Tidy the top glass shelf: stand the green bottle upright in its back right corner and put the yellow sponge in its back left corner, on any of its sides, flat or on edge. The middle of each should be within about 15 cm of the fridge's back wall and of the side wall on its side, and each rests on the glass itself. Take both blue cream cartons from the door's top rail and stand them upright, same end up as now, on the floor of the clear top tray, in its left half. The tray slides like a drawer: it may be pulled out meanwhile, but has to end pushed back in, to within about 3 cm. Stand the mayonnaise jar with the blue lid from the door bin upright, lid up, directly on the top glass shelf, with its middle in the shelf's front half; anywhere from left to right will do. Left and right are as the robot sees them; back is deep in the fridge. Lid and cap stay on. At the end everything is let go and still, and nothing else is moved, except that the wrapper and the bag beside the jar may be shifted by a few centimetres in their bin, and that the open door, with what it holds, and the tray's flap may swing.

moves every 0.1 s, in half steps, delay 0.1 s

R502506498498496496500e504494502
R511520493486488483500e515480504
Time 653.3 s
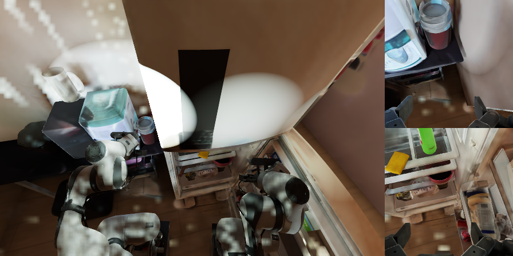C552 R576693325501589546600501496089e553677184 L424691357503588548600499497090e439644207

R524542483472474465500e529456511
R539558473454458445500e549426521
R553564468435440427500e568394535
R569554468420426412500e582366551
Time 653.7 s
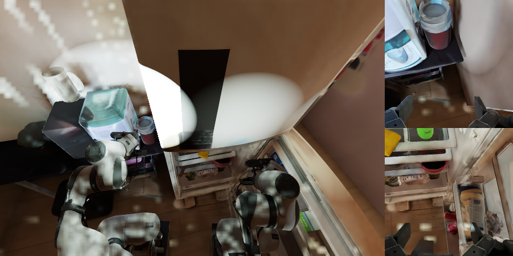C552 R580699322512592536598483509089e556674185 L424691357503588548600499497090e439644207

R582530475408416402500e587346573
R587498490400410395500e585336591
R584460513395410387500e575334610
R569422541397410385500e562336624
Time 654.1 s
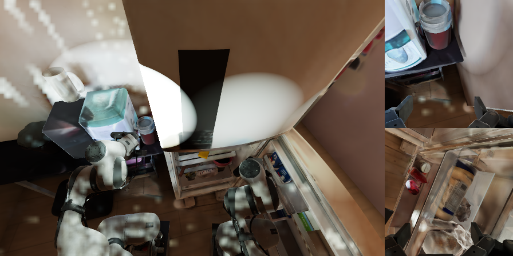C552 R593705317550586510567454558089e567659192 L424691357503588548600499497090e439644207

R542392568400416384500e547346634
R510372589409424389500e533362637
R477368599420434396500e517378633
R455378600435446409500e506396622
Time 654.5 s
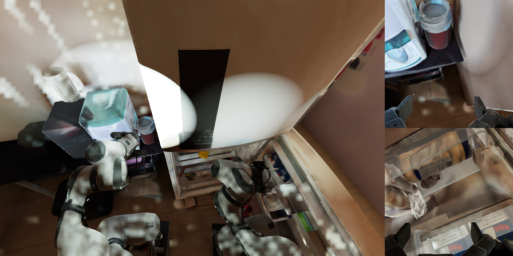C552 R601692324588547510506469595089e576641206 L424691357503588548600499497090e439644207

R445398587451460425500e495418603
R453424562466474447500e491440580
R468450538480488468500e490460553
R482466520488496483500
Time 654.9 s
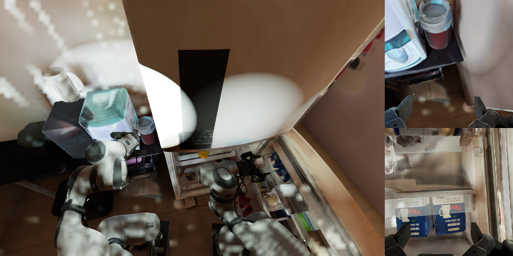C552 R595680336596518523478495597089e577631218 L424691357503588548600499497090e439644207

R491474511495500491500
R495478507497502494500
R494478505
R494480505
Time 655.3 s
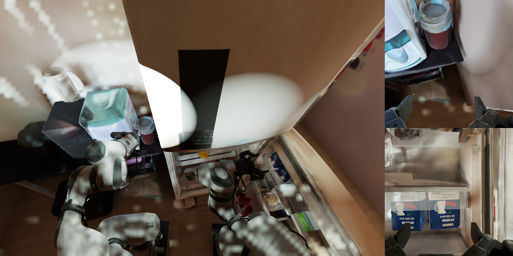C552 R594678337596515524476499597089e576629220 L424691357503588548600499497090e439644207

R494484505
R494490505
R496496502
hold
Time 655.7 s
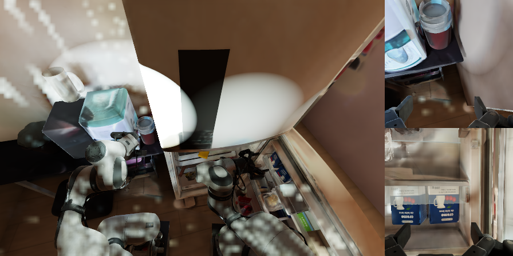C552 R594676338596513523477500597089e576628221 L424691357503588548600499497090e439644207

hold
hold
hold
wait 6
R525510507500512500483
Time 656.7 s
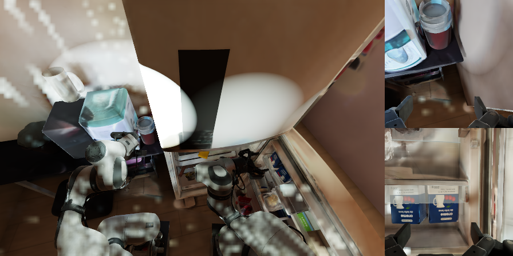C552 R593676338597513523477500597089e575628223 L424691357503588548600499497090e439644207

R548518515500526500483
R565522521500534500485
R569524526500536500495
R551520526500526498500
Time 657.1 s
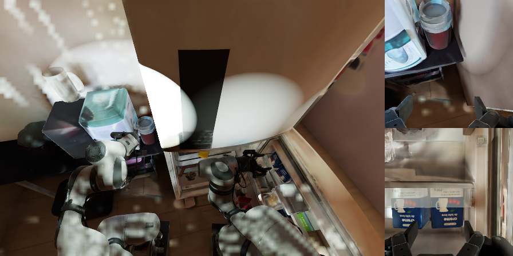C552 R599677338598513514486500599072e573625226 L424691357503588548600499497090e439644207

R543514521500518498500
R538510516500510498500
R529506511502506500500
R531506507
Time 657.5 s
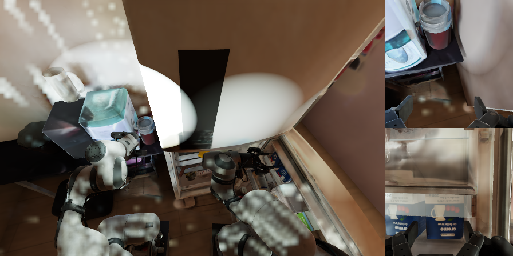C552 R605679340599512506494501600072e568621234 L424691357503588548600499497090e439644207

R531506509
R533508508
R527510507
R525512507
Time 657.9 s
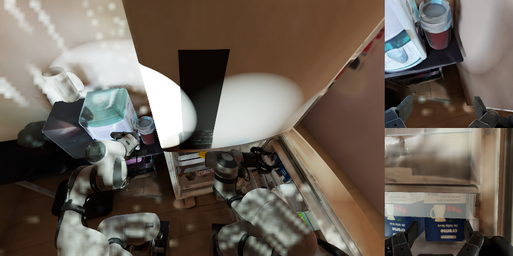C552 R608678340599511504496501600072e568621235 L424691357503588548600499497090e439644207

R523514507
R527514509
R529514509
R525514509
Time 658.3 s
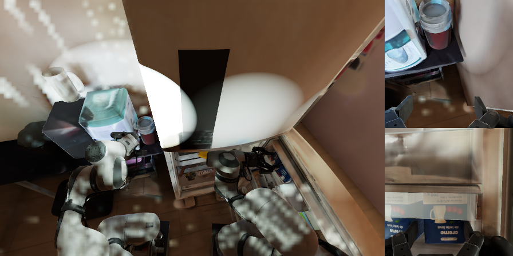C552 R610678340599511503497500600072e568621235 L424691357503588548600499497090e439644207

R523514507500498504460
R521514508500498504460
R521514506500498504460
R524514497500502504460
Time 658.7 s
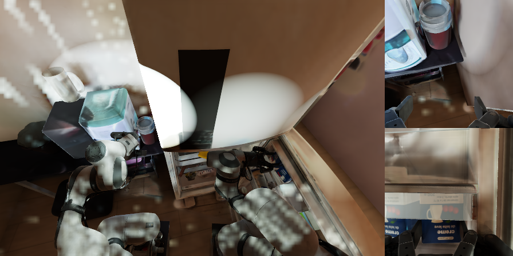C552 R610678342599511505495500600055e568621235 L424691357503588548600499497090e439644207

R526512495500502504460
R532514494501504506461
R533514492501504506471
R536514494501504506478
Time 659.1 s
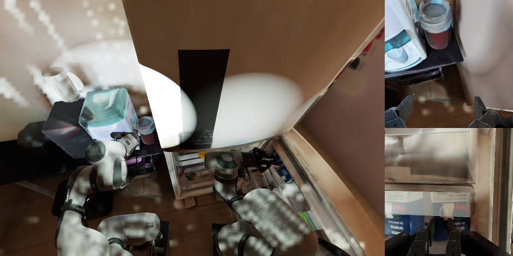C552 R608678341599510506494501600022e569621235 L424691357503588548600499497090e439644207

R534514496501504506479
R532514496501504506481
R532514498500504504482
R530514499500502504482
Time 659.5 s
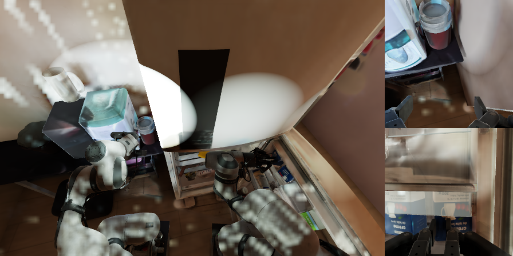C552 R608678341599511505495500600018e569621234 L424691357503588548600499497090e439644207

R530514501
R530514501501502506484
R528514501501502506485
R528514503501502506485
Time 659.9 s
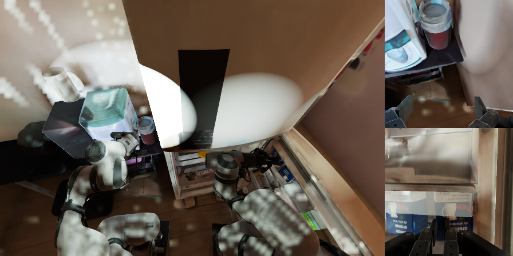C552 R609678340599510505495501600015e570621234 L424691357503588548600499497090e439644207

R528514503
R528514503
R527514505
R527514505
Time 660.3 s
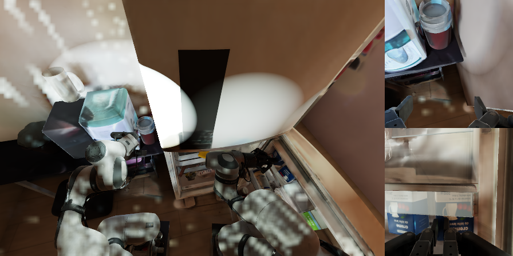C552 R609678340599510505495501600012e570621234 L424691357503588548600499497090e439644207

R527514505
R525514507
R525514507
R525514507501500506491
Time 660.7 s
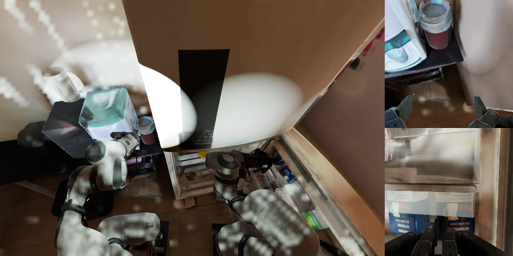C552 R609678339599510504496501600009e570621234 L424691357503588548600499497090e439644207

R523514509501500506492
R523514509501500506493
R523514511501500506494
R521514512503500506495
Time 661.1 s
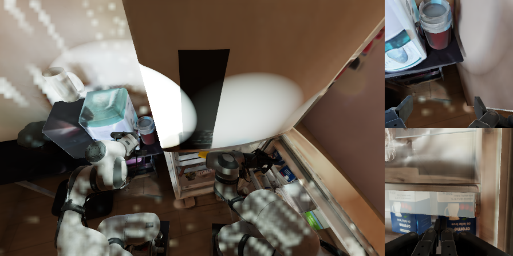C552 R609678339599510504496501600006e570621234 L424691357503588548600499497090e439644207

R521514512503498506500
R517512512503498506500
R511510507
R504506504
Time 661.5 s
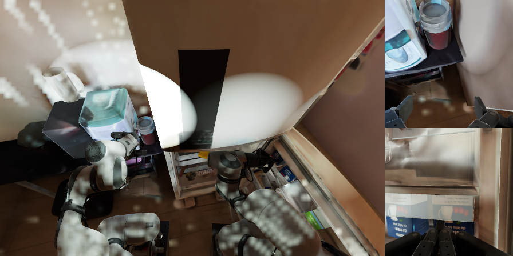C552 R612679340599512504496500600001e570621234 L424691357503588548600499497090e439644207

R502504502
hold
hold
hold
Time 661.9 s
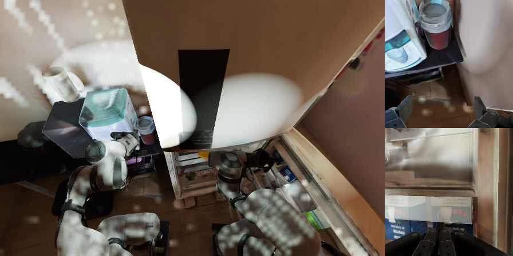C552 R612680341599512504496500600001e569621234 L424691357503588548600499497090e439644207

hold
R501502494
R501500490
R502500486
R504500481
R505500475
R507500471
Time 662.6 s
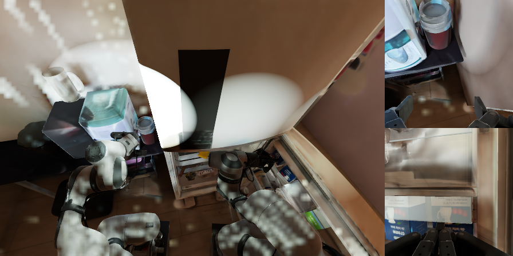C552 R612680340599513505495499600001e569621233 L424691357503588548600499497090e439644207

R507500469
R508498467
R507498471
R505498475
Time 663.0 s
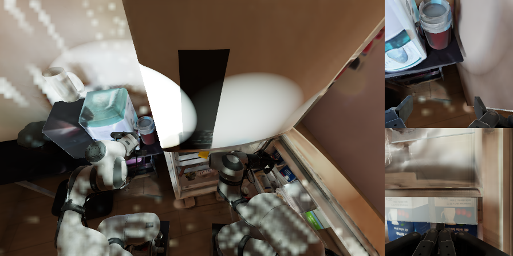C552 R613680339599514505495498600001e570623230 L424691357503588548600499497090e439644207

R504496479
R504496481494502499500
R502496484494502497500
R502496486
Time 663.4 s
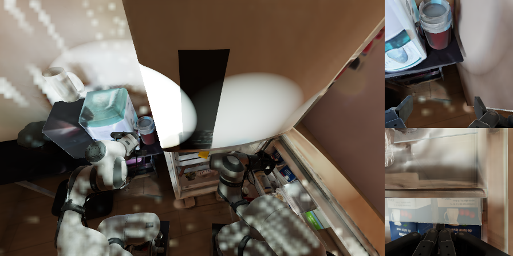C552 R613680338599514505495499600001e571623229 L424691357503588548600499497090e439644207

R502496486
R501496488
R501494492
R500494496
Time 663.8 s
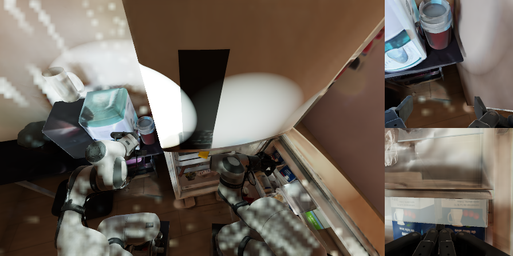C552 R614680336599513504495500600001e571624228 L424691357503588548600499497090e439644207

R498496500
R498496502
R496498502
R496498502
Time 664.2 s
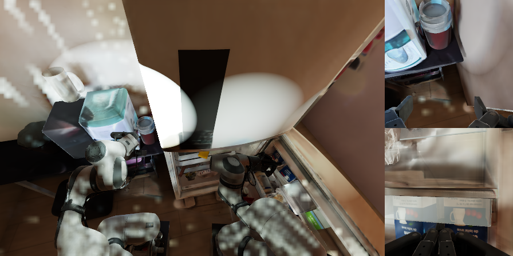C552 R614680335599512504496500600001e571624228 L424691357503588548600499497090e439644207

R496500504
R496500504
R496500504
R496500504
R496500504
R496502504
R496502504
R494502515
R489504525
R495504527
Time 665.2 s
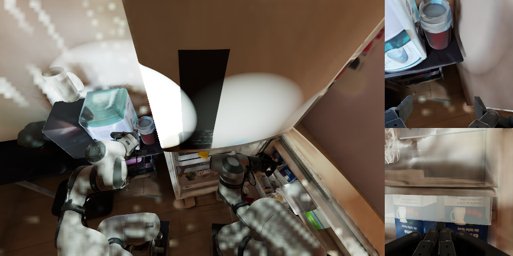C552 R614679336599512504496500600001e571624228 L424691357503588548600499497090e439644207

R501506526
R509506525
R515508523
R518510514
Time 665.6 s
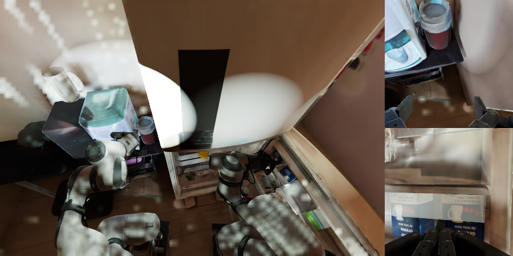C552 R613679337599512503496501600001e570623230 L424691357503588548600499497090e439644207

R517510510
R517510506
R518510502
R520510500
R522510496
R523510493
R523510489
R523510489
R523510489
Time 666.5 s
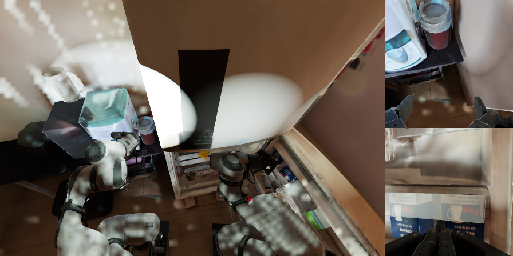C552 R614679337599512503497501600001e570623230 L424691357503588548600499497090e439644207

R523510489
R523510489
R523510489
R521510490
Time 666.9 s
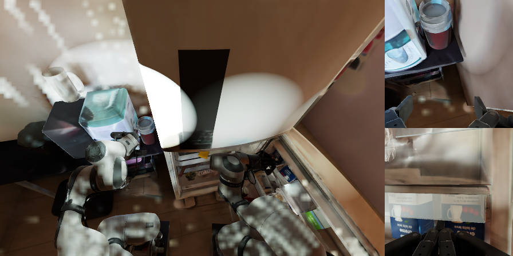C552 R614679337599512504495500600001e570623229 L424691357503588548600499497090e439644207

R521510490
R521510492
R521510492
R521510492
R521510492
R521510492
R521510492
R521508486
R520508482
R520508478
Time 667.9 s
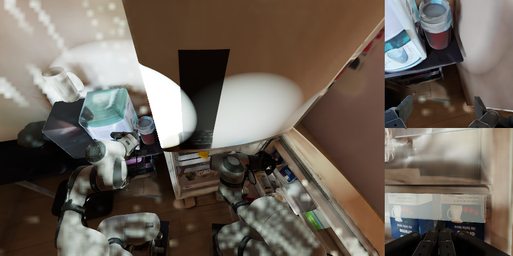C552 R614679337599512505495500600001e571624228 L424691357503588548600499497090e439644207

R519508474
R519506472
R517506470
R517506474
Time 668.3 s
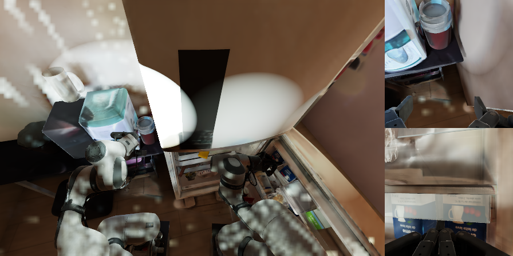C552 R614679335599512505495500600001e571625226 L424691357503588548600499497090e439644207

R516506478
R511504487
R503502494
hold
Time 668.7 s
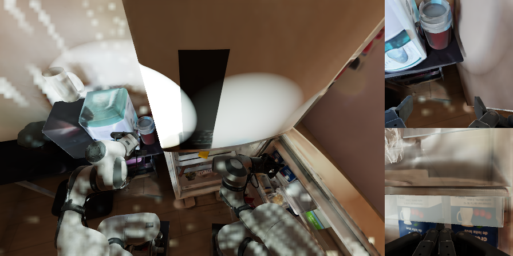C552 R616679333599513503497500600001e571626223 L424691357503588548600499497090e439644207

hold
hold
hold
hold
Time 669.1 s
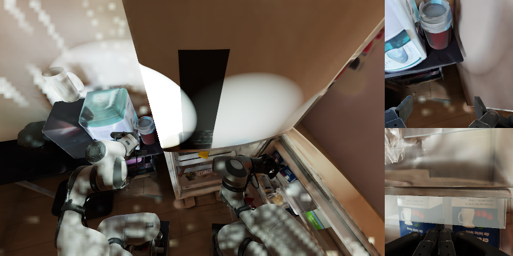C552 R616680333599512503496500600001e572627223 L424691357503588548600499497090e439644207

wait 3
R486500502
R476502503
R474502515
R474502523
R476502533
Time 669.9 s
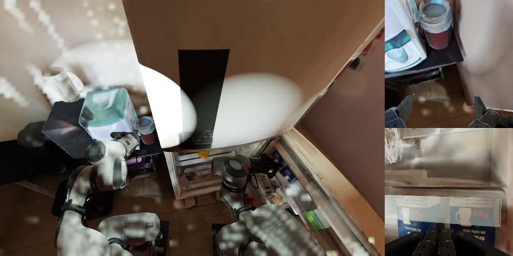C552 R615680334599512506494500600001e572626224 L424691357503588548600499497090e439644207

R477500543
R482502540
R490504537
R495504531
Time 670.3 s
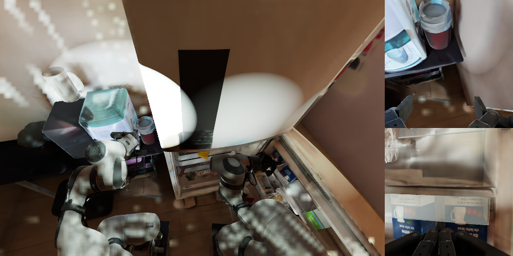C552 R614679336599512505494502600001e572624227 L424691357503588548600499497090e439644207

R501504530
R503504524
R504504518
R505504511
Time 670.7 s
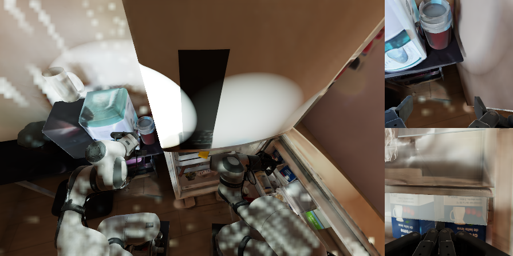C552 R614679337599511504496502600001e571624229 L424691357503588548600499497090e439644207

R507504507
R508504501
R510504497
R511504491
R513504487
R513504489
R509504493e506508485
R508502497
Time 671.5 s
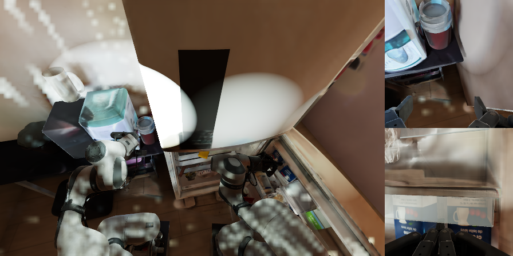C552 R615680335599512504496501600001e572624227 L424691357503588548600499497090e439644207

R504502500
hold
hold
hold
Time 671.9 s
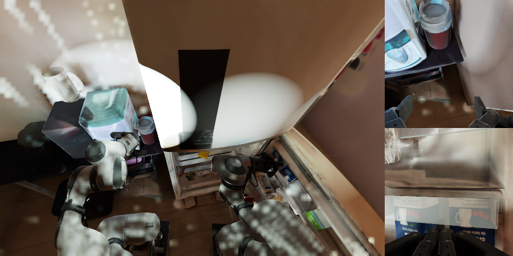C552 R616680334599512504496501600001e572625226 L424691357503588548600499497090e439644207

hold
R486500500
R473500495
R471500509
R474500519
R482500516
R483502524
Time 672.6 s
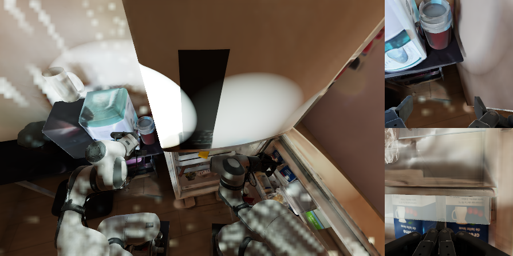C552 R613679336599512506494501600001e572624227 L424691357503588548600499497090e439644207

R483502528
R481504532
R483506530
R489506523
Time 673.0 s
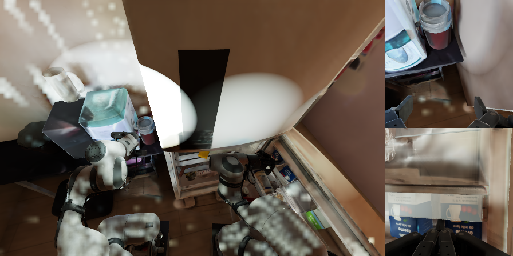C552 R613679338599511506494501600001e572623229 L424691357503588548600499497090e439644207

R492508519
R500508514502504504500
R503508512502504504500
R509506511504504504500
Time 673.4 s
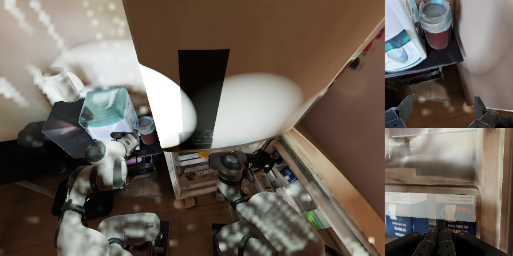C552 R612679340599511506494502600001e571622232 L424691357503588548600499497090e439644207

R511506513504504504500
R511504513
R510504513
R510504513
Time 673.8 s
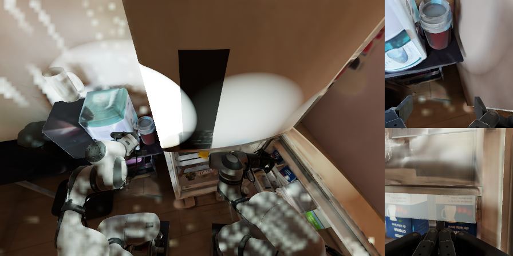C552 R613679340599512505495501600001e571622232 L424691357503588548600499497090e439644207

R510504513
R509504511
R509504511
R507504511
R507504511
R507504511
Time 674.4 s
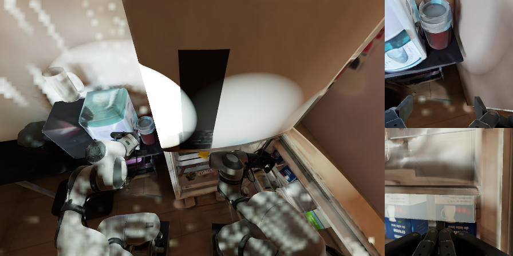C552 R613679340599512505495500600001e571622232 L424691357503588548600499497090e439644207

R507504511
R507504509
R507504509
R507504509
R507504509
R507504509
R507504509
R509504505
R510504501
R510504497
R511504493
R513504487
R514504482
R516504478
R517504474
R519504470
R520504466
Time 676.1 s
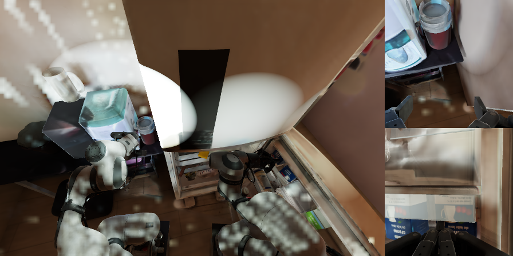C552 R613679340599512505495499600001e571622231 L424691357503588548600499497090e439644207

R520504466
R521504468
R519504468
R519504470496504500500
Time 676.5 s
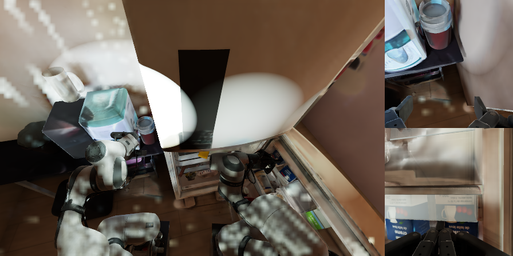C552 R613679339599513507494498600001e572623229 L424691357503588548600499497090e439644207

R519504472496506498500
R519504472496506498500
R519504472496506498500
R517502472496506498500
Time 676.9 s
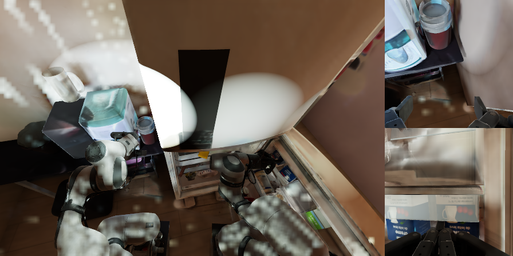C552 R613679339599513507493498600001e572624229 L424691357503588548600499497090e439644207

R517502474496506500500
R517502474496506500500
R517502476496506500500
R517502476498506500500
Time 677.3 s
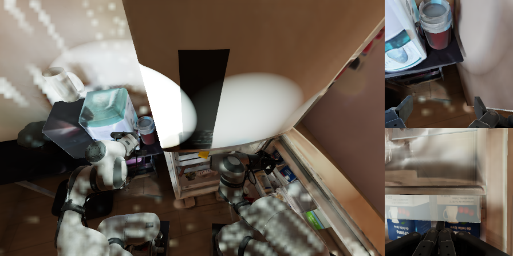C552 R614679338599513507493499600001e572624228 L424691357503588548600499497090e439644207

R516502478498506500500
R516502478498506500500
R516502478498506500500
R516502478498506500500
R516502478498506500500
R516502478498506500500
R516502478498506500500
R516502480498506500500
R516502480498506500500
R516502480498506500500
R516502480498506498500
R506502485498506500500
R499502492498506500500
R492502499498506500500
R482504504498506500500
R480504518498506500500
R476502533498506500500
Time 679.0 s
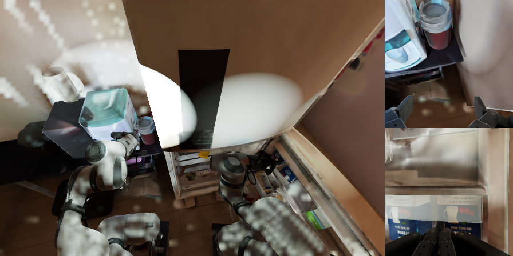C552 R614679338599513507494499600001e572624228 L424691357503588548600499497090e439644207

R473502545
R472502555
R479502547
R484504534
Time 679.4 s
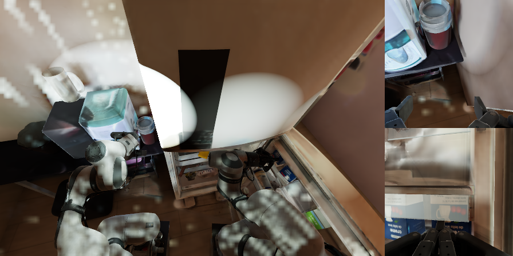C552 R612679342599513506494500600001e570621234 L424691357503588548600499497090e439644207

R493504523
R500504514
R503504512
R507504511
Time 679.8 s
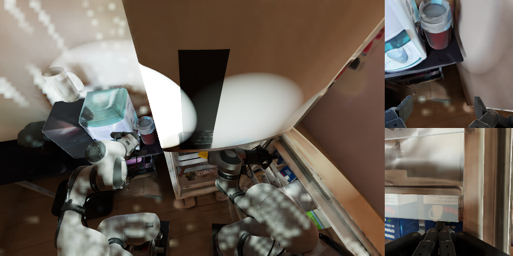C552 R612679345599512505495500600001e569620237 L424691357503588548600499497090e439644207

R509504509
R509504507
R509504507
R509504505
R510504501
R511504495
R513504490
R514504484
R516504480
R517504474
R519504470
R520504466
R522504461
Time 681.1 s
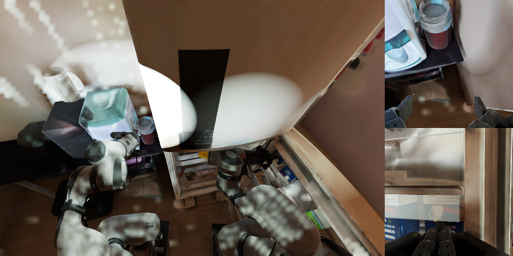C552 R612679344599513506494499600001e569620236 L424691357503588548600499497090e439644207

R522502459
R522502461
R520502466
R519502470496506498500
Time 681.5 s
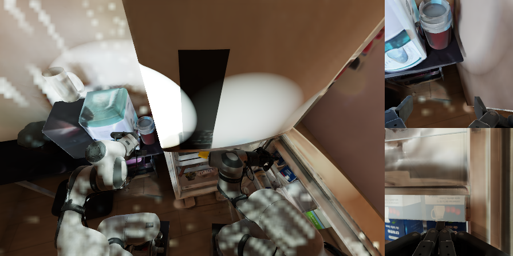C552 R612679342599513507494499600001e570621233 L424691357503588548600499497090e439644207

R517502474496506498500
R517502476496506498500
R516502478498506498500
R516502478498506498500
R516502478
R516502478
R516502478
R516502478
R516502478
R516502478
R516502478
R516502478
R517502474
R519502468
R518502464
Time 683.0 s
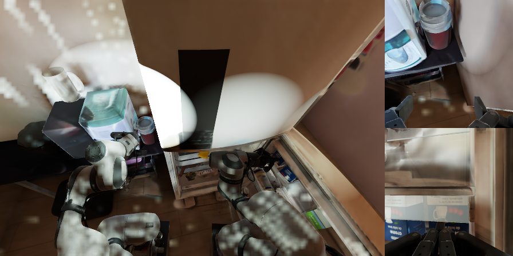C552 R613679341599513506494499600001e571622232 L424691357503588548600499497090e439644207

R520502460
R521500457498506498500
R521500455496506498500
R520500460496506498500
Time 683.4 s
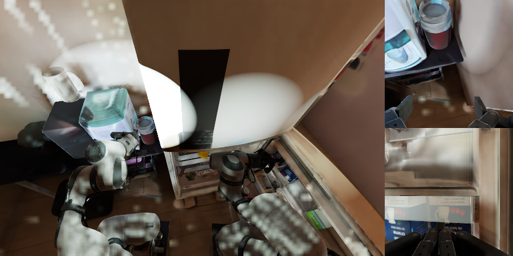C552 R613680340599513507493499600001e571623230 L424691357503588548600499497090e439644207

R518500464498506498500
R517498470498506498500
R515498474498506498500
R513498476498506498500
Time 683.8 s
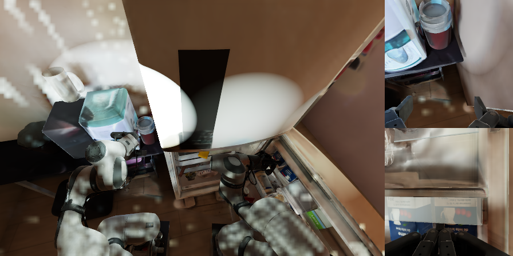C552 R614680338599514507493499600001e572624227 L424691357503588548600499497090e439644207

R514496478498506498500
R512496479498506498500
R512496481498506498500
R512496481498506498500
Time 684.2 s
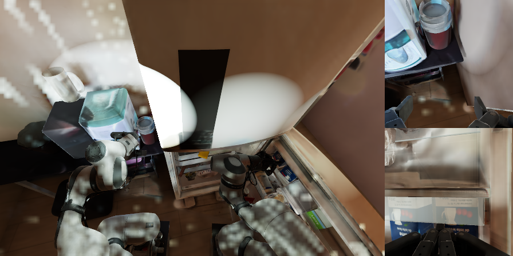C552 R614680337599514507493499600001e572624227 L424691357503588548600499497090e439644207

R512496481498506498500
R512496481498506498500
R512496481498506498500
R512496483498506498500
R512496483498506498500
R512496483498506498500
R510496483498506498500
R510496483498506498500
R510496483498506498500
R495496492498506498500
R480496502498506498500
R476496517498506498500
R474496533
R469496548
R468498560
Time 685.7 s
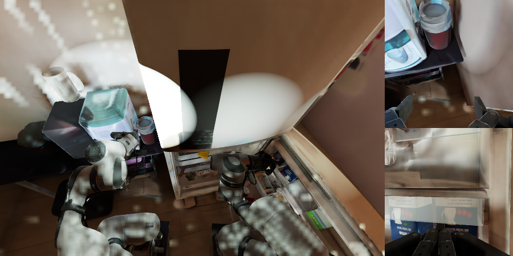C552 R614680338599514505495500600001e571623229 L424691357503588548600499497090e439644207

R472498553
R477500543
R483500532
R487500526
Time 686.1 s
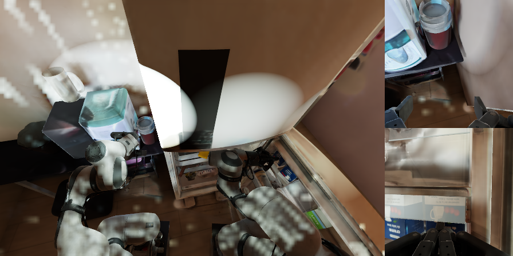C552 R612680343599513504495501600001e569620235 L424691357503588548600499497090e439644207

R492500521
R496500521
R500500520
R504500522
R506500517
R508500515
R509500509
R510500503
R512500497
R513500489
R516500482
R517500476
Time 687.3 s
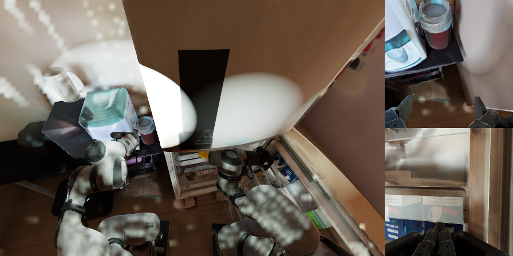C552 R613680343599513504496501600001e569620236 L424691357503588548600499497090e439644207

R519500472
R521500468
R520500464
R522500461
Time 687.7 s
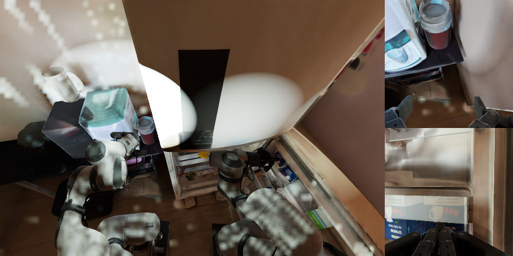C552 R613680341599513505495500600001e570621233 L424691357503588548600499497090e439644207

R522500461
R520500464
R517500468
R517498470
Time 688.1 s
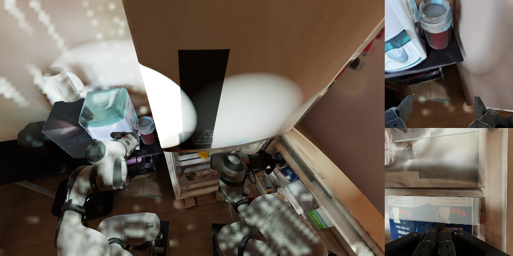C552 R614680338599513505495500600001e571623229 L424691357503588548600499497090e439644207

R517498470
R515498472
R513498476e514514480
R512498483e513510487
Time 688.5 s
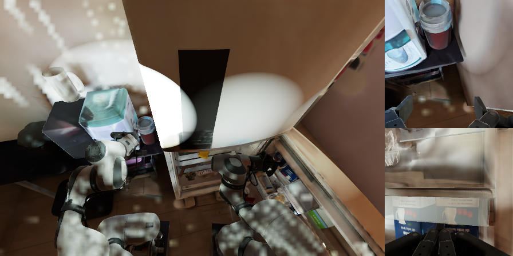C552 R615680336599514505495499600001e572625226 L424691357503588548600499497090e439644207

R510498485
R509498487
R507498487
R507498487
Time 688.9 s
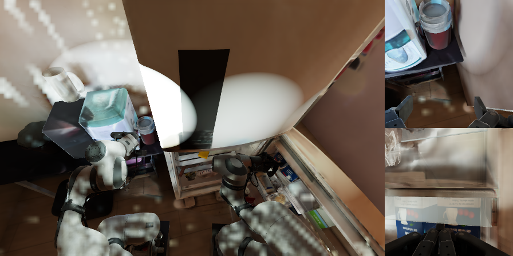C552 R616680335599514505495499600001e572626225 L424691357503588548600499497090e439644207

R505496487
R505496487
R505496487
R503496490
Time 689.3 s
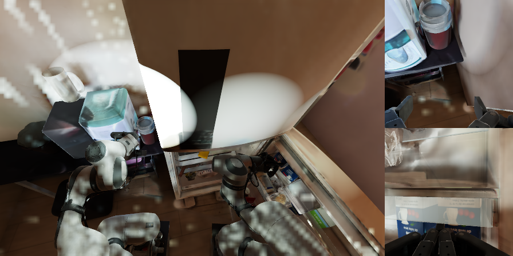C552 R616680335599514505495500600001e573626225 L424691357503588548600499497090e439644207

R503496492
R501496492
R501496494
R501496494
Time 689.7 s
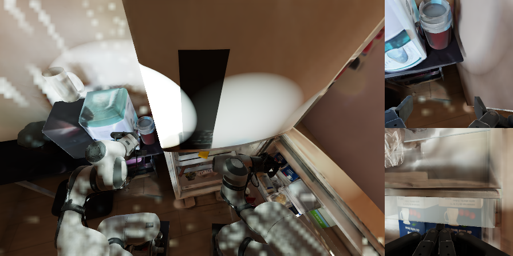C552 R617680334599514504496500600001e573626225 L424691357503588548600499497090e439644207

R501496494
R500496496
R500496498
hold
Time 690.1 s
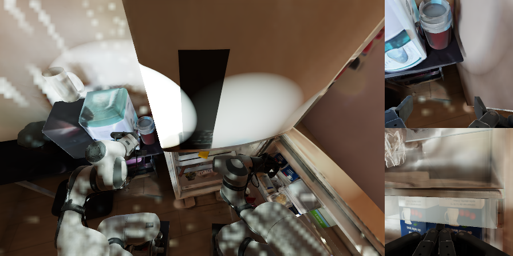C552 R617680334599513504496500600001e573626224 L424691357503588548600499497090e439644207

R498496498
R498496500
R496496500
R496496500
R496498500
R496498502
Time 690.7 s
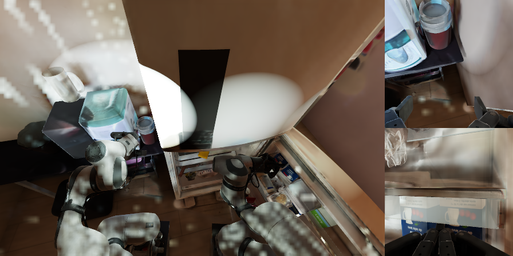C552 R617680333599513503497500600001e573626224 L424691357503588548600499497090e439644207

R496498502
R496498502
R496498504
R480498502500494500500
R466496502500490502500
R458498501500488502500
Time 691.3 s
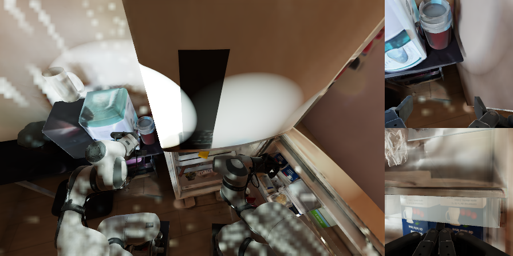C552 R617679333599513504496500600001e574626224 L424691357503588548600499497090e439644207

R460500506500478502540
R467504508500474504540
R475508511500472504540
R480508518500468504540
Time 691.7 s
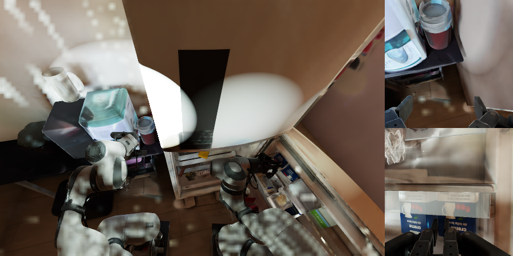C552 R613678335598513512488501599018e578630220 L424691357503588548600499497090e439644207

R487510524500468504540
R489512525501468506540
R489512523501470506534
R488512517501478506524
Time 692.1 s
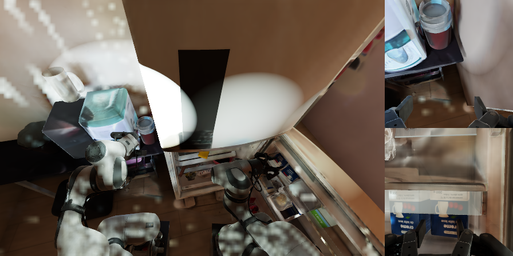C552 R612678337596513525475501597060e583637212 L424691357503588548600499497090e439644207

R487512511502484504515e537528486
R487512511502488504506
R489508507500492502500
R492506505500494500500e498500498
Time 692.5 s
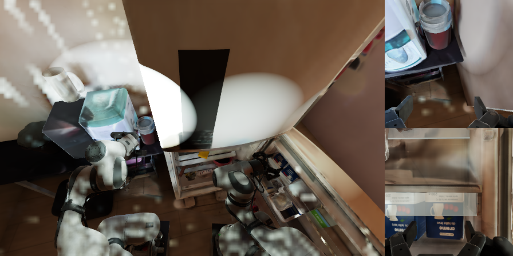C552 R612679339594515529470500595075e588642210 L424691357503588548600499497090e439644207

R492504503e487498495
R496504500
R496502500
R496502500e483496494
R496500502e483496494
R496500502e483496494
R496500502e483496494
Re483496494
Re483496494
Re483496494
Re483496494
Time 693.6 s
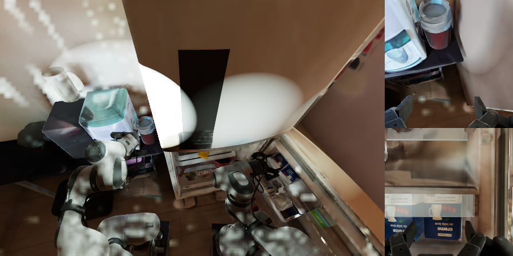C552 R611679339594515531469500595075e590642210 L424691357503588548600499497090e439644207

Re483496494
R508502503500500500500
R517504506
R527504509
R534504512
R531504509
R531504507
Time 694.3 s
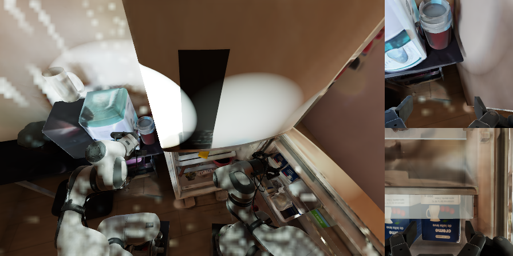C552 R612680340594515532468500595075e590642210 L424691357503588548600499497090e439644207

R531502507
R529502507
R531502507
R531502507
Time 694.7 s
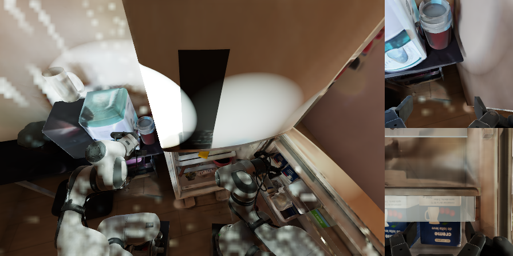C552 R615680341594515532468500595075e590642210 L424691357503588548600499497090e439644207

R531502507
R525502505
R521502504
R518502502
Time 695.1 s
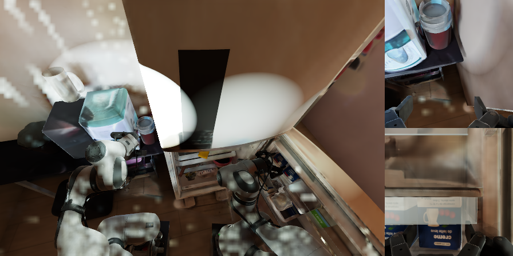C552 R616680342594515532468500595075e589642210 L424691357503588548600499497090e439644207

R516502502
R516502502
R514500502
R512500501
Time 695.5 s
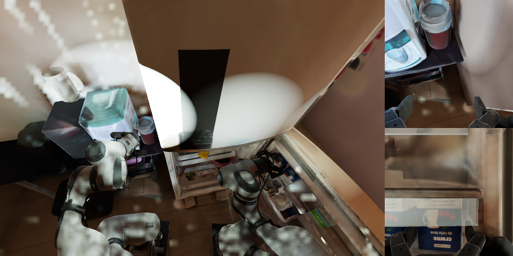C552 R618680342594515532468499595075e589643209 L424691357503588548600499497090e439644207

R506498501
R506498501
R506498501
R506498501
R506498501
R506498501
R506498501
R506498501
R506498501
R506498501
R506498501498502500460
R506498501498502500460
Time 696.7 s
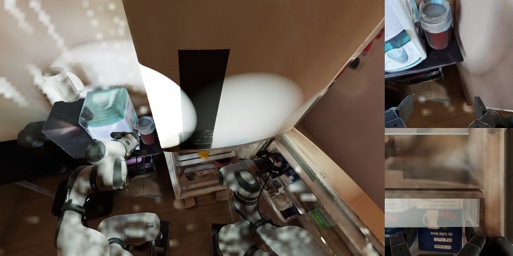C552 R618680342594515532468499595073e588643209 L424691357503588548600499497090e439644207

R506498501498502500460
R504498502500502500460
R504498502500502500460
R504498502500502500460
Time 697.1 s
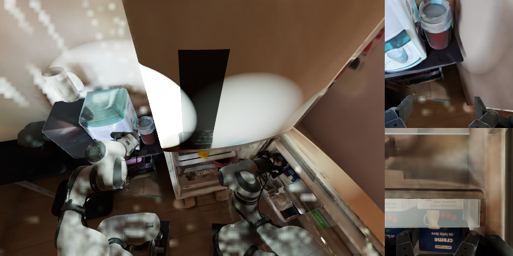C552 R618680342594515532468500595064e588642209 L424691357503588548600499497090e439644207

R504498502
R504498502
R504498502
R504498502
R504498502
R504498502
R504498502
R504498502
R504498502
R504498502
R504498502
R504498502
R504498502
R504498502
R504498502
R504498502
R504498502
R498488498
R492478497500504500490
R492462497
R492446497500506500490
R494430497500508500490
R494420497502508498490
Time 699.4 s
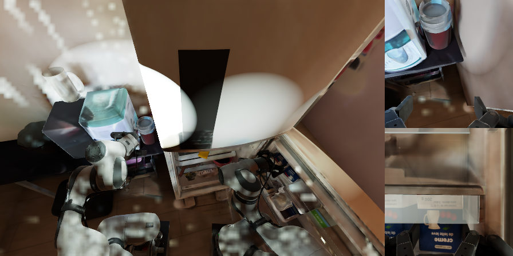C552 R618678342594517530469501595064e588642209 L424691357503588548600499497090e439644207

R496430496502508496490
R498442496504506496490
R498456496504506496490
R500500500500500500490
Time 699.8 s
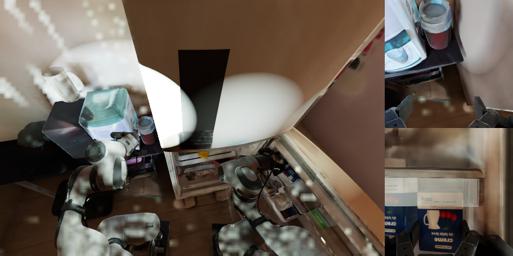C552 R617675342594518529470501595064e587642209 L424691357503588548600499497090e439644207

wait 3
R496500498
R490500497502502498490
R485502496504504498490
R481502492504504496490
R481494492504504496490
R483484492506506495490
R485474490506506497490
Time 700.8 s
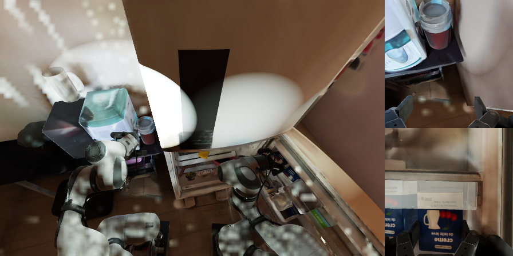C552 R617675342594517529470502595064e587641210 L424691357503588548600499497090e439644207

R487468487506506497490
R487464487506506497490
R487462487504506498490
R487468487504506498490
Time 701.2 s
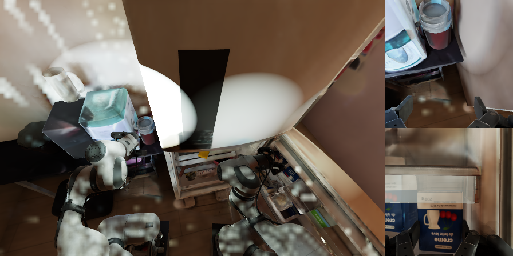C552 R616673342594516529471501596064e586640211 L424691357503588548600499497090e439644207

R487474487502506498490
R487480487
R487484487
R489484489
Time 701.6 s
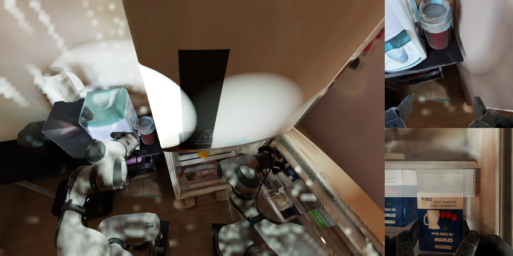C552 R616672342595516528472500596064e586640211 L424691357503588548600499497090e439644207

R489484487
R489486491
R489490495
R492496499
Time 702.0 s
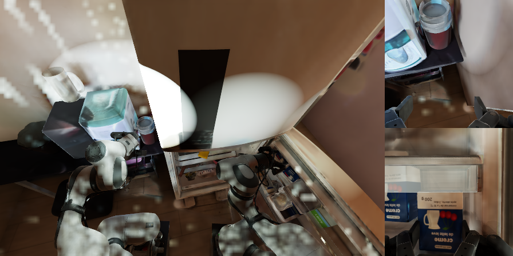C552 R616670341595515526474500597064e585639211 L424691357503588548600499497090e439644207

R496496500
R498496502
hold
hold
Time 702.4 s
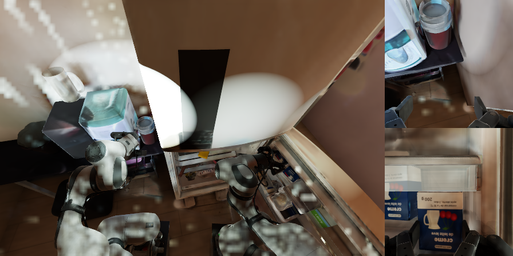C552 R615670341595515526474500597064e586639212 L424691357503588548600499497090e439644207

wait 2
R490500499
R479498496
R459498491
R442496486502502498490
R430494486
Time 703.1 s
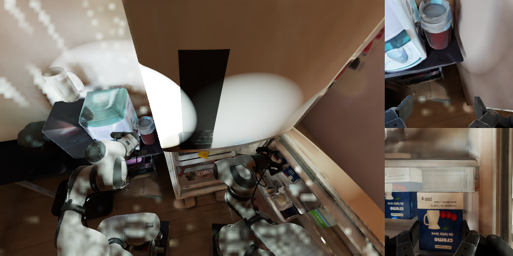C552 R611670340595516526474501596064e587639212 L424691357503588548600499497090e439644207

R424494486
R420496487
R418496487
R413498498504492498490
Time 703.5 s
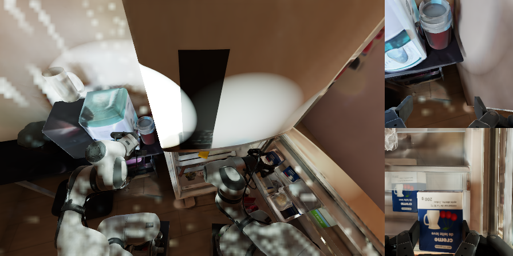C552 R600669337595516526473501596064e587636215 L424691357503588548600499497090e439644207

R410500506504484498490
R420504509504482500490
R422506509504478502490
R421508511504474502490
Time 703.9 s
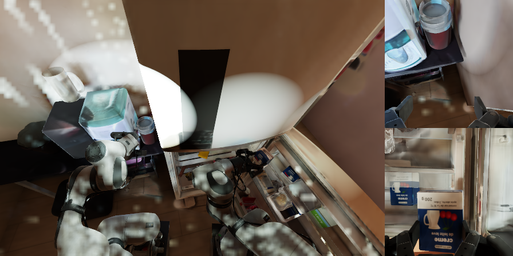C552 R585668339592514535464502593064e587634219 L424691357503588548600499497090e439644207

R423508513504474502490
R417510517504472502490e524498519
R414512520504470502490e522498520
R418514521502470504490
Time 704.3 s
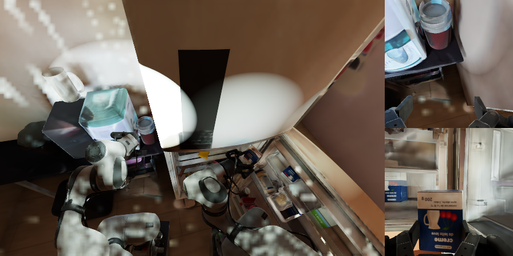C552 R573668340587513548451502587064e591633222 L424691357503588548600499497090e439644207

R414514524502468504490
R412514524502468504490
R418512523502470504490
R416512523502468504490
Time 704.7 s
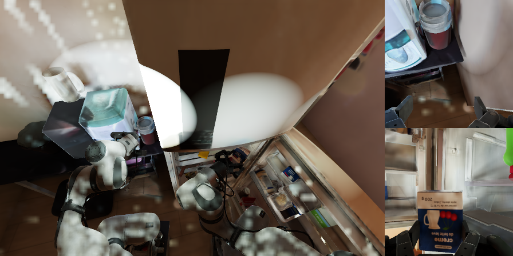C552 R559668343577513563437501577064e594633225 L424691357503588548600499497090e439644207

R412510526502466504490
R420508525502468502490
R419506529502464502490
R415504532502460500490
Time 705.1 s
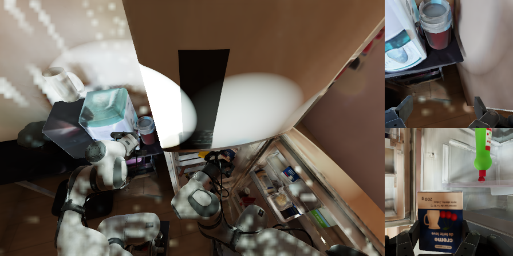C552 R546669345565514575425501566064e596632228 L424691357503588548600499497090e439644207

R433506530502466500490
R439508529502466500490
R447510528502466500490e536516514
R453514527500466500490e540518512
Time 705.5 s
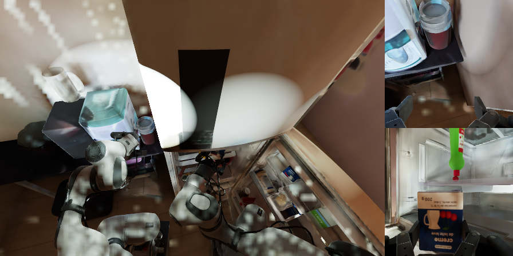C552 R533668349551513585414500551064e597632230 L424691357503588548600499497090e439644207

R472516521500474500490
R480516516500478500490
R483514514500480500490
R483512514500480500490
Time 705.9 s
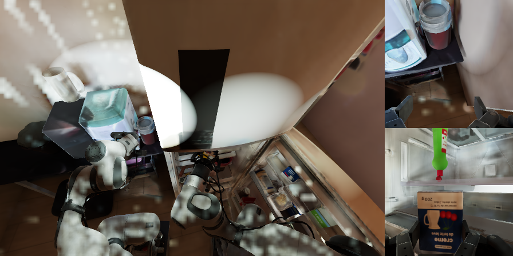C552 R526668351540513591409500541064e600633232 L424691357503588548600499497090e439644207

R487512513500482500490
R491514511500482502490
R493514509500484502490
R493514509500484502490
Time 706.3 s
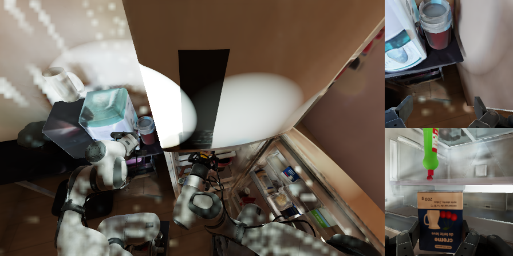C552 R522668353534513593406500534064e601633233 L424691357503588548600499497090e439644207

R493514509500484500490
R497514506500488500490
R503516506500490500490
R506514503500494500490
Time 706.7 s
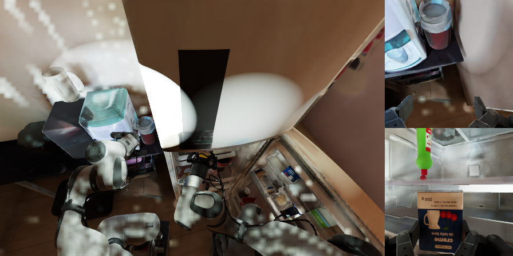C552 R520668354529512595404500530064e602634233 L424691357503588548600499497090e439644207

R508514503500494502490
R510514503
R510514503
R510512501
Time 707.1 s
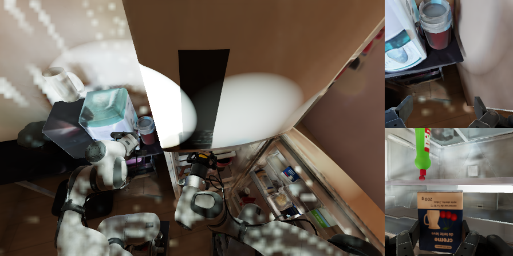C552 R520668354528512595404500528064e603634233 L424691357503588548600499497090e439644207

R508508501
R506504499
hold
hold
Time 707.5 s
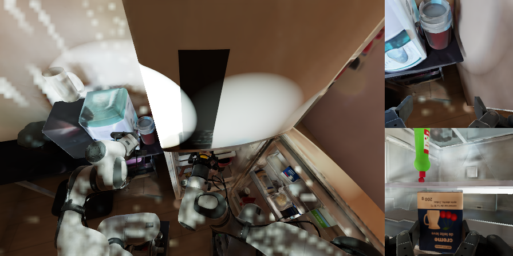C552 R521670354526512596404500527064e605636232 L424691357503588548600499497090e439644207

hold
hold
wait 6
R495500525500492498490
R491500547500480498490
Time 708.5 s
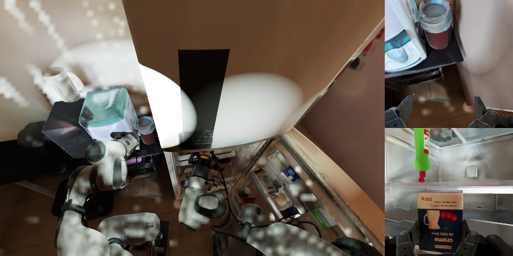C552 R521670354526512596403499526064e606637232 L424691357503588548600499497090e439644207

R493502567500476498490
R500506572500478500490
R502506572500484500490
R500504574500488502490
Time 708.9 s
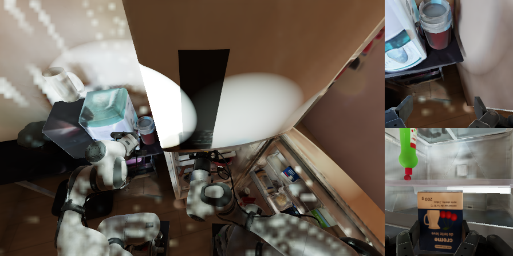C552 R520670365514511598401501514064e605636233 L424691357503588548600499497090e439644207

R495504579498490502490
R489502586498492502490
R486500588498494502490
R483500584498494504490
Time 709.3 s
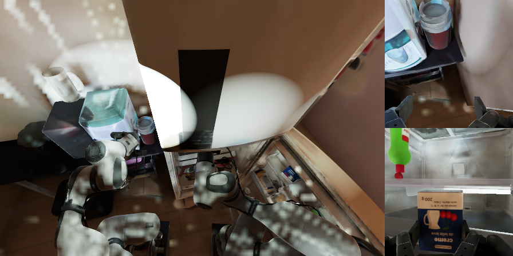C552 R522670375510511599401501510064e603633236 L424691357503588548600499497090e439644207

R482502568498496504490
R482502558498496504490e450460538
R481500548498496504490e457468529
R482498540498494504490
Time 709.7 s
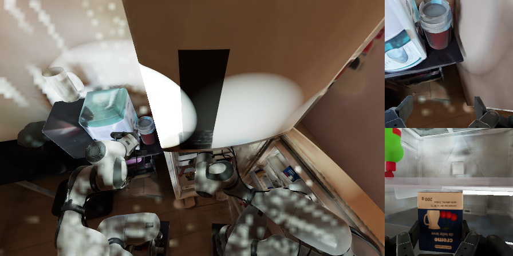C552 R522670385509511599400502509064e597627242 L424691357503588548600499497090e439644207

R484498534498496504490
R485496528498496504490
R485496526500496504490
R484496518500496504490
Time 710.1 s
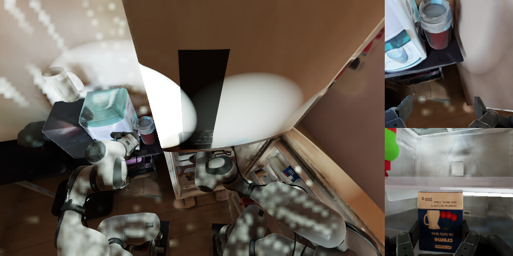C552 R522670390508512599400502508064e594625244 L424691357503588548600499497090e439644207

R483502512499496506490
R483508506499496506490
R484508502499496506490
R484504500499496506516
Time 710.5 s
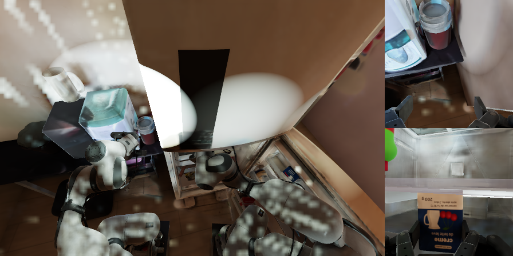C552 R522671391508512599400502508064e592624246 L424691357503588548600499497090e439644207

R484502500499498506516
R486500500499498506516
R486502498498498504509
R486506498
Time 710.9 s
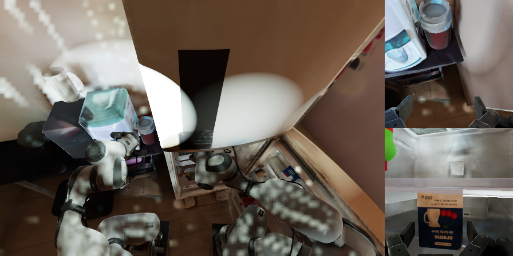C552 R522671392508512599400502508079e592624246 L424691357503588548600499497090e439644207

R485508496
R485508496
R488506497
R490502497
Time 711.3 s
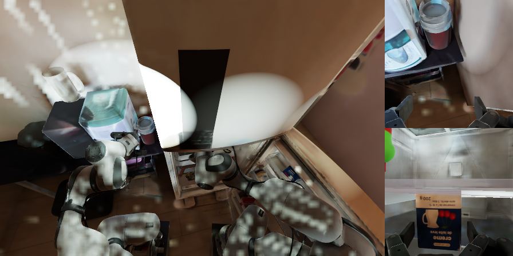C552 R521672392507513599400501507080e592624246 L424691357503588548600499497090e439644207

R492500497
R494500499
hold
hold
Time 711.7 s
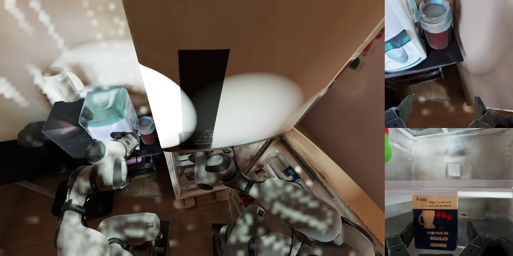C552 R520672391506513599400500506080e592623246 L424691357503588548600499497090e439644207

hold
hold
R504498479
R507498459
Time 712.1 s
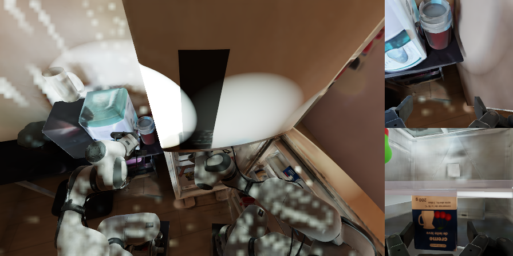C552 R520672391506513599400500506080e592623246 L424691357503588548600499497090e439644207

R506496431
R512494406
R520494407
R543496403506514495510
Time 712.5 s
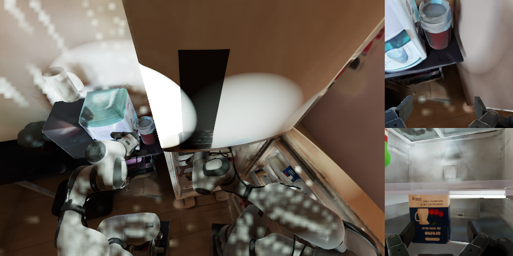C552 R516672385505515599400498505080e594625243 L424691357503588548600499497090e439644207

R561498401506524495510
R563502412504526496508
R576504421503534494500e516542432
R589506430503544494500e500528444
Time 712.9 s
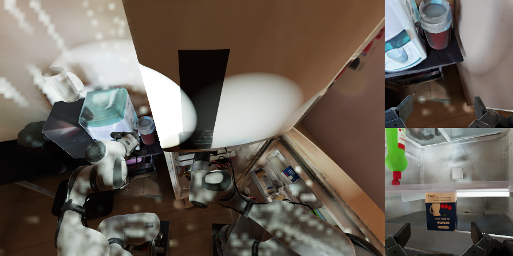C552 R519672372514515598401497514089e599631235 L424691357503588548600499497090e439644207

R597508433503552494500
R599510435503556492500
R602510438503556492500
R602510442501556492500
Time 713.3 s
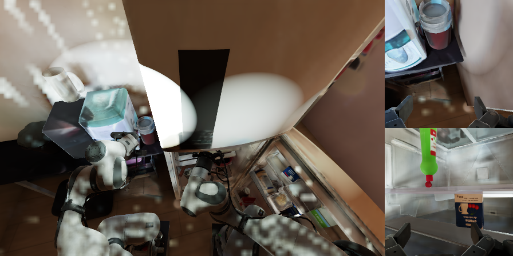C552 R530673362537515592407498537089e597632230 L424691357503588548600499497090e439644207

R602508444501558494500
R603506446504558496500
R577500465504544496500
R577498467504542496500
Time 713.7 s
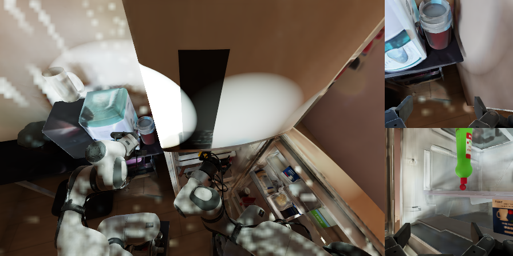C552 R542675352559515580420500560089e593630229 L424691357503588548600499497090e439644207

R587496464504544496500
R581496465504540498500
R587494464504540498500
R594494461504542498500
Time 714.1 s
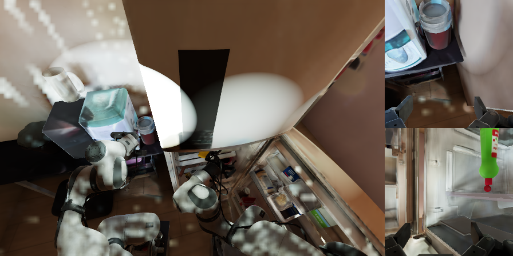C552 R553677347573515567433500574089e589628229 L424691357503588548600499497090e439644207

R600494459504542496500
R604494458504542496500
R608496458504540496500e492504487
R612498457504540498500e498508484
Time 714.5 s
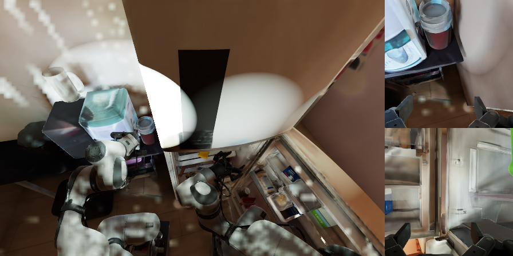C552 R563677342583514554445500584089e587628228 L424691357503588548600499497090e439644207

R591500466502532498500
R594502463502532498500
R600502459502534498500
R613502453504536498500
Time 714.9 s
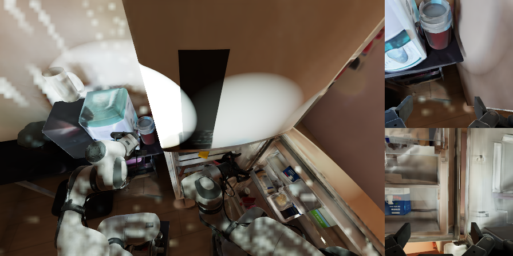C552 R574677339590514542458501591089e586628227 L424691357503588548600499497090e439644207

R594502459504530500500
R596500459504530498500
R602498456504530498500
R610498454504532498500e507520471
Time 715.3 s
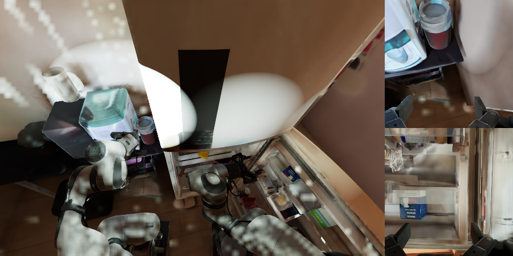C552 R585678334595515528471501596089e585629225 L424691357503588548600499497090e439644207

R594496461504526496500
R584494462504524496500
R575494465506522495500
R571492468506520495500
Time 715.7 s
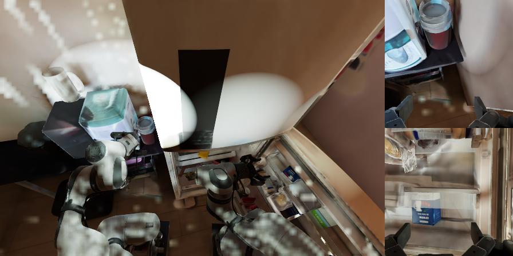C552 R596679330597515516483502599089e584629224 L424691357503588548600499497090e439644207

R565492471503518494500
R559492471503516494500
R551494474503514494500
R548494477503512494500
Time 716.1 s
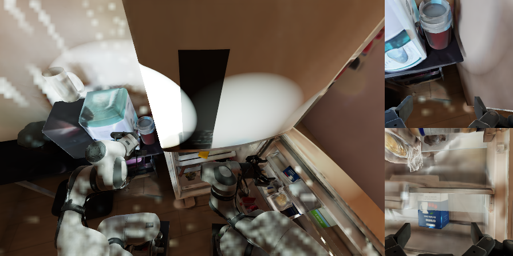C552 R602679328598515509491501600089e583629223 L424691357503588548600499497090e439644207

R546494477503510494500e513512487
R544492477503510494500e513512489
R544494477503510494500
R536494480503508494500
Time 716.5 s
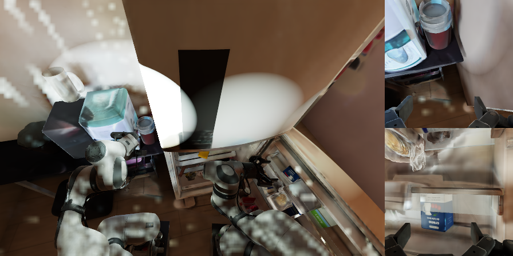C552 R605680327599515505494501600089e583629223 L424691357503588548600499497090e439644207

R530492481503506494500
R526492483503504494500
R524492483503504494500
R524492483503504494500
R524492483503504494500
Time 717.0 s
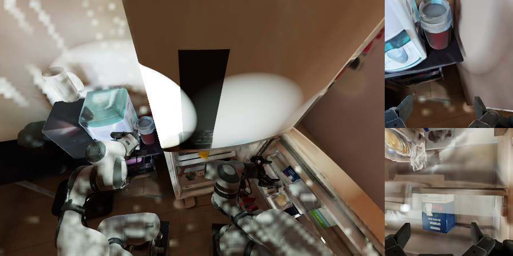C552 R606679326599515504496501600089e583629223 L424691357503588548600499497090e439644207

R521496486
R515498488
R507498493
hold
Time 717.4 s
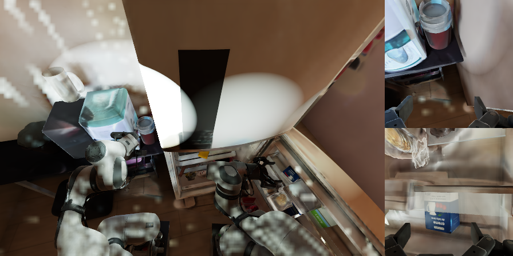C552 R609679324599512503497500600089e584631222 L424691357503588548600499497090e439644207

hold
hold
hold
hold
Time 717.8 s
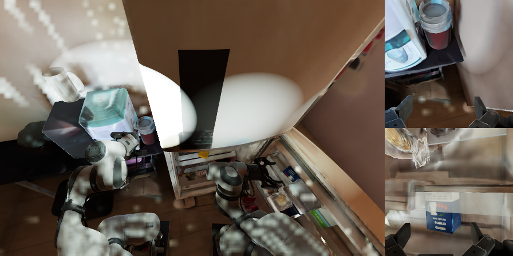C552 R609679324599512503497499600089e584631221 L424691357503588548600499497090e439644207

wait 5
R527502503
R553502504498498500500
R551506502
R554512500498496504500
R550514500499494506500
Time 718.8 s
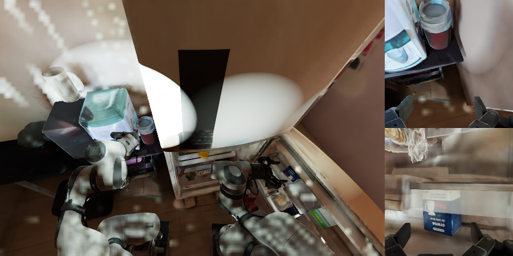C552 R615678324599510501499500600089e585632220 L424691357503588548600499497090e439644207

R540512502501494506500
R538514500501494506500
R532512502501494506500
R528514503501494506500
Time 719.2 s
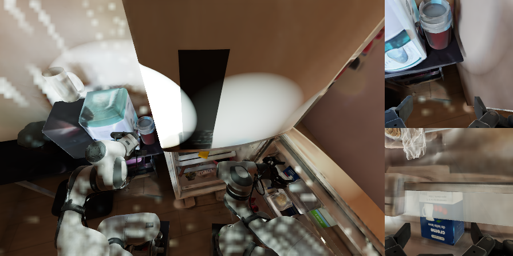C552 R622678324599511501498501600089e585635216 L424691357503588548600499497090e439644207

R525514503501494506500
R523512504501494506500
R521512504500494504500
R521512504500494504500
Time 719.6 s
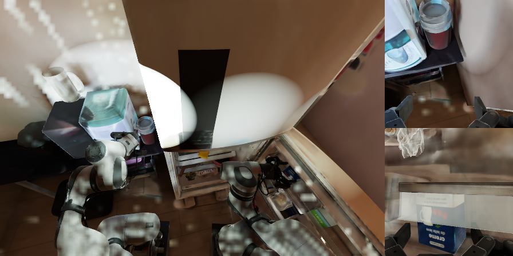C552 R626678324599511502498501600089e585637214 L424691357503588548600499497090e439644207

R515512504500496504500
R512512503500496504500
R513510505500494504500e504518481
R509510505500494504460
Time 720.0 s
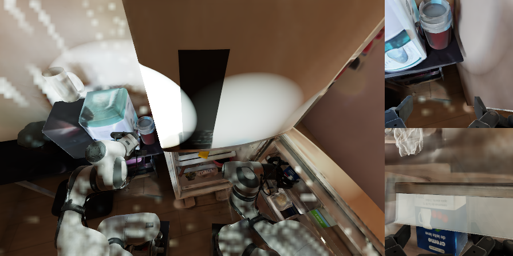C552 R628678324599511502498501600089e585638213 L424691357503588548600499497090e439644207

R507512505501494506460
R502512504501494506460
R500512504501494506460
R500510504500494504460
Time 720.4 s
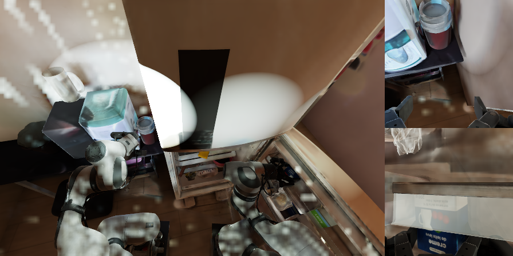C552 R629678324599511502498501600067e586639212 L424691357503588548600499497090e439644207

R500510504500496504460
R500510504500496504460
R498510504500496504460
R498510502
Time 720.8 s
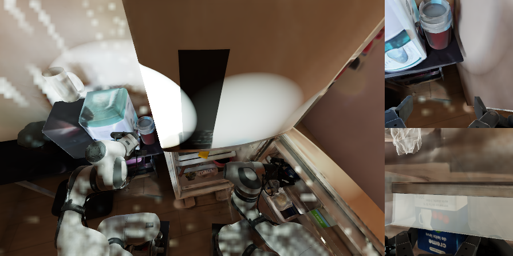C552 R629678324599512503497501600066e586640211 L424691357503588548600499497090e439644207

R498510502
R498510502
R498510502
R498510502
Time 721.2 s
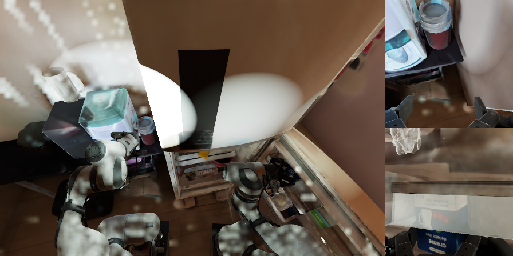C552 R629678324599512504496501600066e586641210 L424691357503588548600499497090e439644207

R498510502
R498510502
R498510502
R498510502
R498510502
R498510502
R498510502
R498510502
R498510502
R498510502
R498510502
R498510502
R496502500500504502490
R492494499500510500490
R487490495500516500490
R481486494500524500490
R477478493500526500490
R475470493500528496490
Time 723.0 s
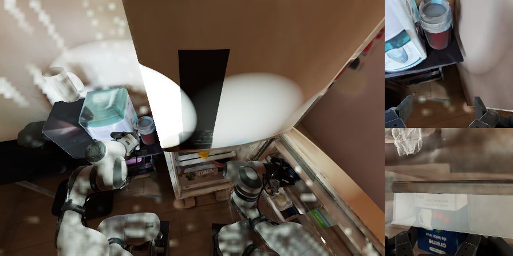C552 R629678324599514501499500600066e585639212 L424691357503588548600499497090e439644207

R475456495499522494490
R477442496499516492490
R480428498501512492490
R481418496501510492490
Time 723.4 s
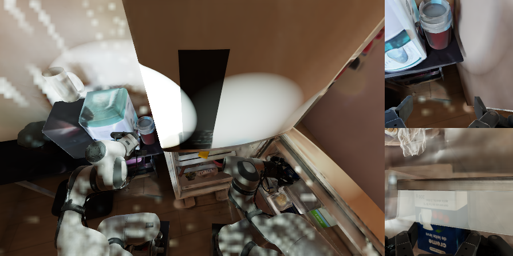C552 R628678324599515494506501600066e583633217 L424691357503588548600499497090e439644207

R483428496501510492490
R483440494499508494490
R483450494499508494490
R483454492497508494490
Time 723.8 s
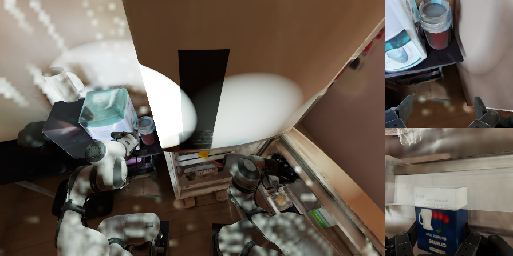C552 R628674324599515494507500600066e582633217 L424691357503588548600499497090e439644207

R483454492497508494490
R483454492497508492490
R485460494499506494490
R491474495499506494490
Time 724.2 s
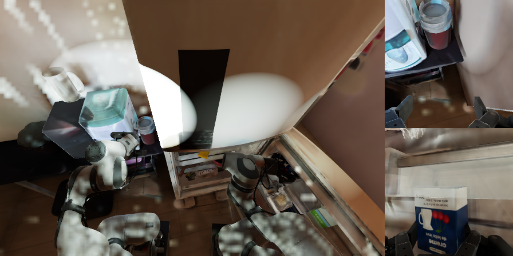C552 R626670324599514493508500600066e583633217 L424691357503588548600499497090e439644207

R498488496498504496490
R502496498
R502498500
R502498500
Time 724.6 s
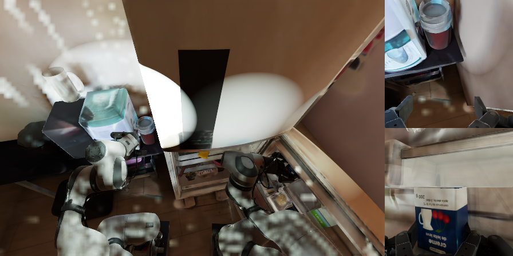C552 R625668323599512490510501600066e583632219 L424691357503588548600499497090e439644207

hold
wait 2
R492496499
R482494498
R459494497502498500490
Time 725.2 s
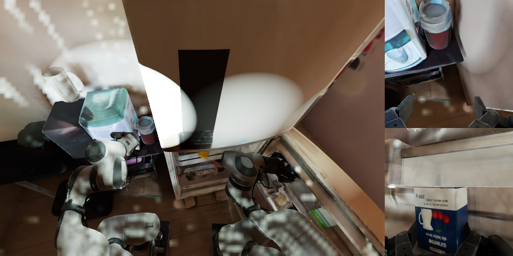C552 R625668323599512490510501600066e583632219 L424691357503588548600499497090e439644207

R439494497502494500490
R419492499502490500490
R409492498504486498490
R404492503504482498490
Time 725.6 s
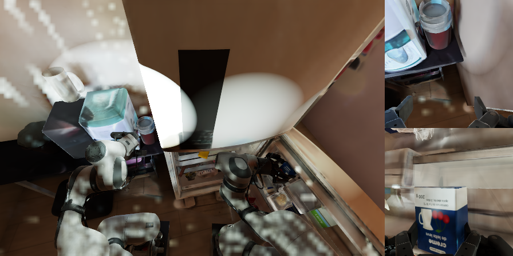C552 R616668323599513493506502600066e583631220 L424691357503588548600499497090e439644207

R404492505504478498490
R424498504504482500490
R429504512504478502490
R428506520502474502490
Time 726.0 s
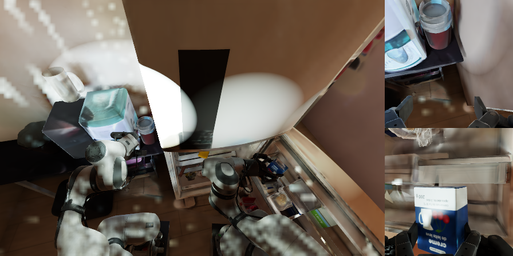C552 R602666324599511504495502600066e585631221 L424691357503588548600499497090e439644207

R426508524502470502490
R419510531502466502490
R415512536502462504490
R419512535500462504490e534506514
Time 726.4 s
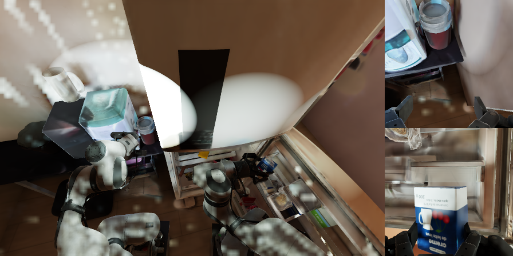C552 R590666328598510519481501598066e588631223 L424691357503588548600499497090e439644207

R418512537500462504490e532506517
R416514538498462504490
R418514537498462504490
R416512538498462502490
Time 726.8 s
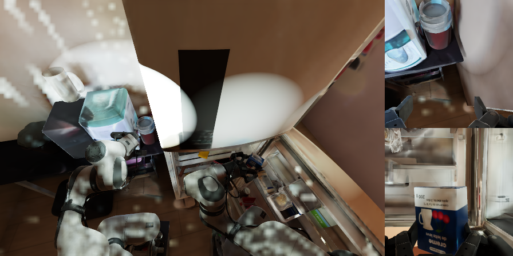C552 R577666333592510537463500593066e592632226 L424691357503588548600499497090e439644207

R412512538498462502490
R416510538498464502490
R414510540498462500490
R410508542498462500490
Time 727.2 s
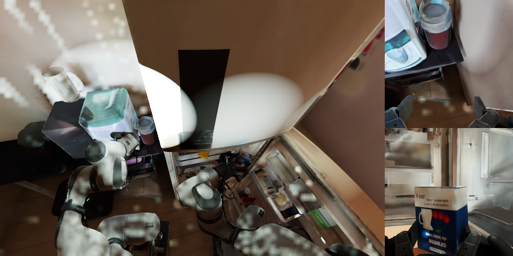C552 R564667338584511554446499584066e594631228 L424691357503588548600499497090e439644207

R412504542498462498490
R410502540500462498490
R408502539500462498490
R407502537502462498490
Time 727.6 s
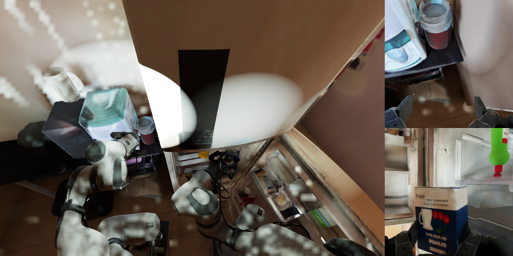C552 R551667342573512568432500573066e596631231 L424691357503588548600499497090e439644207

R405502535502462498490
R403502531502462498490
R403502529502462498490
R400504527502462498490
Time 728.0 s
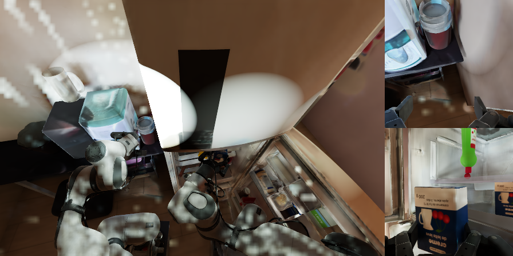C552 R537667347559511580419500559066e596630234 L424691357503588548600499497090e439644207

R400504525502462498490
R406506523500464498490e501490528
R430506520500472500490e503492524
R440508519500476500490
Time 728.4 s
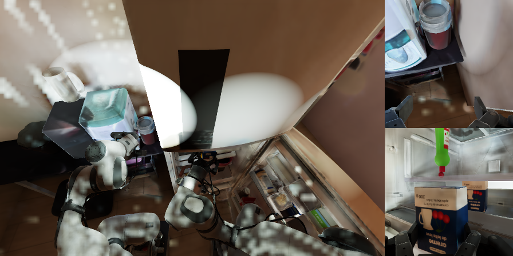C552 R522666349542509590409501542066e596628237 L424691357503588548600499497090e439644207

R448508520500478502490
R450510520498480502490
R456510517498482502490
R464510516498484502490
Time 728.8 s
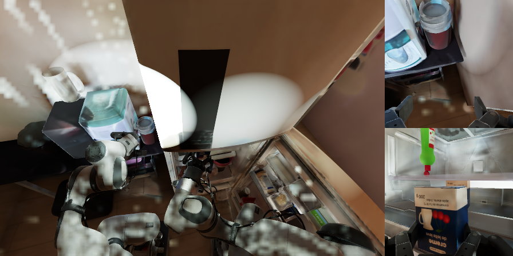C552 R515666350534508594406501534066e596627239 L424691357503588548600499497090e439644207

R469510514500486502490
R473510513500488504490
R473512513498488504490
R473512513498488504490
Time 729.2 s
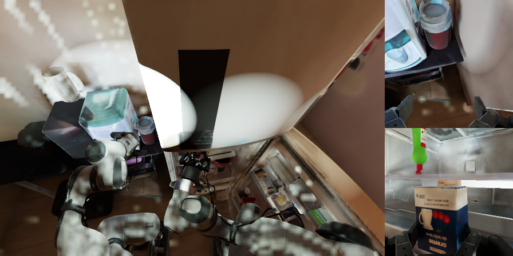C552 R511666351530507595405502530066e596627240 L424691357503588548600499497090e439644207

R475512515498490504490
R481510512498492504490
R487510511498494504490
R491510511498494504490
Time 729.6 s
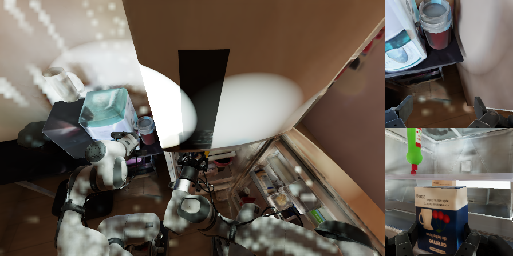C552 R509666351528508596404502528066e595627240 L424691357503588548600499497090e439644207

R493510511498494504490
R495510511498494504490
R497510508
R498508504
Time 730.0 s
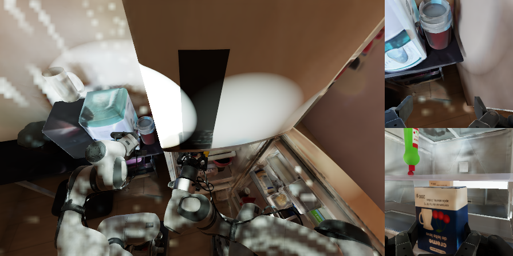C552 R508667352526509596403501526066e595626241 L424691357503588548600499497090e439644207

R500508500
R502506498
R504504498
R504502498
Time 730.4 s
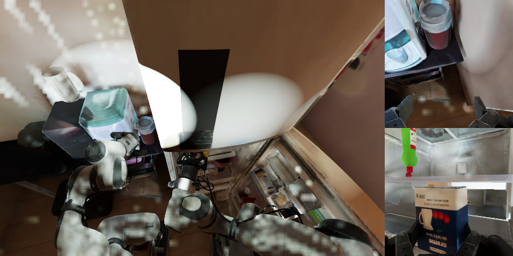C552 R507667353525509596403500525066e595626241 L424691357503588548600499497090e439644207

hold
hold
hold
hold
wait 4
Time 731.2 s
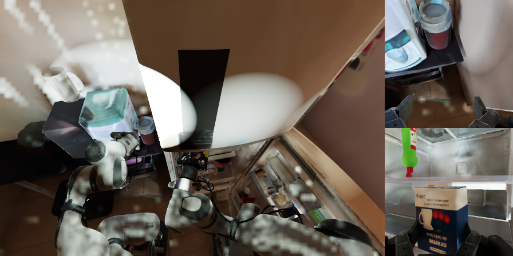C552 R508668353525509596403500525066e596627241 L424691357503588548600499497090e439644207

hold
hold
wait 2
R486500520500490500490
R476502539502478500490
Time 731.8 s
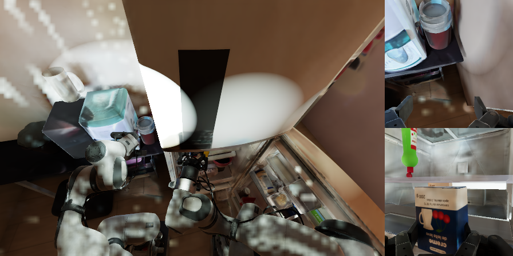C552 R508667353524509597403500524066e596627241 L424691357503588548600499497090e439644207

R472504557500470500490
R475506567500468500490
R484504572500476502490
R488502574500482502490
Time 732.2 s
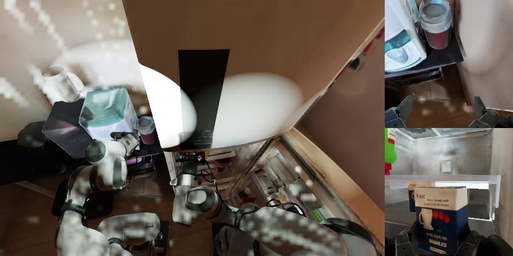C552 R502668360508508599400501508066e598628242 L424691357503588548600499497090e439644207

R491502578498488502490
R487502584498492502490
R484500592498494502490
R480500595498496502490
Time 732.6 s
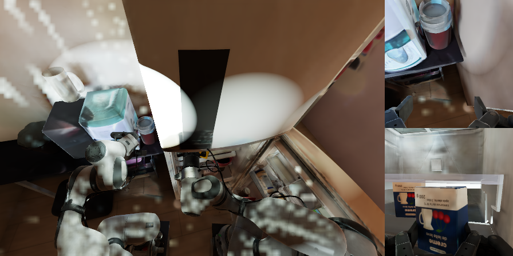C552 R501668369499507600400501499066e598627244 L424691357503588548600499497090e439644207

R481502579
R482504572498498500490
R481502566
R485502564498498502490
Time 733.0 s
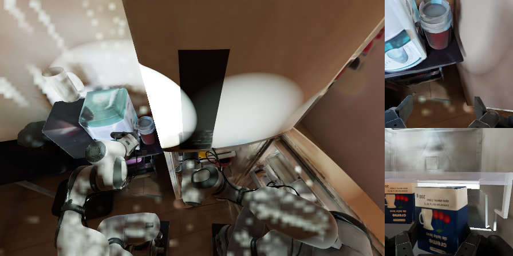C552 R499668377496507600400501496066e593624248 L424691357503588548600499497090e439644207

R490500557
R492502553
R493502547498500502490
R493502545
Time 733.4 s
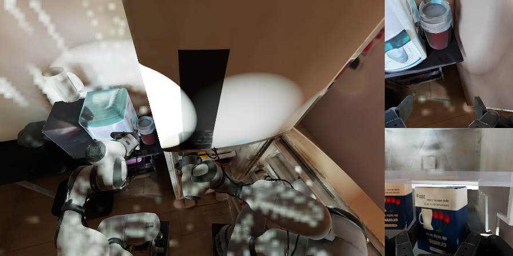C552 R498668382495507600400501495066e590622251 L424691357503588548600499497090e439644207

R495502541
R494506539496500502490
R494512537494500503490
R496512535
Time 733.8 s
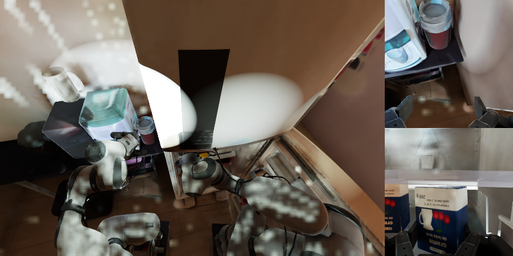C552 R497668385494507600400501494065e588621252 L424691357503588548600499497090e439644207

R497510530
R499510526
R499508524
R498508522
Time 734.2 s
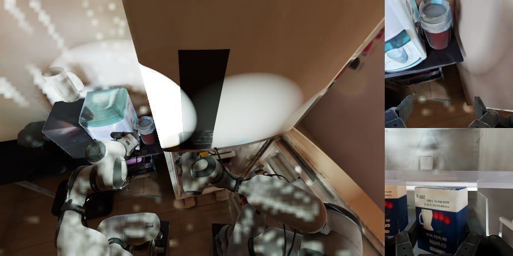C552 R497669386493508599400501493065e587620253 L424691357503588548600499497090e439644207

R498508522
R500508520
R500504514
R499500508
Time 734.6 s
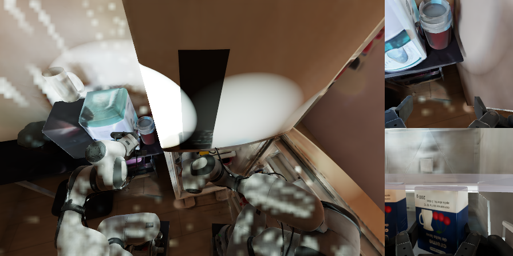C552 R497670388494509599400500494065e585620254 L424691357503588548600499497090e439644207

hold
hold
R500500496
R502500496
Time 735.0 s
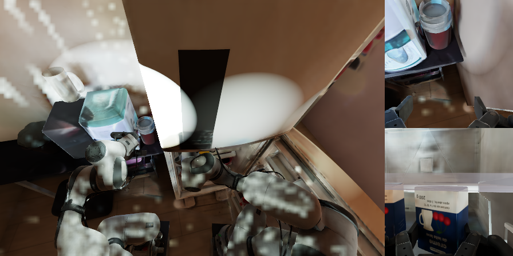C552 R497670390494509599400500494065e584619255 L424691357503588548600499497090e439644207

R502500496
R502500496
R502500496
R502500496
R502500496
R502500496
R502500496500500500525
R502500496500500500525
R502500496500500500525
R502500496500500500517
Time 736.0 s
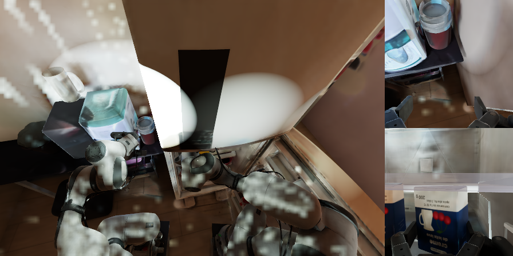C552 R497670390494509599400500494078e584619255 L424691357503588548600499497090e439644207

R502500496500500500507
R502502496
R502502496
R502502498
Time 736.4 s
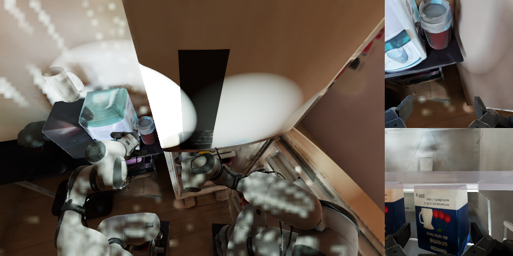C552 R497669389494509599400500494089e584619254 L424691357503588548600499497090e439644207

hold
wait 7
R503502472
R503502441
R505502437
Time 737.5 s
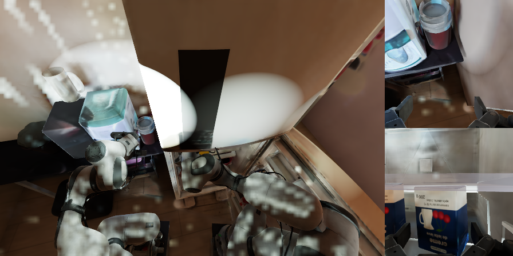C552 R496670388493510599400500493089e585620253 L424691357503588548600499497090e439644207

R513498422
R521498415502506498500
R522496425502506498500
R538498425502516498460
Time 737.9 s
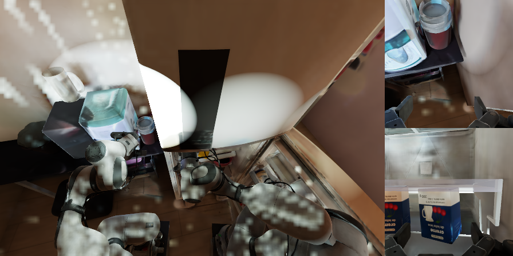C552 R496671377493510599400499494089e590622248 L424691357503588548600499497090e439644207

R554502426500526498460
R555502433500528498460
R561504437498534496460
R572506440496540496460
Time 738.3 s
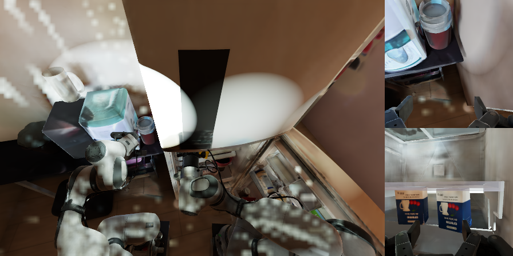C552 R503671367505511599400499505061e595626242 L424691357503588548600499497090e439644207

R557504453498534496460
R561506455498534498460e497502490
R570508456496538498468
R562506463496534498478
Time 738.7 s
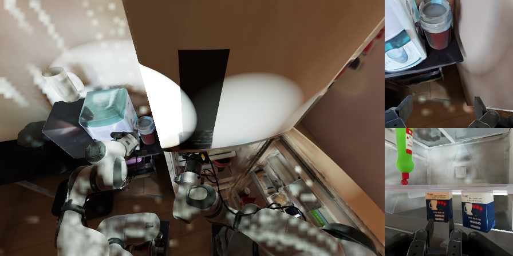C552 R513672360524512596403499524022e595627239 L424691357503588548600499497090e439644207

R568506464498534498488
R577506465498536498500
R575506469498536498500
R579506469498536498500
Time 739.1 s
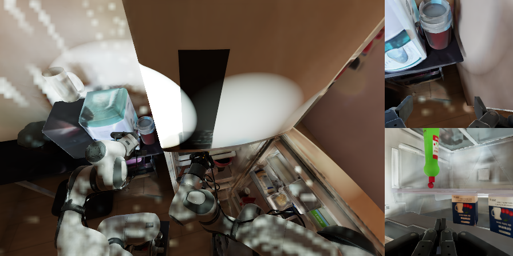C552 R523674354541514590409499541005e595627237 L424691357503588548600499497090e439644207

R585508468498538498500
R581508471498538500496
R583508469498538500514
R587510466500540502500
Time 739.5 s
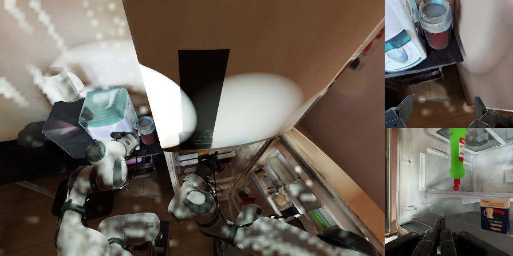C552 R536676350556515581418501557004e594627236 L424691357503588548600499497090e439644207

R583510467500538502500
R585510466500538502491
R587510464500538502486
R588510462500538502489
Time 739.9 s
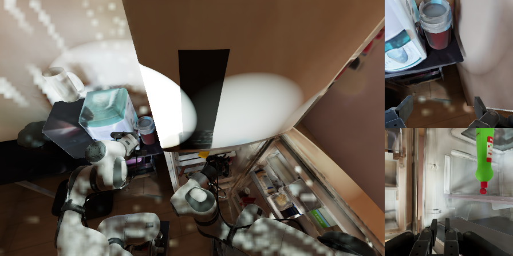C552 R549678345570517569430501571011e592628234 L424691357503588548600499497090e439644207

R590510460500538502500
R592510459500538502500
R594512459500538504500
R571508468500528504500
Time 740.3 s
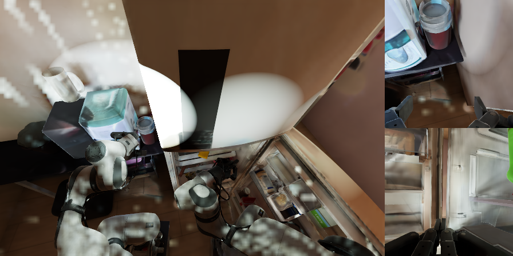C552 R562680339582517555444501583005e591628232 L424691357503588548600499497090e439644207

R571510468500528504496
R577510465500530504514e511508495
R588512460500534504500e513510494
R571510468500528504500
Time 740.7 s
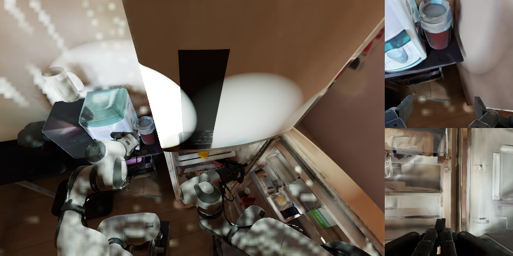C552 R573682335589518542457501590009e591629230 L424691357503588548600499497090e439644207

R573512466501528506492
R576512463501530506486
R588512458500534504489
R571510466500528504500
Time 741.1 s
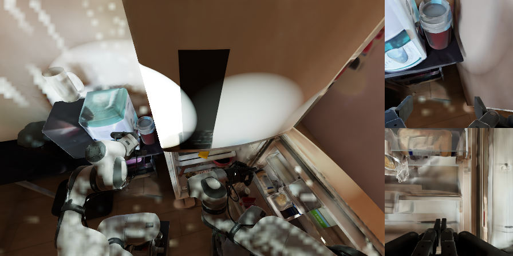C552 R584684330594520529470501595005e592630228 L424691357503588548600499497090e439644207

R573510466502528504500
R577508465502530502500
R584508462502532502496
R573504472502528500514e504506496
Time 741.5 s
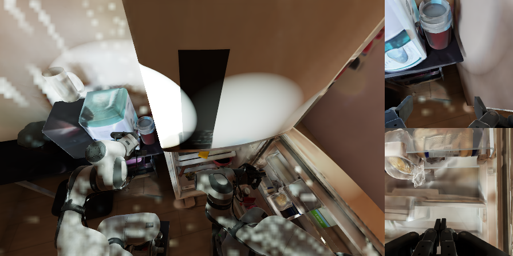C552 R594686324596522515484501599004e591632225 L424691357503588548600499497090e439644207

R566502475502524500500e506504497
R556500480502520500500
R550498482502518500491
R546496483502516500486
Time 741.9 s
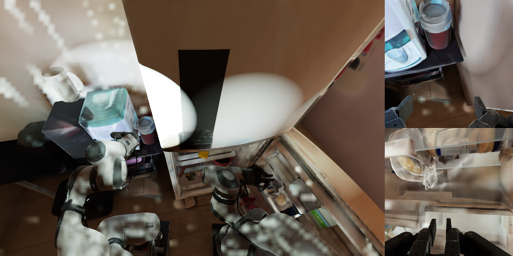C552 R603688320597523504496501600017e591632223 L424691357503588548600499497090e439644207

R541496485502514498490
R535496488502512498500
R529496491502510498500
R527494493502510498500
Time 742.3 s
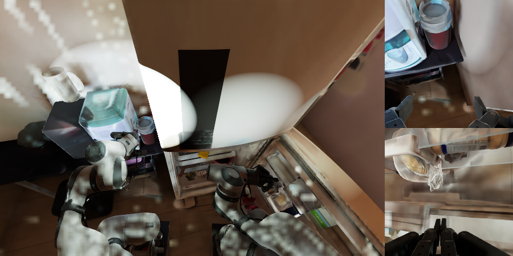C552 R608689318597524497502502600005e590633222 L424691357503588548600499497090e439644207

R527494493504510498495e511500509
R527494493504510498514e513500511
R522492496502508498500
R514492498
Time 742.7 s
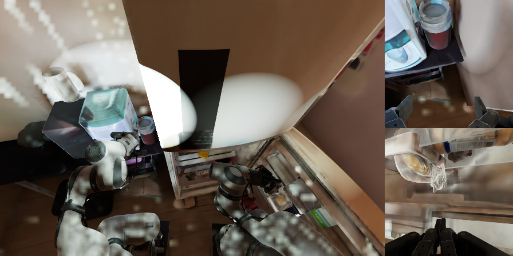C552 R611690316597525493506501600008e590633222 L424691357503588548600499497090e439644207

R510490501502502496492
R508488503502502496486
R506488503502502496489
R506490503
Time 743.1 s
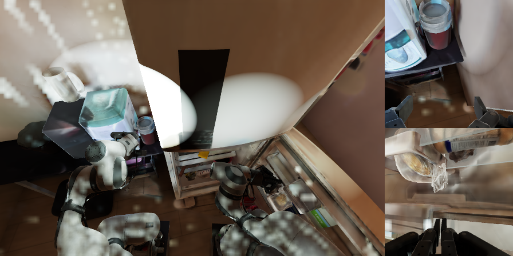C552 R612690316597524493507501600006e590633222 L424691357503588548600499497090e439644207

R504492504
R500494504
R498494504
R496496504
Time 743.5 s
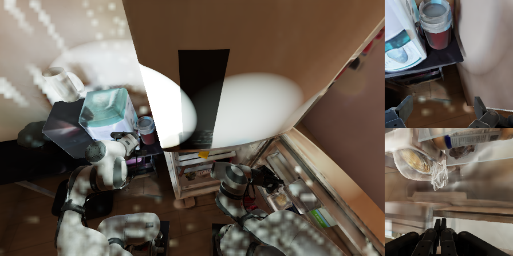C552 R613689316597523492508501600005e591633223 L424691357503588548600499497090e439644207

R496496504
R496498502
hold
hold
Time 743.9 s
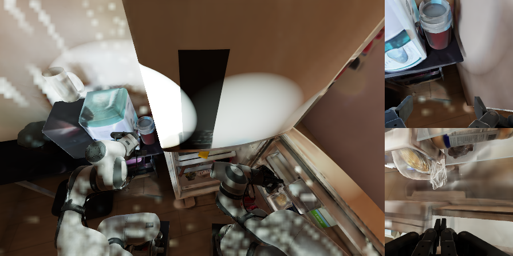C552 R613688316597523492508500600005e592633223 L424691357503588548600499497090e439644207

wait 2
R506502501
R512502501
R518502502
R523500504
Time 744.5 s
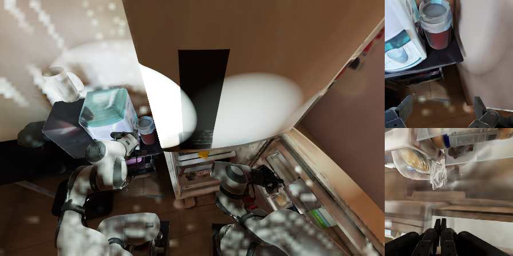C552 R613688317597523492508501600005e592633223 L424691357503588548600499497090e439644207

R527500503
R528500503
R530502503
R539502504
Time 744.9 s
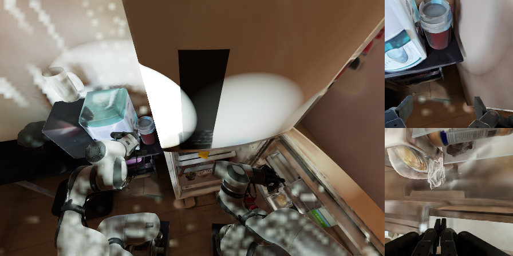C552 R615688317597523492509500600005e592633224 L424691357503588548600499497090e439644207

R545502505e507522471
R549502505e509526469
R549502507
R549502507
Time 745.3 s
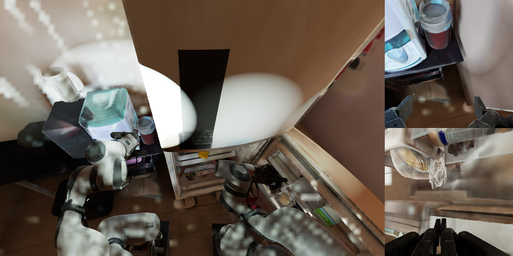C552 R619688318597522490510500600005e593633224 L424691357503588548600499497090e439644207

R545502507
R545502507500494504495
R543502507500494504514
R543504507500494504500
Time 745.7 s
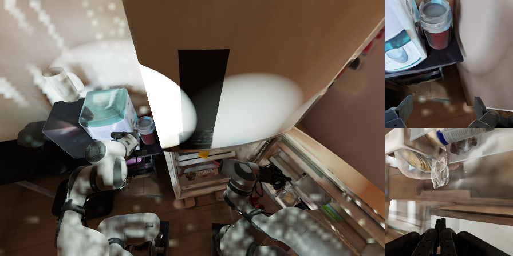C552 R624688319597522490510500599004e594635223 L424691357503588548600499497090e439644207

R543504509500494504500
R544504519500492502492
R541504526500490504486
R539506522498492504489
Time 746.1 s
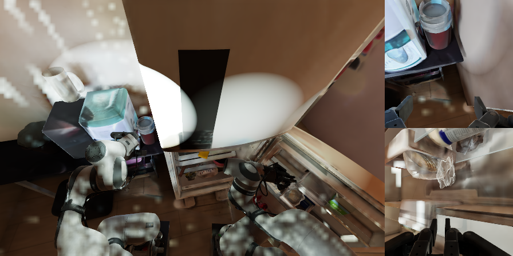C552 R629688319597521489511499599011e594636221 L424691357503588548600499497090e439644207

R534506518498494504500
R532504517498494504500
R532504517498494504500
R532504517496494504495
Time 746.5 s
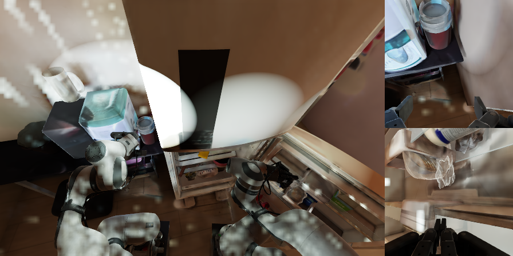C552 R633688321597521490510499599005e594636220 L424691357503588548600499497090e439644207

R532504517496494504514
R530504515496496504500
R526502517496494504500
R519502522498492504492
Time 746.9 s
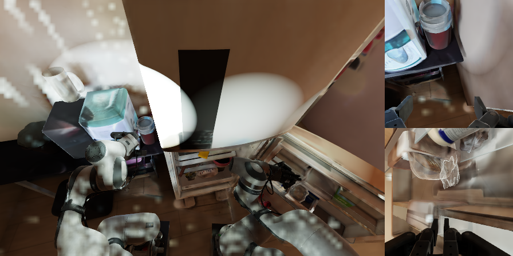C552 R636688320597521489512499599016e593636220 L424691357503588548600499497090e439644207

R513502523498492504486
R506502517496492504489
R506504513496494502500
R505504511496494502500
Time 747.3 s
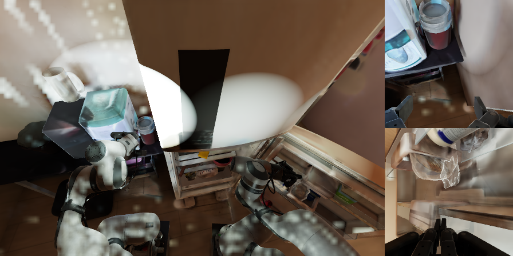C552 R638688322597522490510499599005e593636219 L424691357503588548600499497090e439644207

R505504508
R504502504
hold
hold
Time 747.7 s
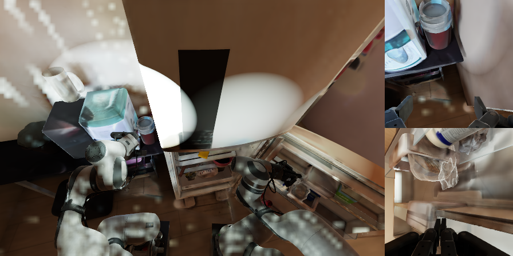C552 R638689323597523491509500600005e592636219 L424691357503588548600499497090e439644207

R472500497496494504540
R441498493493488509540
R421498493491484511540
R404500487492482515540
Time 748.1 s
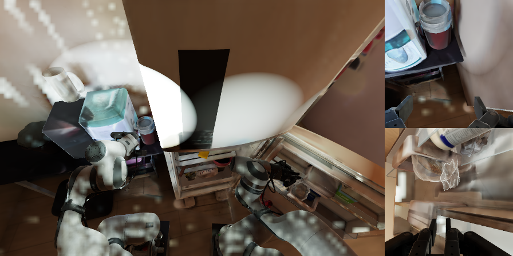C552 R635688323597524492507504600023e592637218 L424691357503588548600499497090e439644207

R395506478490482517540
R400508471490484515540
R401506465490484515540
R401506461487484513535
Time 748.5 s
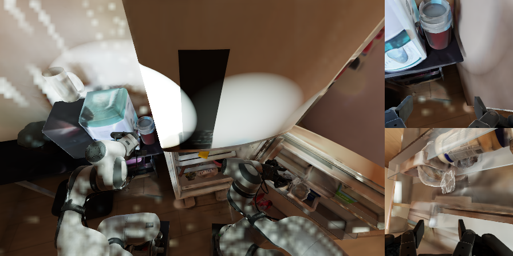C552 R622688324595531500497509600060e594639216 L424691357503588548600499497090e439644207

R407504460487486513526
R407504460487486513516
R409504460487486513507
R415500461487488513500
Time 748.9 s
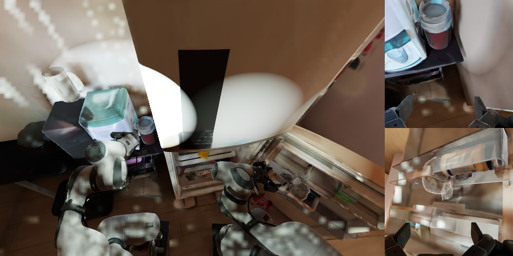C552 R608689322592538506488514598089e598642216 L424691357503588548600499497090e439644207

R440496466491492509500
R450494467491494507500e539508528
R456496469491496507500e537506528
R456496469491496507500
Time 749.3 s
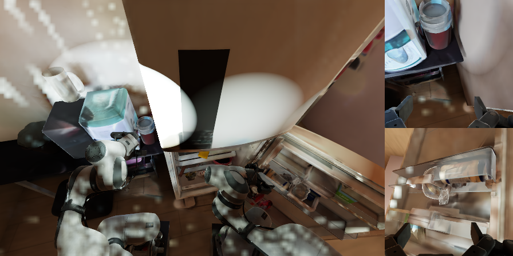C552 R598689320590542510481517597089e601642219 L424691357503588548600499497090e439644207

R460494470492498505500
R466494470492500505500
R472494469492500503500
R475494471492500501500
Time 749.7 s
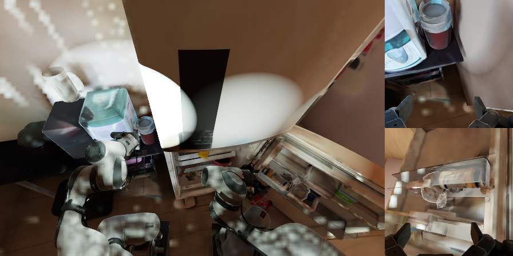C552 R593689319588546512477518596089e604642221 L424691357503588548600499497090e439644207

R475492471494500501500e521496528
R475492471494500501500e522494532
R479494472494502501500
R485494474494504499500
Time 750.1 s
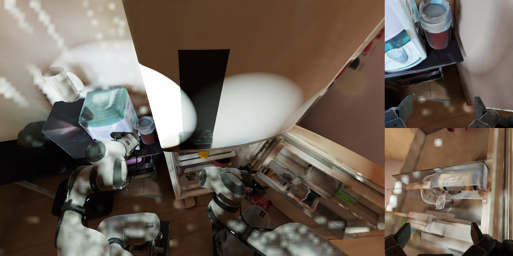C552 R590689319587548514474520595089e605642223 L424691357503588548600499497090e439644207

R491496475496504498500
R495496474496506498500
R495496474498506498500
R495496474498506498500
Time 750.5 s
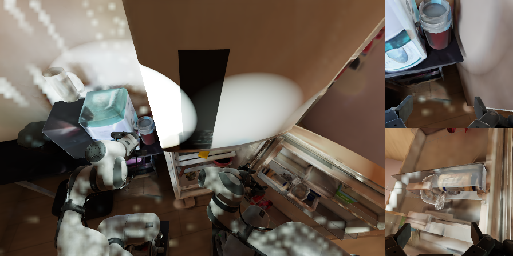C552 R589689318587548513474521594089e606642224 L424691357503588548600499497090e439644207

R496496478
R496496486
R499498492
hold
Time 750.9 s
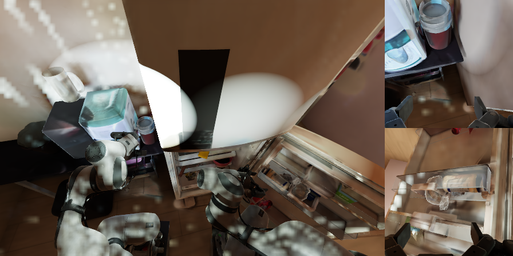C552 R588689316587548511476522595089e607642225 L424691357503588548600499497090e439644207

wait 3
Re500500498
R502500504502500500500e502500502
R503500506506502501500e505500506
R503500512510502501500e509500509
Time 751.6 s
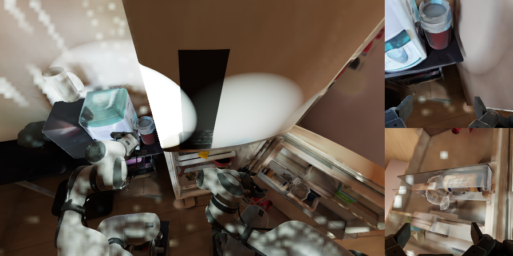C552 R588688315587547511477521595089e607642226 L424691357503588548600499497090e439644207

R504498518514504502500e514502517
R507498525518504502500e519502524
R508496533525504503500e526502531
R508496539528506503500e531502539
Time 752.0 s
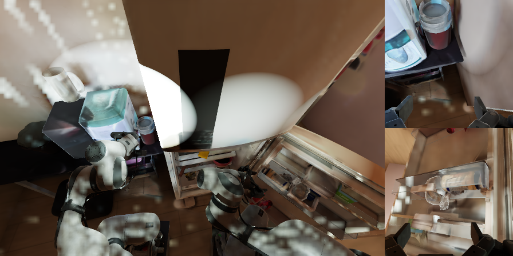C552 R589688317587548512479514597089e608642227 L424691357503588548600499497090e439644207

R509496543531506505500e533502545
R509496547535508504500e534504549
R508498551537508506500e536504552
R506498556541510505500e536506556
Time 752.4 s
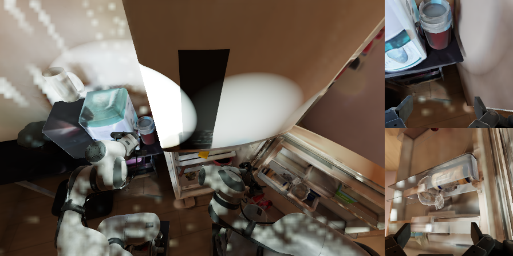C552 R590688322587547516484497599089e611642232 L424691357503588548600499497090e439644207

R506500558543510507500e537506560
R505502562545510509500e535508564
R503504564549512509500e536508568
R501506566551512510500e536510572
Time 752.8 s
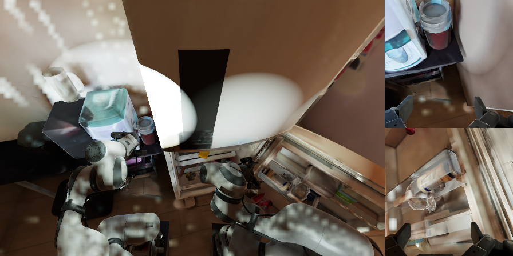C552 R590688329586546521491475596089e616642239 L424691357503588548600499497090e439644207

R498510571554512512500e535512577
R496514573554512512500e533512581
R494516575556514514500e529514583
R490518576556514514500e528516587
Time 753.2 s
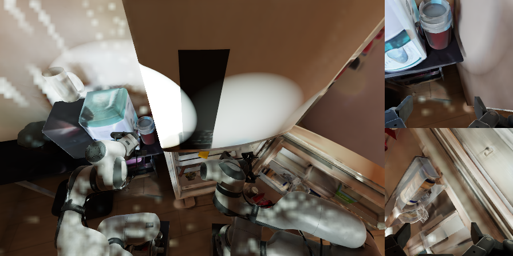C552 R590690339586544527502446584089e620644251 L424691357503588548600499497090e439644207

R487522578558514516500e524516590
R485524578560512515500e520518590
R481528579560512517500e516520591
R478532577560512517500e514520591
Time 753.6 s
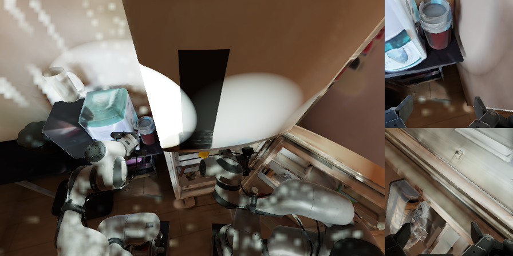C552 R589692348585542532512425566089e623645261 L424691357503588548600499497090e439644207

R474534577561512519500e510522593
R470538578563510519500e507524596
R466540576563510519500e503524596
R462544573563508521500e499526595
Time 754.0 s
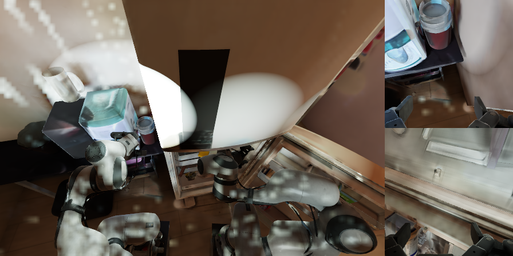C552 R586698360584537540525409533089e624648275 L424691357503588548600499497090e439644207

R460546571563508521500e494526593
R455548569561506523500e490528592
R453550566561506523500e486528590
R451552564561504523500e484528588
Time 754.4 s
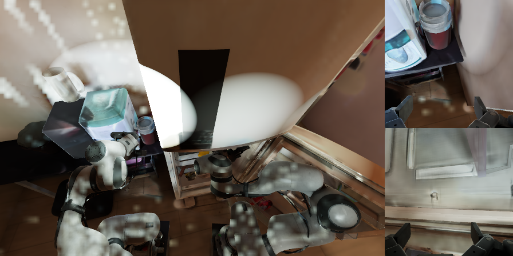C552 R581703368583533546535406504089e623650286 L424691357503588548600499497090e439644207

R448552560559502524500e480530587
R448554556559500524500e477530583
R445554550557498524500e475530579
R445556546555496526500e472530576
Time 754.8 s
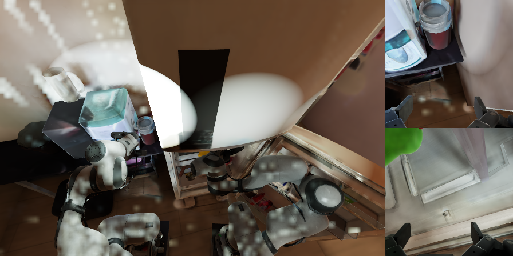C552 R575709377581527553546415473089e620653298 L424691357503588548600499497090e439644207

R442556543553496526500e472530572
R442554539553494526500e470530570
R442554535551492524500e467530568
R441554531549492525500e467530564
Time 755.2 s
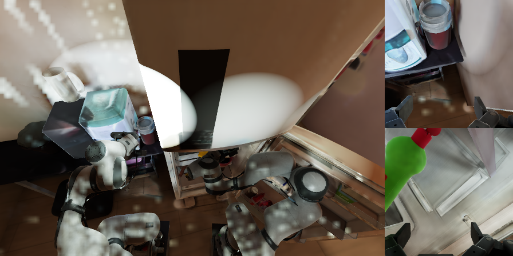C552 R569716383578520559556434449089e616656307 L424691357503588548600499497090e439644207

R443554527545490525500e466530560
R442552525543488525500e466528556
R444552520541488524500e468528552
R446550518539488522500e467528548
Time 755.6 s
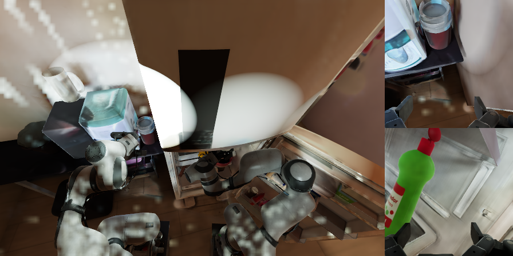C552 R563721387574514566564457436089e611659315 L424691357503588548600499497090e439644207

R447548514535486522500e467526546
R449546512530486521500e470526542
R451544508528486519500e474524535
R454542505526486517500e474524533
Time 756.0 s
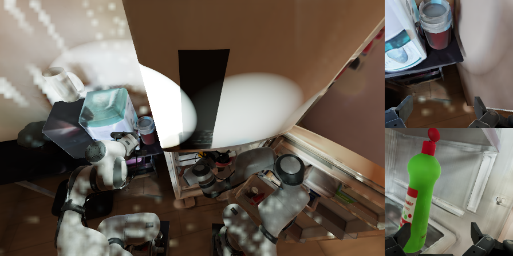C552 R557726390571508570570478432089e607661320 L424691357503588548600499497090e439644207

R456540503522486516500e475522531
R458538501518486514500e479520527
R462534500513486513500e482520522
R466532498511488509500e486518520
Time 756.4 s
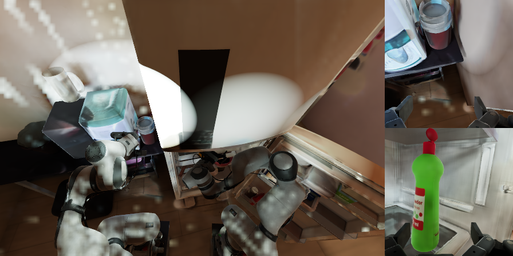C552 R553729391568504574574494433089e603663324 L424691357503588548600499497090e439644207

R472530497507488507500e490516517
R473528495502490504500e491516513
R477524495500490502500e495514511
R477522495498492500500
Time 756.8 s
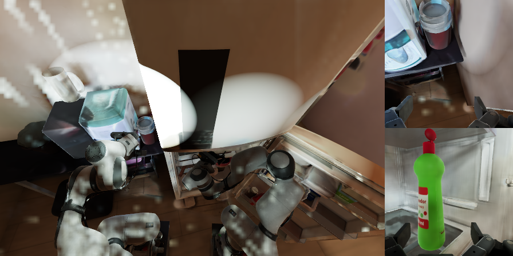C552 R552730392566502575575501434089e602664325 L424691357503588548600499497090e439644207

R479522494496492500500
R479522494496492498500
R481522494496492500500
R485518494496494500500
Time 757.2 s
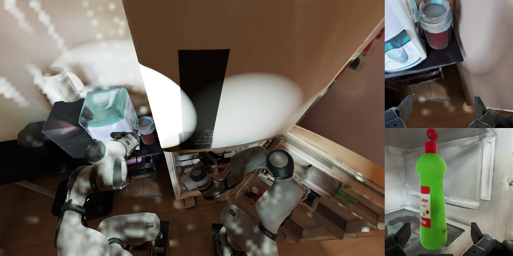C552 R551731392565501576576501435089e601664326 L424691357503588548600499497090e439644207

R491514493
R496510496
R500506498
hold
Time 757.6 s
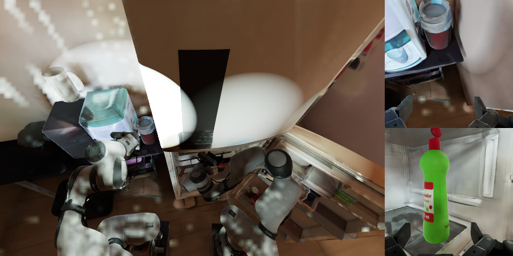C552 R549733391563502577577501437089e601665327 L424691357503588548600499497090e439644207

hold
hold
R504500502
R504500502
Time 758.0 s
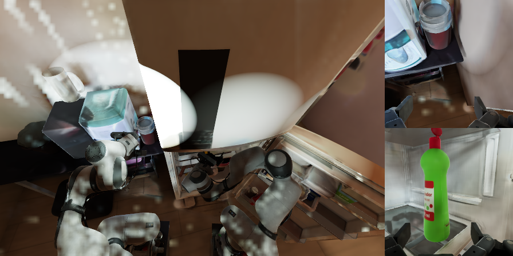C552 R549733391563502578578500437089e601665327 L424691357503588548600499497090e439644207

R504500502
hold
hold
hold
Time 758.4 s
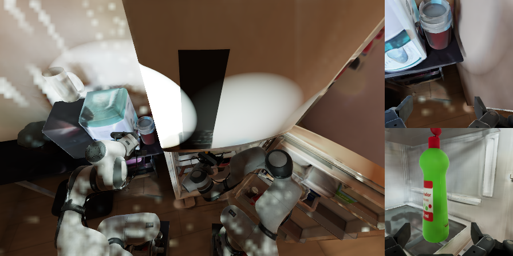C552 R550733391563503577577500437089e601665326 L424691357503588548600499497090e439644207

hold
hold
R507498527500502500500
R518498556500504498500
R524500570502506498500
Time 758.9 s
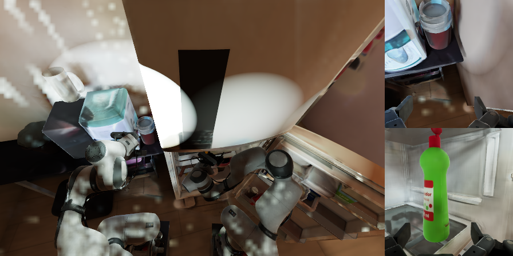C552 R550733392563503578578500437089e602665326 L424691357503588548600499497090e439644207

R536500585502508498500e487474495
R538500586504506498500e479466496
R530496573504504496500
R531488565505502493500
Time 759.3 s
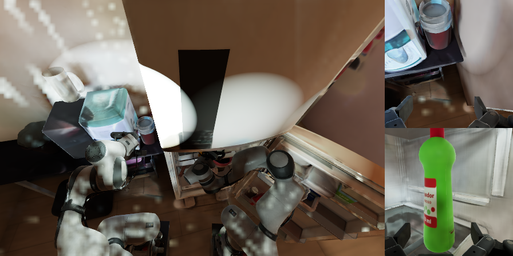C552 R554735402566505575575501434089e603665325 L424691357503588548600499497090e439644207

R530484555505500493500
R530486549505500493500e476452487
R524486536504500496500e475450489
R522484532506500495500
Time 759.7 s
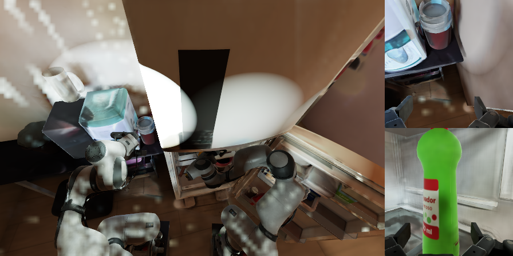C552 R558735409566504575575500434089e603663324 L424691357503588548600499497090e439644207

R519482526506500495500
R519486524
R519488524
R519488524e471456491
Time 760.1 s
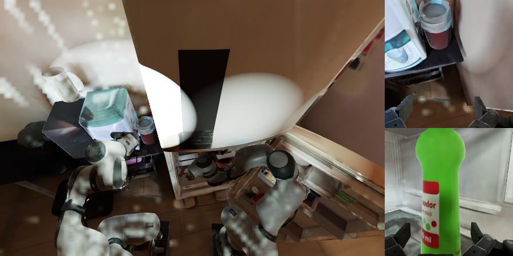C552 R560735412566503575575499434089e602661323 L424691357503588548600499497090e439644207

R519486524e471454491
R519484524
R514484519506500499460
R511486513506502499460
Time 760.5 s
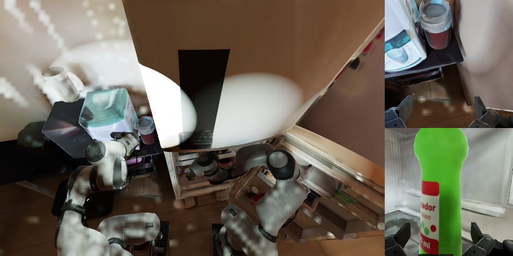C552 R562735415566503575575498434088e602659322 L424691357503588548600499497090e439644207

R509488507506502501460
R507488505504502502460
R507490505504502502460
R507488505504502502460
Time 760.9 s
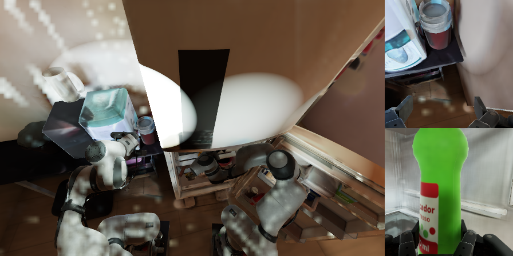C552 R563735415565503576576498435056e601658322 L424691357503588548600499497090e439644207

R507488505504502500460
R503488506504502500460
R499488506504500498460
R494488505
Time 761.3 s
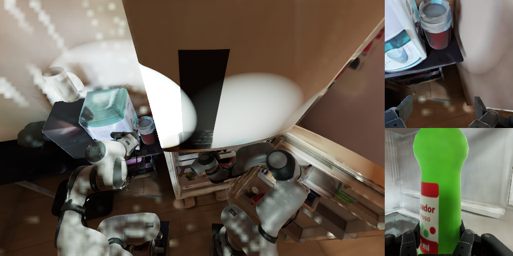C552 R564735415566504575575500434053e600655321 L424691357503588548600499497090e439644207

R492490503
R494490503
R498494500
R502496500
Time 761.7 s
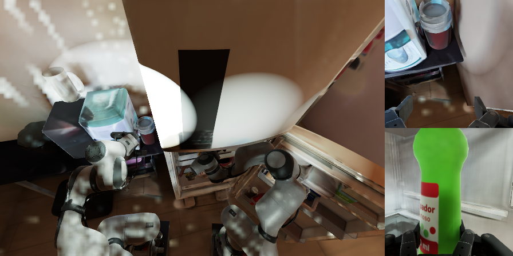C552 R563734416566502575575500434053e599654322 L424691357503588548600499497090e439644207

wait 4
R499490508
R498482518
R493482547
R486486574
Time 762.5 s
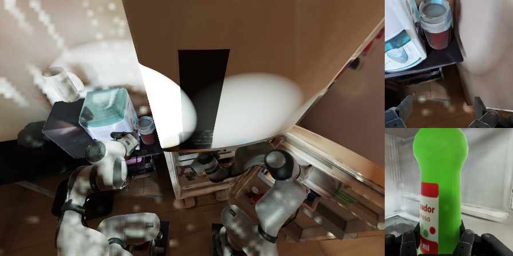C552 R564733418566502575575501434053e598654322 L424691357503588548600499497090e439644207

R482490589
R479492601e466520534
R476502607e464526538
R479510601
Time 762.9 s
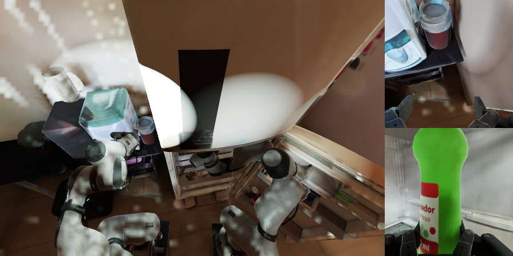C552 R563730428566500575575501434053e595655324 L424691357503588548600499497090e439644207

R479514603496494498490
R480518605496488498490
R484522594494486501490e484524522
R486526594494482501490e488522519
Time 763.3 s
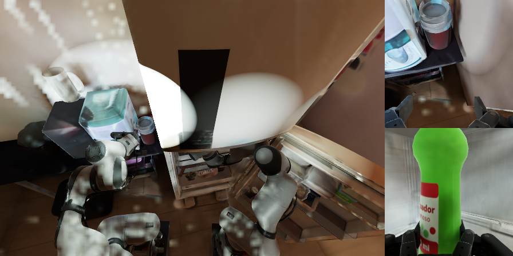C552 R559729443563500577577502437053e590656328 L424691357503588548600499497090e439644207

R484524594494480499490
R484518586496480496490
R485518578496482496490
R485520568496484496490e485514514
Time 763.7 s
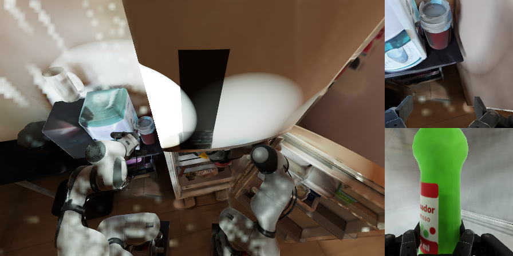C552 R558729454557500582582502443053e589657329 L424691357503588548600499497090e439644207

R487524560494484499490e483512514
R486524552494486499490
R487518544496488498490
R490516535498488498490
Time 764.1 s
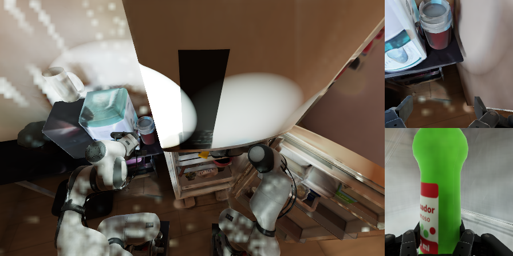C552 R557730461553501585585502447053e587658330 L424691357503588548600499497090e439644207

R493518531498490496490
R495520523496492498490e489504507
R496528519496492498490e489506507
R496534515496494498490
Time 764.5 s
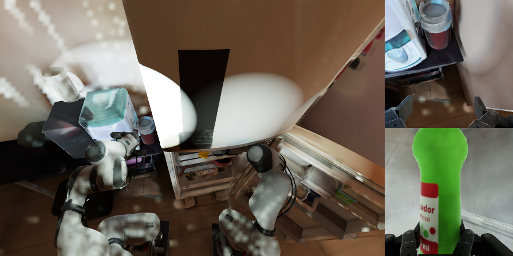C552 R556729465550500587587501450053e586658331 L424691357503588548600499497090e439644207

R495534513496494498490
R497530508498494500537
R500500500500500500537
R500500500500500500537
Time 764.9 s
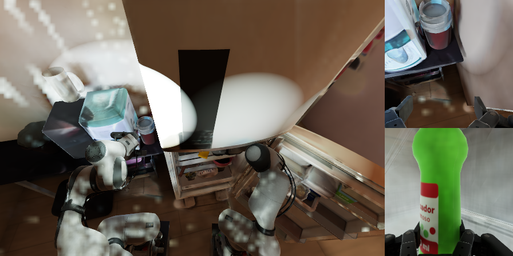C552 R556730466550500587587500450058e584658331 L424691357503588548600499497090e439644207

R500504500500500500528
R500520496496500500519
R501534492494500503509
R503540492494500503500
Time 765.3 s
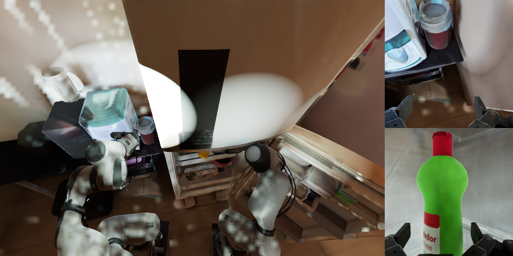C552 R555725467549497587587501451089e584657331 L424691357503588548600499497090e439644207

R503542492494500503500
R503542492494500503500
R503538492494500503500
R502526496
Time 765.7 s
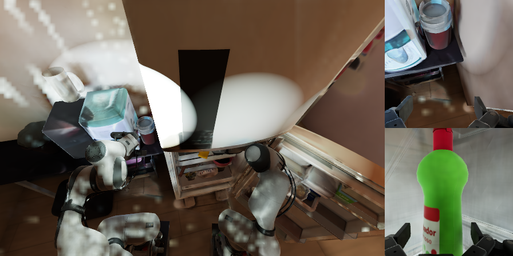C552 R556728466549498587587500451089e584657331 L424691357503588548600499497090e439644207

R502512498
R502506502
R502504502
R502504502
R502504502e527524503
R502504502e549544503
R502504502e569564504
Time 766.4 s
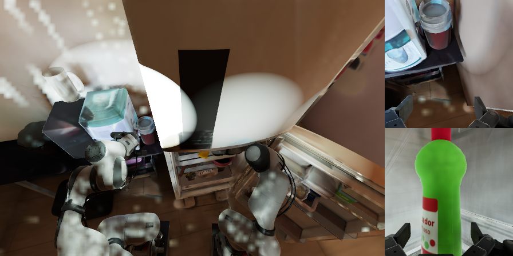C552 R555730466549500587587500451089e585659331 L424691357503588548600499497090e439644207

R504502502
R510500501
R506494499
R498484500
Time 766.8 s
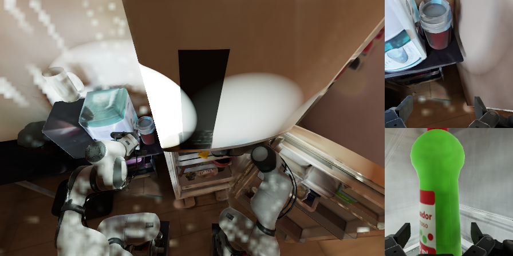C552 R556733466549501587587502451089e591665332 L424691357503588548600499497090e439644207

R494482501
R494486501
R500494498
hold
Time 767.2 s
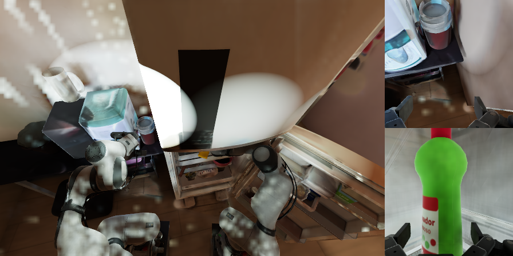C552 R555730466550500587587501450089e593666332 L424691357503588548600499497090e439644207

R504502498
hold
hold
hold
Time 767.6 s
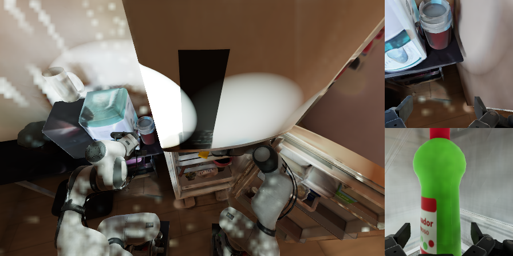C552 R556730466550500587587500450089e593666332 L424691357503588548600499497090e439644207

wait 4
R495502494498500502500e500498498
R481512476494498505500e507494493
R460522446489494511500e517488486
R437534408482492518500e530480477
R419542368474490523500e538474466
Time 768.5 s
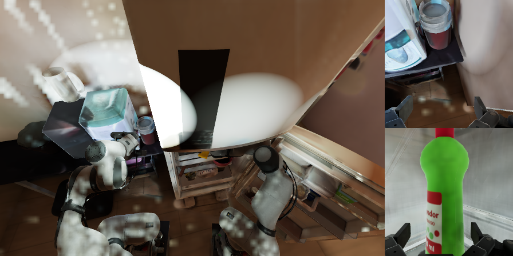C552 R552732462547503588588501453089e594666331 L424691357503588548600499497090e439644207

R407542333470486523500e545466457
R401540302468484522500e550460446
R407534277468480518500e552456440
R417530260469478512500e551450434
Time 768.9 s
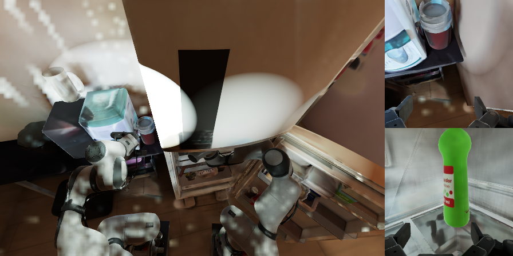C552 R535738440538521590592506460089e600663326 L424691357503588548600499497090e439644207

R434528252470478505500e548448428
R454526254472478501500e540446429
R474526269475480495500e533446432
R491524298481484492500e523450437
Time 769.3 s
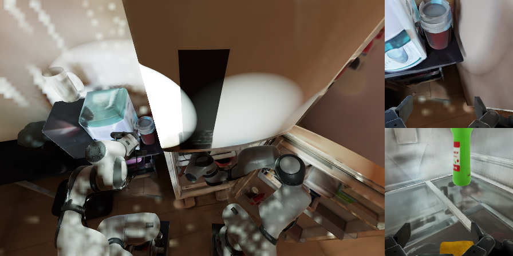C552 R521742405524537590596506472089e608659318 L424691357503588548600499497090e439644207

R506524338485488490500e514456448
R514520390489494491500e504464463
R517514438493498495500e497472476
R517510472
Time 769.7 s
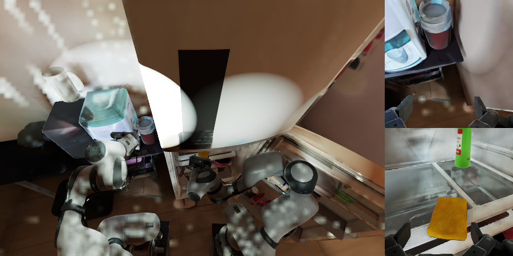C552 R519744382517543589598502480089e612655311 L424691357503588548600499497090e439644207

R515508490
R513508494
R511508495
R511508495
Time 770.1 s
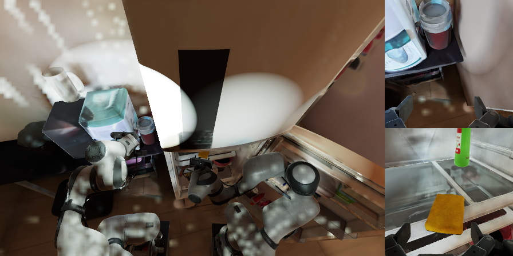C552 R520744380517543589598501480089e613655309 L424691357503588548600499497090e439644207

R510506497
R506504497
hold
hold
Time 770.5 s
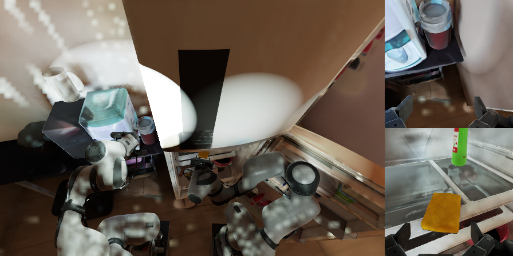C552 R521745380519543588598500479089e612653309 L424691357503588548600499497090e439644207

R496502498
R494502499
R496502500
hold
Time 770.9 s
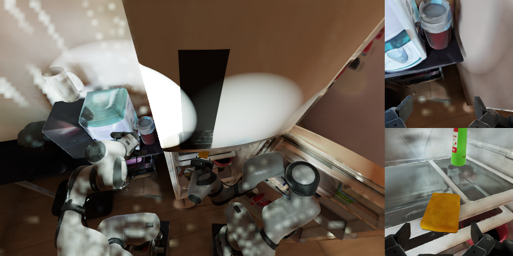C552 R522745379519543588598500479089e611652309 L424691357503588548600499497090e439644207

hold
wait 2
R502510518
R506518534
R506518534
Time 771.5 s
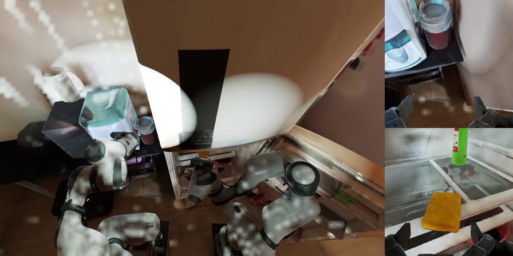C552 R521746380519544588598500479089e611652309 L424691357503588548600499497090e439644207

R505518542
R501518542
R499518542e478494519
R496516535e476492519
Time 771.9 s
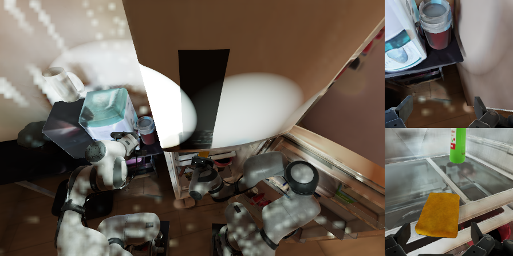C552 R524748384520545587597501477089e611653309 L424691357503588548600499497090e439644207

R491514531
R491512527506498497500
R491514527506498497500
R491512523
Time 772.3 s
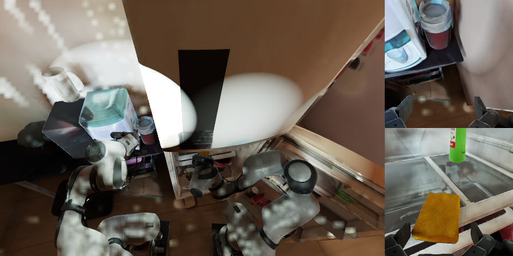C552 R524750387520545587597501477089e610652310 L424691357503588548600499497090e439644207

R491512523
R491512523
R490512521
R490510517502496500460
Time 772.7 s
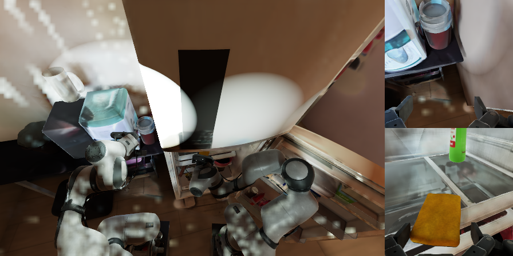C552 R525751389521545587597500477089e609652311 L424691357503588548600499497090e439644207

R490506515502496500460e481492512
R489504513504496500460e481492510
R491504511504496498460
R491504509504498498460
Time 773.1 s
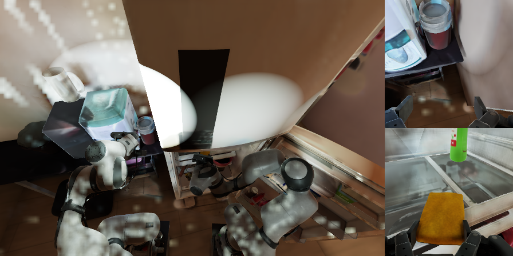C552 R524752390520545587597501477065e609652311 L424691357503588548600499497090e439644207

R493506507502498498460
R492506505502498500460
R496506502500500500460
R500506500
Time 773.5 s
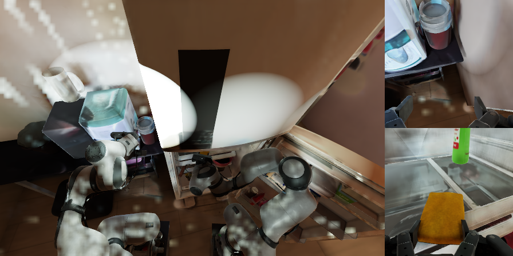C552 R523751391519543588598500479063e607651312 L424691357503588548600499497090e439644207

R502506498
R502506496
R502506496
R502506496
R502506496
R502506496
R502506496
R502506496
R502506496
R502506496
R502506496
R502506496
R502506496
R502506496
R502506496
R502506496
R498488498498500502490
R492468503498498504490
R479466510499492512490
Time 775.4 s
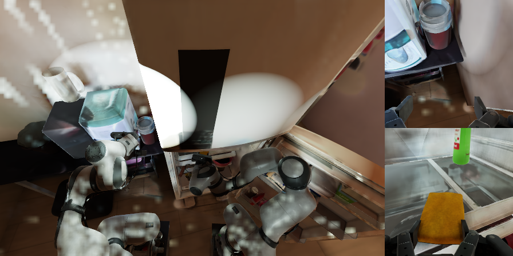C552 R523751391519543588598501479062e606651312 L424691357503588548600499497090e439644207

R472462517500488518490
R472462523502486522490
R480464522504490518490
R482464520506490517490e527504473
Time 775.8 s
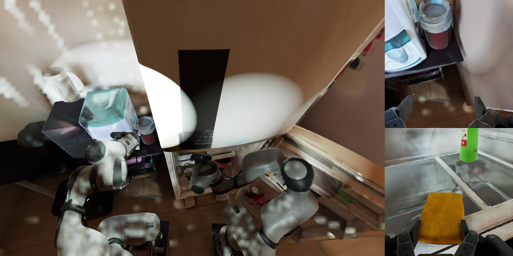C552 R519750392512546588598507483062e608651311 L424691357503588548600499497090e439644207

R480466518506492517490e520500478
R478464519508490517490
R480464518508490515490
R482466518508490515490
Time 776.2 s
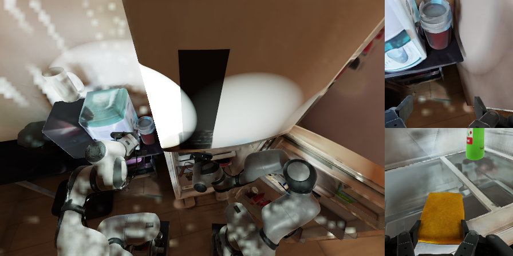C552 R516750394505547588598514487062e610651309 L424691357503588548600499497090e439644207

R484468520508492515490e510492481
R490470517507494511490e508492483
R496472515507496507490
R499474510509496505490
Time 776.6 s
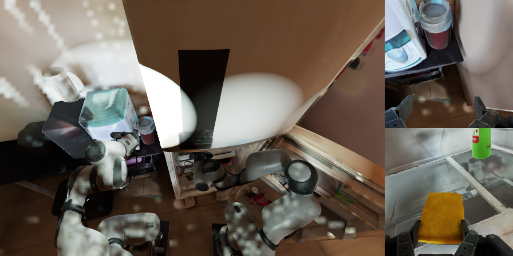C552 R514749395500546589597520490062e611651308 L424691357503588548600499497090e439644207

R501474510508496503490
R501474508508498503490
R503474508506498501490
R503476506506498501490
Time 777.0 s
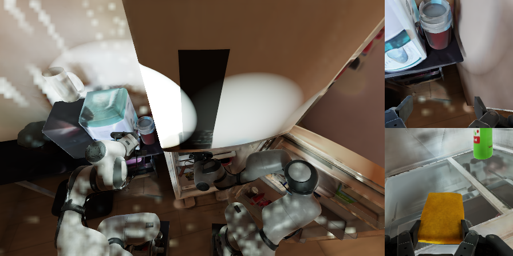C552 R514748396498545589597521491062e611651308 L424691357503588548600499497090e439644207

R500480504
R500486502
R500492498
R498498496
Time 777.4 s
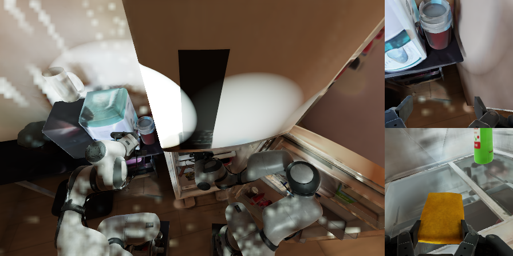C552 R514746397497544590597523492062e612651307 L424691357503588548600499497090e439644207

R499500494
R500502496
hold
hold
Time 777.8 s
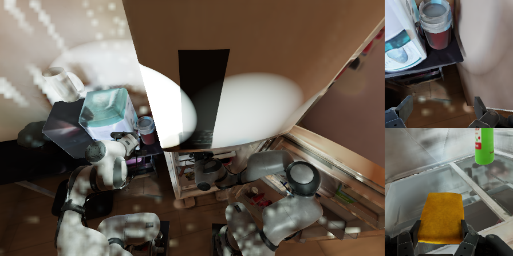C552 R514745397497543590597522493062e612651306 L424691357503588548600499497090e439644207

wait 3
R497500508e499504506
R483496532500496498490e494510519
R465494568500490496490e486522538
R442494609501482494490e475536561
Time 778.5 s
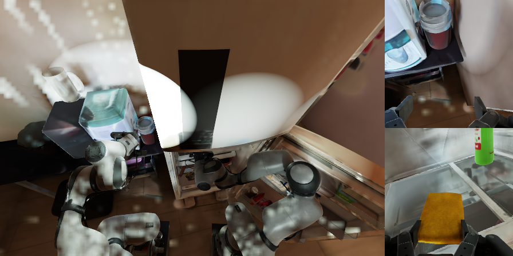C552 R514745398497543590597522493062e611651307 L424691357503588548600499497090e439644207

R422500644503476488490e461552585
R410512663502472484490e449568602
R402526668500468482490e442580609
R403542662500468478490e438590610
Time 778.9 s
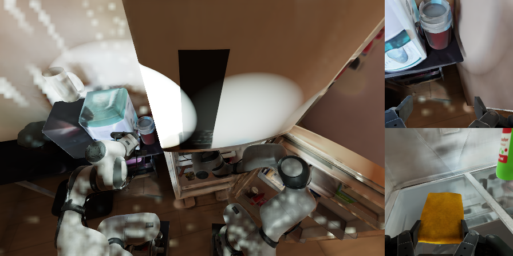C552 R505741415490540591598517503062e606653315 L424691357503588548600499497090e439644207

R412554651501468476490e437596602
R422564630501470476490e440594591
R435568604500474478490e448588576
R452562574498482482490e462574559
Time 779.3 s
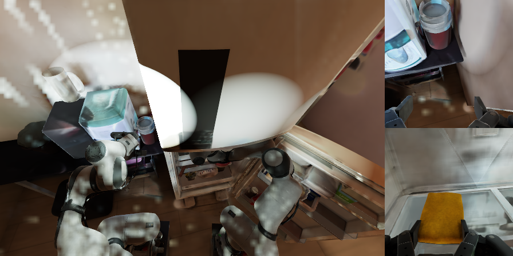C552 R494743435481539590598506518062e597659326 L424691357503588548600499497090e439644207

R467552546497488488490e478558541
R479544525497492492490
R487540513495494494490
R491538509496496496490
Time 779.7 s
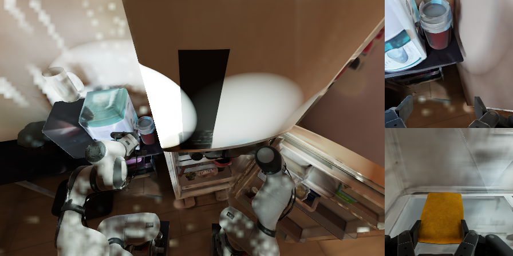C552 R490746442479539590597501522062e593664331 L424691357503588548600499497090e439644207

R491536507496496496490
R491536507496496496490
R491532507
R493522507
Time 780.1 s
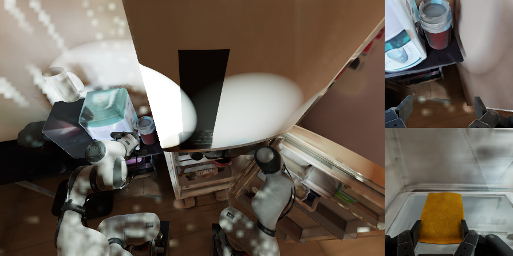C552 R490748442478541589597501524062e593666332 L424691357503588548600499497090e439644207

R494512505
R496502502
R500496500
R502494498
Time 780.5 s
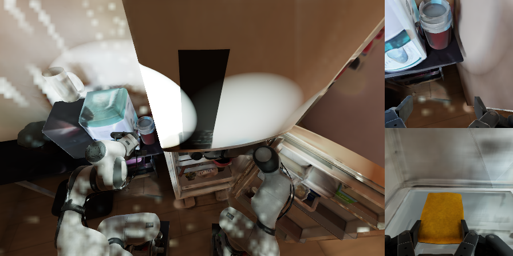C552 R489751443478542588597500524062e592669333 L424691357503588548600499497090e439644207

R502494498
R502494498
R502494498
R502494498
R502494498
R502494498
R502494498
R502496498500500500528
R504496498500500500528
R504498498500500500528
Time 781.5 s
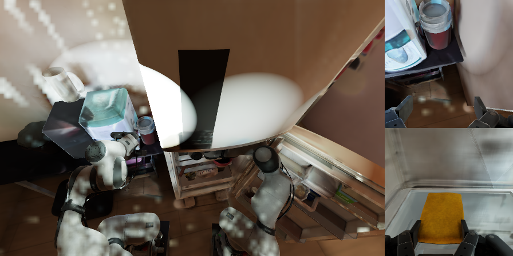C552 R488751443477541588597501525066e592669333 L424691357503588548600499497090e439644207

R504498498500500500520
R504500498500500500511
R504500498
R504502496
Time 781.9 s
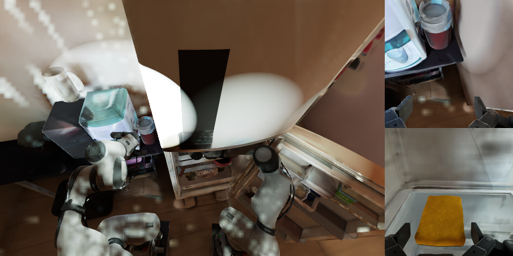C552 R488750443477541588597500525090e592668333 L424691357503588548600499497090e439644207

R504502496
R504502496
R504502498
hold
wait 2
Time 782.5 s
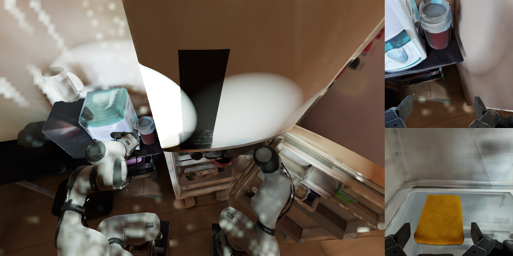C552 R489751443477541588597500525090e593668333 L424691357503588548600499497090e439644207

R503494470499506506500
R507488441499510512500
R510486443499510512500
R516482430500514514500
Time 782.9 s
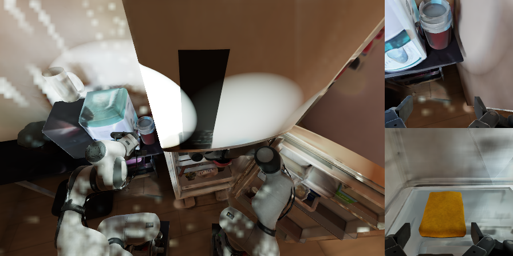C552 R489750439477542588597505523090e594667331 L424691357503588548600499497090e439644207

R522478423500518516500e526460465
R522478427500518516500e521458468
R525480421500520518500
R531480418498522522500
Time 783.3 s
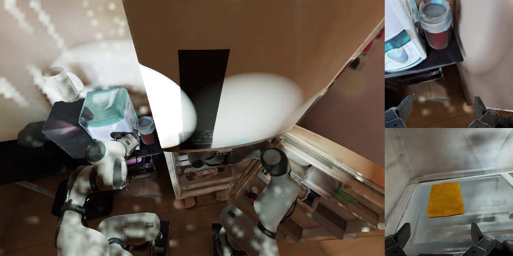C552 R490749428478542588598514517090e598663327 L424691357503588548600499497090e439644207

R531480418498524522500
R535482416496526523500e524464461
R537482413497528525500e520462462
R535480416498528522500
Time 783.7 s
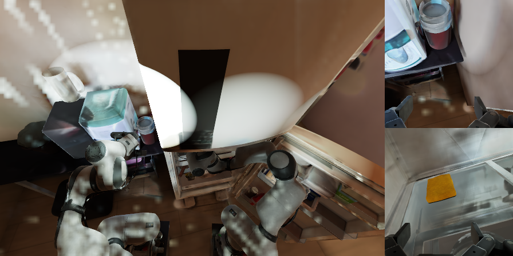C552 R494749415482542589596526507090e602659322 L424691357503588548600499497090e439644207

R539478415500528518500
R543482415500530514500
R547484412499530512500e508466467
R535484438501522508500e505474475
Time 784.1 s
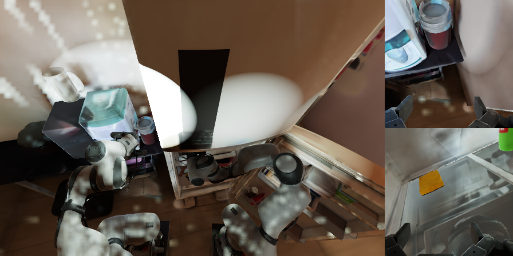C552 R499748400491543590593536492090e604654317 L424691357503588548600499497090e439644207

R542488441500524500500
R550490440501528494500
R555492433501532490500
R558496427498532484500
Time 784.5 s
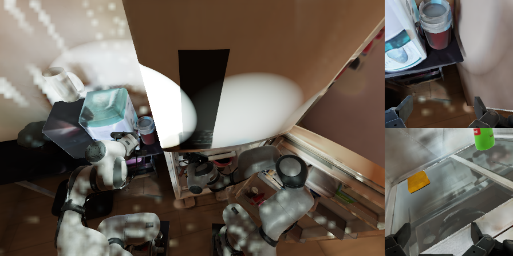C552 R505748392500544590592535482089e604651315 L424691357503588548600499497090e439644207

R562500425498530478500e485502514
R552496440498526478500e484508520
R546502447497524476500
R539506453493522477500
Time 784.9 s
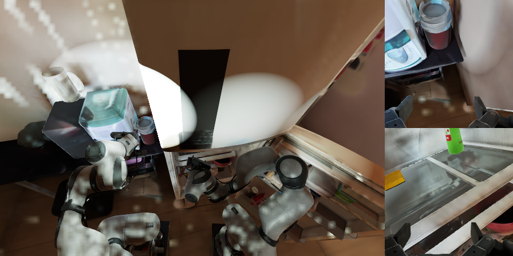C552 R517751379520546586591523466089e601649315 L424691357503588548600499497090e439644207

R534506460494520479500
R517500474496514484500
R512498481496512486500
R512500485496510486500e487526530
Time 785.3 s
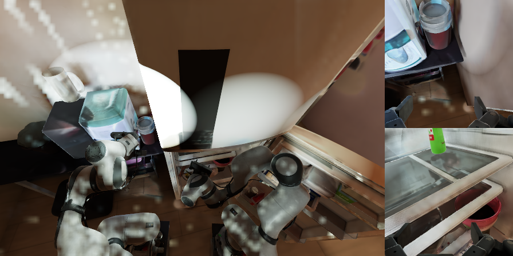C552 R522753373531547583590514459089e598649318 L424691357503588548600499497090e439644207

R512502485496510486500e489528529
R508504485495508489500
R504506485495508491500
R503508488493508493500
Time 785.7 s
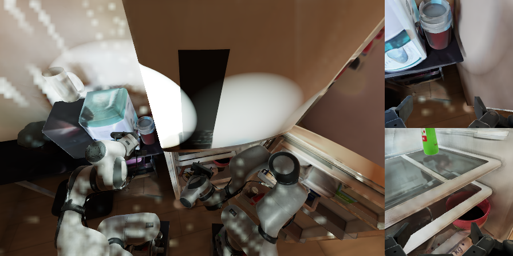C552 R526754371537545581589508455089e596649319 L424691357503588548600499497090e439644207

R503508488493508493500
R501508488493508493500
R499508490493506493500
R493506495495504494500
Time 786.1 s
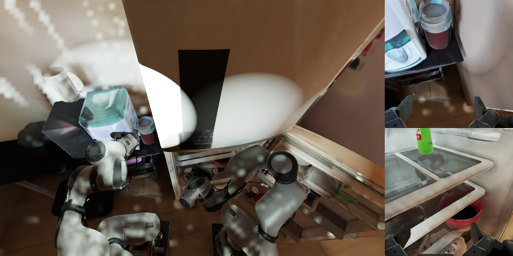C552 R528755368541545579588504453089e595649320 L424691357503588548600499497090e439644207

R490504497496504498500
R488502499
R486500502
R486500502
R486500502
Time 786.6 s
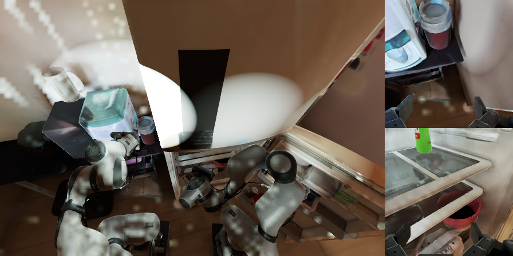C552 R529755368542545579588502452089e594650321 L424691357503588548600499497090e439644207

R486502502
R486502502
R492504501
R496502502
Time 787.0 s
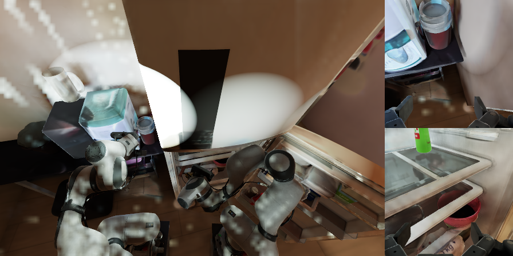C552 R527755368543545578587503451089e594652323 L424691357503588548600499497090e439644207

hold
hold
hold
hold
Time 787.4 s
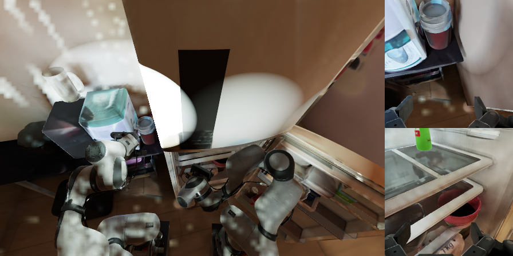C552 R527756368543547577587502451089e595654324 L424691357503588548600499497090e439644207

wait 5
R506498499e500494496
R514500498498502498500e505494491
R530504495494508499500e515492486
R545506491490514499500e528492477
R561508487486518502500e541492467
R570506482480522504500e555490456
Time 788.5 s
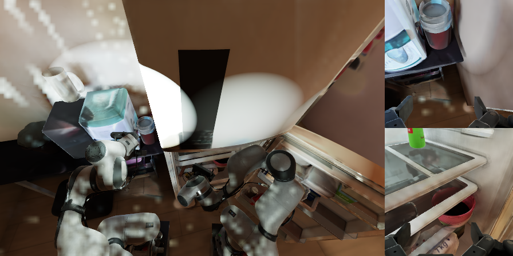C552 R531757367547548574584499446089e597654322 L424691357503588548600499497090e439644207

R580508475477526507500e566490442
R585512464473530509500e575490431
R589514454469534514500e578490421
R590514442468536518500e582492408
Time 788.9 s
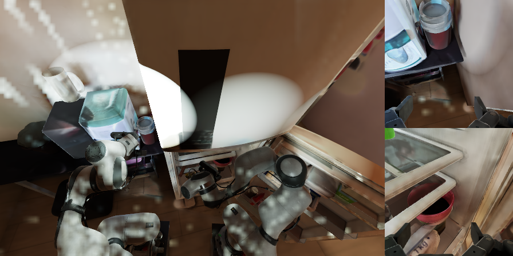C552 R545758364558556559575493434089e605653315 L424691357503588548600499497090e439644207

R589512432466538522500e585492394
R586510422465542526500e583494382
R579508413465544530500e580496370
R568504408466548534500e573498359
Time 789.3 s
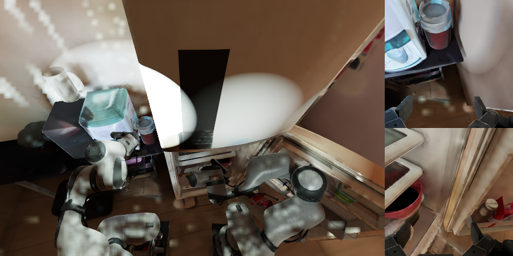C552 R560760354563569535559485421089e616651301 L424691357503588548600499497090e439644207

R556498403468550538500e563500348
R543492403473552543500e554502337
R530486404477552547500e541502326
R518480409481554550500e526502316
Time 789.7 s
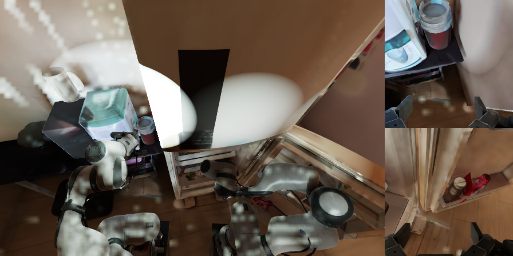C552 R571759340557582504539478411089e623649281 L424691357503588548600499497090e439644207

R507474415486556552500e509502312
R498468426490558553500e489502310
R489460439496558555500e471502310
R483454452504560554500e451502310
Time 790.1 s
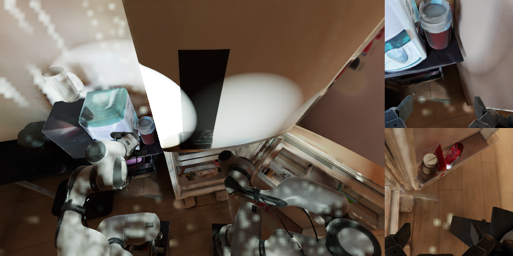C552 R574755327533593481516475405089e624648255 L424691357503588548600499497090e439644207

R482448466510562553500e431502315
R481444478514562551500e412502323
R485440492519562548500e393502335
R491438505523562544500e378502349
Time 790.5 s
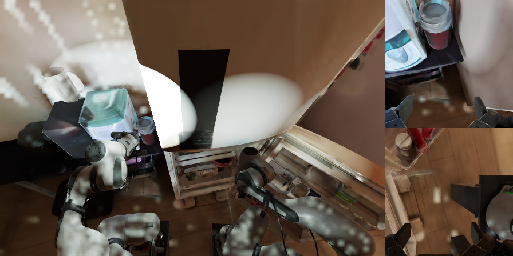C552 R573747322500597477491477403089e615647230 L424691357503588548600499497090e439644207

R500436514527562539500e366502364
R508434521530562535500e354502382
R519434528532562531500e346502397
R530434531533562526500e339502413
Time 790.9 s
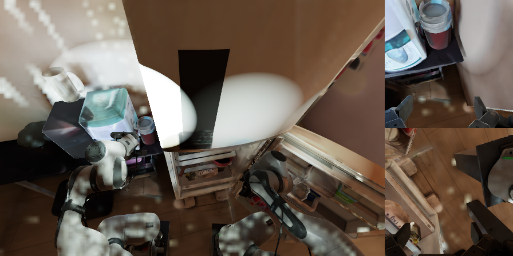C552 R574736324473596493465483408089e597647211 L424691357503588548600499497090e439644207

R540436532533562522500e339502431
R550438531534560516500e339504448
R557442528532558513500e343504463
R561446523531556509500e348504477
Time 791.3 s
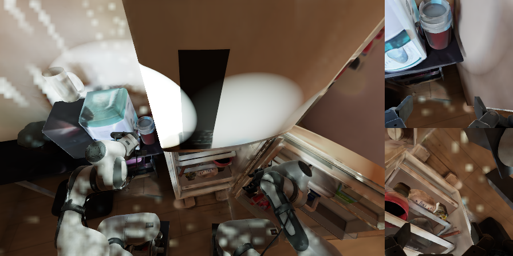C552 R580725329463591518440491421089e575646201 L424691357503588548600499497090e439644207

R565450519529554507500e356504490
R566456515527550505500e365504499
R565460509525548503500e376504508
R563466505522544500500e389504514
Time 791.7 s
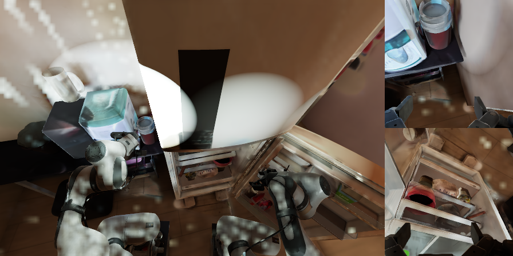C552 R591716332466585540422498438089e555646200 L424691357503588548600499497090e439644207

R559472501518538498500e401504517
R552478498516534498500e415504518
R544484497512528499500e430504518
R534490498510524499500e445504516
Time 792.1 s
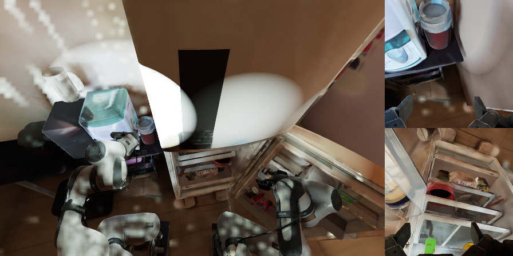C552 R600710332474580554412503453089e542646202 L424691357503588548600499497090e439644207

R522496500506518497500e459504513
R512502501504512498500e471504507
R506504501502508498500
R502506500502506498500
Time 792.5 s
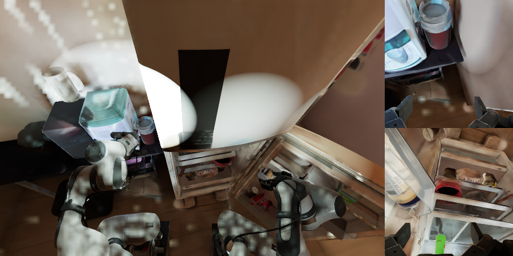C552 R603708332478579558409504459089e538646203 L424691357503588548600499497090e439644207

R502506500
R502506500
R502506500
R502506500
R502504498
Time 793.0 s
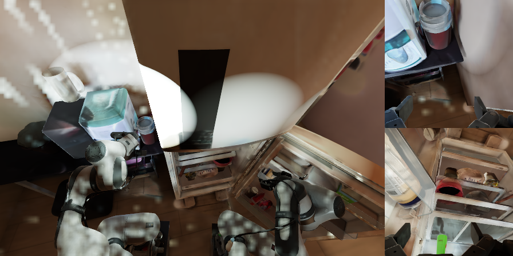C552 R603709332479578558408505461089e536646203 L424691357503588548600499497090e439644207

hold
hold
hold
hold
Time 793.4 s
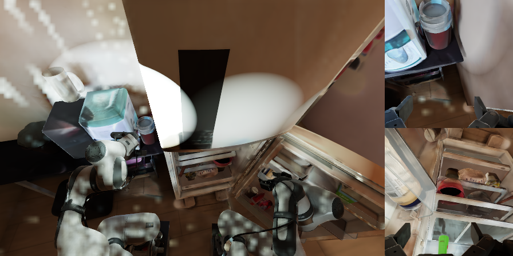C552 R603709332480578559408505462089e535647203 L424691357503588548600499497090e439644207

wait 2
Re506496501
R498500502500496498500e506496501
R498502502500492496500e508496501
R496502500499488492500e510496499
R496502500501482490500e512496499
R494504501500478486500e516498496
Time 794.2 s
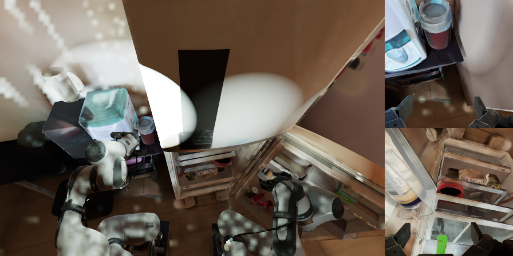C552 R603709332480578559410509458089e535647203 L424691357503588548600499497090e439644207

R492504499500472484500e517498494
R488506499498468480500e521498494
R488506497497462476500e525500491
R487508495497458474500e527500489
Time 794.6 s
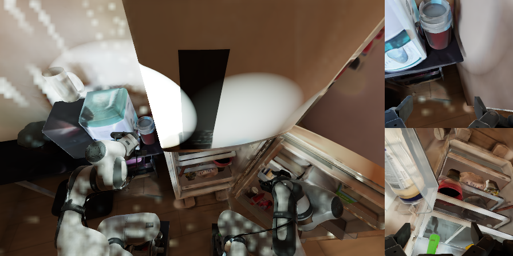C552 R602709332480579558416517448089e536647203 L424691357503588548600499497090e439644207

R487506493499454472500e527502489
R487506491499450470500e529502489
R487504489498446468500e529504487
R485504488500442466500e531504486
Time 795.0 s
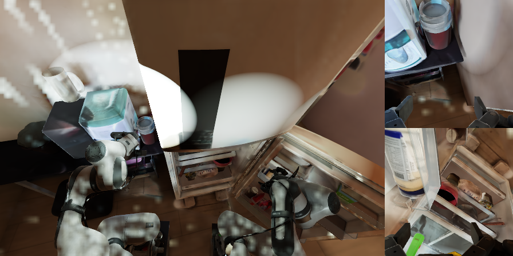C552 R601711332480581555432529432089e538647202 L424691357503588548600499497090e439644207

R485502488500438466500e533506486
R487500487500434464500e534506484
R489500487500432464500e538506484
R490498485500428462500e541506485
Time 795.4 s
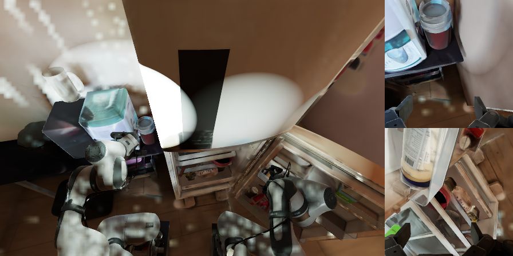C552 R599712332481584551462541417089e541648201 L424691357503588548600499497090e439644207

R490498485502426462500e543506485
R492498485502424462500e543508485
R494500483502422462500e545508485
R496500482502418462500e547508485
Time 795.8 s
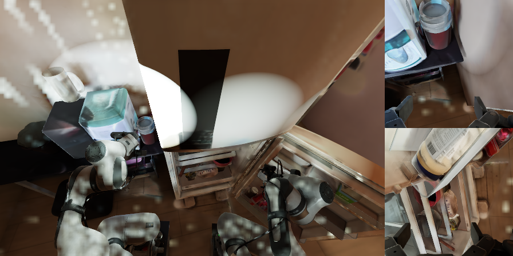C552 R597713331482587546502547412089e544648200 L424691357503588548600499497090e439644207

R498498482500416460500e549506486
R500498482500414460500e549506486
R502498484500412460500e549506488
R504498483500412460500e551508488
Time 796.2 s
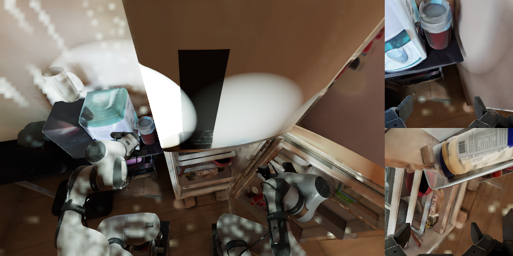C552 R596714329483590540547543423089e548649198 L424691357503588548600499497090e439644207

R506498483500410462500e551508488
R508498483500410462500e551510488
R510496483500408462500e551510488
R512496483498408462500e551512488
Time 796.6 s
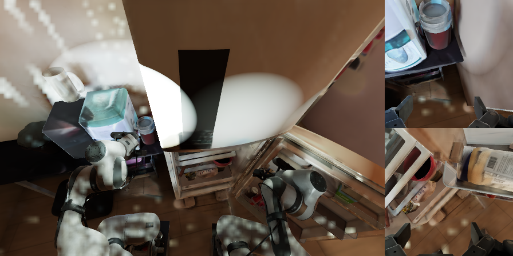C552 R596715328486593535583530453089e553649197 L424691357503588548600499497090e439644207

R514496482498406462500e551512490
R514494484498406462500e551512490
R517494486496406462500e551512492
R519492486496408464500e554512494
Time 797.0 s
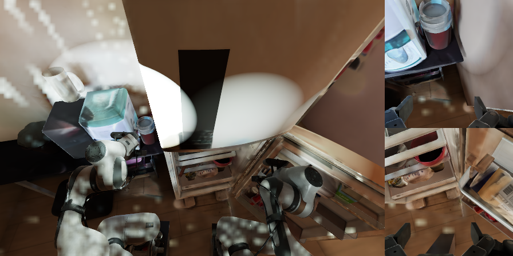C552 R596716327490595529599512497089e558650196 L424691357503588548600499497090e439644207

R521492488494408464500e554510494
R523492489494408466500e554512496
R525490489494410466500e554510496
R527490491492410467500e554512496
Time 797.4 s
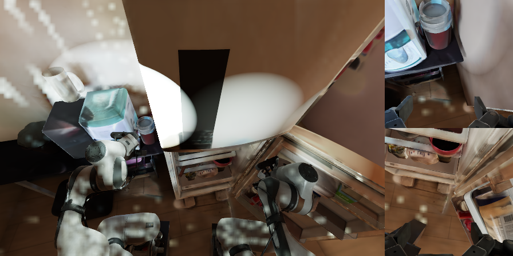C552 R598716326495597524590494542089e562651196 L424691357503588548600499497090e439644207

R527490491492412469500e554512498
R527488493490414469500e554512498
R528488495491416471500e554512500
R528486495489418471500e553510502
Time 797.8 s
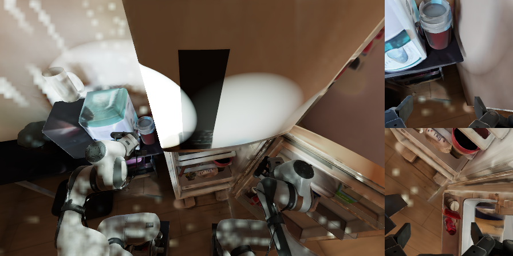C552 R600716325501598521561483577089e567652195 L424691357503588548600499497090e439644207

R530486497489420473500e553510502
R530486497489422473500e553510502
R530486499487424473500e551512502
R530484499487428475500e551512504
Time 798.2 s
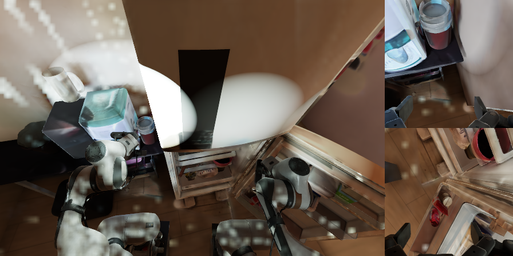C552 R603716325507598518523481595089e572653196 L424691357503588548600499497090e439644207

R530484501487430477500e551512504
R530484503487434477500e549512505
R530484503488436479500e547512505
R528484503488440479500e545512505
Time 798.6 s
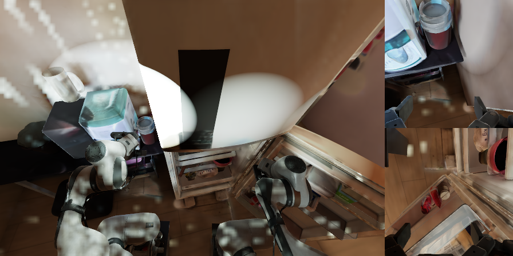C552 R605715325513598516486486598089e575653196 L424691357503588548600499497090e439644207

R528484503488444481500e545512505
R528484503488448481500e543512505
R527484503488452483500e543512505
R525484503488456485500e541512505
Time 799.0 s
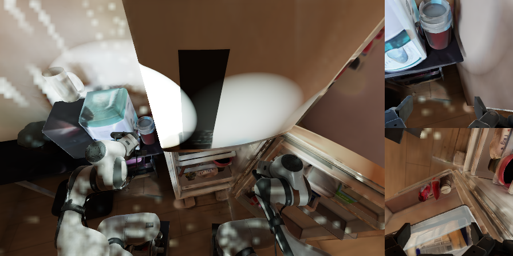C552 R607714326518597515458494591089e579654197 L424691357503588548600499497090e439644207

R525486503490460487500e539510506
R525486503490466487500e537510506
R524486501491470489500e535510506
R522488502493474491500e535510506
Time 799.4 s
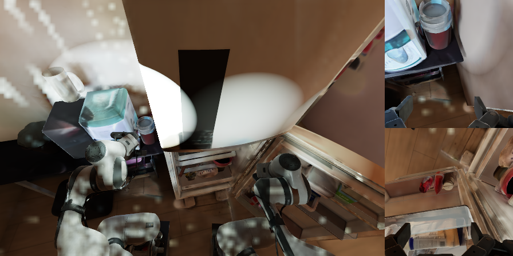C552 R609713327522597515441501581089e581654197 L424691357503588548600499497090e439644207

R520488502493478493500e533510504
R520488502495484494500e531510505
R518488502496490496500e529508505
R518490500498494496500e527508505
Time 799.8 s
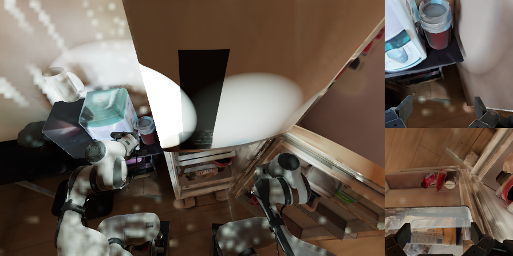C552 R609713327523596515433505574089e582654197 L424691357503588548600499497090e439644207

R516490500
R516490500
R516492500
R512492501
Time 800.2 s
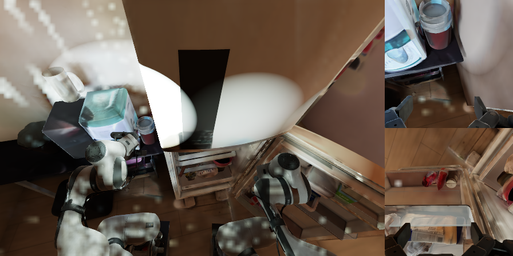C552 R610712327524596514432506573089e583655197 L424691357503588548600499497090e439644207

R506494501
R502496502
hold
hold
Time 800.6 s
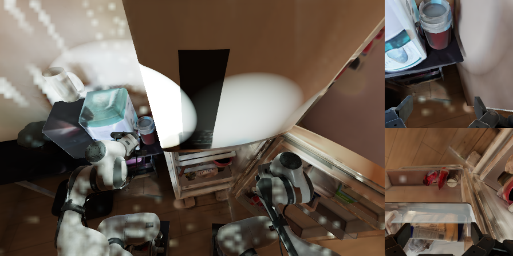C552 R611711327524596514431507572089e585656198 L424691357503588548600499497090e439644207

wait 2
R514514515
R525526527
R526528533
R525530540
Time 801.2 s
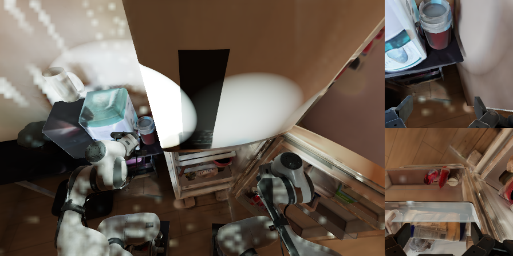C552 R614713328524596514431507572089e586655198 L424691357503588548600499497090e439644207

R523526542502502498500
R521524542
R518520538
R516518532e514466533
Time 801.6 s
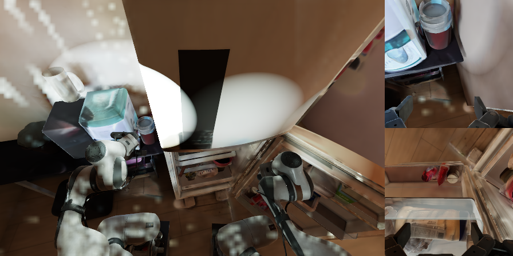C552 R617716331525596515431507572089e589652201 L424691357503588548600499497090e439644207

R513518529e513472529
R511516529
R509516527
R509516527
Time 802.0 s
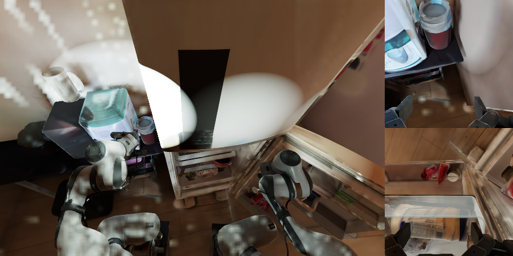C552 R618719333525596514431507572089e591650204 L424691357503588548600499497090e439644207

R507514523
R504510520
R504506518
R502502518
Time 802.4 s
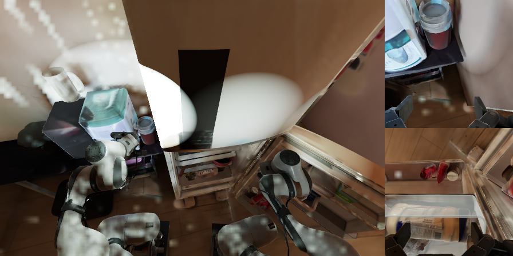C552 R619720335525596514431507572089e592649205 L424691357503588548600499497090e439644207

R502502516
R502502514
R501502508
R500502504
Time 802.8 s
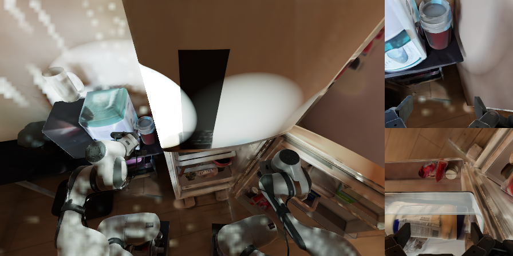C552 R619720336525596515432507573089e591648206 L424691357503588548600499497090e439644207

hold
hold
hold
hold
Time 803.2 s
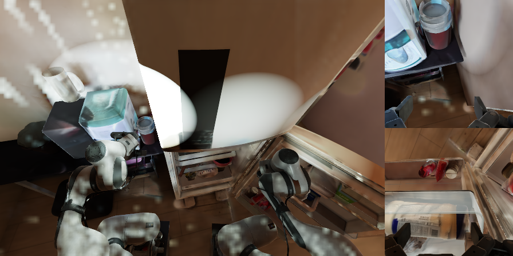C552 R620721337526596515432507573089e591646207 L424691357503588548600499497090e439644207

hold
R498506502502498500500
R498512502504496500500
R498516502
R498522500502496498500
R496524498
R494520499
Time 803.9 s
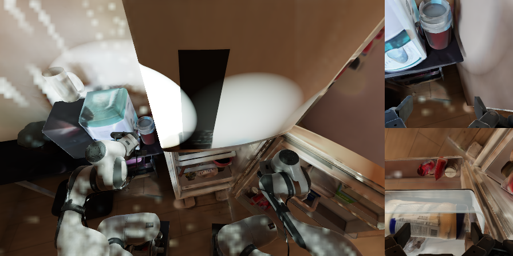C552 R621722338526595516432506573089e591647207 L424691357503588548600499497090e439644207

R496520498500496496500
R496522498
R496518498e506502501
R496516496e506504501
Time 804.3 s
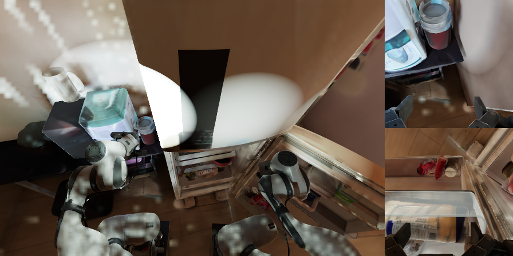C552 R621724338527595516431507572089e592647207 L424691357503588548600499497090e439644207

R496510496
R494508497
R494508497
R494506497
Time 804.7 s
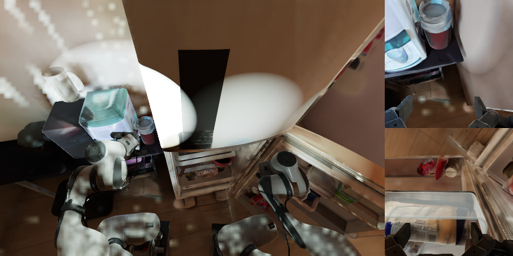C552 R621725338527595516430508571089e592647208 L424691357503588548600499497090e439644207

R494506497
R494506497
R494506497
R496504496
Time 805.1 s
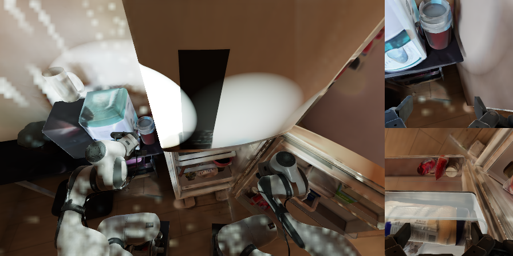C552 R621725338528595516430508571089e592647208 L424691357503588548600499497090e439644207

R496504496
R496504496
R494504497
R494504497
R495506494496502500500
R495508492494506499500
R497508490492508497500
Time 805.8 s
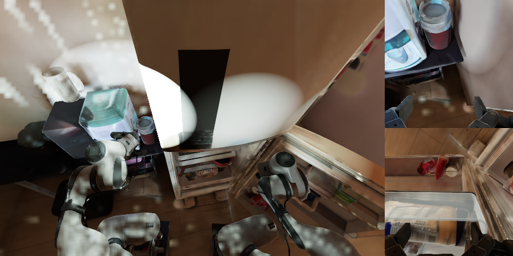C552 R621725338528595516431508572089e592647207 L424691357503588548600499497090e439644207

R501508488489510495500
R504508485485510496500
R510508483483512496500
R514506480479512496500
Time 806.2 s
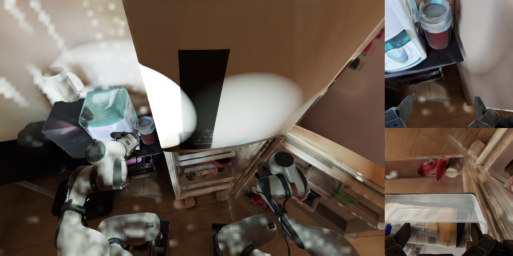C552 R620725337529595515433508574089e592647208 L424691357503588548600499497090e439644207

R520506478477514496500
R520506480479512496500
R522504481481510496500e504466538
R522506481481508496500e504470532
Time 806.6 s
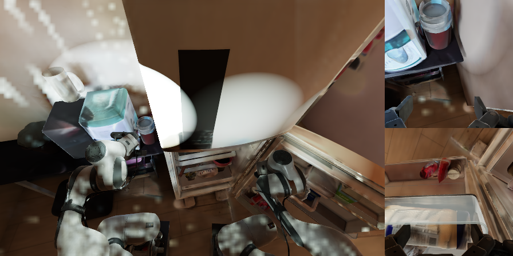C552 R620725336529595512436510576089e592645209 L424691357503588548600499497090e439644207

R522506481484506498500
R522506483484506498500
R522506483486506498500
R522506483486506498500
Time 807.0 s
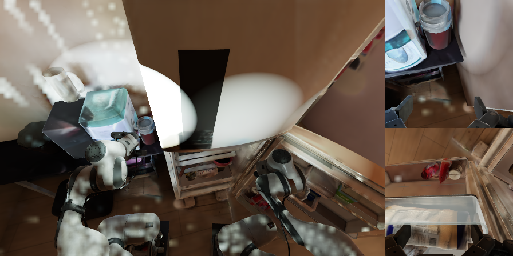C552 R620725336530595511436511576089e593645210 L424691357503588548600499497090e439644207

R522506483486506498500
R522506483486506498500
R522506483486506498500
R522506483486506498500
R522506483486506498500
R522506483486506498500
R522506483486506498500
R524506483488504497500
R526506483490500497500
R528506483492498499500
R528506483492496499500
R530504483494494499500
R532504482496492498500
R532504482496494498500
R530504483496496498500
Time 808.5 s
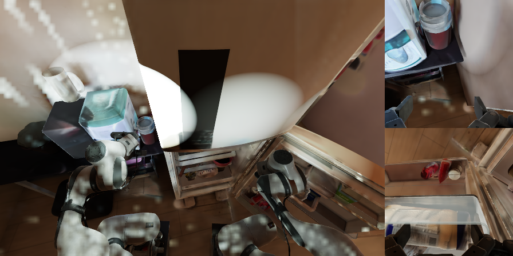C552 R620726336529595512434510575089e593646209 L424691357503588548600499497090e439644207

R528504483496498496500
R526504483496498496500
R526504483494498497500
R524504483494498497500
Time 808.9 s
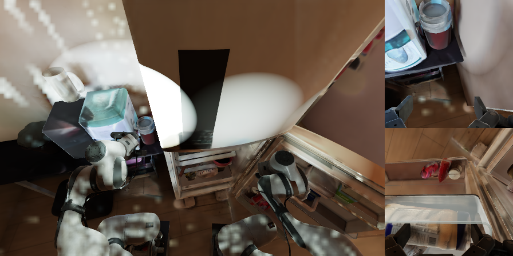C552 R621726336528595513433510574089e594647208 L424691357503588548600499497090e439644207

R523504485
R523502485
R523502485
R521502486
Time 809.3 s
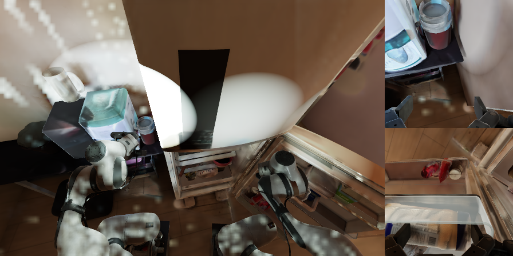C552 R621726336528595512433510573089e594647208 L424691357503588548600499497090e439644207

R521502486
R521502488
R519502488
R517502490
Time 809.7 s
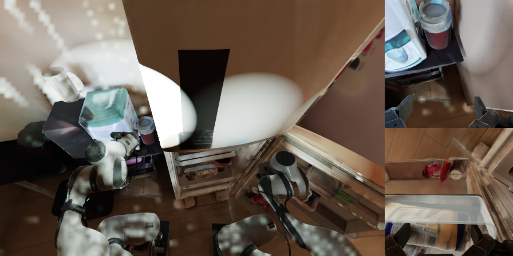C552 R622726335528595512433511573089e593647208 L424691357503588548600499497090e439644207

R515502490
R515502490
R513502492
R511502493
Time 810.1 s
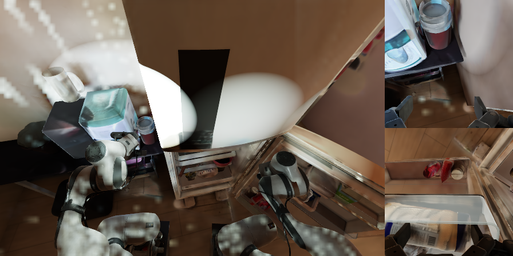C552 R623726335529595512433511573089e593647207 L424691357503588548600499497090e439644207

R509500495
R508500497
R508500497
R506500497
R506500497
R506500497
R506498497
R506498497
R506498497
R506498497
R506498497
R506498497
R509498495
R513498492496502496500
R517498488496504496500
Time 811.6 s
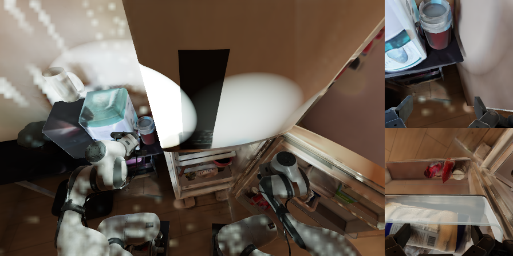C552 R623726334529595511433512573089e592647207 L424691357503588548600499497090e439644207

R521498486495504494500
R519498488495504494500
R512496497
R504494502
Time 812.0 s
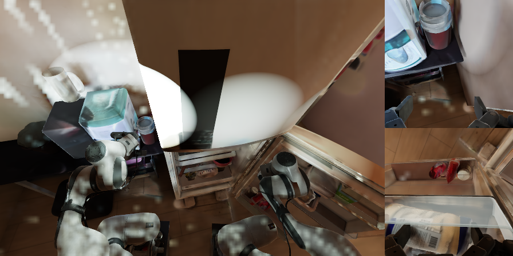C552 R626727332531595509434515574089e591646207 L424691357503588548600499497090e439644207

R502492504
R500492504
R500492504
R500492504
R500492504
R500492504
R500492504
R500492504
R501492506
R499494506
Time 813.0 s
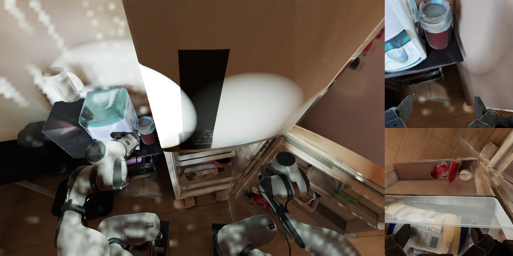C552 R626727332532595508434516574089e591646208 L424691357503588548600499497090e439644207

R499494506
R496496504
R494498505
R494500503
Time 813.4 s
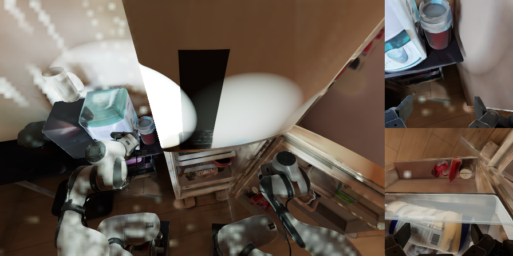C552 R627726332532594508434516574089e591646208 L424691357503588548600499497090e439644207

R494502503
R494502503
R494502503
R494502503
R494502503
R494502503
R484478498504498504500
R475454493510496503500
R451426473518494500500
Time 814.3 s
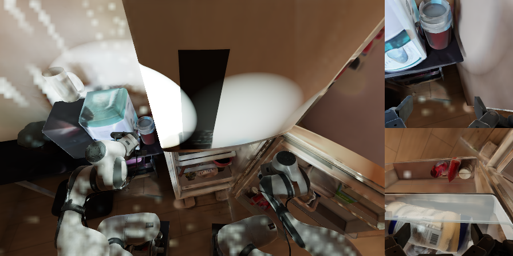C552 R625724333531594509434514574089e590648206 L424691357503588548600499497090e439644207

R432408449524492499500
R446432448522492500500
R467462455516494498500
R485490470510494499500
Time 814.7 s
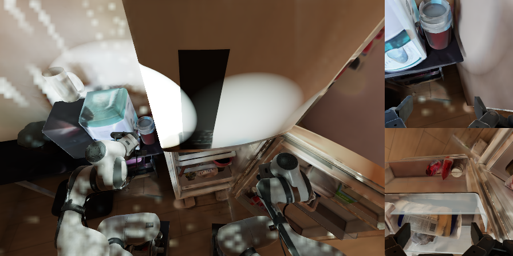C552 R618713330532593517434509574089e586655199 L424691357503588548600499497090e439644207

R492502481504494500500
R494504487
R501504488
R503502490
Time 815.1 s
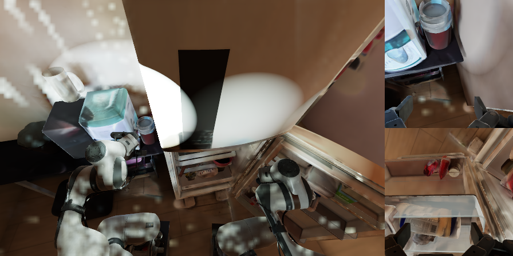C552 R616713328531593521433506574089e585662194 L424691357503588548600499497090e439644207

R505500491
R503500494
R504500498
hold
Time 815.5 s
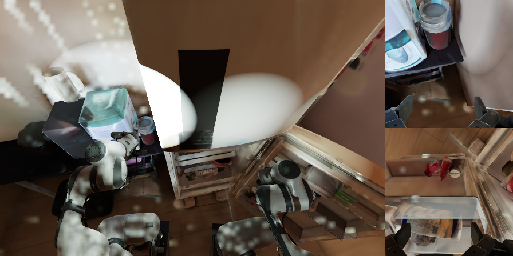C552 R616713327531593521432506573089e584663193 L424691357503588548600499497090e439644207

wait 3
Re502496502
R500500500500504502500e500496502
R498500500502508504500e496494502
R496502498503514506500e494492501
R492504497505522509500e490492501
R487504495508528513500e484490500
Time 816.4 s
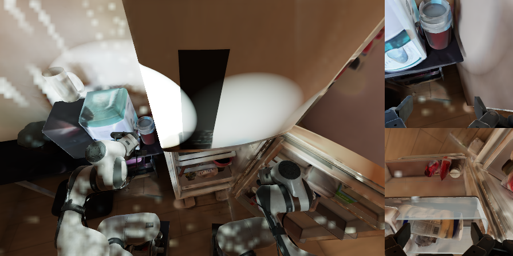C552 R616713326531593521434505575089e583664193 L424691357503588548600499497090e439644207

R481506494508532517500e478488498
R479508492510536519500e474486499
R477508493510542521500e470482499
R475510495513546523500e466480500
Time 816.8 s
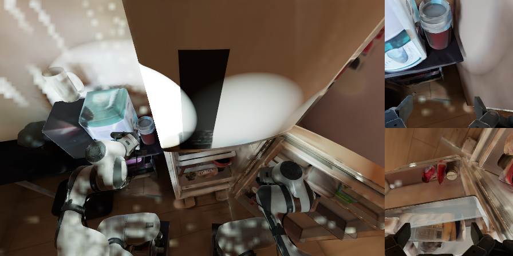C552 R615713325528594520445498584089e581663192 L424691357503588548600499497090e439644207

R472510497513552525500e464478502
R470510499513556527500e462476502
R470510501515560528500e460472504
R470510503515564528500e456470505
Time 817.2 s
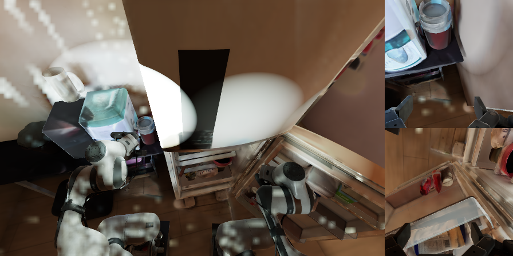C552 R611714323522596520468488594089e577663191 L424691357503588548600499497090e439644207

R470510503514568531500e453466507
R468510506514572531500e451464510
R468508506514576533500e451462512
R471508507512580535500e449462512
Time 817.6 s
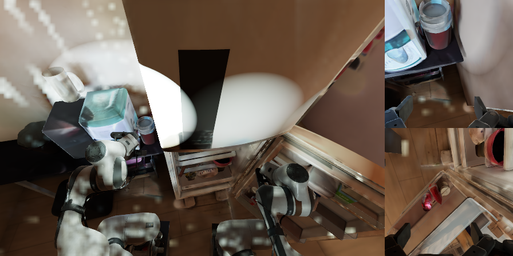C552 R607715321514597520502479598089e572662191 L424691357503588548600499497090e439644207

R471508509512582535500e447462514
R471506511512586537500e447462516
R473506511510588537500e445462516
R473506513508590539500e446464518
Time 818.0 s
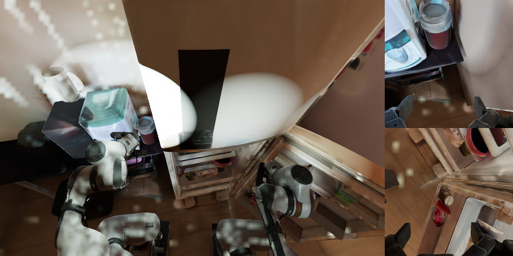C552 R601716321505597523549478584089e564659191 L424691357503588548600499497090e439644207

R475504515508594539500e446464520
R476504517506596540500e446464522
R478502519507598542500e444464524
R480502520505598542500e444464524
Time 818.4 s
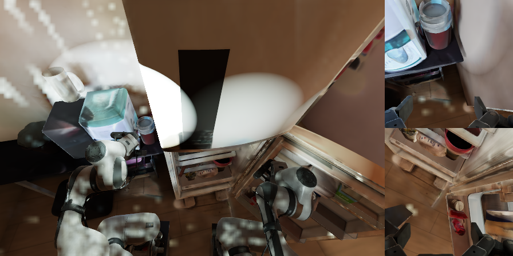C552 R597716321497597525581487557089e558657192 L424691357503588548600499497090e439644207

R484502522503600544500e447464526
R488502521501602544500e447464528
R491500523501602546500e449464530
R493500525499602546500e449464532
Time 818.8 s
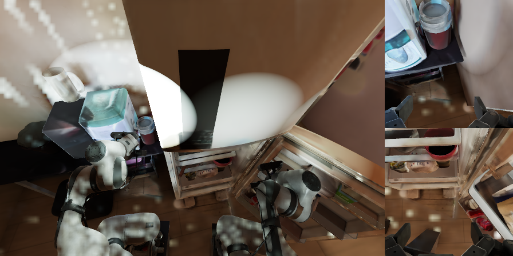C552 R594716323490595531599507511089e550655194 L424691357503588548600499497090e439644207

R495498525499602548500e449464534
R499498526497602549500e452466536
R503498526498602551500e452466536
R505498528496600551500e456466537
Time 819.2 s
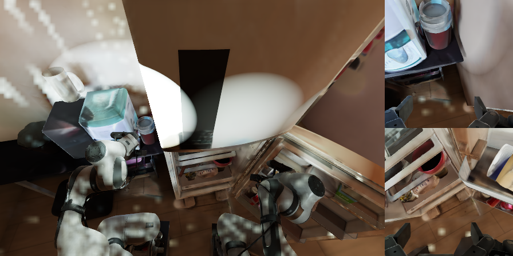C552 R592715326484591537588531463089e543652197 L424691357503588548600499497090e439644207

R509498527496600551500e458466539
R513498525494598553500e460466539
R515498525494596553500e462466540
R519498524494596553500e464468540
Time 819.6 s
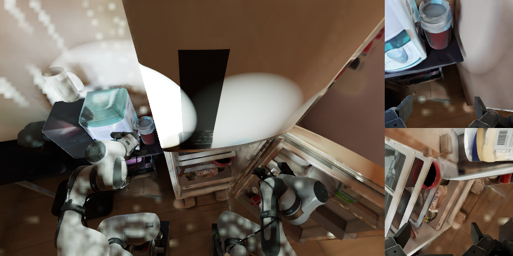C552 R592713329480587545550548428089e536650201 L424691357503588548600499497090e439644207

R521498524492594553500e466468542
R523498522492590555500e468468542
R525498521494588555500e470470542
R527498521494586555500e472470541
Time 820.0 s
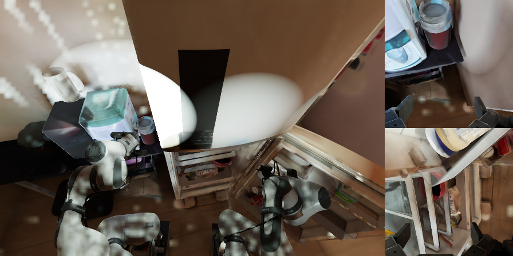C552 R593712332479583552501553415089e531648205 L424691357503588548600499497090e439644207

R528500519494584553500e472472541
R530500517494580553500e476474539
R530500515496576551500e478474539
R532500515496572551500e480474538
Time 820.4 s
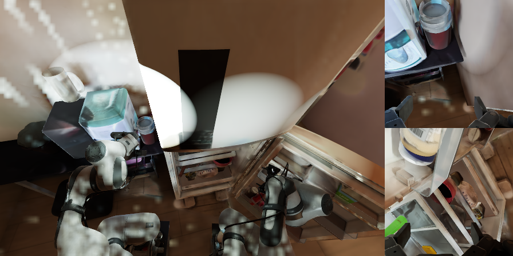C552 R596711334480578559455546423089e526646209 L424691357503588548600499497090e439644207

R532500513495570549500e482474538
R532502513495566547500e486476536
R531502511497562545500e488476534
R529502509497558543500e490478533
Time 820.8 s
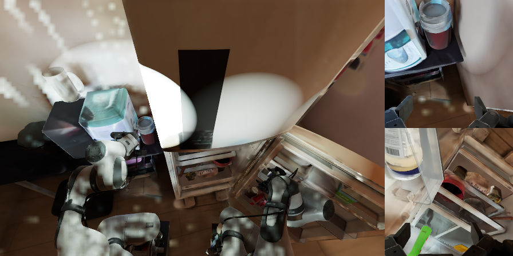C552 R600710335482575564424531443089e522644213 L424691357503588548600499497090e439644207

R529502509498552540500e491478531
R529502507498548536500e493478529
R527504507498544534500e495480529
R525504505497540530500e497480527
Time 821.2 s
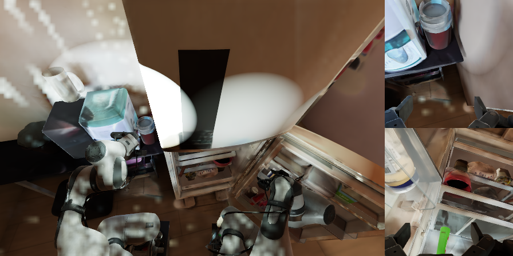C552 R603709336484572568409516462089e520643216 L424691357503588548600499497090e439644207

R523504505499534526500e498482522
R521504506498530522500e498484520
R519504504500524518500e502484518
R517504504500520514500e502484516
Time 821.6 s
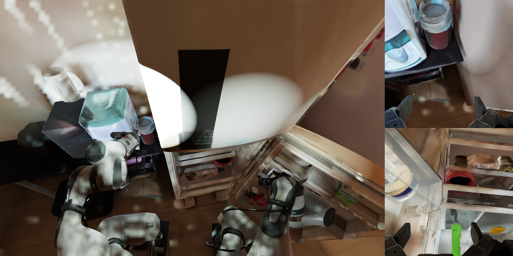C552 R605709336486570570403506475089e519643217 L424691357503588548600499497090e439644207

R515504504499514510500e504486514
R513504505499512508500
R511504505499510508500
R511504505499508506500
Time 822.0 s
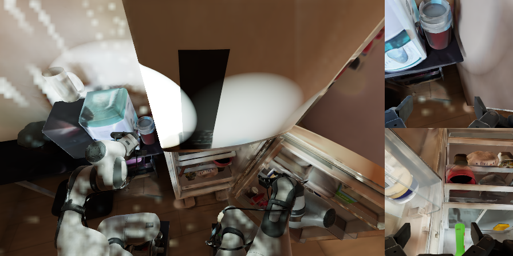C552 R605709336487570570402503479089e519642218 L424691357503588548600499497090e439644207

R508506503498506504500
R506504501
R504500502
hold
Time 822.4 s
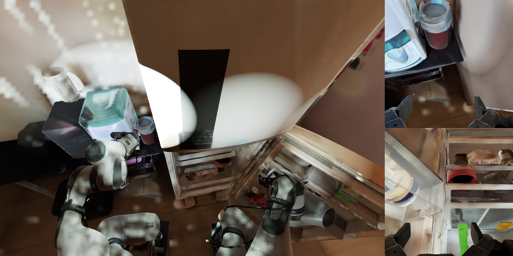C552 R606710336487570570402500482089e519641219 L424691357503588548600499497090e439644207

R502496502
R502494502
R500494500
R500494500
hold
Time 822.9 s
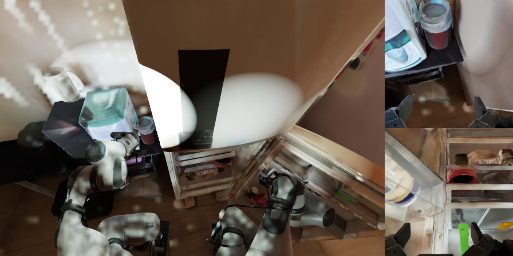C552 R607710336488570570402500482089e519641219 L424691357503588548600499497090e439644207

hold
hold
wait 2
R518514516506508503491
R538526532515516506491
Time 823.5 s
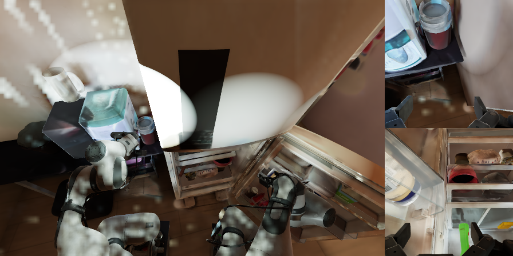C552 R607710337488570571401501483088e520640220 L424691357503588548600499497090e439644207

R557536540517520506493
R559548540515516506500e604424531
R548546533511510505500e594432534
R545542525502504500500
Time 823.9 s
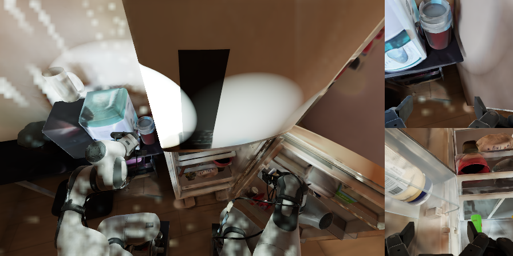C552 R614712341494563578400498493080e527635221 L424691357503588548600499497090e439644207

R546532519
R544524517
R538520516498498496500
R532520513495496494500
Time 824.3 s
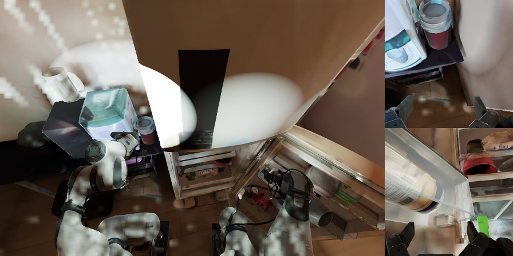C552 R619716343495563578400498495080e536627227 L424691357503588548600499497090e439644207

R525520509493494493500
R523520507491494491500
R521520506491492491500e528478533
R519522506489492491500e524480534
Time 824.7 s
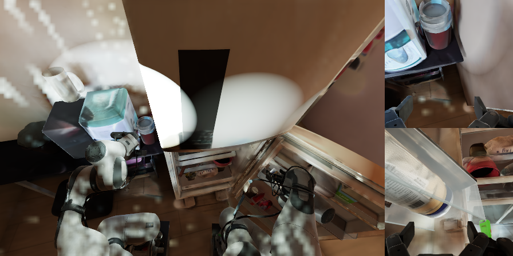C552 R623718345494565576400499494080e541624231 L424691357503588548600499497090e439644207

R517520504491492491500
R512516501493494493500
R510512497495496492500
R508508495497498494500
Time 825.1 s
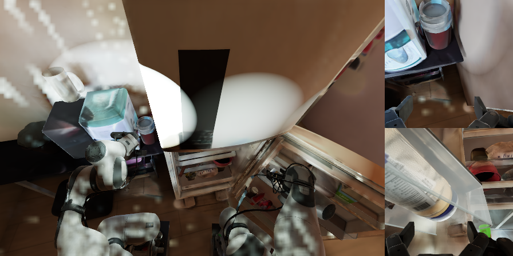C552 R624720346494567574400500491080e543622234 L424691357503588548600499497090e439644207

R506506495497498494500
R506504495497498494500
R506504495
R504504496
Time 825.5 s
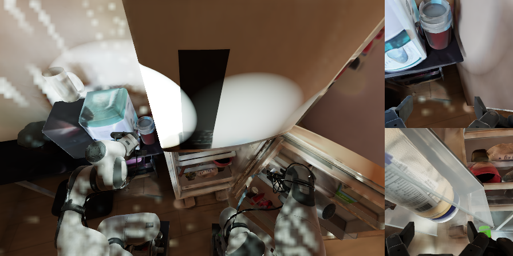C552 R625720346494568573400502491080e543622235 L424691357503588548600499497090e439644207

R502504498
hold
hold
hold
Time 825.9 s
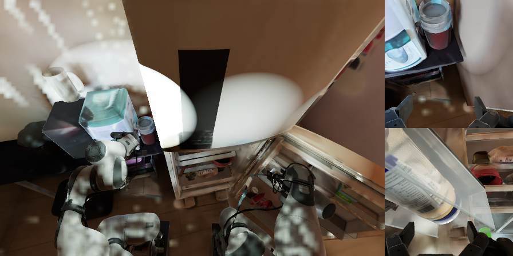C552 R625721345495569572401503490080e544622235 L424691357503588548600499497090e439644207

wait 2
R504506496494494497495
R509512489487488491495
R513516489483484488495
R517516488481484490500
R513512492485488494500
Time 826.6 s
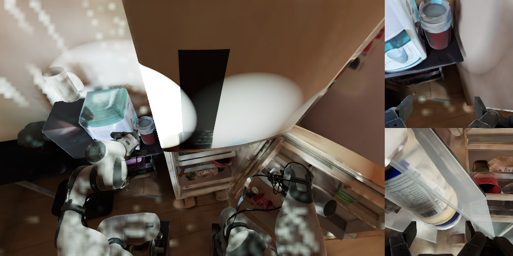C552 R626723344494573568402508484075e544621236 L424691357503588548600499497090e439644207

R511512493487490495500
R509512493488490497500
R506510495490492499500
R508508499494494499500
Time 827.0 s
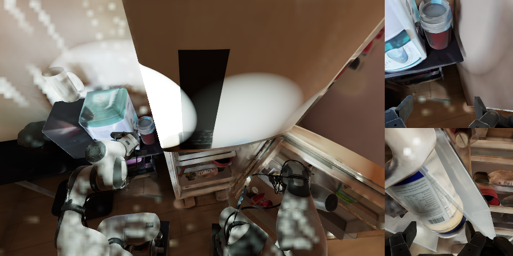C552 R628725343495578562403511478075e546620240 L424691357503588548600499497090e439644207

R508508501496496498500
R506506501
R506504499e498494518
R504500500e496496517
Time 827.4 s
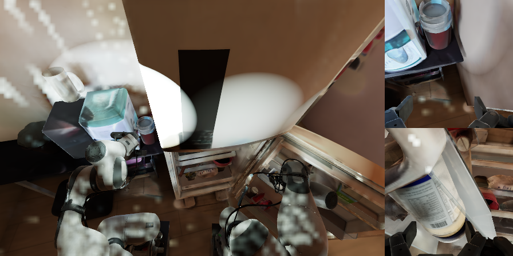C552 R628726343494580560404512476075e547619242 L424691357503588548600499497090e439644207

R504500498
hold
hold
hold
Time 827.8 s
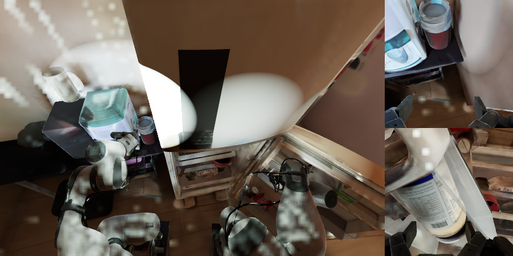C552 R629726343495580559404512475075e546619243 L424691357503588548600499497090e439644207

hold
hold
hold
hold
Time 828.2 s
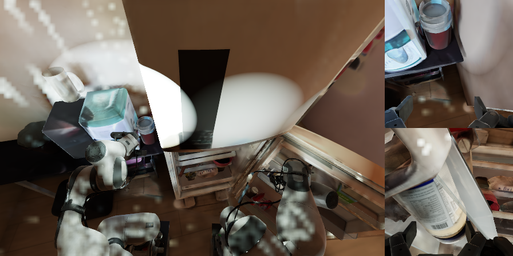C552 R629726342495580560404512475075e546618243 L424691357503588548600499497090e439644207

hold
hold
R498500502500500502484
R498500502500500502484
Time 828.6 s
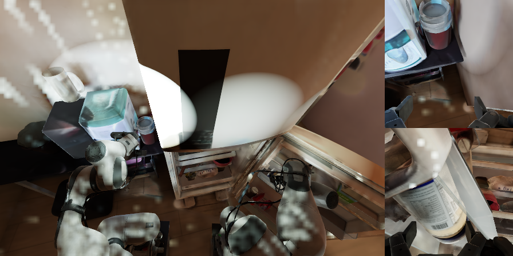C552 R629726342494580560404512475074e546618244 L424691357503588548600499497090e439644207

R500500502500500500487
R500500500500500500492
R500500500500500500492
R500500500500500500493
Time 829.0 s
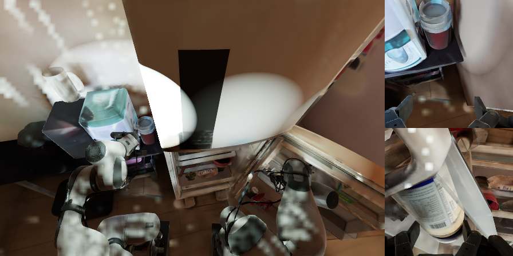C552 R629726343494580560404511475067e546618244 L424691357503588548600499497090e439644207

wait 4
R499502506500504502490
R495502511502506504490
R494504517505508506490
R492504519505508506490
R491506523505508506490
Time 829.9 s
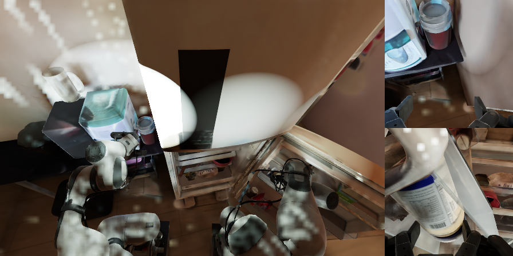C552 R629726343494579561403510478066e546618244 L424691357503588548600499497090e439644207

R489506525505508506490
R490508521502506504490
R490508517
R490508515
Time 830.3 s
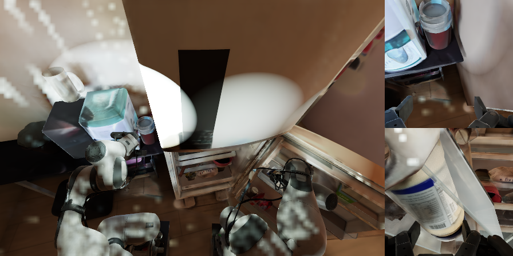C552 R629726345494577564402508481066e547618244 L424691357503588548600499497090e439644207

R490508515
R490508515
R490508515
R490508515
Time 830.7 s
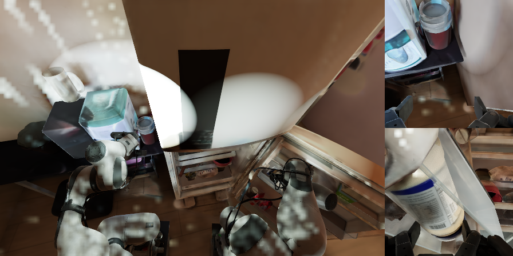C552 R629726345494577564402508481065e547618244 L424691357503588548600499497090e439644207

R489508513
R489508511
R489508511
R489508511
R489508511
R489508511
R489508511
R489508511
R489508511
R489508511
R488506515
R484506518500504502490
R482504522500504504490
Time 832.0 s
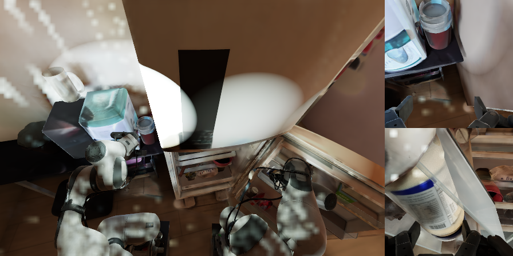C552 R629726345495577564402508482065e547618244 L424691357503588548600499497090e439644207

R479502525500506504490
R478504523500504504490
R478504521
R476504519
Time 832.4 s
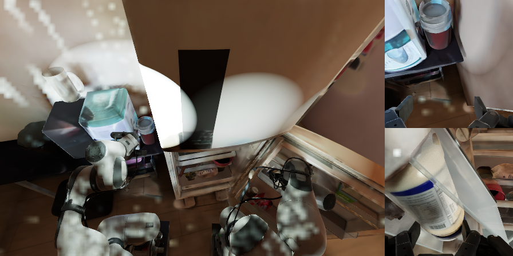C552 R629726346496576565402508484065e547618244 L424691357503588548600499497090e439644207

R476504519
R478504519
R478504517
R478504517
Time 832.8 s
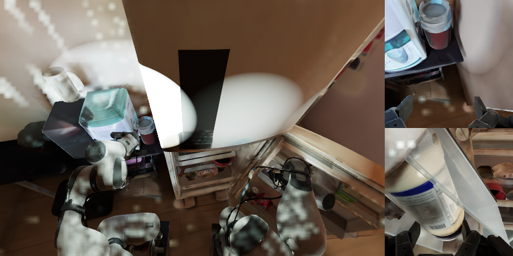C552 R629726347496576565402508484065e548618244 L424691357503588548600499497090e439644207

R478504517
R478504517
R477504515
R479504514
R479504514
R479504514
R479504514
R479504514
R479504514
R479504514
R479504514
R479504514
R481502512500502504490
R483498510502502504490
R487496508504504504490
R489494505506504501490
R489494505506504501490
R488496503
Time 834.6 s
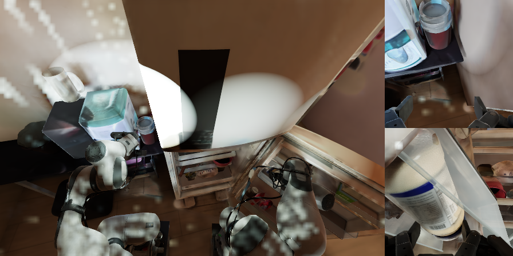C552 R629726347496575566401508485065e548618244 L424691357503588548600499497090e439644207

R488496501
R488496499
R488496499
R488496499
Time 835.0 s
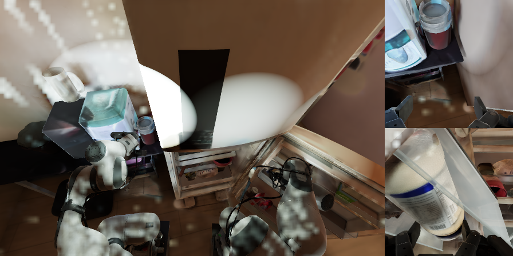C552 R629726347496574567401508486065e548618243 L424691357503588548600499497090e439644207

R488496499
R490496499
R490496499
R490496501
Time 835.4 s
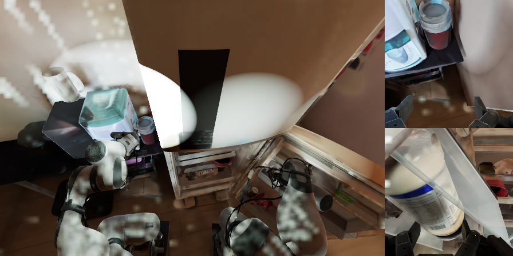C552 R628726347497574567401509487065e548618242 L424691357503588548600499497090e439644207

R492496499
R498496496
R504498496
R504498498
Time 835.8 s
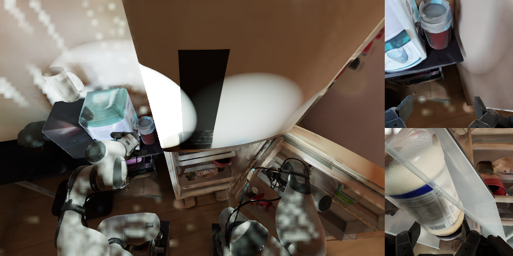C552 R627725348497573568401508486065e547619241 L424691357503588548600499497090e439644207

R506498497
R506498497
R506498497
R506498497
R506498497
R506498497
R504502498
R502504498496498500490
R502504498496498500514
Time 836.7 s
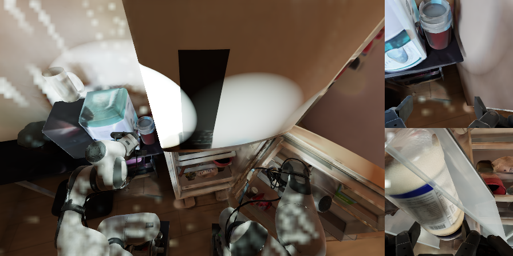C552 R627725348497573568401508487065e547619241 L424691357503588548600499497090e439644207

R504504498496498500509
R504504500498500500509
R504504500
R502504502
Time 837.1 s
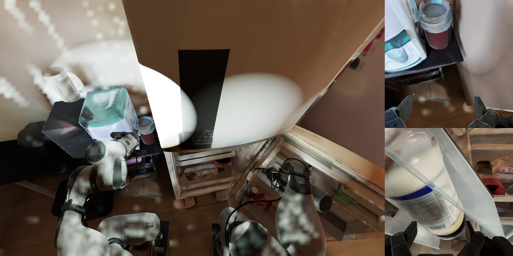C552 R627725347496574567401507487074e547619241 L424691357503588548600499497090e439644207

R502504504
R502504504
R502504502
R504504502
R504504502
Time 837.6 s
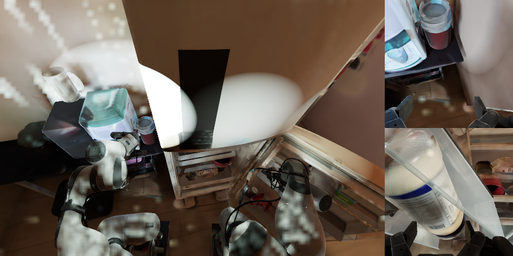C552 R626725347496574567401507487074e547619241 L424691357503588548600499497090e439644207

R506506499498500502500
R506508497496500504500
R506508495495502509500
R504508496495502511500
R502504498497502510500
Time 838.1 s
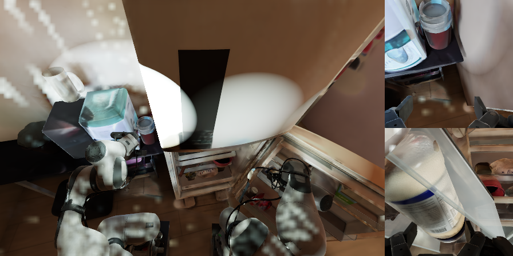C552 R627727347495575566401505487074e548618243 L424691357503588548600499497090e439644207

R500500500497502508500
R498500500499502506500
hold
hold
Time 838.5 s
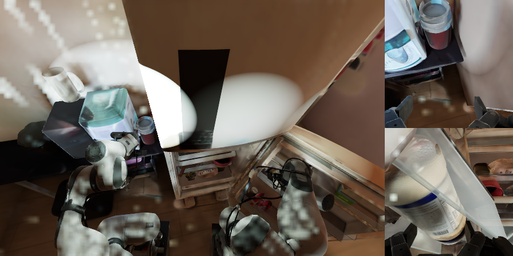C552 R627727346494575566401503487074e548618244 L424691357503588548600499497090e439644207

hold
hold
hold
hold
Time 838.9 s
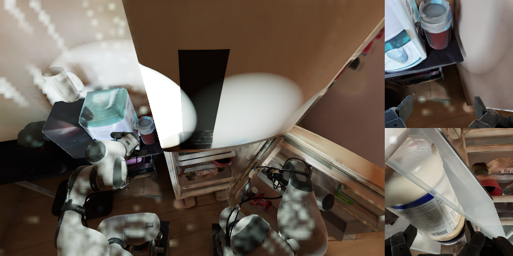C552 R627727347493575565401501488074e548618244 L424691357503588548600499497090e439644207

hold
R500498500500500500460
R500498500500500500460
R500498500500500500460
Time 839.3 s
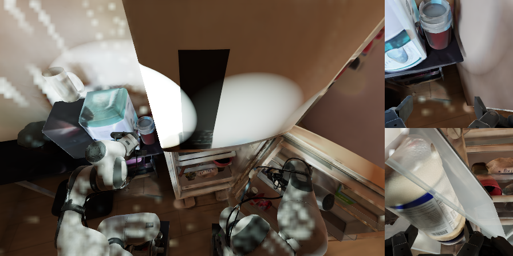C552 R627727346493575565401501488071e548618244 L424691357503588548600499497090e439644207

R500498502500500500460
R502498502500500498460
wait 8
R502494498504500498490
R501492494506498495490
R501488492509498493490
R503484490511498491490
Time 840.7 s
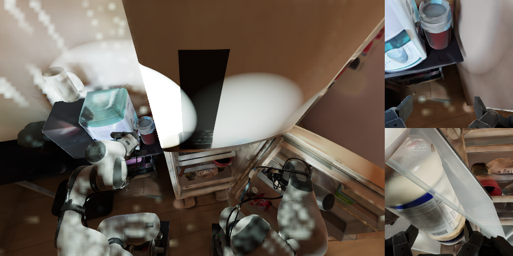C552 R627727346493575565401501487071e548618244 L424691357503588548600499497090e439644207

R501480488515500490490
R499478488517500490490
R499478490519502490490
R495478491519504490490
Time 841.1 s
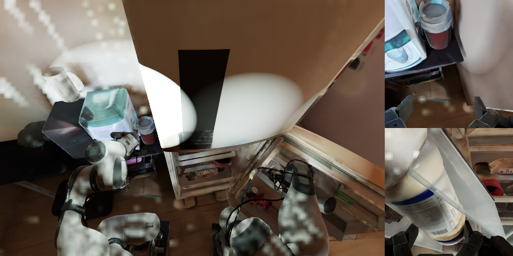C552 R628726345494573568401505486070e548619242 L424691357503588548600499497090e439644207

R491484495515502490490
R488488497511502493490
R488490499509502495490
R488492501510502497490
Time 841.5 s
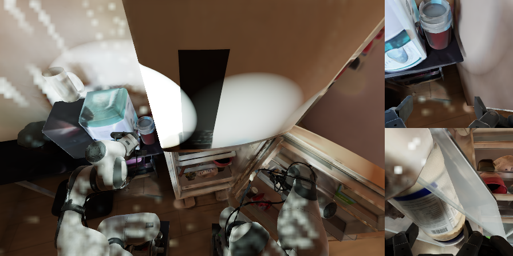C552 R629724344497571570401508488070e546619240 L424691357503588548600499497090e439644207

R488494501508500497490
R488494501508500497490
R488496501506500497490
R490498499
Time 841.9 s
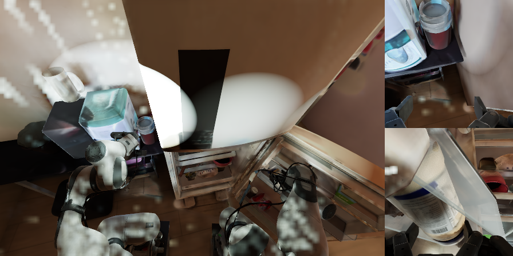C552 R629723344498569572401509488070e546620238 L424691357503588548600499497090e439644207

R492500499
R494502499
R496502498
R496504498
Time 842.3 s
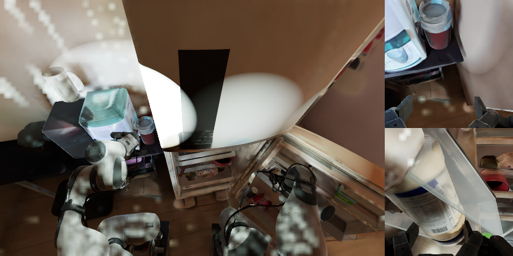C552 R628723344499568573401511488070e545621237 L424691357503588548600499497090e439644207

R498504498
R498504498
R498504498
R498504498
R498504498
R498504498
R498504498
R498502498502500500490
R498498498506500495490
R498494498509500493490
R498492498513500490490
R498492498515500488490
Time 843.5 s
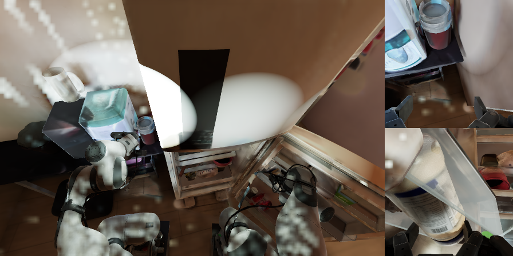C552 R628722344500566575401512489069e544621236 L424691357503588548600499497090e439644207

R498492500515502486490
R498490500515502486490
R498490500513502487490e491512477
R500490498513504487490e490512479
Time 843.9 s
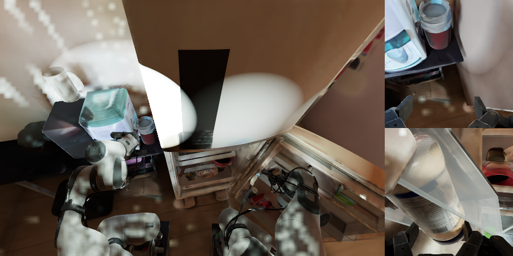C552 R628721344503561579402516492069e544623232 L424691357503588548600499497090e439644207

R502490498513504487490
R502492498513504487490
R502492498513506487490
R504492498513506487490
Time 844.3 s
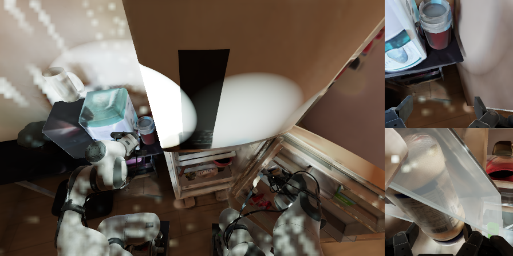C552 R628720344508555583402520496069e543624230 L424691357503588548600499497090e439644207

R504492498511506487490
R504492496511506487490
R504492496511506487490
R504492496511506489490
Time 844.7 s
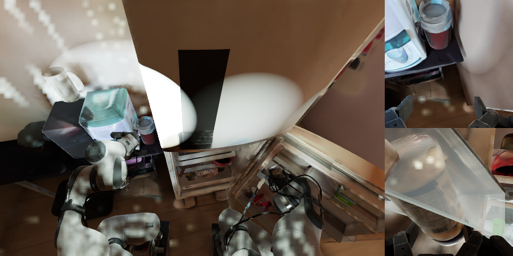C552 R628719344513549586403524501069e543625227 L424691357503588548600499497090e439644207

R506492495511508489490
R506492497511508491490
R506492497511508491490
R506496497507504491490
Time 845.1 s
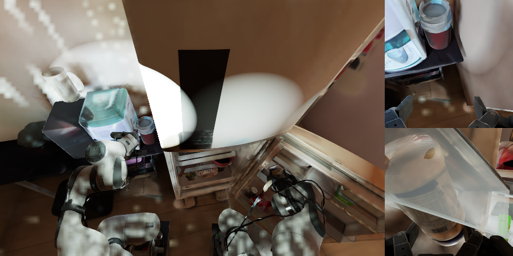C552 R628717344518543588404526507069e542627225 L424691357503588548600499497090e439644207

R504498498503502494490
R502500498501500494490
hold
hold
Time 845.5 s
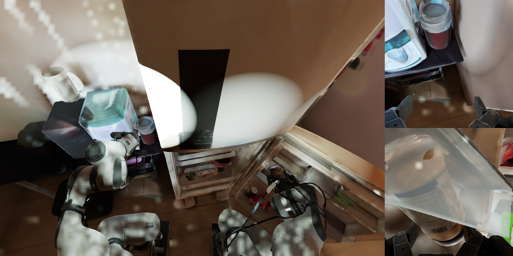C552 R628717343520541589404526509069e542627224 L424691357503588548600499497090e439644207

hold
R504500500
R506500499
R506500499
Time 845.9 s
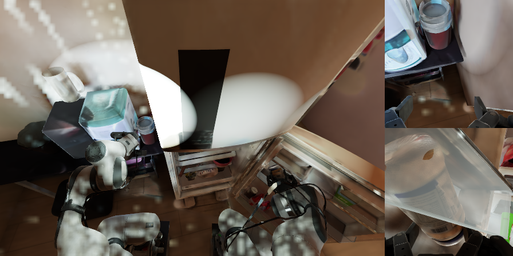C552 R628717343520540590404528509069e542628223 L424691357503588548600499497090e439644207

R506500499
R506500499
R506500499
R506500499
R508496499502502502490
R508494499507502505490
R510490499509502507490
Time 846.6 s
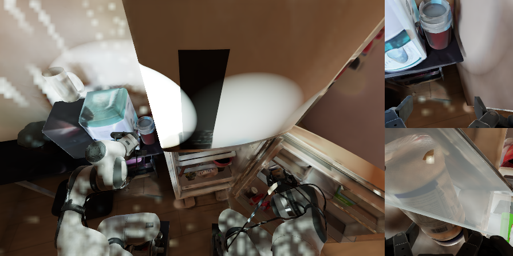C552 R628717343520540590404528509069e542628223 L424691357503588548600499497090e439644207

R508488499513502509490
R506488501513500511490
R506486501515500510490
R504484504515500512490
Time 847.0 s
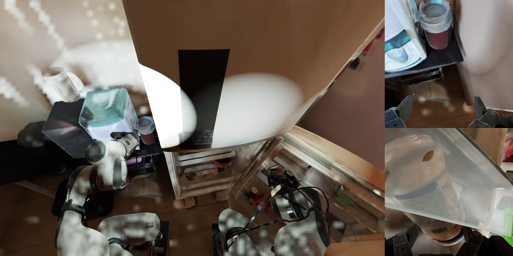C552 R629716343520536591404525512069e543628222 L424691357503588548600499497090e439644207

R504484504516500514490
R503482506516500516490e509502493
R503480506516500518490e511502491
R501478508518500520490
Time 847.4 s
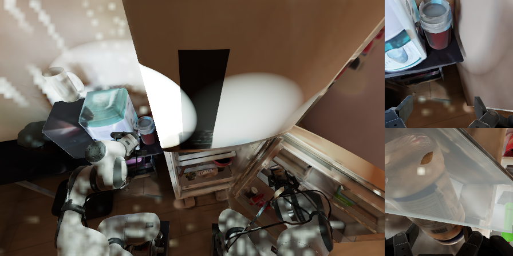C552 R629715343520533592403522513069e544628221 L424691357503588548600499497090e439644207

R499476510519500522490
R499478510516500520490
R499478510514500519490
R499480510512500517490
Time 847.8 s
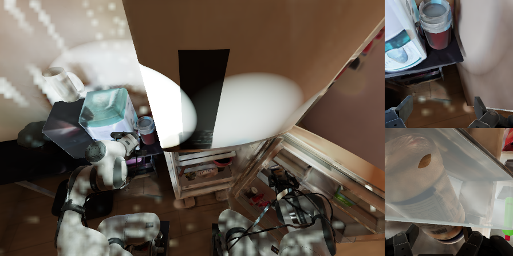C552 R629715343519529594403519513069e545629220 L424691357503588548600499497090e439644207

R499480510510500515490
R499480510510500515490
R499480510510500513490
R499480510508500513490
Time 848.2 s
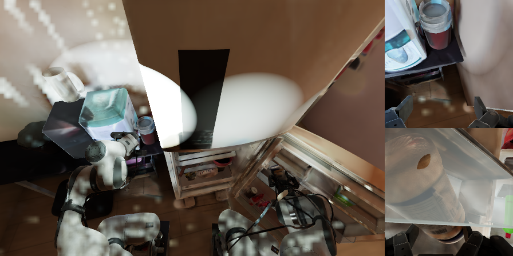C552 R629715342518529594402517514069e545629220 L424691357503588548600499497090e439644207

R499482512507500511490
R499482512507500511490
R499482512507500509490
R499482512507500509490
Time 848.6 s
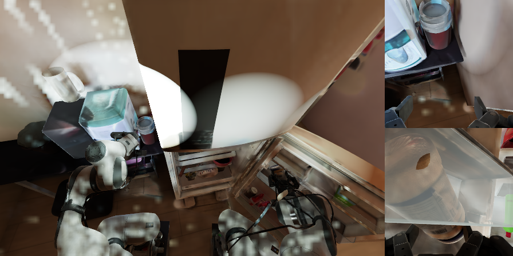C552 R629715342518529594402516514069e545629220 L424691357503588548600499497090e439644207

R499482512507500509490
R499482512507500509490
R497482510507500511490
R495482509507500511490
R495482507507500511490
R492482505506500513490
R492482505505500511490
R493482507507502511490e498514482
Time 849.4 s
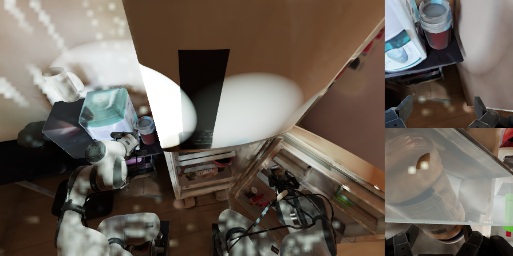C552 R629715342518529594402515514069e546629219 L424691357503588548600499497090e439644207

R493482507507502509490
R493482507505502508490
R493484507505502508490e495510489
R493484507505500508490e489506495
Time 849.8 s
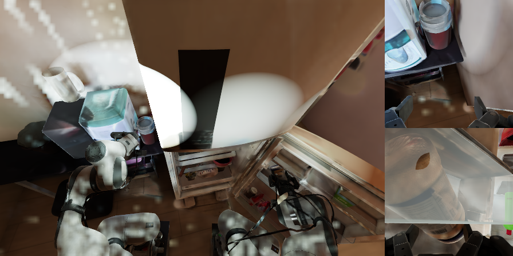C552 R629714342517529594402513514069e546630218 L424691357503588548600499497090e439644207

R495484507505500506490e488502499
R495484507505500506490
R495484507505500506490
R495484507505500506490
R495484507505500506490
R495484507505500506490
R495484507505500506490
R493480509507500507490
R491478509509500509490
R489476511511500509490e515530458
R487474513513500511490e524538447
R486474516513500511490
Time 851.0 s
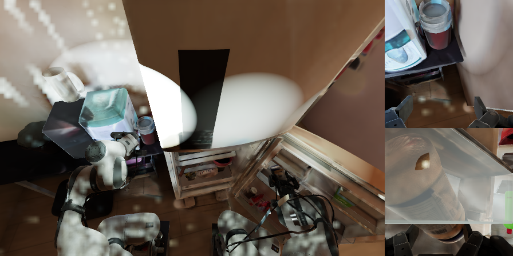C552 R629714342517528594402512514069e547631216 L424691357503588548600499497090e439644207

R484474518513498509490
R484474518511498509490
R484474518511498507490e515526468
R484474518509498507490e513524470
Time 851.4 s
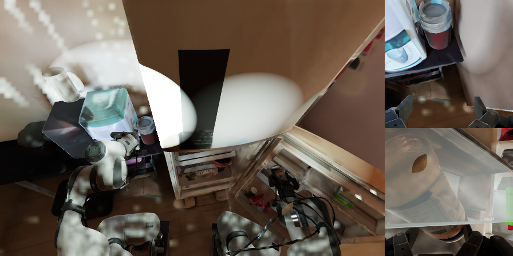C552 R629714342517526595402510515070e550634212 L424691357503588548600499497090e439644207

R484476518509496507490
R484476518509496505490
R484476518509496505490
R484476518507496505490
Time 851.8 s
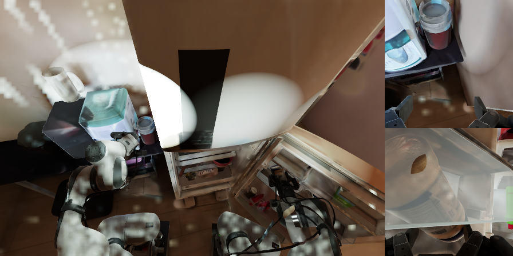C552 R629714342517525595402509516070e551635211 L424691357503588548600499497090e439644207

R484476518507496505490
R484476518507496505490
R484476518507496505490
R484476518507496505490
R484476518507496505490
R484476518507496505490
R485478514504496504490
R489482509502496502490
R491484505500494502490
R494488501500494500490
R494488499500494498490
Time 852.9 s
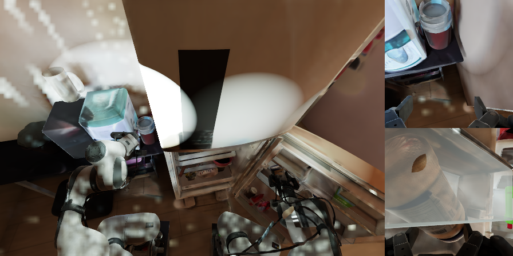C552 R629714342516525595401508514070e551635210 L424691357503588548600499497090e439644207

R496490498500494498490
R496490500
R496492500
R496492500
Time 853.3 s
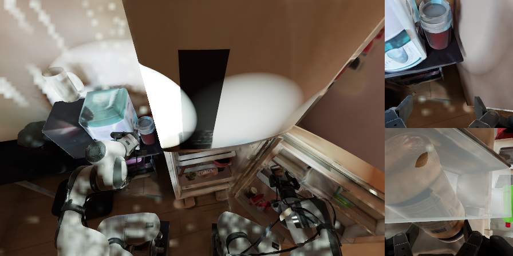C552 R629713342515526596401508513069e551636209 L424691357503588548600499497090e439644207

R496492500
R496492500
R498494500
R498496500
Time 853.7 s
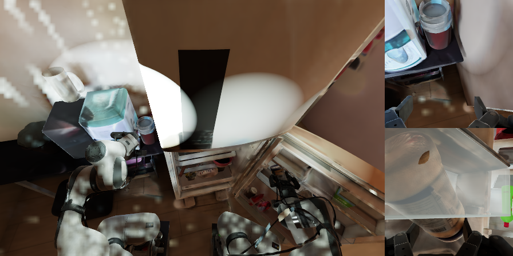C552 R629713342514526596401508512068e551636209 L424691357503588548600499497090e439644207

hold
hold
hold
hold
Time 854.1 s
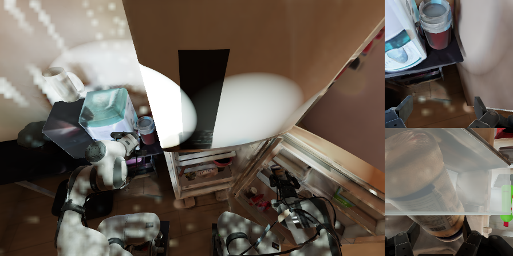C552 R629712342514525596401509512067e551637208 L424691357503588548600499497090e439644207

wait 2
R496500500
R494500503
R494498505
R495498507
R495498507
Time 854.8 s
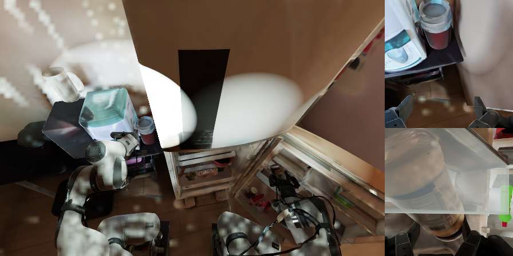C552 R628712343513525596401510511066e550637208 L424691357503588548600499497090e439644207

R495498509
R495498509
R493498511
R493500511
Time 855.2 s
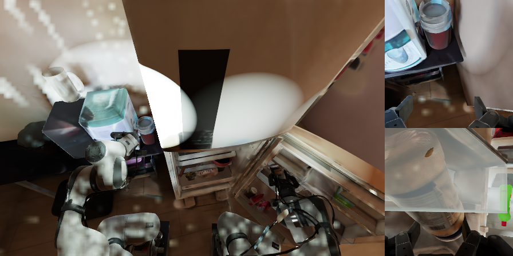C552 R627711343513525596401509511066e551637208 L424691357503588548600499497090e439644207

R491500511
R495500509
R498500504e510502497
Re502496504
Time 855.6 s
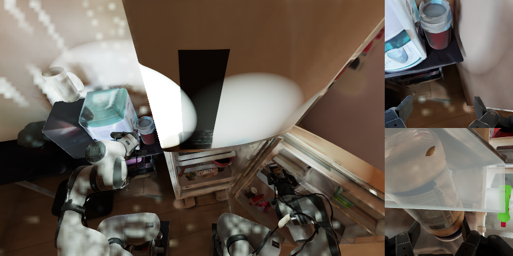C552 R625711345513526596401509510065e553639206 L424691357503588548600499497090e439644207

R504502500
R504502500
R504502500e499492508
Re499490510
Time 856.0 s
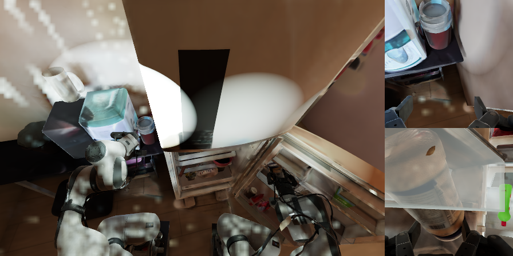C552 R626711345513525596401509511065e554639205 L424691357503588548600499497090e439644207

Re495488513
Re495488513
Re495488513
Re493488513
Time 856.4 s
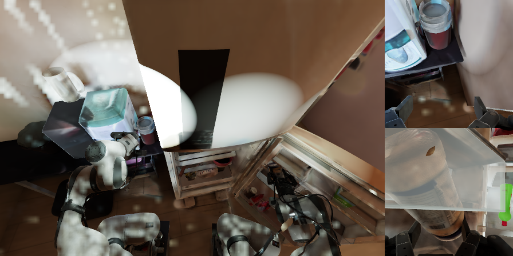C552 R626711345514525596401509512065e554640205 L424691357503588548600499497090e439644207

Re493488513
Re493488513
R502502500498498500522
R502502500498500500522
R502502500498500500522
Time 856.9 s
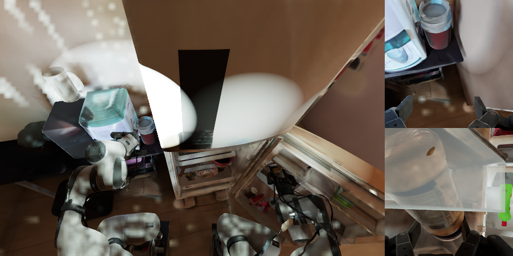C552 R626711345514525596401509512069e554640205 L424691357503588548600499497090e439644207

R502502500498498500514
R500502500500498500505
hold
hold
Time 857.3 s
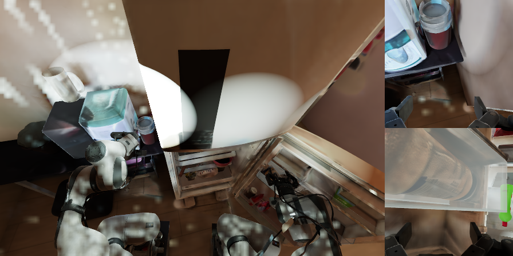C552 R626711345514525596401510512087e555640205 L424691357503588548600499497090e439644207

hold
hold
hold
hold
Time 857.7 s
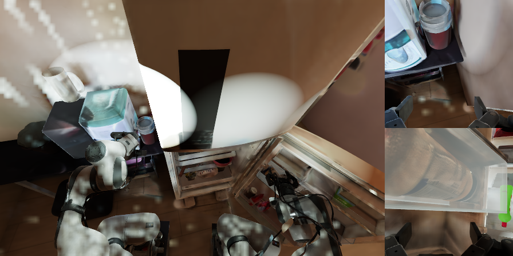C552 R626711345514525596401510511087e555640205 L424691357503588548600499497090e439644207

hold
hold
hold
hold
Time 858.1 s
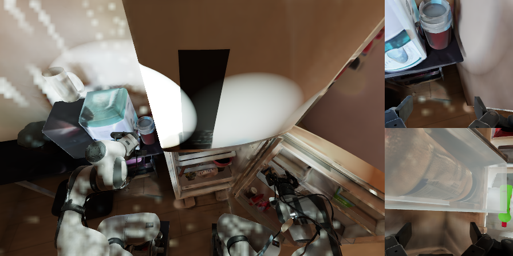C552 R626711345513525596401510511087e555640205 L424691357503588548600499497090e439644207

hold
R498504502494502503500
R498508502489506507500
R498514502483508508500
R500518502479510508500
R500520502475510511500
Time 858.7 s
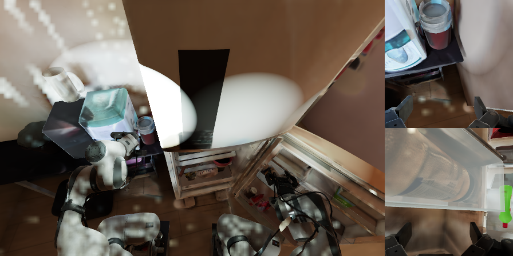C552 R626712345514529595401507512087e555639205 L424691357503588548600499497090e439644207

R504522502473510511500
R506522503471510511500
R508524503467508510500
R510526503465506510500
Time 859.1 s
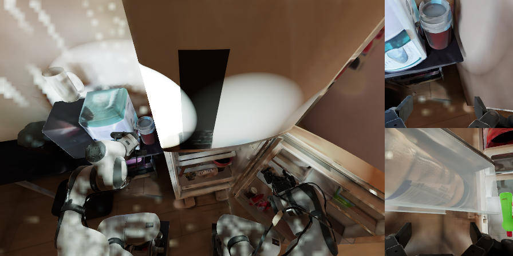C552 R624715346514540591401502514087e556637208 L424691357503588548600499497090e439644207

R510528503465504508500
R512530501462502506500
R516532498462502506500
R520532496464500504500
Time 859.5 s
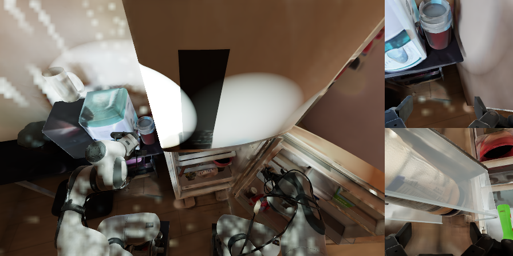C552 R623718348511554583401500513087e555631214 L424691357503588548600499497090e439644207

R518532496468498506500
R518524496478498502500
R520520498482498502500
R518514500484496502500e479470567
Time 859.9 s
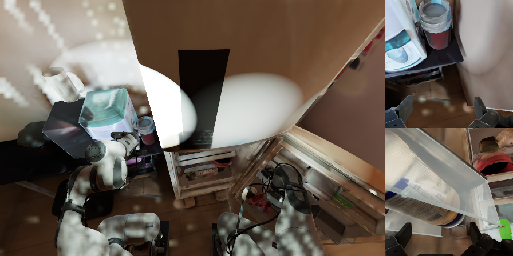C552 R624722348507566575401499510087e551625224 L424691357503588548600499497090e439644207

R520508502486494502500e483474562
R525504503490496499500
R527502503494494499500
R525500505496494498500
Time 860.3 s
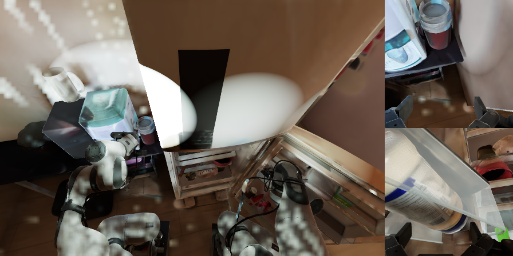C552 R625724349504570571400498507087e550622231 L424691357503588548600499497090e439644207

R520498502498494498500
R520496498
R518494496
R518492496
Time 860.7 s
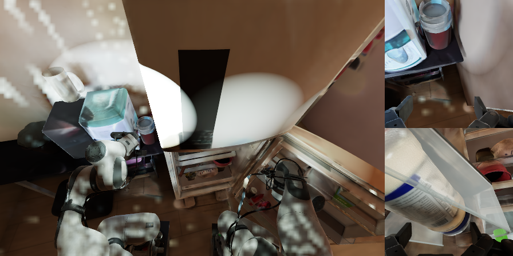C552 R625725349501572570400498505087e551621234 L424691357503588548600499497090e439644207

R518490496
R518490496
R514490498
R512490503
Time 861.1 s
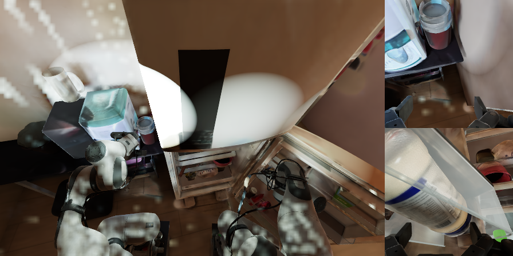C552 R626725349501572570400498504087e551621234 L424691357503588548600499497090e439644207

R509490505
R507490505
R507490505
R507490505
R507490505
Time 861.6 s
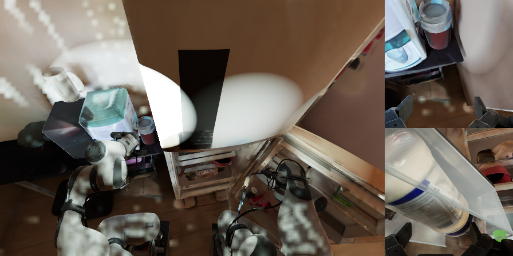C552 R627725348501572570400499503087e551621234 L424691357503588548600499497090e439644207

R505490506
R505490506
R503490506
R502492504
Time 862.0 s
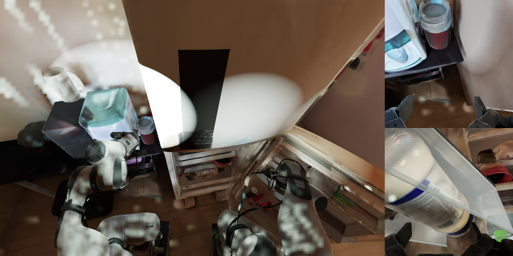C552 R627725348502572570400499504087e551620235 L424691357503588548600499497090e439644207

R500492504
R498492504
R498494504
R498494504
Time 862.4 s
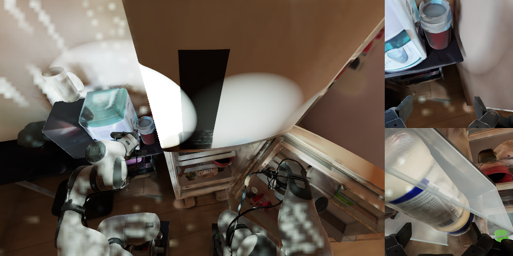C552 R628724348502571570400499504087e551620235 L424691357503588548600499497090e439644207

R496498502
R494502501
R490508497
R487514495
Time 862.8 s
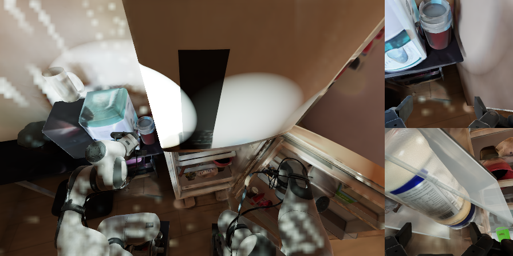C552 R629722350503570571400500504087e551620235 L424691357503588548600499497090e439644207

R487516493
R487518493
R487518493
R490508487498496500491
R494498481500492498491
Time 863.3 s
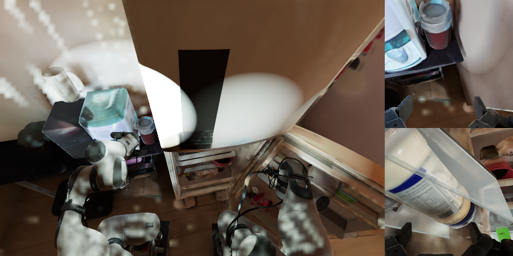C552 R629722350503570571400500504086e550621235 L424691357503588548600499497090e439644207

R494498481500484498493
R492500481500478498500
R492504481500474498500
R494508485500472498500
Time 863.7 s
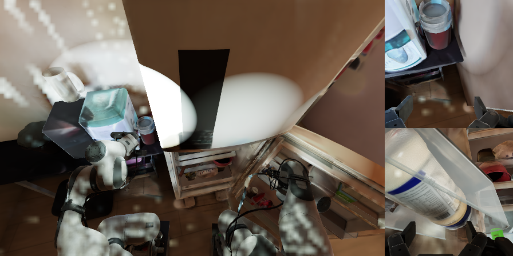C552 R627722349499571571400500498078e550621234 L424691357503588548600499497090e439644207

R497512488498474496500
R499518492498474496500
R503520494496480496500
R504526496496480498500e520484538
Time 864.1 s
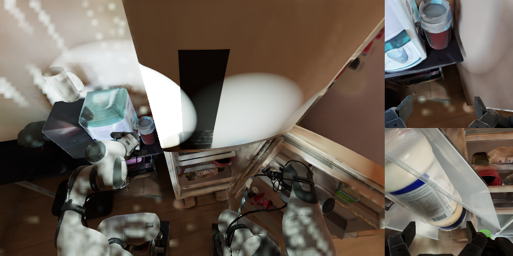C552 R625722348492570571401502488078e551621234 L424691357503588548600499497090e439644207

R504528498494482499500e525484541
R506524497494484499500
R509518495496490500500
R509512493496492500500
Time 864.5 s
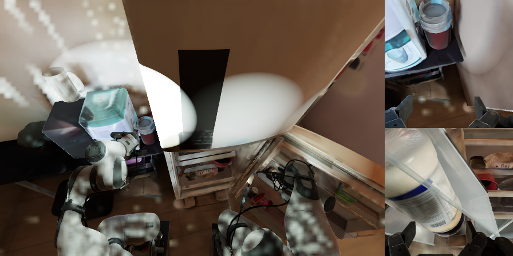C552 R625725349489571569402502481078e553619237 L424691357503588548600499497090e439644207

R507510493498494500500
R507508491
R507508491
R507506491
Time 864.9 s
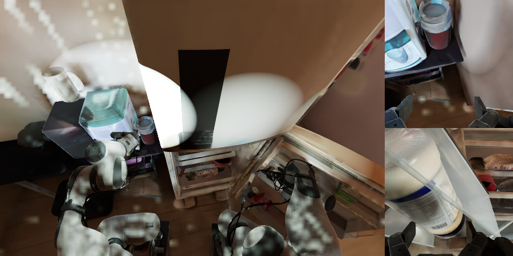C552 R625725349488571569402502480078e554619238 L424691357503588548600499497090e439644207

R507506493
R506504495
R504504498
hold
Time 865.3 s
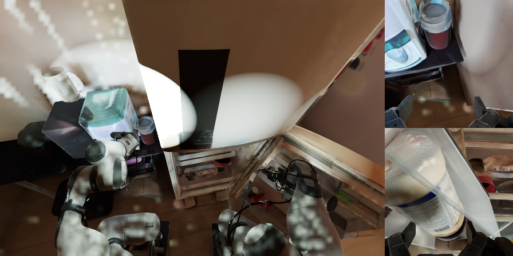C552 R626726348486572568402502479078e554619239 L424691357503588548600499497090e439644207

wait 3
R500502500
R500506498
R500506498498502500460
R500504498498502500460
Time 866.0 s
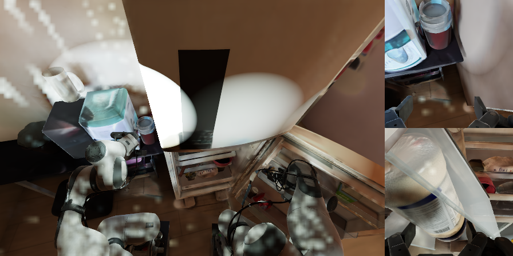C552 R626726348486572568402502478076e555619240 L424691357503588548600499497090e439644207

R500504500498502500460
R500504500498502500460
R500504500498502500460
R500504500498502500460
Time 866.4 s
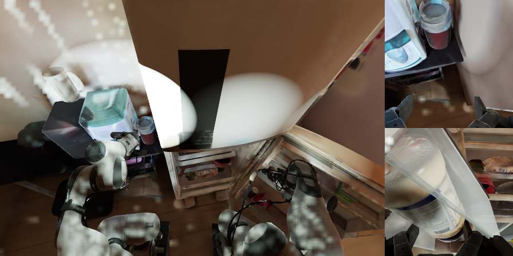C552 R626726348486572568402502478069e555618240 L424691357503588548600499497090e439644207

R500504500
R500504500
R502502500
R502502500
R502502500
R500502500
R500502500
hold
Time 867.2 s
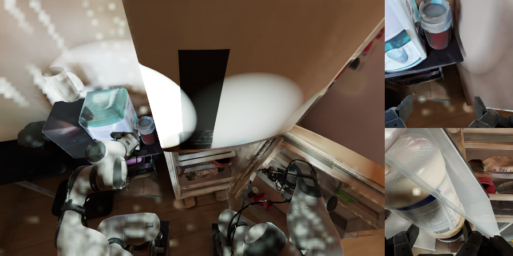C552 R626726348486572568402502479069e555618240 L424691357503588548600499497090e439644207

hold
hold
R503500494502500496490
R507496489
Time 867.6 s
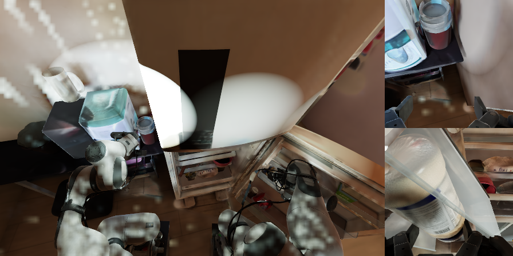C552 R626726348487572568402501479069e554618240 L424691357503588548600499497090e439644207

R509490487505498491490
R510486483507498487490
R512480481510498485490
R512474479516500482490
R508470479520500482490
R502466480522500483490
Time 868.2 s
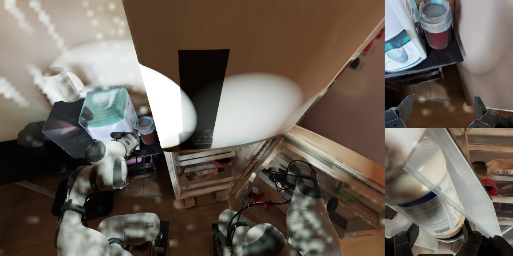C552 R628726347490572568402506479069e554619239 L424691357503588548600499497090e439644207

R498464484526502485490
R495464489527504487490
R493462493529504489490e465528442
R489460495529504489490e467530443
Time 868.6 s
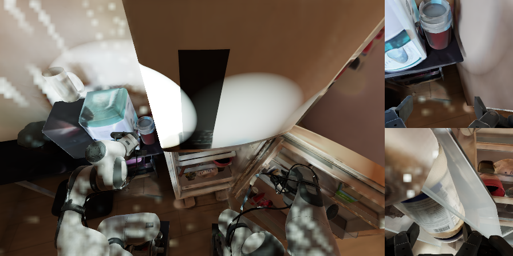C552 R629724344495569572403513481068e552620235 L424691357503588548600499497090e439644207

R488464497525502491490
R488466499521502494490
R488468499518502496490
R486470502516502498490
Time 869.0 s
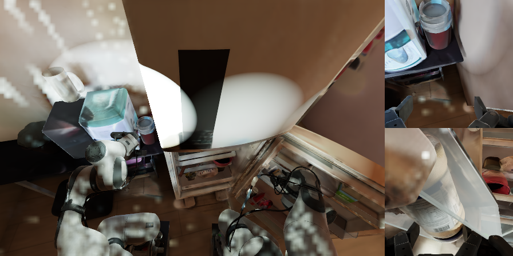C552 R630723344498565576403517483068e550622232 L424691357503588548600499497090e439644207

R486472502516500498490
R486472502516500498490
R486474502514500500490
R486478504510500501490
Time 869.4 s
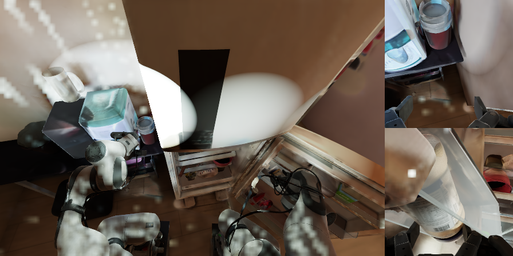C552 R630722343499563578403519484067e549622231 L424691357503588548600499497090e439644207

R488484503508498501490
R491490505
R492494505
R495498507
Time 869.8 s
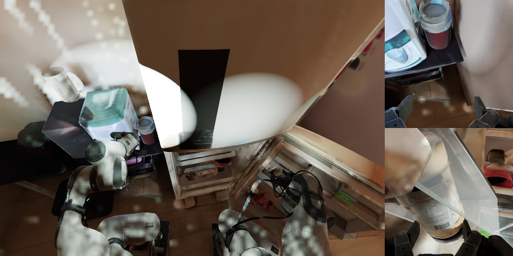C552 R629720343500560580403520485067e547624227 L424691357503588548600499497090e439644207

R497500506
R501502506
R501502506
R500502504
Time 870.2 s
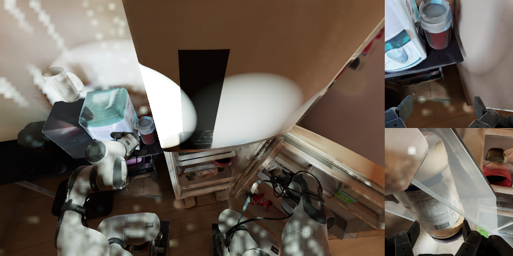C552 R628719343499559581403520485067e547625227 L424691357503588548600499497090e439644207

R502502504
R504502504
R504502504
R506502501
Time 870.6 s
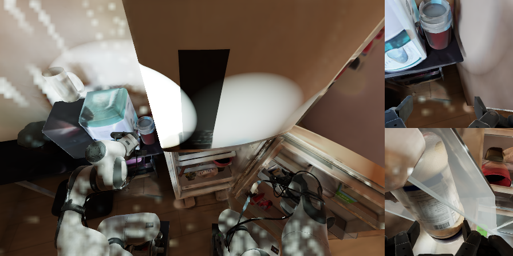C552 R627719344499559581403520484067e547625227 L424691357503588548600499497090e439644207

R506502501
R508502501
R508502499
R508500499
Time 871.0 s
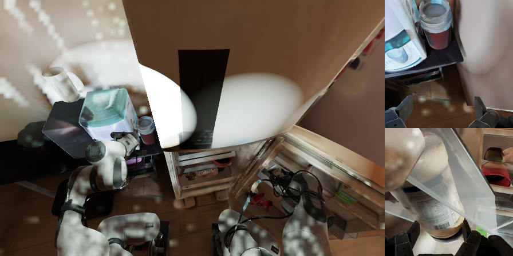C552 R627720344498559581403519484067e548624227 L424691357503588548600499497090e439644207

R506500497
R506498497
R504498498
R504498498
R504496498502504496490
R504494498506504495490
R502492496509506493490
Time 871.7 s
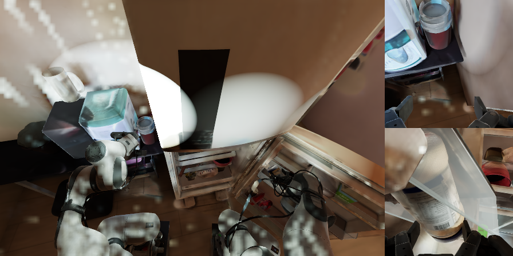C552 R628720344498559581403518484067e548624228 L424691357503588548600499497090e439644207

R500492496511504491490
R496492496513504489490
R492490497513504489490
R489490495513504489490e484522466
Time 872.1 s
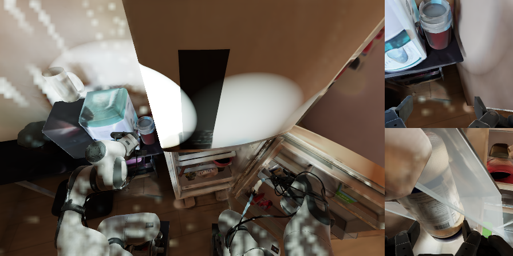C552 R630719344502556583403520488066e549624227 L424691357503588548600499497090e439644207

R487488495515504488490e482522466
R487488495515504488490
R487488493513506489490
R489486493513506490490
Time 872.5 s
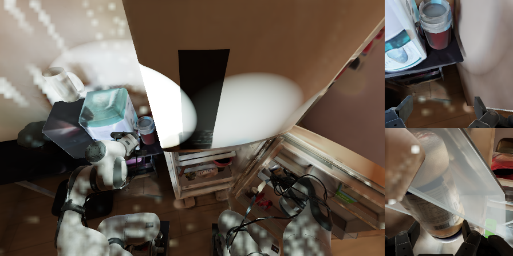C552 R630718344505551586403524492066e548625225 L424691357503588548600499497090e439644207

R489486495513506490490
R487486495513506492490
R488486497513504492490
R488486497513504492490
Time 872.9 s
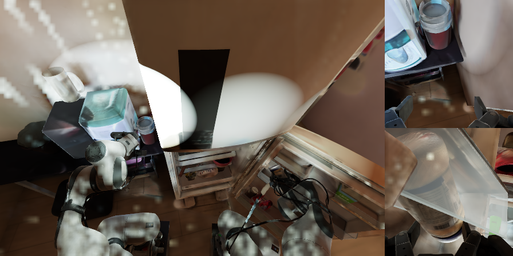C552 R630717343509546588403526497066e548627222 L424691357503588548600499497090e439644207

R490486497513506492490
R490486499511506495490
R490486499512506497490e489520473
R490486499510504497490e487518477
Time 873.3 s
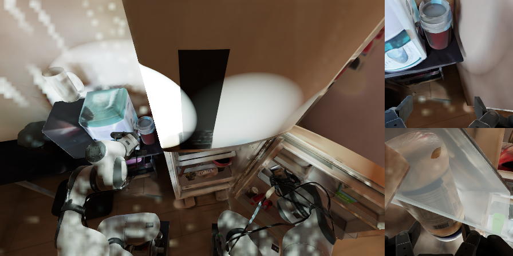C552 R630717343512542590404528500065e548628220 L424691357503588548600499497090e439644207

R490486499508504497490
R490486499506502499490
R492486499506502499490
R492488501
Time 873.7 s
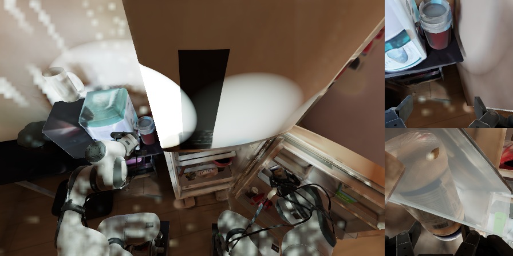C552 R630716343514540591404529502064e548629219 L424691357503588548600499497090e439644207

R492490501
R494494499
hold
R500504498
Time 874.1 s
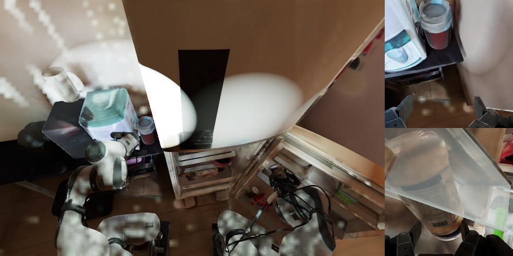C552 R628714343514537592404528503062e547631217 L424691357503588548600499497090e439644207

R502506498
R502510498496500498460
R502510498496500498460
R502510498496500498460
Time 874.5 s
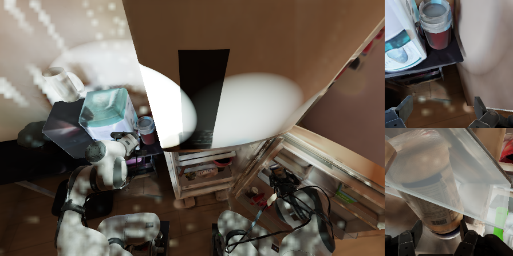C552 R628713343514537592404529504060e546631216 L424691357503588548600499497090e439644207

R502510498
R502510498
R502510498
R504510498
R504510498
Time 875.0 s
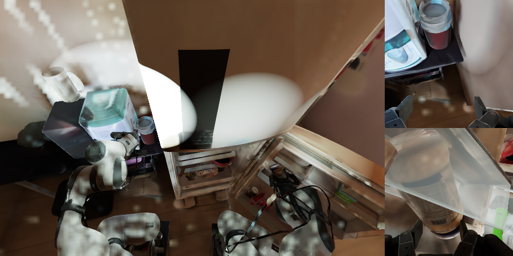C552 R628714343514537592405530503059e546631216 L424691357503588548600499497090e439644207

R504510498
R504508498
R508508499
R512508499
R514508500
R518506502
R518506502498500502514
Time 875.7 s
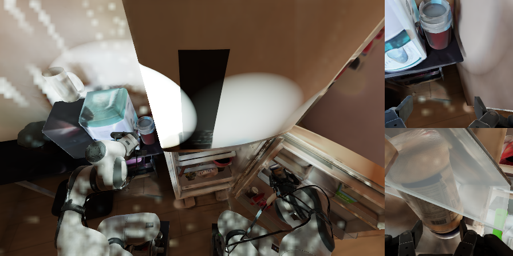C552 R628714343514537592405530503059e546631217 L424691357503588548600499497090e439644207

R518506502498500502508
R518506502498500502508
R514502502
R509494505
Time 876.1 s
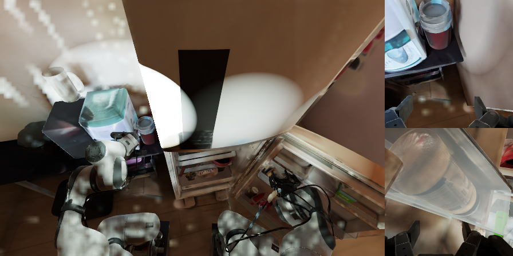C552 R630716343515539591405530503067e547630218 L424691357503588548600499497090e439644207

R503488508
R497486508506498501500
R491488509506498501500
R491492505
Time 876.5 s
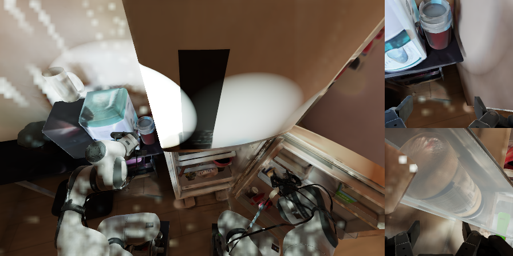C552 R631716343515540591404529503067e548628220 L424691357503588548600499497090e439644207

R492494503
R494494503
R496494500500500498500
R498494502498500496500
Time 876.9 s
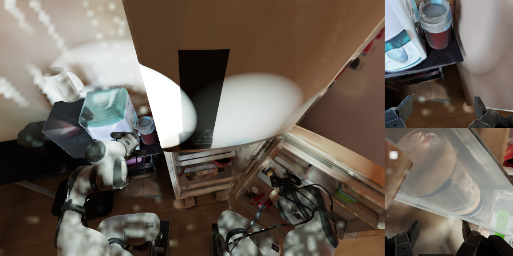C552 R631715344514539591404529503067e549629219 L424691357503588548600499497090e439644207

R500494502495500494500
R500496502491500493500
R502500500491502495500
R504502498492502497500
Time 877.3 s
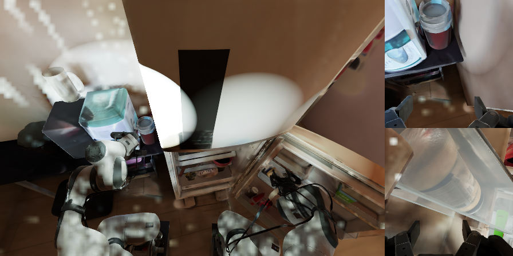C552 R630714344514538591405530502067e548629219 L424691357503588548600499497090e439644207

R506502495494502499500
R506502495494504499500
R506502495494504499500
R504502498
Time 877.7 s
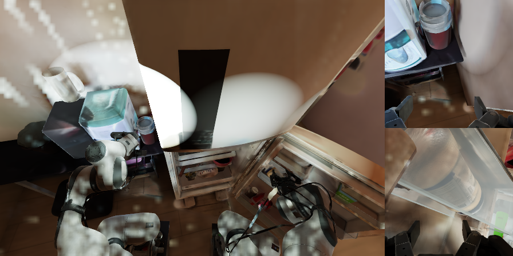C552 R631714344515540591405532501067e548629219 L424691357503588548600499497090e439644207

hold
hold
hold
hold
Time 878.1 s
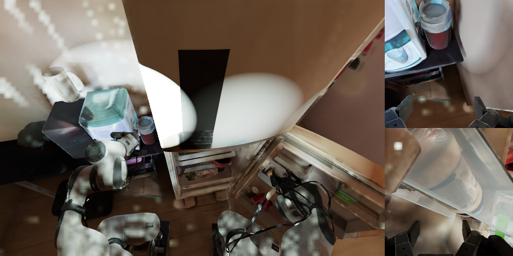C552 R631714344516541590405532502067e548629219 L424691357503588548600499497090e439644207

hold
R496504502494498505512
R494506503489498507512
R492510503483496510509
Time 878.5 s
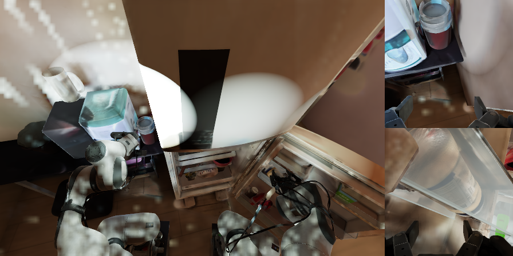C552 R631714344515542589405531502074e548629219 L424691357503588548600499497090e439644207

R492514503481496512500
R494516503479496512500
R496518502477494513500
R498520502477494515500
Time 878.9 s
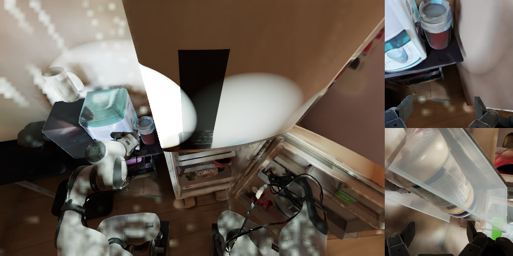C552 R629716345511551585403524498079e547628221 L424691357503588548600499497090e439644207

R500520504477492515500
R499520506478492517500
R501522506476490519500e493462579
R502518504481492514500e494468569
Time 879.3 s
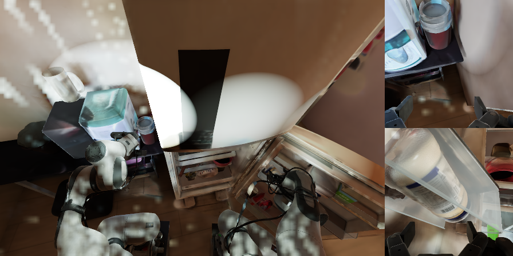C552 R627718346506560580402518494079e546625226 L424691357503588548600499497090e439644207

R502522500482492516500
R500526498480492516500
R500526496484492516500
R499524494489494511500
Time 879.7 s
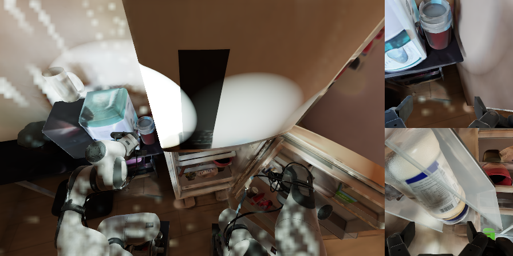C552 R627719347500567574401511490079e545622233 L424691357503588548600499497090e439644207

R501522492493496509500
R499520490495496507500
R499516490495496507500
R499514490497496506500
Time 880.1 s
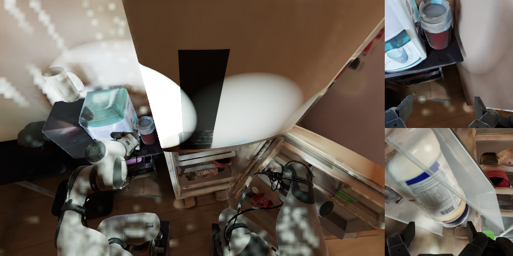C552 R627720347499569573401510489079e546621235 L424691357503588548600499497090e439644207

R499512490497496506500
R499508494
R500504498
hold
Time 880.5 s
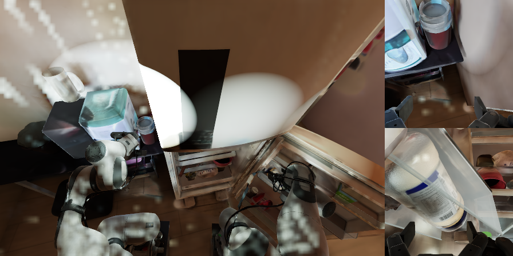C552 R627722346496570572401507488079e546620237 L424691357503588548600499497090e439644207

hold
hold
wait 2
R498506500496500498500
R500514500490498499500
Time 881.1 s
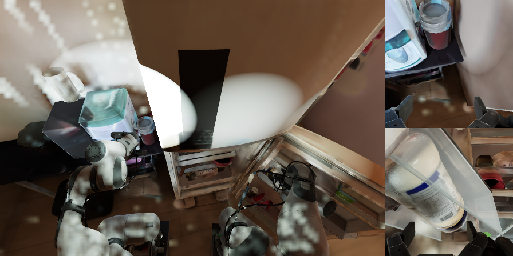C552 R627722346495570571401507487079e546620238 L424691357503588548600499497090e439644207

R500516500488498499500
R504520500486500502500
R506522501484500502500
R506518501486502502500
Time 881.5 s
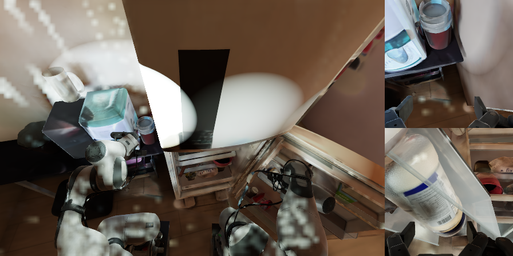C552 R627724346494574567401506485079e547619240 L424691357503588548600499497090e439644207

R506516501488502501500
R506516501488502501500
R508510499492502501500
R508506499
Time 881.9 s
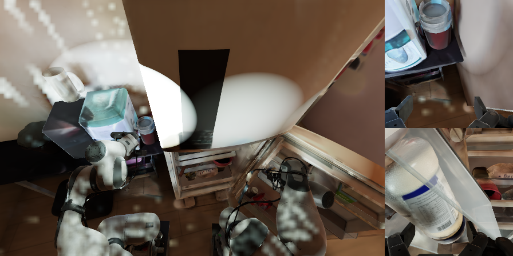C552 R627726346494578563401505484079e547618243 L424691357503588548600499497090e439644207

R506504499
R504502500
hold
hold
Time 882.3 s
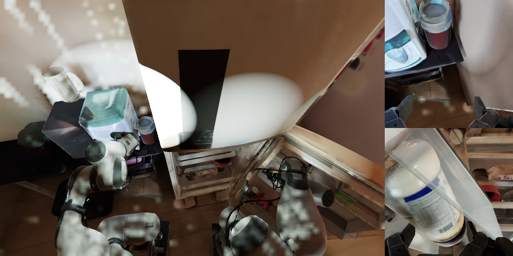C552 R627727346494579562401504484079e548618244 L424691357503588548600499497090e439644207

hold
R502502500500502500494
R504502500500500500494
hold
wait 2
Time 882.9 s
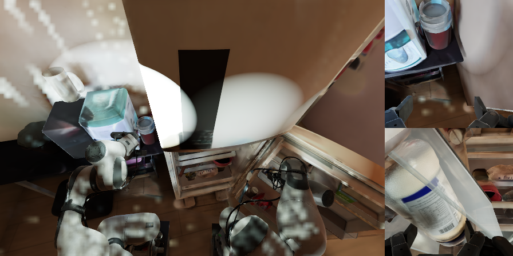C552 R627727346494579562401504485073e548618244 L424691357503588548600499497090e439644207

hold
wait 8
R502502500500500500460
R502502500500500500460
R502502500500500500460
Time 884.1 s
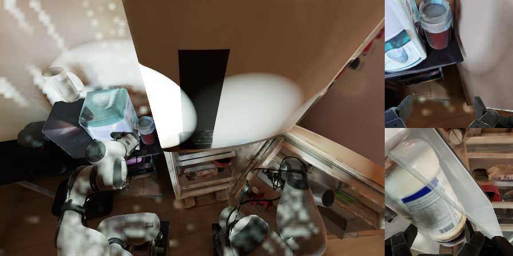C552 R627727346494579562401504485073e548618244 L424691357503588548600499497090e439644207

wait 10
R502500500500504498490
R502500502502506498490
R502498504502510498490
R503496506502512496490
R502496504502512496490
R500496504502510496490
R498496504502508496490
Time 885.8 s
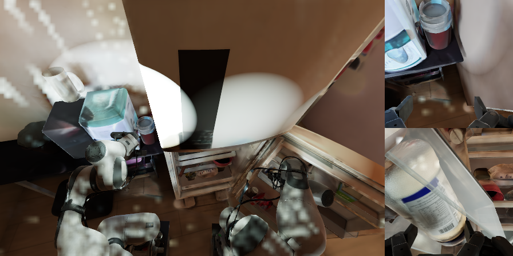C552 R628727346495579562401504487073e548618244 L424691357503588548600499497090e439644207

R498496502502508496490
R496496502502506498490
R494496503502504498490
R494496503
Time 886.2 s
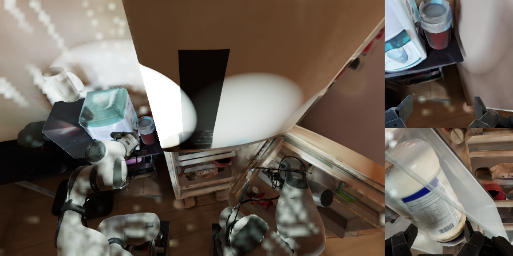C552 R628727347497579562401505489073e548618244 L424691357503588548600499497090e439644207

R494496501
R494496501
R492496501
R492496501
R492496501
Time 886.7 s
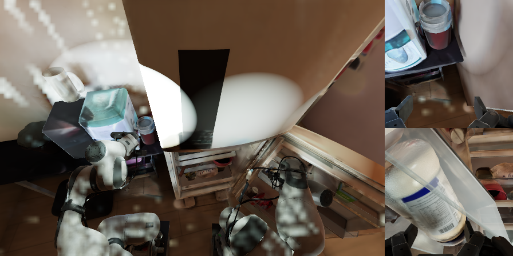C552 R629727347497578562401505489072e548618244 L424691357503588548600499497090e439644207

R492496501
R492496501
R490496501
R490498501
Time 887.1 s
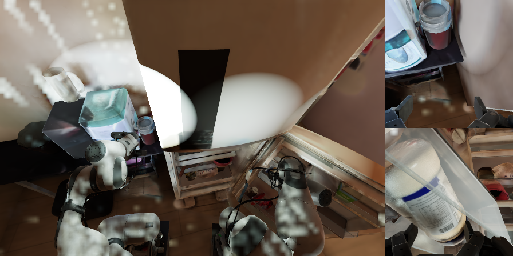C552 R629727347499579562401506490072e548618244 L424691357503588548600499497090e439644207

R490498501
R492498501
R492498501
R494498503
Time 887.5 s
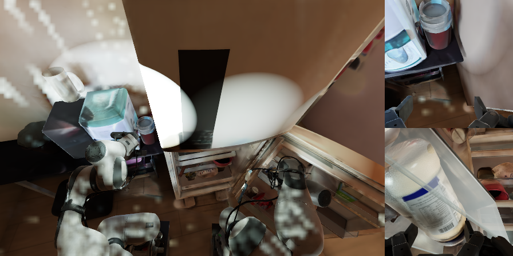C552 R628727347499578562401506490072e547618243 L424691357503588548600499497090e439644207

R494498503
R494498501502500502514
R496498500
R496498500
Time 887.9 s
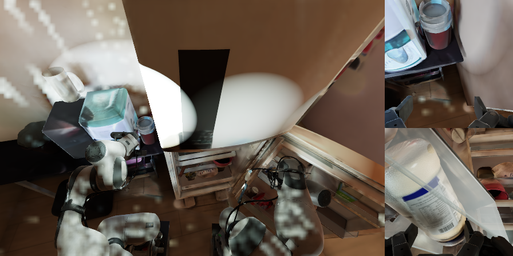C552 R628727347499578562401506491075e547618243 L424691357503588548600499497090e439644207

R498500498500500500496
R502500500500500500490
R504500500500500500492
R504502500
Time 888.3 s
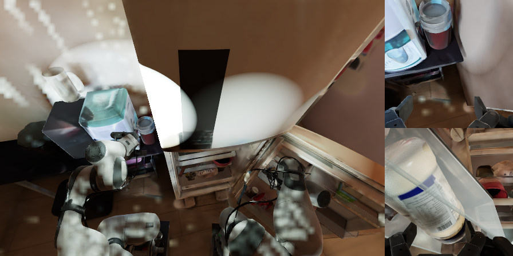C552 R627726347499578563401506491075e547619242 L424691357503588548600499497090e439644207

R504504500
R504504500
R504504500
R504504500
R504504500
R504504500
R504504498498496500500
R506502497500494502500
R506504497500492502500
R508504495498492502500
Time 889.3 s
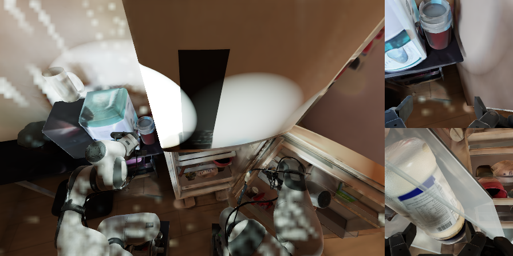C552 R627726347498577563401505490076e547619242 L424691357503588548600499497090e439644207

R508504495498490502500
R508504495498490502500
R508504495498492500500
R508504495498494500500
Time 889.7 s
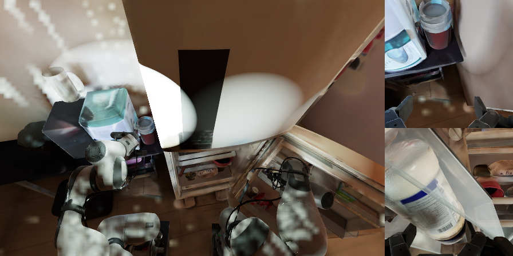C552 R628726347495577564401503488076e548618243 L424691357503588548600499497090e439644207

R506502495496494498500
R506502495498496498500
R504500496
R504500498
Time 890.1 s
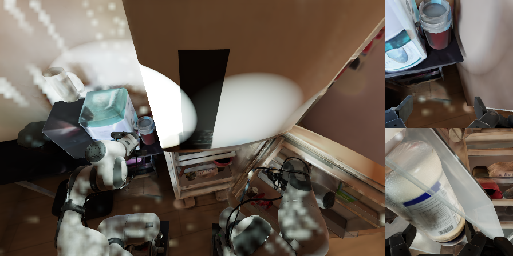C552 R628727346493577563401503486076e549618244 L424691357503588548600499497090e439644207

R504498498
R504498498
hold
hold
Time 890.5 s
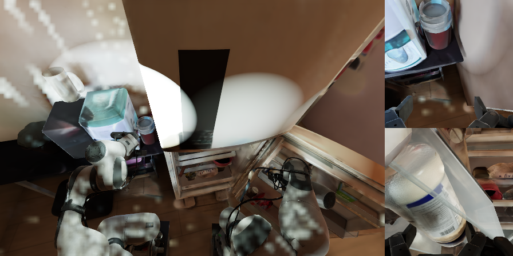C552 R628727346493577563401504485076e549618244 L424691357503588548600499497090e439644207

hold
hold
R498500502500500500460
R498500502500500500460
R498500500500500500460
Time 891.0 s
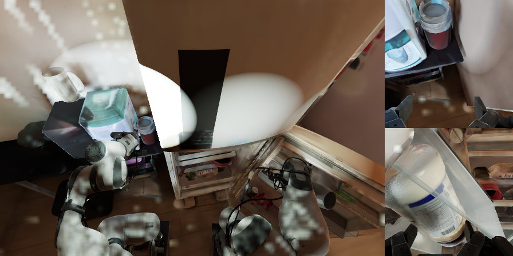C552 R628727346493577563401504485073e549618244 L424691357503588548600499497090e439644207

R498500500500500500460
R498500500500500500460
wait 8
R500496500502498498490
R500492498504496496490
R500488496506496495490
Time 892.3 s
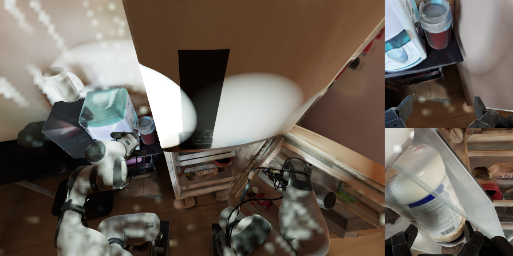C552 R628727346493577563401504485072e549618244 L424691357503588548600499497090e439644207

R499486494509496493490
R501482492511498493490
R501480492513498494490
R499478494515500494490
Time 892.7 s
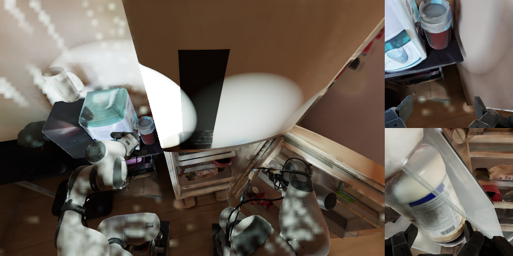C552 R629727345494577564402507482072e549618243 L424691357503588548600499497090e439644207

R498476496517502494490
R496476498517504494490
R496474498517504494490
R496478500513504494490
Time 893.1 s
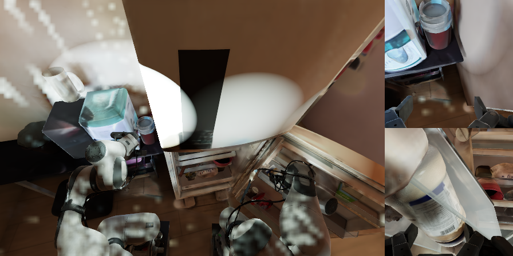C552 R629726344495574567402509482072e548619241 L424691357503588548600499497090e439644207

R496480502512504497490e481510478
R498482504510504497490
R498484504508504497490
R498486502506504497490
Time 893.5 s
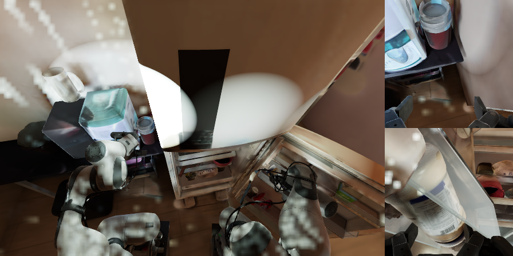C552 R629725344495572570402510483072e547619240 L424691357503588548600499497090e439644207

R498488502506504497490
R500490500
R502494500
hold
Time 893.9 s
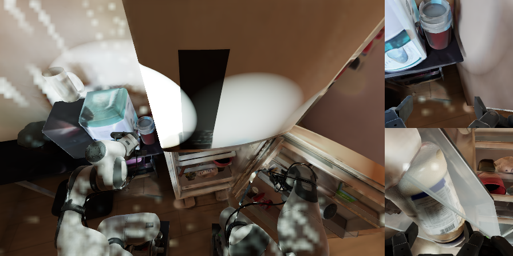C552 R629723344497570572402512484071e546620238 L424691357503588548600499497090e439644207

hold
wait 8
R500502500502500500490
R502500500504500498490
R500500500508500497490
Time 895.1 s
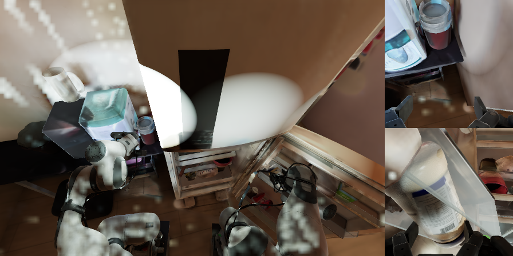C552 R629722344498569572402512485071e545620238 L424691357503588548600499497090e439644207

R500498498509500495490
R502496496511500495490
R502494496511502495490
R501490494511502495490
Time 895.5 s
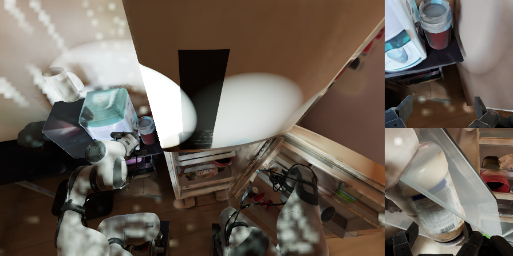C552 R629723345499567574402515486070e546620237 L424691357503588548600499497090e439644207

R499490494513502494490
R497488494513502492490
R497488494513502492490e485512477
R497488494513502494490e486512479
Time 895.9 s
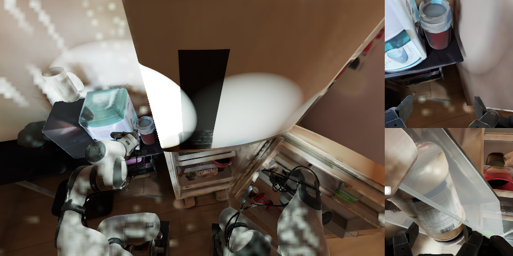C552 R630722344502563577402518489070e546621235 L424691357503588548600499497090e439644207

R497486494513502494490
R497486494513504494490
R497486492513504494490
R499486492513504494490
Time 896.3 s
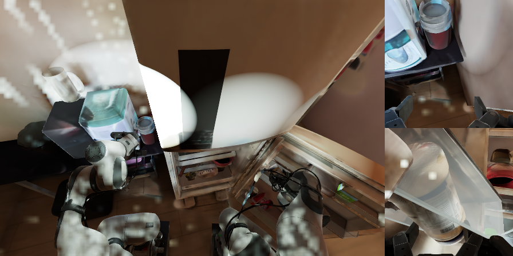C552 R630722344505559580403521491069e545622234 L424691357503588548600499497090e439644207

R499486492513506494490
R499486492513506494490
R499486494514506496490
R499488494512506499490
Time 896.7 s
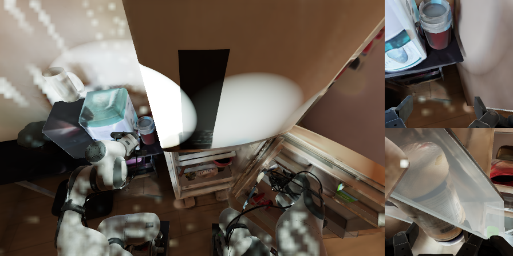C552 R630721344508556583403524493069e545622232 L424691357503588548600499497090e439644207

R499488494508504499490
R497490494506504501490e488508485
R497490494506504501490
R498492496
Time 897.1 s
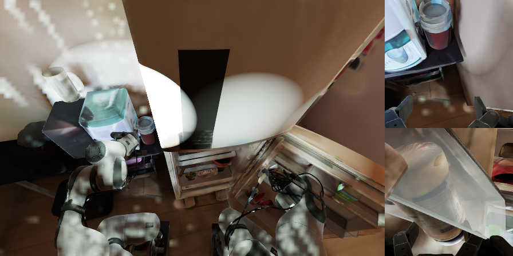C552 R630721344510554584403526495069e545623231 L424691357503588548600499497090e439644207

R498492496
R498492496
R500494498
hold
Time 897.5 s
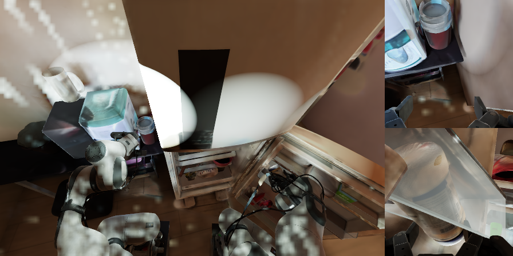C552 R630720343511552585403525497069e544624230 L424691357503588548600499497090e439644207

hold
hold
hold
hold
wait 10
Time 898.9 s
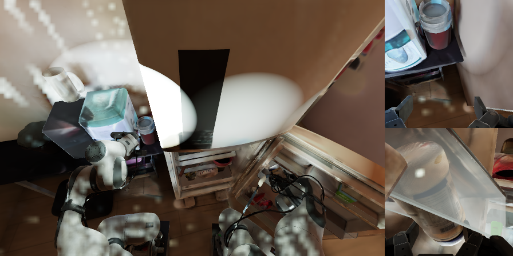C552 R629719343511551585403525497069e543624229 L424691357503588548600499497090e439644207

hold
hold
R500500498502498498490
R500500498504500496490
R500498496505500493490
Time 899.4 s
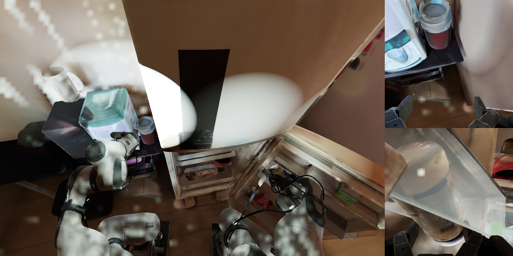C552 R629719343511551585403525497069e543624229 L424691357503588548600499497090e439644207

R500498496509500491490
R500496496511502491490
R498496496513502490490
R498494496513502490490
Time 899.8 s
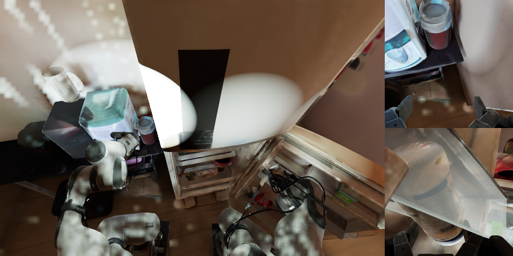C552 R630719343513549586404528498069e543624229 L424691357503588548600499497090e439644207

R496494496513502490490
R496492496513504490490
R496492496513504490490
R496492496511502491490
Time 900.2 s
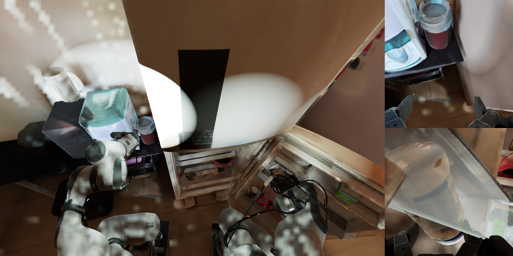C552 R630719343515545588405531500069e543624229 L424691357503588548600499497090e439644207

R496494498509502493490
R494496499507500493490
R494496499506500495490
R494496499506500495490
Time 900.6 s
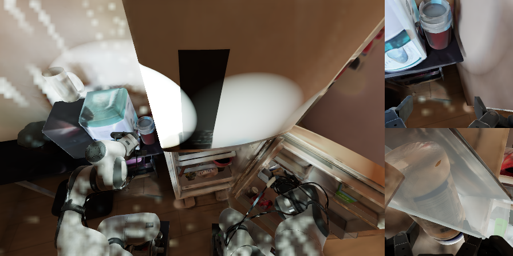C552 R630718343516543589405532501068e543625228 L424691357503588548600499497090e439644207

R496498498
R496498498
R496500498
R496502500
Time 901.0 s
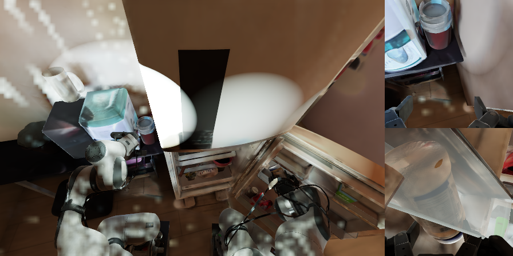C552 R630718342517540590406534502067e543625227 L424691357503588548600499497090e439644207

R496502500
R496504500
R498504500
R498504500
R498504500
R498504500
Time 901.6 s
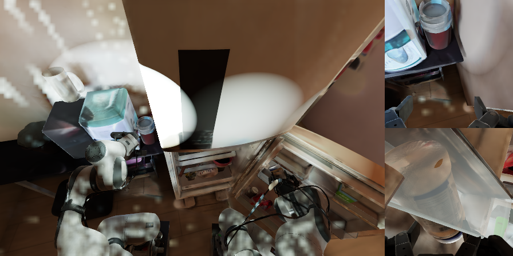C552 R630718342517540590406535502066e543626226 L424691357503588548600499497090e439644207

R498504500
R498504500
R498504500
R500504500496502502490
R502504500
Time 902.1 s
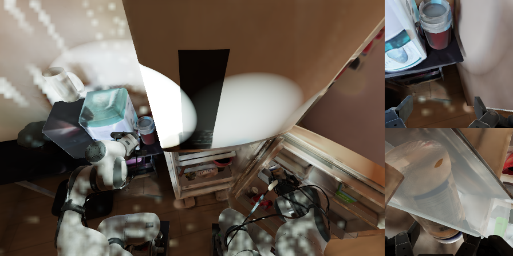C552 R630718342517540590406535502066e543626226 L424691357503588548600499497090e439644207

R504504502494502503490
R506506501492502503490
R508506501490502503490
R510506501490502503490
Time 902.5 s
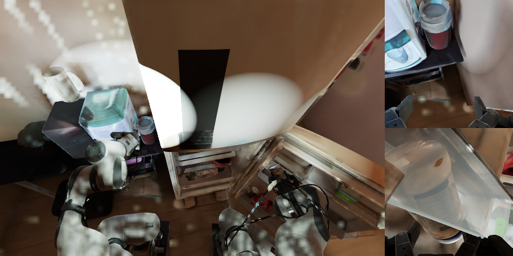C552 R630718342517541589406535502066e543626225 L424691357503588548600499497090e439644207

R510506501492502501490
R510506501494502501490
R510506501
R510506499
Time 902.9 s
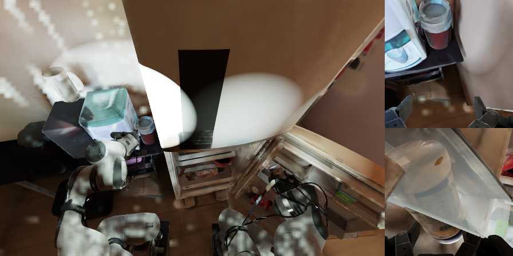C552 R630718342518543589406535502066e543626225 L424691357503588548600499497090e439644207

R510506499
R510504499
R510504499
R510504499
R510504499
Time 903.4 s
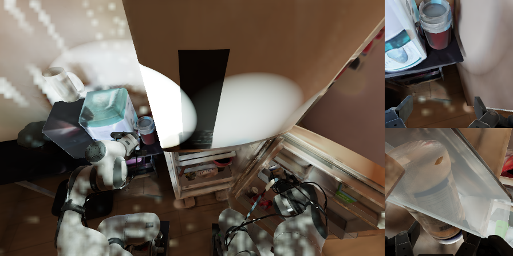C552 R630718342518543588406534502066e543626226 L424691357503588548600499497090e439644207

R510504499
R510504499
R510504499
R510504499
R512504499496500502490
R516506500
R518506500496500504490
R520506500496502504490
R524506499497502506490
R526508499497502506490
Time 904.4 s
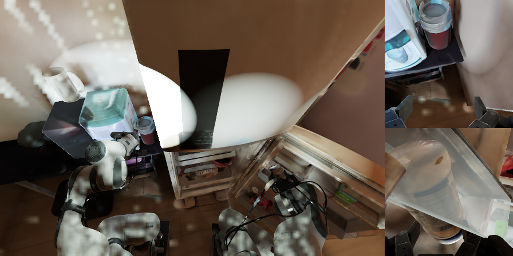C552 R630718342517544588406534502066e543626226 L424691357503588548600499497090e439644207

R526508499497502506490
R526508499
R526508499
R526508499
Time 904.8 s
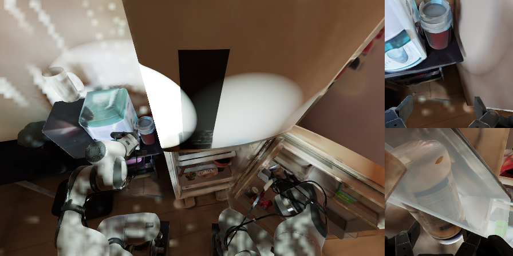C552 R630718342517544588406533501066e543626226 L424691357503588548600499497090e439644207

R526508499
R526508499
R526508499
R526508499
R526508499
R526508499
R526508499
R526508499
R526508499
R524510501498502502490
R523512504
R521514504500502502490
R519516506
R519516506500502500514
R519516506
R519516504
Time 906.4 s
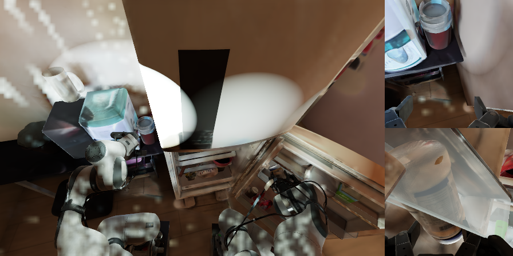C552 R630718343517544588406533502069e543626226 L424691357503588548600499497090e439644207

R517512504500500500494
R510512503500498498487
R508510501500496496489
R500500500500500500500
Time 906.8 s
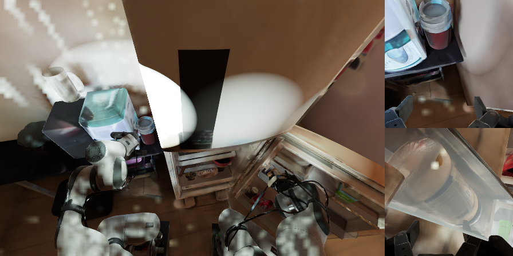C552 R631719343518545588405530504068e545624228 L424691357503588548600499497090e439644207

hold
hold
hold
hold
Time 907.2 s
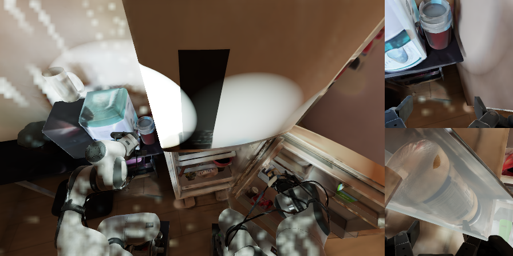C552 R631719343518545588405530505067e545624228 L424691357503588548600499497090e439644207

R498500500496500502507
R496500500491500507507
R494500501487498510507
R494498503483498512500
R494496503483498512500
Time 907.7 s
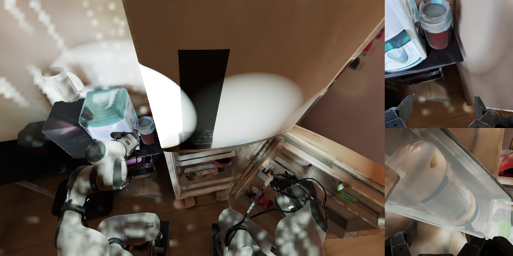C552 R631720343516549586403526503074e544624228 L424691357503588548600499497090e439644207

R496494502483498512500
R500492502485500510500
R504492500485500510500
R506496497483500510500
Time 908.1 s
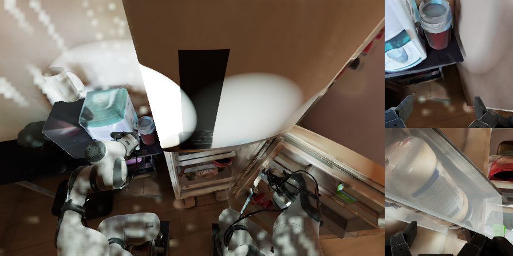C552 R629721344511557581402520500074e543624230 L424691357503588548600499497090e439644207

R508498497483498510500
R506500497483496510500
R502500500485494510500
R502502500487492510500
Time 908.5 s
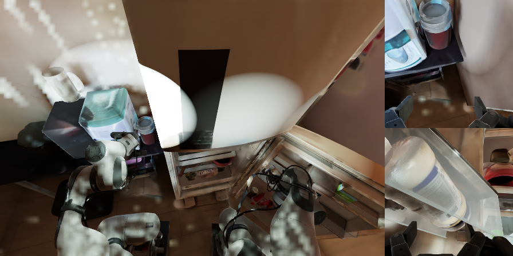C552 R628721344508565576401515498074e542623233 L424691357503588548600499497090e439644207

R502502500487492508500e487486544
R502502500489490507500e489488544
R502502498489490505500
R502502498491490505500
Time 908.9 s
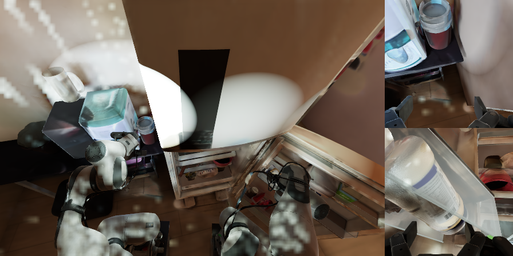C552 R628723345504570572401512493074e542621237 L424691357503588548600499497090e439644207

R502502498491490505500
R504498498492492505500
R504494498496494504500
R506492495
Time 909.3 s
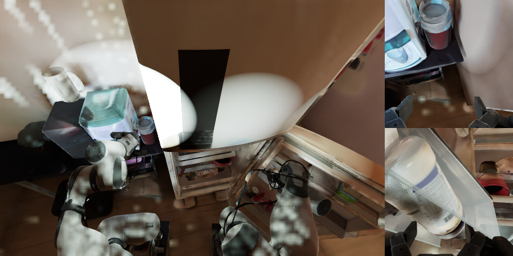C552 R627724345501573569401511489074e543620240 L424691357503588548600499497090e439644207

R504490496
R503490494
R504490496
R502494498
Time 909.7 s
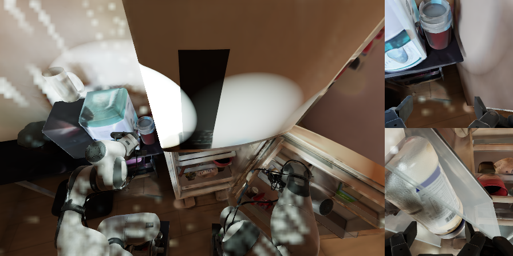C552 R628724345499573568401510488074e543620241 L424691357503588548600499497090e439644207

hold
hold
hold
hold
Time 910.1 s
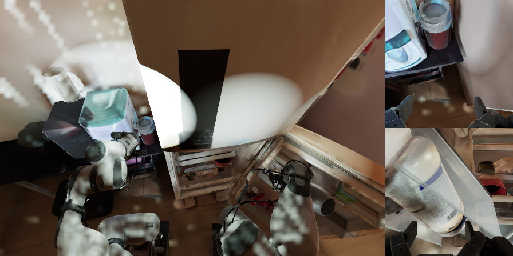C552 R628723345498573568401509488074e542620242 L424691357503588548600499497090e439644207

hold
R498502500498498498500
R498506500496494498500
R498508500494492499500
R498508502494490499500
R500508502496490498500
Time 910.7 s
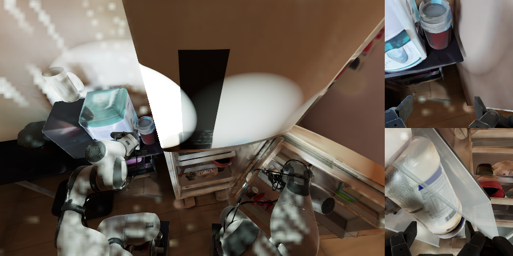C552 R627724344497574567402510484074e542620242 L424691357503588548600499497090e439644207

R502510502496490498500
R502510502496490498500
R502510502496490496500
R502510502498490496500
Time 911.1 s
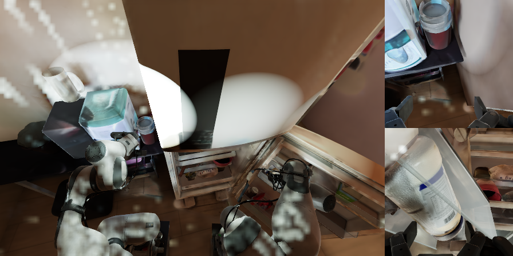C552 R627725345495576565402510481074e544619243 L424691357503588548600499497090e439644207

R500510502498488496500
R498512502498488496500
R498512500498488498500
R498512500498488498500
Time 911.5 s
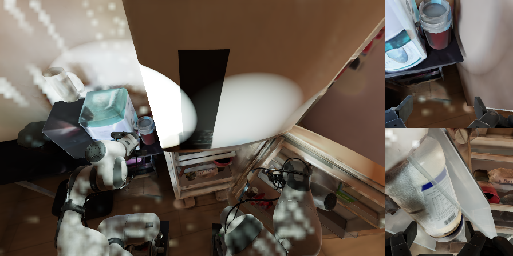C552 R627725345493577564403511477074e545618244 L424691357503588548600499497090e439644207

R498512500500488498500
R498512500500490498500e506494519
R498512498500490498500e506494519
R496514498500490496500
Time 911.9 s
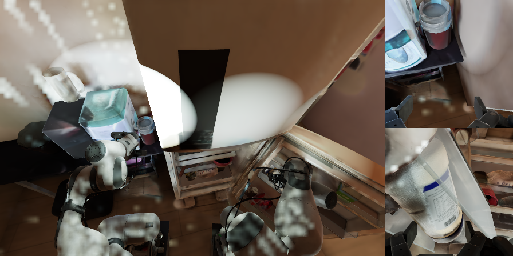C552 R627726345492578563404511474074e545618246 L424691357503588548600499497090e439644207

R496514500500490496500
R496514500500490498500
R496516500500490498500
R496514500500490498500
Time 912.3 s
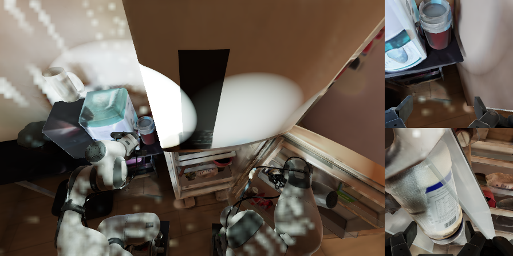C552 R627726345491578562405512471074e546618247 L424691357503588548600499497090e439644207

R496514498500492498500
R496514498500494498500
R496512496
R498514496
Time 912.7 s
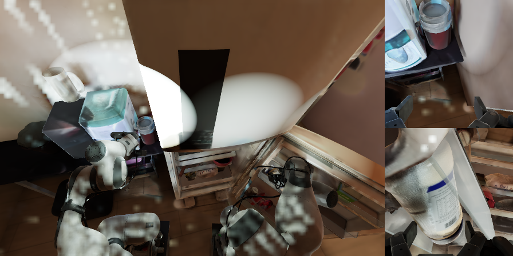C552 R627726346490578562406513469074e546618247 L424691357503588548600499497090e439644207

R498514496
R498514496
R498514496
R498514496
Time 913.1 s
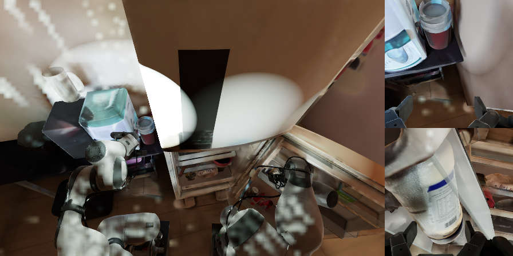C552 R627726346490578562406513469074e546618247 L424691357503588548600499497090e439644207

R498514496
R498514496
R498514496
R498514496
R500510496498500502500
R502508498498502502500
R502506498498504504500
R504504498500508504500
R506504497501508506500
R506506497499510506500
R506506497499510506500
R508506497499512506500
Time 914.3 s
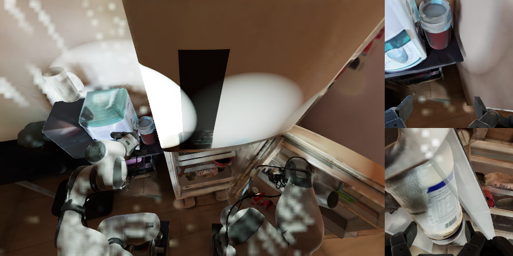C552 R627726346489577562406512469074e546617248 L424691357503588548600499497090e439644207

R508508497499512506500
R508508497499512506500
R506508497498510504500
R506506497498510504500
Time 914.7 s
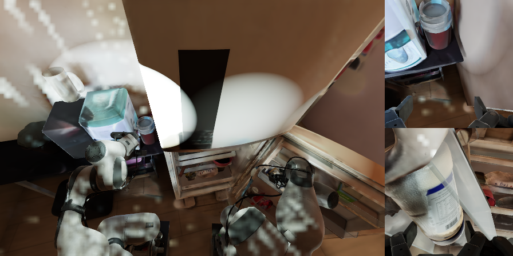C552 R627726345489577562405510471074e547617248 L424691357503588548600499497090e439644207

R504506498498510504500
R504506498498510504500
R504506498498508504500
R504506498498508502500
R504506498
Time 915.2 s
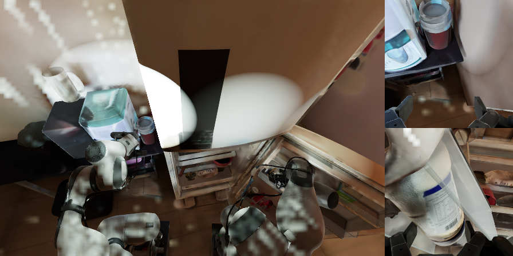C552 R628727345489577563404509473074e547617248 L424691357503588548600499497090e439644207

R504504498
R504504498
R502504498
R502504498
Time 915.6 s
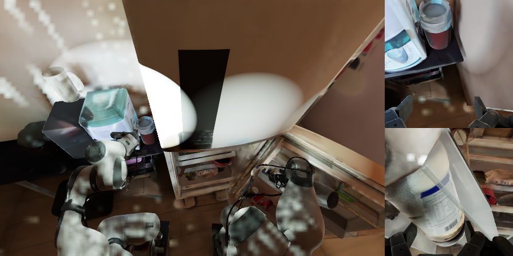C552 R628727345490577563404508475074e547617249 L424691357503588548600499497090e439644207

hold
hold
hold
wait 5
R500502498500498498460
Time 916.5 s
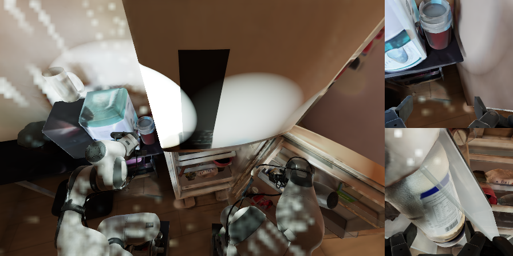C552 R628727345490577562403507476074e547617249 L424691357503588548600499497090e439644207

R500502498500498498460
R500502498500498498460
R500502498500498498460
R500502498500498498460
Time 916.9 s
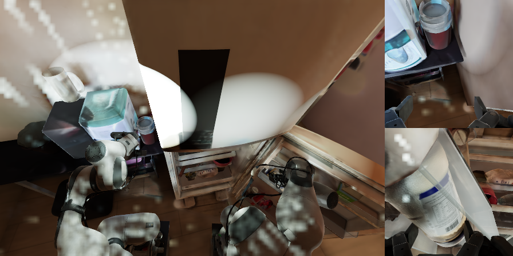C552 R628727345490577563403507476071e547617249 L424691357503588548600499497090e439644207

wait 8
R498500498504496496490
R498496498506496495490
R496494498509494493490
R494490499511492493490
R494488499513490492490
R492486497515488492490
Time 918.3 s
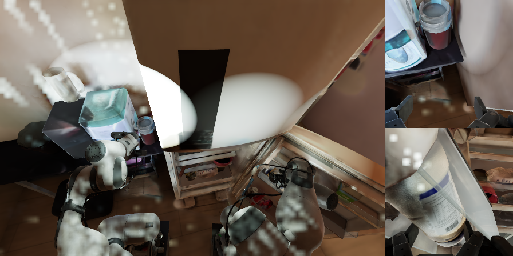C552 R628727345491576564403508476071e547617248 L424691357503588548600499497090e439644207

R491484495517488492490
R491480493517488492490
R491480491517490492490
R489478491517490492490
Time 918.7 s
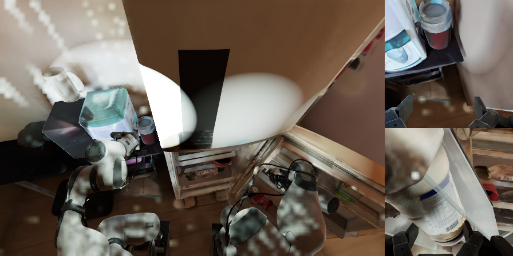C552 R628726345490573568404511475070e547617247 L424691357503588548600499497090e439644207

R487480493515492492490
R485482496513492494490
R486482498509492495490
R484484500509492495490
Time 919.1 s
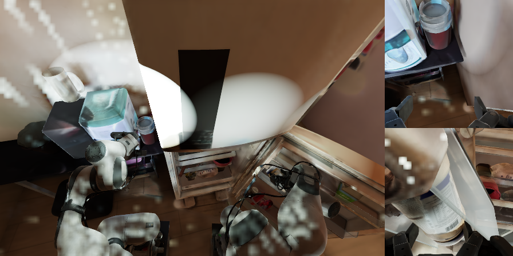C552 R629725344491571570404513475070e546618246 L424691357503588548600499497090e439644207

R484484500508492495490
R484484500508492495490
R484486500508492495490
R486488500506494497490
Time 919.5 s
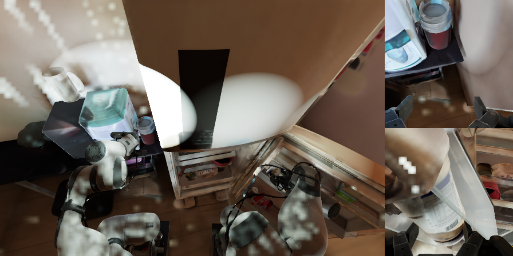C552 R629724344491570571405515474070e546618245 L424691357503588548600499497090e439644207

R488490501
R490492503
R494494505
R496496504
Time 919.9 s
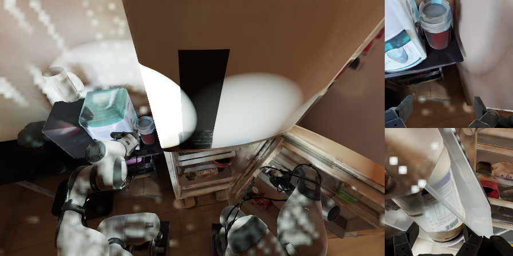C552 R627723344491568573405517472069e545619243 L424691357503588548600499497090e439644207

R500496504
R502496504
R502496504
R504496504
R504496504
R504496504
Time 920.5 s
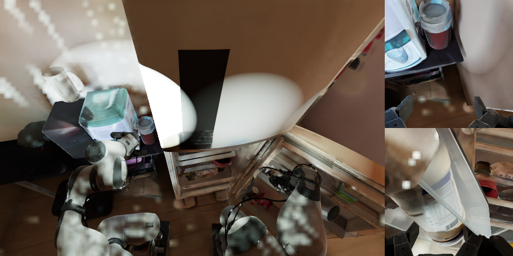C552 R626723344490568573406517471069e545619243 L424691357503588548600499497090e439644207

R504496504
R504496504
R508494503500504502490
R510492501500504504490
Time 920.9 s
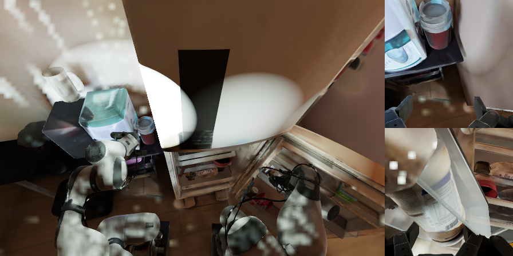C552 R626723344490568572405516472069e545619243 L424691357503588548600499497090e439644207

R512492499502506504490
R512490499504506502490
R514490496506506501490
R514488496510506501490
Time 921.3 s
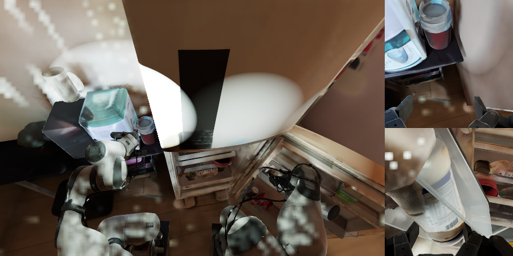C552 R626723344490568572405515473069e545619243 L424691357503588548600499497090e439644207

R514486496512506501490
R512486497512506499490
R510486497514506496490
R509486495514506496490
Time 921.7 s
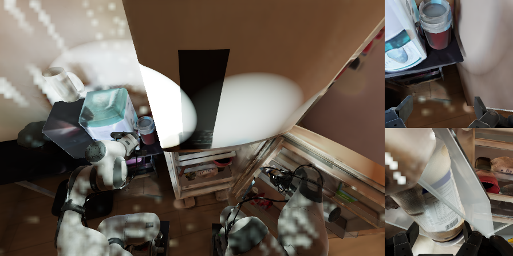C552 R627722344490566574404514476069e545619242 L424691357503588548600499497090e439644207

R508486495515504494490
R506486495515504492490
R504488496515504492490
R504488498515504492490e481506490
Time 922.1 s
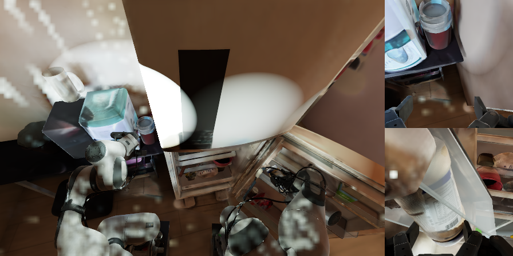C552 R628721344492563577404514478069e545619241 L424691357503588548600499497090e439644207

R504488498513506492490e481506490
R504488498513506490490
R504488496513506490490
R505488493513506490490
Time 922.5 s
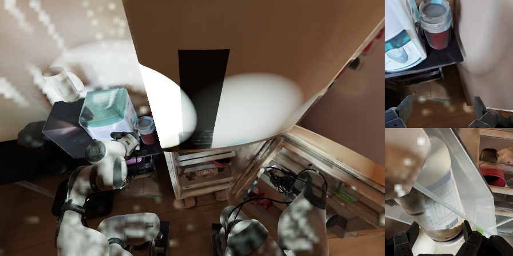C552 R628720344493560580403516480069e544620241 L424691357503588548600499497090e439644207

R507490491511506491490
R509492491507506491490
R509494491507506491490
R509494491505504491490
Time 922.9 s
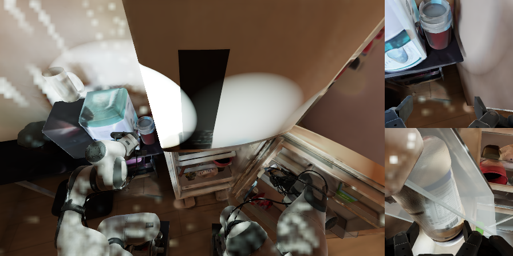C552 R627720344494558582403517481068e543620240 L424691357503588548600499497090e439644207

R511496491505504491490
R511496489503504494490
R511498491501504494490
R509498493
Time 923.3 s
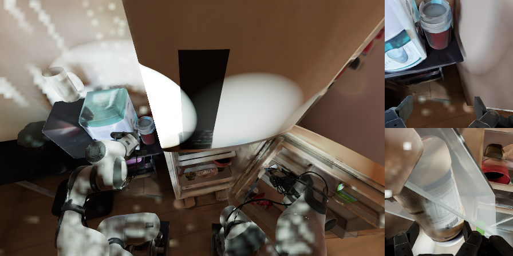C552 R628719344496556583404520482068e542620239 L424691357503588548600499497090e439644207

R506500497
hold
hold
hold
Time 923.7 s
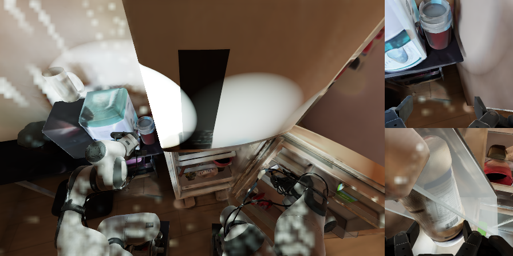C552 R628719343498556583404522483068e541621238 L424691357503588548600499497090e439644207

R498500502502502500490
R498500502504502498490
R496500500506502495490
R492500501508502495490
R492500501508504495490
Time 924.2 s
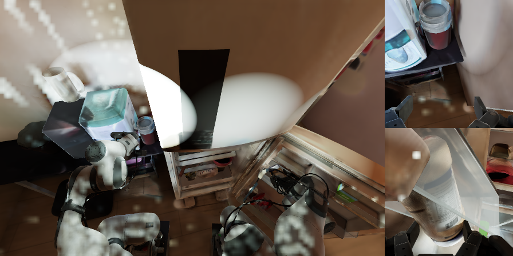C552 R629719343500554584404523485068e541621238 L424691357503588548600499497090e439644207

R490500501508504495490
R490498503508504495490
R490498503508504495490
R490498503508502495490
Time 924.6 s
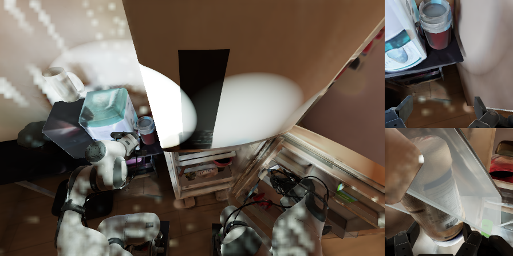C552 R629718343504551586404527489068e540622237 L424691357503588548600499497090e439644207

R491498505508502495490
R491498505508502497490
R491498505508502497490
R491498505508502497490
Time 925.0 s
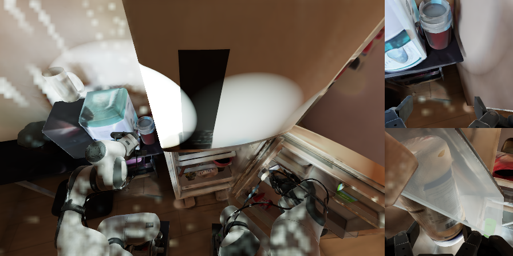C552 R629718343507547588405530492068e539623236 L424691357503588548600499497090e439644207

R491498505508504497490
R491496505508504497490
R488496503510502497490
R488496503510502499490e497506488
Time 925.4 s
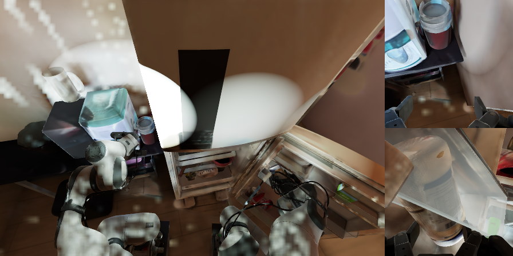C552 R629717343511544589406533496068e538623234 L424691357503588548600499497090e439644207

R490494503510502499490e499506488
R490494503510502501490
R490494503512500503490
R490492503512500503490
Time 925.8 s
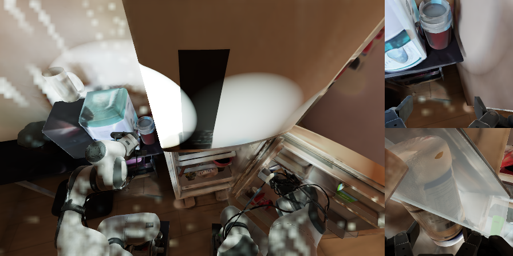C552 R629716342514540590406534499068e537624233 L424691357503588548600499497090e439644207

R490492503515500504490
R488494503511498505490
R489496505508498503490
R487498506506496503490
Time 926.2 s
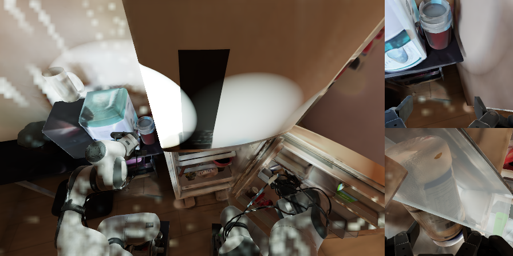C552 R630716342515537592406534502068e537624233 L424691357503588548600499497090e439644207

R487498508504496504490
R487498508504496504490
R489498505504496504490
R491500505
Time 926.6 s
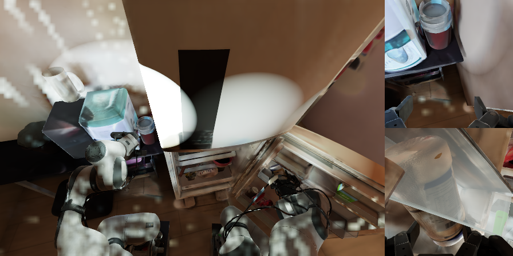C552 R629715342515535592406533502068e537624232 L424691357503588548600499497090e439644207

R492502503
R494502503
R494504503
R496504502
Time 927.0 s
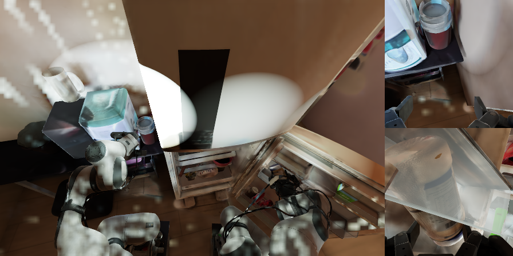C552 R629715342514534593405533502067e538624232 L424691357503588548600499497090e439644207

R498504500
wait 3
R504500498500502502490
R506498499503506506490
R508496497505506508490
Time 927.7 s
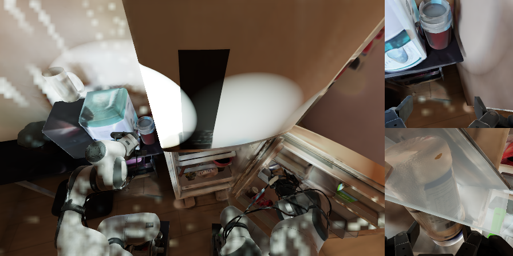C552 R628715343513534593405533502067e538624232 L424691357503588548600499497090e439644207

R510494497507508509490
R509492495509508509490
R509492495509508511490
R509492495511506511490
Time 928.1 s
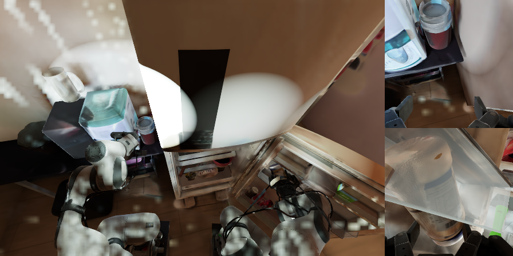C552 R629714342514531594405530504067e538625231 L424691357503588548600499497090e439644207

R509492493511506511490
R507492493511504511490
R508492495511504511490
R506494495511502511490
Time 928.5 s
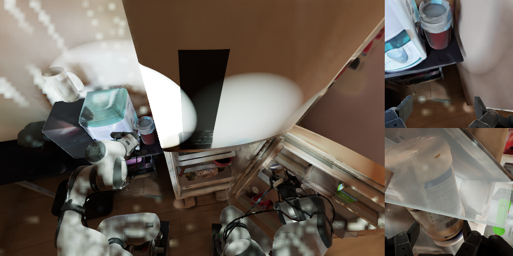C552 R629713342514527595404527506067e539625230 L424691357503588548600499497090e439644207

R506494495511502511490
R506494497511502511490
R506496497509502511490
R506496499509502511490
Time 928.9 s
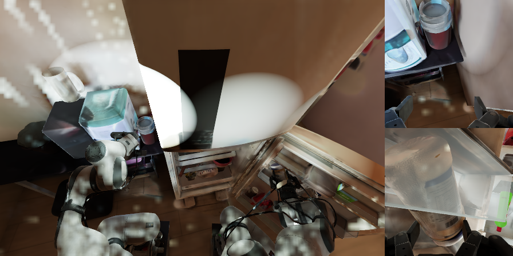C552 R629712342513522597403523508067e540625230 L424691357503588548600499497090e439644207

R506496499509502511490
R506496501509500511490
R506496501509500511490
R506498501505502509490e515494504
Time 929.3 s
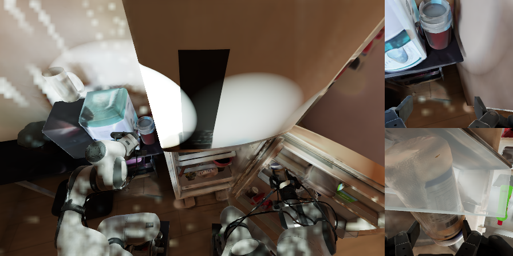C552 R628711342512518598402519509067e541624230 L424691357503588548600499497090e439644207

R508500501503502508490e510496503
R508500501
R506502501
R506502501
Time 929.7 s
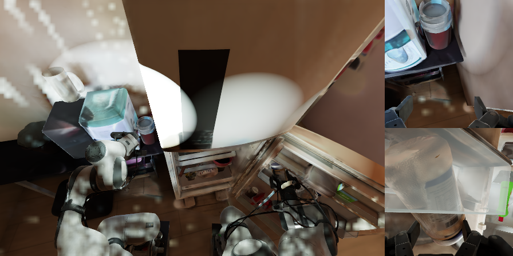C552 R628710342512516598402517509067e542624230 L424691357503588548600499497090e439644207

R506502501
R506502501
R504502502
R504504502
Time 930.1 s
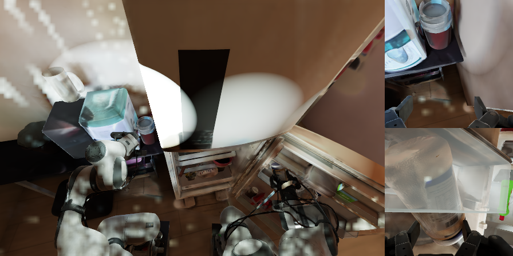C552 R629710342512516598402515510067e542624230 L424691357503588548600499497090e439644207

R504504502
R502504502
R502502500
hold
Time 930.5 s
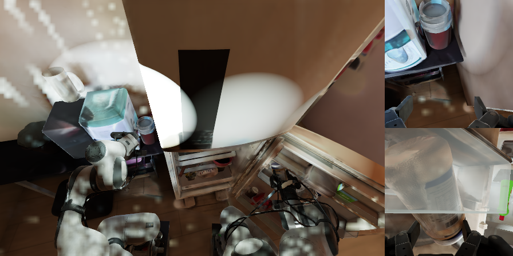C552 R629710342512516598401514509066e542624231 L424691357503588548600499497090e439644207

R504502498
R504502498
R504502498
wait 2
R502500500500500502490
R502498502503500506490
R500496502503500510490
R498494504505500511490
R496494504508500513490
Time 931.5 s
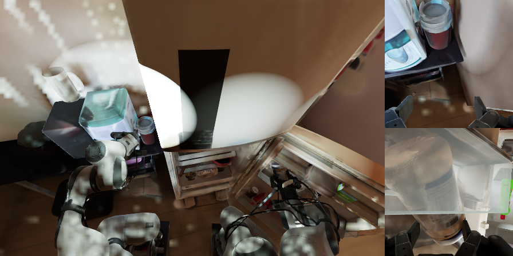C552 R630710342512516598401512510066e543623231 L424691357503588548600499497090e439644207

R493492507508500515490
R491492509510500515490
R489492509510498515490
R485492512510498515490
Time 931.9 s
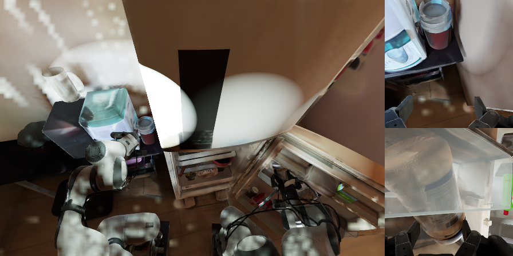C552 R630710342513514598401507512066e544623232 L424691357503588548600499497090e439644207

R483492512510498517490
R481492514512498517490
R481490514512498517490
R480490516512496519490
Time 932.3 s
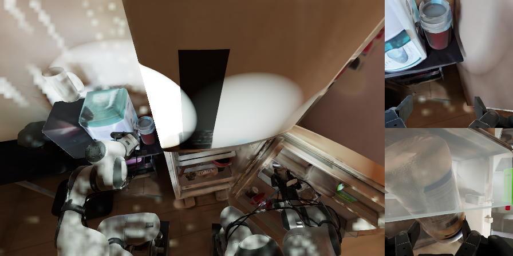C552 R631709342513511599401502512066e546622232 L424691357503588548600499497090e439644207

R478490519514496521490
R476490521515496523490
R474490523513494523490
R473490525511494525490
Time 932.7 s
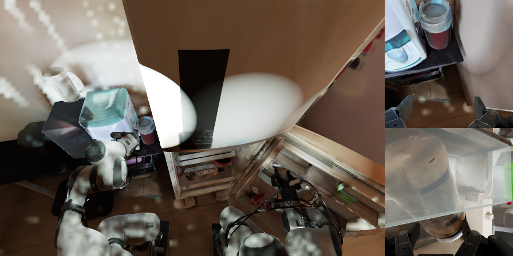C552 R631709342513508599401498513066e547622233 L424691357503588548600499497090e439644207

R473492527511492525490
R471492527508492519490
R471494527508492517490e519502492
R471494527506490515490
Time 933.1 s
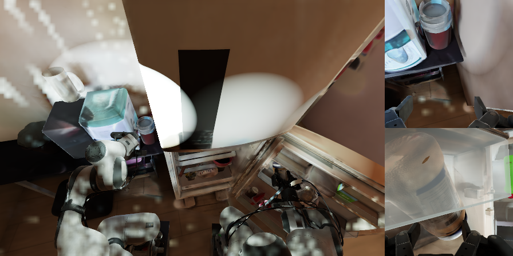C552 R631708342513506599401492514065e548622233 L424691357503588548600499497090e439644207

R471494527506490513490
R471494527503490512490
R469496528503490512490
R469496528503490512490
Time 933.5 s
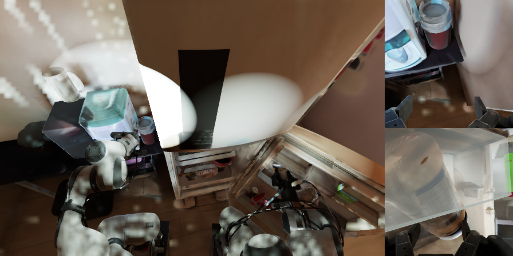C552 R631708342514505599401491514065e549622232 L424691357503588548600499497090e439644207

R469496528503490512490
R469496528503490512490
R469496528503490512490
R469496528503490512490
R469496528503490512490
R469496528503490512490
R500500500500500500490
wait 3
R500502504
R501502506
R501504510498502498490
R502504514
R502506516
R502508520
R502508522498502498490
R503510526496502498490
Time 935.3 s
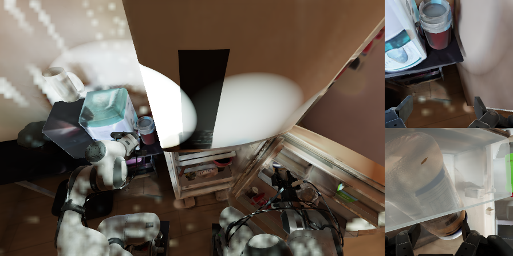C552 R631708342514504599401492515065e549622232 L424691357503588548600499497090e439644207

R503510526
R503510526
R505510526
R505510526
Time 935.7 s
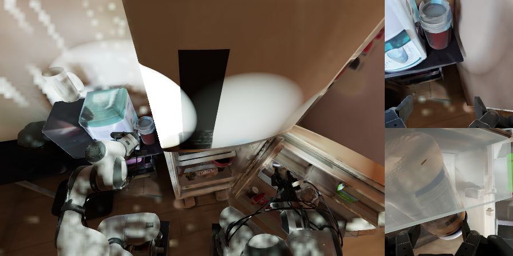C552 R631708342515504599401493515065e549622232 L424691357503588548600499497090e439644207

R505510526
R505510526
R505510526
R505510526
R505510526
R505510526
R505510526
R505510526
R505510526
R505510526494500501514
R505510526494500501506
R505510526494500501506
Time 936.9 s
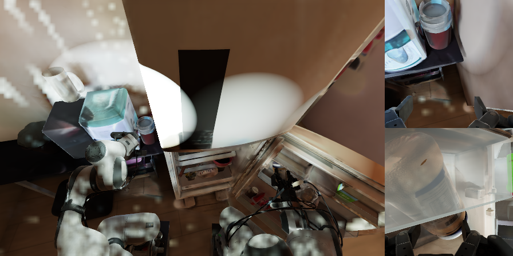C552 R631709342516504599402493516069e549622232 L424691357503588548600499497090e439644207

R500506522494498499500
R506498515
R506498515
R506498515
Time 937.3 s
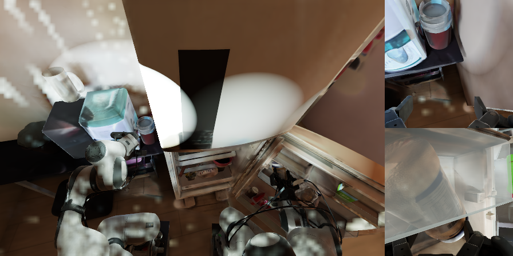C552 R631710344516505599402492516071e550621233 L424691357503588548600499497090e439644207

R506498515
R506498515
R506498515
R506498515
R506498515
R506498515
R506498515
R506498515
R506498515
R506498515
R508498515
R506498515
R506498515
R508498515
R508498515
R508498515
R506498517
R506500521494500499500
R505500524492500499500
R505500528490500499500
R505500526490500499500
R505500526492500499500
R505500526492500499500
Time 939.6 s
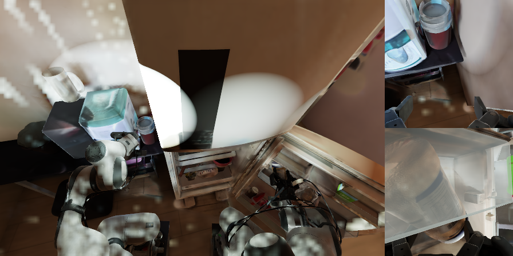C552 R631710344516506599402493516072e550621233 L424691357503588548600499497090e439644207

R507500523494500499500
R507500523494500499500
R507498523494500501500
R507498523494500501500
R507498523494500501500
R507498523494500501500
R507498523494500501500
R507498523494500501500
R507498523494500501500
R507498523494500501500
R507498523494500501500
R507498523494500501500
R507498523494500501500
R507498523494500501500
R507498523494500501500
R507498523494500501500
R507498523494500501500
R507498523494500501500
R507498523494500501500
R507498523494500501506
R507498523494500501506
R507498523494498501500
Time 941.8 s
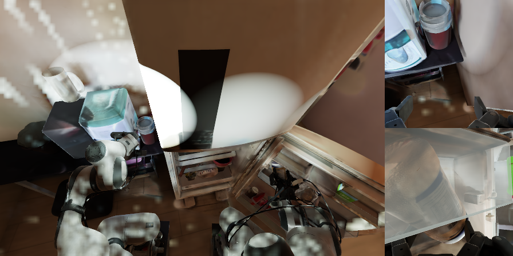C552 R631710344516506599402492516076e550621233 L424691357503588548600499497090e439644207

R504494520
R510486513
R511484509
R511484507
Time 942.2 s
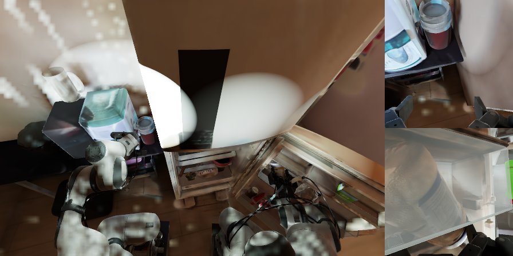C552 R630712346515509599401492515078e552621234 L424691357503588548600499497090e439644207

R513484507
R513484507
R513484507
R513484507
R513484507
R513484507
R513484507
R513484507
R513484507
R513484507
R513484507
R513484507
R513484507
R513484507
R513484507
R513484507
R513484507500502498460
R513484507500502498460
R513482507502502498460
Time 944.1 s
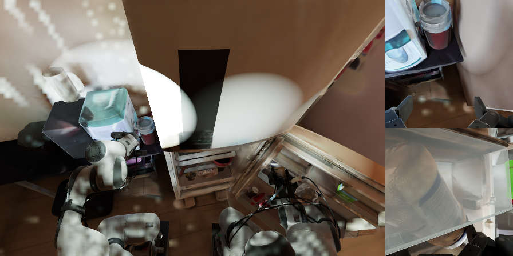C552 R630712346515509599401492515078e552621234 L424691357503588548600499497090e439644207

R513482507
R513482507
R513482507
R513482507
R513482507
R513482507
R513482507
R513482507
R513482507
R513482507
R513482507
R513482507
R513482507
R513482507
R513482507
R513482507
R513482507
R513482507
R513482507
R508484503504500496490
R506484497506498495490
R503484494507496493490
R501484488509494491490
R502480484509496493490
R504476481509496495490
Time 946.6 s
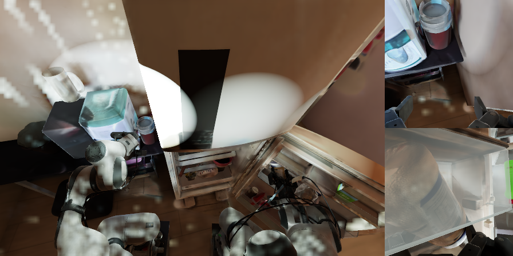C552 R630712346513508599401494514076e552620234 L424691357503588548600499497090e439644207

R502472480510498499490
R502470478512498501490
R498468482514498502490
R494468485517496504490
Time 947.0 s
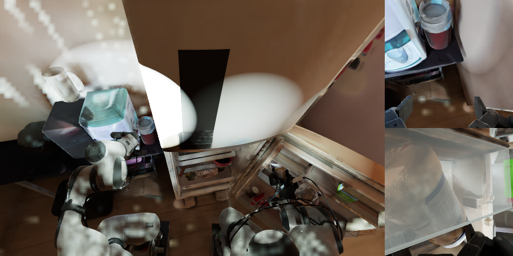C552 R630711345513506599401493513074e553620234 L424691357503588548600499497090e439644207

R493470489516494502490
R491472491514494502490
R491474491510496501490e492506487
R491476493508496499490
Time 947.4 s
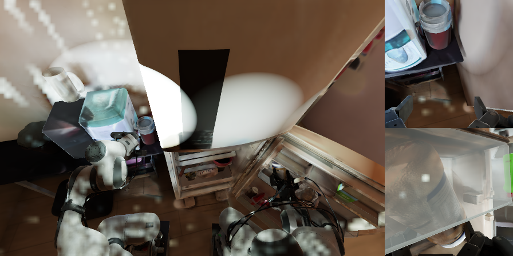C552 R630710344513503599401491513073e554620235 L424691357503588548600499497090e439644207

R491476493508496499490
R491476493508496499490
R491476493508496499490
R493478495506498499490
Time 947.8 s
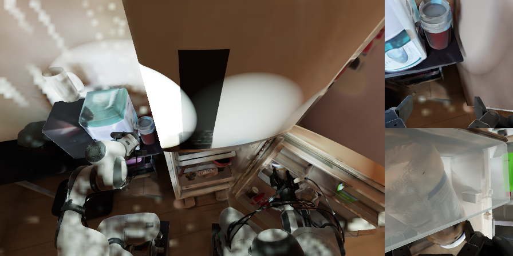C552 R630710344511502599401491511073e554620235 L424691357503588548600499497090e439644207

R496482496
R498484496
R498488498
R496494498
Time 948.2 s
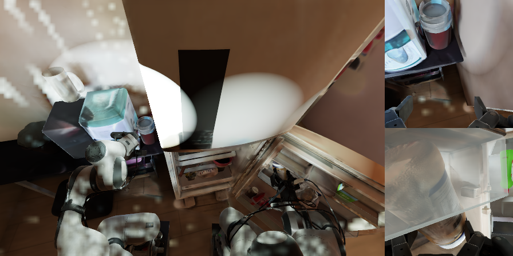C552 R630708343510500599401491510073e553621234 L424691357503588548600499497090e439644207

R496500500
R496504500
R498504500
R498504500
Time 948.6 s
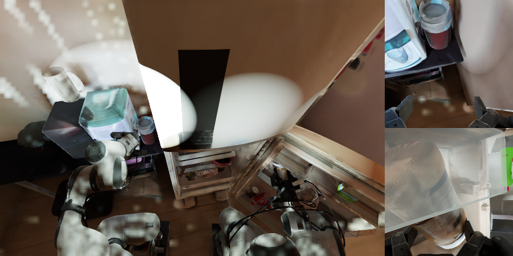C552 R629707343510499599401491510072e552621233 L424691357503588548600499497090e439644207

R498504500
R498504500
R500504500
R500504500
R500504500
R500504500
R499506506500500502490
R497506510500502504490
R496508517501502506490
R494508519501502508490
R494508521501502508490
R495508523501500510490
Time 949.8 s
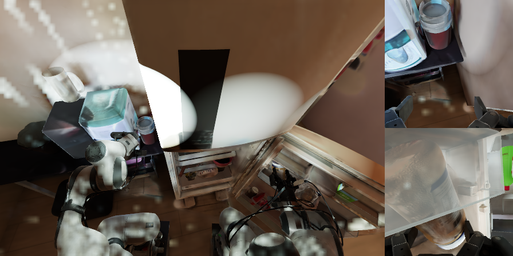C552 R628707344512499599401489511072e552621233 L424691357503588548600499497090e439644207

R495510523501500508490
R496512523499500506490
R500512520
R500514518
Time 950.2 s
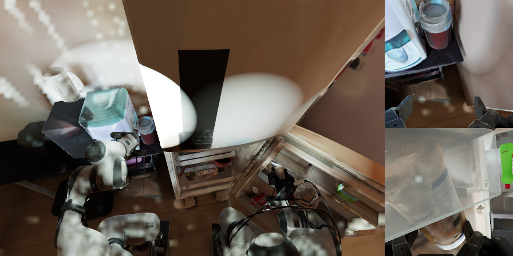C552 R627708345513498599402486512072e552621233 L424691357503588548600499497090e439644207

R500512518
R500512518
R500510518
R500510518
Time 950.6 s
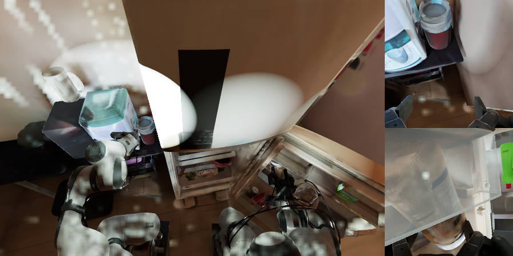C552 R627709345513498599402485513072e553621233 L424691357503588548600499497090e439644207

R500510518
R500510518
R500510516
R498510514
R495510511
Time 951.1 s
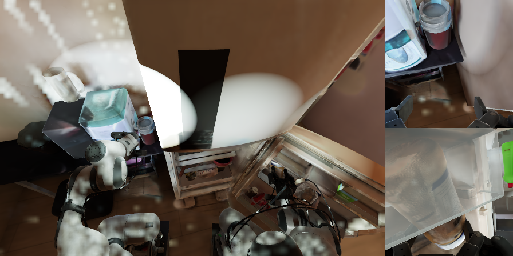C552 R628709346514498599402484513072e554621234 L424691357503588548600499497090e439644207

R493510509
R493510507
R493510507
R493510507
R493510507
R493510507
R493510507
R493510507
R493510507
R494506505500498500490
R498504502
R498504502500500500515
R498504502500500500515
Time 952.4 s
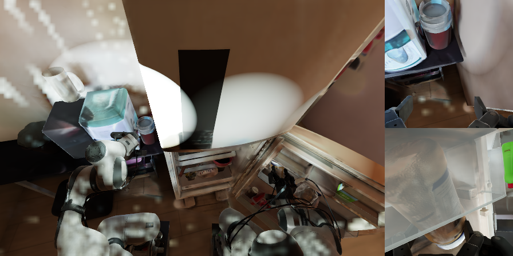C552 R628709346514498599402484513071e555620234 L424691357503588548600499497090e439644207

R498504502500500500515
R502504500500502500508
R509504491
R509504491
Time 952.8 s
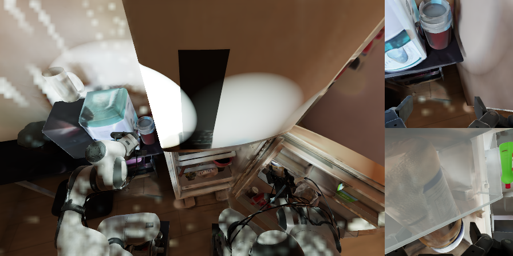C552 R627708348512498599402484512087e555620234 L424691357503588548600499497090e439644207

R509504491
R509504491
R507502491
R507500491
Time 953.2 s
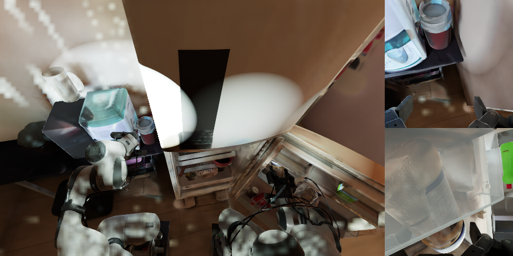C552 R627709347513498599402484513087e555620234 L424691357503588548600499497090e439644207

R503500494
R502500496
hold
hold
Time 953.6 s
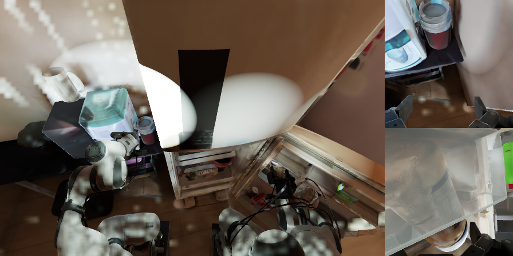C552 R628709347514498599402484514087e555620235 L424691357503588548600499497090e439644207

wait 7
R498502500496498498500
R498504500490500499500
R500506500486500498500
R500502500484500498500
R500498500486500498500
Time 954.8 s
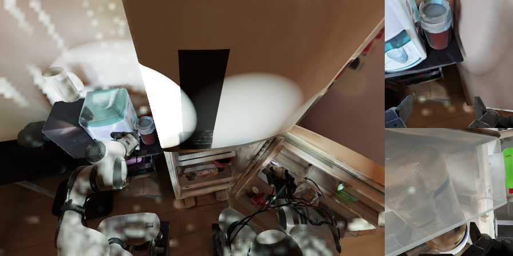C552 R628711346514503599402486515087e554620234 L424691357503588548600499497090e439644207

R500496500484500500500
R500496500484500500500
R498496500484498502500
R498496498484498502500
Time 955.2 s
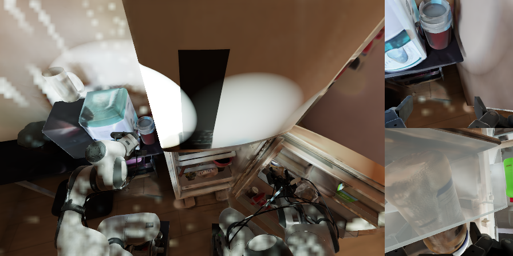C552 R628712347515510598402489516087e550622232 L424691357503588548600499497090e439644207

R500498498484498502500
R502498498484500500500
R502498500484500500500e479514476
R502496500484500500500e481514476
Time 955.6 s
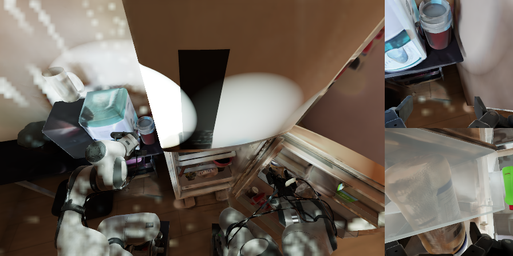C552 R628713346514518597402492516087e547623230 L424691357503588548600499497090e439644207

R502496500484498500500
R500494504484498500500
R501494506484496500500
R501494508482496500500
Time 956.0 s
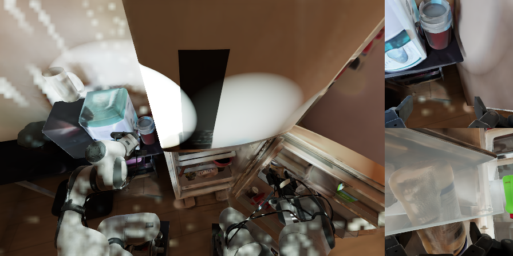C552 R628714345514525596401494516087e545624229 L424691357503588548600499497090e439644207

R503496508482496500500
R503496508482498500500
R503496508484498500500
R503492508488498501500
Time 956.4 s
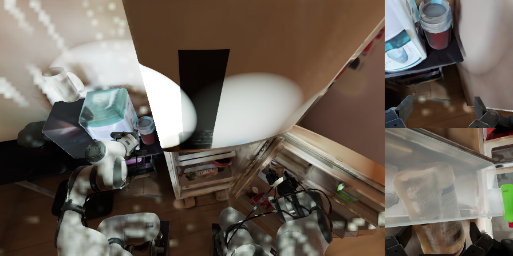C552 R628716345513533594401497515087e543625229 L424691357503588548600499497090e439644207

R503490508492500503500
R505488508
R505488508
R503488508
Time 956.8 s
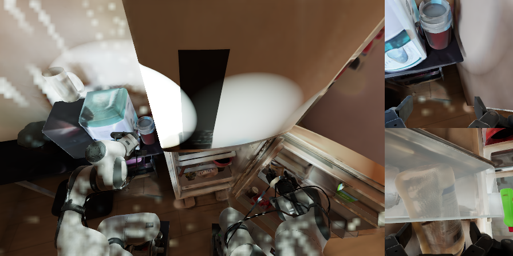C552 R628716345512536593401498514087e542625228 L424691357503588548600499497090e439644207

R503490510
R501492508
R498498504
R500500502
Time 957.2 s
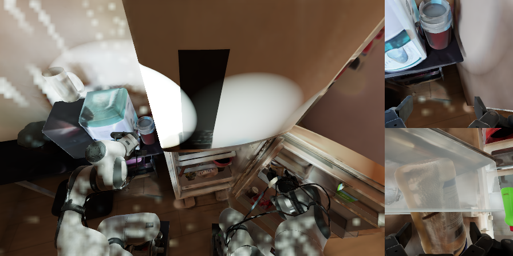C552 R628714346512537592401497515087e543625228 L424691357503588548600499497090e439644207

hold
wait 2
R500504498496498498500
R500506498492496497500
R500506500488496497500
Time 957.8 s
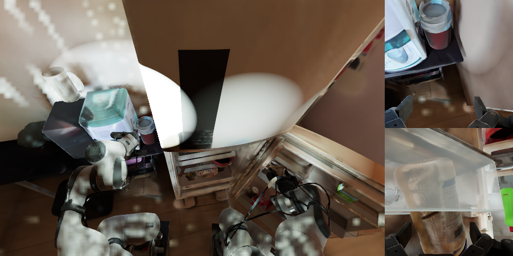C552 R628715346512538592401497514087e543625228 L424691357503588548600499497090e439644207

R500506500488496497500
R500506500488496497500
R500508500488496497500
R500508500486496498500
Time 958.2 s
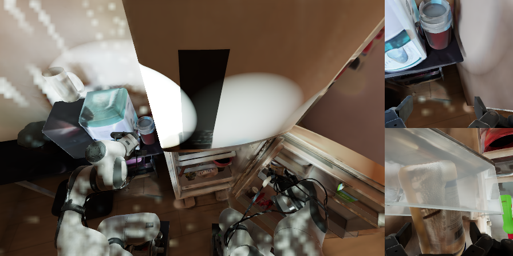C552 R628715346510543589401500512087e542625228 L424691357503588548600499497090e439644207

R500510500486496498500
R502510500486494498500
R502512498486494498500
R504514498486494498500
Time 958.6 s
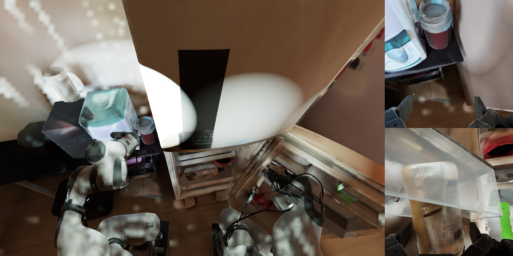C552 R627716346509549587400502509087e542625229 L424691357503588548600499497090e439644207

R504516498486494498500
R504516496486494498500
R506518495486494498500
R508520495486492498500
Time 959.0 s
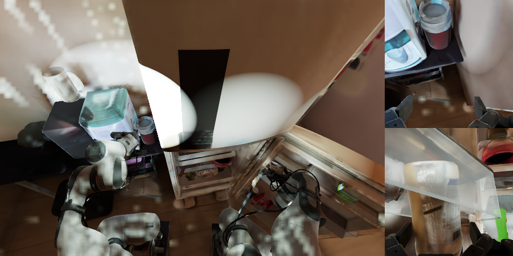C552 R627716347507554584400505505087e542624230 L424691357503588548600499497090e439644207

R509522493486492498500
R509522493486492498500
R507522493486492500500
R506522495486492500500
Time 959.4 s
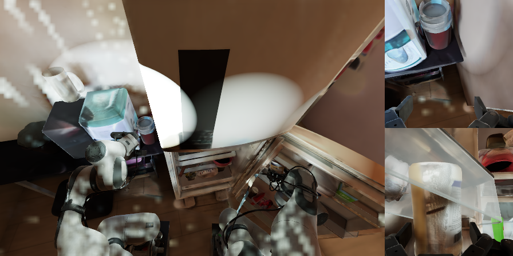C552 R627717346506559580400508501087e542624231 L424691357503588548600499497090e439644207

R506522495488490499500
R504520496490492501500e499484542
R504518496494494505500e498486538
R502514496497496506500
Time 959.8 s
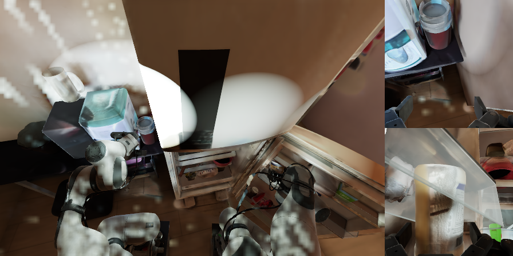C552 R628718346505563577401511497087e542622234 L424691357503588548600499497090e439644207

R502512496499496506500
R500512496499496506500
R500510496
R500508498
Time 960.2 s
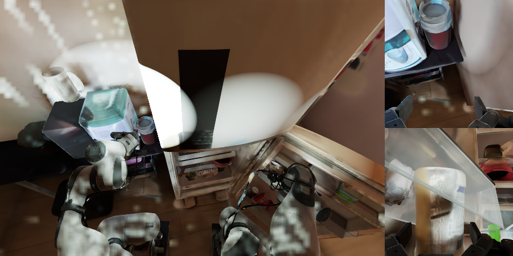C552 R628719346503564577400509496087e541622236 L424691357503588548600499497090e439644207

hold
hold
hold
hold
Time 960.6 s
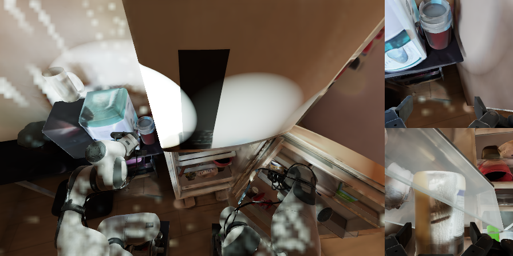C552 R628720346501565576400507495087e542621238 L424691357503588548600499497090e439644207

hold
hold
R500498498502502498460
R500498498502502500460
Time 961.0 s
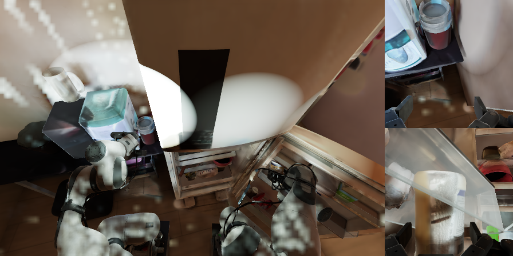C552 R628720346501565576400508495085e542621238 L424691357503588548600499497090e439644207

R500498498502502500460
R500498498502502500460
R498498500502502500460
R498498500502502500460
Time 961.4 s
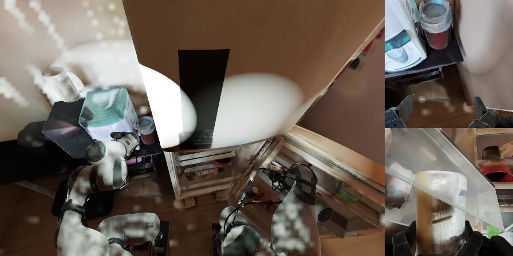C552 R628720346502565576400508495071e542621238 L424691357503588548600499497090e439644207

R498498500502502500460
hold
hold
hold
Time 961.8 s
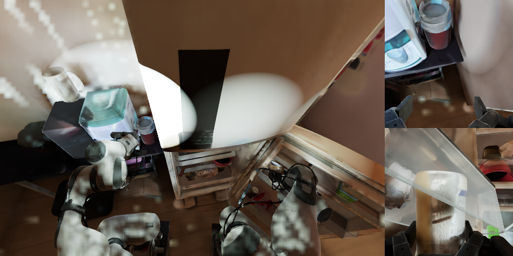C552 R628720346502564577400508495071e542621238 L424691357503588548600499497090e439644207

hold
hold
hold
hold
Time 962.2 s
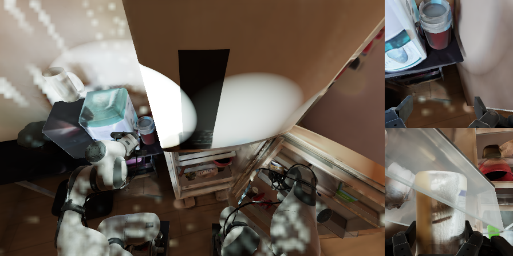C552 R628720346502564577400508496071e542621238 L424691357503588548600499497090e439644207

hold
hold
hold
hold
R500498500502498498490
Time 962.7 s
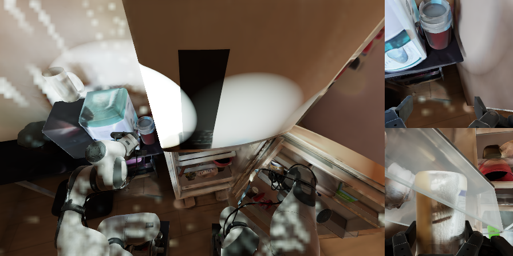C552 R628720346502564577400508496071e541621237 L424691357503588548600499497090e439644207

R502496498506496495490
R502494498507494493490
R502494496509494493490
R502492496511494493490
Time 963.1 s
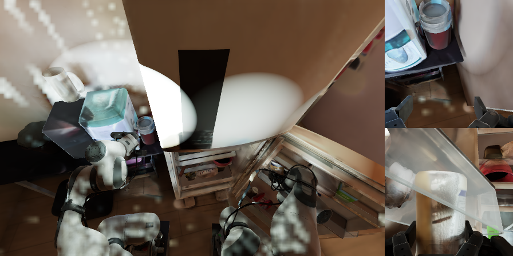C552 R628720345503563578401511495071e542621237 L424691357503588548600499497090e439644207

R502490496513494492490
R500490496513492492490
R498488496513492492490
R498488496513492492490
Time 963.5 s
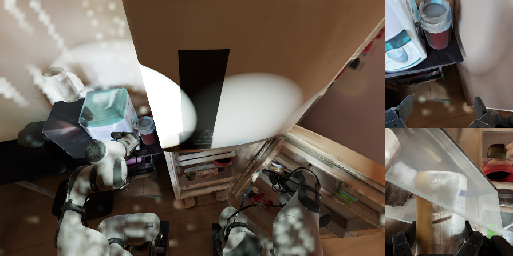C552 R629720344504560580401515493071e542622235 L424691357503588548600499497090e439644207

R496486496513492492490e489504495
R494486499513492490490e488504497
R494484497513490490490
R495484494513492490490
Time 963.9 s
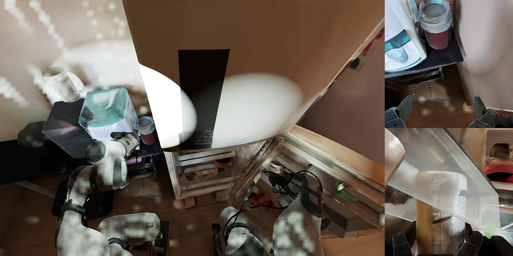C552 R628720344504557582402520491071e542623234 L424691357503588548600499497090e439644207

R497482492515492492490
R497482492515492490490
R497480492515492490490
R497480492515492490490
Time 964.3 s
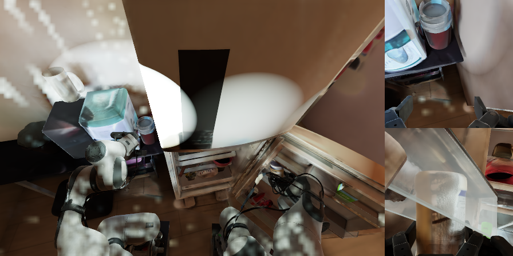C552 R627719343504553584404526488071e541623232 L424691357503588548600499497090e439644207

R497478494515494490490
R497478494515494490490
R497478494515494490490
R497480494513494492490
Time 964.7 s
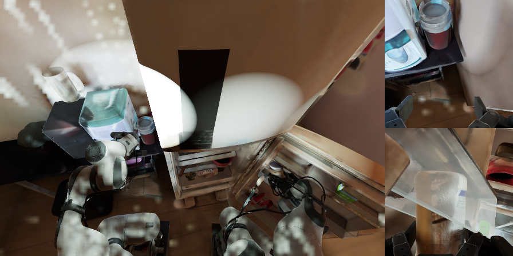C552 R627719343504551586405530487071e541624231 L424691357503588548600499497090e439644207

R500482496510496497490
R500484496508496497490
R500486498508496499490
R500486498508498499490
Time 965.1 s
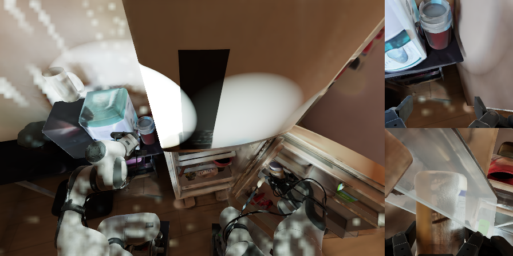C552 R626718342504549587406532486071e540625230 L424691357503588548600499497090e439644207

R504488496
R504490498e489498509
R502492500
R502492502
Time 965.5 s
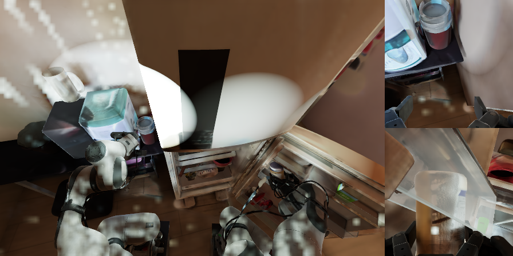C552 R626717342503546589407533486071e539625230 L424691357503588548600499497090e439644207

R502492504
R503494506
R503494506
R503494506
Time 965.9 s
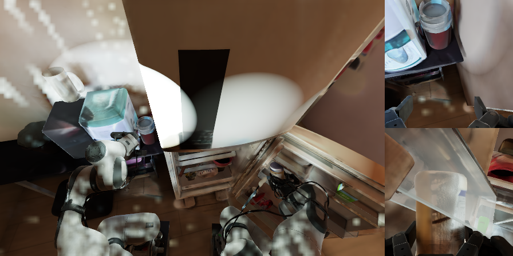C552 R626717341503546589407533487071e538625231 L424691357503588548600499497090e439644207

R502494504
R502494504
R502494504
R502494504
R500492504502496498490
R500490504503494494490
R498488502505492491490
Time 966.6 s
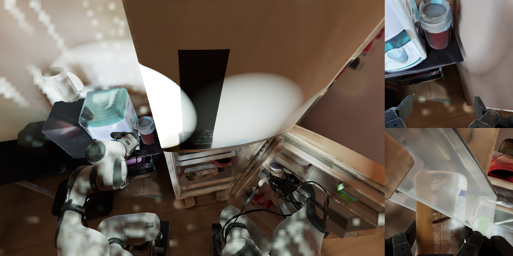C552 R626717341504546589407533487071e538625231 L424691357503588548600499497090e439644207

R498484502507492489490
R498484500509492489490
R496482500511490489490
R496482498511490487490
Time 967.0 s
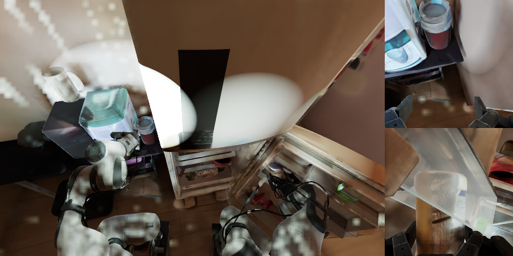C552 R626717342503545589408536485071e538625231 L424691357503588548600499497090e439644207

R496480498512488485490
R496480496512488483490
R494480497514486482490
R492478497514486480490e493506493
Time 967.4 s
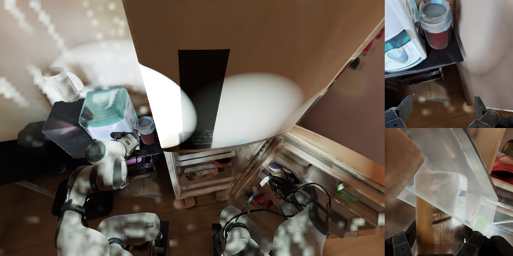C552 R626716342502543590409539484070e539624231 L424691357503588548600499497090e439644207

R490478497514486480490e491506493
R489478495514486478490
R487476495515484476490
R485476496515484476490
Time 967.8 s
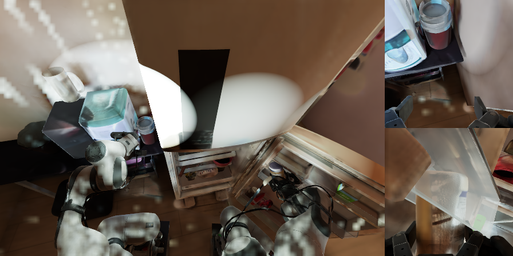C552 R626716342502541591411542483070e540624232 L424691357503588548600499497090e439644207

R485474494517484476490
R483474494517484474490
R481472494517484474490
R481472494517484474490
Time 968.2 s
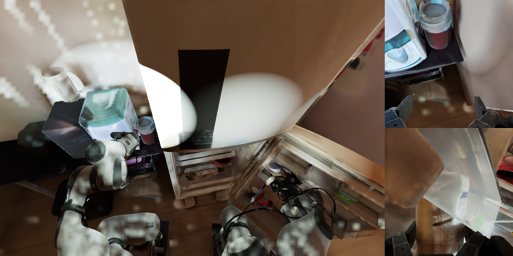C552 R626715341501538593413547482071e540624232 L424691357503588548600499497090e439644207

R479472494517482474490
R479472494516484478490
R477474496514486480490
R478474498512486485490
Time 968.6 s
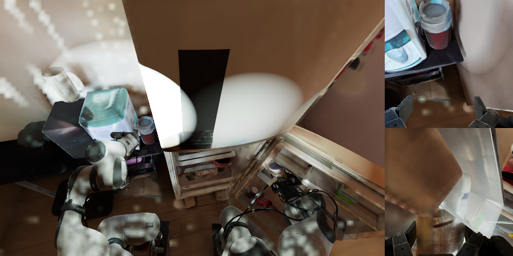C552 R626715341501535594417552481071e541624231 L424691357503588548600499497090e439644207

R478474498513488487490
R478476498513488487490
R478476500513488489490
R476476501511488489490
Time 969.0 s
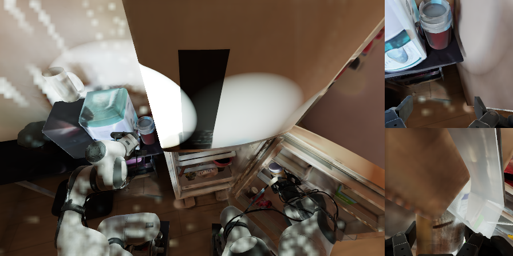C552 R626714340501534594418554481071e541624231 L424691357503588548600499497090e439644207

R478476500511488489490
R478476500511490489490
R478476500511490491490
R476476501511490491490
R476476501511490491490
R476476501511490491490
R478478500509490491490
R480482500505492491490
R482484500503494492490
R484488502501496492490
R484490502499498494490
R486492502495498494490
R488496501493500495490
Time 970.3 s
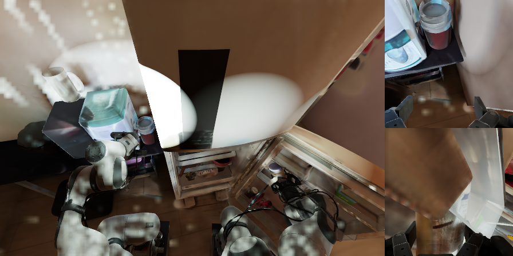C552 R627714340501535594418554481071e541624232 L424691357503588548600499497090e439644207

R488498503492502497490
R488498503494502499490
R488498503
R486498504
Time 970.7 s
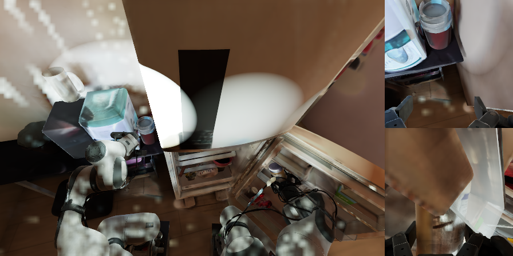C552 R627715340502536593419555481071e539624232 L424691357503588548600499497090e439644207

R486498504
R486498504
R486496504
R486496504
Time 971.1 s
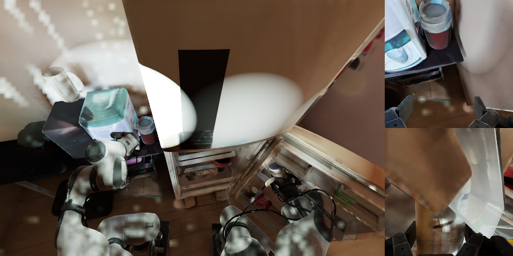C552 R627715340503538593418554481070e539624231 L424691357503588548600499497090e439644207

R486496504
R486496504
R486496504
R486496504
R486496504
R486496504
R487496506500498500490
R489496505498500502490
R491496505498500504490
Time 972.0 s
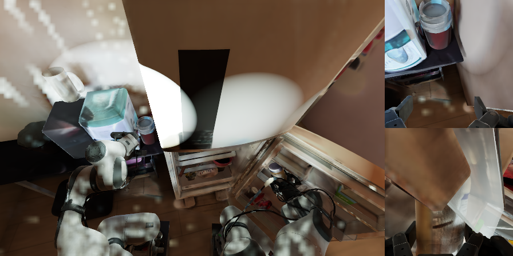C552 R627715340504538592418554481070e538625231 L424691357503588548600499497090e439644207

R491496507499502506490
R493496507499504508490
R493498507499504510490
R495498509499506512490
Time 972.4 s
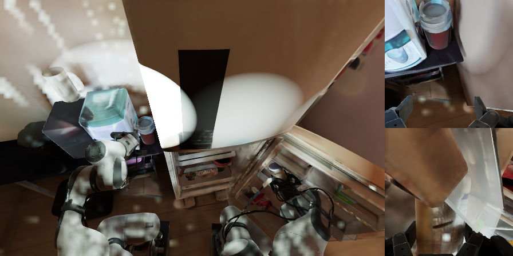C552 R627715340504539592417553481070e537625231 L424691357503588548600499497090e439644207

R499498506500506514490
R503498506500508516490
R505498506500510516490
R509498505500512516490
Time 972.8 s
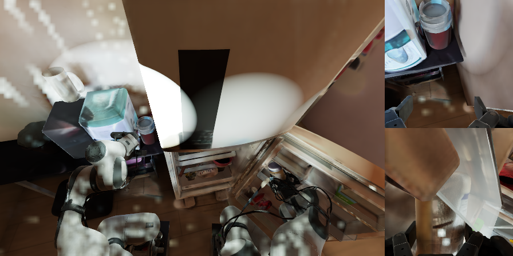C552 R626715341504540591416550481070e537625231 L424691357503588548600499497090e439644207

R511498505500512516490e499496510
R513498505500512516490e499494512
R514498502500514516490
R515498504500514518490
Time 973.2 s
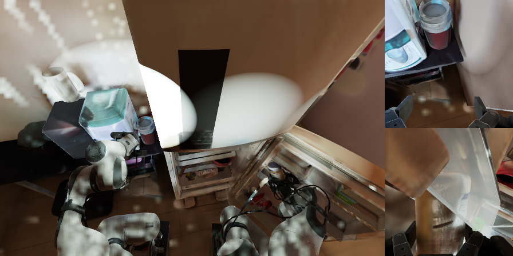C552 R625715341504542591414547482070e536625231 L424691357503588548600499497090e439644207

R517498504500514518490
R517498506500514518490
R517498506500514518490
R517498506500514516490
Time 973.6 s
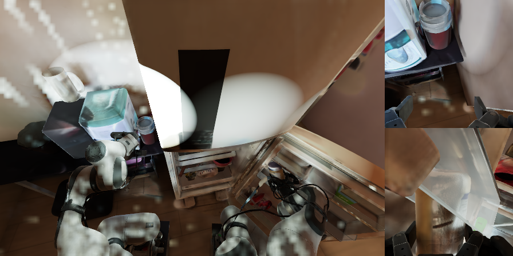C552 R625716341505543590411543485070e535625232 L424691357503588548600499497090e439644207

R519498508500514516490
R519500508498514516490
R519500510498516516490
R519500510498516516490
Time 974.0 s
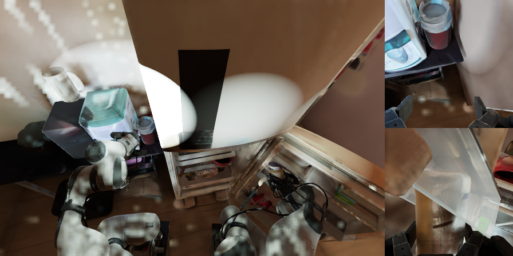C552 R626716342506544590409539487070e535625232 L424691357503588548600499497090e439644207

R519500512498516514490
R519500510499512512490
R517500508499510510490
R517498506499508510490
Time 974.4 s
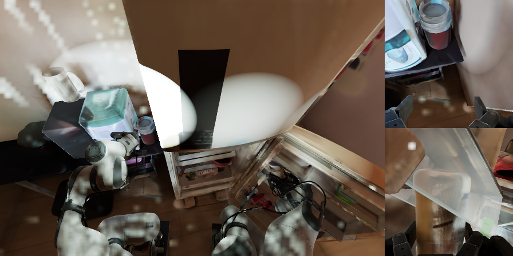C552 R626716342508545589408537490070e534625233 L424691357503588548600499497090e439644207

R517498506499508510490
R517498506499508508490
R517498506499506506490
R517498504500504504490
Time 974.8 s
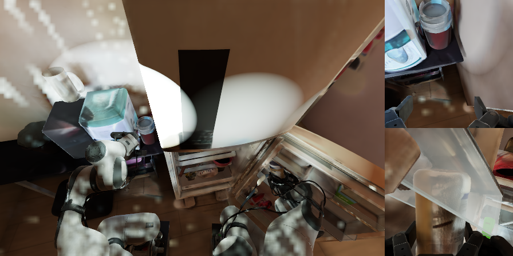C552 R626716343509545589406534492070e535625233 L424691357503588548600499497090e439644207

R515498504
R514498502
R512498501
R510498499
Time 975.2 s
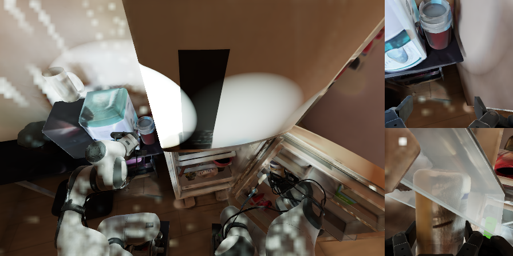C552 R627716343509545589406533493070e536624233 L424691357503588548600499497090e439644207

R508498497
R506498495
R502498496
R500498496
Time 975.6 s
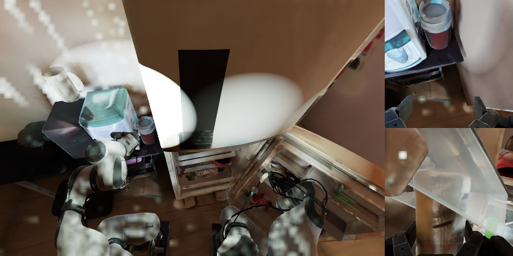C552 R628716344509546589406532493070e538624234 L424691357503588548600499497090e439644207

R500498496
R500498496
R500498496
hold
hold
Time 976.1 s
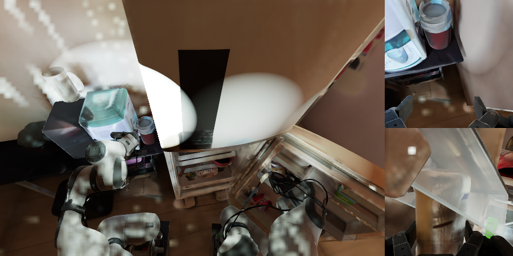C552 R628716343509545589406533493070e538624234 L424691357503588548600499497090e439644207

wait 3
R498500498498502504490
R498504500497502506490
R496506500495504511490
R496508502493504513490
R496510502491502513490
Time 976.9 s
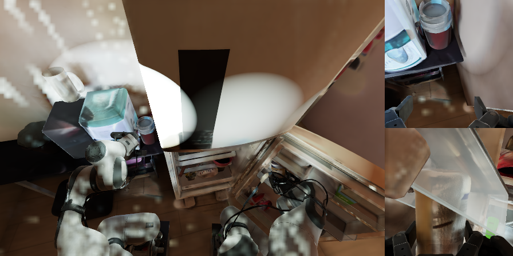C552 R629716343509545589405531494070e538624234 L424691357503588548600499497090e439644207

R496510504489502513490
R498512504487500513490
R499514506487498511490
R499516506485498512490
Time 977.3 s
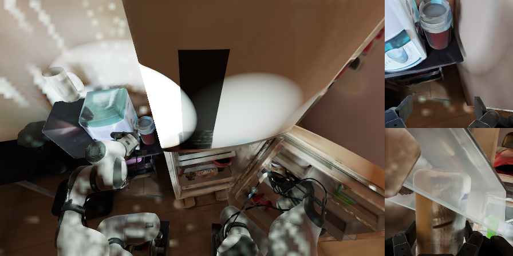C552 R628716343508547588404526495070e537624234 L424691357503588548600499497090e439644207

R497518508485498512490
R497520510485498512490
R497520510487498511490
R497522510487500510490
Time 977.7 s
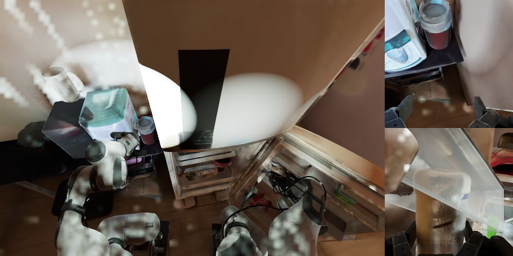C552 R628716343507549587403523495070e537623234 L424691357503588548600499497090e439644207

R495524511487500510490
R495526511485500508490
R495526511485502508490
R495528511485502508490
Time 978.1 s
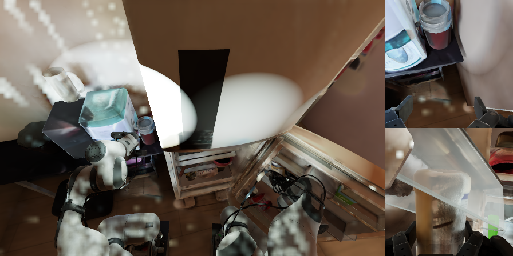C552 R628716344507550586402520496070e537623235 L424691357503588548600499497090e439644207

R495530511485504508490
R495528509487502506490e509488529
R495528507486502504490e509488527
R497528506488500503490
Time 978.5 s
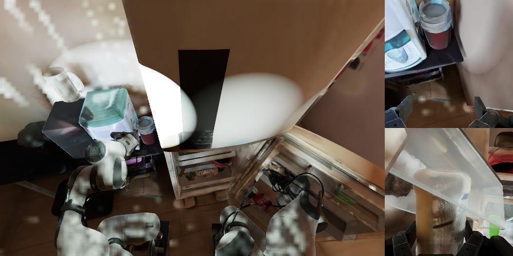C552 R628716345507552585402518497070e537623236 L424691357503588548600499497090e439644207

R495528507488500503490
R494528505491500505490
R496528504490500503490
R496528500492500503490
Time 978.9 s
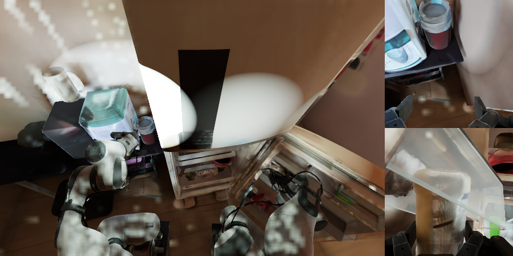C552 R628717345507553584402518497070e537623237 L424691357503588548600499497090e439644207

R496526500492500503490
R496524498492498503490
R496520496494498501490
R496518496
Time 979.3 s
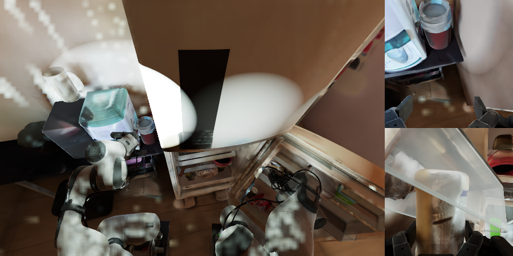C552 R628718346507555583401517497071e538622239 L424691357503588548600499497090e439644207

R495514494
R495508494
R495508494
R495508494
R495508494
R495508494
R495508494
R495508494
R495508494
R495508494
R495508494
R496506496
R496504496
R498504498500500500490
R498502500
R498502500500500500514
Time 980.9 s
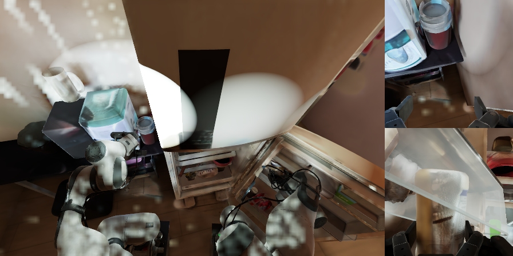C552 R628719346506556583401516497071e539621239 L424691357503588548600499497090e439644207

R498502500500500500514
R498502500500500500514
R498502500500500500507
R500500498
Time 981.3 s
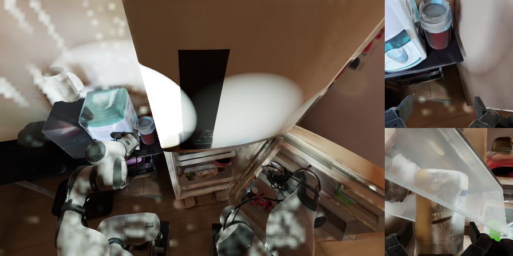C552 R628719346506556583401516496085e539621239 L424691357503588548600499497090e439644207

hold
hold
hold
hold
hold
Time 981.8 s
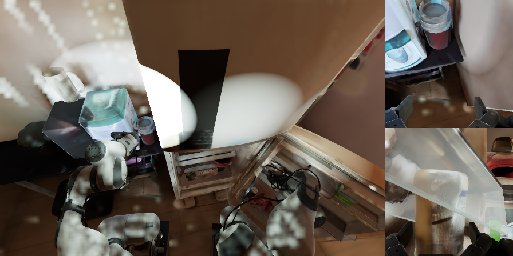C552 R628719346506556583401516497085e539621239 L424691357503588548600499497090e439644207

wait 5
R498496502502500500500
R498492504504502500500
R499490506506502499500
R499486508508504499500
R497484510508504499500
R497482510508504499500
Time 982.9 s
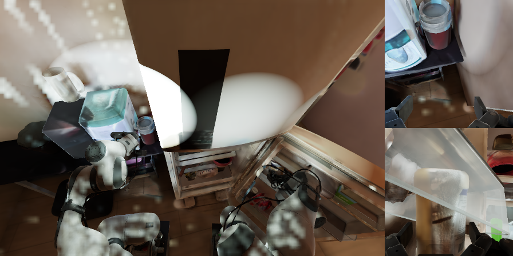C552 R628719347507555583401515498085e539621239 L424691357503588548600499497090e439644207

R497482510508504497500
R497482510508504497500
R497486506506502495500
R498490504
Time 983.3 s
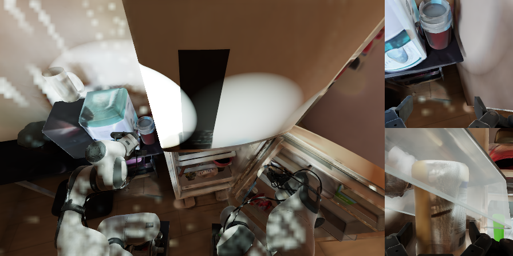C552 R628717348508552585401515500085e539621238 L424691357503588548600499497090e439644207

R498494502
R498494500
R498496500
R498496500
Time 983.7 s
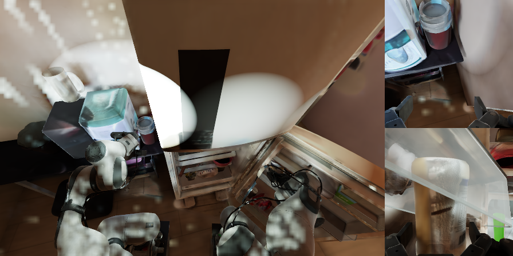C552 R628716348509551585401516501085e539622238 L424691357503588548600499497090e439644207

R498496500
hold
hold
hold
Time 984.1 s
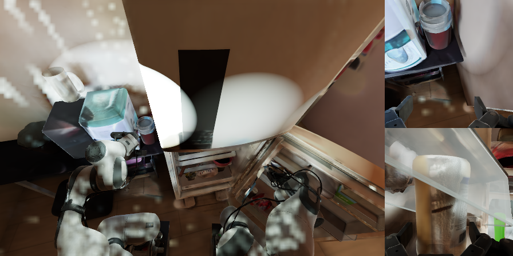C552 R628716349509551586401517501085e539622238 L424691357503588548600499497090e439644207

hold
hold
hold
hold
R500502502500500500460
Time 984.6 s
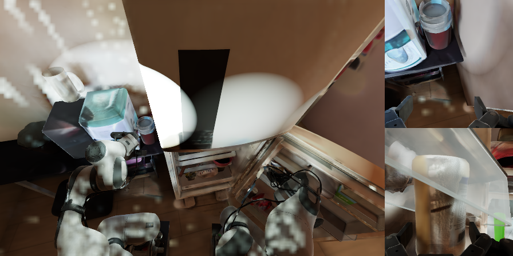C552 R628716348510551586401517501085e538622237 L424691357503588548600499497090e439644207

R500502502500500500460
R500502500500500500460
R500502500500500502460
R500502500500500502460
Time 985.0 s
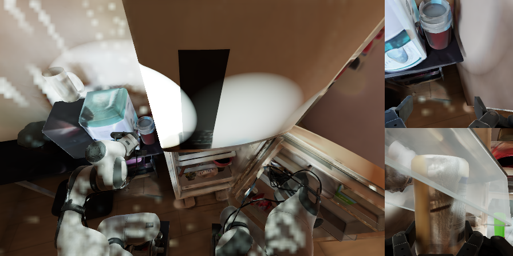C552 R628716348510550586401517501071e538622237 L424691357503588548600499497090e439644207

R500502500500500502460
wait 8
R500498498502500500490
R500494498
R499492494506498497490
R499488492508496497490
R497486488511496495490
R496484486513494492490
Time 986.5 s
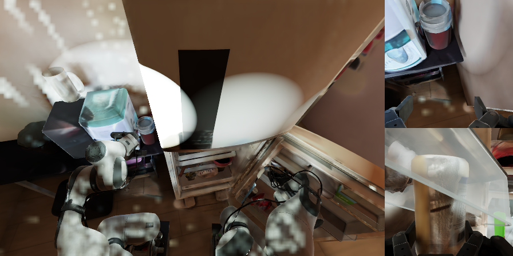C552 R628716348509549586401517501070e538622237 L424691357503588548600499497090e439644207

R494484485515492488490
R492484485515492486490
R494484483513492487490
R494484483510494485490
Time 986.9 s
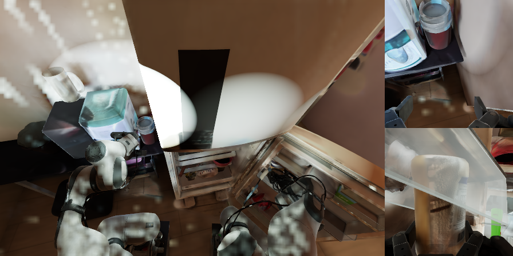C552 R627715347508545589402519499070e538623236 L424691357503588548600499497090e439644207

R494486483510492483490
R494486483510492483490
R496486482510492483490
R496486480508492483490
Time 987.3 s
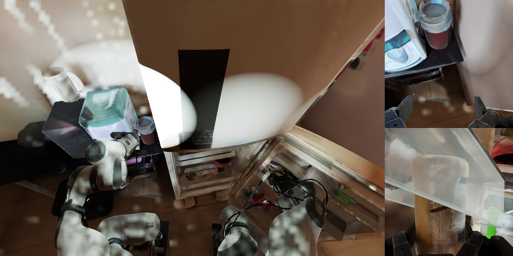C552 R626715346507541591403523496070e538623234 L424691357503588548600499497090e439644207

R496488482506490483490
R496488482506488483490
R496488482506488483490
R498488482504488483490
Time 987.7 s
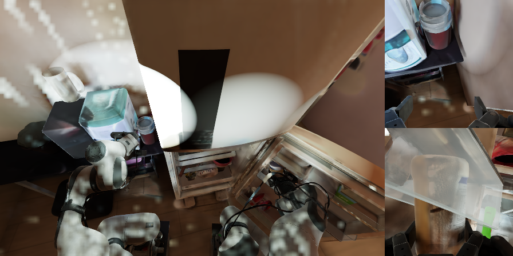C552 R625715345505539592404528493070e538624234 L424691357503588548600499497090e439644207

R498488482504488483490
R498488484504488483490
R500488486505490487490
R501486490505494489490
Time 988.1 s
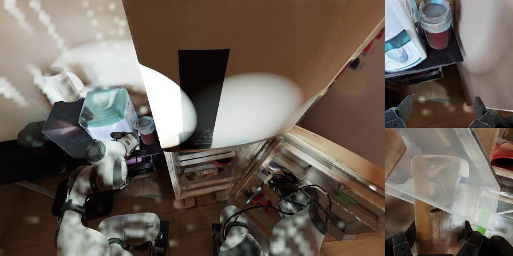C552 R624715344502538593406533489070e538624234 L424691357503588548600499497090e439644207

R503486492503496492490
R503488494503496492490
R503488494503496494490
R503486494503498494490
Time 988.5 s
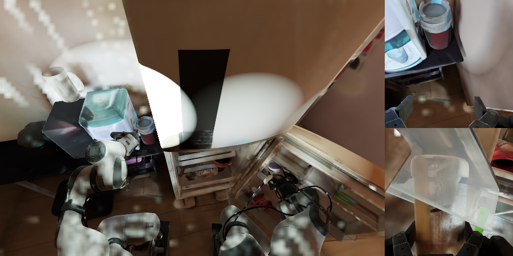C552 R624715343501538593407535487070e538624233 L424691357503588548600499497090e439644207

R504486496
R502486500
R498488502
R498488504
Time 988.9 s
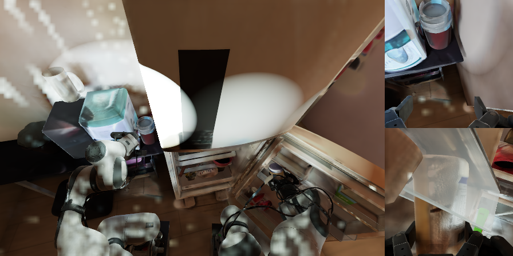C552 R624714342501537593408537487070e537624234 L424691357503588548600499497090e439644207

R500490502
R500492502
R500496502
hold
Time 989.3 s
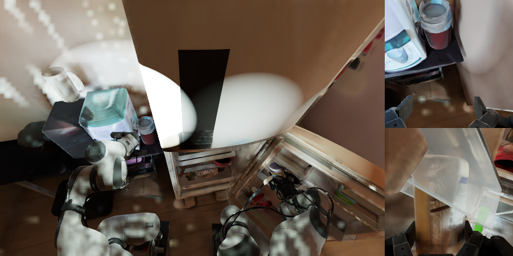C552 R624713342502536593408538487070e536624233 L424691357503588548600499497090e439644207

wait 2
R496502500500498500490
R494504499502496498490
R494504497504494496490
R491504495503492494490
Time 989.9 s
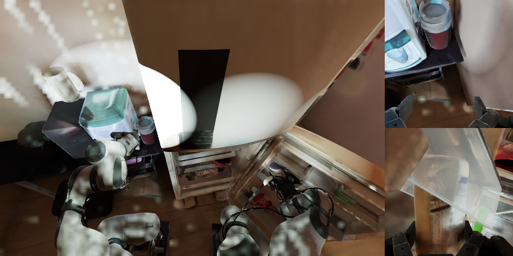C552 R624713342501536593408538487070e536624233 L424691357503588548600499497090e439644207

R493504495503492492490
R493506495503492492490
R495504494503494490490
R496504496505494489490
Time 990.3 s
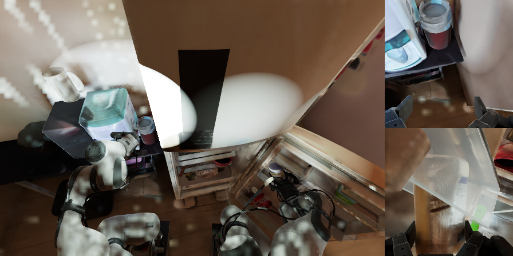C552 R623712342499534594410541485070e536625232 L424691357503588548600499497090e439644207

R496504496505494489490
R496504496505494489490
R498502496505494491490
R498502496505494491490
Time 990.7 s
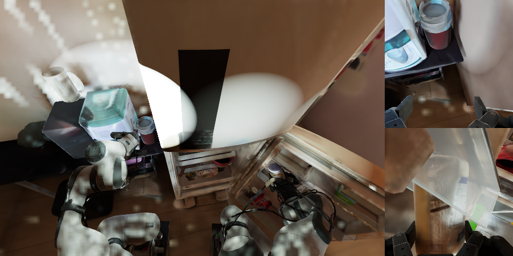C552 R622712341498531595412545484070e537625232 L424691357503588548600499497090e439644207

R497504494505492489490
R498504496503492490490e508490517
R500504496501494492490e506490519
R502506498
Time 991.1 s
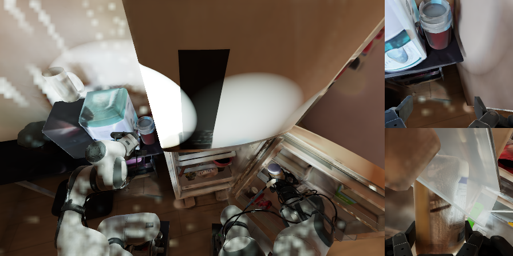C552 R622711341497529596415549482070e537625232 L424691357503588548600499497090e439644207

R504508498
R504508500
R504508500
R504508500
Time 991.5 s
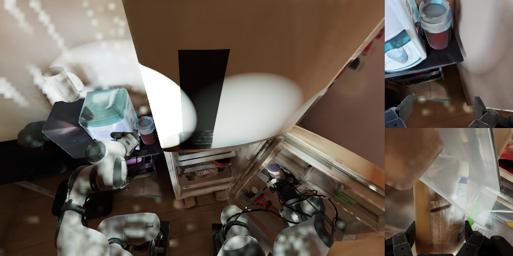C552 R621711341496528596416551482070e537625232 L424691357503588548600499497090e439644207

R504508500
R504504502
R504500502
R504498502
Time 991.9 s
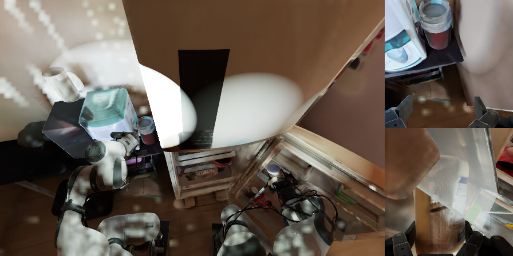C552 R621712340496529596416551481070e537624234 L424691357503588548600499497090e439644207

R504498502
hold
hold
hold
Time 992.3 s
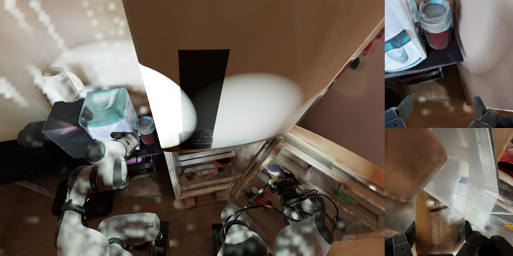C552 R622712341496530595416551481070e538623234 L424691357503588548600499497090e439644207

hold
R498496500504500500490
R498494498506500497490
R500494496508498495490
R501494492508498495490
R501494490509498495490
R501494490507498493490
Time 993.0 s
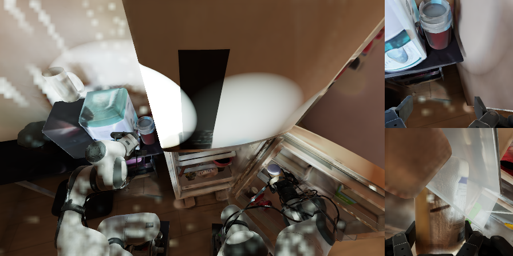C552 R622711341495527596418553481070e538623234 L424691357503588548600499497090e439644207

R501496490507498493490
R499496490507498493490
R499494488507498493490
R497492488507496493490
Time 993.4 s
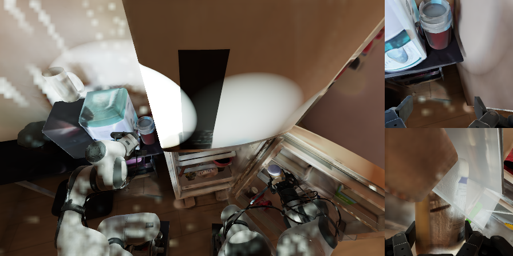C552 R622711340495524597420557482070e539623234 L424691357503588548600499497090e439644207

R497490488507496493490
R495490489507496491490
R495490489507494491490
R493488491507494491490e494500503
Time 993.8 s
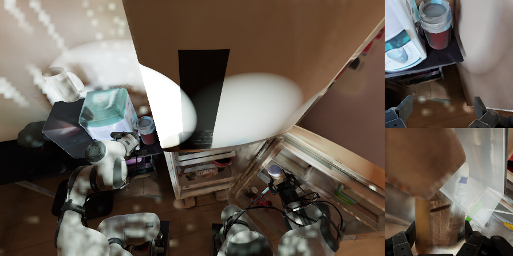C552 R622709339494521598423561482070e539623234 L424691357503588548600499497090e439644207

R493488491507494493490e494500505
R493488491507494493490
R493494493504496496490
R495498492
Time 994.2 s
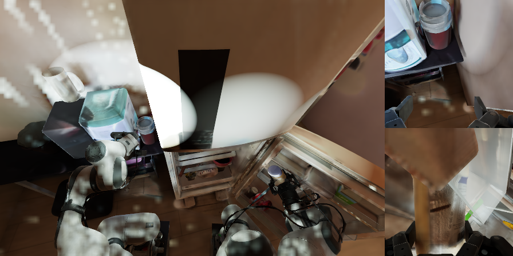C552 R621707338493518598425564483070e538623234 L424691357503588548600499497090e439644207

R495500494
R495500494
R495500494
R495500494
R498498496
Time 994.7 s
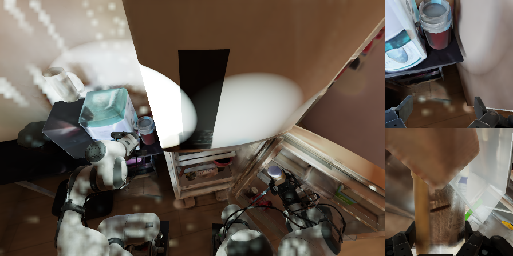C552 R621707338492518598426565482070e538623235 L424691357503588548600499497090e439644207

hold
hold
hold
hold
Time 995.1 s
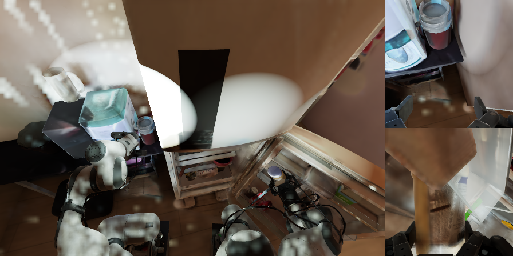C552 R620707337492518598426565482070e538623234 L424691357503588548600499497090e439644207

hold
R496494500504498498490
R492490501508496495490
R490488499511494493490
R488488499513494490490
R486488498511492489490
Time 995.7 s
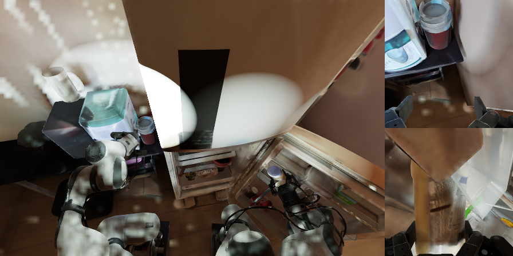C552 R619705337491514599428567484070e538623234 L424691357503588548600499497090e439644207

R484490498509492487490
R481488496506490485490
R481484494506488483490
R482478486504488479490
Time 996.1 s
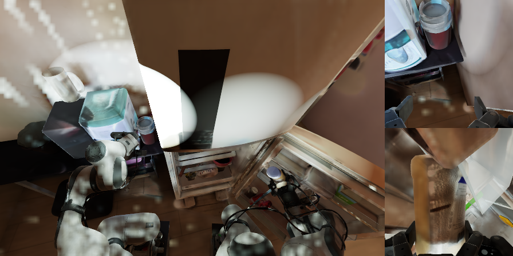C552 R617703336487510599433573484070e538624233 L424691357503588548600499497090e439644207

R484474480502488478490
R483468474499488476490
R481464472499490476490e439524497
R474458467498488482490e436526499
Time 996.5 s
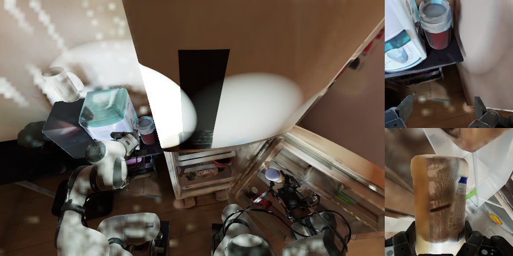C552 R614701333481511597442579479070e535625232 L424691357503588548600499497090e439644207

R470456463497484488490
R458454462494478497490
R447454462491472505490
R438460471489466513490
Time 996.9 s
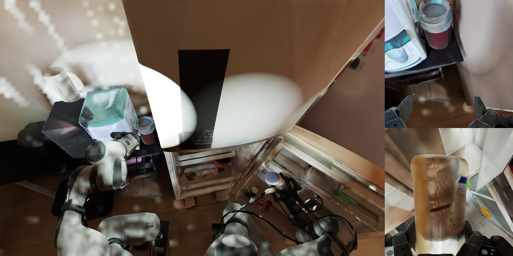C552 R608695327472514595450582473070e528628232 L424691357503588548600499497090e439644207

R433468477488460519490
R430478484487458524490
R432484489487456528490
R433488495485454530490
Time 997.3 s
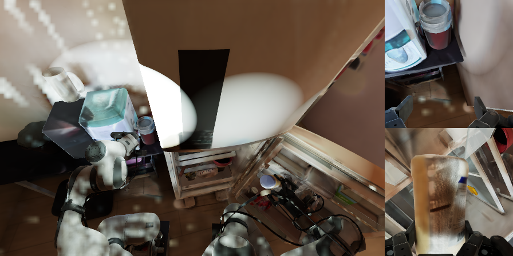C552 R597691322453515587450577460070e528628232 L424691357503588548600499497090e439644207

R435490497485452532490
R434494505481454532490
R431496512479456532490
R429504530471464531490
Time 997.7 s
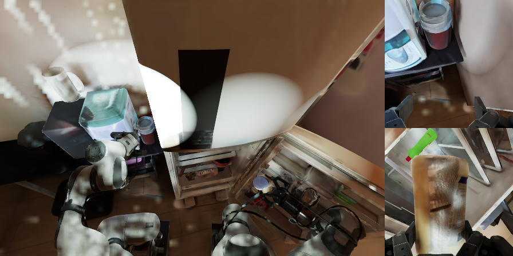C552 R585690320432512573451567444070e535625233 L424691357503588548600499497090e439644207

R426510544467470530490
R441510547470480523490
R447512562470492521490
R446516574468500520490
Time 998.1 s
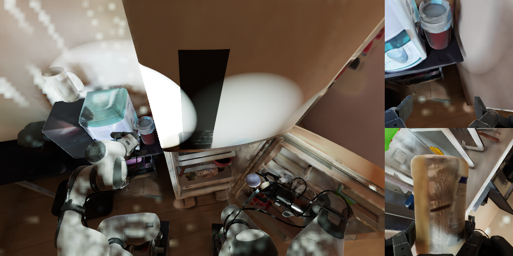C552 R575691324421512560454551428070e541622235 L424691357503588548600499497090e439644207

R450520578468504518490
R445528585463508514490
R444530589461510514490
R445526583463510512490e478506498
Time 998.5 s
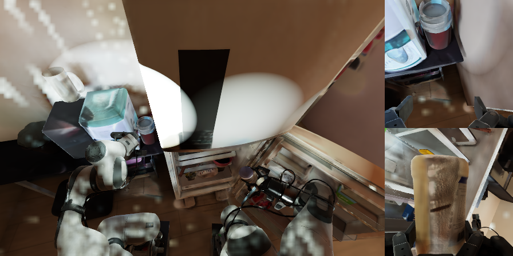C552 R568694333419515557450535421070e541621237 L424691357503588548600499497090e439644207

R443526583463510512490
R441528585461510512490
R447528580465512510490
R447532580465512512490
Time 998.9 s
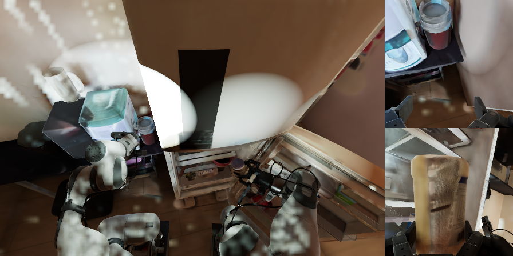C552 R560698343420520556447517417070e539621239 L424691357503588548600499497090e439644207

R447534584465514512490
R453532580467514512490
R459536587473520511490
R468540594479526510490
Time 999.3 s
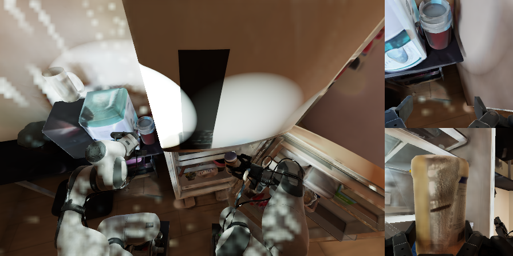C552 R553701354421524556443503418070e540621240 L424691357503588548600499497090e439644207

R476542589483526510490
R484546590489530507490
R492548593495536507490
R498548587496534504490
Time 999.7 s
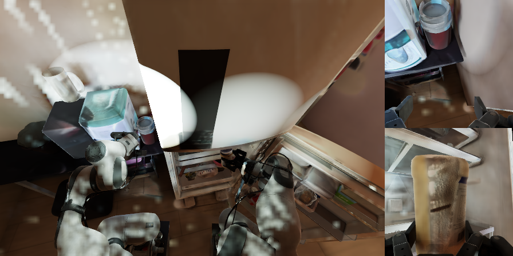C552 R550705367427524565433496426070e542619243 L424691357503588548600499497090e439644207

R500552587500536502490
R502554590502538500490
R503552584502536498490
R502554588502536498490
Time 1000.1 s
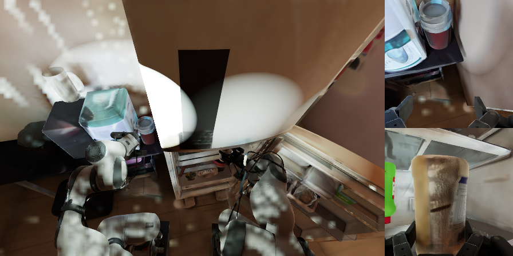C552 R550708379440519577421497439070e545618248 L424691357503588548600499497090e439644207

R505556594504536498490
R504554588502534498490
R506560588504530500490
R507562584504528502490
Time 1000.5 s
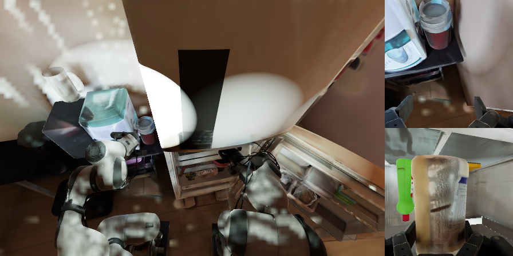C552 R551711391454513588411500454070e549616257 L424691357503588548600499497090e439644207

R507560578506526501490
R500554558504518502490
R497550549504512504490
R497544541507510505490
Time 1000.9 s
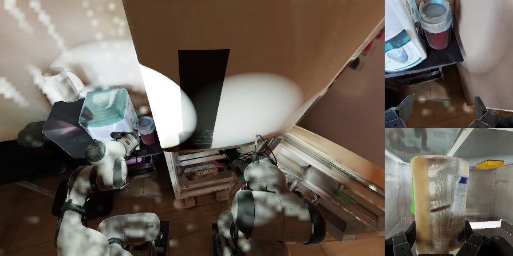C552 R554715401465508593406501465070e556615270 L424691357503588548600499497090e439644207

R498538536507510505490
R500536532506508503490
R499536526504508504490
R501532524504506504490
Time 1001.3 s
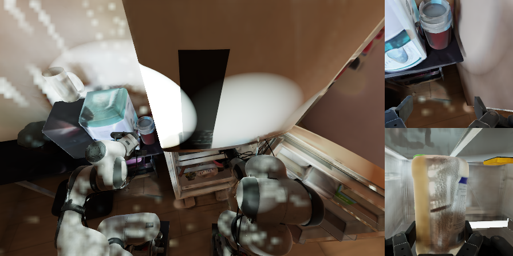C552 R554717405468501595405501468070e561616279 L424691357503588548600499497090e439644207

R500532522502506504490
R500532520502506504490
R500530516502506502490
R497528510
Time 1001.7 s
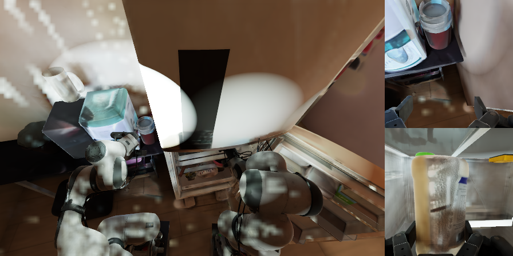C552 R556719409470496595405501470070e564618285 L424691357503588548600499497090e439644207

R494526505
R492522503
R492520501
R490516499
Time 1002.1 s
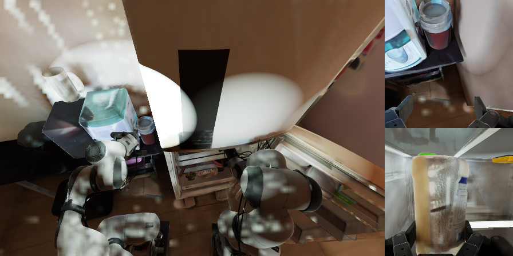C552 R556720410472495596404501472070e566619288 L424691357503588548600499497090e439644207

R488512499
R488508499
R492504499
R496502498
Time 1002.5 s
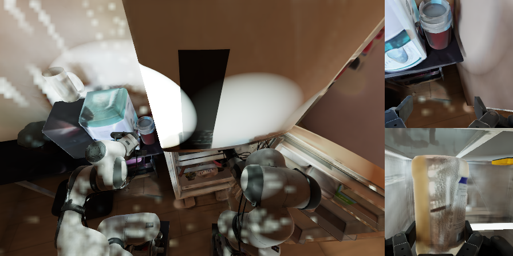C552 R555722410472496596404501472070e566619289 L424691357503588548600499497090e439644207

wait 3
R497506512
R499510524498502500490
R499510524
R497514528
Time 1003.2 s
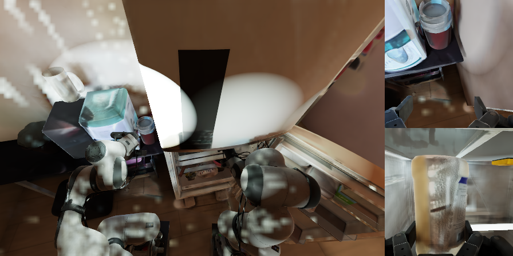C552 R555722411472496596404501472070e566619290 L424691357503588548600499497090e439644207

R497518528
R499518528
R500516522
R500518518498502500490
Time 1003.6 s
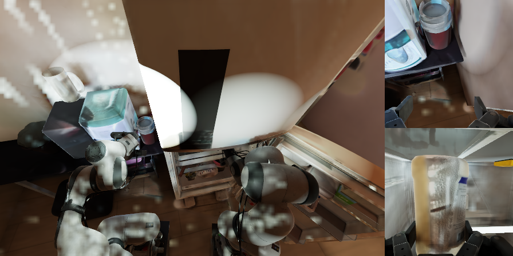C552 R555723414473496596404501473070e568621293 L424691357503588548600499497090e439644207

R500518516
R499518512
R499518508
R501516506
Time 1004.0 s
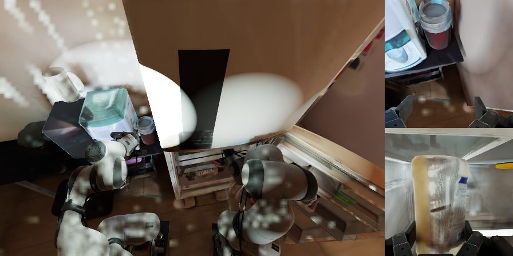C552 R555725415474497596404500474070e569622295 L424691357503588548600499497090e439644207

R501514506
R500510504
R500506504
R500502504
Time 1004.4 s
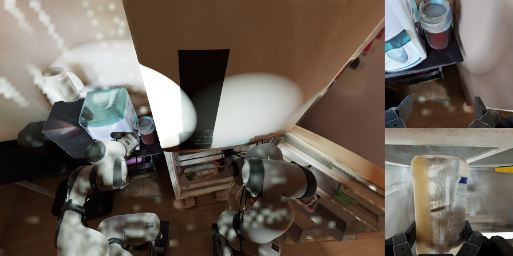C552 R554728416474498596404500474070e569622297 L424691357503588548600499497090e439644207

R502500504
R502498504
hold
hold
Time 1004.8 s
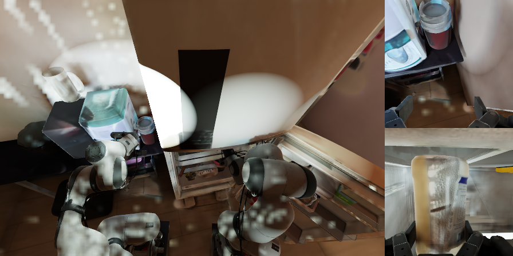C552 R555728416474498596404500474070e570623297 L424691357503588548600499497090e439644207

hold
hold
hold
hold
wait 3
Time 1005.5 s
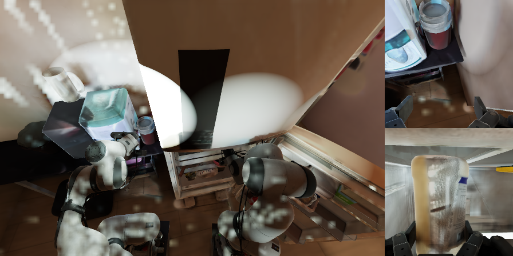C552 R555728416474497596404500474070e570623298 L424691357503588548600499497090e439644207

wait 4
R498502498
R498504498
R498504498500500500520
R498504498500500500520
R498502498500500500520
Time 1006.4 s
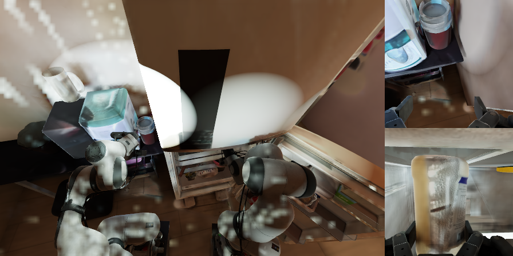C552 R555727416474497596403500474074e570623298 L424691357503588548600499497090e439644207

R500508496498500500512
R500512496
R500514496
R500514496
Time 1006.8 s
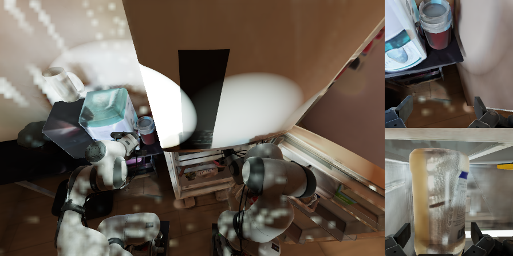C552 R555727417474495596404500474089e570623298 L424691357503588548600499497090e439644207

R500512496
R500512496
R500510496
R500506498
hold
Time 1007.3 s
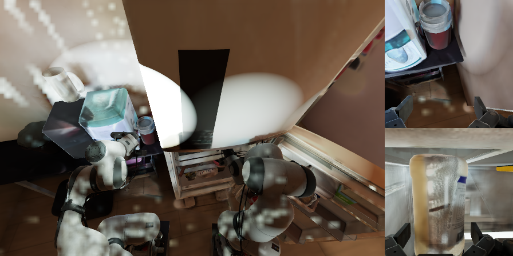C552 R555728416474497596403500474089e570623298 L424691357503588548600499497090e439644207

R507500477
R513498454
R519494434
R523484419
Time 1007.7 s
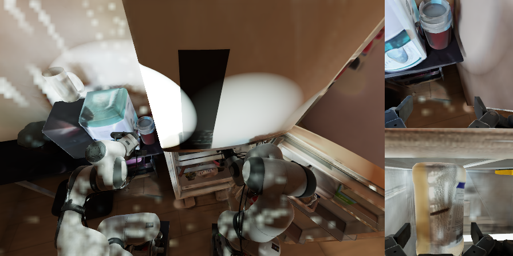C552 R555730414474499597403499474089e570623298 L424691357503588548600499497090e439644207

R521466415504492500500
R517456418504488500500
R514450426504486502500
R509448439502486504500
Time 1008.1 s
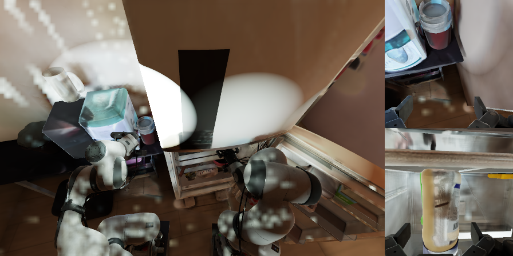C552 R558731403470501595405501470089e570621292 L424691357503588548600499497090e439644207

R504452447502488504500
R501456458502488504500
R500462464500490504500
R502466468501492506500
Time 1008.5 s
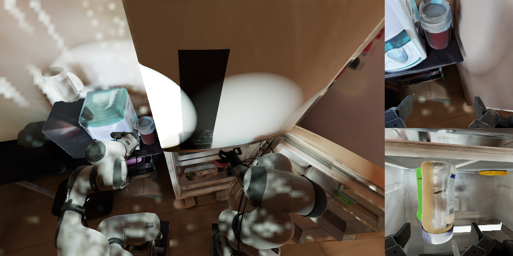C552 R558727397464501593407502464089e567618285 L424691357503588548600499497090e439644207

R503468472501492506500
R503470472500492504500
R505472471500492504500
R504474477500496504500
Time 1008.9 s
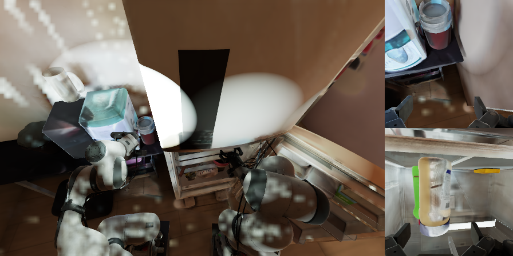C552 R558725394460501592408502460089e566617282 L424691357503588548600499497090e439644207

R504478483
R503480488
R501482490
R501482492
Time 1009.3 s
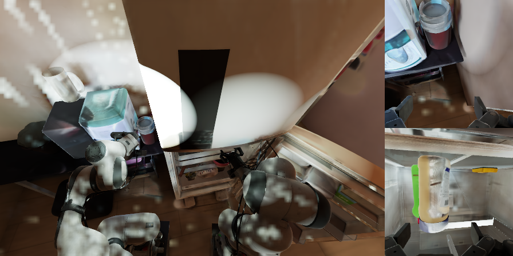C552 R559724393460502591409502460089e565617280 L424691357503588548600499497090e439644207

R501482492
R503484492
R501488494
R502492496
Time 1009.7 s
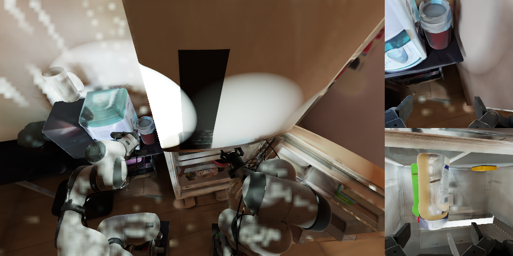C552 R559723392459501591409500459089e565616279 L424691357503588548600499497090e439644207

R498496498
hold
hold
hold
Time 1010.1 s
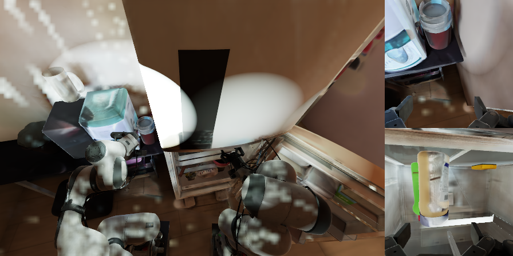C552 R559722391459501591409500459089e564616277 L424691357503588548600499497090e439644207

hold
hold
hold
R500504502
R502504502
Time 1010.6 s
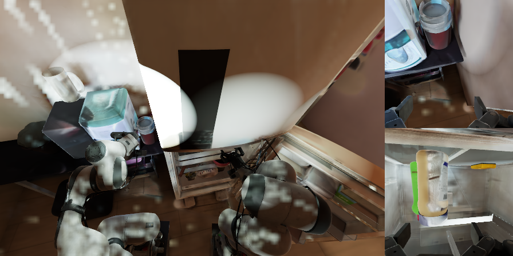C552 R559722391459501591409500459089e564616278 L424691357503588548600499497090e439644207

R502504502
R502504502
R500504502
R500504502
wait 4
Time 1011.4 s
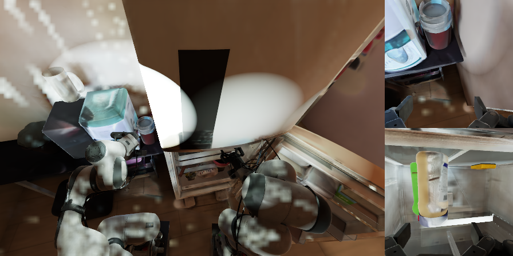C552 R559722391459501591409499459089e564616278 L424691357503588548600499497090e439644207

hold
hold
hold
hold
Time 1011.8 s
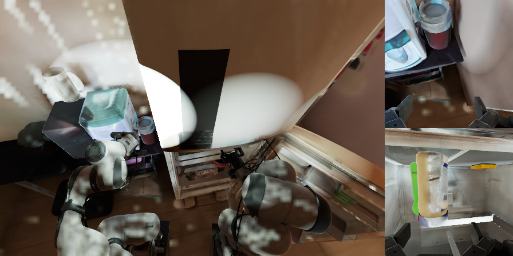C552 R559722391459501591409499459089e564616278 L424691357503588548600499497090e439644207

done
